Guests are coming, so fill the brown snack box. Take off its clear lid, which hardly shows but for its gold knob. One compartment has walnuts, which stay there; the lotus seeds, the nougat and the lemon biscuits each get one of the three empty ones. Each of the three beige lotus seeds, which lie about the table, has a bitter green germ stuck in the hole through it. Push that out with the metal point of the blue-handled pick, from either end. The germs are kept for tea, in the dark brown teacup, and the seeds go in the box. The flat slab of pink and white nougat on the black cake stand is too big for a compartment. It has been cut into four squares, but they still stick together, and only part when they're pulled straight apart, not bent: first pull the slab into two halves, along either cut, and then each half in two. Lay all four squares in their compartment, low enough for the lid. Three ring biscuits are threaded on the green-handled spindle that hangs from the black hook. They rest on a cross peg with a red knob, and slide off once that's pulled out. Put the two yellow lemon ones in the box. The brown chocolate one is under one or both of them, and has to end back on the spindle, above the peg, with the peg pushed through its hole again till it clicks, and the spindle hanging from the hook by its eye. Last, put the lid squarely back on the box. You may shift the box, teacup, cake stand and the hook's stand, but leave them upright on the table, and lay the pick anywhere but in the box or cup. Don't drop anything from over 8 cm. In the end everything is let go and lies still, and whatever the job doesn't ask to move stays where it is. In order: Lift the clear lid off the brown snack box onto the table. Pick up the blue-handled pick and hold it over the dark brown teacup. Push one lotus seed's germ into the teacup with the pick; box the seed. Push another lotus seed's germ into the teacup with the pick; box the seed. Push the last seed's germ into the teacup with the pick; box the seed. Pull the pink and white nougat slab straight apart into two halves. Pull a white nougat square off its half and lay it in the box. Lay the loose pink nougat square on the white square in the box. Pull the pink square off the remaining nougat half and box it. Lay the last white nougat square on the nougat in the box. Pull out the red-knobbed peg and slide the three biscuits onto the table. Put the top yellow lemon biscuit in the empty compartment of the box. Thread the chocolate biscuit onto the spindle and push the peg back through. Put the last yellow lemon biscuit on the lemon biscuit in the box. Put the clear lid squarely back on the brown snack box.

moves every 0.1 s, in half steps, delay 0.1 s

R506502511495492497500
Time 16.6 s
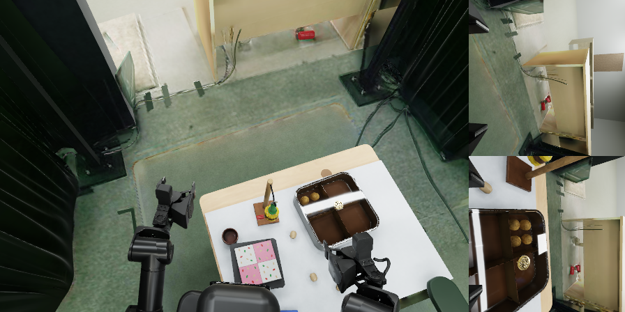C561 R585772324483556581598499520105e576767210 L447777382516528595598501483105e431774246

R510504522492486496500
R518508542487476492500
R523512556482468489500
R535514573478462486460
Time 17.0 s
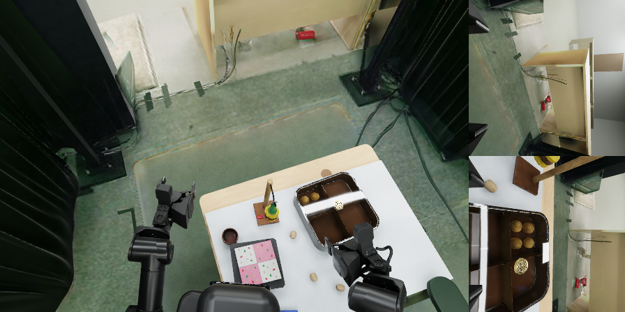C561 R588775331473565571593498537105e591762220 L447777382516528595598501483105e431774246

R538518582476456485460
R541516577476458485464
R538514568478464486483
R528512552484472489495
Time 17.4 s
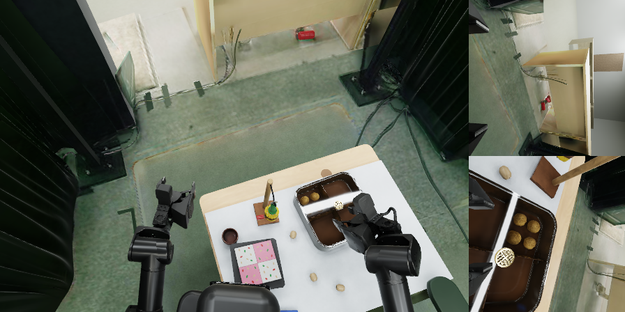C561 R594778346461578549577499563062e611749238 L447777382516528595598501483105e431774246

R520508540486478490500
R512506523492486494500
R510500516497492497500
R504502507
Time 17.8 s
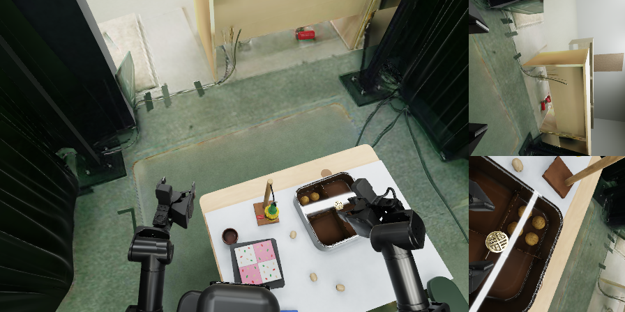C561 R597780351459582539570500572062e616741247 L447777382516528595598501483105e431774246

R503500503
hold
hold
Re517474501
Re533448497
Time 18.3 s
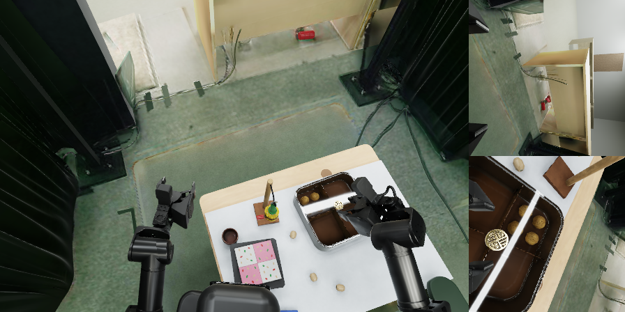C561 R597780352459582539569501572062e617737248 L447777382516528595598501483105e431774246

R504500499e535436499
R506502498e532434502
R506502498e528432503
R506502500e525430506
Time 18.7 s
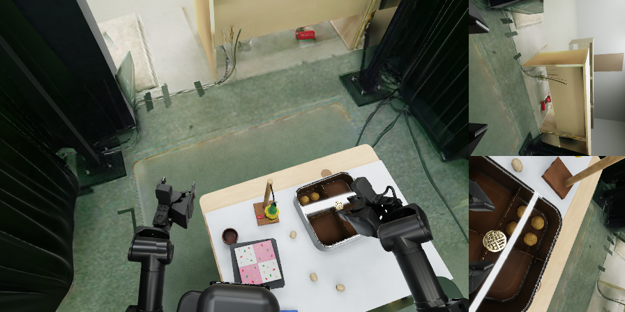C561 R597780352459582539569501572061e624725248 L447777382516528595598501483105e431774246

R506500500e520430510
R506500500e516430511
R506498500e511432513
R508498499e507438515
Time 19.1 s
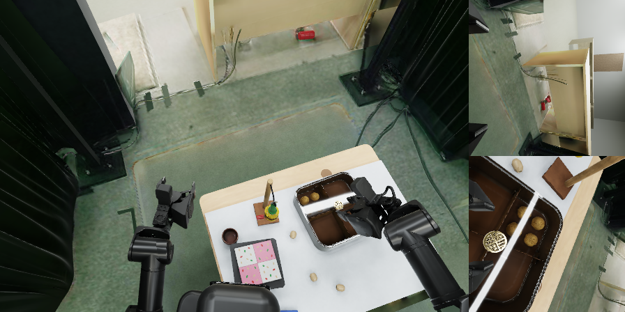C561 R596780351458583538569501572061e627712250 L447777382516528595598501483105e431774246

R509494503e503446516
R508492504e501452515
R506490506e499464511
R506490506
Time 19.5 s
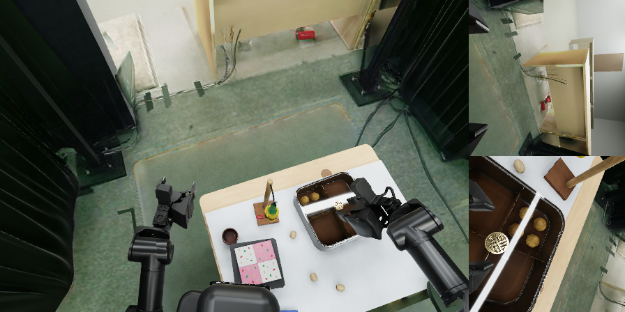C561 R597781351459583538569501572061e628703252 L447777382516528595598501483105e431774246

R504494505
hold
hold
hold
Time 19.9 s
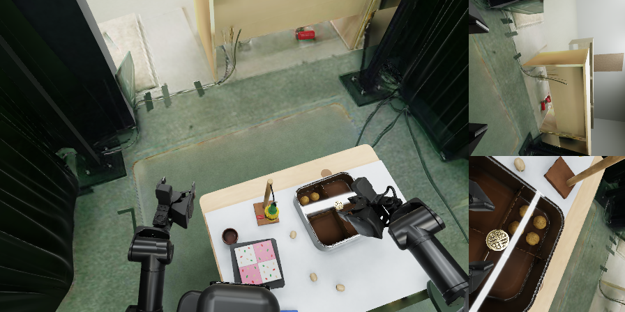C561 R597780351459583539569500572061e628702253 L447777382516528595598501483105e431774246

hold
R496514512
R492530520
R489538516
R489536512
R490528508
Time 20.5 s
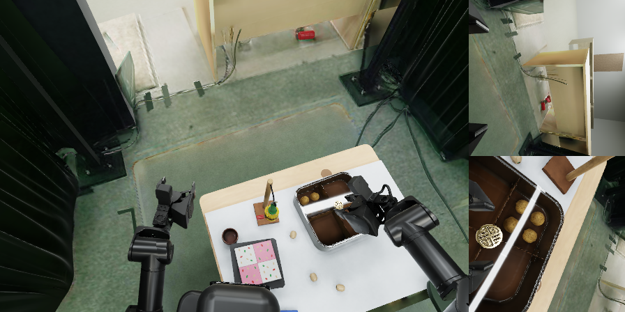C561 R596785355459583539569500572061e626703256 L447777382516528595598501483105e431774246

R489522506
R494512502497500499461
R497506499498500501461
R500502500500500500473
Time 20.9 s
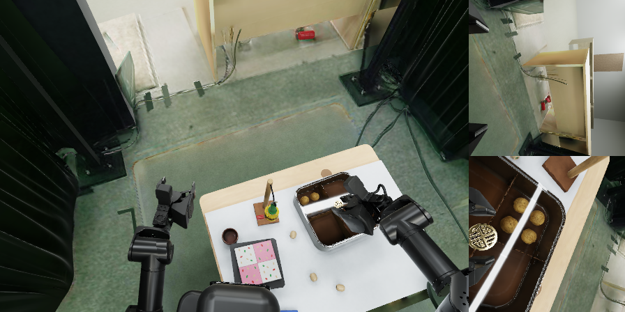C561 R595788356460583539569500572032e625704259 L447777382516528595598501483105e431774246

R500502500500500500491
R499502498500500500491
R499502498500500500491
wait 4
R498492501
R496482501
R501458502
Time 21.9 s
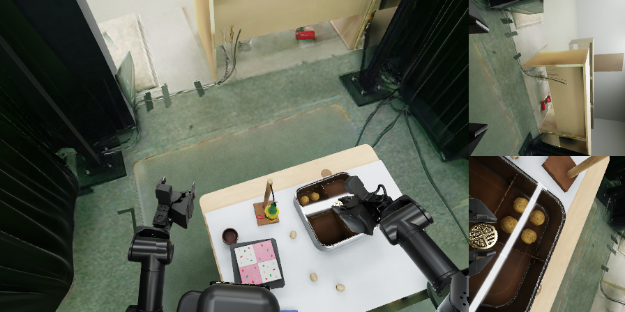C561 R594787356460583538569500572033e626704258 L447777382516528595598501483105e431774246

R503438503
R525444500502504499490
R544462494502506499490
R580478481502512499490
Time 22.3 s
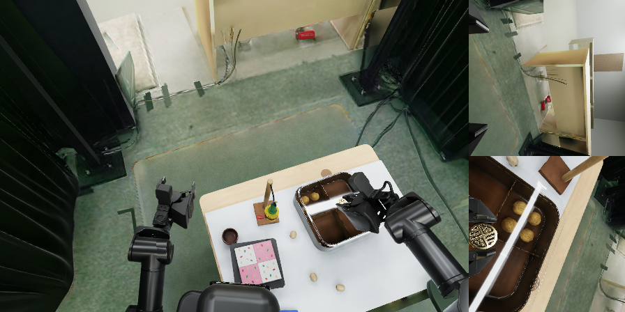C561 R599779354461583539571501571033e627702254 L447777382516528595598501483105e431774246

R606482475502518499490
R626486468500524500490
R630490465500524500490
R635498461502526499490
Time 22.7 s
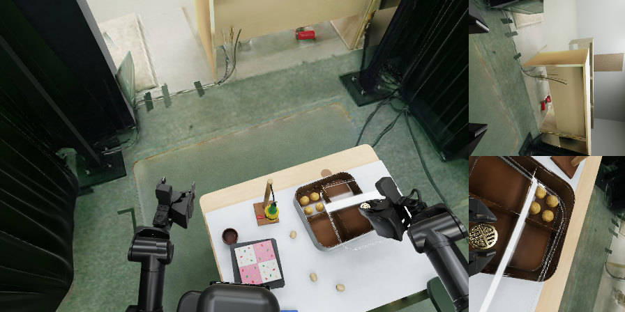C561 R621776348466583544580501560033e629701245 L447777382516528595598501483105e431774246

R634504459502528499490
R631510452500526500490
R629510450500522500490
R621510451500518500490
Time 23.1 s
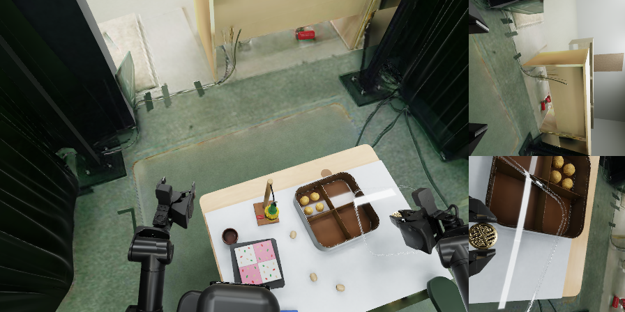C561 R648778339474583550589500546033e630701239 L447777382516528595598501483105e431774246

R611510454500516500490
R585518465500514500490
R565528474498510501490
R533546487
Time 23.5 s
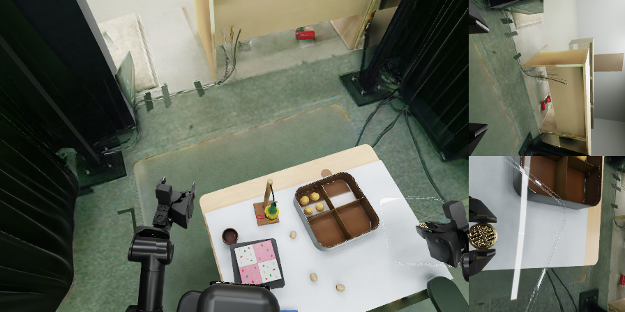C561 R665781331478583552593501537033e630702240 L447777382516528595598501483105e431774246

R521562493
R509574495
R505576496
R504568494
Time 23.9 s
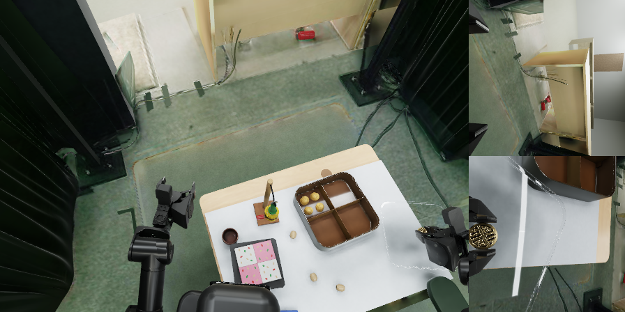C561 R668792331478582552593501537033e629706246 L447777382516528595598501483105e431774246

R504558494
R505540496
R504528499
R503512501499500498524
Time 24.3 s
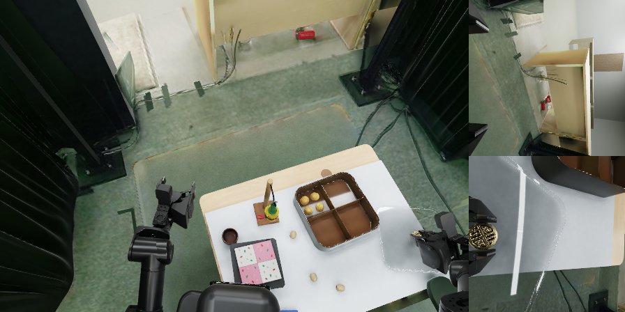C561 R668803331479583552593501537033e627712252 L447777382516528595598501483105e431774246

R501504502499500498524
R501500502500500500517
R500498500500500500505
hold
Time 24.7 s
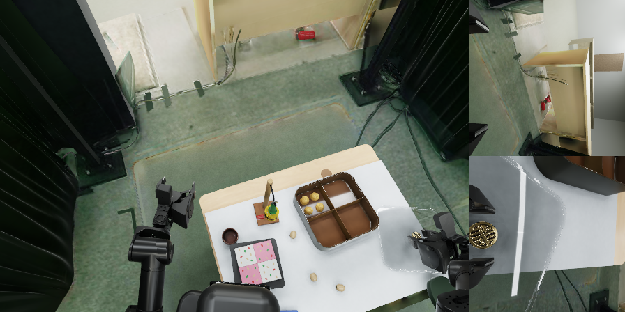C561 R668804331480583552593500537054e626713253 L447777382516528595598501483105e431774246

hold
hold
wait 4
R504482488
R507462477
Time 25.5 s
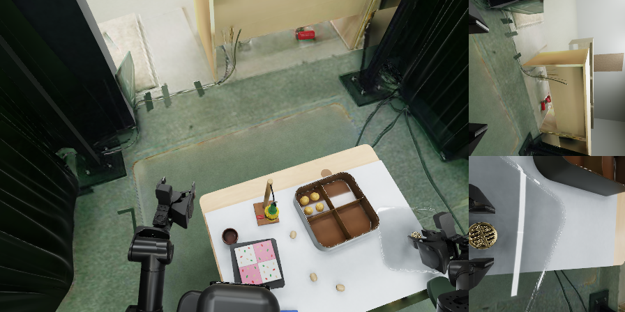C561 R668803330479584551593500537055e627711250 L447777382516528595598501483105e431774246

R492452469502496499500
R469452470501492497500
R433458465499484496500
R408460465499478496500
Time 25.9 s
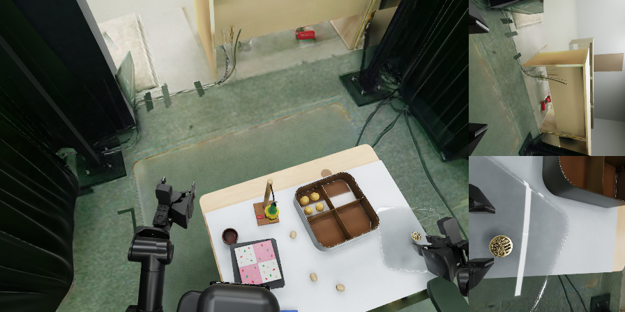C561 R664795321479586547590498543055e630703236 L447777382516528595598501483105e431774246

R387464458498474494500
R376466451497472492500
R368470447496472495500
R370476447496472493500
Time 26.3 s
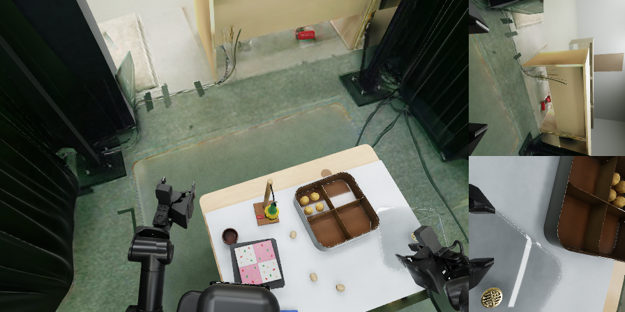C561 R640789310476588540581495559055e629697219 L447777382516528595598501483105e431774246

R371488444496472493500
R370496445494472494500
R371508444494474494479
R372514446494476494479
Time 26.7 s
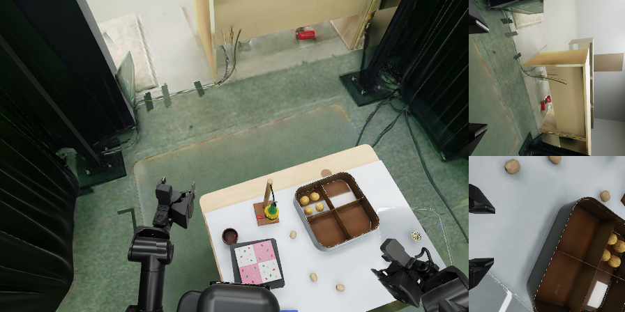C561 R615788300475591532568493573049e627693210 L447777382516528595598501483105e431774246

R371522444494476494486
R370526445494474494500
R368526441492472494500
R364522442491468492500
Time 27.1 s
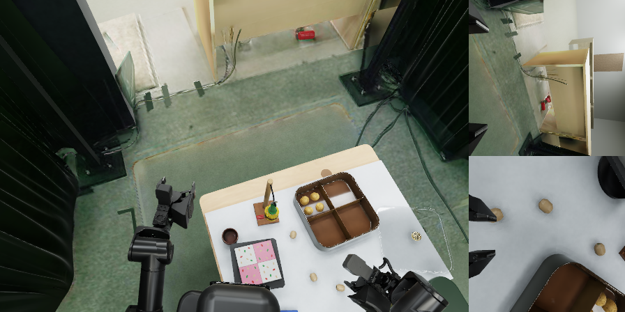C561 R590793289476594524554492584035e627693212 L447777382516528595598501483105e431774246

R364518442489466493500
R364514440489464493500
R364510440491462492500
R363508438490460491500
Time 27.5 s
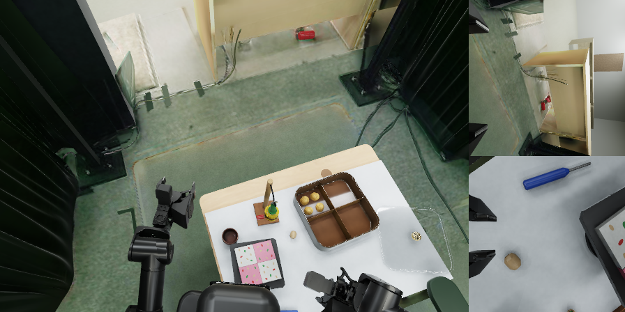C561 R564797277480597513533495594035e628700232 L447777382516528595598501483105e431774246

R375504447490462491500
R385498459493462492500
R409498474496468493500
R425502477494474496500
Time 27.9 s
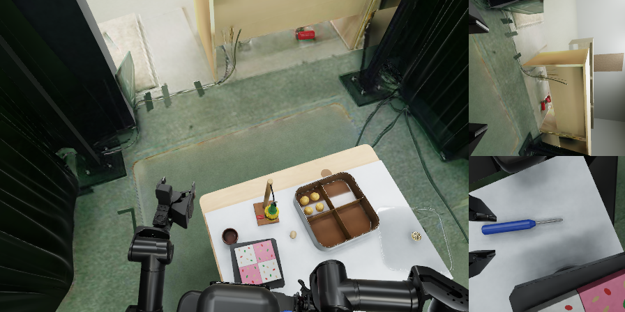C561 R543797267485599502509499600035e621713264 L447777382516528595598501483105e431774246

R453504486497486497500
R473502490497492499500e464494550
R489502493e484484529
hold
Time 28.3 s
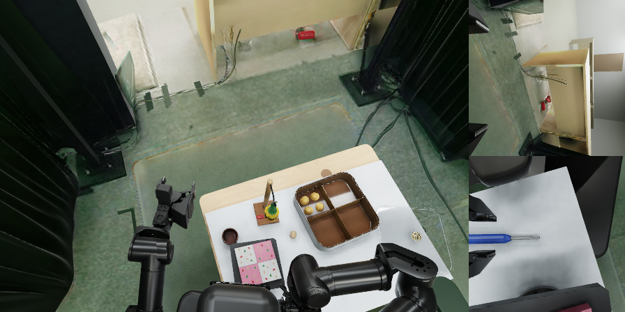C561 R536797265486599500501500600035e612718278 L447777382516528595598501483105e431774246

hold
hold
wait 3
R499522503
R497544505500498500500
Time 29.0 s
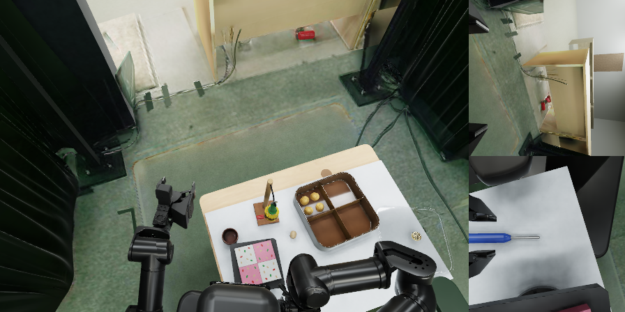C561 R536799266486599500501500600035e611718279 L447777382516528595598501483105e431774246

R499546498
R500540494e493504504
R501532496e494496508
R506524498
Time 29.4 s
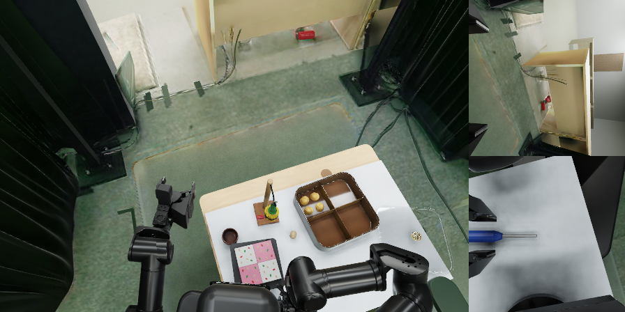C561 R535807266486599500501501600035e610720279 L447777382516528595598501483105e431774246

R502512499500498500466
R499504498500498500466
R500500500500500500478
R500500500500500500486
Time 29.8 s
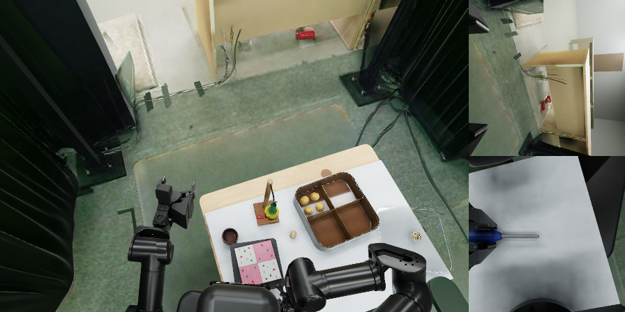C561 R535809265486599499500501600015e610720279 L447777382516528595598501483105e431774246

R500500500500500500486
R500500500500500500486
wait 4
R501478502 L506500487496508501500
R501454502500502500490 L513500477493516504500
R494442513502510506490 L522498459490526508500e431486489
R490442520501518508490 L531500443486534509500e416480488
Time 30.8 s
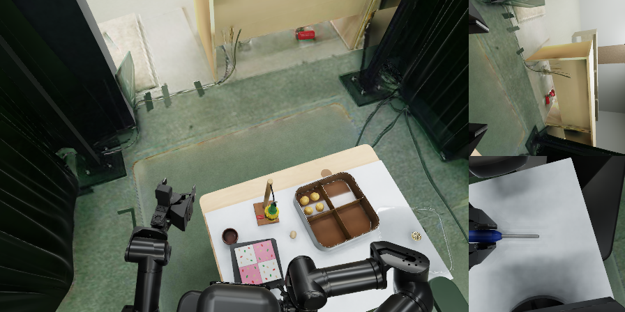C561 R535802265485599498503502600016e612716279 L450778377526533591596502472105e424773245

R482444529500532513490e528456478 L543498422483542512460
R475444538499544517490e535458465 L553496406481548513460
R475444544498550520490 L553494400481550513460
R473444545497550522490 L551498401481550513462
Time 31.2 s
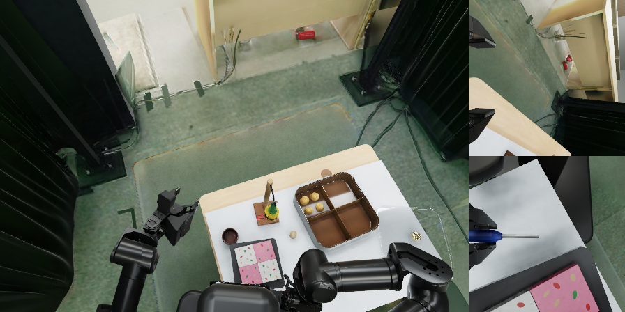C561 R530790271474596501531508595016e617710273 L459778359551548572581504441065e408767244

R472444548496552520490 L542500412485542511475
R470446548496552520490 L533502423487536511487
R469450553496552520490 L526504439488530508500
R469452553494552521490 L518502454492524507500
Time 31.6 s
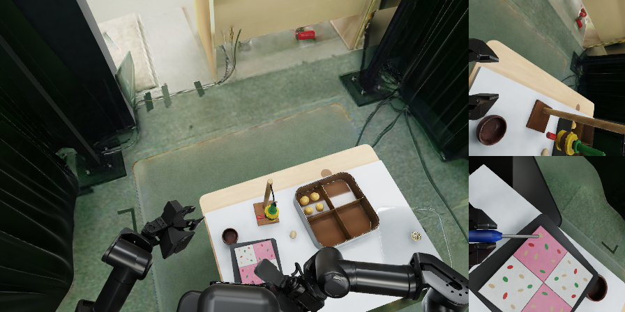C561 R523779280461591510562519576016e622707266 L467778342564559550561501421041e397760245

R464456556494552521490 L511500471495514504500
R462460557494554521490 L507500483497508503500
R458468558494550521490 L504500492
R456472557494544519490 L503498497
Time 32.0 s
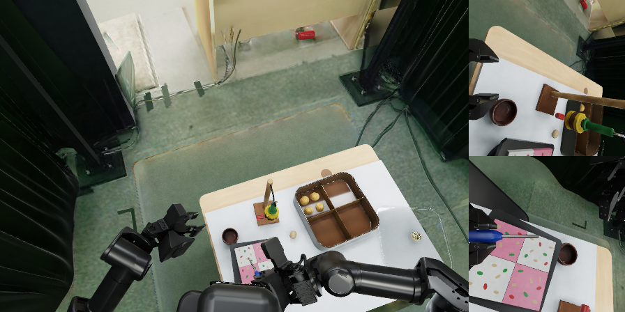C561 R515770293453585523582533546016e622708265 L468779338565562544555500417041e394758246

R453482560493540517490
R450492565495538516490
R446504571495540516490
R443510576493542517490
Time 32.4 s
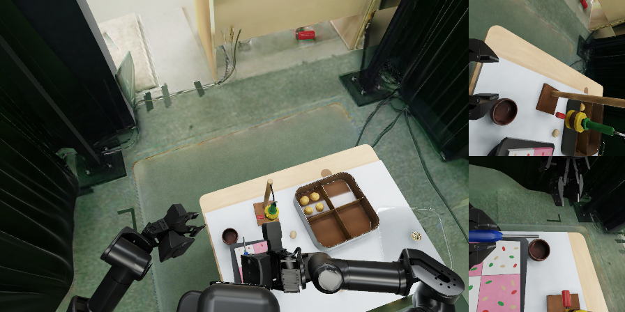C561 R506767306451581534587543522016e618713272 L468778338565562544555500417041e394758246

R445520580492544520490
R447526581492548522490
R452534577492552522490
R455538572491552522490
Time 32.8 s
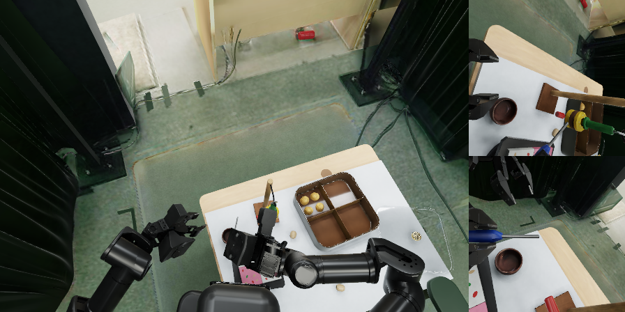C561 R494771326455574550580558486016e603727282 L468778338565562543555500417041e394758246

R457544567489552523490
R460546568491554522490
R465546560492550522490
R470544554492546520490
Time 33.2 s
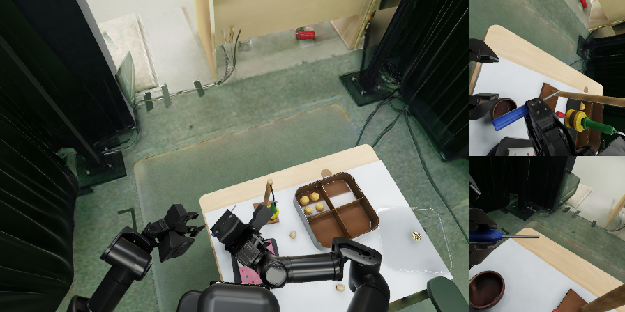C561 R487779341464570562558568455016e585741286 L468778338566562543555500416041e394758246

R479536543492538515490
R482528535496530512490
R491518522497520509490
R494512513497512505490
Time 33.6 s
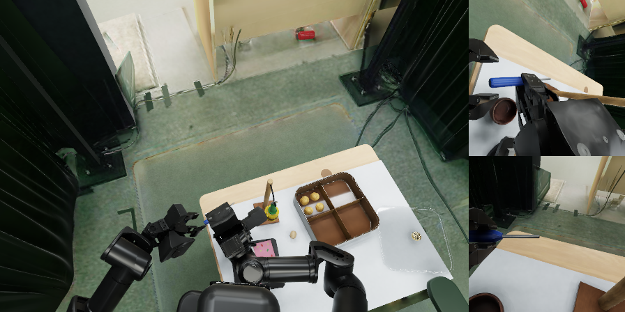C561 R483785348472570566540571442016e573749286 L468778338566562543555500416041e394758246

R497506505
hold
hold
hold
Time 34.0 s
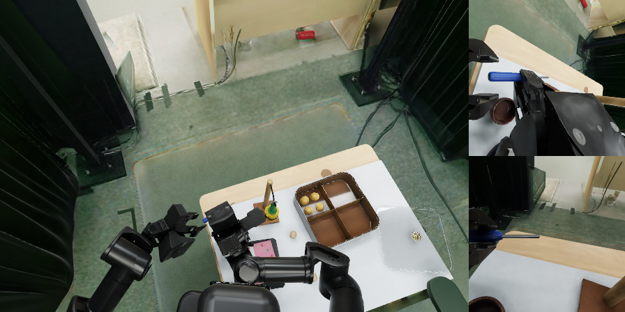C561 R483785349473570566538571441016e571750286 L468778338566562543555500416041e392756247

Le478480503
Le457460510
L495502504e451450512
L497504503e456448513
L496504501e458446514
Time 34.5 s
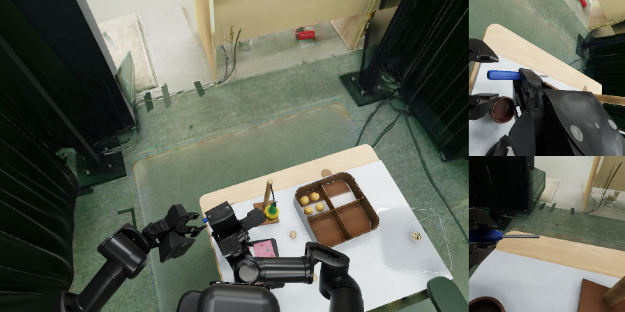C561 R483785349473570566538571441016e571750285 L469778338566561543555500416041e385748249

L496504501e461444515
L497504503e466442518
L497504503e468440519
L496504501e471440520
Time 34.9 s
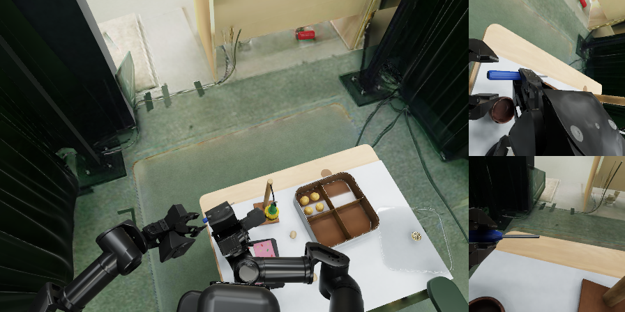C561 R483785349473570566538571441016e571750285 L469778338566561543555500416041e377736253

L496504501e475438521
L496504501e480438522
L496506501e484442522
L496506501
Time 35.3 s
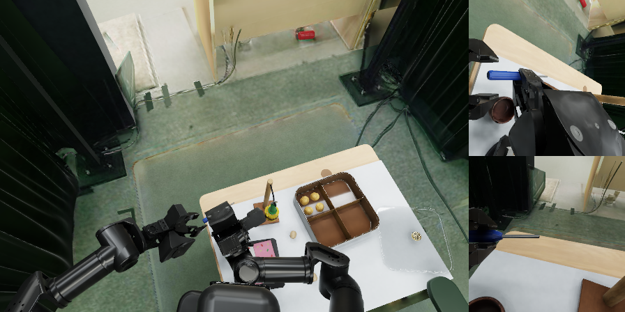C561 R483785349473570566538571441016e571750285 L469778338566561543555500416041e373725257

L496504501
hold
L499500504
L499500504
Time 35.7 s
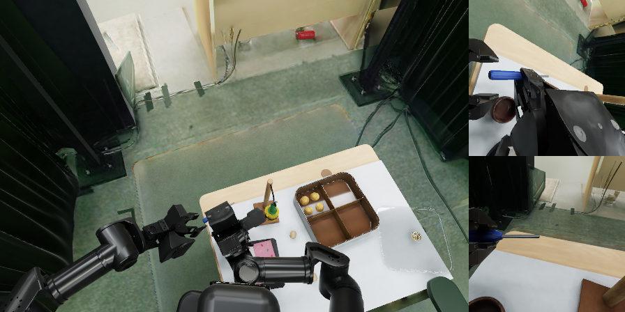C561 R483785349473570566538571441016e571750285 L468778338566562543555500416041e373723258

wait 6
L509514508
L520526516
L522528516
L518522515
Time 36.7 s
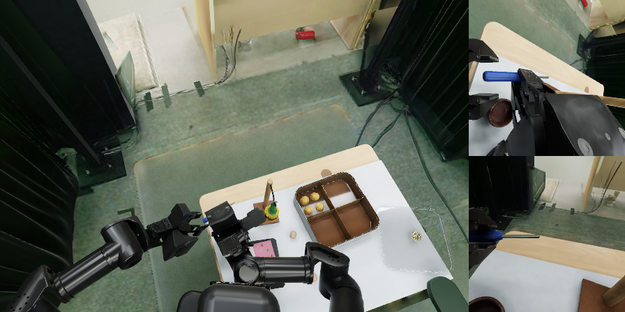C561 R483785349473570566538571441016e571750285 L472782340566562543555500416041e375727261

L513516513
L512512511
L506506506500502500460
L501502502500502500460
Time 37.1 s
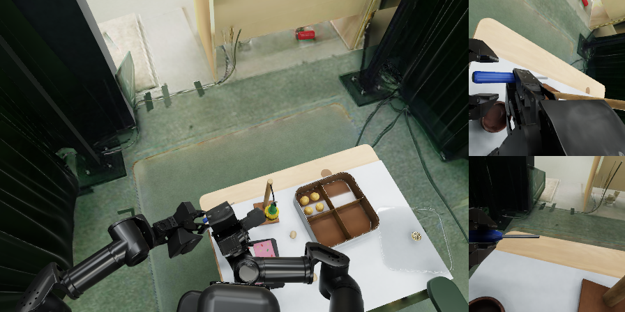C561 R483785349473570566538571441016e571750285 L474785342566562543554500416028e377731263

L498500501502500499472
L500500500502500499485
L500500500500500500485
L500500500500500500485
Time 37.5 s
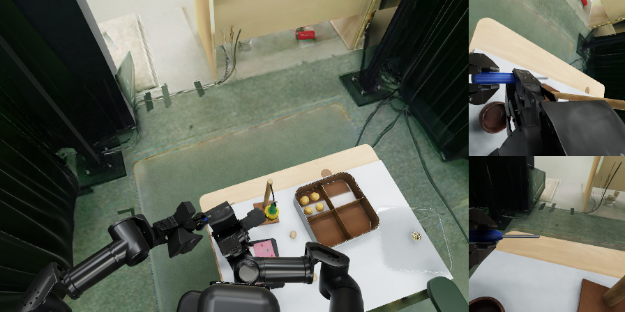C561 R483785349473570566538571441016e571750285 L474785342566561543554500416015e378731263

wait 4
R500500500500500500523
R500500500500500500523
R500500500500500500519
R500500500500500500506
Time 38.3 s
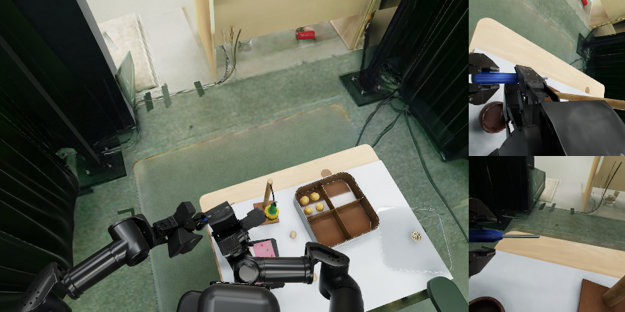C561 R483785349473570566538571441036e571750285 L474785342566561543554500416015e378731263

hold
hold
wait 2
R507482483
R514466468
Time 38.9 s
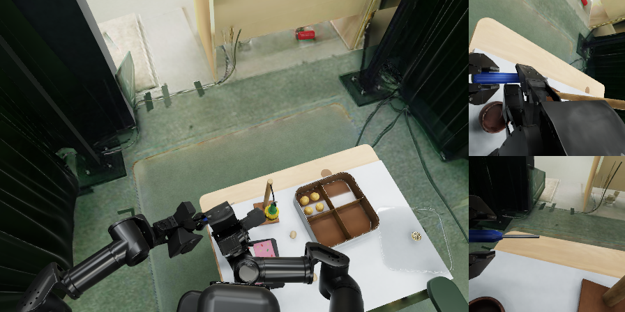C561 R484784348473570566537571440038e572749286 L474785342566561543554500416015e378731263

R528460463500492494500
R540464463498486488500
R566466465495480479500 L494502502500510500490
R587470462494474470500 L487506504500520500490
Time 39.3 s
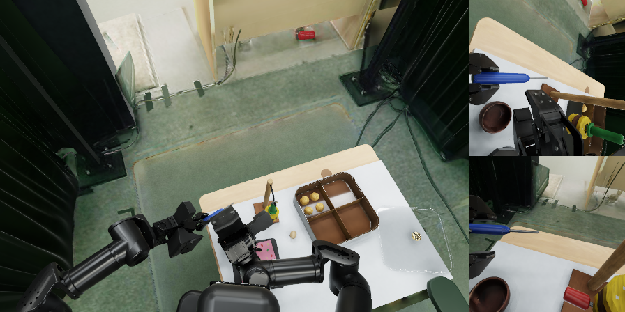C561 R492778339474575561549565442038e583742286 L474785342568561540551500414015e378730263

R612472462492470465500 L472514511501530502490
R628474459492466463500e631394471 L465518514500542500490
R624478467494472468500e620396455 L456522521500548500490
R616484474497476472500 L455526524501550502490
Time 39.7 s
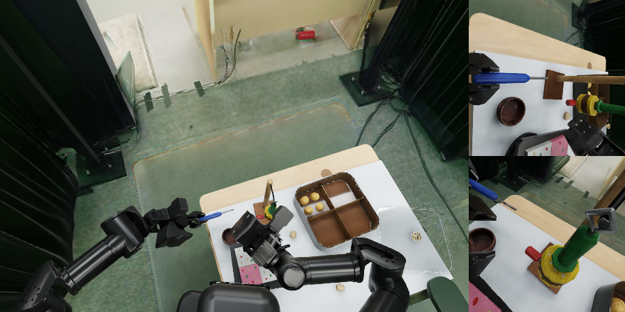C561 R516774331481584550575546452038e604727281 L469788343578561517522500402015e379731266

R604502478495478474500 L453528524501552502490
R602512483494480475500 L453528524501552502490
R592528490494482477500 L455526522499548503490
R587540500497482478500 L458522518498544501490
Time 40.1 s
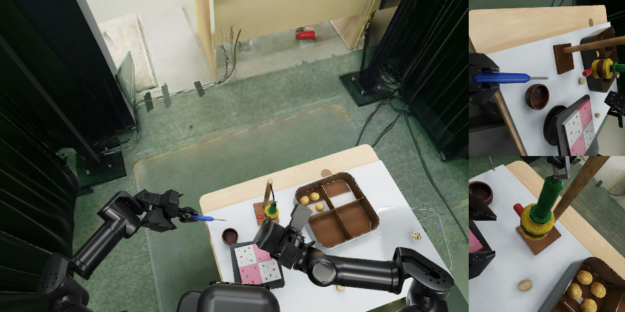C561 R535777326488589544589529464038e618715270 L460793346577561485481500402015e388736276

R580560505494484477500 L465516516500534500490
R577572510494484477500 L472514511501526502490
R563572512494486481500 L482508508500518500490
R553566514495490485500 L492504507500508500490
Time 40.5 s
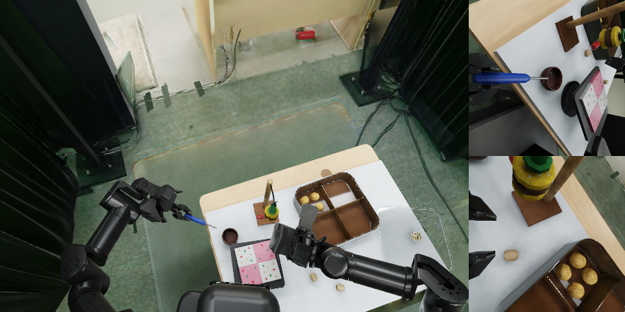C561 R547789327496592540595516474038e622712265 L455795347573561469461500408015e397738284

R531544511499494490500 L495502504
R518528502498496494500
R506514500
R504506501
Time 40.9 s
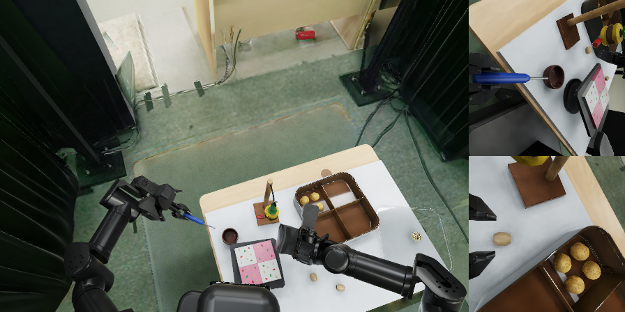C561 R553797329500592538597510478038e621713265 L454796348572561468459500409015e399739286

hold
hold
R501520508500506500500
R503540516500512500500
R503546516499512498500
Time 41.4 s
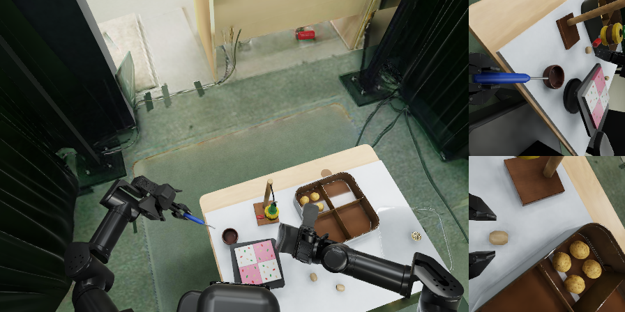C561 R554800331501592539596510474038e620715266 L454796348572562468459500409015e399739286

R502542512499508498500
R501532510
R503526508
R504514505500500500463
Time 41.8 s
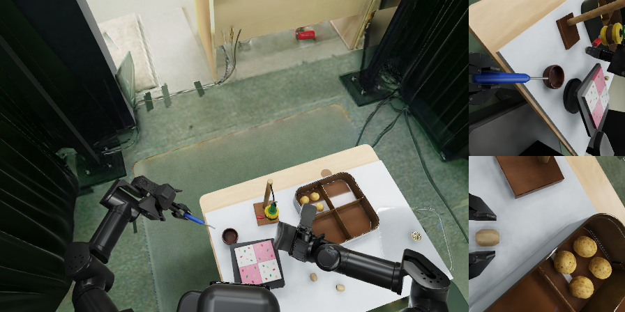C561 R554807333503592538595509471038e618718269 L454796348572562468459500409015e399739286

R503504501500500500463
R502500499500500500476
R502500499500500500478
R502500499500500500478
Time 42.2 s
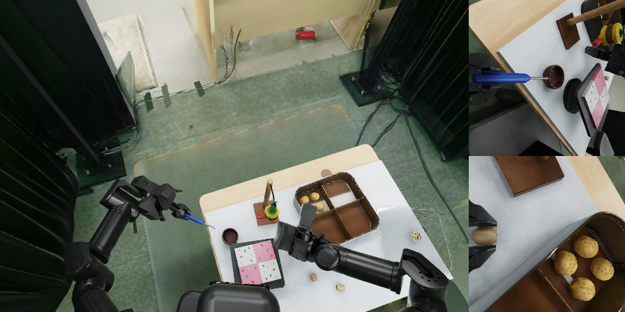C561 R554808334503592538595509471023e618718269 L454796348572562468459500409015e399739286

R502500499500500500478
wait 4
R500478500
R499454498
R487436500500490500490
R477434499502480499490
R461426498503466501490
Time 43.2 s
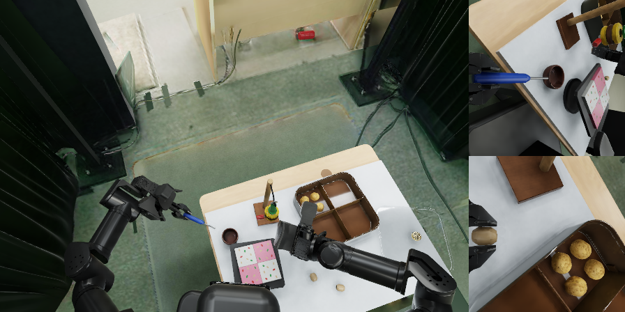C561 R552798332500593538597509478023e619714268 L454796348572562468459500409015e399739286

R451420493503456501490
R441410494503450501490
R434406493503444501490
R434410493504444501490
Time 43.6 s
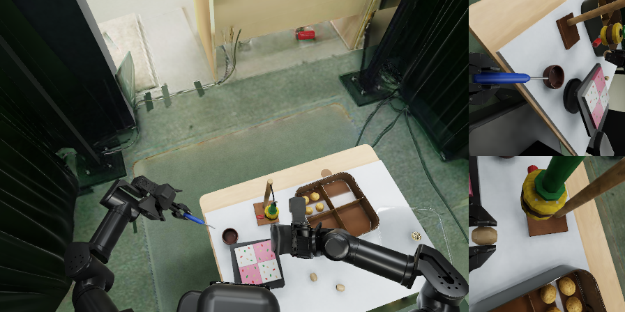C561 R540783328486593534598510515023e619707271 L454796348572562468459500409015e399739286

R438418491504446501490
R446436491504450501490
R453450493504456501490
R456474494502462499490
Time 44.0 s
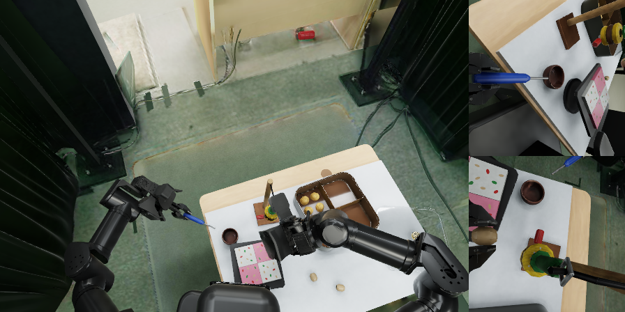C561 R529770324474593527586510550023e616701277 L454796348572562468459500409015e399739286

R456490496502466499490
R446510501502466499490
R434524510503466501490
R418540515500466500490
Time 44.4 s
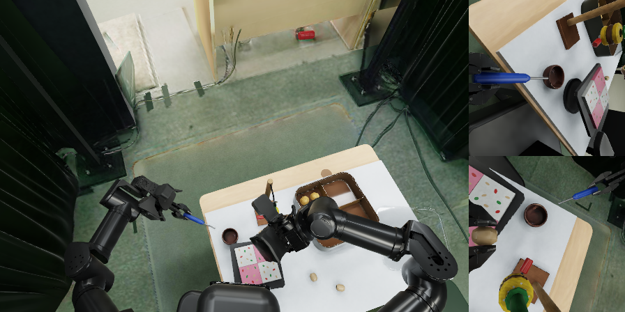C561 R518772324467592521571509570023e607700286 L454796348572562468459500409015e399739286

R410552520500466500490
R403560524500466500490
R403566526499466498490
R415560524497474499490
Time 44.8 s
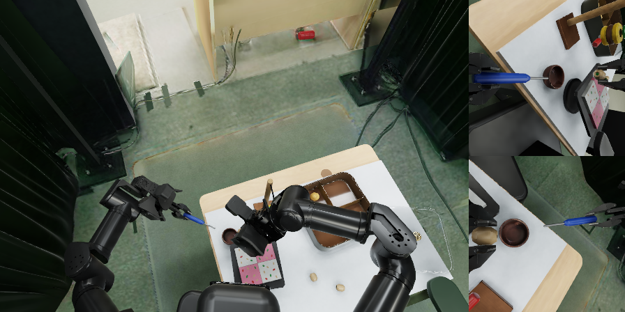C561 R499783329463592512550509586023e591705298 L454796348572562468459500409016e399739286

R431552521497480499490
R451550517500488500490
R462550513500494500490
R477540508
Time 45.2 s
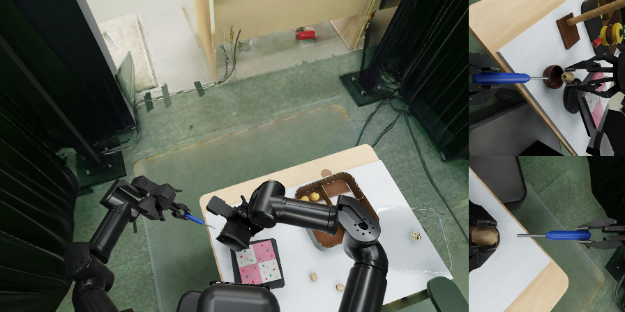C561 R488794333462592508541509591023e578709304 L454796348572562468459500409016e399739286

R485526505
R492510503
R496502499
hold
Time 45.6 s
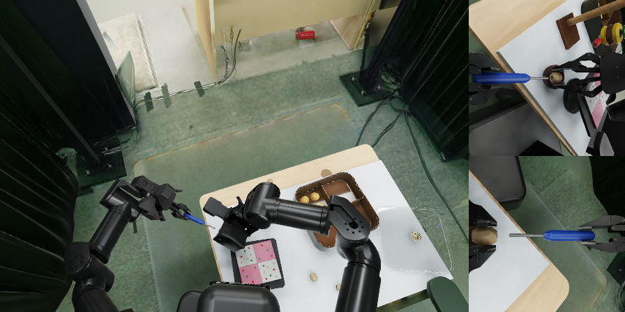C561 R487797334463592507541510591023e575711304 L454796348572562468459500409016e399739286

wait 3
L506502498
L511504496
L513504494
L510506492
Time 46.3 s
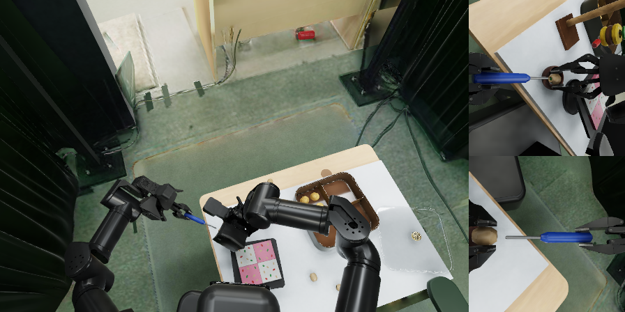C561 R486797334462592507541510591023e575711304 L456796347572561468459500409016e399739286

L508506493
L506504494
L504502494
L505502496
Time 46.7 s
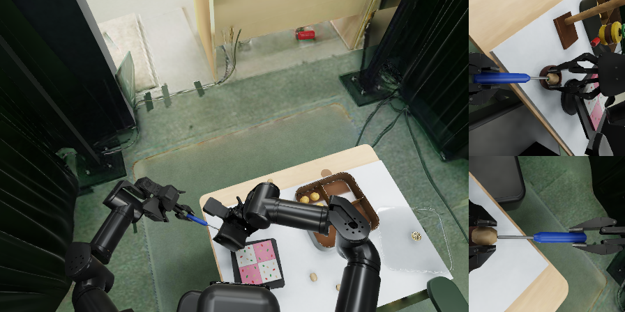C561 R486797334462592507541510591023e575711304 L458796347572561468459500409016e399739286

L507504496e495490504
L507502496e495490504
L506500494
L508500493
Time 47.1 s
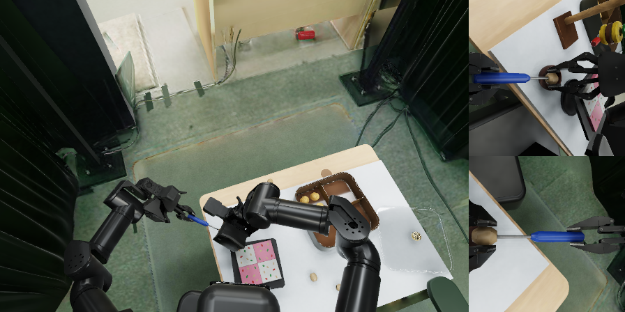C561 R486797334462592507541510591023e575711304 L459796346572561468459500409016e398738286

L507500496
L510502492
L512502492
L512502492
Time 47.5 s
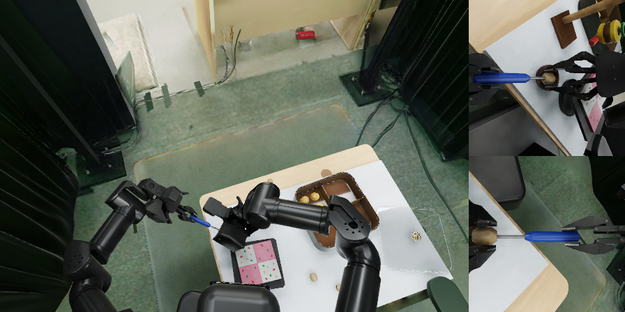C561 R486797334462592507541510591023e575711304 L461796345572561468459500409016e397738285

L512502492
L512502492
L514502491
L508502493
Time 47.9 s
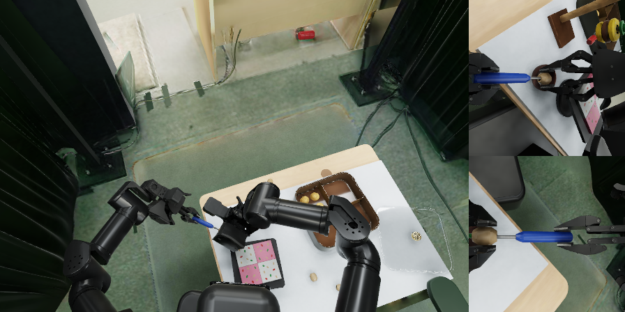C561 R486797334462592507541510591023e575711304 L464796344572561468459500409016e397738285

L507502496
L509502495
L509502495
L505502496
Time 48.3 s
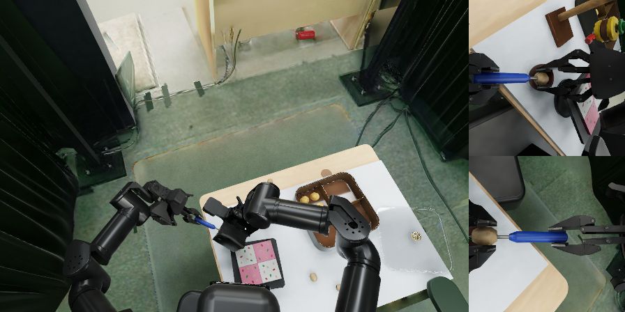C561 R486797334462592507541510591023e575711304 L465796343572561467459500409016e397738285

hold
hold
hold
L481502506
L463502515
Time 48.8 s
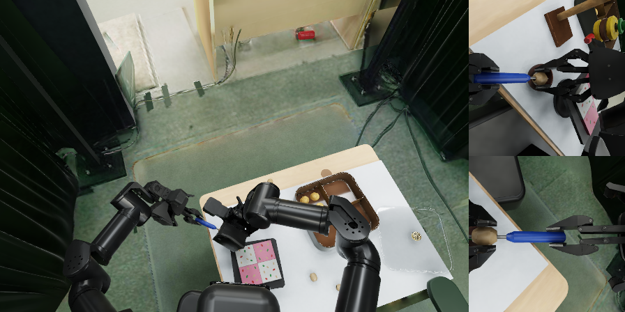C561 R486797334462592507541510591023e575711304 L465797343572561467458500409016e397738285

L449500524
L448500526
L463500521
L477498514
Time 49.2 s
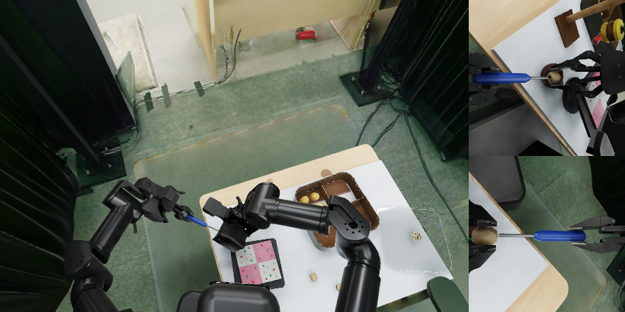C561 R486797333462592507541510591023e576710304 L455797347571562467459500409015e398738286

R509478497 L492496507
R519456494 L497496505
R544442485 L501496504
R564440476 L501496502
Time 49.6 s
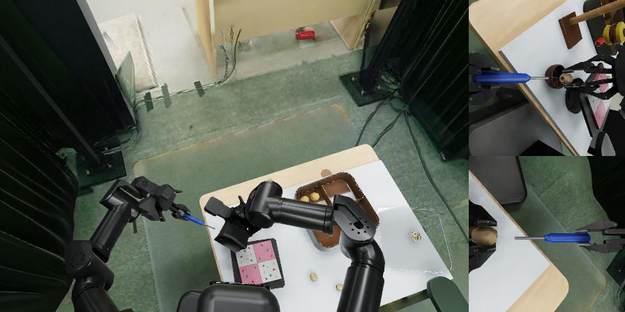C561 R490790331462592507541510591023e581707302 L454797348572562467459500409015e399737287

R588444466 L501496502
R601444462502496499490 L501496502e498488507
R606452464502492499490 L501496502e498488507
R604458469504490501490
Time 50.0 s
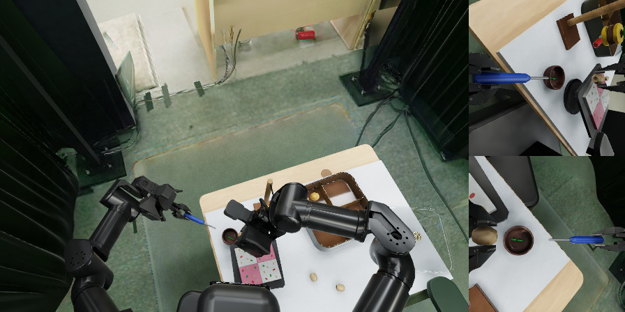C561 R510779324462592506538510592023e598701294 L454797348572561467459500409016e399737288

R599472479504486501490
R590482485502484499490
R583498495502480499490
R577510502504476499490
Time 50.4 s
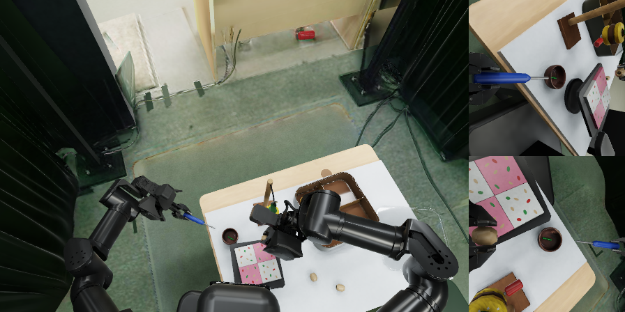C561 R528776321461592503525508596023e613697281 L454797348572562467459500409016e399736288

R589524512504468499490
R602534521504460501490
R620544531504460499490
R630548536504460499490
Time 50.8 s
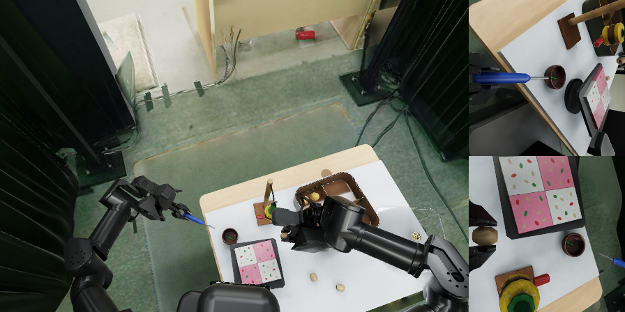C561 R547781326461592495495503600023e620698271 L454797348572562468459500409016e399736288

R625546540504464499490
R621546539501470497490 Le500490506
R597542533501476497490 Le498488507
R580540530501480497490
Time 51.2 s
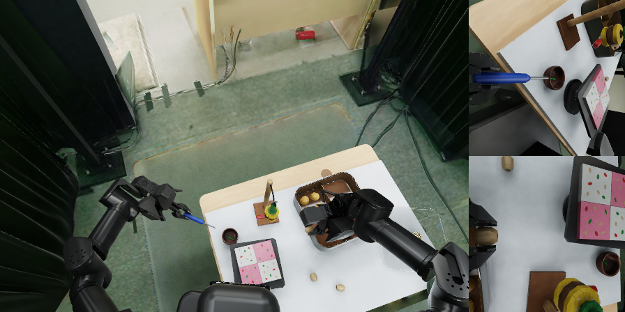C561 R570788334464593489470500595023e621701269 L454796348572561468459500409016e398735288

R548552518499488498490
R531566511499494498490
R515568501
R508564499e484536516
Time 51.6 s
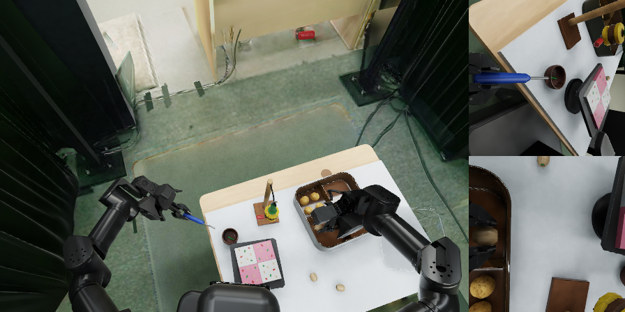C561 R577799337465593487464499593023e617705274 L454797348572562468459500409016e398735289

R504546499e489530510
R500530500
R501514502500502500514
R500506500500502500509
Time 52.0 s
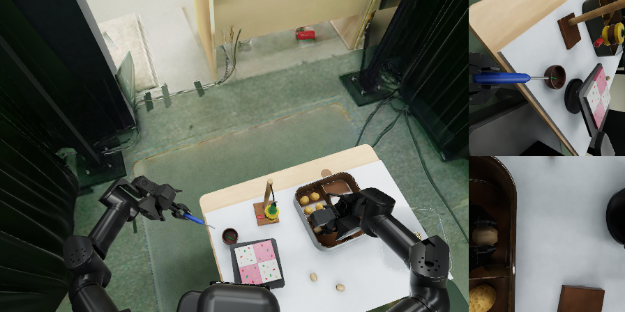C561 R577806337465593486464500593024e616709276 L454797348572562468459500409016e398735289

R500502500500500500507
hold
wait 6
R500478500
R500456500
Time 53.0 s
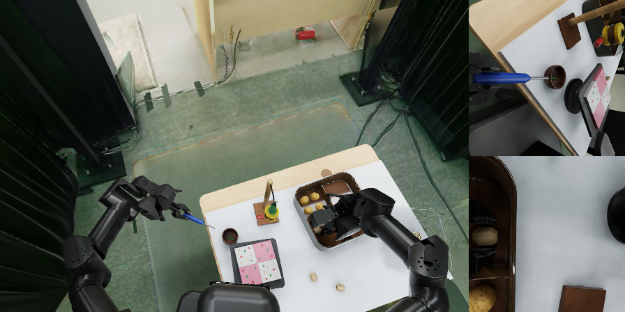C561 R577805337466593486464501593031e616708275 L454797348572562468459500409016e398735289

R502426499
R503410495501502502500
R510420480501508504500
R518438465502512506500
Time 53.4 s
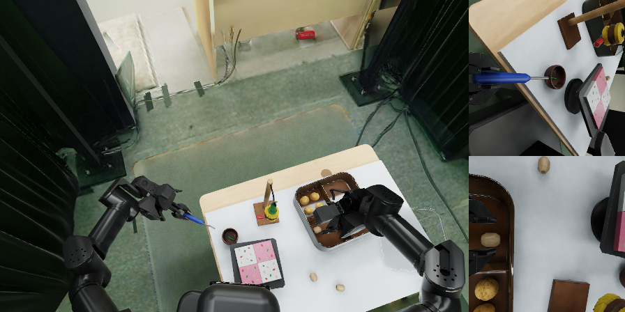C561 R578790335465593487466500594031e621704267 L454797348572562468459500409016e398735289

R528462438500520506500
R533474423501526508500
R539494402499532511509
R542508393499538511509
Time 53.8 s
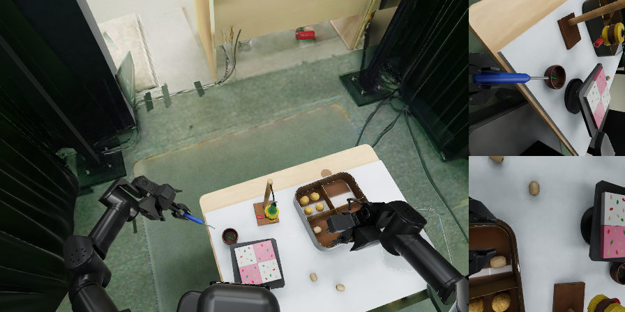C561 R585785320458591494483498599033e628701247 L454797348572562468459500409016e398735289

R541524385498538511506
R536534382498538513500
R531542390498534511500
R525542399497528509500
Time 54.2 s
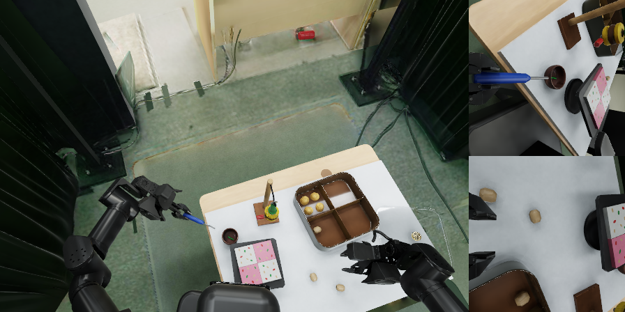C561 R594791298451587506510498599039e629702222 L454797348572562468459500409016e398735289

R517536418498522507500
R512532435497518505500
R503520459497510503500
R502512474499506503500
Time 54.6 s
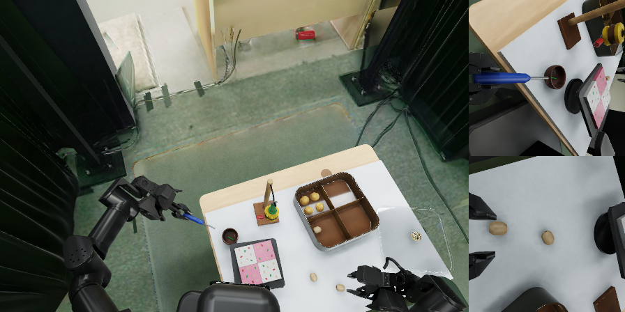C561 R597797286449585511522500597039e627701210 L454797348572562468459500409016e398735289

R499504490
R500502494
hold
hold
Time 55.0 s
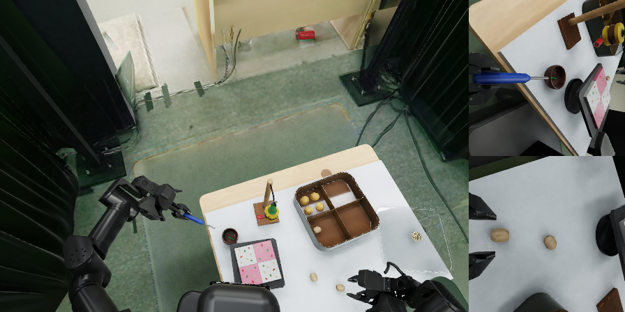C561 R597798284449585512523500597039e627701209 L454797348572562468459500409016e398735289

R487518500
R475538502500504500500
R473542501
R476536498
R483526499
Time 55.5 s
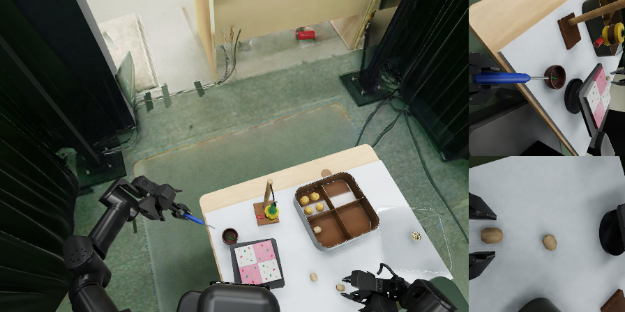C561 R592805285449585514525499597039e628702213 L454797348572562468459500409016e398735289

R487522500
R494512500498502501462
R497506499498502501462
R500502500498500501475
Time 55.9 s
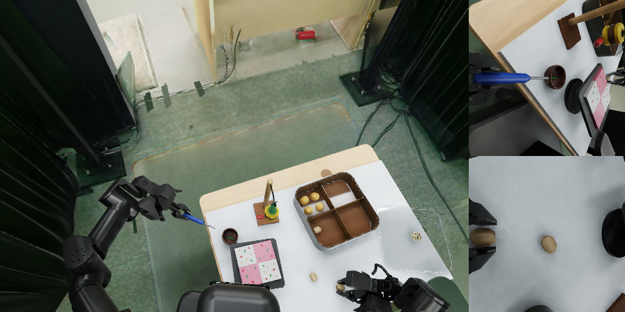C561 R591807285449585514525500597022e628703216 L454797348572562468459500409016e398735289

R500502500498500501479
R502502499499500498479
R502502499499500498479
hold
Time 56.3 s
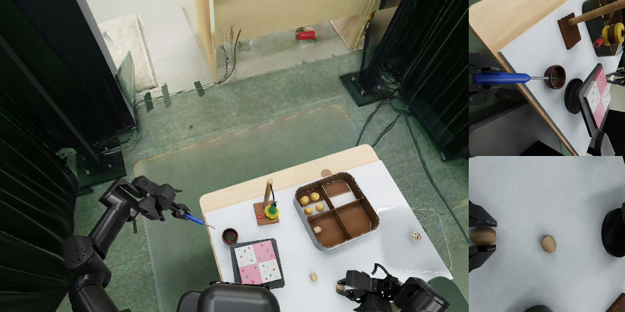C561 R590807286449585513525500597022e628703215 L454797348572562468459500409016e398735289

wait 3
R498478501
R495454504
R472442524
R454444539503502501490
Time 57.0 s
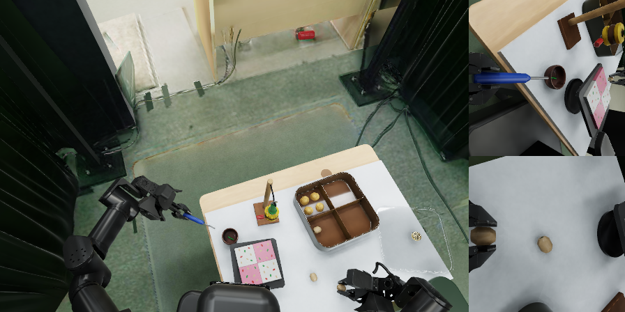C561 R589801287450586512526501597022e628702214 L454797348572562468459500409016e398735289

R424442557503504503490
R405442570
R389438577503500501490
R384440577504502501490
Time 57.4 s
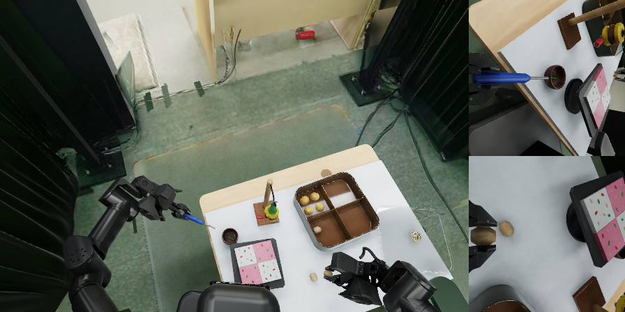C561 R572791299450585515531502595022e629702223 L454797348572562468459500409016e398735289

R381442574504502501490
R382446569502500499490
R381452567502500499490
R378458564504502499490
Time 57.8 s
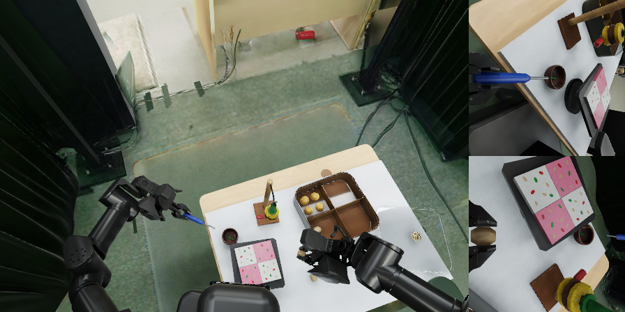C561 R548781313450585517535501594022e628700248 L454797348572562468459500409016e398735289

R376472557502504499490
R371480550502502499490
R369500542500502500490
R365516539500504500490
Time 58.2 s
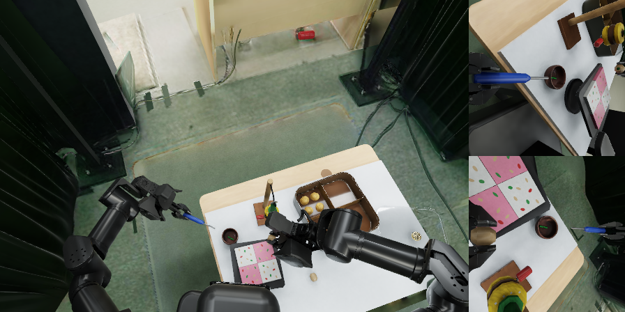C561 R523777324451585521539500592022e615698276 L454797348572562468459500409016e398735289

R365534533
R369544529498502501490
R387552523
R401552519
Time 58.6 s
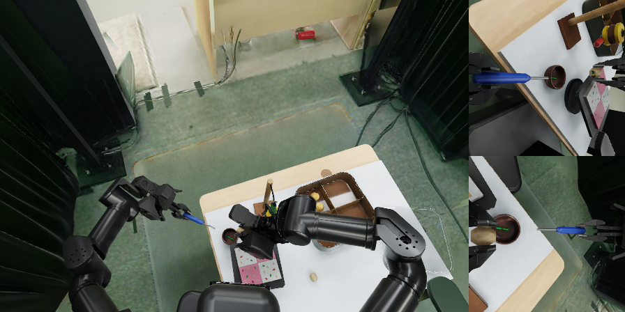C561 R497785331452585522541499591022e597702295 L454797348572562468459500409016e398735289

R429554513
R451552510
R475542508
R486528503
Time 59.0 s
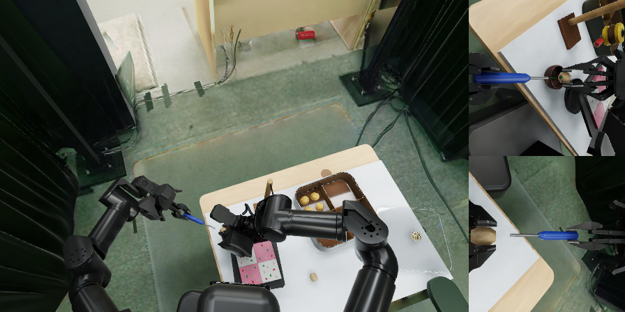C561 R486795334452585522541500591022e585708301 L454797348572562468459500409016e398735289

R494514500
R496504499
hold
hold
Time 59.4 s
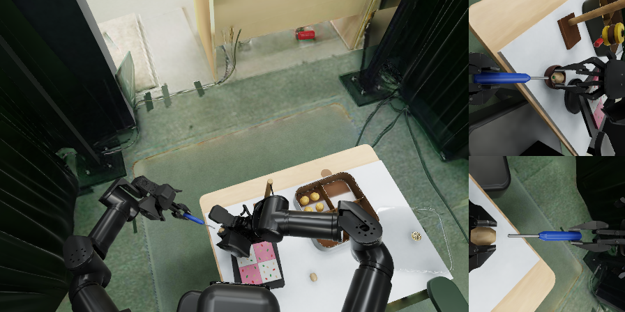C561 R486796334452585522541500591022e583710302 L454797348572562468459500409016e398735288

hold
L506500498
L511500494
L512502492
L510502492
L510504492
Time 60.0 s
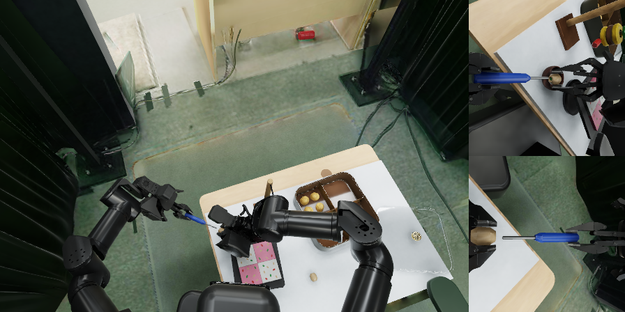C561 R486796334452585521541500591022e583710302 L456796347572561468459500409016e398734288

L508504493
L506504494
L506502494
L506502494
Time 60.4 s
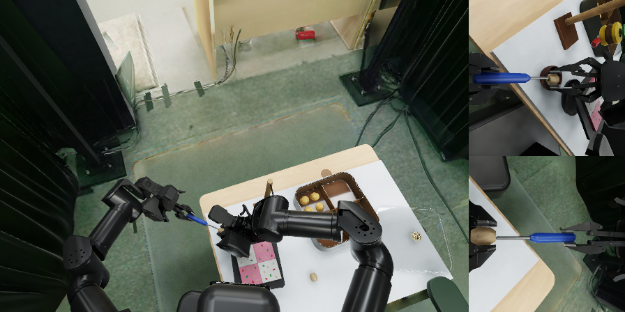C561 R486796334452585521541500591022e583710302 L458796347572561468459500409016e397734288

L508502493
L508502493
L510502492
L512502492
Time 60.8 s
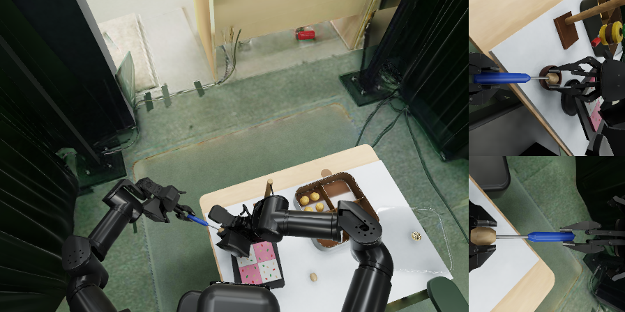C561 R486796334452585522541500591022e583710302 L459796346572562468459500409016e397734287

L512502492
L514502491
L516502490
L514502491
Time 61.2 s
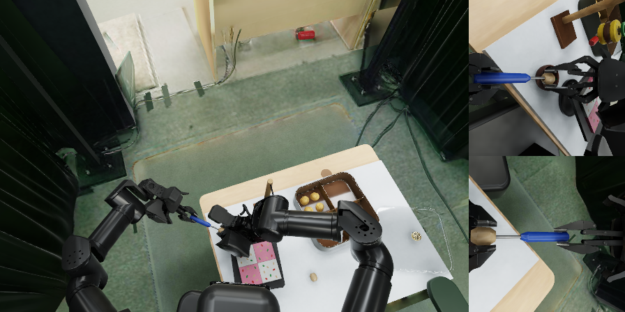C561 R486796334452585522541500591022e583710302 L461796345572561468459500409016e396734287

L514502491
L514502491
L515502493
L515502493
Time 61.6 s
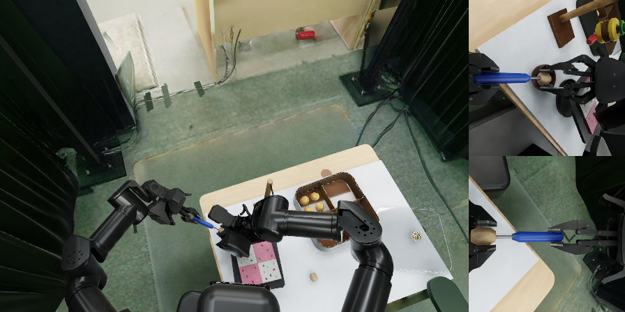C561 R486796334452585522541500591022e583710302 L464796344572561468459500409016e396734287

L513502494
L507502496
hold
hold
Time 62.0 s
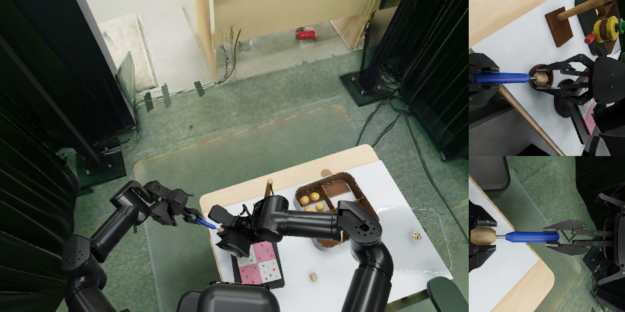C561 R486796334452585522541500591022e583710302 L465796343572561468459500409016e396734287

hold
L481502506
L463502515
L451502523
L449500525
L463500521
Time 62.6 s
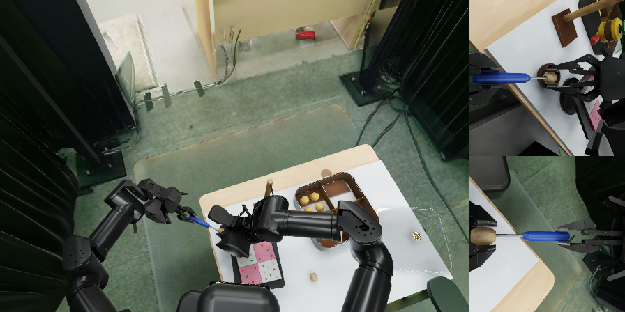C561 R485796334452585521541501591022e583710302 L457797346572561467458500409015e397735288

L477498514
R511480496 L492496509
R519458494 L497496505
R542442486 L501496504
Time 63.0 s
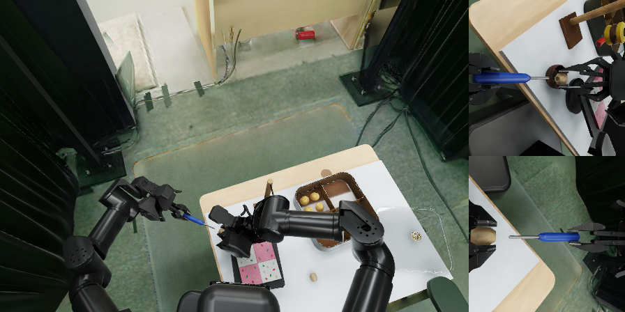C561 R487794333452585521541501591022e586708301 L454797348572562467459500409015e398735289

R562438477502498499490 L501496502
R589442470501494497490 L503496501
R604442465501490497490 L503496501
R612452469503488497490 L501496502
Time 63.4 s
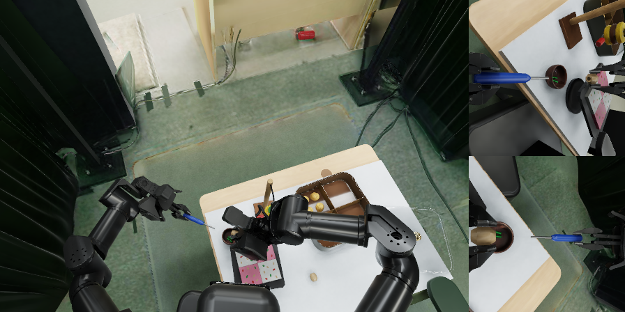C561 R504781326452586519537500593022e601700292 L454797348572562467459500409015e398735289

R607460472501488497490 L501496502
R603474480501486496490 L501496502
R602482489502484493490 L501496502
R598496497500482494490 L501496502
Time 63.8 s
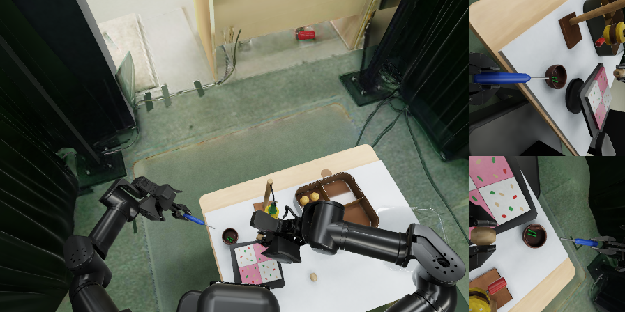C561 R525775322452587513525499597022e616695277 L454797348572562467459500409016e398735289

R596506502500480494490 L501496502
R606522507499474492490 L501496502e500490506
R616532514499470492490 Le500490506
R628542518499468490490 L497502499
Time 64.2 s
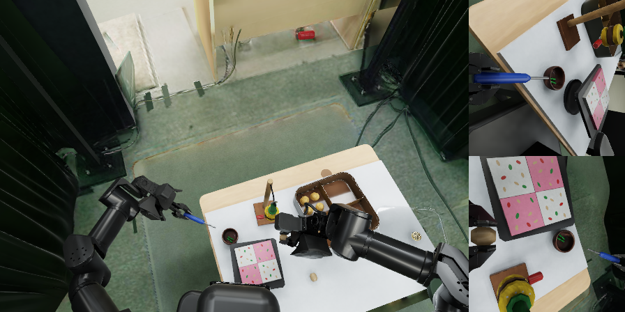C561 R545778323455589504503498600022e623695265 L454796348572561468459500409016e398734289

R632546517498464488490 L497504499
R625548515498464488490
R616548512498468488490
R591544507499474490490
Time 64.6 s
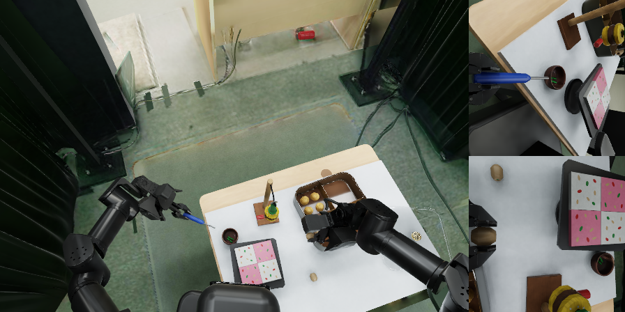C561 R570787326463593492475498597022e624698262 L454796348572561468459500409016e398734289

R570542506499480492490
R544554504498488494490
R528568501497494497490
R514568497
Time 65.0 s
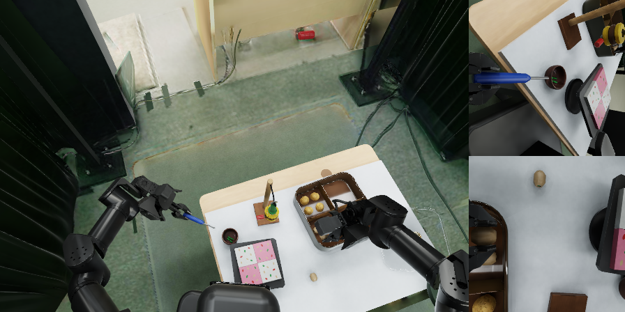C561 R579796328467594488465499593022e623700266 L454797348572562468459500409016e398734289

R509562497
R504544499
R504530499
R503514501500500500514
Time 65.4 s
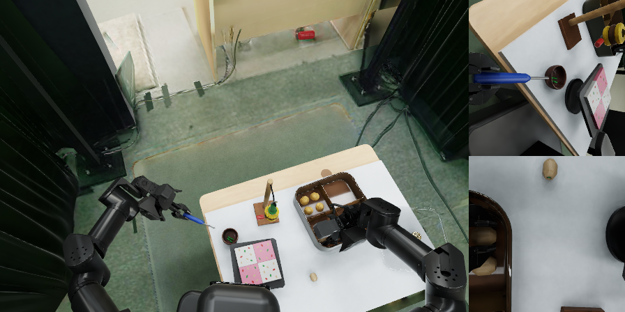C561 R580805328468594488464500593022e620704270 L454797348572562468459500409016e398734289

R502506499500500500510
R502502499500500500508
hold
hold
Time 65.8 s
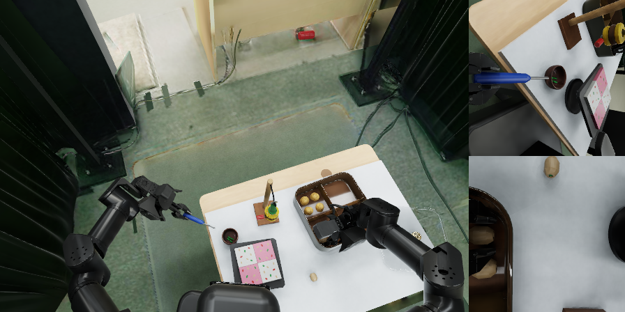C561 R580806328468594488464500593031e620704270 L454797348572562468459500409016e398734289

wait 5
R500478500
R500454500
R498432501502502499500
R496422499503506501500
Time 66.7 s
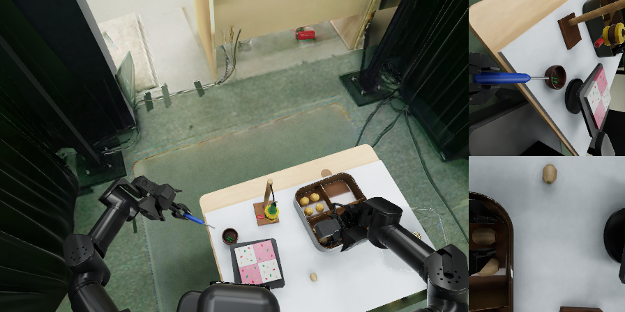C561 R581799327469594487465501594031e622702266 L454797348572562468459500409016e398734289

R489432491503518503500
R486450484504528505500
R480460465504540507500
R477460457505550509500
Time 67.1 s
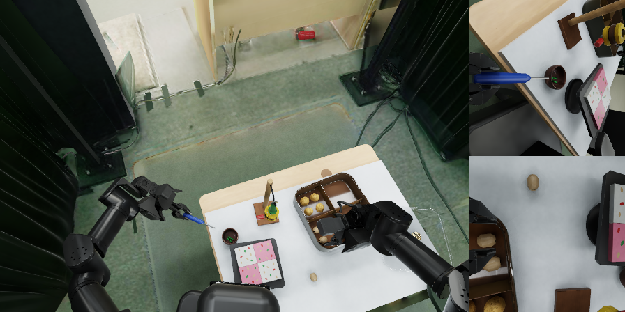C561 R579789323465594496485499599031e627700254 L454797348572562468459500409016e398734289

R475468449504554511500
R477476451505554509500
R482494447504554507509
R482506447505554509509
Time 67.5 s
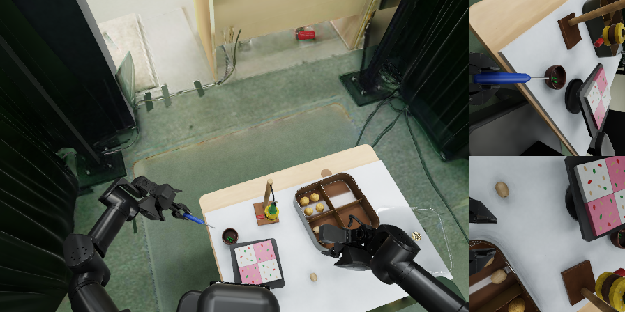C561 R576785314462591515527495596034e630702235 L454797348572562468459500409016e398734289

R485522444503556509506
R487532441501558510500
R485534437501560510500
R483532438501560510500
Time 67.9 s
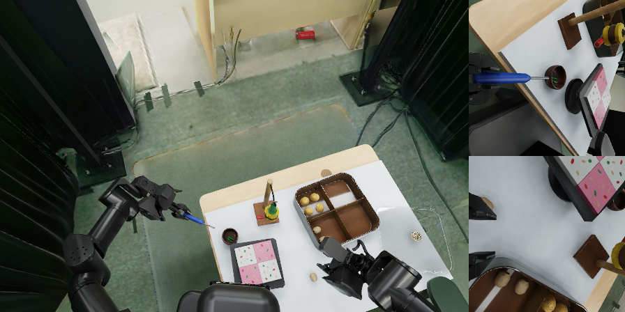C561 R574791303467588535566495575039e628706219 L454797348572562468459500409016e398734289

R482528441501554510500
R484526446501552510500
R483520455501544510500
R483514463501534508500
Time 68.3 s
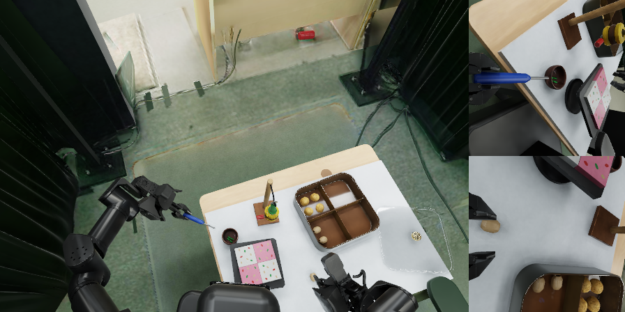C561 R572797293478585547589498545039e624711206 L454797348572562468459500409016e398734289

R488508477500520506500
R490504484499512504500
R496502493501506502500
R494500496
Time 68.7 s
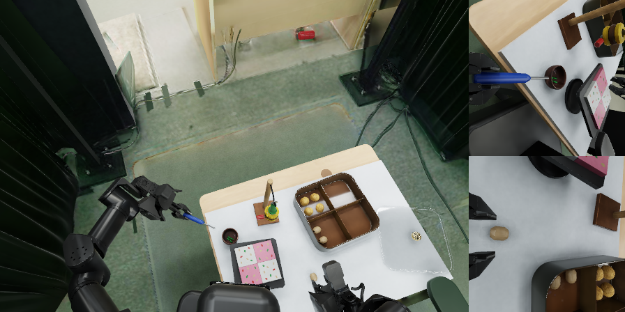C561 R571798290481585550594500535039e622713200 L454797348572562468459500409016e398734289

hold
hold
R496498501
R496498501
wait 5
R495516510500508500500
R491532518500516500500
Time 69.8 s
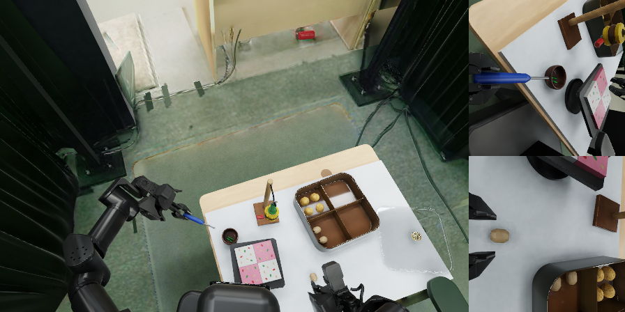C561 R570799291482584551595500533039e622714202 L454797348572562468459500409016e398734289

R489540518498514501500
R491538518498508501500
R495530516
R498524513
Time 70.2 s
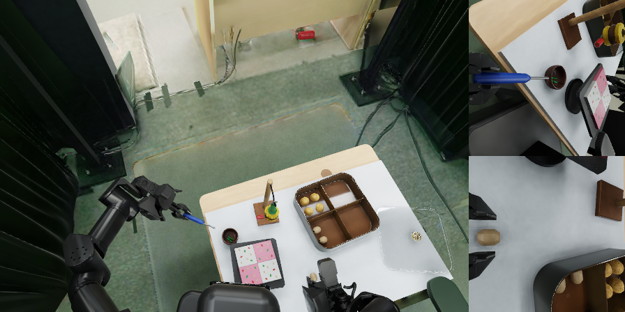C561 R569806294486585551597501526039e624717209 L454797348572562468459500409016e398734289

R501514508500502500461
R501506504499502498461
R500502500499500498475
R502502499500498500479
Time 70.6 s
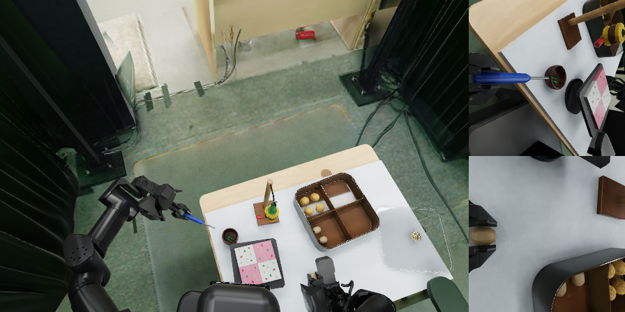C561 R568807296487585551597500525022e625718212 L454797348572562468459500409016e398734289

R502502499500500500479
R504502499500500500479
hold
R504502499
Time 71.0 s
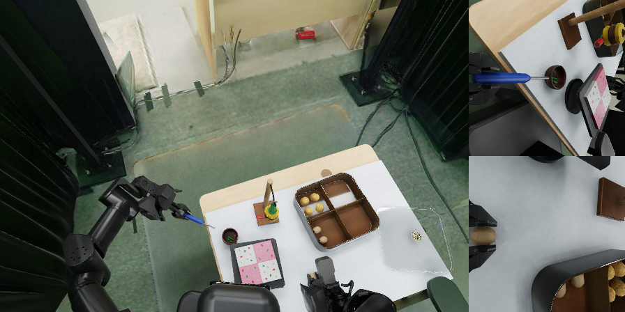C561 R568807295486585551597501526022e625718212 L454797348572562468459500409016e398734289

hold
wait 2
Re510482522
Re519464544
R501504497e521456556
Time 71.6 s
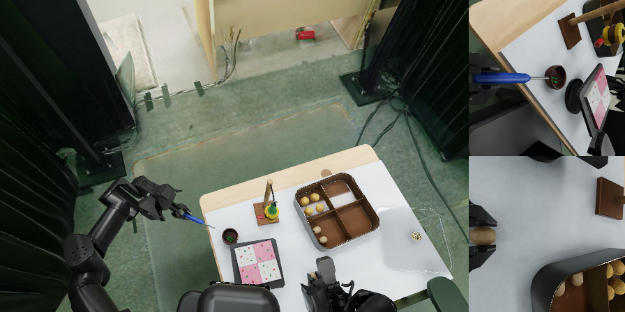C561 R568807296486584552597501525022e627714216 L454797348572562468459500409016e398734289

R502506493e517456558
R502506493e513458559
R501506491e508466550
R501508489
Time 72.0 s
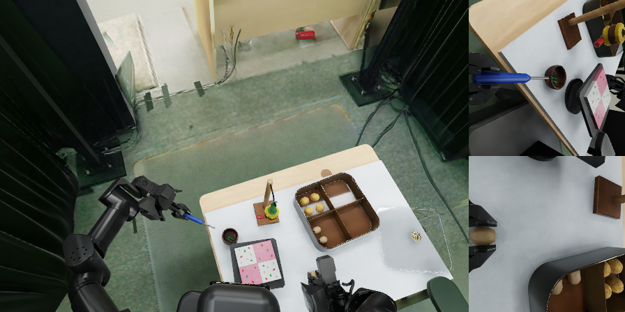C561 R569806297486584553597500525022e630707225 L454797348572562468459500409016e398734289

R500508487
R500504494
hold
hold
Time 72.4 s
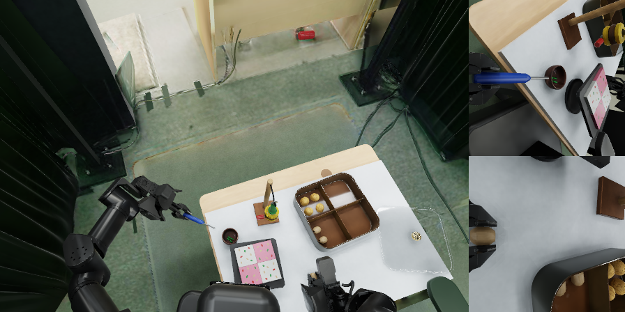C561 R569807296486584552597501526022e630705226 L454797348572562468459500409016e398734289

R497480499
R496456499
R477438514500496500490
R460434524503490501490
R434426537504482501490
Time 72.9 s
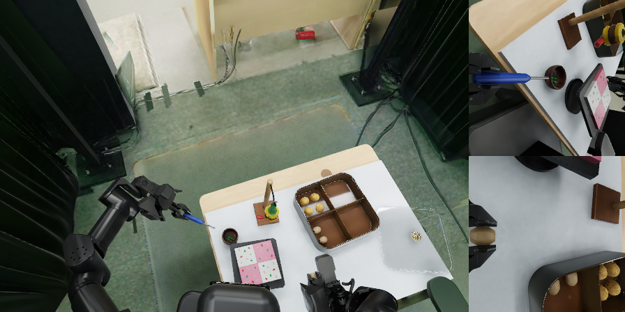C561 R565798296485586549596501529022e630704227 L454797348572562468459500409016e398734289

R415426541504478501490
R398422549504472501490
R394424548502470499490
R394428555504468501490
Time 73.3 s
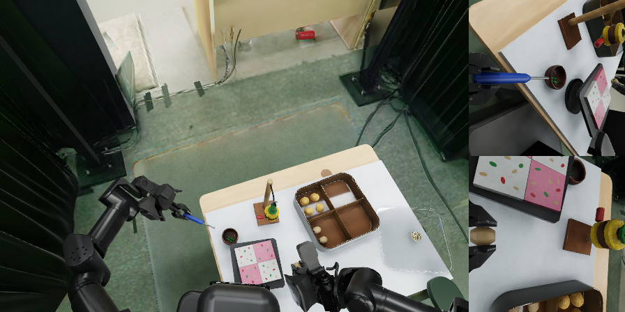C561 R546784303476586545590502544022e628702245 L454797348572562468459500409016e398734289

R399438557506468500490
R409454556506472498490
R415464554504472499490
R417484555503470501490
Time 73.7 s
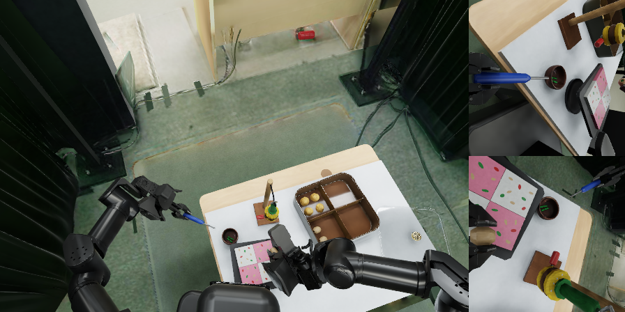C561 R526775313467585540578501562022e620696270 L454797348572562468459500409016e398734289

R418496557502470499490
R413518555501468497490
R405530555502466499490
R405548549502466499490
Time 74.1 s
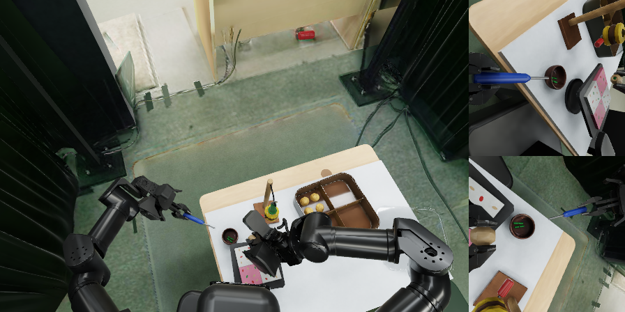C561 R508777324457585532561501579022e605693288 L454797348572562468459500409016e398734289

R405556545502468499490
R421558535499474498490
R436554528499478498490
R454554520500488500490
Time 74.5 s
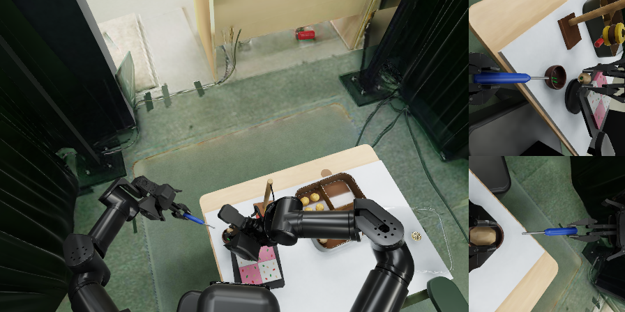C561 R491788332452585523543500590022e588697300 L454797348572562468459500409016e398734289

R467554515500494500490
R481542506
R489526504
R494512502
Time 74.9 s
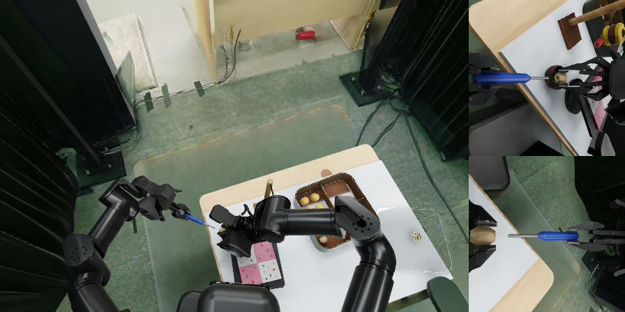C561 R486795334451585522541500591022e582702303 L454797348572562468459500409016e398734289

R498506501
hold
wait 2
L506500498
L511498494
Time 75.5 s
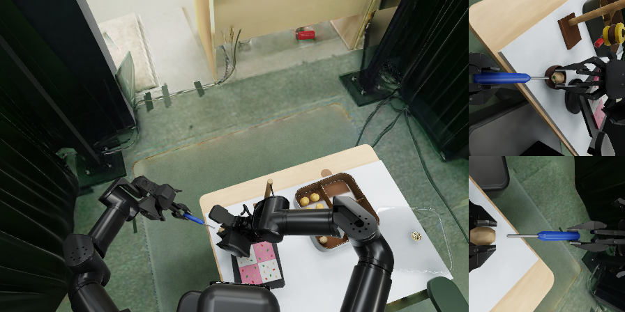C561 R486796334451585522541500591022e581702303 L454797348572561468459500409016e398734289

L512500492
L508502493
L506502494
L504502494
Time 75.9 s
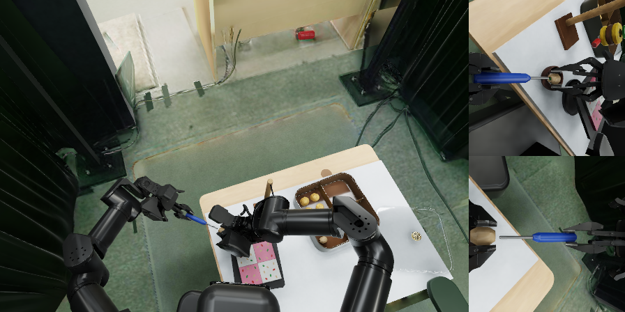C561 R486796334451585522541500591022e581702303 L457796347572561468459500409016e397733289

L504502494
L506504494
L506504494
L506504494
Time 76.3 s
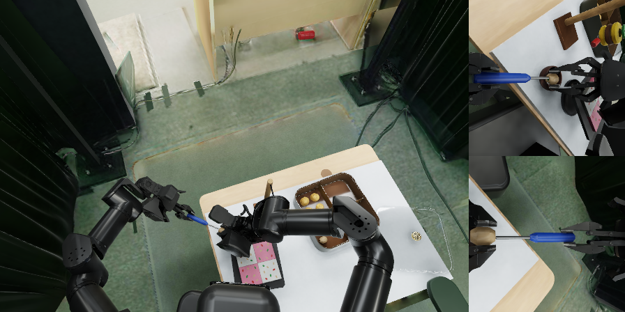C561 R486797334451585522541500591022e581702303 L458796347572562468459500409016e397733288

L508502493
R498496501 L510502492
R498496501 L512502492
R496496501 L518502490
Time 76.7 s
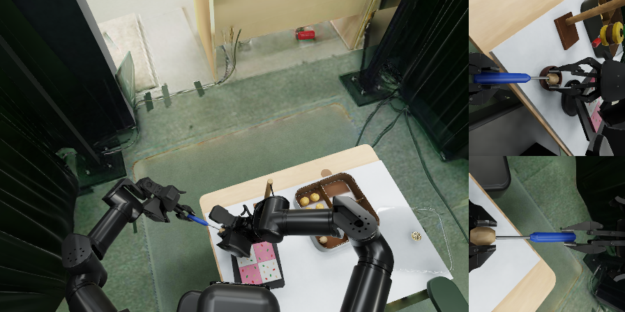C561 R486797334452585521541500591022e581702303 L458796347572562468460500408016e397733288

R496494501 L500500500500500500490
R494492502 L500500500
R494494502
hold
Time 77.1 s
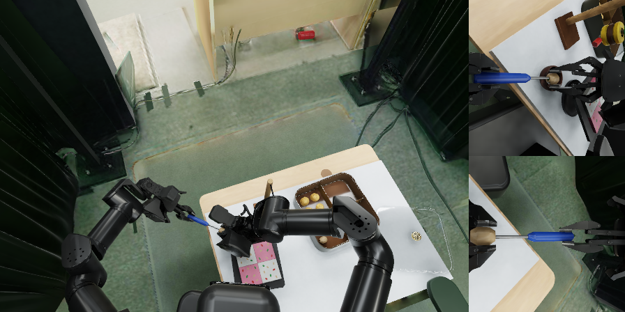C561 R486796334451585522541500591022e581702303 L458797346572562468460500408016e397733288

hold
L491500505
L480500509
L476498510
L479498511500500500490
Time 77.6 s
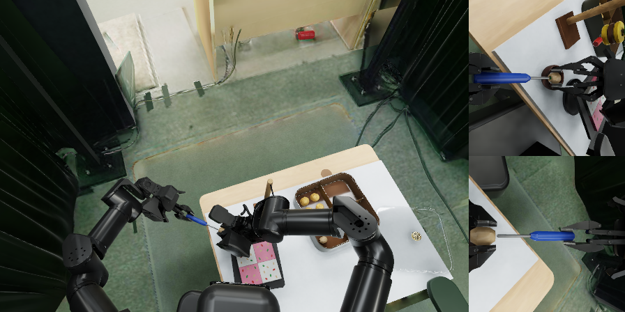C561 R486796334451585522541500591022e581702303 L456797347572562468459500409016e397733289

L490498508
L496500506
L497498503
hold
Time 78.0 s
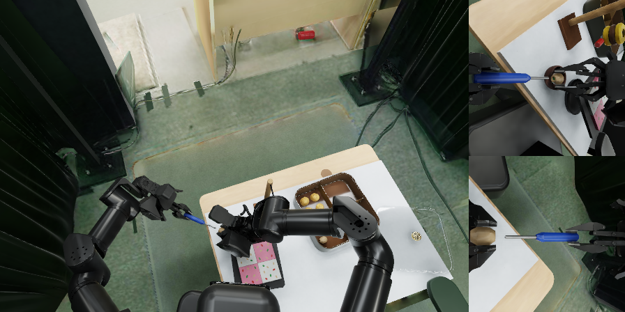C561 R486796334451585522541500591022e581702303 L455797348572562468459500409016e398733289

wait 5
L503500497
L508500493
L511500490
L511502490
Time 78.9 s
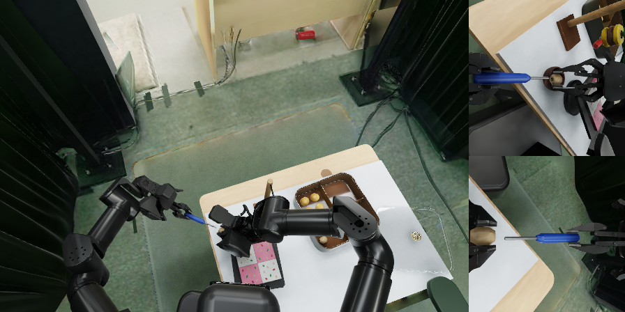C561 R486796334451585522541500591022e581702303 L456796348572562468459500409016e397733289

L509504490
L509506490
L508506491
L506506492
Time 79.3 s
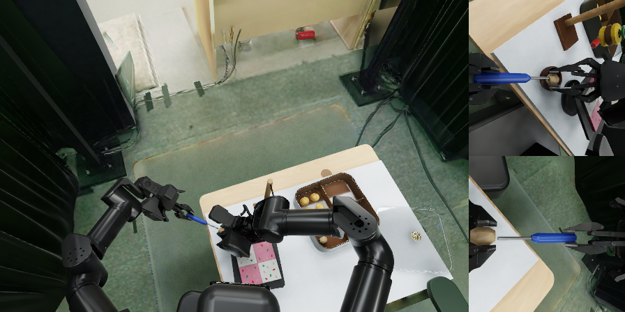C561 R486796334451585522541500591022e581702303 L458796347572562468459500409016e397733288

L506504492
L508504491
L509504490
L512504492
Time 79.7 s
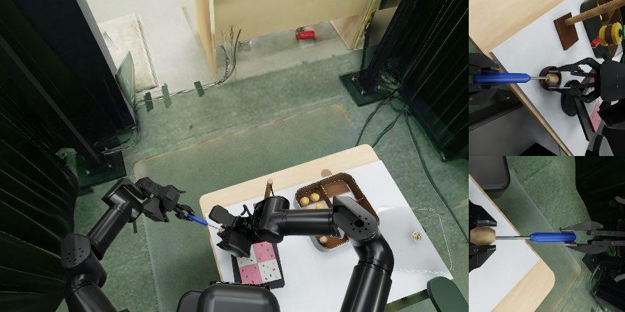C561 R486797334452585522541500591022e581702303 L458796347572562469460500408016e396733288

R496498501 L514504491
R496496501 L519504487
R494496502 L523504486
R492494503 L500500500500500500490
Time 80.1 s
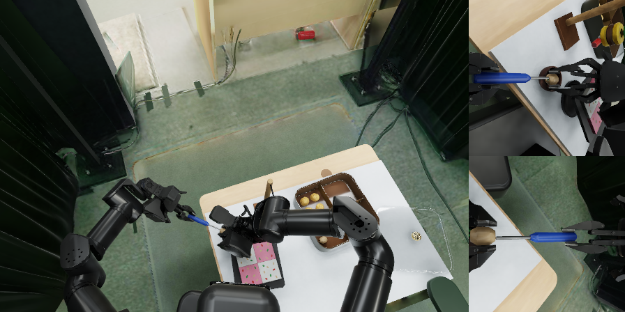C561 R487797334453585521541500591022e581702303 L459796346571563469461500408016e396732288

R491492503 L500500500
R491492503
R494496500 L506502498
R494496500 L506502498
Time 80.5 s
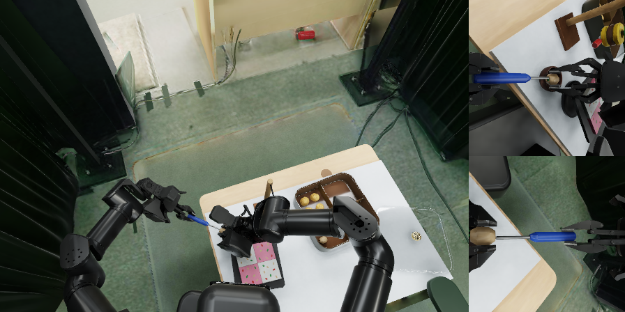C561 R487797334452585522541500591022e581702303 L458796346572563469461500408016e396733288

R494496500 L494502502
R494496500 L481504506499504498490
L480504509
L484504510
L493500504
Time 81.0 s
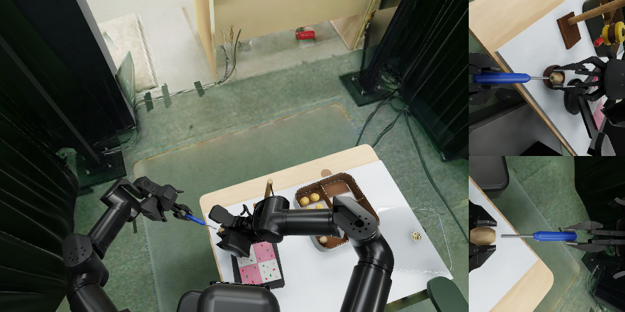C561 R486796334451584522541500591022e581702303 L455797348571562468459500409016e397733289

hold
hold
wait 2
L505500496
L510500492
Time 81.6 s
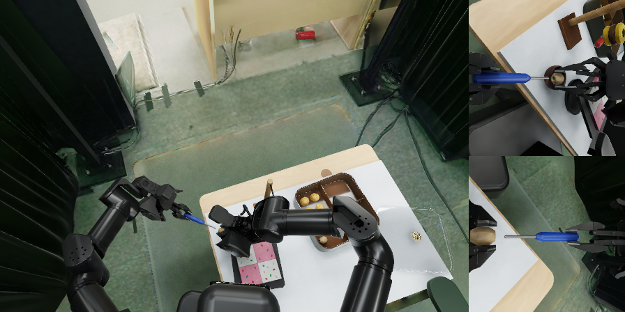C561 R486796334451585522541500591022e581702303 L455797348572562468459500409016e397733289

L509500490
L507504489
L507506489
L507506489
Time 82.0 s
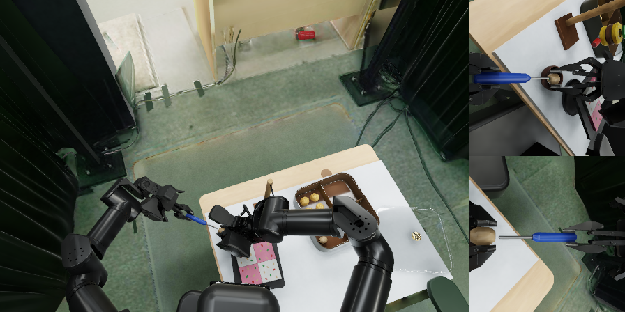C561 R486796334451585522541500591022e581702303 L457796347572562468459500409016e397733288

L506504492
L504504492
L506504492
L508504491
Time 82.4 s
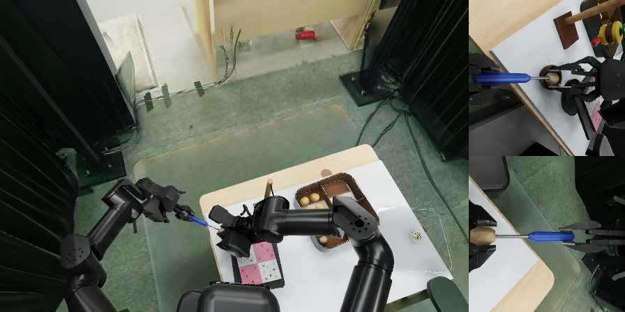C561 R486796334451585522541500591022e581702303 L458796346572562468459500409016e396733288

L508504493
L512502492
L512502492
L514502491
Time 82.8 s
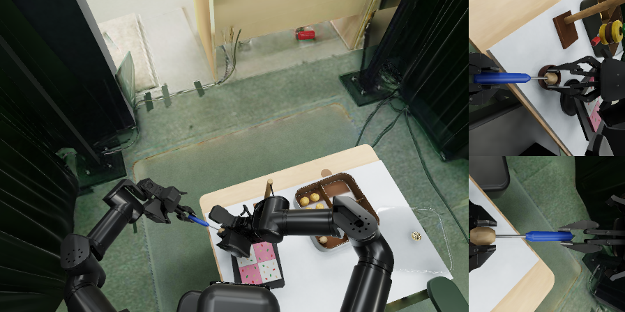C561 R486796334451585522541500591022e581702303 L460796345572562468459500409016e396733288

L514504491
L514502491
L512502492
L512502492
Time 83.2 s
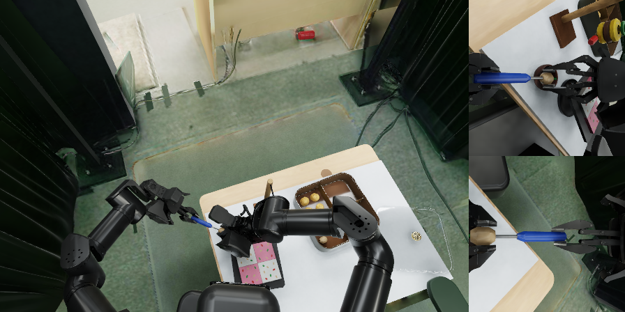C561 R486796334451585522541500591022e581702303 L462796344572562468459500409016e395733287

L514502491
L514502491
L514502491
L511502494
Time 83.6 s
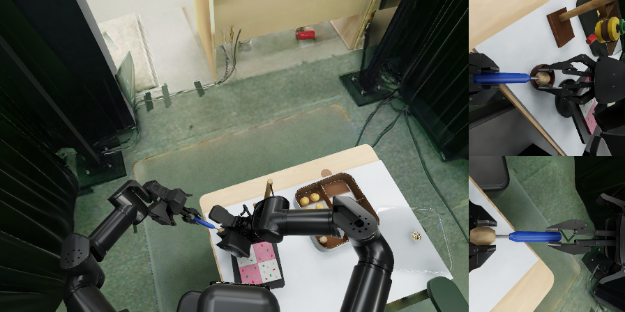C561 R486796334451585522541500591022e581702303 L465796343572562468459500409016e395733287

L505502496
L503502497
L503502497
L501502497
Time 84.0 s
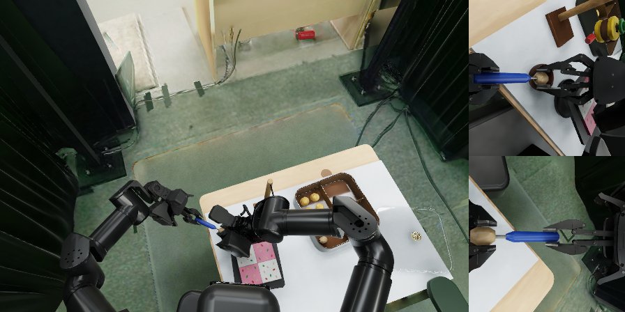C561 R486796334451585522541500591022e581702303 L465796343572562468459500409016e395733287

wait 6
L481502506
L459500516
L448500526
L446500529
L479502526500494500490
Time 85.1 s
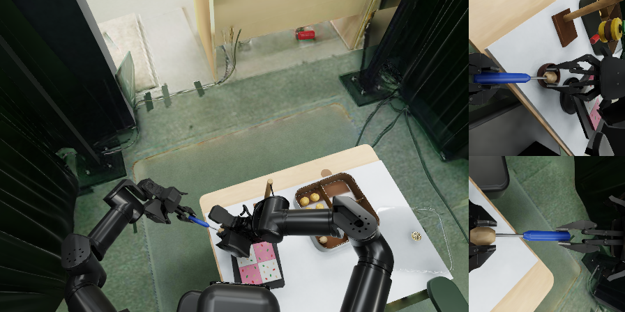C561 R485796334451585521541501591022e581702303 L457796346571562467458500409015e396733288

L512502523500488500490
R512478498 L556500517499482498490
R521454493 L584502510499478498490
R543440483 L593504494499480498490
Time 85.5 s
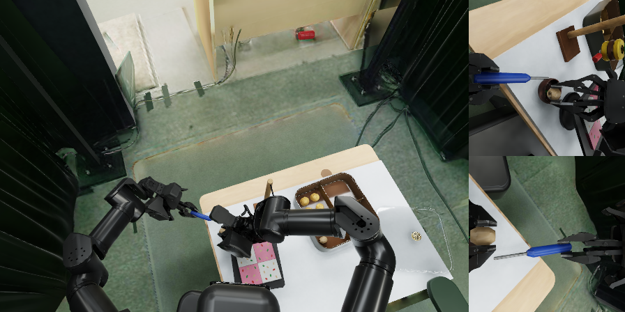C561 R488793333452585521541501591022e585699301 L466797351576562478471500404015e397733288

R563438473500496500490 L592508486500480500490
R592442465499492498490 L571512480500486500490
R610440463502490499490 L552516478497492499490
R619448466502488499490 L523532488
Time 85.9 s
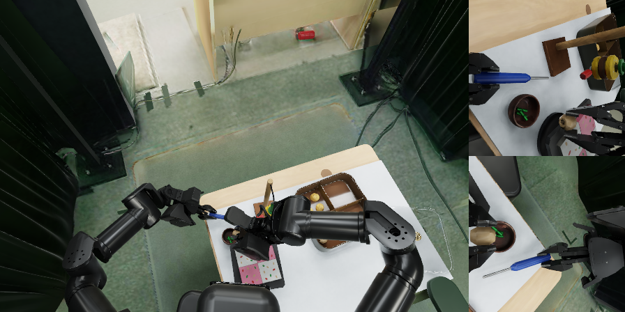C561 R505781326451585519536501593022e600692292 L481800349578561487483501401016e397735287

R619454472501486497490 L511542494
R613466485501484497490 L497538503
R606474494501484497490 L495528504
R599488505501484497490 L497514503501500502519
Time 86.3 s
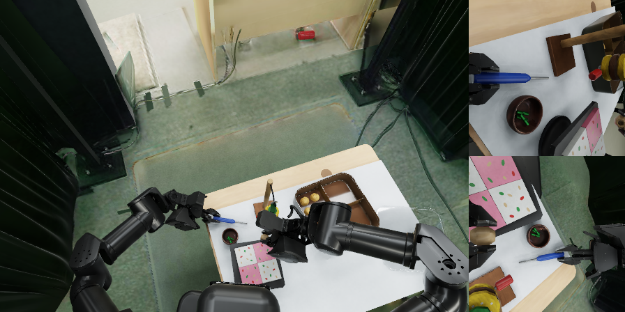C561 R529774322451586512524500597022e616688275 L482806348578561487483500401016e399738287

R593496513501480497490 L498506501501500502519
R603510524499476496490 L498502501500500500516
R617520534501472496490 L498502501500500500505
R629534539501468496490
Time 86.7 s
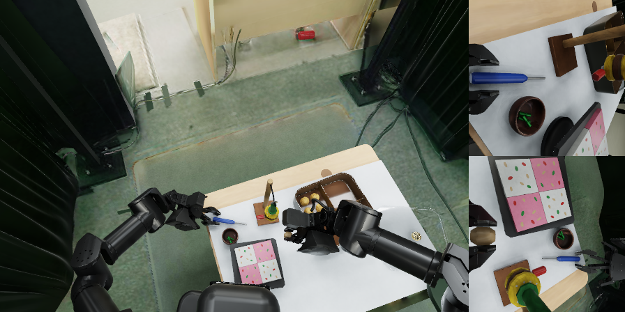C561 R549775326451587502503499600022e622690265 L482806348578561487483501401033e399738287

R635544537498466494490
R631554532498466494490
R623558528500466494490
R602558521497474492490
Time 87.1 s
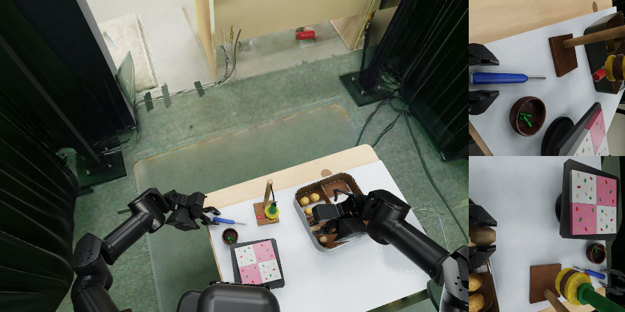C561 R574784333455589490475498597022e622694267 L482807348578561487483501401033e399738287

R582556517498480494490
R550562511499486496490
R532572506497492497490
R513570500
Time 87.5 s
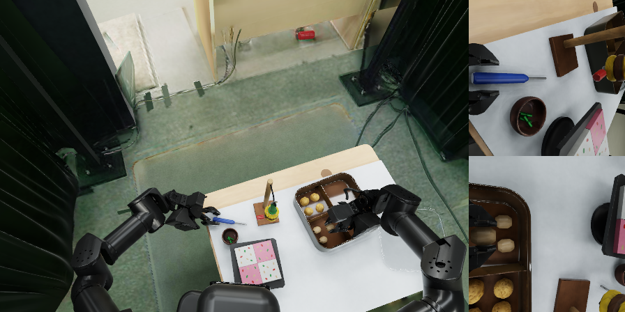C561 R586795335459590484464500593022e617701275 L482807348578561487483500401033e399738287

R506566500
R502546499
R500530500
R499514503500502500514
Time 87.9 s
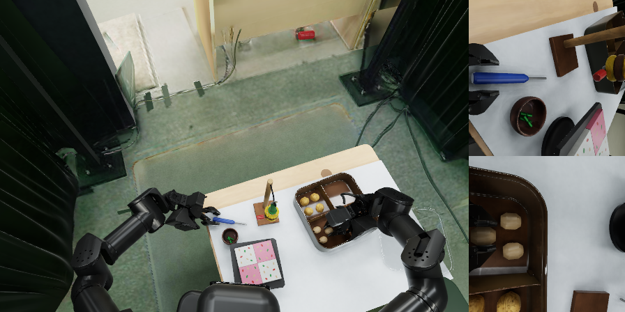C561 R587805336459590483464501593022e613706280 L482807348578561487483500401033e399738287

R498504501500500500510
R498500501500500500507
hold
hold
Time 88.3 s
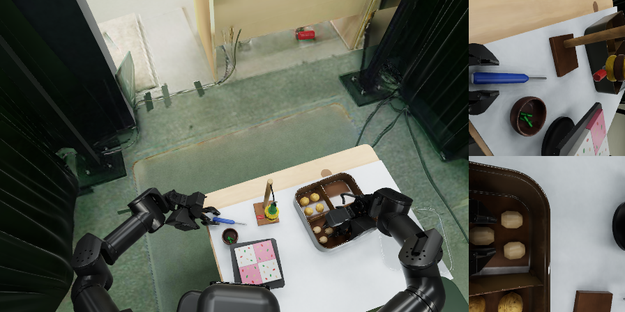C561 R587806336459590484464501593031e613706280 L482807348578561487483500401033e399737287

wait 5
R498476501 L482486502
R500452500 L466470505498498501500
R498432501 L466460501492494496500
R493424498501502504500 L482458491487492494500
R468436486501504508500 L497462472473488490500
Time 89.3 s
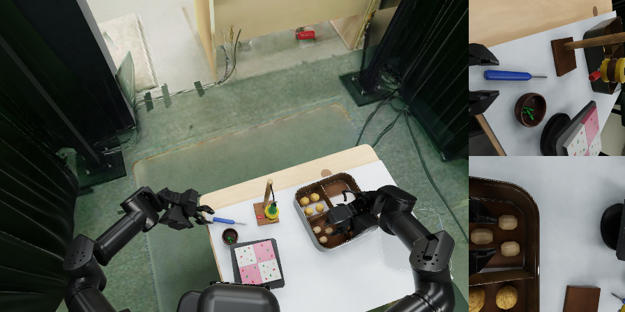C561 R586794335459589483464501593031e617701276 L476801347579559486487494401033e394735285

R449452475499506511500 L509460457464482487500
R421460455497508516500 L515460444454478484500
R403458444496512520500 L519458437449476481500
R390466431494514525537 L518464435448476484500
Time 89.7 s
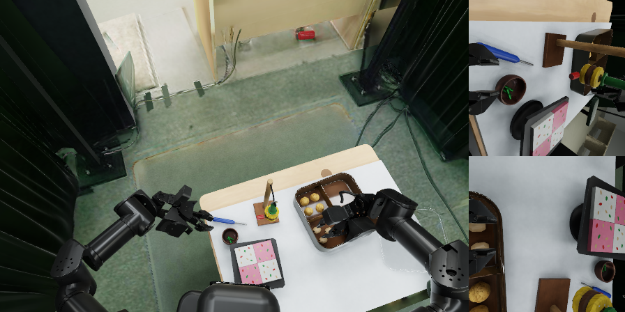C561 R571786327449584485472500596031e622697267 L478793337588544483500462407033e389733280

R385474427492514528537 L516468435448476484500
R393484426494512525526 L517472437449476481500
R399490431493512523508 L514478436447476482500
R420494443494510519500 L514486436447476482500
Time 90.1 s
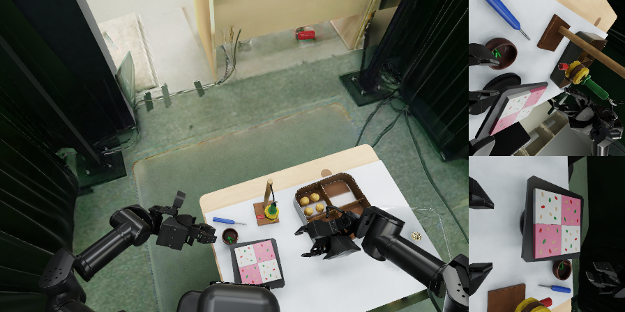C561 R549782314433573489482499598067e625697260 L482787324596525486509429430033e383733272

R435496452494508515500 L514490436447474482500
R460498469497506509500 L516498434446474484500
R478500480497502505500 L516502434446476484500
R493502492 L514506436450478483500
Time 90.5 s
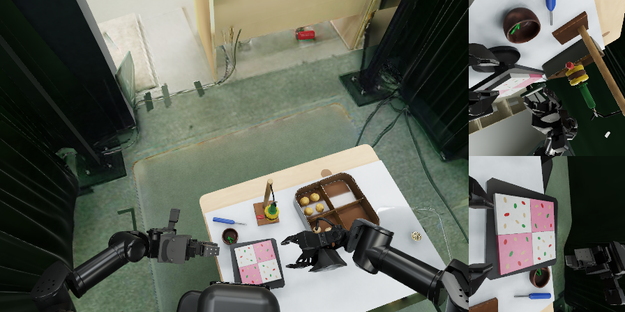C561 R539781308427568490486500599067e626698258 L485786312600509499508407465033e380734264

R499502496 L512512437452478482500
L510512448459480486500
L509510457467486490500
L506504475479492494500
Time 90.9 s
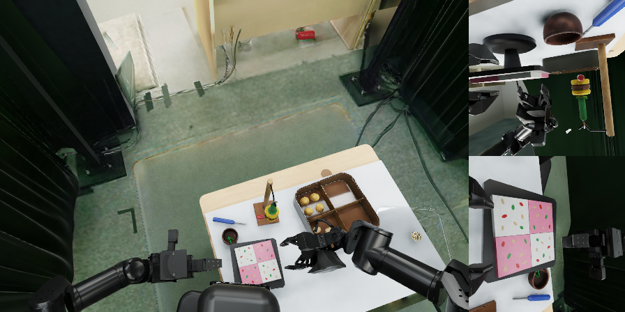C561 R539781307427567490486500599067e626698258 L487788302599500512501400495033e378735258

L503504484489496498500
L500500494
hold
hold
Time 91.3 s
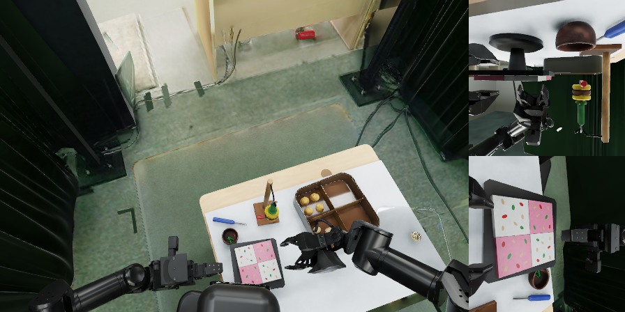C561 R539782307427567490486500599067e626699258 L487789300599500513500400499033e378735256

hold
R489516498 L513498502
R478532497500498500500 L526500502
R472532492 L534498501499498498500
R472528492 L535496503
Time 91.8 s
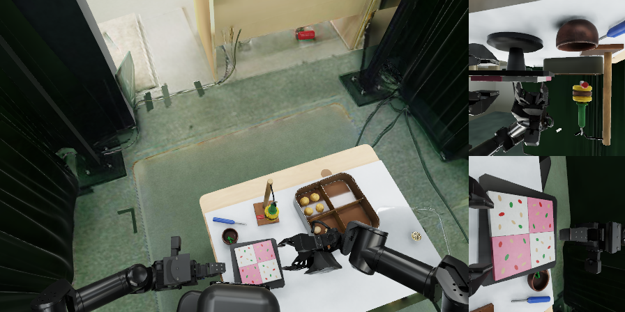C561 R535786307427567490486500599067e624699262 L491789300599500514500400500033e379737257

R468514494 L527498499
R468504494 L519498500
R466500493 L511500501
R466500493 L504498501
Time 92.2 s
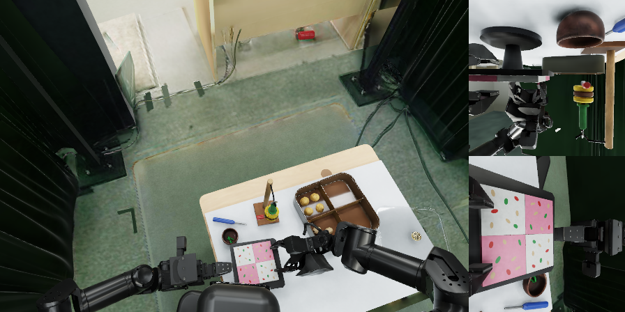C561 R529788306427567490486500599067e622700267 L495789300599500515500400500033e380739257

R466500493
R466500493
R470500493
R477500493
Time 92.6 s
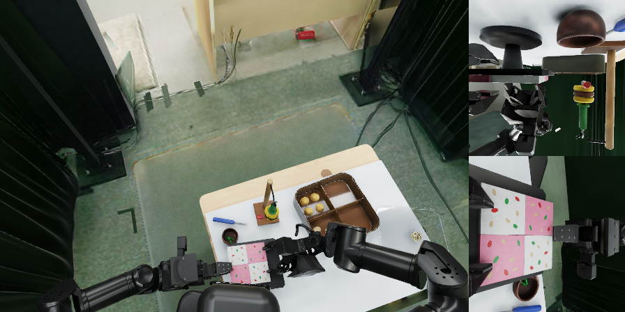C561 R523788305427567490486500599067e620699270 L495789300599499515500400500033e380739257

R485486494
R491472497
R472474497 L501500502501498502467
R451484498 L500500500501498502467
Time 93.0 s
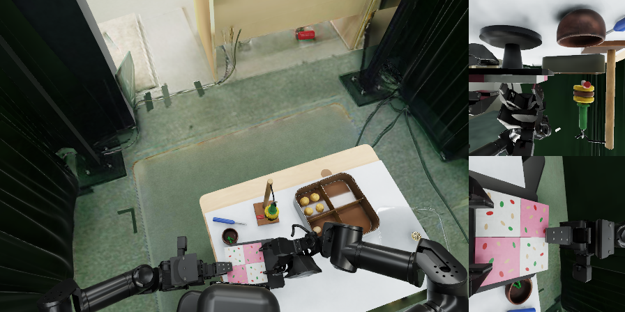C561 R519784304427567490487501599067e619698272 L496788301599500515500400500021e380739257

R453496491 L499500498500500500479
R463504491 L499500498499500498491
R481516494 L499500498500500500491
R491520497 L499502498500500500491
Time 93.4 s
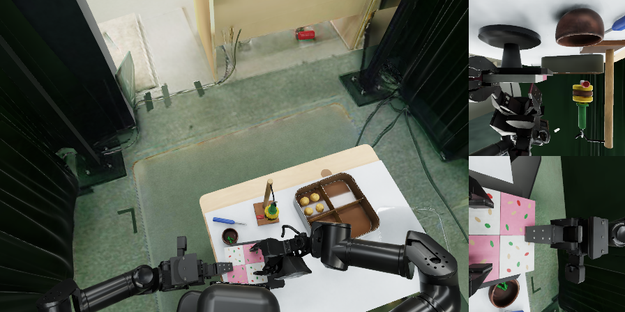C561 R512785303427567489486500599067e616698277 L496788300599500515500400500010e380739257

R499520503
R501518502
R504516501
R506516500
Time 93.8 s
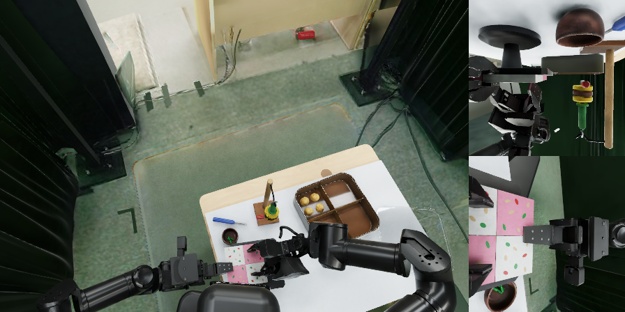C561 R511786303426566489485500599069e615700278 L496788300599500516500400500010e380739257

R506514500
R508514499
R508514499
R508514499
R508514499
R508514499
R508514499 L493500498
R508514499 L487502498
R508514499 L480502498
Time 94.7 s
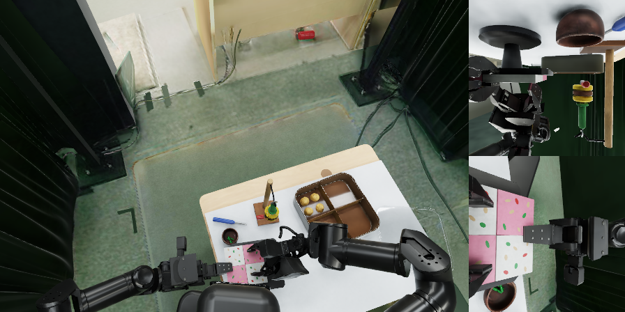C561 R511786303426566489485500599069e615700278 L495788300599500515500400499010e380738257

R508514499 L478502499
R508514499 L474502498
R508514499 L467500496
R508514499 L472500497
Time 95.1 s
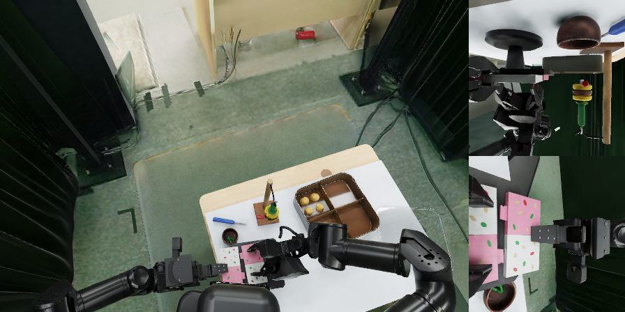C561 R511786303426566489486500599069e615700278 L489788299599499515500400499010e378736256

R508514499 L478500499
R508514499 L489500499
R508514499 L496500501
R508514499
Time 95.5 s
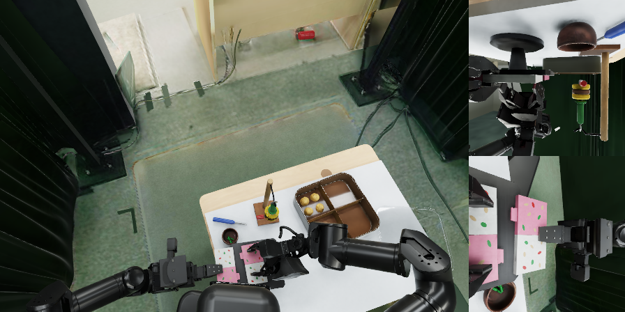C561 R511786303426566489486500599069e615699278 L487788299599500515500400499010e377734255

R508514499
R508514499
R508514499
R508514499
R508514499
R508492499
R508468499
R504458501499508496500
R501462502498516494500
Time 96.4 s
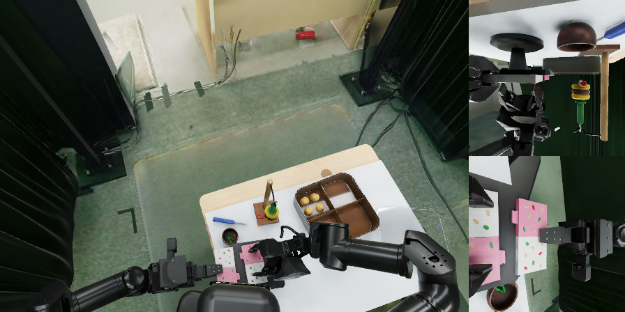C561 R512782303427568490489502599069e616697276 L487788299599500515500400500010e377734255

R501480497492532488500
R501492496489544485500
R502496489487548481500
R502496489487552479500
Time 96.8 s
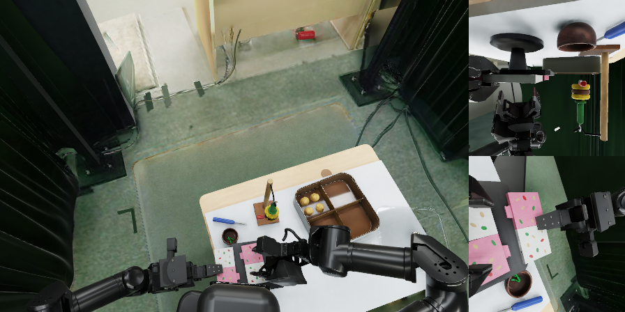C561 R513781302435576507522510597069e617694275 L487788299599500515500400500010e377734255

R500494487487552479514
R500496487485552480514
R500498487485552480510
R500500487485552480500
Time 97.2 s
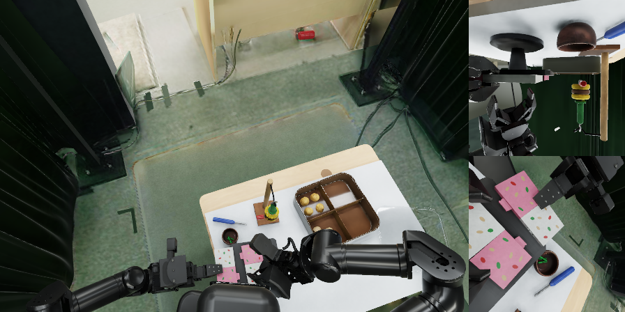C561 R515781301455587522562513577082e614693279 L487788299599500515500400500010e377734255

R499500485485554480500
R499500485485554480500
R499502484484552482500
R497502484484552482500
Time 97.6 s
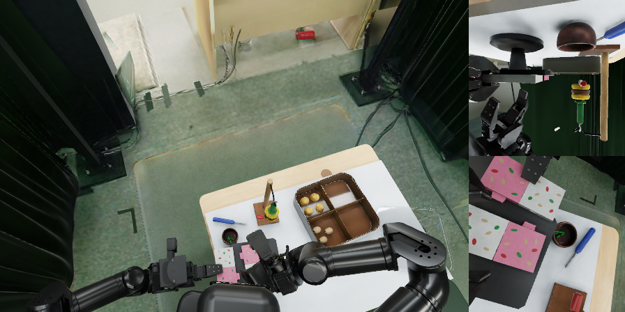C561 R517781299480595525590508543082e607695286 L487788299599500515500400500010e377734255

R496502487487544485500
R494500487490534489500
R495500491493522492500
R494500494497512497500
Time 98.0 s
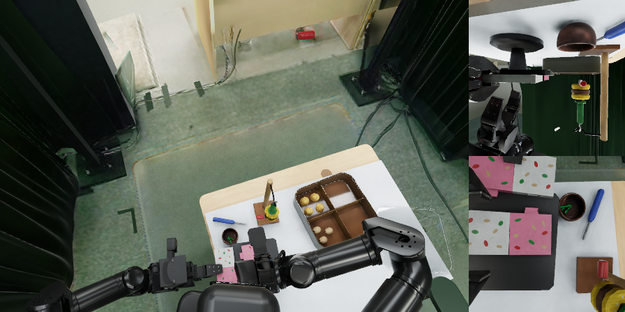C561 R517781297496598521599501516082e601698292 L487788299599500515500400500010e377734255

R497500497
R497498497e492486507
Re492484507
R497498503
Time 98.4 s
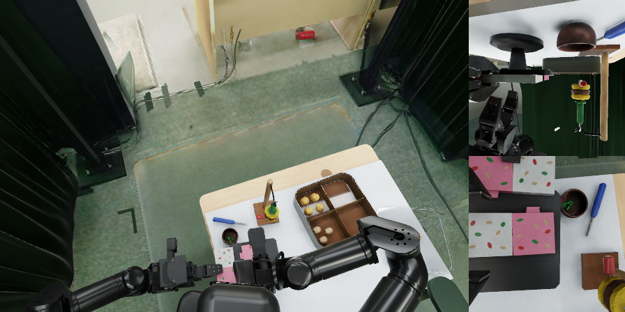C561 R517781296497598520599500514082e600698293 L487788299599500515500400500010e377734255

hold
hold
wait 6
R500514500500496500500
R499530498500494500500
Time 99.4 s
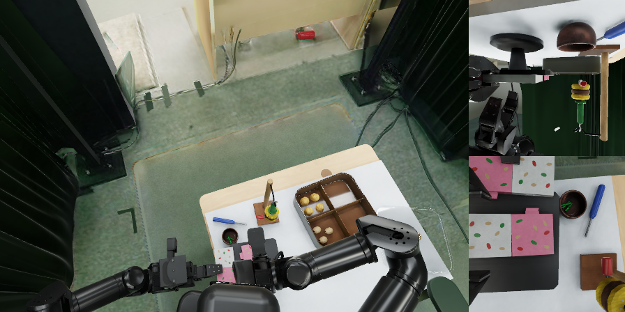C561 R516782297496598521599501515082e599698294 L487788299599500515500400500010e377734255

R501538496
R500536494
R501528496e486502509
R501522496e488496508
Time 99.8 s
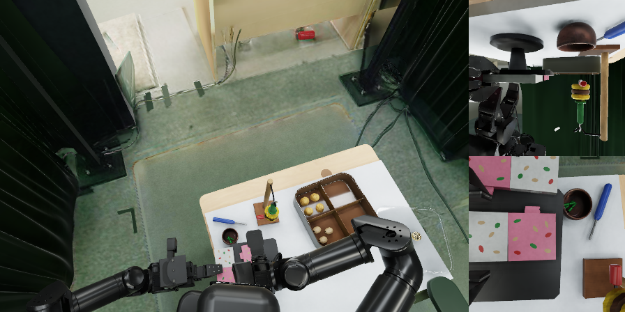C561 R516789296496598520599501517082e597700295 L487788299599500515500400500010e377734255

R504510499499498498471
R502502499500498500471
R500500500500498500480
R500500500500500500488
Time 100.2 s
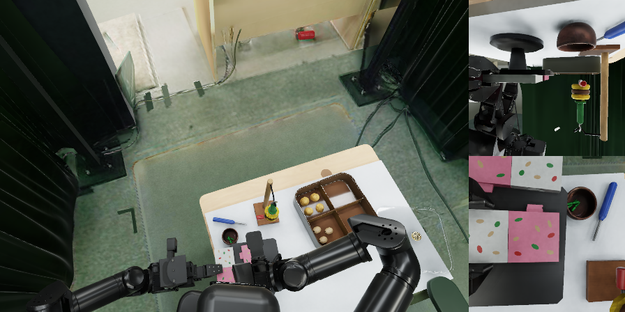C561 R516790296496598520598501518065e597699295 L487788299599500515500400500010e377735255

R500500500500500500488
R502500499500500500488
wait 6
R511500507 L513500506
R522498514 L524500515
R529498522 L532502519
R529498524 L530502521
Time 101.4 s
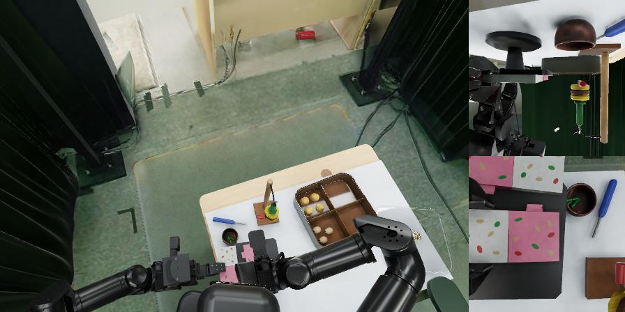C561 R519790298495598520598501518065e599698293 L491788301599500515500400500010e379737257

R524500521 L525502517
R518500517 L520502514
R510500509 L509502508500500500523
R504498505 L501502504500500500523
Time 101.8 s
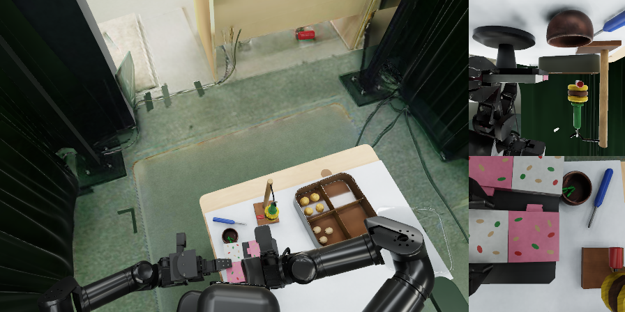C561 R523790301496598520598501518065e603696291 L495789304599500515500400500013e381739259

R499498504 L501500502500500500518
L502498499500502500505
hold
hold
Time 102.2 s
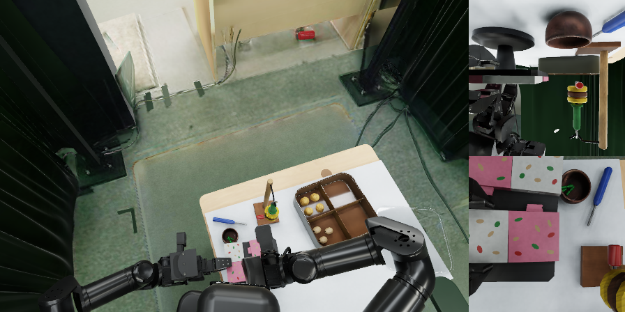C561 R523790301496598520598500518065e603696291 L495789304599500515500400499031e381739259

hold
L480500496
L458498495
L457494498503500501500
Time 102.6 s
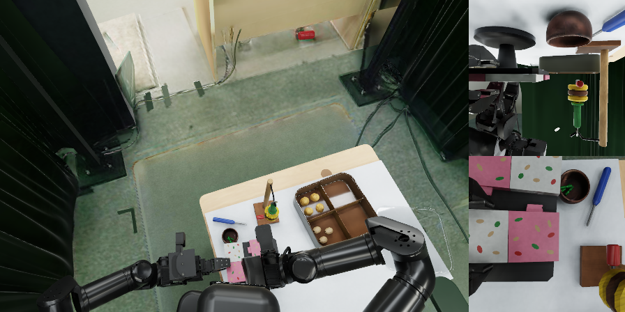C561 R523790301496598520598501517065e603696291 L491788304599500515500400499031e380737258

L468486498506504500500
L486462503519510500500
L496446512530514502500
L504434518536518501500
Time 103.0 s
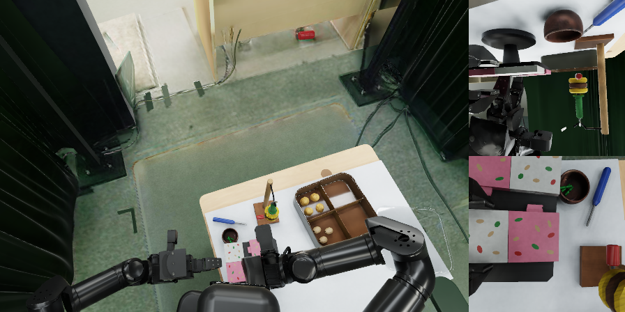C561 R523790301496598520598501518065e603696291 L487783304600500509501401487031e377733259

L506436519539520502500
L511444521540522501500
L515450520540522501500
L522460522540520501469
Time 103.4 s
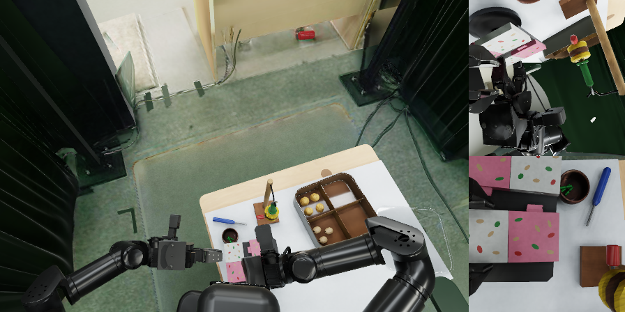C561 R523790301496598520598501518065e603696291 L489772308600502493499409459031e378730264

L527466523541520503469
L532476521541522503481
L535482522543522502500
L544494523545524502500
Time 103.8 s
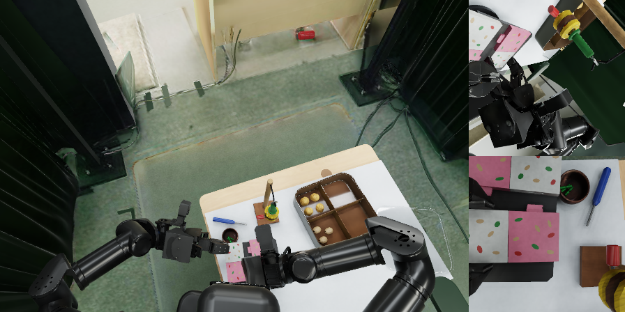C561 R523790301496598520598501518065e603696291 L495767312597509479492425434000e383732272

L551500525549526502500
L554508522549526502500
L552512516547526503500
L552520510548524505500
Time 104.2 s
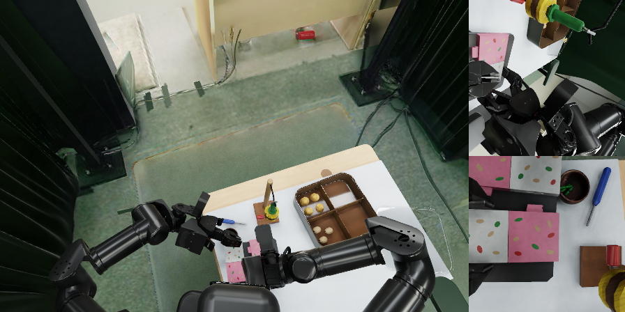C561 R523790301496598520598501518065e603696291 L506769317591521466479454414000e392735282

L553526506547524503500e547518533
L550532498546526504500e548520528
L549536494546524504500
L541534490537522502500
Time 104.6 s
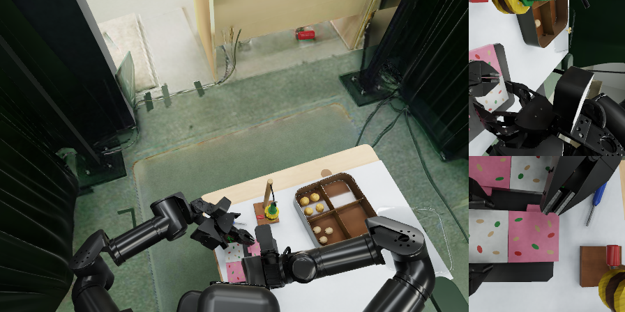C561 R523790301496598520598501518065e603696291 L516775318584538461464486408000e401738288

L535534486530518502500
L523536492520512502500
L512536492511508501500
L503536497
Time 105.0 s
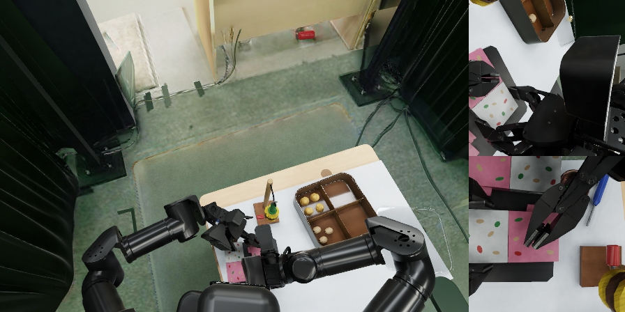C561 R523790301496598520598501518065e603696291 L521781316580545460455501411000e407740291

L501532496
L501526496
L499524496
L496522495
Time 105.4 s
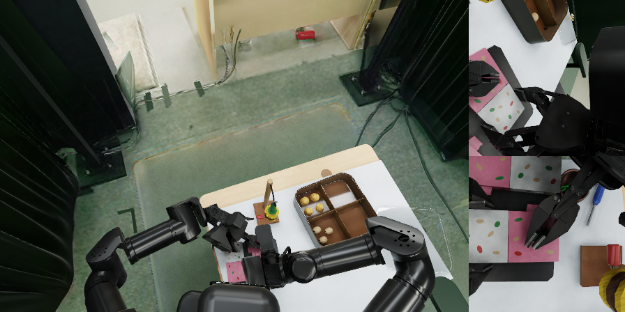C561 R523790301496598520598500517065e603696291 L522784316580544460454502411000e408742291

L494522496
L494522496
L494522496
L494522496497498505500
L494522496497498505500
L494522496
L492522496497500505500
R500500494 L492522496497500505500
R502500487 L492522496497500505500
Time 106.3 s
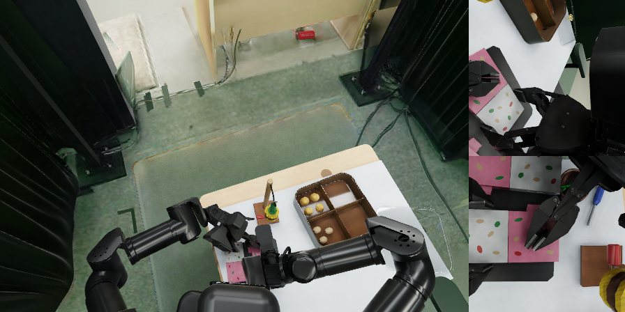C561 R523790301496598520598500518065e603696291 L523784316581543460454502411000e408742290

R504500480 L492522496498498507500
R504500475 L493522498498498507500
R504500475 L491524499498498507500
R505500477 L490524501500498506500
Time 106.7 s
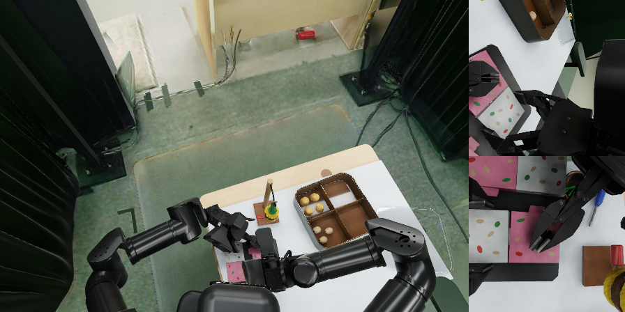C561 R524789298496598521598501518066e604697290 L523784315580543459454502411000e408742291

R504500486 L490524501
R504502492 L490524501
R507504496 L491522499
R508504497 L491522499
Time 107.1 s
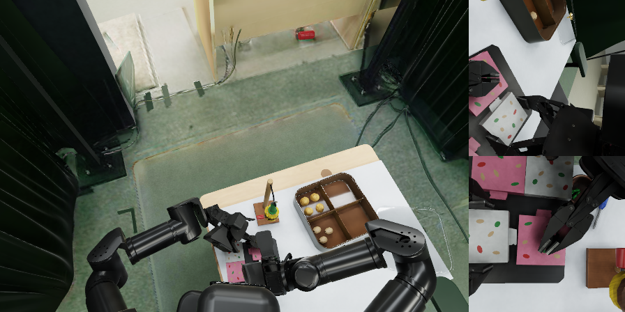C561 R523789297495598521598501518066e604697290 L523784316580544459454502411000e408742291

R508504497 L491522499
R508504497 L491522499
R508504497 L491522499
R507504496 L491522499
R505504496 L491522499
R504504499 L491522499
R504504499 L491522499
R502502499 L491522499
R502502499 L491522499
L491522499
L491522499
L491522499
L491522499
L491522499
R501480504 L478502503
R501458508 L467482509
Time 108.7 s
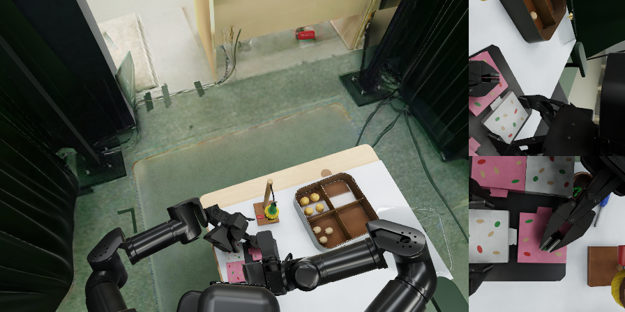C561 R524788296496598519598500517065e605696289 L522784316580544460454502411000e406741290

R513458521503502501490 L446472503
R528470526504506501490 L437464494
R562488540502512499490 L408472484
R587498551500516500490 L389474476
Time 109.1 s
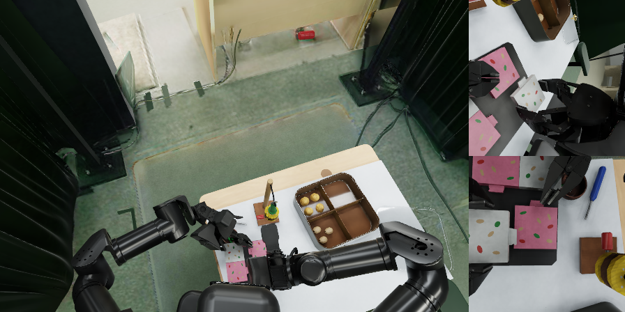C561 R530782301497598520599500515065e611692282 L507779316579546460455501411000e396736285

R611504566502522499490 L376490470
R621504571502524499490 L375498466
R625506572502526499490 L377504467
R626506574502526499490 L382504468
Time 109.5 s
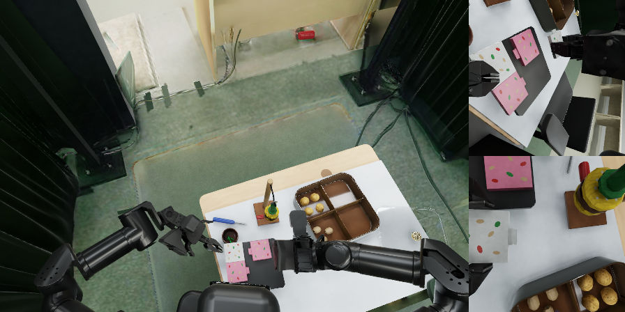C561 R554784314500598520600500499065e621691268 L480777310579546460455501411000e381728273

R625506572502524499490 L404504473
R626506574502524499490 L422504480
R627508571502524499490 L451502487
R627510571502524499490 L470504493
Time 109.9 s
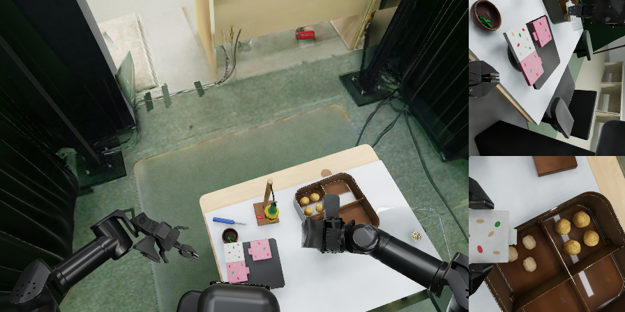C561 R579786328503598520599501483065e625692260 L464778306579546460455501411000e374722264

R627510571501524497490 L489500493
R627512569501524497490 L495502497
R613512561499520498490
R601514550499518498490
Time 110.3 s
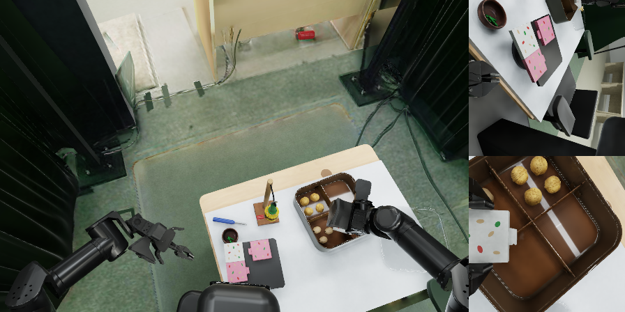C561 R603788341506598520595501468066e624692263 L463778306579546460455501411000e374721263

R572524539499514498490
R553538526499510498490
R527558512
R516572503
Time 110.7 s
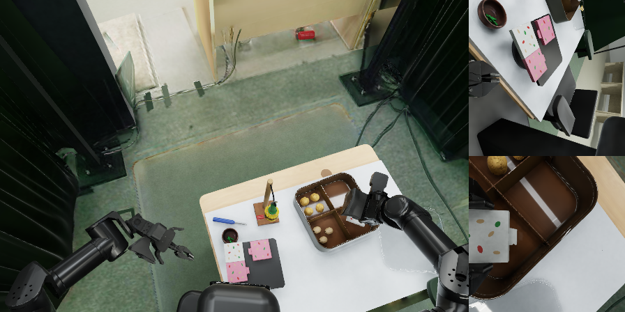C561 R614794348507598521592501461066e621693269 L463778305579546460455501411000e374721263

R505572496
R505564496
R504544499
R502530499
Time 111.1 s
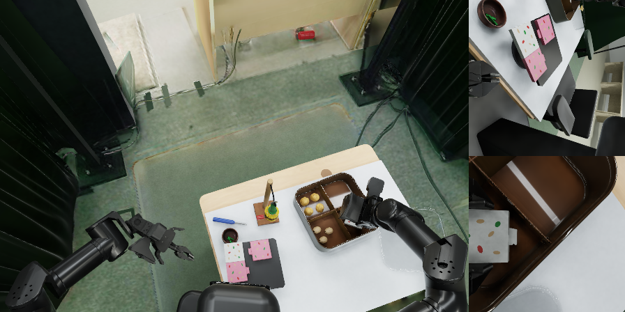C561 R615806348508598519592500461066e618697274 L463778305579546460455500411000e374721263

R501514502500500500514
R501506502500500500508
R501502502500500500506
hold
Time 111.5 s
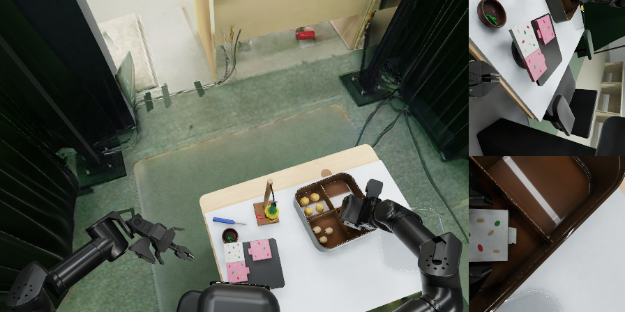C561 R615808348508598519592500461073e617698275 L463778305579546460455500411000e374721263

hold
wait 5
R500476500
R500452500
R499426504
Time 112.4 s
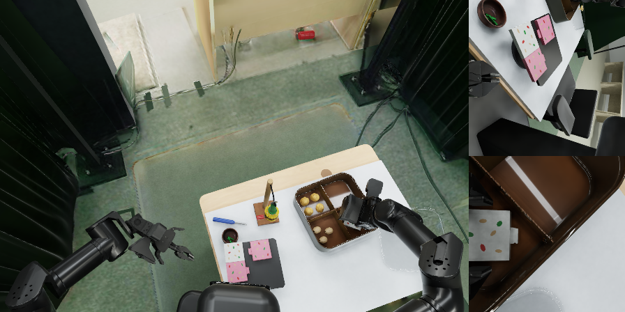C561 R615804348508598519592500461073e618697273 L463778305579546460455500411000e374721263

R497410505
R486426503503490501500
R475448500504482501500
R453468486503470501500
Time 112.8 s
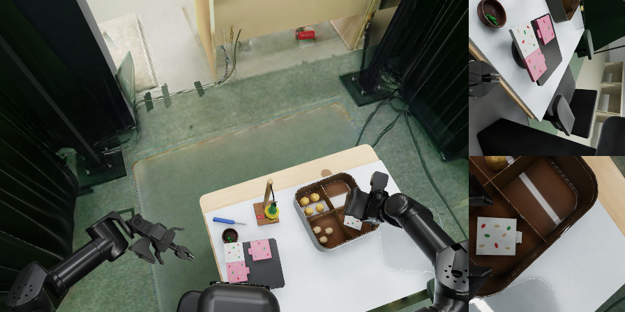C561 R613791347507598520594500467073e621692269 L463778305579546460455500411000e374721263

R437472481503458503500
R418472475503448503500
R410470471503442503500
R403468469503438503500
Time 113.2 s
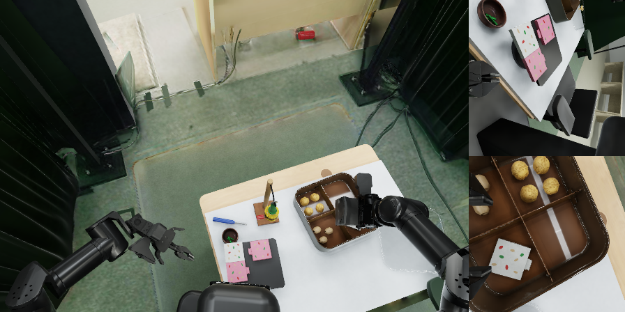C561 R597786342497598522600502503073e622689266 L463778305579546460455500411000e374721263

R403468469505438503500
R400470466505438503509
R399472462503438503509
R396472461503436503506
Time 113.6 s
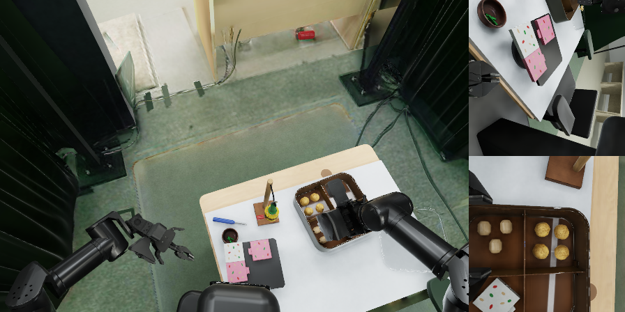C561 R578781335485597520589504546080e621686266 L463778305579546460455500411000e374721263

R394474462504436501500
R394482462504438501500
R394486462505438503500
R397494465503438503500
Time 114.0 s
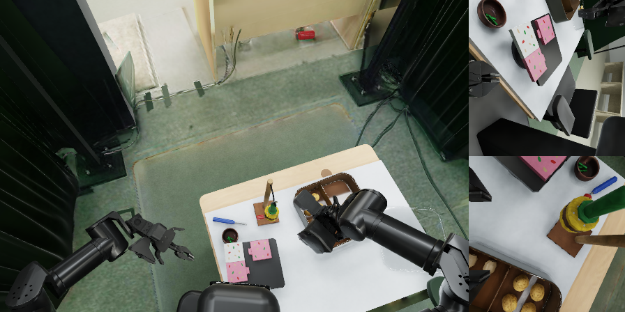C561 R556777327476596514559503581082e617682272 L463778305579546460455500411000e374721263

R399500464503438501500
R399508464503438501500
R397512465503438503500
R407514468503444503500
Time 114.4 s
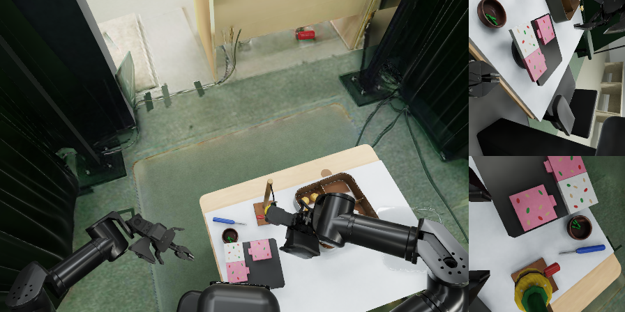C561 R536778321470595504518502598082e609679281 L463778305579546460455500411000e374721263

R416516469503448501500
R433514476502460499500
R446512482500468500500
R468508492501480502500e479510520
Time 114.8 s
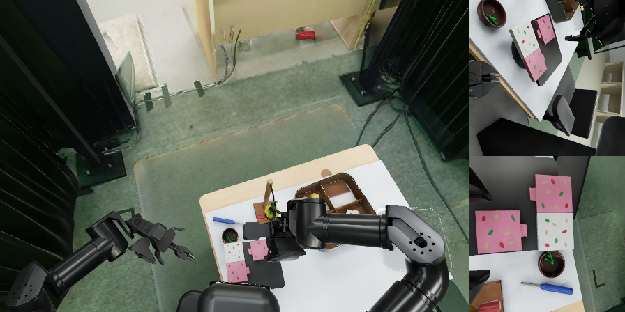C561 R521780316470595495487501599082e600679289 L463778305579546460455500411000e374721263

R482506496501490502500e492512509
R491502497
R496500501
hold
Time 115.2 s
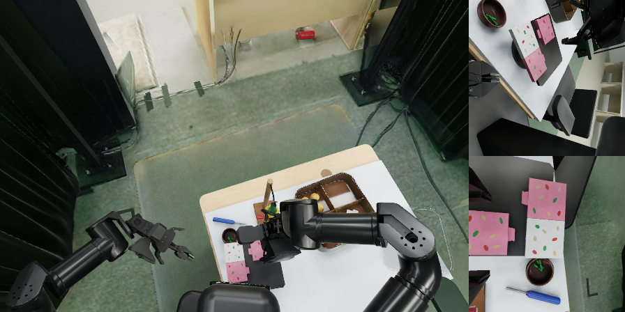C561 R519781316469595494483501599082e598680291 L463778305579546460455500411000e374721263

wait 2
R503516497502502499500
R508530493502504499500
R509536489
R505534490498504501500
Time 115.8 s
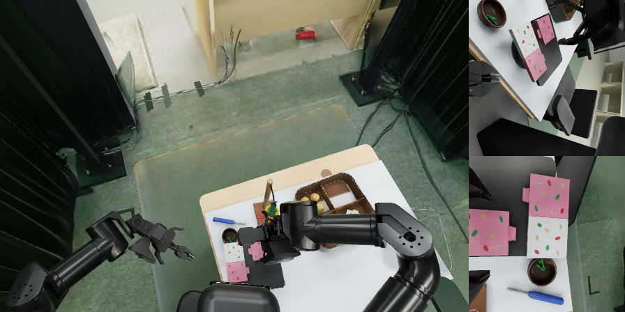C561 R520785315470595496485500599082e598682292 L463778305579546460455500411000e374721263

R503526495
R501522497
R501512502500500500471
R500504500500500500471
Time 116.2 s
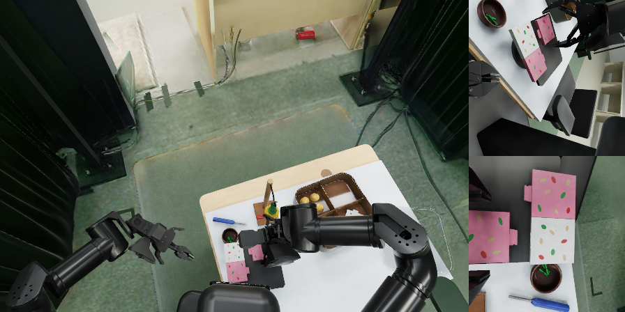C561 R520790314469595495486500599073e598685293 L463778305579546460455500411000e374721263

R500500500500500500480
R500500500500500500488
R500500500500500500488
R500500500500500500488
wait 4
R502478499
R504456501
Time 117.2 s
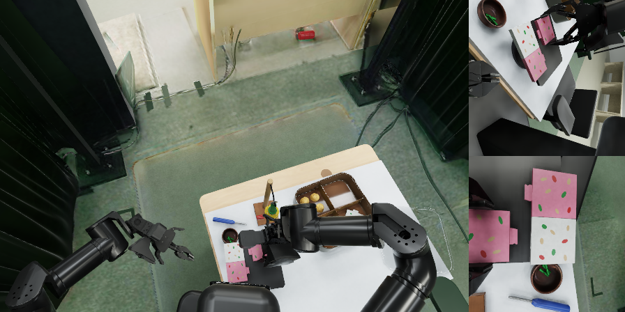C561 R520789314470595495486501599065e599684292 L463778305579546460455500411000e374721263

R523458511502504499490
R540472518503506501490
R577490529502512499490
R603500535500518500490
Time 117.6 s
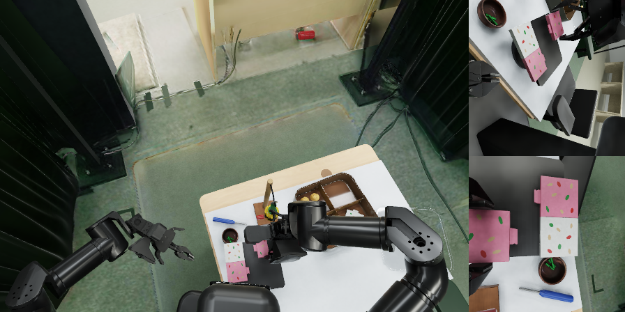C561 R527783317470595496489500599065e604681287 L463778305579546460455500411000e374721263

R624506543500524500490
R632506548502524499490
R637508549502524499490
R636510547501526502490
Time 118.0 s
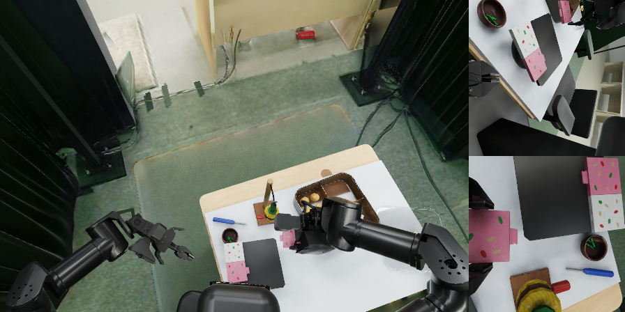C561 R555784326470595501505500600065e617684273 L463778305579546460455500411000e374721263

R636512547501526502490
R637512549502526499490
R637510549502526499490
R636510547500526500490
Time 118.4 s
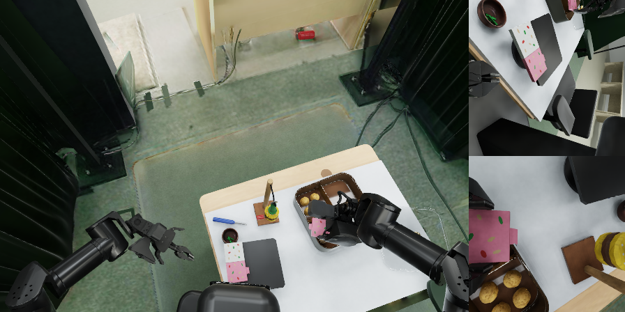C561 R582786336470595507522500598065e622688265 L463778305579546460455500411000e374721263

R633512544499524498490
R626514542499522498490
R601518531500516500490
R578520524502512499490
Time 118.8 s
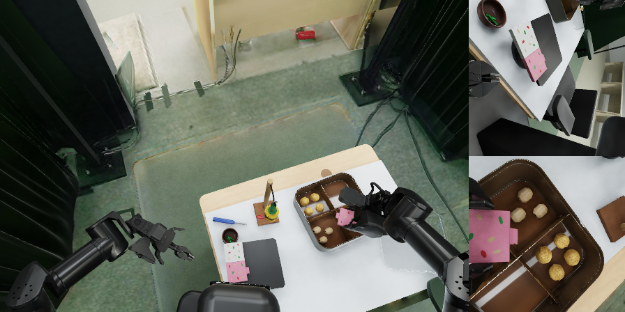C561 R606789344471595511535500594065e623692265 L463778305579546460455500411000e374721263

R547542516499508498490
R527562510
R509568501
R506564498
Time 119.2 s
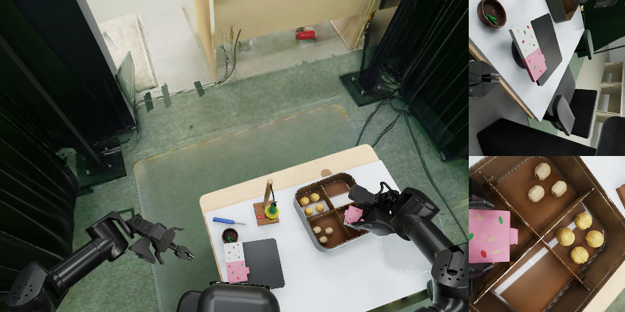C561 R613799347472595512538500592065e620696270 L463778305579546460455500411000e374721263

R502546499
R503530501
R501514502501502502514
R501504502501502502509
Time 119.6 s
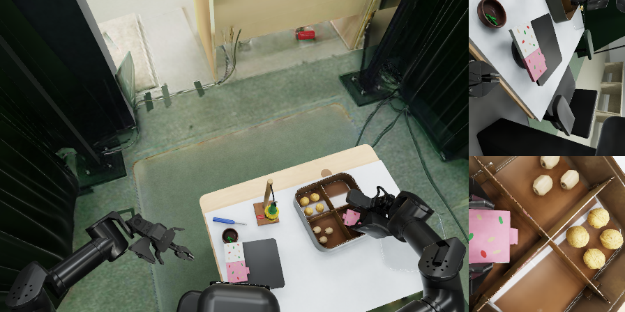C561 R613805347472595511539501592067e618700273 L463778305579546460455500411000e374721263

R501500502502500499506
hold
hold
hold
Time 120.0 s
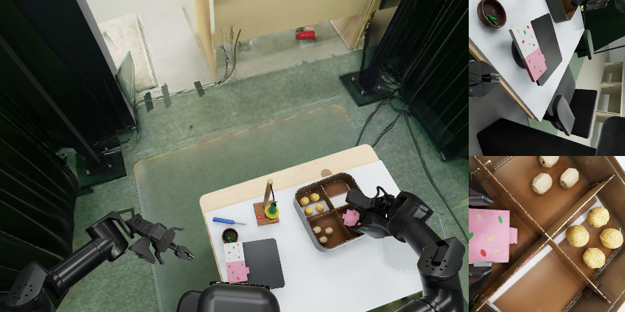C561 R613805347472595512539500592074e619700273 L463778305579546460455500411000e374722264

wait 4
R500476500 L520500504500504500500
R500452500 L543500509500510500500
R496432501 L578498518500518500500
R492424501501502502500 L599498526500522500500
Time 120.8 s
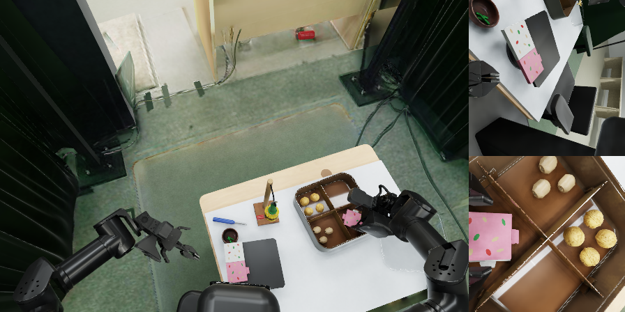C561 R613798346472595511539500592074e621696270 L471779307576545454448499414000e380726270

R472442492501508502500 L613496527502524499500
R453462486502512499500 L609500529502524499500
R420476468501516502500 L590504523500520500500
R397480459501522502500 L572508518501514502500
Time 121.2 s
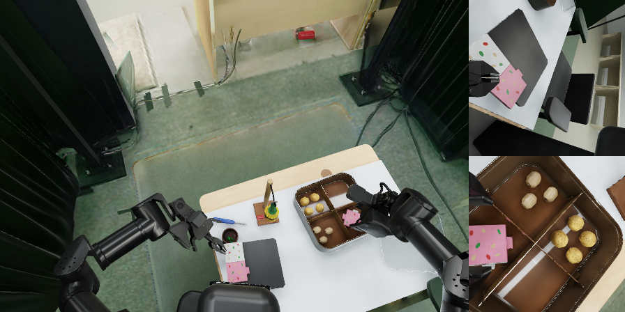C561 R605790343474595515548500588074e623692263 L494778311567544441434501425000e394735285

R379480448499526503500 L542508513501508502500
R372478446499528503500 L524504509
R368480445498526501500 L506504506
R370482445498526501500
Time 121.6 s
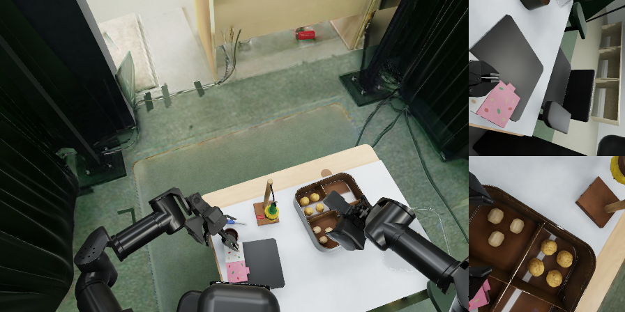C561 R581787332478596520568500574074e624690261 L501779313565545439431500427000e402737290

R369488443498526501516
R373492442498528501516
R373494442498528501512
R373496442496528501500
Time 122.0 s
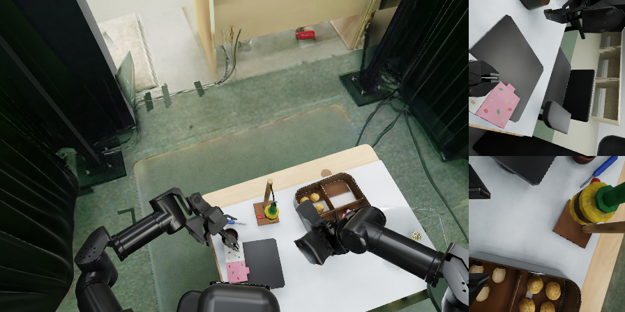C561 R555784322484595525583499556089e620689268 L501779313565545439431500427000e402737290

R372498440496528501500
R371500438496526501500
R370500434496526501500
R368500435496526501500
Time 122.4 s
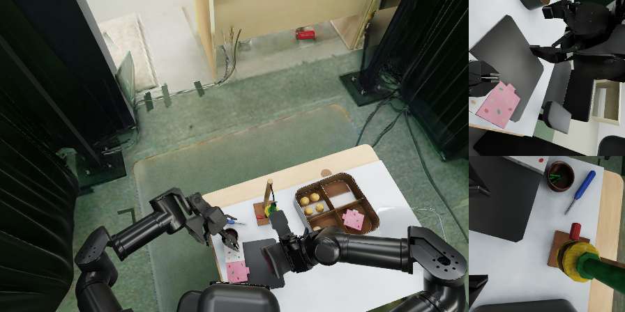C561 R530782312491596528594499534090e610691282 L501779313565545439431500427000e402737290

R375500435494524502500
R382500438494522502500
R405500450497516503500
R422500457497512503500
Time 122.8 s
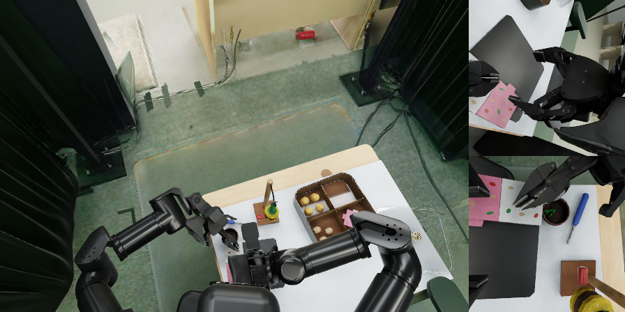C561 R508782302495596528598500517090e592697298 L501779313565545439431500427000e402737290

R451502472498508501500e432504531
R468502481498504501500e448484522
R490500495
R495500497
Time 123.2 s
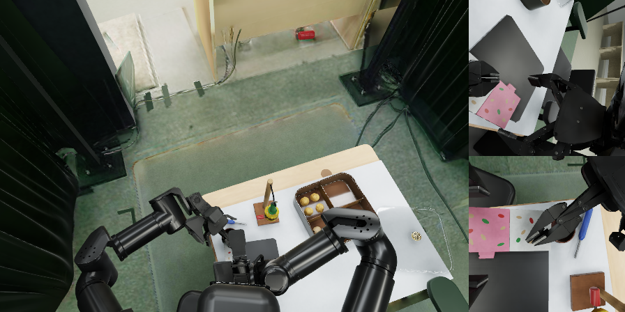C561 R501782298496596527599500513090e581699303 L501779313565545439431500427000e402737290

hold
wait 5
R499516498
R497532497
R499538496
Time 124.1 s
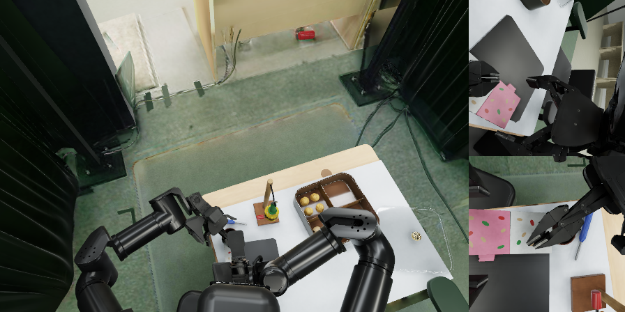C561 R501785298496596528599500513090e579700304 L501779313565545439431500427000e402737290

R499534498e479500507
R500526500e479492507
R503520503
R501510504500500500463
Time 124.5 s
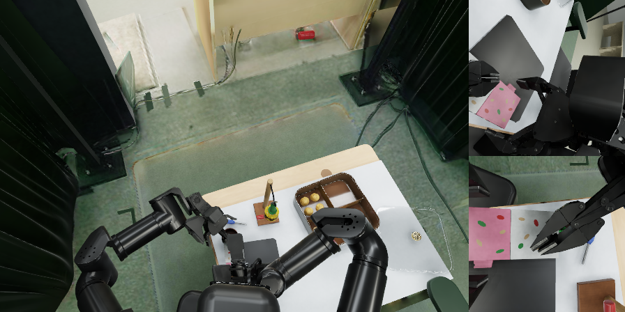C561 R501790297496596527599500513090e577701305 L501779313565545439431500427000e402737290

R501504502500500500463
R501500502500500500473
R503500501500502500478
R503500501500502500478
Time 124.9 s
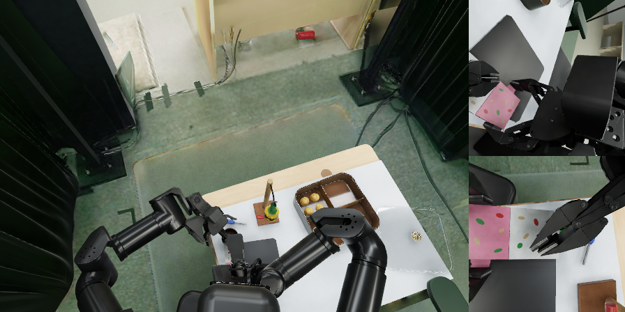C561 R500791297496596527599501513076e576701305 L501779313565545439431500427000e402737290

R501500502500500500478
R502502499
R503500501
R503500501
hold
L508510491
L513520481
L511522477
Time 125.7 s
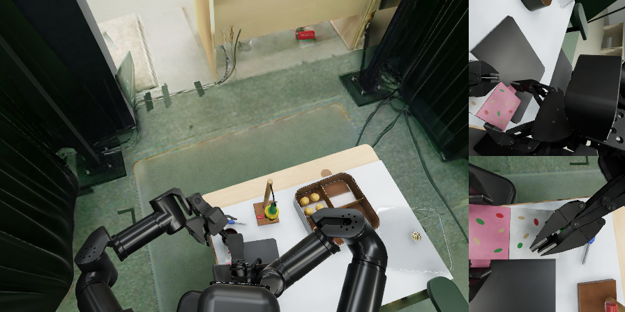C561 R501791297496596527599501513076e577701305 L501781312565546440432500427000e403738290

L509520484
L506520492
L503522495
L501520497
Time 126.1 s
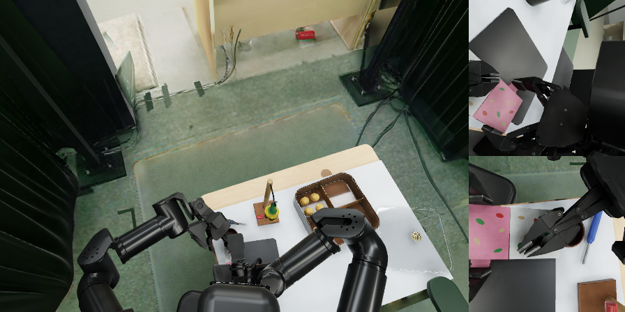C561 R501791297496596527599501513076e577701305 L502784310565545439431501427000e403739289

L501522497
L497520499
L497520497
L495520497
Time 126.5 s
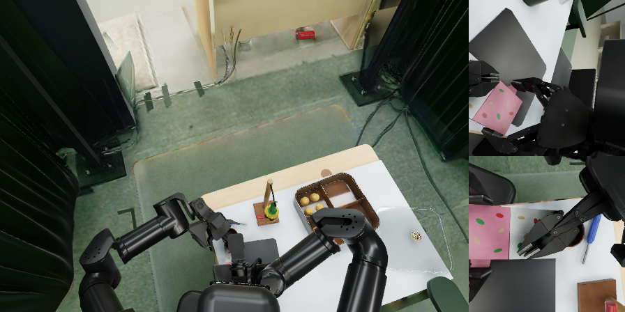C561 R501791298496596527599501513076e577701305 L503784310565544439431502428000e404740289

L495520497
L497520497
L497520497
L495520497
L495520497
R500500494 L495520497
R502500487 L497520497
R502500480 L495520497
R500500475 L495520497
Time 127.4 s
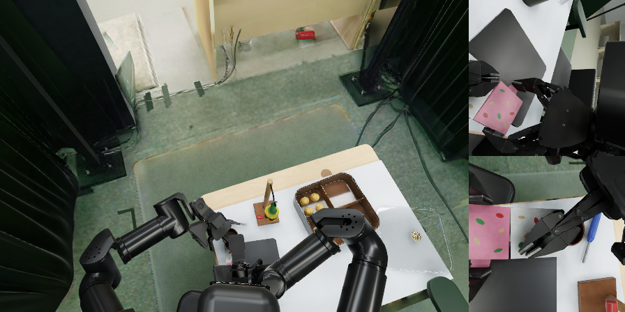C561 R501791297496596528599501512076e576701305 L503784310566544439431502428000e404740289

R499500473 L493520498
R497498480e483492506 L493520498
R498498488e485490505 L493520498
R498498494 L493520498
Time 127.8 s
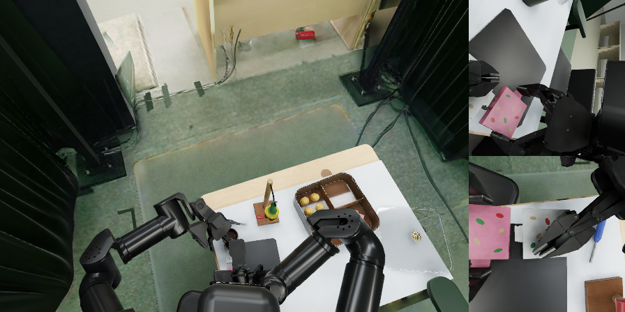C561 R502791293496596527599500513076e575701305 L503784310566544439431502428000e404740289

L493520498
R496498499 L493520498
R496498499 L493520498
R496498499 L493520498
R496498499 L493520498
R496498499 L493520498
R496498499 L493520498
L493520498
L493520498
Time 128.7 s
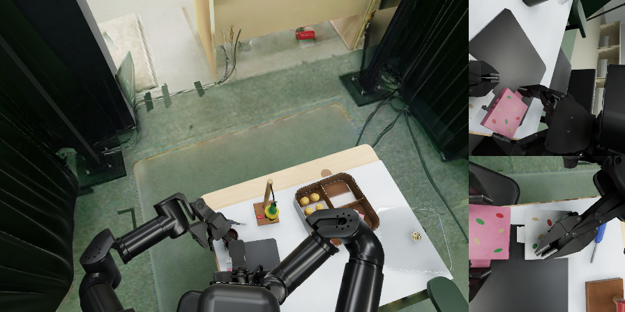C561 R501790293496596527599500513076e575700305 L503784310566544439431502428000e404740289

L493520498
L493520498
R501478504 L481498506
R501458508 L469476515
R515456520502496499490 L443460513
R532464525502492499490 L432450506
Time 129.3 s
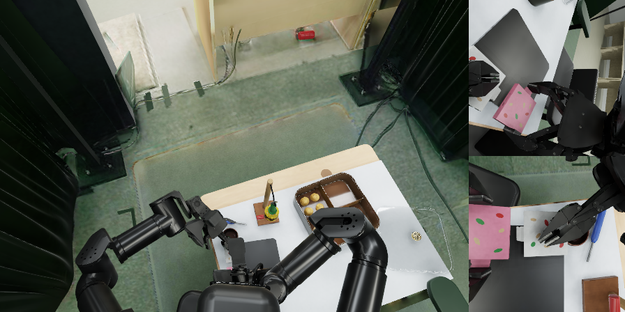C561 R502785294496596526599500514076e580696303 L497781312565545439432500427000e399737287

R565476535502484499490 L401474495
R587482547503478501490e608428438 L381492485
R615486558502476499490 L390504486
R630486568503474497490 L411504492
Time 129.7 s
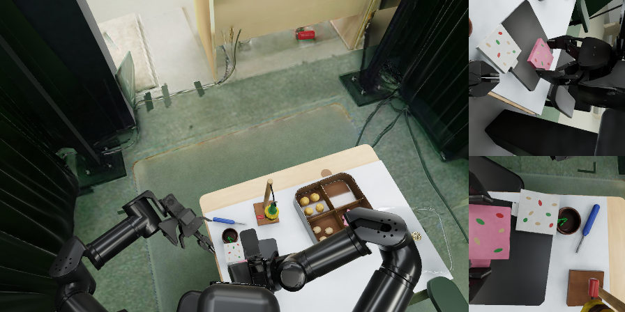C561 R517781300490596524595502532076e596685293 L474778310565546439431500427000e389732281

R637492574503474497490 L444502498
R634496573504474499490 L466500501
R636504572503474497490 L489498499
R635510569501474497490 L496500499
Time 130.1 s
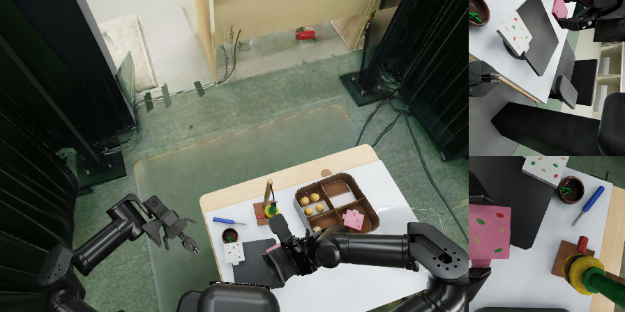C561 R543781313484596522584502554076e614679275 L466778310565546439431500427000e385730277

R634518567501476497490e542522444
R634522565501476497490e535530454
R630524562502474499490
R630522560502474499490 Le500490506
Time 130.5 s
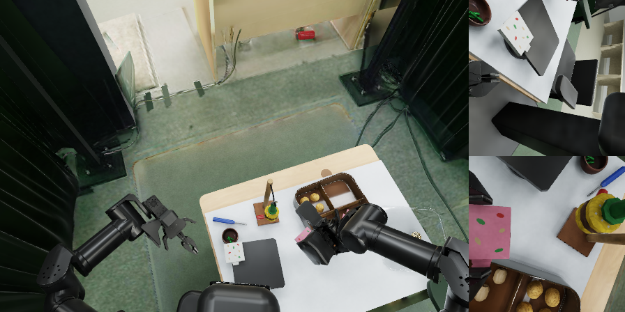C561 R569785326479596519569501572076e621682266 L466778310565545439431500427000e384729277

R631520557499474498490 Le501488508
R632518559501474497490
R630518553501476497490
R626520548499476498490
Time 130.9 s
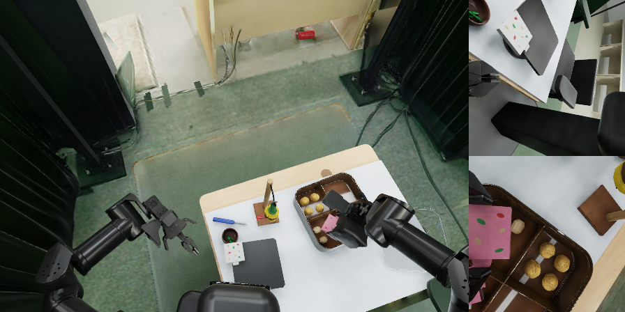C561 R593788338475596514552501585076e622685264 L466778310565545439431500427000e384728277

R606518540499480496490
R589518531499484496490
R560538520499490498490
R543556515499496498490
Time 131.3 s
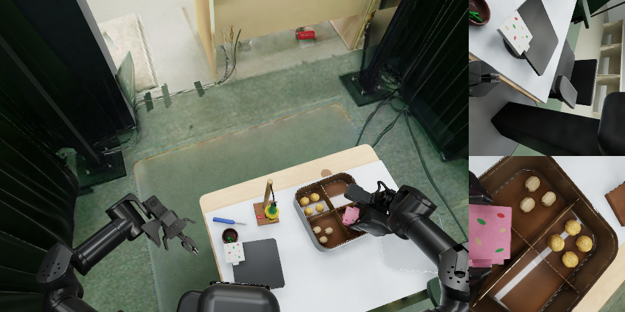C561 R610791346474596512540500592076e620689269 L466778310565545439431500427000e384728277

R520564504
R510562499
R506546498
R506532498
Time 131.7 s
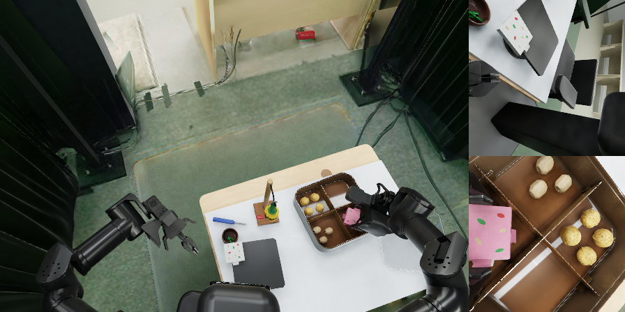C561 R612802347474596510539501592076e618694274 L466778310565545439431500427000e384728278

R504516501499500498514 Le500490506
R504506499499500498509 Le500490506
R504502501502500499506
R504502501
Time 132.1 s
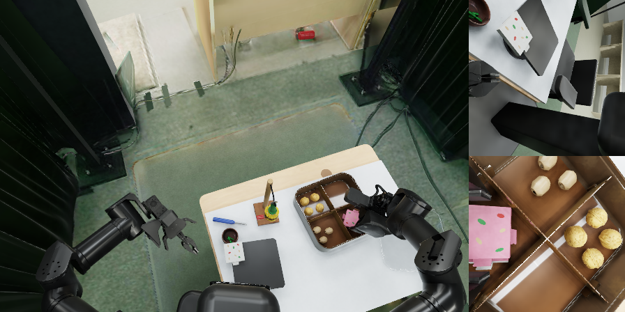C561 R612803347474596510539500592084e617696276 L466778310565545439431500427000e384727278

R506502498
R506502498
R506502498
R504502499
R504502499
R504502499
R504502499
R504502499
R504502499
R504502499
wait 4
R500474500
R500448500
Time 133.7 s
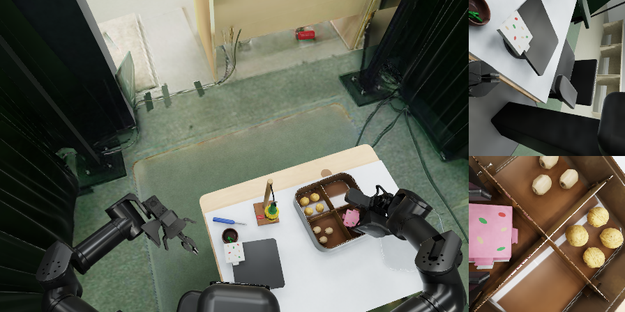C561 R613802346475596510539500592084e618694274 L466778310565545439431500427000e384727278

R490434501500502500500
R478432499500504500500
R448448490501512502500
R425462483503518501500
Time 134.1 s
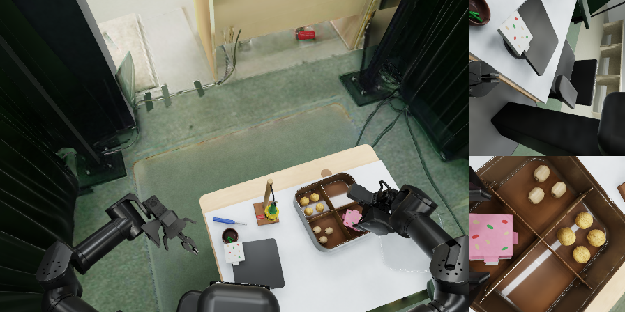C561 R610791346476596512545500590084e620688270 L466778310565545439431500427000e384727278

R389468470501524502500
R368466464501528504500
R354466461501528504500
R356470460501530502500
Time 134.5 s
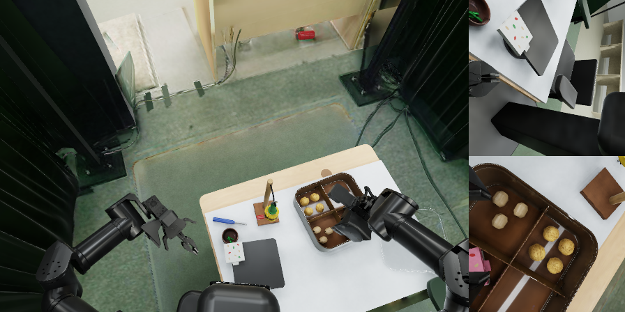C561 R586786339479596519564499577084e620683267 L466778310565545439431500427000e384727278

R355478458501528502500
R355486458499528503500
R358496453497528503500
R356500456499528503500
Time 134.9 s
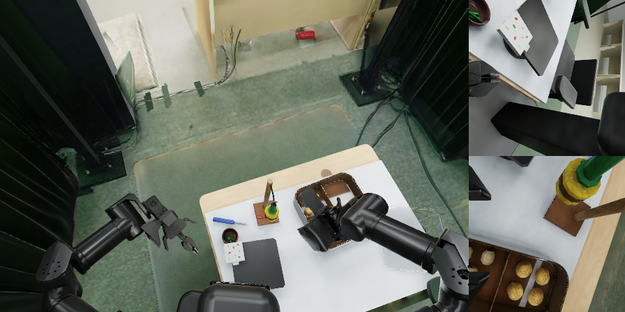C561 R558782332483595525582499558084e615681274 L466778310565545439431500427000e384727278

R359504450498528501500
R358504449498528501500
R358502447499526503500
R355500445497526503500e422536577
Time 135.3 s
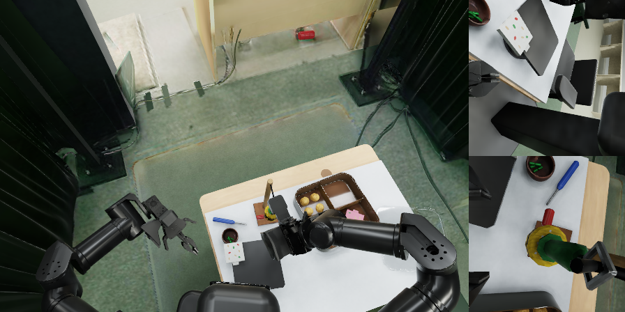C561 R530782325490595529593499536084e604684287 L466778310565545439431500427000e384727278

R362500447497524503500
R365500449497522503500
R388498455499518503500
R409498463499514503500
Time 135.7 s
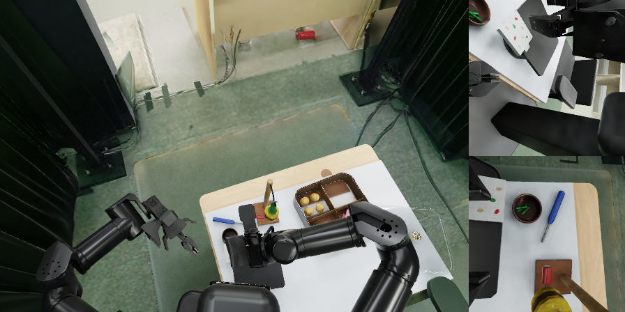C561 R505781317495595531599500517084e588690300 L466778310565545439431500427000e384727278

R442500473498508501500
R465500482499502503500
R485500492
R494500496
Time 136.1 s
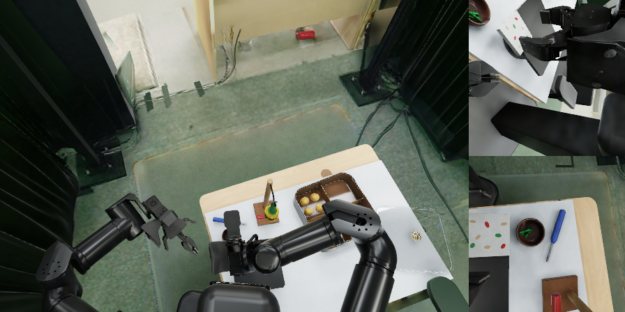C561 R497781314495595531599501513084e579694304 L466778310565545439431500427000e384727278

hold
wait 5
R500516500
R502532499499496498500
R502538499
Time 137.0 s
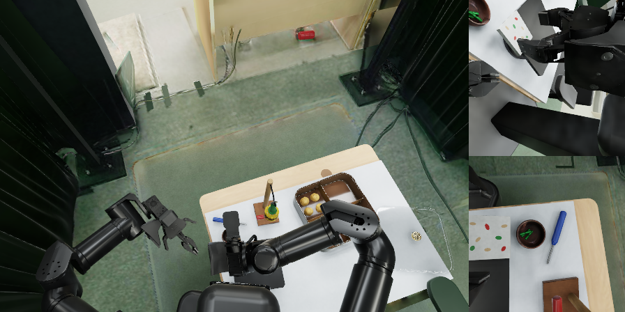C561 R497783314495595531599500514084e578695304 L466778310565545439431500427000e384727278

R502536499
R502528499
R502522499
R500512500501498502469
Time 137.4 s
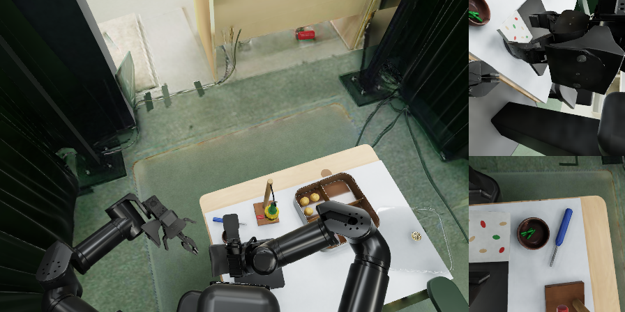C561 R497789314496595530599500515084e577697305 L466778310565545439431500427000e384727278

R500504500501498502469
R500502500500500500479
R502500499500500500488
R502500499500500500488
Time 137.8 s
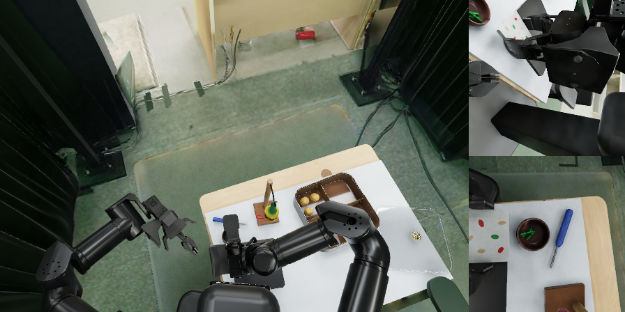C561 R497789314495595530599500515065e578697304 L466778310565545439431500427000e384727278

R500500500500500500488
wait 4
R504478499
R506456500
R524456509501502502490
R545466514501504502490
R585480520500510500490
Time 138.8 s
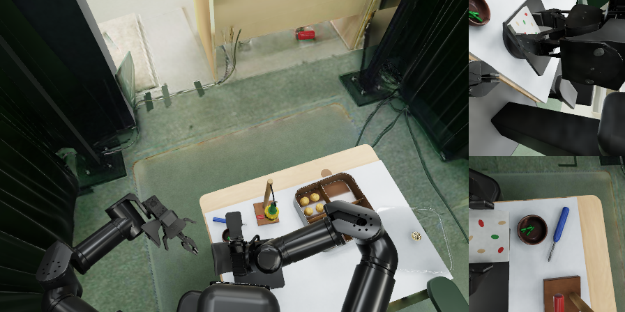C561 R502782315495595530599501514065e585693301 L466778310565545439431500427000e384727278

R613488527502514499490
R631492532502516499490
R636494534500516500490
R639496538500518500490
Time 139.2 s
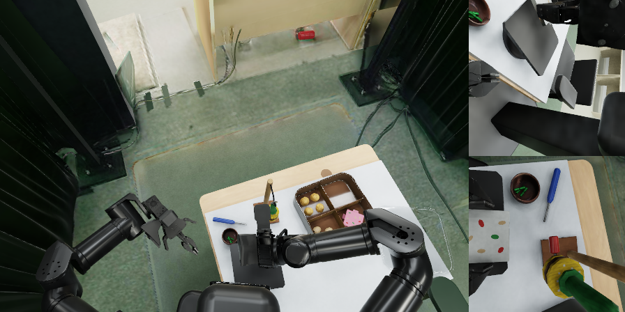C561 R527781320498595530600500504065e603690289 L466778310565545439431500427000e384727278

R641498541502522499490
R639502544502522499490
R639506544500522500490
R641510548500524500490
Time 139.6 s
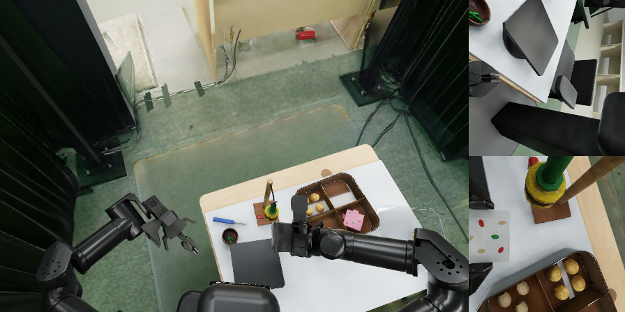C561 R555782328503596530600500491065e618689272 L466778310565545439431500427000e384727278

R639510548502522499490
R640512546502522499490
R639514544502522499490
R641516543502522499490
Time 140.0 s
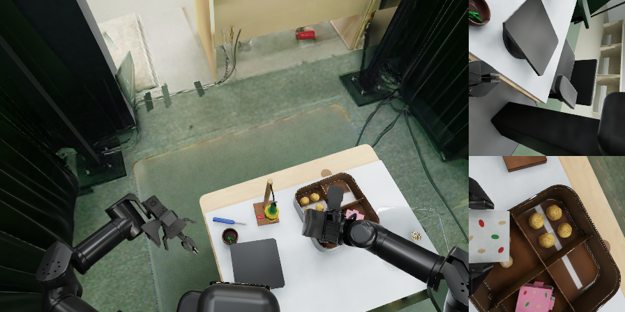C561 R582785337507595529597500476065e624691262 L466778310565545439431500427000e384727278

R641516541500520500490
R627514538500518500490
R613512534501516497490
R584526523501512497490
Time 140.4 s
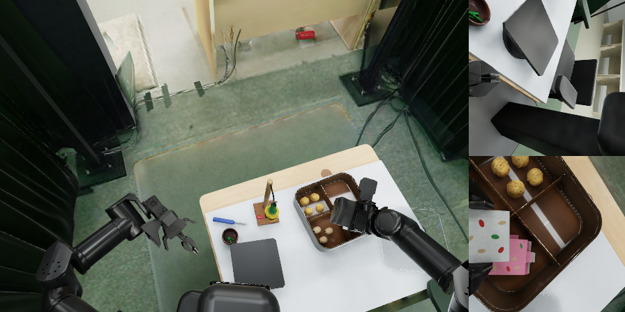C561 R607788345510595529593501464065e625692261 L466778310565545439431500427000e384727278

R558538514499508498490
R531550504
R516556503
R506546498
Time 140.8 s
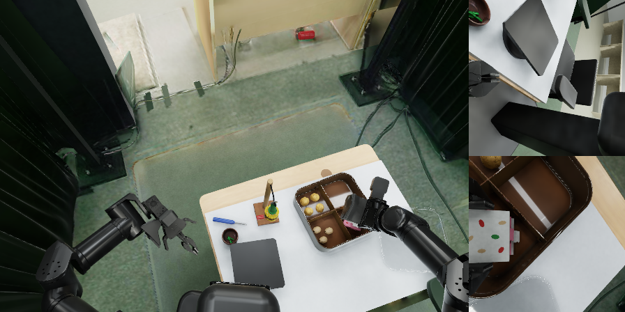C561 R615796348511595529592501461065e623694264 L466778310565545439431500427000e384727278

R504532499
R503514501500500500514
R502506499500500500508
R502502499500500500506
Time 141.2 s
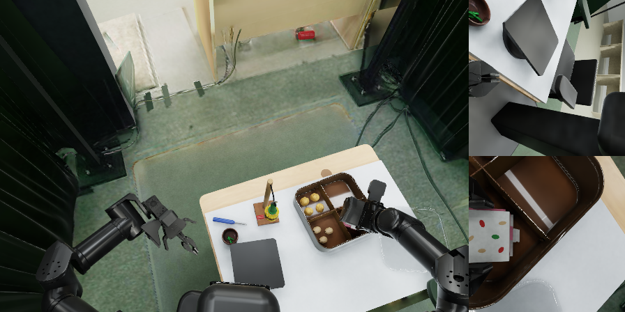C561 R615800347512595528592500461073e622695266 L466778310565545439431500427000e384727278

hold
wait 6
R500476500 L514500510500492500500
R501454502 L528502520499484498500
R491444505505496503500 L551504531499474496500
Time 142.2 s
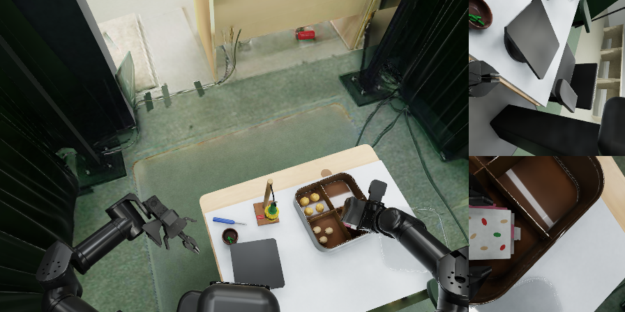C561 R616797347512595527592499461073e623694264 L468779312569545443436500423000e384727278

R481446506508490504500 L569506542498464494500
R465464501510478505500 L587508553497454492535
R450478502513468508500 L599510564497448492535
R431484496516458511500 L603512562497446491527
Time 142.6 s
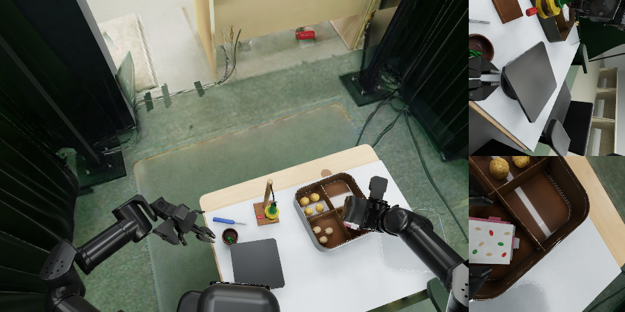C561 R609789347504594535597505476073e625693259 L486781326586541470467502406026e387730279

R421484497521450512500 L603514560497446491509
R410484496521446512500 L590516548496452493500
R408486497521446512500 L580512538497460492500
R404488498522446514493 L562510528498468494500
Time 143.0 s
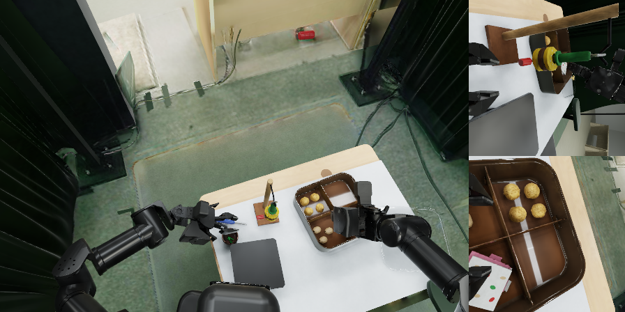C561 R592787347480586546598514516073e627694255 L504784338593536505504502400034e391736281

R406492498522446514493 L551508519499476496500
R405498494521446512495 L531504511499484496500
R401500495520446510500 L520500502499492496500
R404502490521446512500 L509502501
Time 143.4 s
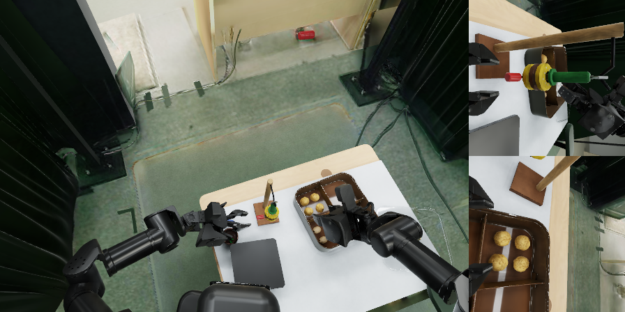C561 R572785348453575546581516556067e626695257 L511785342592534517518501402034e395739281

R410502488521446512500 L506498498
R422504486518448511500
R424502488520446510500
R433502489520450510500
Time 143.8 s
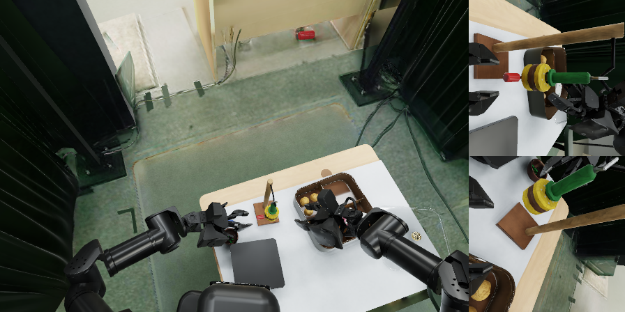C561 R554784345430564533550510586067e623697265 L512785341593534517518501402034e395740281

R437500489518454511500
R453500491513462508500
R464502493510470505500
R478502497508482504500
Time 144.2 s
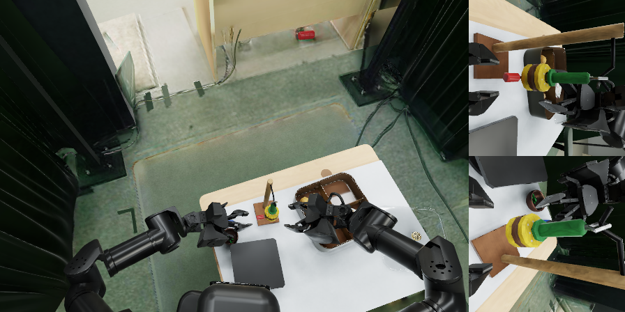C561 R543783343419556517523502597067e619700273 L512785341593534517518501402034e395740281

R487500498505490503500
R494500500
R496498501
hold
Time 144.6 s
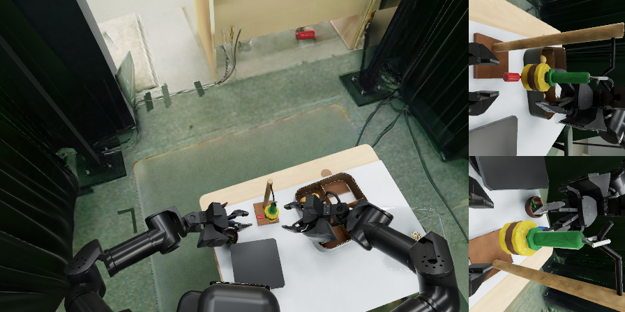C561 R542783343418555515518500598067e617701276 L512785341593534517518500402034e396740282

hold
R479502507 L520500504
R458506514 L539500508
R453504512 L541498509500500500500
R461502509 L533502510
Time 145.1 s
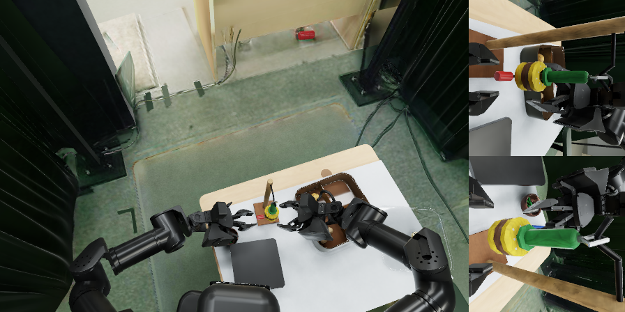C561 R536784345418555515518500598067e615701279 L518785342593534517518500402034e399741284

R468500506 L526502508
R472500503 L521502506
R484500501500500500472 L510502505501498502465
R491500499498500501472 L503502503501500502465
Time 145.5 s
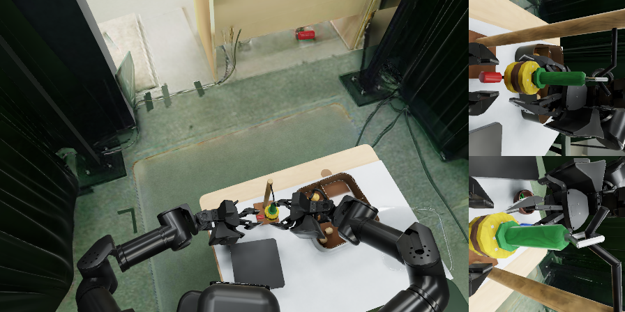C561 R531784346418555515518500598058e612702281 L522785344592534518519500402022e402742286

R498500501498500501481 L502500499500502500478
R498498501500500500489 L502500499500500500486
R498498501500500500489 L502500499500500500486
R498498501500500500489 L502500499500500500486
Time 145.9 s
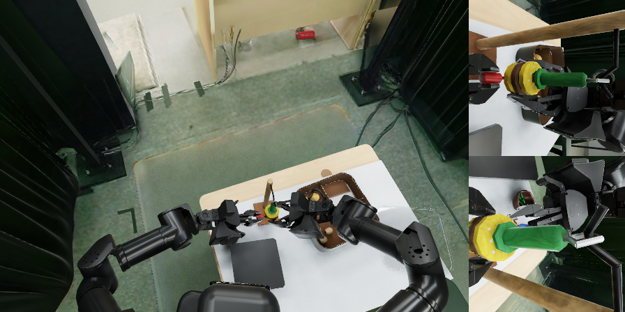C561 R531784346418555515518500598050e612702282 L522785344592534518519500402014e402742286

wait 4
L495500497
L488500496
L480500496
L479500494
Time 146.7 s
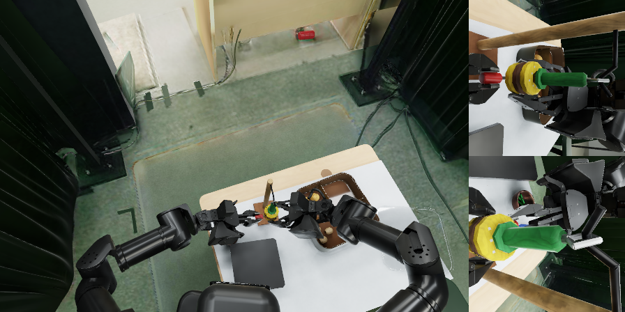C561 R530784345417555514517501598050e612702282 L520785343592534518519500402014e400742285

R505502503 L468502494
R509506503 L458502493
R507504502 L460500493
L462498494
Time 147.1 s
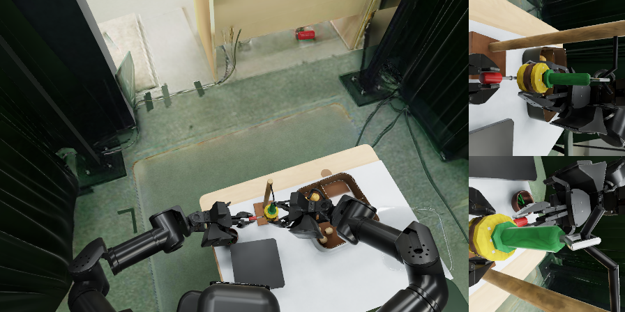C561 R530784346418555515518501598050e612701282 L513785342592535518519500402014e396740282

L469498496
L478498497
L491498497
L496500499
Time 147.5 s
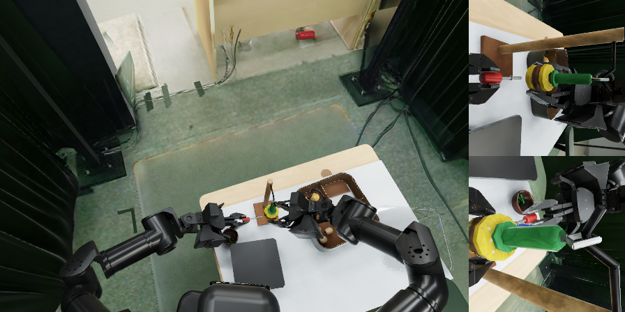C561 R530784346418555515518501598050e612702282 L508786341592535518519500402014e393739280

hold
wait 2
R500516500
R500532500
R499544498
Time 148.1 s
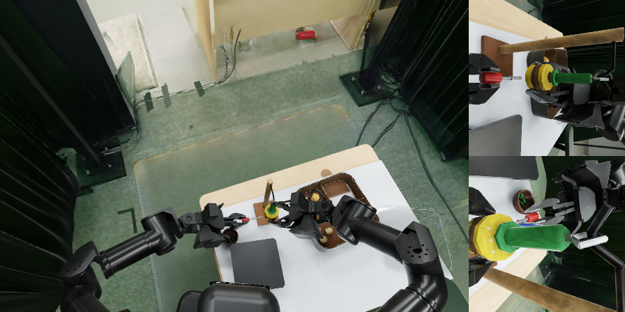C561 R531787346418555515518500598050e611703282 L508785341592534518519500402014e393739280

R499546498
R499546498
R497544499
R504532486
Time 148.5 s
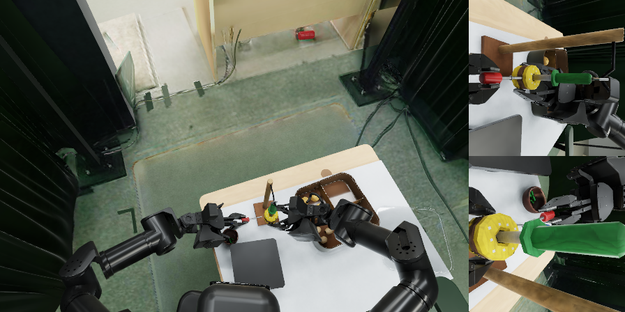C561 R531796346418555515518500598050e609708284 L508785341592534518519500402014e393739280

R512522473
R518512471
R518504473499502503490
R510490499501506502490
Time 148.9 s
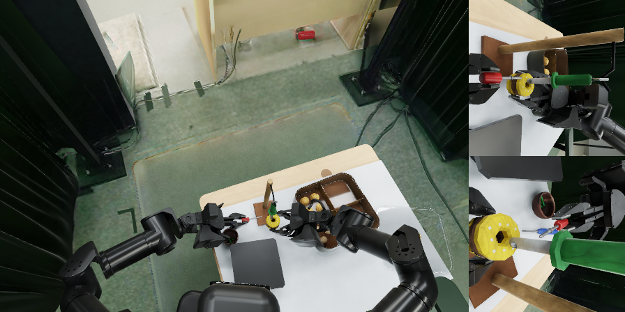C561 R534799341418555515519500598050e611709282 L508785341592534518519500402014e393739280

R503480522500506500490
R515468506500506500490
R531464479501506502490
R547470451
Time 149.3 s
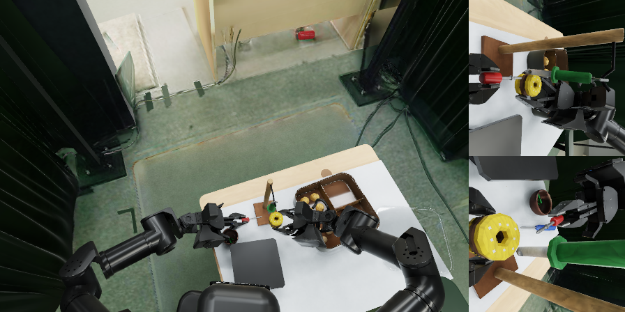C561 R538794340418555519523501597050e615706277 L508785341592534518519500402014e393739280

R552474436500504500490
R552478428
R547482425500504500490
R536494420501504502490
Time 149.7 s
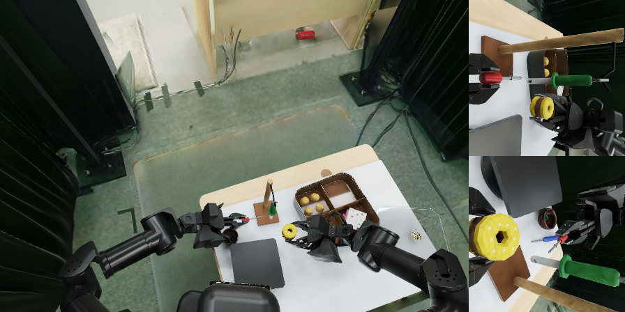C561 R549790326419555521525500597050e624703262 L508785341592534518519500402014e393739280

R529504416501504502490
R517522418499506503490
R505532422
R490544425498504501490
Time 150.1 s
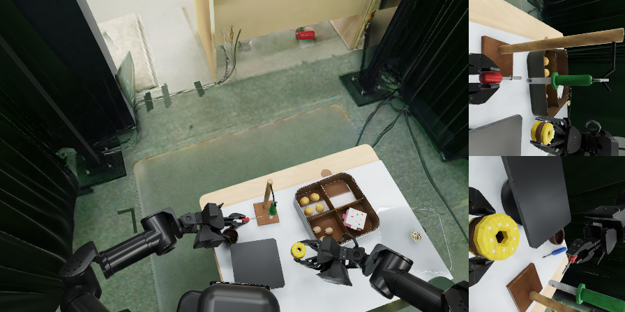C561 R553794310420555524528499596050e628704249 L508785341592534518519500402014e393739280

R483552430
R482552451
R489550474
R497538491
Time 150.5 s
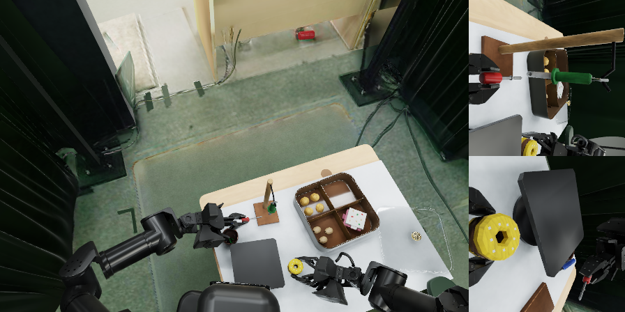C561 R550802301420554526530499595050e628706249 L508785341592534518519500402014e393739280

R499528496
R498514501498500501516
R498506501500500500516
R500500500500500500513
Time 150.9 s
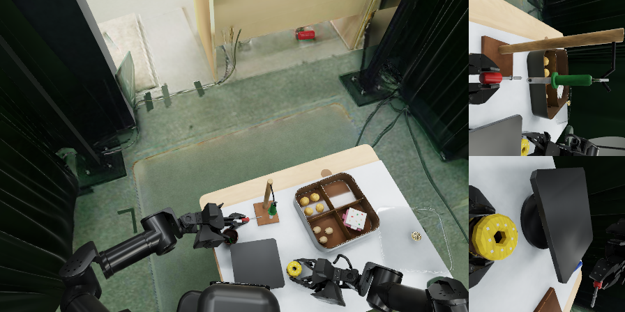C561 R550807301420555525530500595062e627708254 L508785341592534518519500402014e393739280

hold
hold
hold
hold
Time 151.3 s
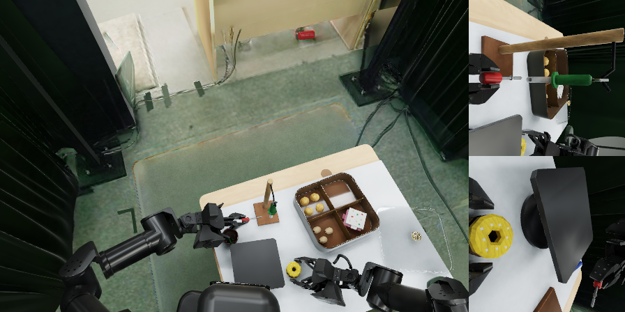C561 R550807301420555525530500595065e627708254 L508785341592534518519500402014e393739280

hold
hold
hold
hold
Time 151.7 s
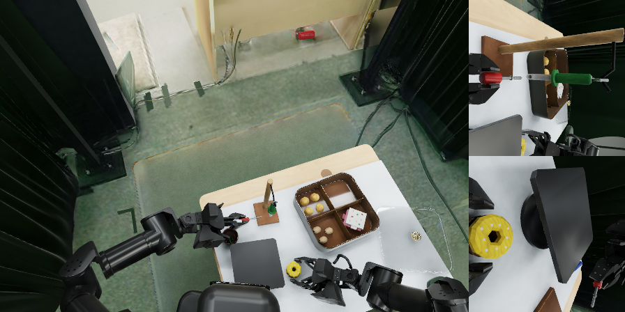C561 R550807301420555525530500595065e627708254 L508785341592534518519500402014e393739280

hold
hold
hold
hold
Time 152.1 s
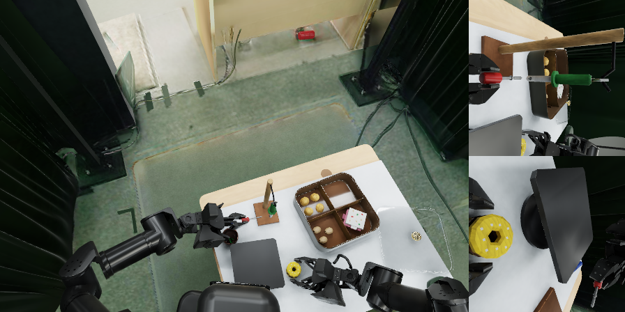C561 R550807301420555525530500595065e627708253 L508785341592534518519500402014e393739280

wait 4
R508486497
R517472494499500496500
R515470499499496485500
R506470504499490479500
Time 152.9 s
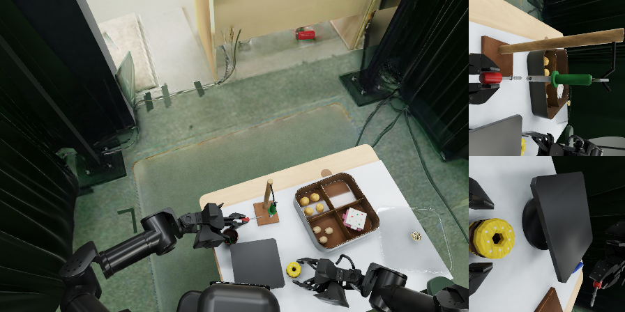C561 R553805299423560522528501596066e628706247 L508785341592534518519500402014e393739280

R499460511498484469500
R501456515497482459500
R496448520501480458500
R495452516499478458500
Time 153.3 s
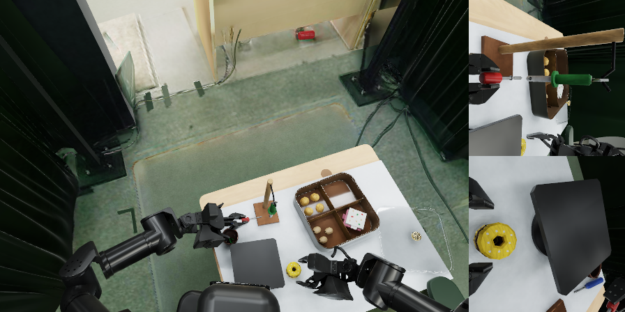C561 R554799299441580509516500599066e630703241 L508785341592534518519500402014e393739280

R493462511499482466500
R491470510500484475500
R495484504499490484500
R497488505501494489500
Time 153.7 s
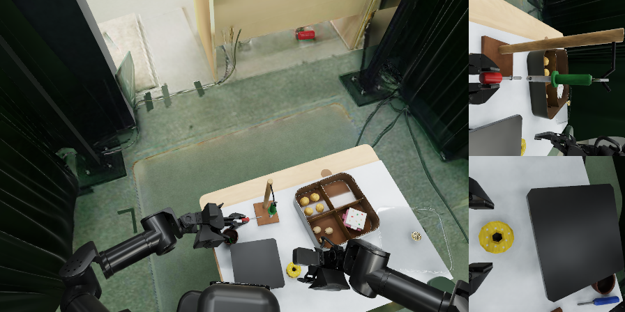C561 R554793300458590502506500600066e629699247 L508785341592534518519500402014e393739280

R498496501
R496498501
hold
hold
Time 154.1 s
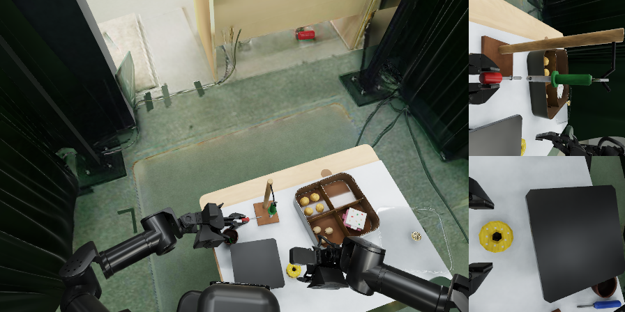C561 R553793300460591502505500600066e628697251 L508785341592534518519500402014e393739280

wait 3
R494516500
R485534501
R487538498
R489536498
R491528499
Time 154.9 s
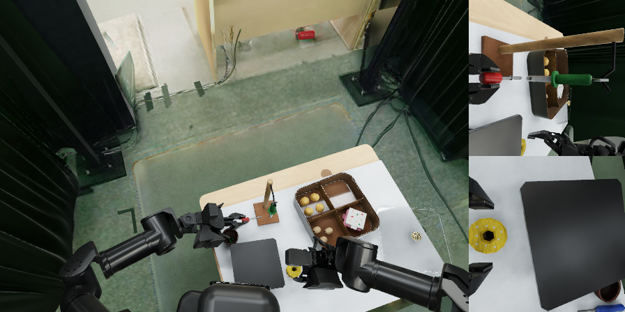C561 R550799301460591503505499600066e626697257 L508785341592534518519500402014e393739280

R493522498
R497512499498498501472
R500504500498498501472
R503502503500500500481
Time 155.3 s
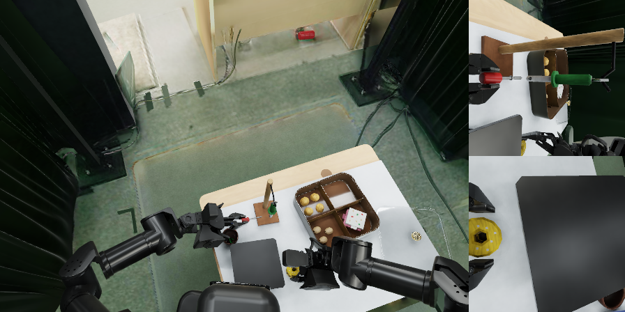C561 R549801300459591501504500600050e625697260 L508785341592534518519500402014e393739280

R503502501500500500489
R503502501500500500489
R503502501500500500489
hold
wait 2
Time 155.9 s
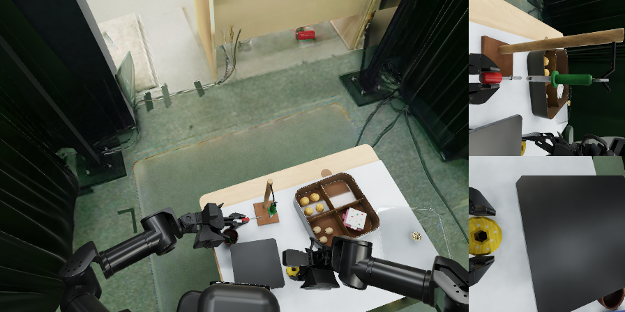C561 R549801300459591501504500600050e625697260 L508785341592534518519500402014e393739280

hold
R503478501
R505456503500502500490
R509448520503512501490
R515452533503522501490
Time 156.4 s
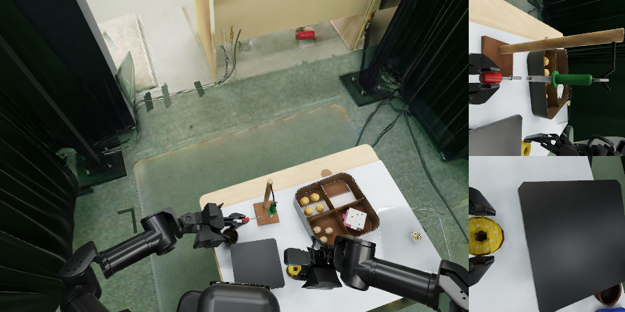C561 R551796301460591502508501600050e626696256 L508785341592534518519500402014e393739280

R531456555502534499490
R541456573502544499490
R555458589504554499490
R562458595504560499490
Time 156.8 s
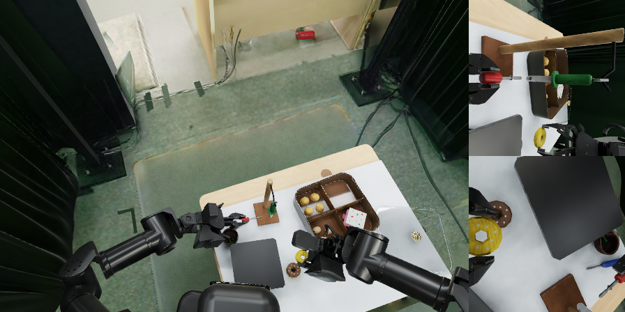C561 R559788313462592514538502592050e627694253 L508785341592534518519500402014e393739280

R567466598504562499490
R565472598504560499490
R563486593502558499490
R562496589500558500490
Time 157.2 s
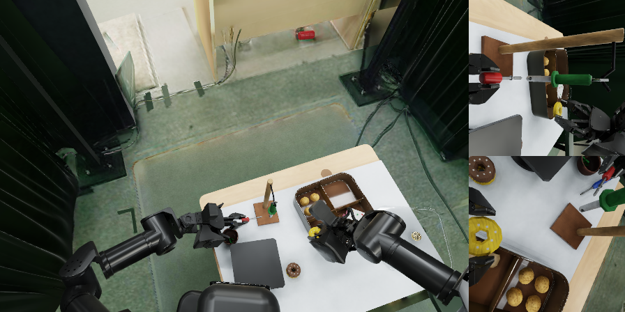C561 R572783333473591530575500566050e626692256 L508785341592534518519500402014e393739280

R564506588500560500490
R567510592502562499490
R569516591500564500490
R567518592500564500490
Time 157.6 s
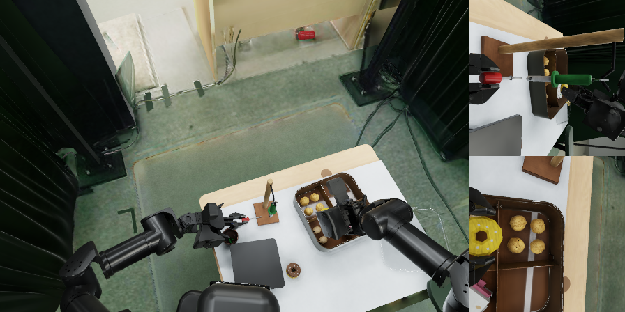C561 R586784351489591539597501525050e622692266 L508785341592534518519500402014e393739280

R567516592499562498490
R566516590499562498490
R559514581500554500490
R551514569500546500490
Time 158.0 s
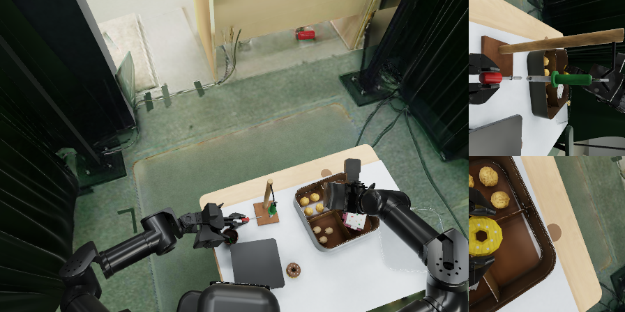C561 R599787369507591540598501482050e615694277 L508785341592534518519500402014e393739280

R539522554500536500490
R527530542500526500490
R518550521499516498490
R508566512499508498490
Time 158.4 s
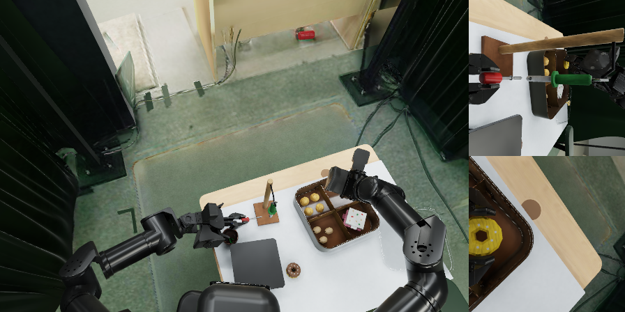C561 R605793378516591538592500462050e608698286 L508785341592534518519500402014e393739280

R501570502
R499562498
R500544500
R500530500
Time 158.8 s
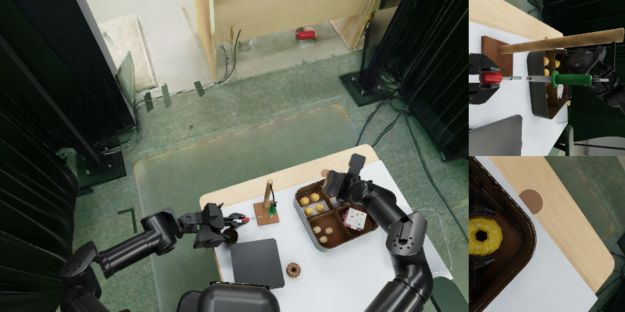C561 R606805379516591537592500461050e605704289 L508785341592534518519500402014e393739280

R501512502500500500514
R500504500500500500509
R499500503501500502506
hold
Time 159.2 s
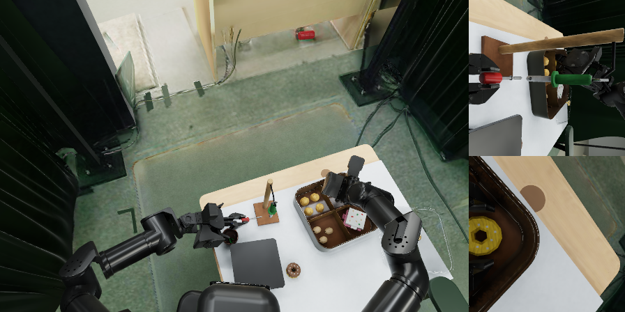C561 R606807379516591537592500461058e604706290 L508785341592534518519500402014e393739280

hold
R496500499
R496500499
hold
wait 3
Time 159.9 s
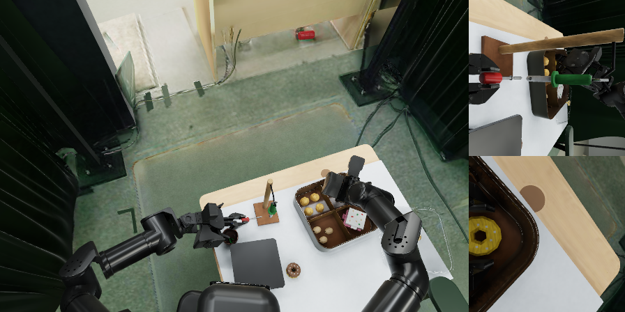C561 R606807379516591537592500461058e604705290 L508785341592534518519500402014e393739280

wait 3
R500476500
R500452500
R501426502502498499500
R500416500
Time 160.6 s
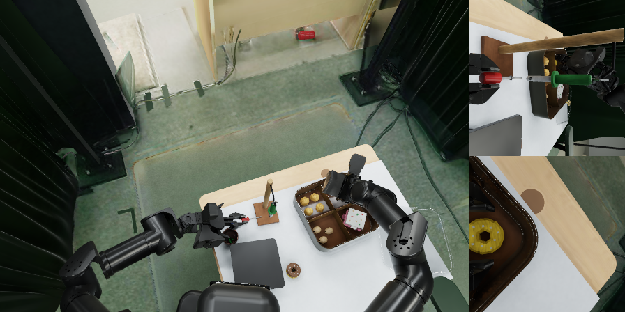C561 R605799378515592537592500461058e607702287 L508785341592534518519500402014e393739280

R500432481507490502500
R498450463509482503500
R494466432511472507500
R485468417513462508500
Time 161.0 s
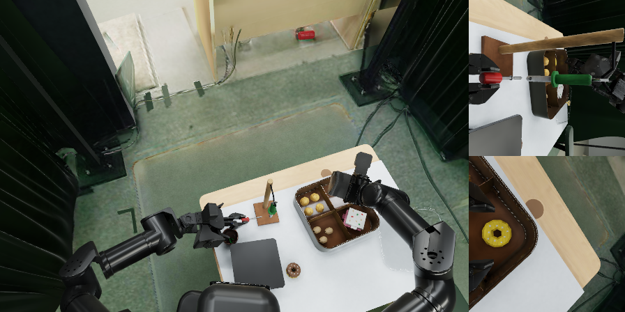C561 R605788371508589544596504474058e617696274 L508785341592534518519500402014e393739280

R481474401516458509500
R474476397518454511500
R471482396518452511500
R468486399518450511500
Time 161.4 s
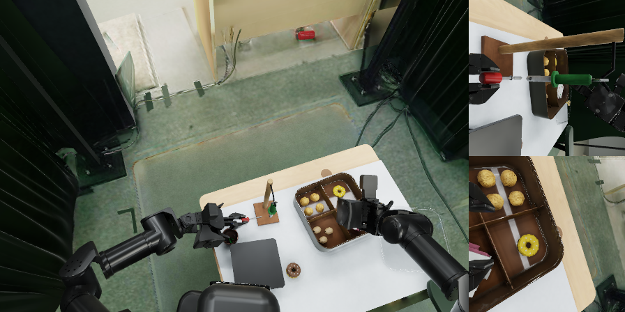C561 R600784350485583554599512510058e627698250 L508785341592534518519500402014e393739280

R467490401518450511510
R467492401519450513510
R467496403519450513507
R468498405520450510500
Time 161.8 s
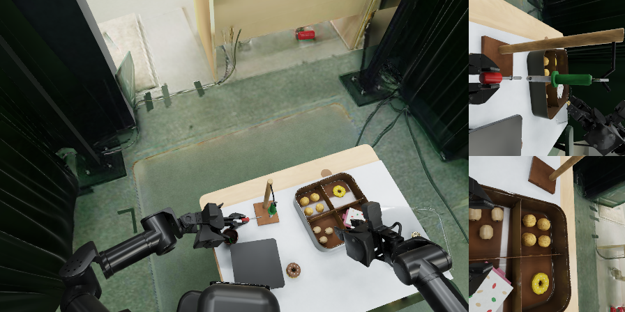C561 R593782330457573553586515549067e629705226 L508785341592534518519500402014e393739280

R469504409518452511500
R469508415516456509500
R469514420515458508500
R468518422515460508500
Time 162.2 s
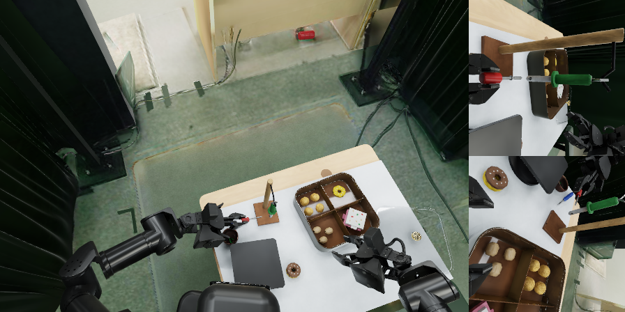C561 R585781313434562543561511578068e627709213 L508785341592534518519500402014e393739280

R464524432513462508500
R460526438511464507500
R455530448508468506500
R452532457508472506500
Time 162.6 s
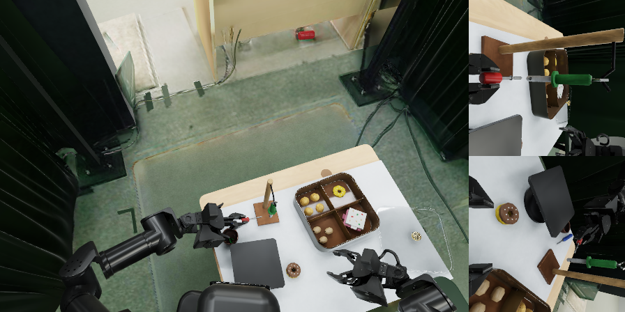C561 R576785300421554530538505592068e627709215 L508785341592534518519500402014e393739280

R444540472508476504500
R439546482505478503500
R439548493503484501500
R444550504500490500500
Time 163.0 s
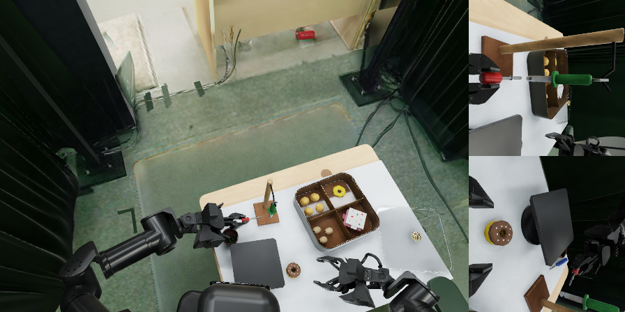C561 R565791298416550522526500597068e629708228 L508785341592534518519500402014e393739280

R464538499497492499500
R480530492495494497500e493504547
R494516494e497510505
R499506498
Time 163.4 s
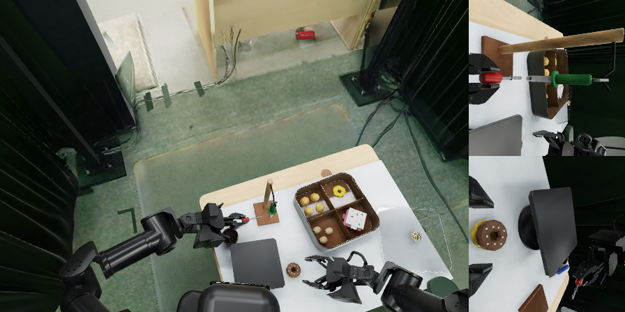C561 R557797299415550519522500598068e629704247 L508785341592534518519500402014e393739280

R503504497
R502502499
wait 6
R486514503
R468524506
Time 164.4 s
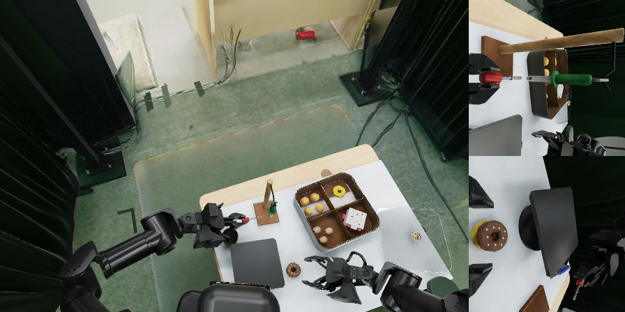C561 R557799300416550520523500597068e628705249 L508785341592534518519500402014e393739280

R461524505
R466522501
R475516500
R479512501
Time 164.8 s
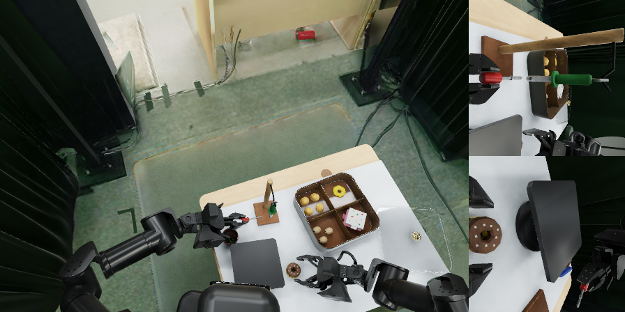C561 R551803300416550519522500598068e626707257 L508785341592534518519500402014e393739280

R488506502500500500470
R494502500500498500470
R498500501500500500480
R498500501500500500488
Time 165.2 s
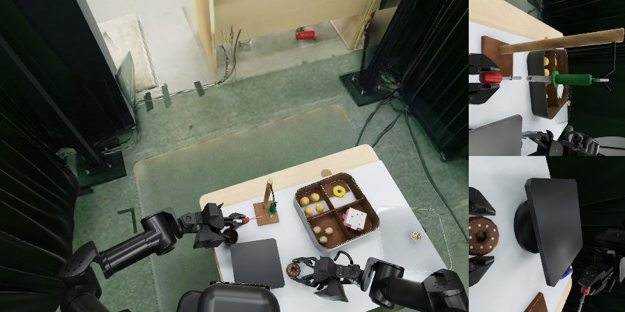C561 R549804301416550519522500598050e625707258 L508785341592534518519500402014e393739280

R500500500500500500488
R500500500500500500488
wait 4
R497480503
R496460508
R487454536
R483460563
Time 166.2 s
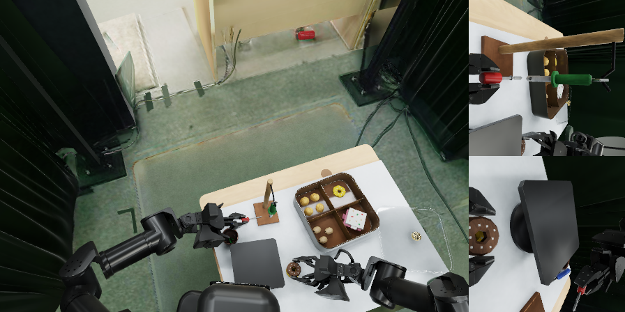C561 R549799303416551519522501598050e625705259 L508785341592534518519500402014e393739280

R479466596501496502490
R479472619
R472478630504496499490
R466486623
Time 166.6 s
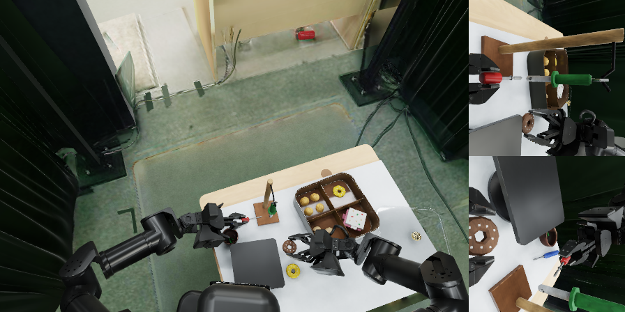C561 R544793325415550517521501598050e620703270 L508785341592534518519500402014e393739280

R457490599502496499490
R451492574
R447494549
R446492539
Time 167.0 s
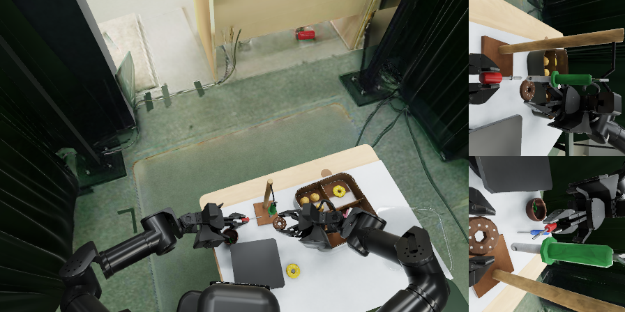C561 R535790342415550516519500598050e612704282 L508785341592534518519500402014e393739280

R460496524
R473496515
R489500506
R494500502
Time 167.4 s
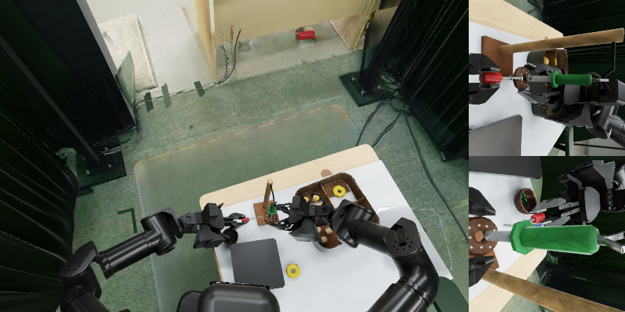C561 R530790346415550516519500598050e608704286 L508785341592534518519500402014e393739280

hold
hold
R498492501
R497482499
R499474498
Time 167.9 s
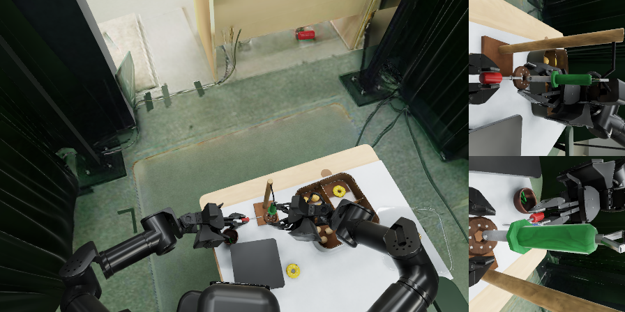C561 R529788346415551516519500598050e608703286 L508785341592534518519500402014e393739280

R500474500
R500474500
R500472500
R500466500
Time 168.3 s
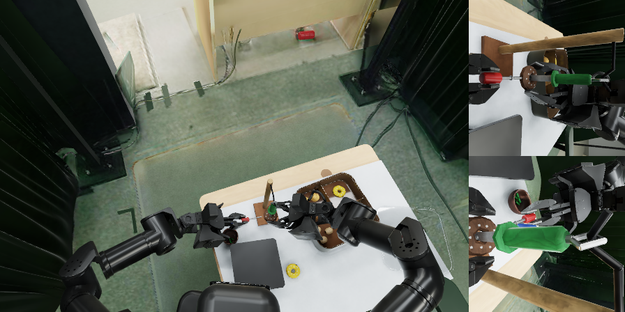C561 R529783346415551516519500598050e610699284 L508785341592534518519500402014e393739280

R500460500
R500466500 L511500501
R500474500 L524498502
R499486498 L527498504
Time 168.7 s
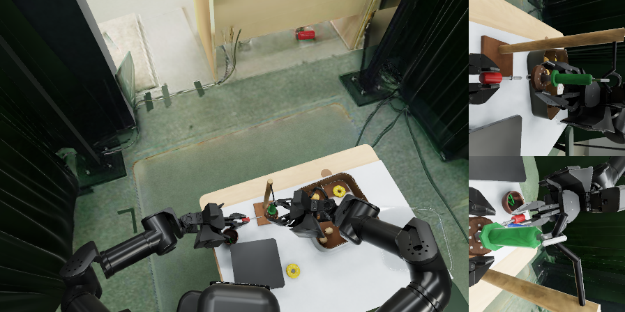C561 R530777346415551516519500598050e611696283 L510785341592534518519500402014e393739280

R499494498 L520498504
L509502503
L504500501
hold
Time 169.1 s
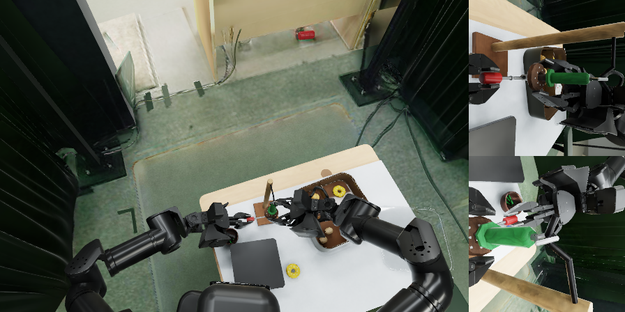C561 R529777346415551516519500598050e612695282 L513785341592534518519500402014e396740282

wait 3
L508500499
L513500500
L513500500
L508502504
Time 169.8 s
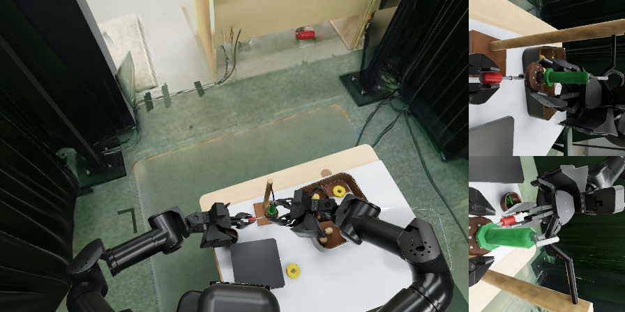C561 R529777345415550516519500598050e612695282 L515785341592534518519500402014e396740282

L507502502
L507500502
L507500502
L507500502
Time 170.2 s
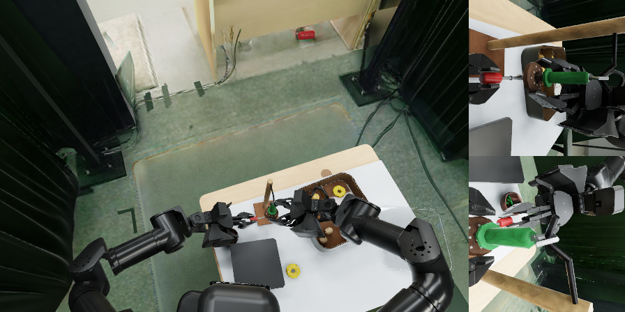C561 R529777345415550516519500598050e612695282 L516785342592534518519500402014e398741283

L507500502
L509500501
L509500503
L511498502
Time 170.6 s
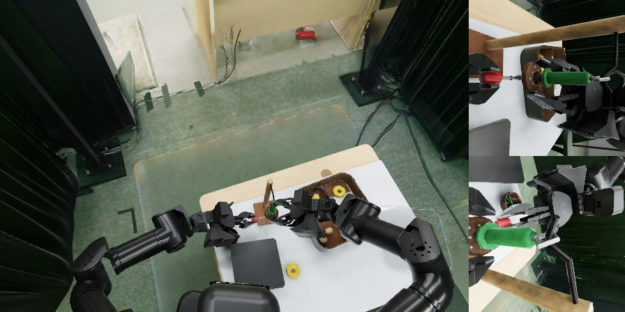C561 R530777345415550516519500598050e612695282 L517785342592534518519500402014e399741284

L513498502
L511500501
L513500502
L513500502
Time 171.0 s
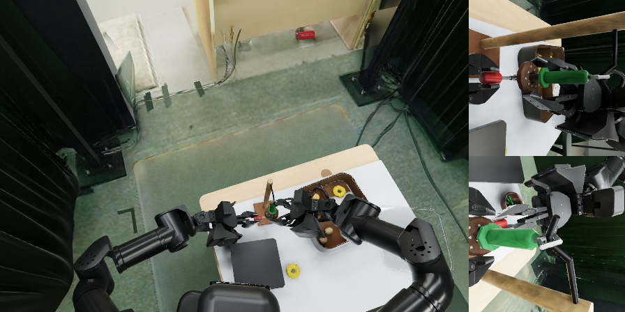C561 R530777345415550516519500598050e612695282 L520785343592534518519500402014e400742285

L515500501
L509502501
L509502501
L513502502
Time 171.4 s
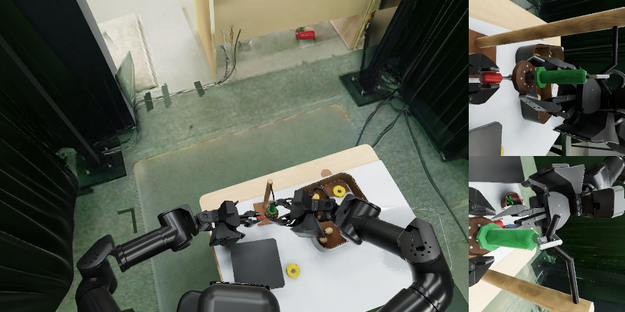C561 R530777346415551516519500598050e612695282 L522785343592534518519500402014e402742286

L513502502
R495498497 L510500499
R492498496 L507500496
R492498494 L504500494
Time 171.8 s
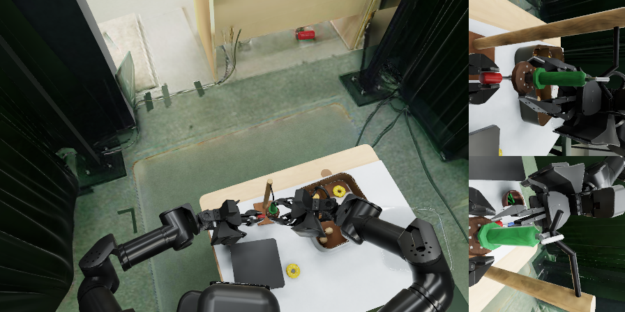C561 R531777346416551517520500598050e612695282 L523785344592534518519500402014e403743286

R492498494 L504500494
R492498494 L504500494
R492498494 L504500494
R492498494 L504500494
R492498494 L504500494
R492498494 L504500494
R492498494 L503500497500502500521
R492498494 L502500499500502500521
R494508496 L500500500499502498517
R503520501 L499500503500500500505
R504524501
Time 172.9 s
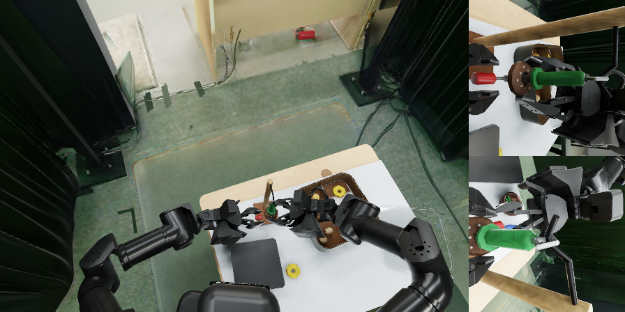C561 R529778345415550516519500598050e611696283 L523785344592534517518500402033e403742286

R503520503
R503512503500500500518 L484494495
R503506503500500500518 L465490491
R503504503500500500514 L439488489
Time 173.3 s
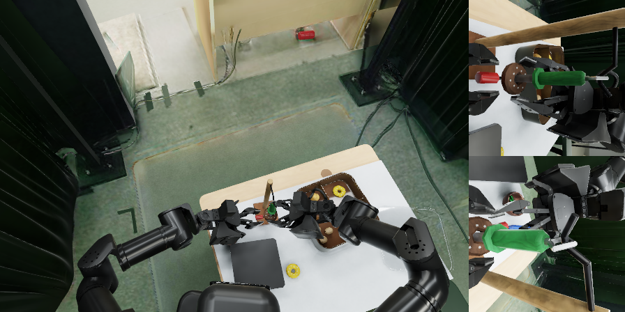C561 R529780345415550515518501598063e611698283 L519785343592535518518501402033e400741285

R503502503500500500505 L429484484
R503502503 L434486486
R503502503 L447486488
R503502503 L465490491
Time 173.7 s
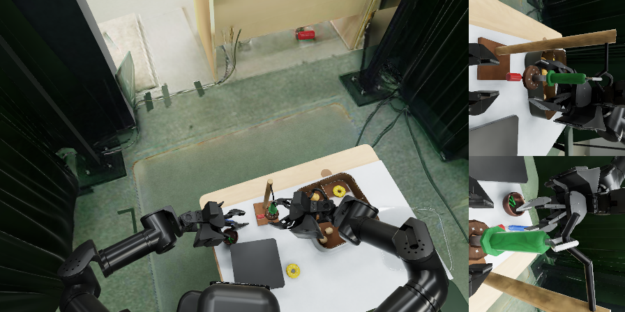C561 R529780345414550515518501598068e611698284 L506782341592535517518501402033e391737280

R505502503 L479494494
L492496494
hold
hold
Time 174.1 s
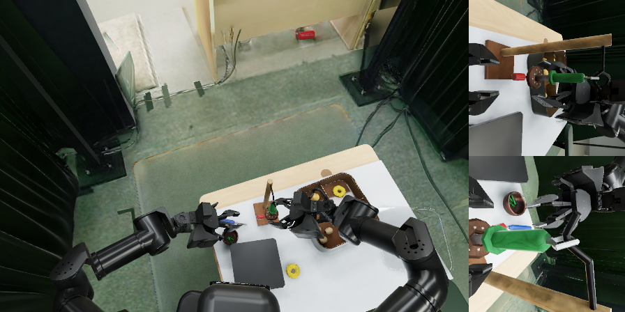C561 R529780345415550515518501598068e611698283 L503782340592535518518501402033e389735278

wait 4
R526500495
R552500491
R564506483500502494500
R559508474501502489500
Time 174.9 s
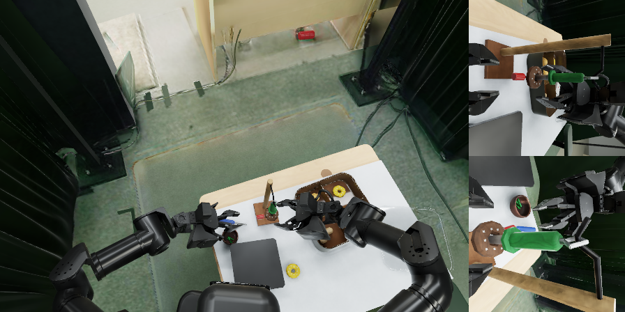C561 R538781343415551515518501598068e614697279 L503781340592534517518500402033e388735278

R543512445497502478500
R532520426494502470500
R526524401491500461500
R528536383490502451500
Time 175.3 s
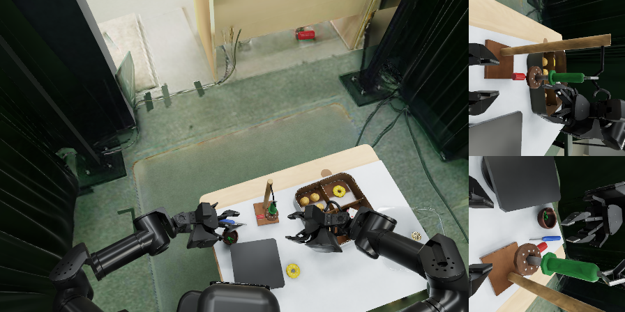C561 R547788328430570514520501598068e620691270 L503781340592534517518500402033e388735278

R522536383492500456500
R519536388493500460500e519492456
R518534410494500468500e518510465
R507524428496500480500
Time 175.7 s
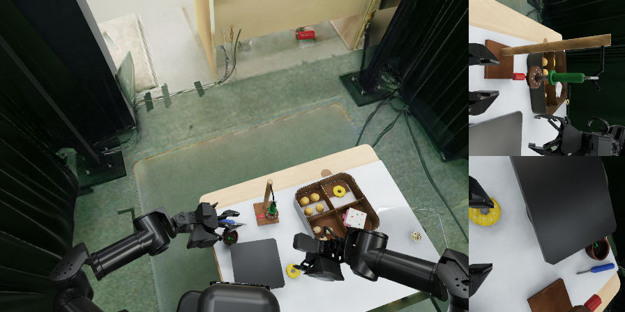C561 R553797306454588509522501598068e624687262 L503781340592534517518500402033e388735278

R505516458498500488500
R503510472497498492500
R501504489e507512489
R499500496e506514487
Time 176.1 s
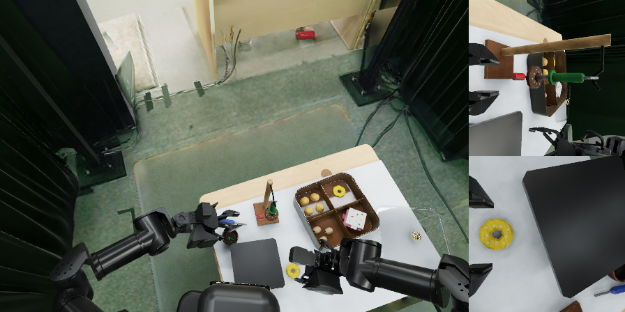C561 R554800300461592508522501598068e625688259 L503781340592534517518500402033e388735278

R496498499
hold
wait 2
R492516501
R484532501
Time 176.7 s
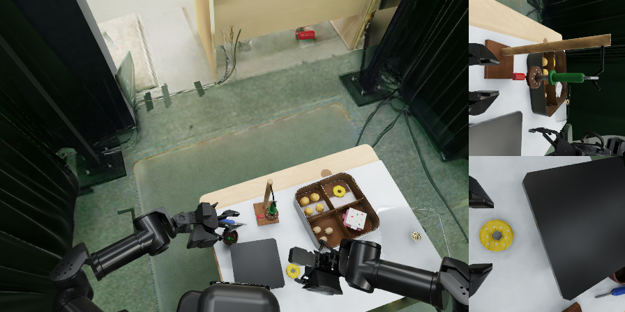C561 R553800300460591509522500598068e624690260 L503781340592534517518500402033e388735278

R485538499
R487536498
R489528499
R492522501
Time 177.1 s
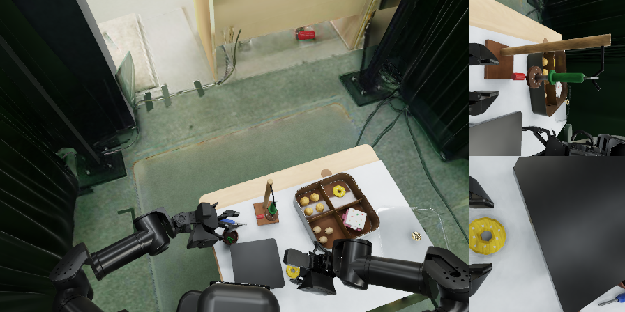C561 R550807300460591508522501598068e622692267 L503781340592534517518500402033e388735278

R496512501500500500470
R500504500502500499470
R501500502502500499480
R500500500500500500488
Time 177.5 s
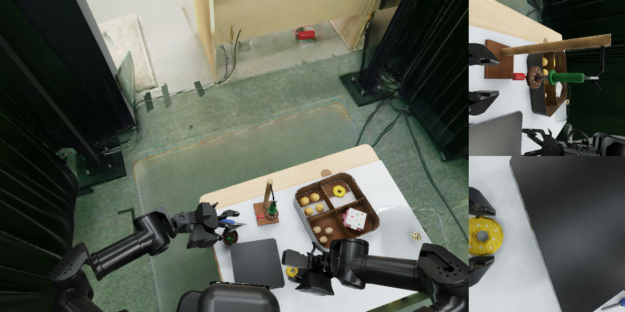C561 R550808300460591509522500598050e621692268 L503781340592534517518500402033e388735278

R500500500500500500488
R500500500500500500488
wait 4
R501478502
R501454504500502500490
R508444518502512499490
R516448528503520501490
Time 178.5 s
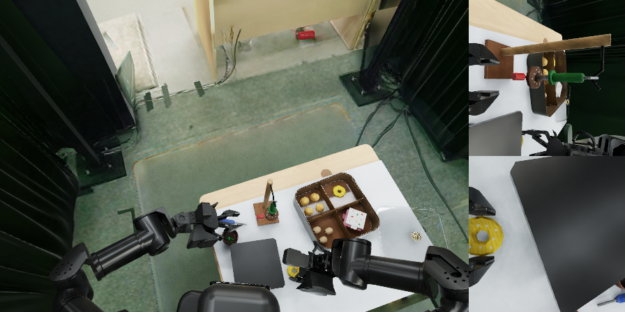C561 R551802301461592509525501597050e623690264 L503781340592534517518500402033e388735278

R530448547503534501490
R541446560502544499490
R552438580504552499490
R560432592504560501490
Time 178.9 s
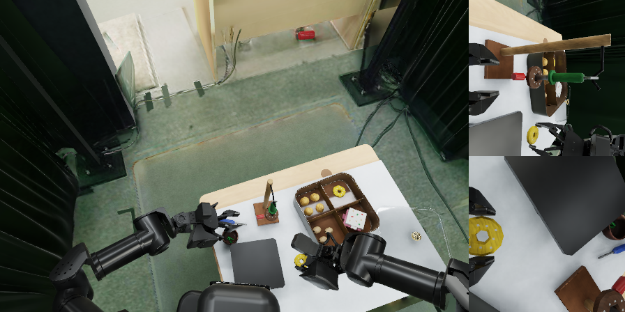C561 R558794308465592518549502587050e626689256 L503781340592534517518500402033e388735278

R564434597506560500490
R565440594504558499490
R567450592504556499490
R566458590504552499490
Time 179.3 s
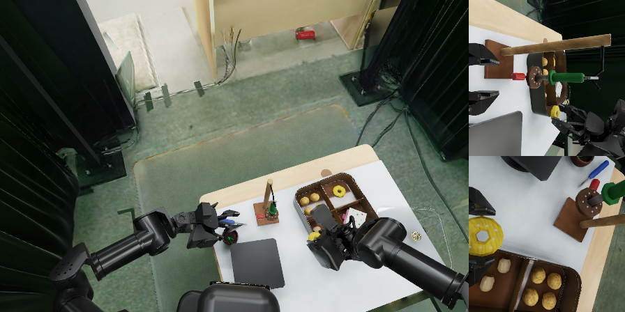C561 R572781328478592533584501554050e626687254 L503781340592534517518500402033e388735278

R570474595502552499490
R574486602501552497490
R577502603501554497490
R576512605499556498490
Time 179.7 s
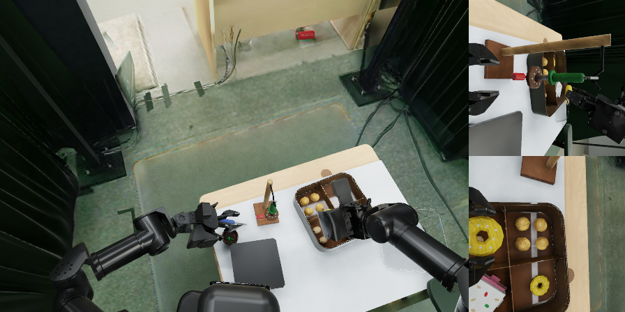C561 R586777348492591540598501518050e622683263 L503781340592534517518500402033e388735278

R573524604499556498490
R569530605501556497490e453520581
R557534588499548498490
R546532575499540498490
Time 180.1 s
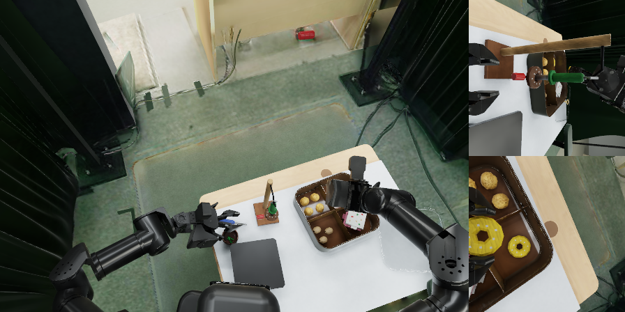C561 R600782368508591540598501478050e614685277 L503781340592534517518500402033e388735278

R536538556499530498490
R527544542499522498490
R514560523497512499490
R506570513
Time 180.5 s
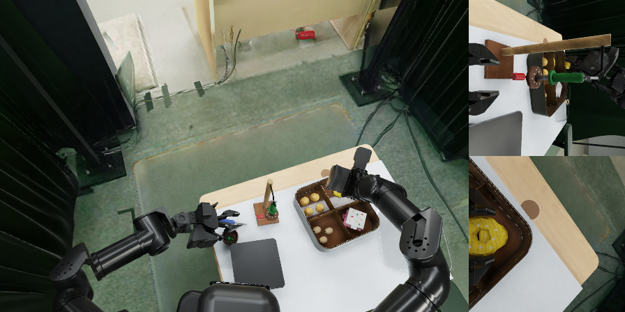C561 R605790378515591538592500462050e606691287 L503781340592534517518500402033e388735278

R503568501
R502560499
R501540502
R501528502
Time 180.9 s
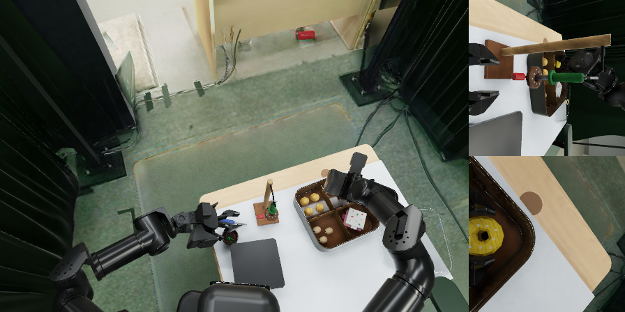C561 R606802378515592537592500462050e603697291 L503781340592534517518500402033e388735278

R501512504502502499514
R499504503502502499508
R496500501500500500505
hold
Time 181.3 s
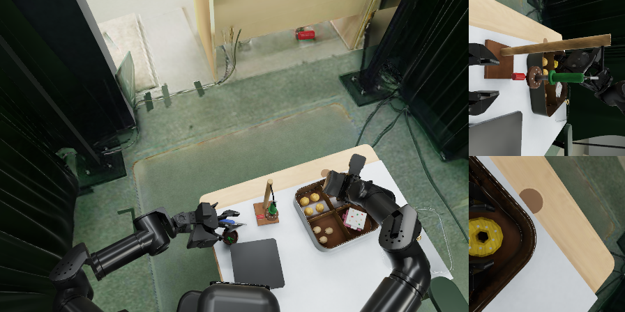C561 R606803379516591538592500461058e602699291 L503781340592534517518500402033e388735278

hold
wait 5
R500476500
R500450500
R505426503
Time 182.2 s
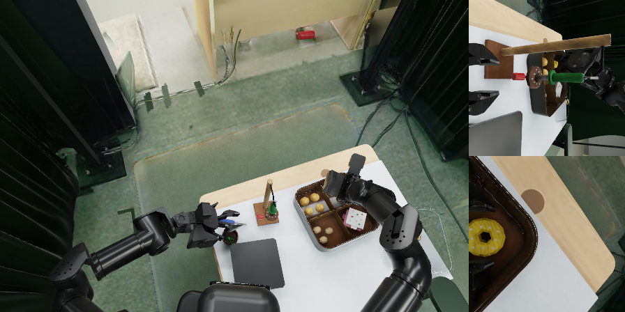C561 R606799378516592537592499461058e604696290 L503781340592534517518500402033e388735278

R506418500503498501500
R525438485504490501500
R543460471504484501500
R573476440504478501500
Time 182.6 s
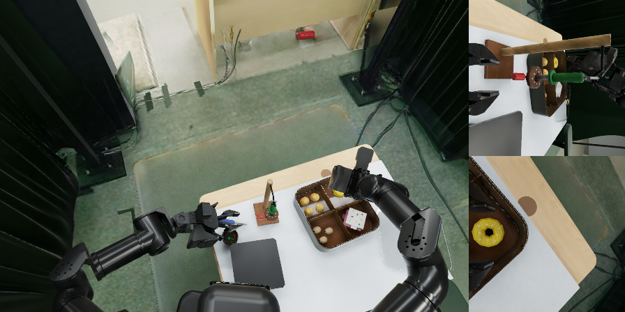C561 R610787375513591539595500468058e610690282 L503781340592534517518500402033e388735278

R590476428509472501500
R602484415509468501500
R603490412509466501500
R605504410509466501500
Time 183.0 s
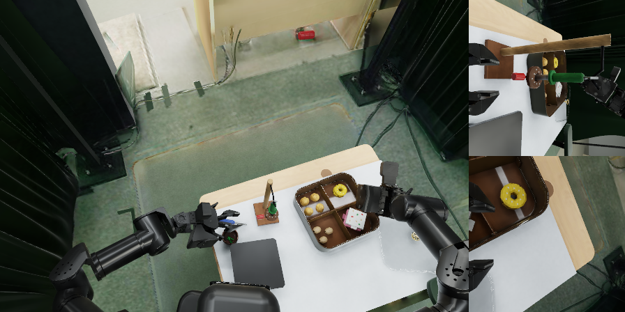C561 R630784359502588547600501493058e622689264 L503781340592534517518500402033e388735278

R605514412509468501500
R603524412509470501500
R607528416509472501500
R605534418506474500500
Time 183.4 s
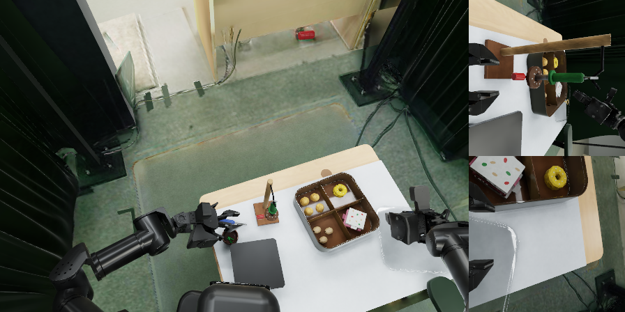C561 R650789341488585551598502519058e628695249 L503781340592534517518500402033e388735278

R604536421506476500500
R586534431504480499500
R573536435499486496500
R545528457497490497500
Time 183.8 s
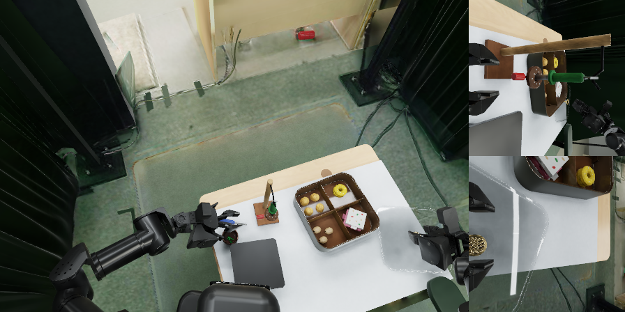C561 R667793330479582554594501534058e629700248 L503781340592534517518500402033e388735278

R528522470497494497500
R509512484e500512500
R504506492
hold
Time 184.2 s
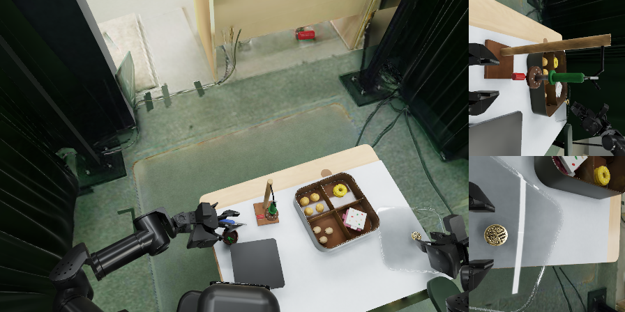C561 R670796326479583552593500537058e628703250 L503781340592534517518500402033e388735278

hold
hold
hold
R496516506
R492532515
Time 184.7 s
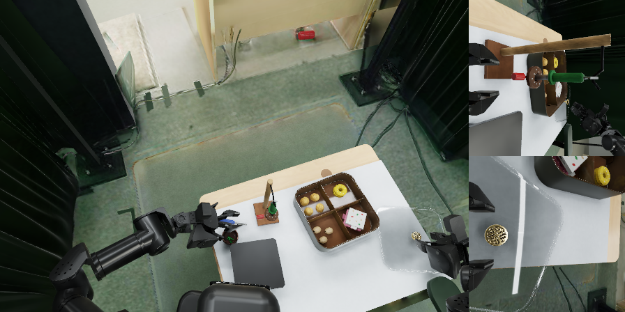C561 R670796327479582553593501536058e628704252 L503781340592534517518500402034e388735278

R489538516
R491536511
R494528508
R494522508
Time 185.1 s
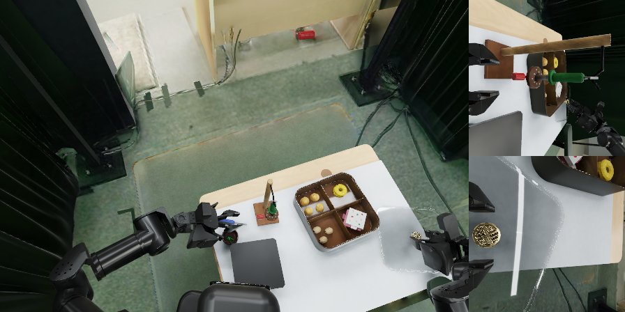C561 R669802330479583552593501536058e626707256 L503781340592534517518500402034e388735278

R495514504497500499462
R496506501499500498462
R496502501500500500474
R498500501501500502488
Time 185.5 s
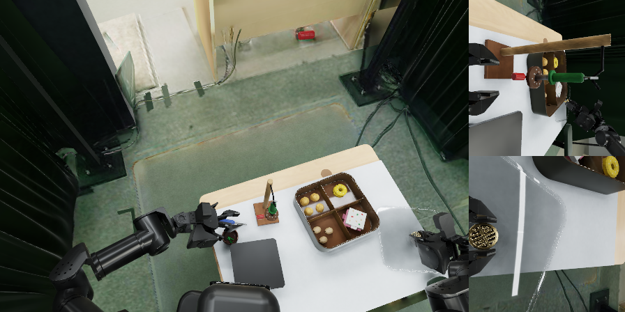C561 R668804331480583552593500536032e625709258 L503781340592534517518500402034e388735278

R498500501500500500488
R498500501500498500488
hold
hold
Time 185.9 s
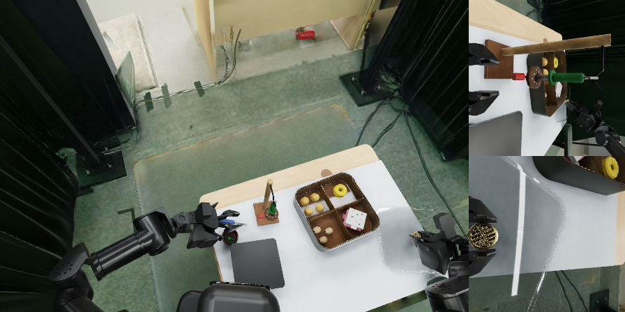C561 R668804330479583552593501536033e625709258 L503781340592534517518500402034e388735278

hold
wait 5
R501476502
R501452502
R504414505
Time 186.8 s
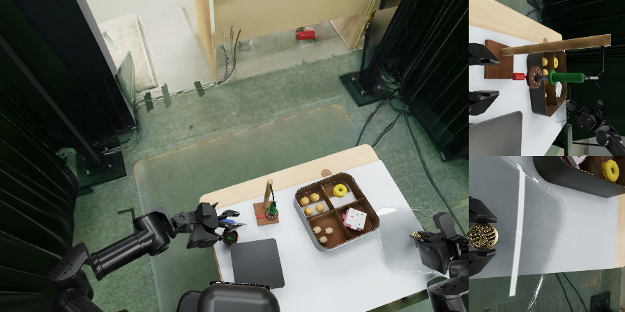C561 R668801329479584550593501537033e626706254 L503781340592534517518500402034e388735278

R501390510
R487396523509502501490
R469412534509498503490
R439440539509492503490
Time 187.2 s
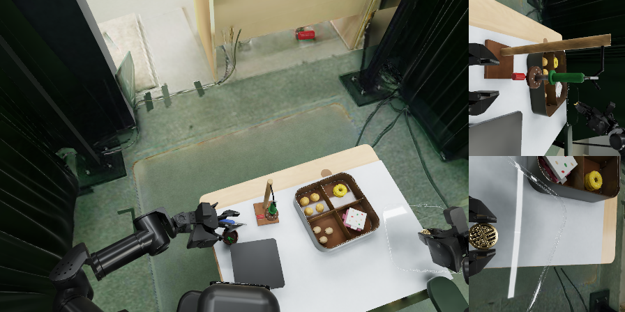C561 R666785329479585548593501538033e630700243 L503781340592534517518500402034e388735278

R420460546509488501490
R390470550507482502490
R374474551504478501490
R364484552503476501490
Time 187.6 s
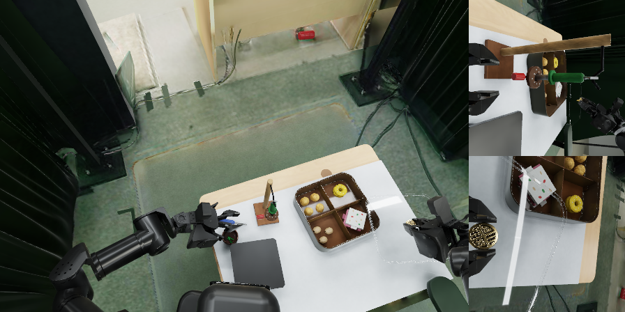C561 R646779337473584548588500548033e630701239 L503781340592534517518500402034e388735278

R364492548501476502490
R367504543500476500490
R367512538499476498490
R372516535497476499490
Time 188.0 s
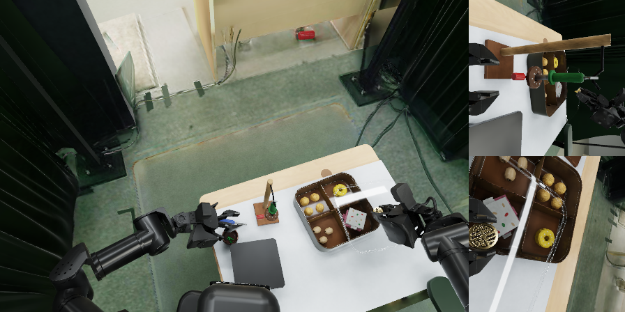C561 R619778348465583545579500561033e628694248 L503781340592534517518500402034e388735278

R379518535497478499490
R402516529497482499490e480488560
R420514520498484501490e482496546
R452510514500492500490
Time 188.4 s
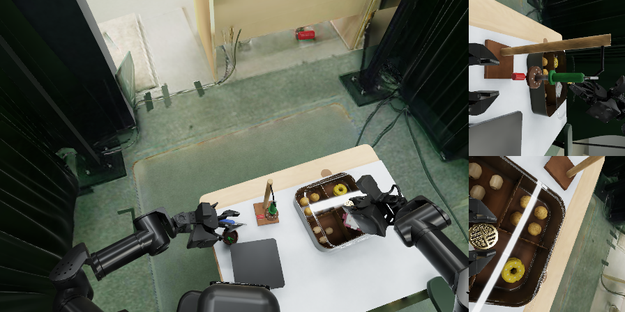C561 R600780354460583539571501570033e625689259 L503781340592534517518500402034e388735278

R471506508499496498490
R489502504
R494500502
hold
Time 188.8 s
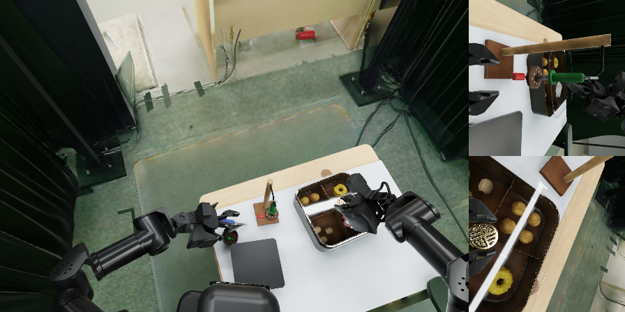C561 R595782355459583538569501572033e623689263 L503781340592534517518500402034e388735278

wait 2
R501512502
R503528501
R504530499
R504524499
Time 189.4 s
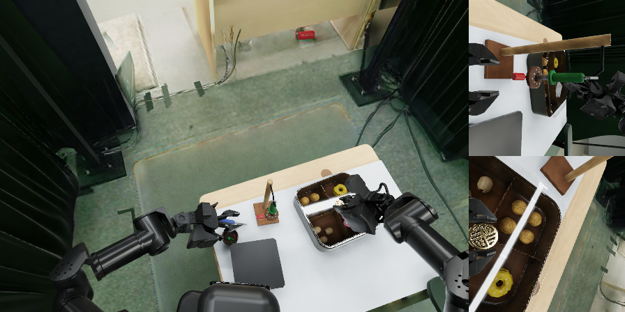C561 R595786355460583538569501572033e623690264 L503781340592534517518500402034e388735278

R503518501
R503516503
R503508501500502500526
R502504499500502500526
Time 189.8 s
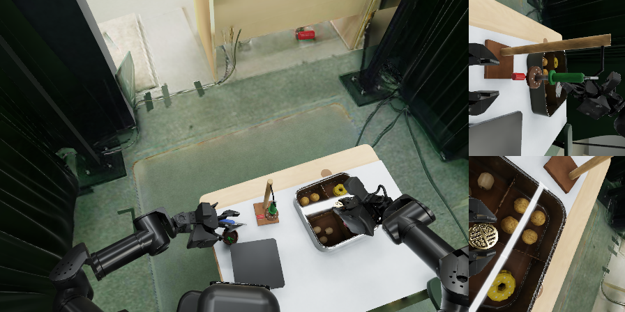C561 R594788355459583538569501572038e622691265 L503781340592534517518500402034e388735278

R504502499500500500520
R501502497500500500506
hold
R504502499
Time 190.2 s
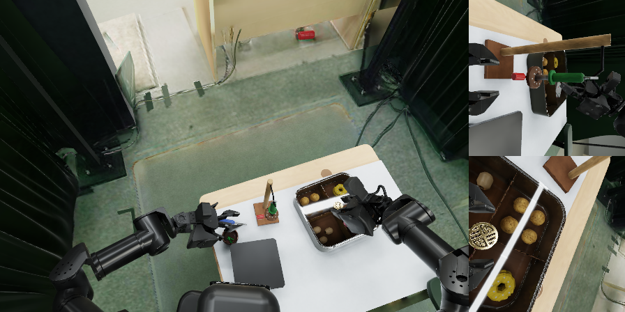C561 R594788355459583538569501572057e623691265 L503781340592534517518500402034e388735278

R504502499
R504502499
R504502499
R504502499
R504502499
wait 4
R511478490
R521456480
R526436477
R527426474
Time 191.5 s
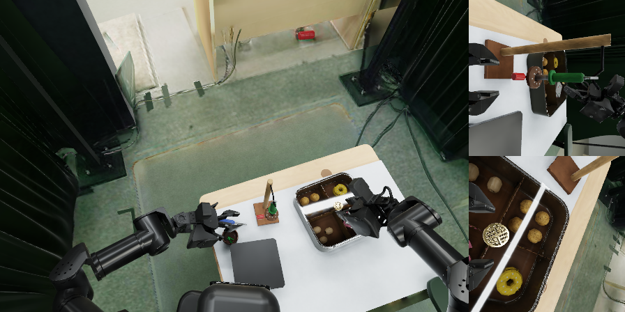C561 R599782351460584537569501572058e625690259 L503781340592534517518500402034e388735278

R520440483
R507460496
R499482498
R497494499
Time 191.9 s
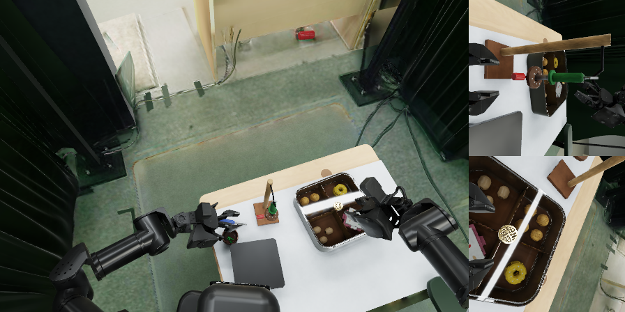C561 R602774349460583539570500572058e628690251 L503781340592534517518500402034e388735278

R497498499
hold
hold
hold
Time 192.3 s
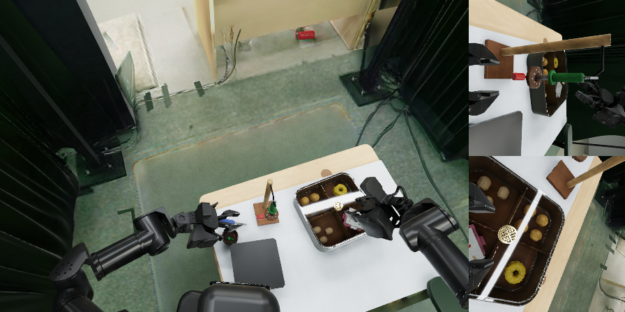C561 R602774349460583538569500572058e628690251 L503781340592534517518500402034e388735278

hold
hold
hold
hold
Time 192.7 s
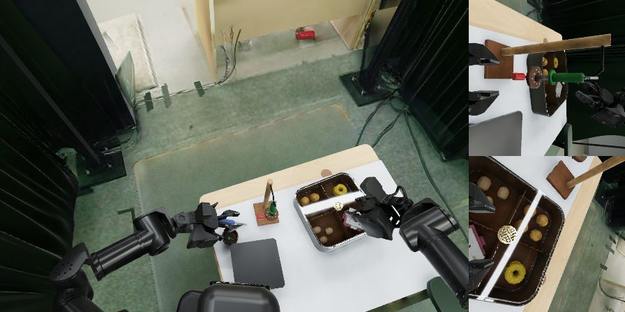C561 R602774349460583538569501572058e628690251 L503781340592534517518500402034e388735278

hold
hold
hold
hold
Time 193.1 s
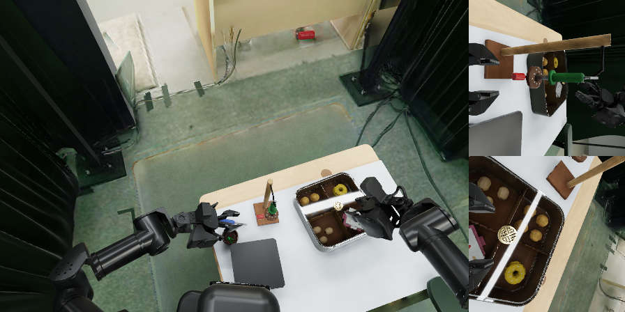C561 R602774348460583538569501572058e628690251 L503781340592534517518500402034e388735278

done
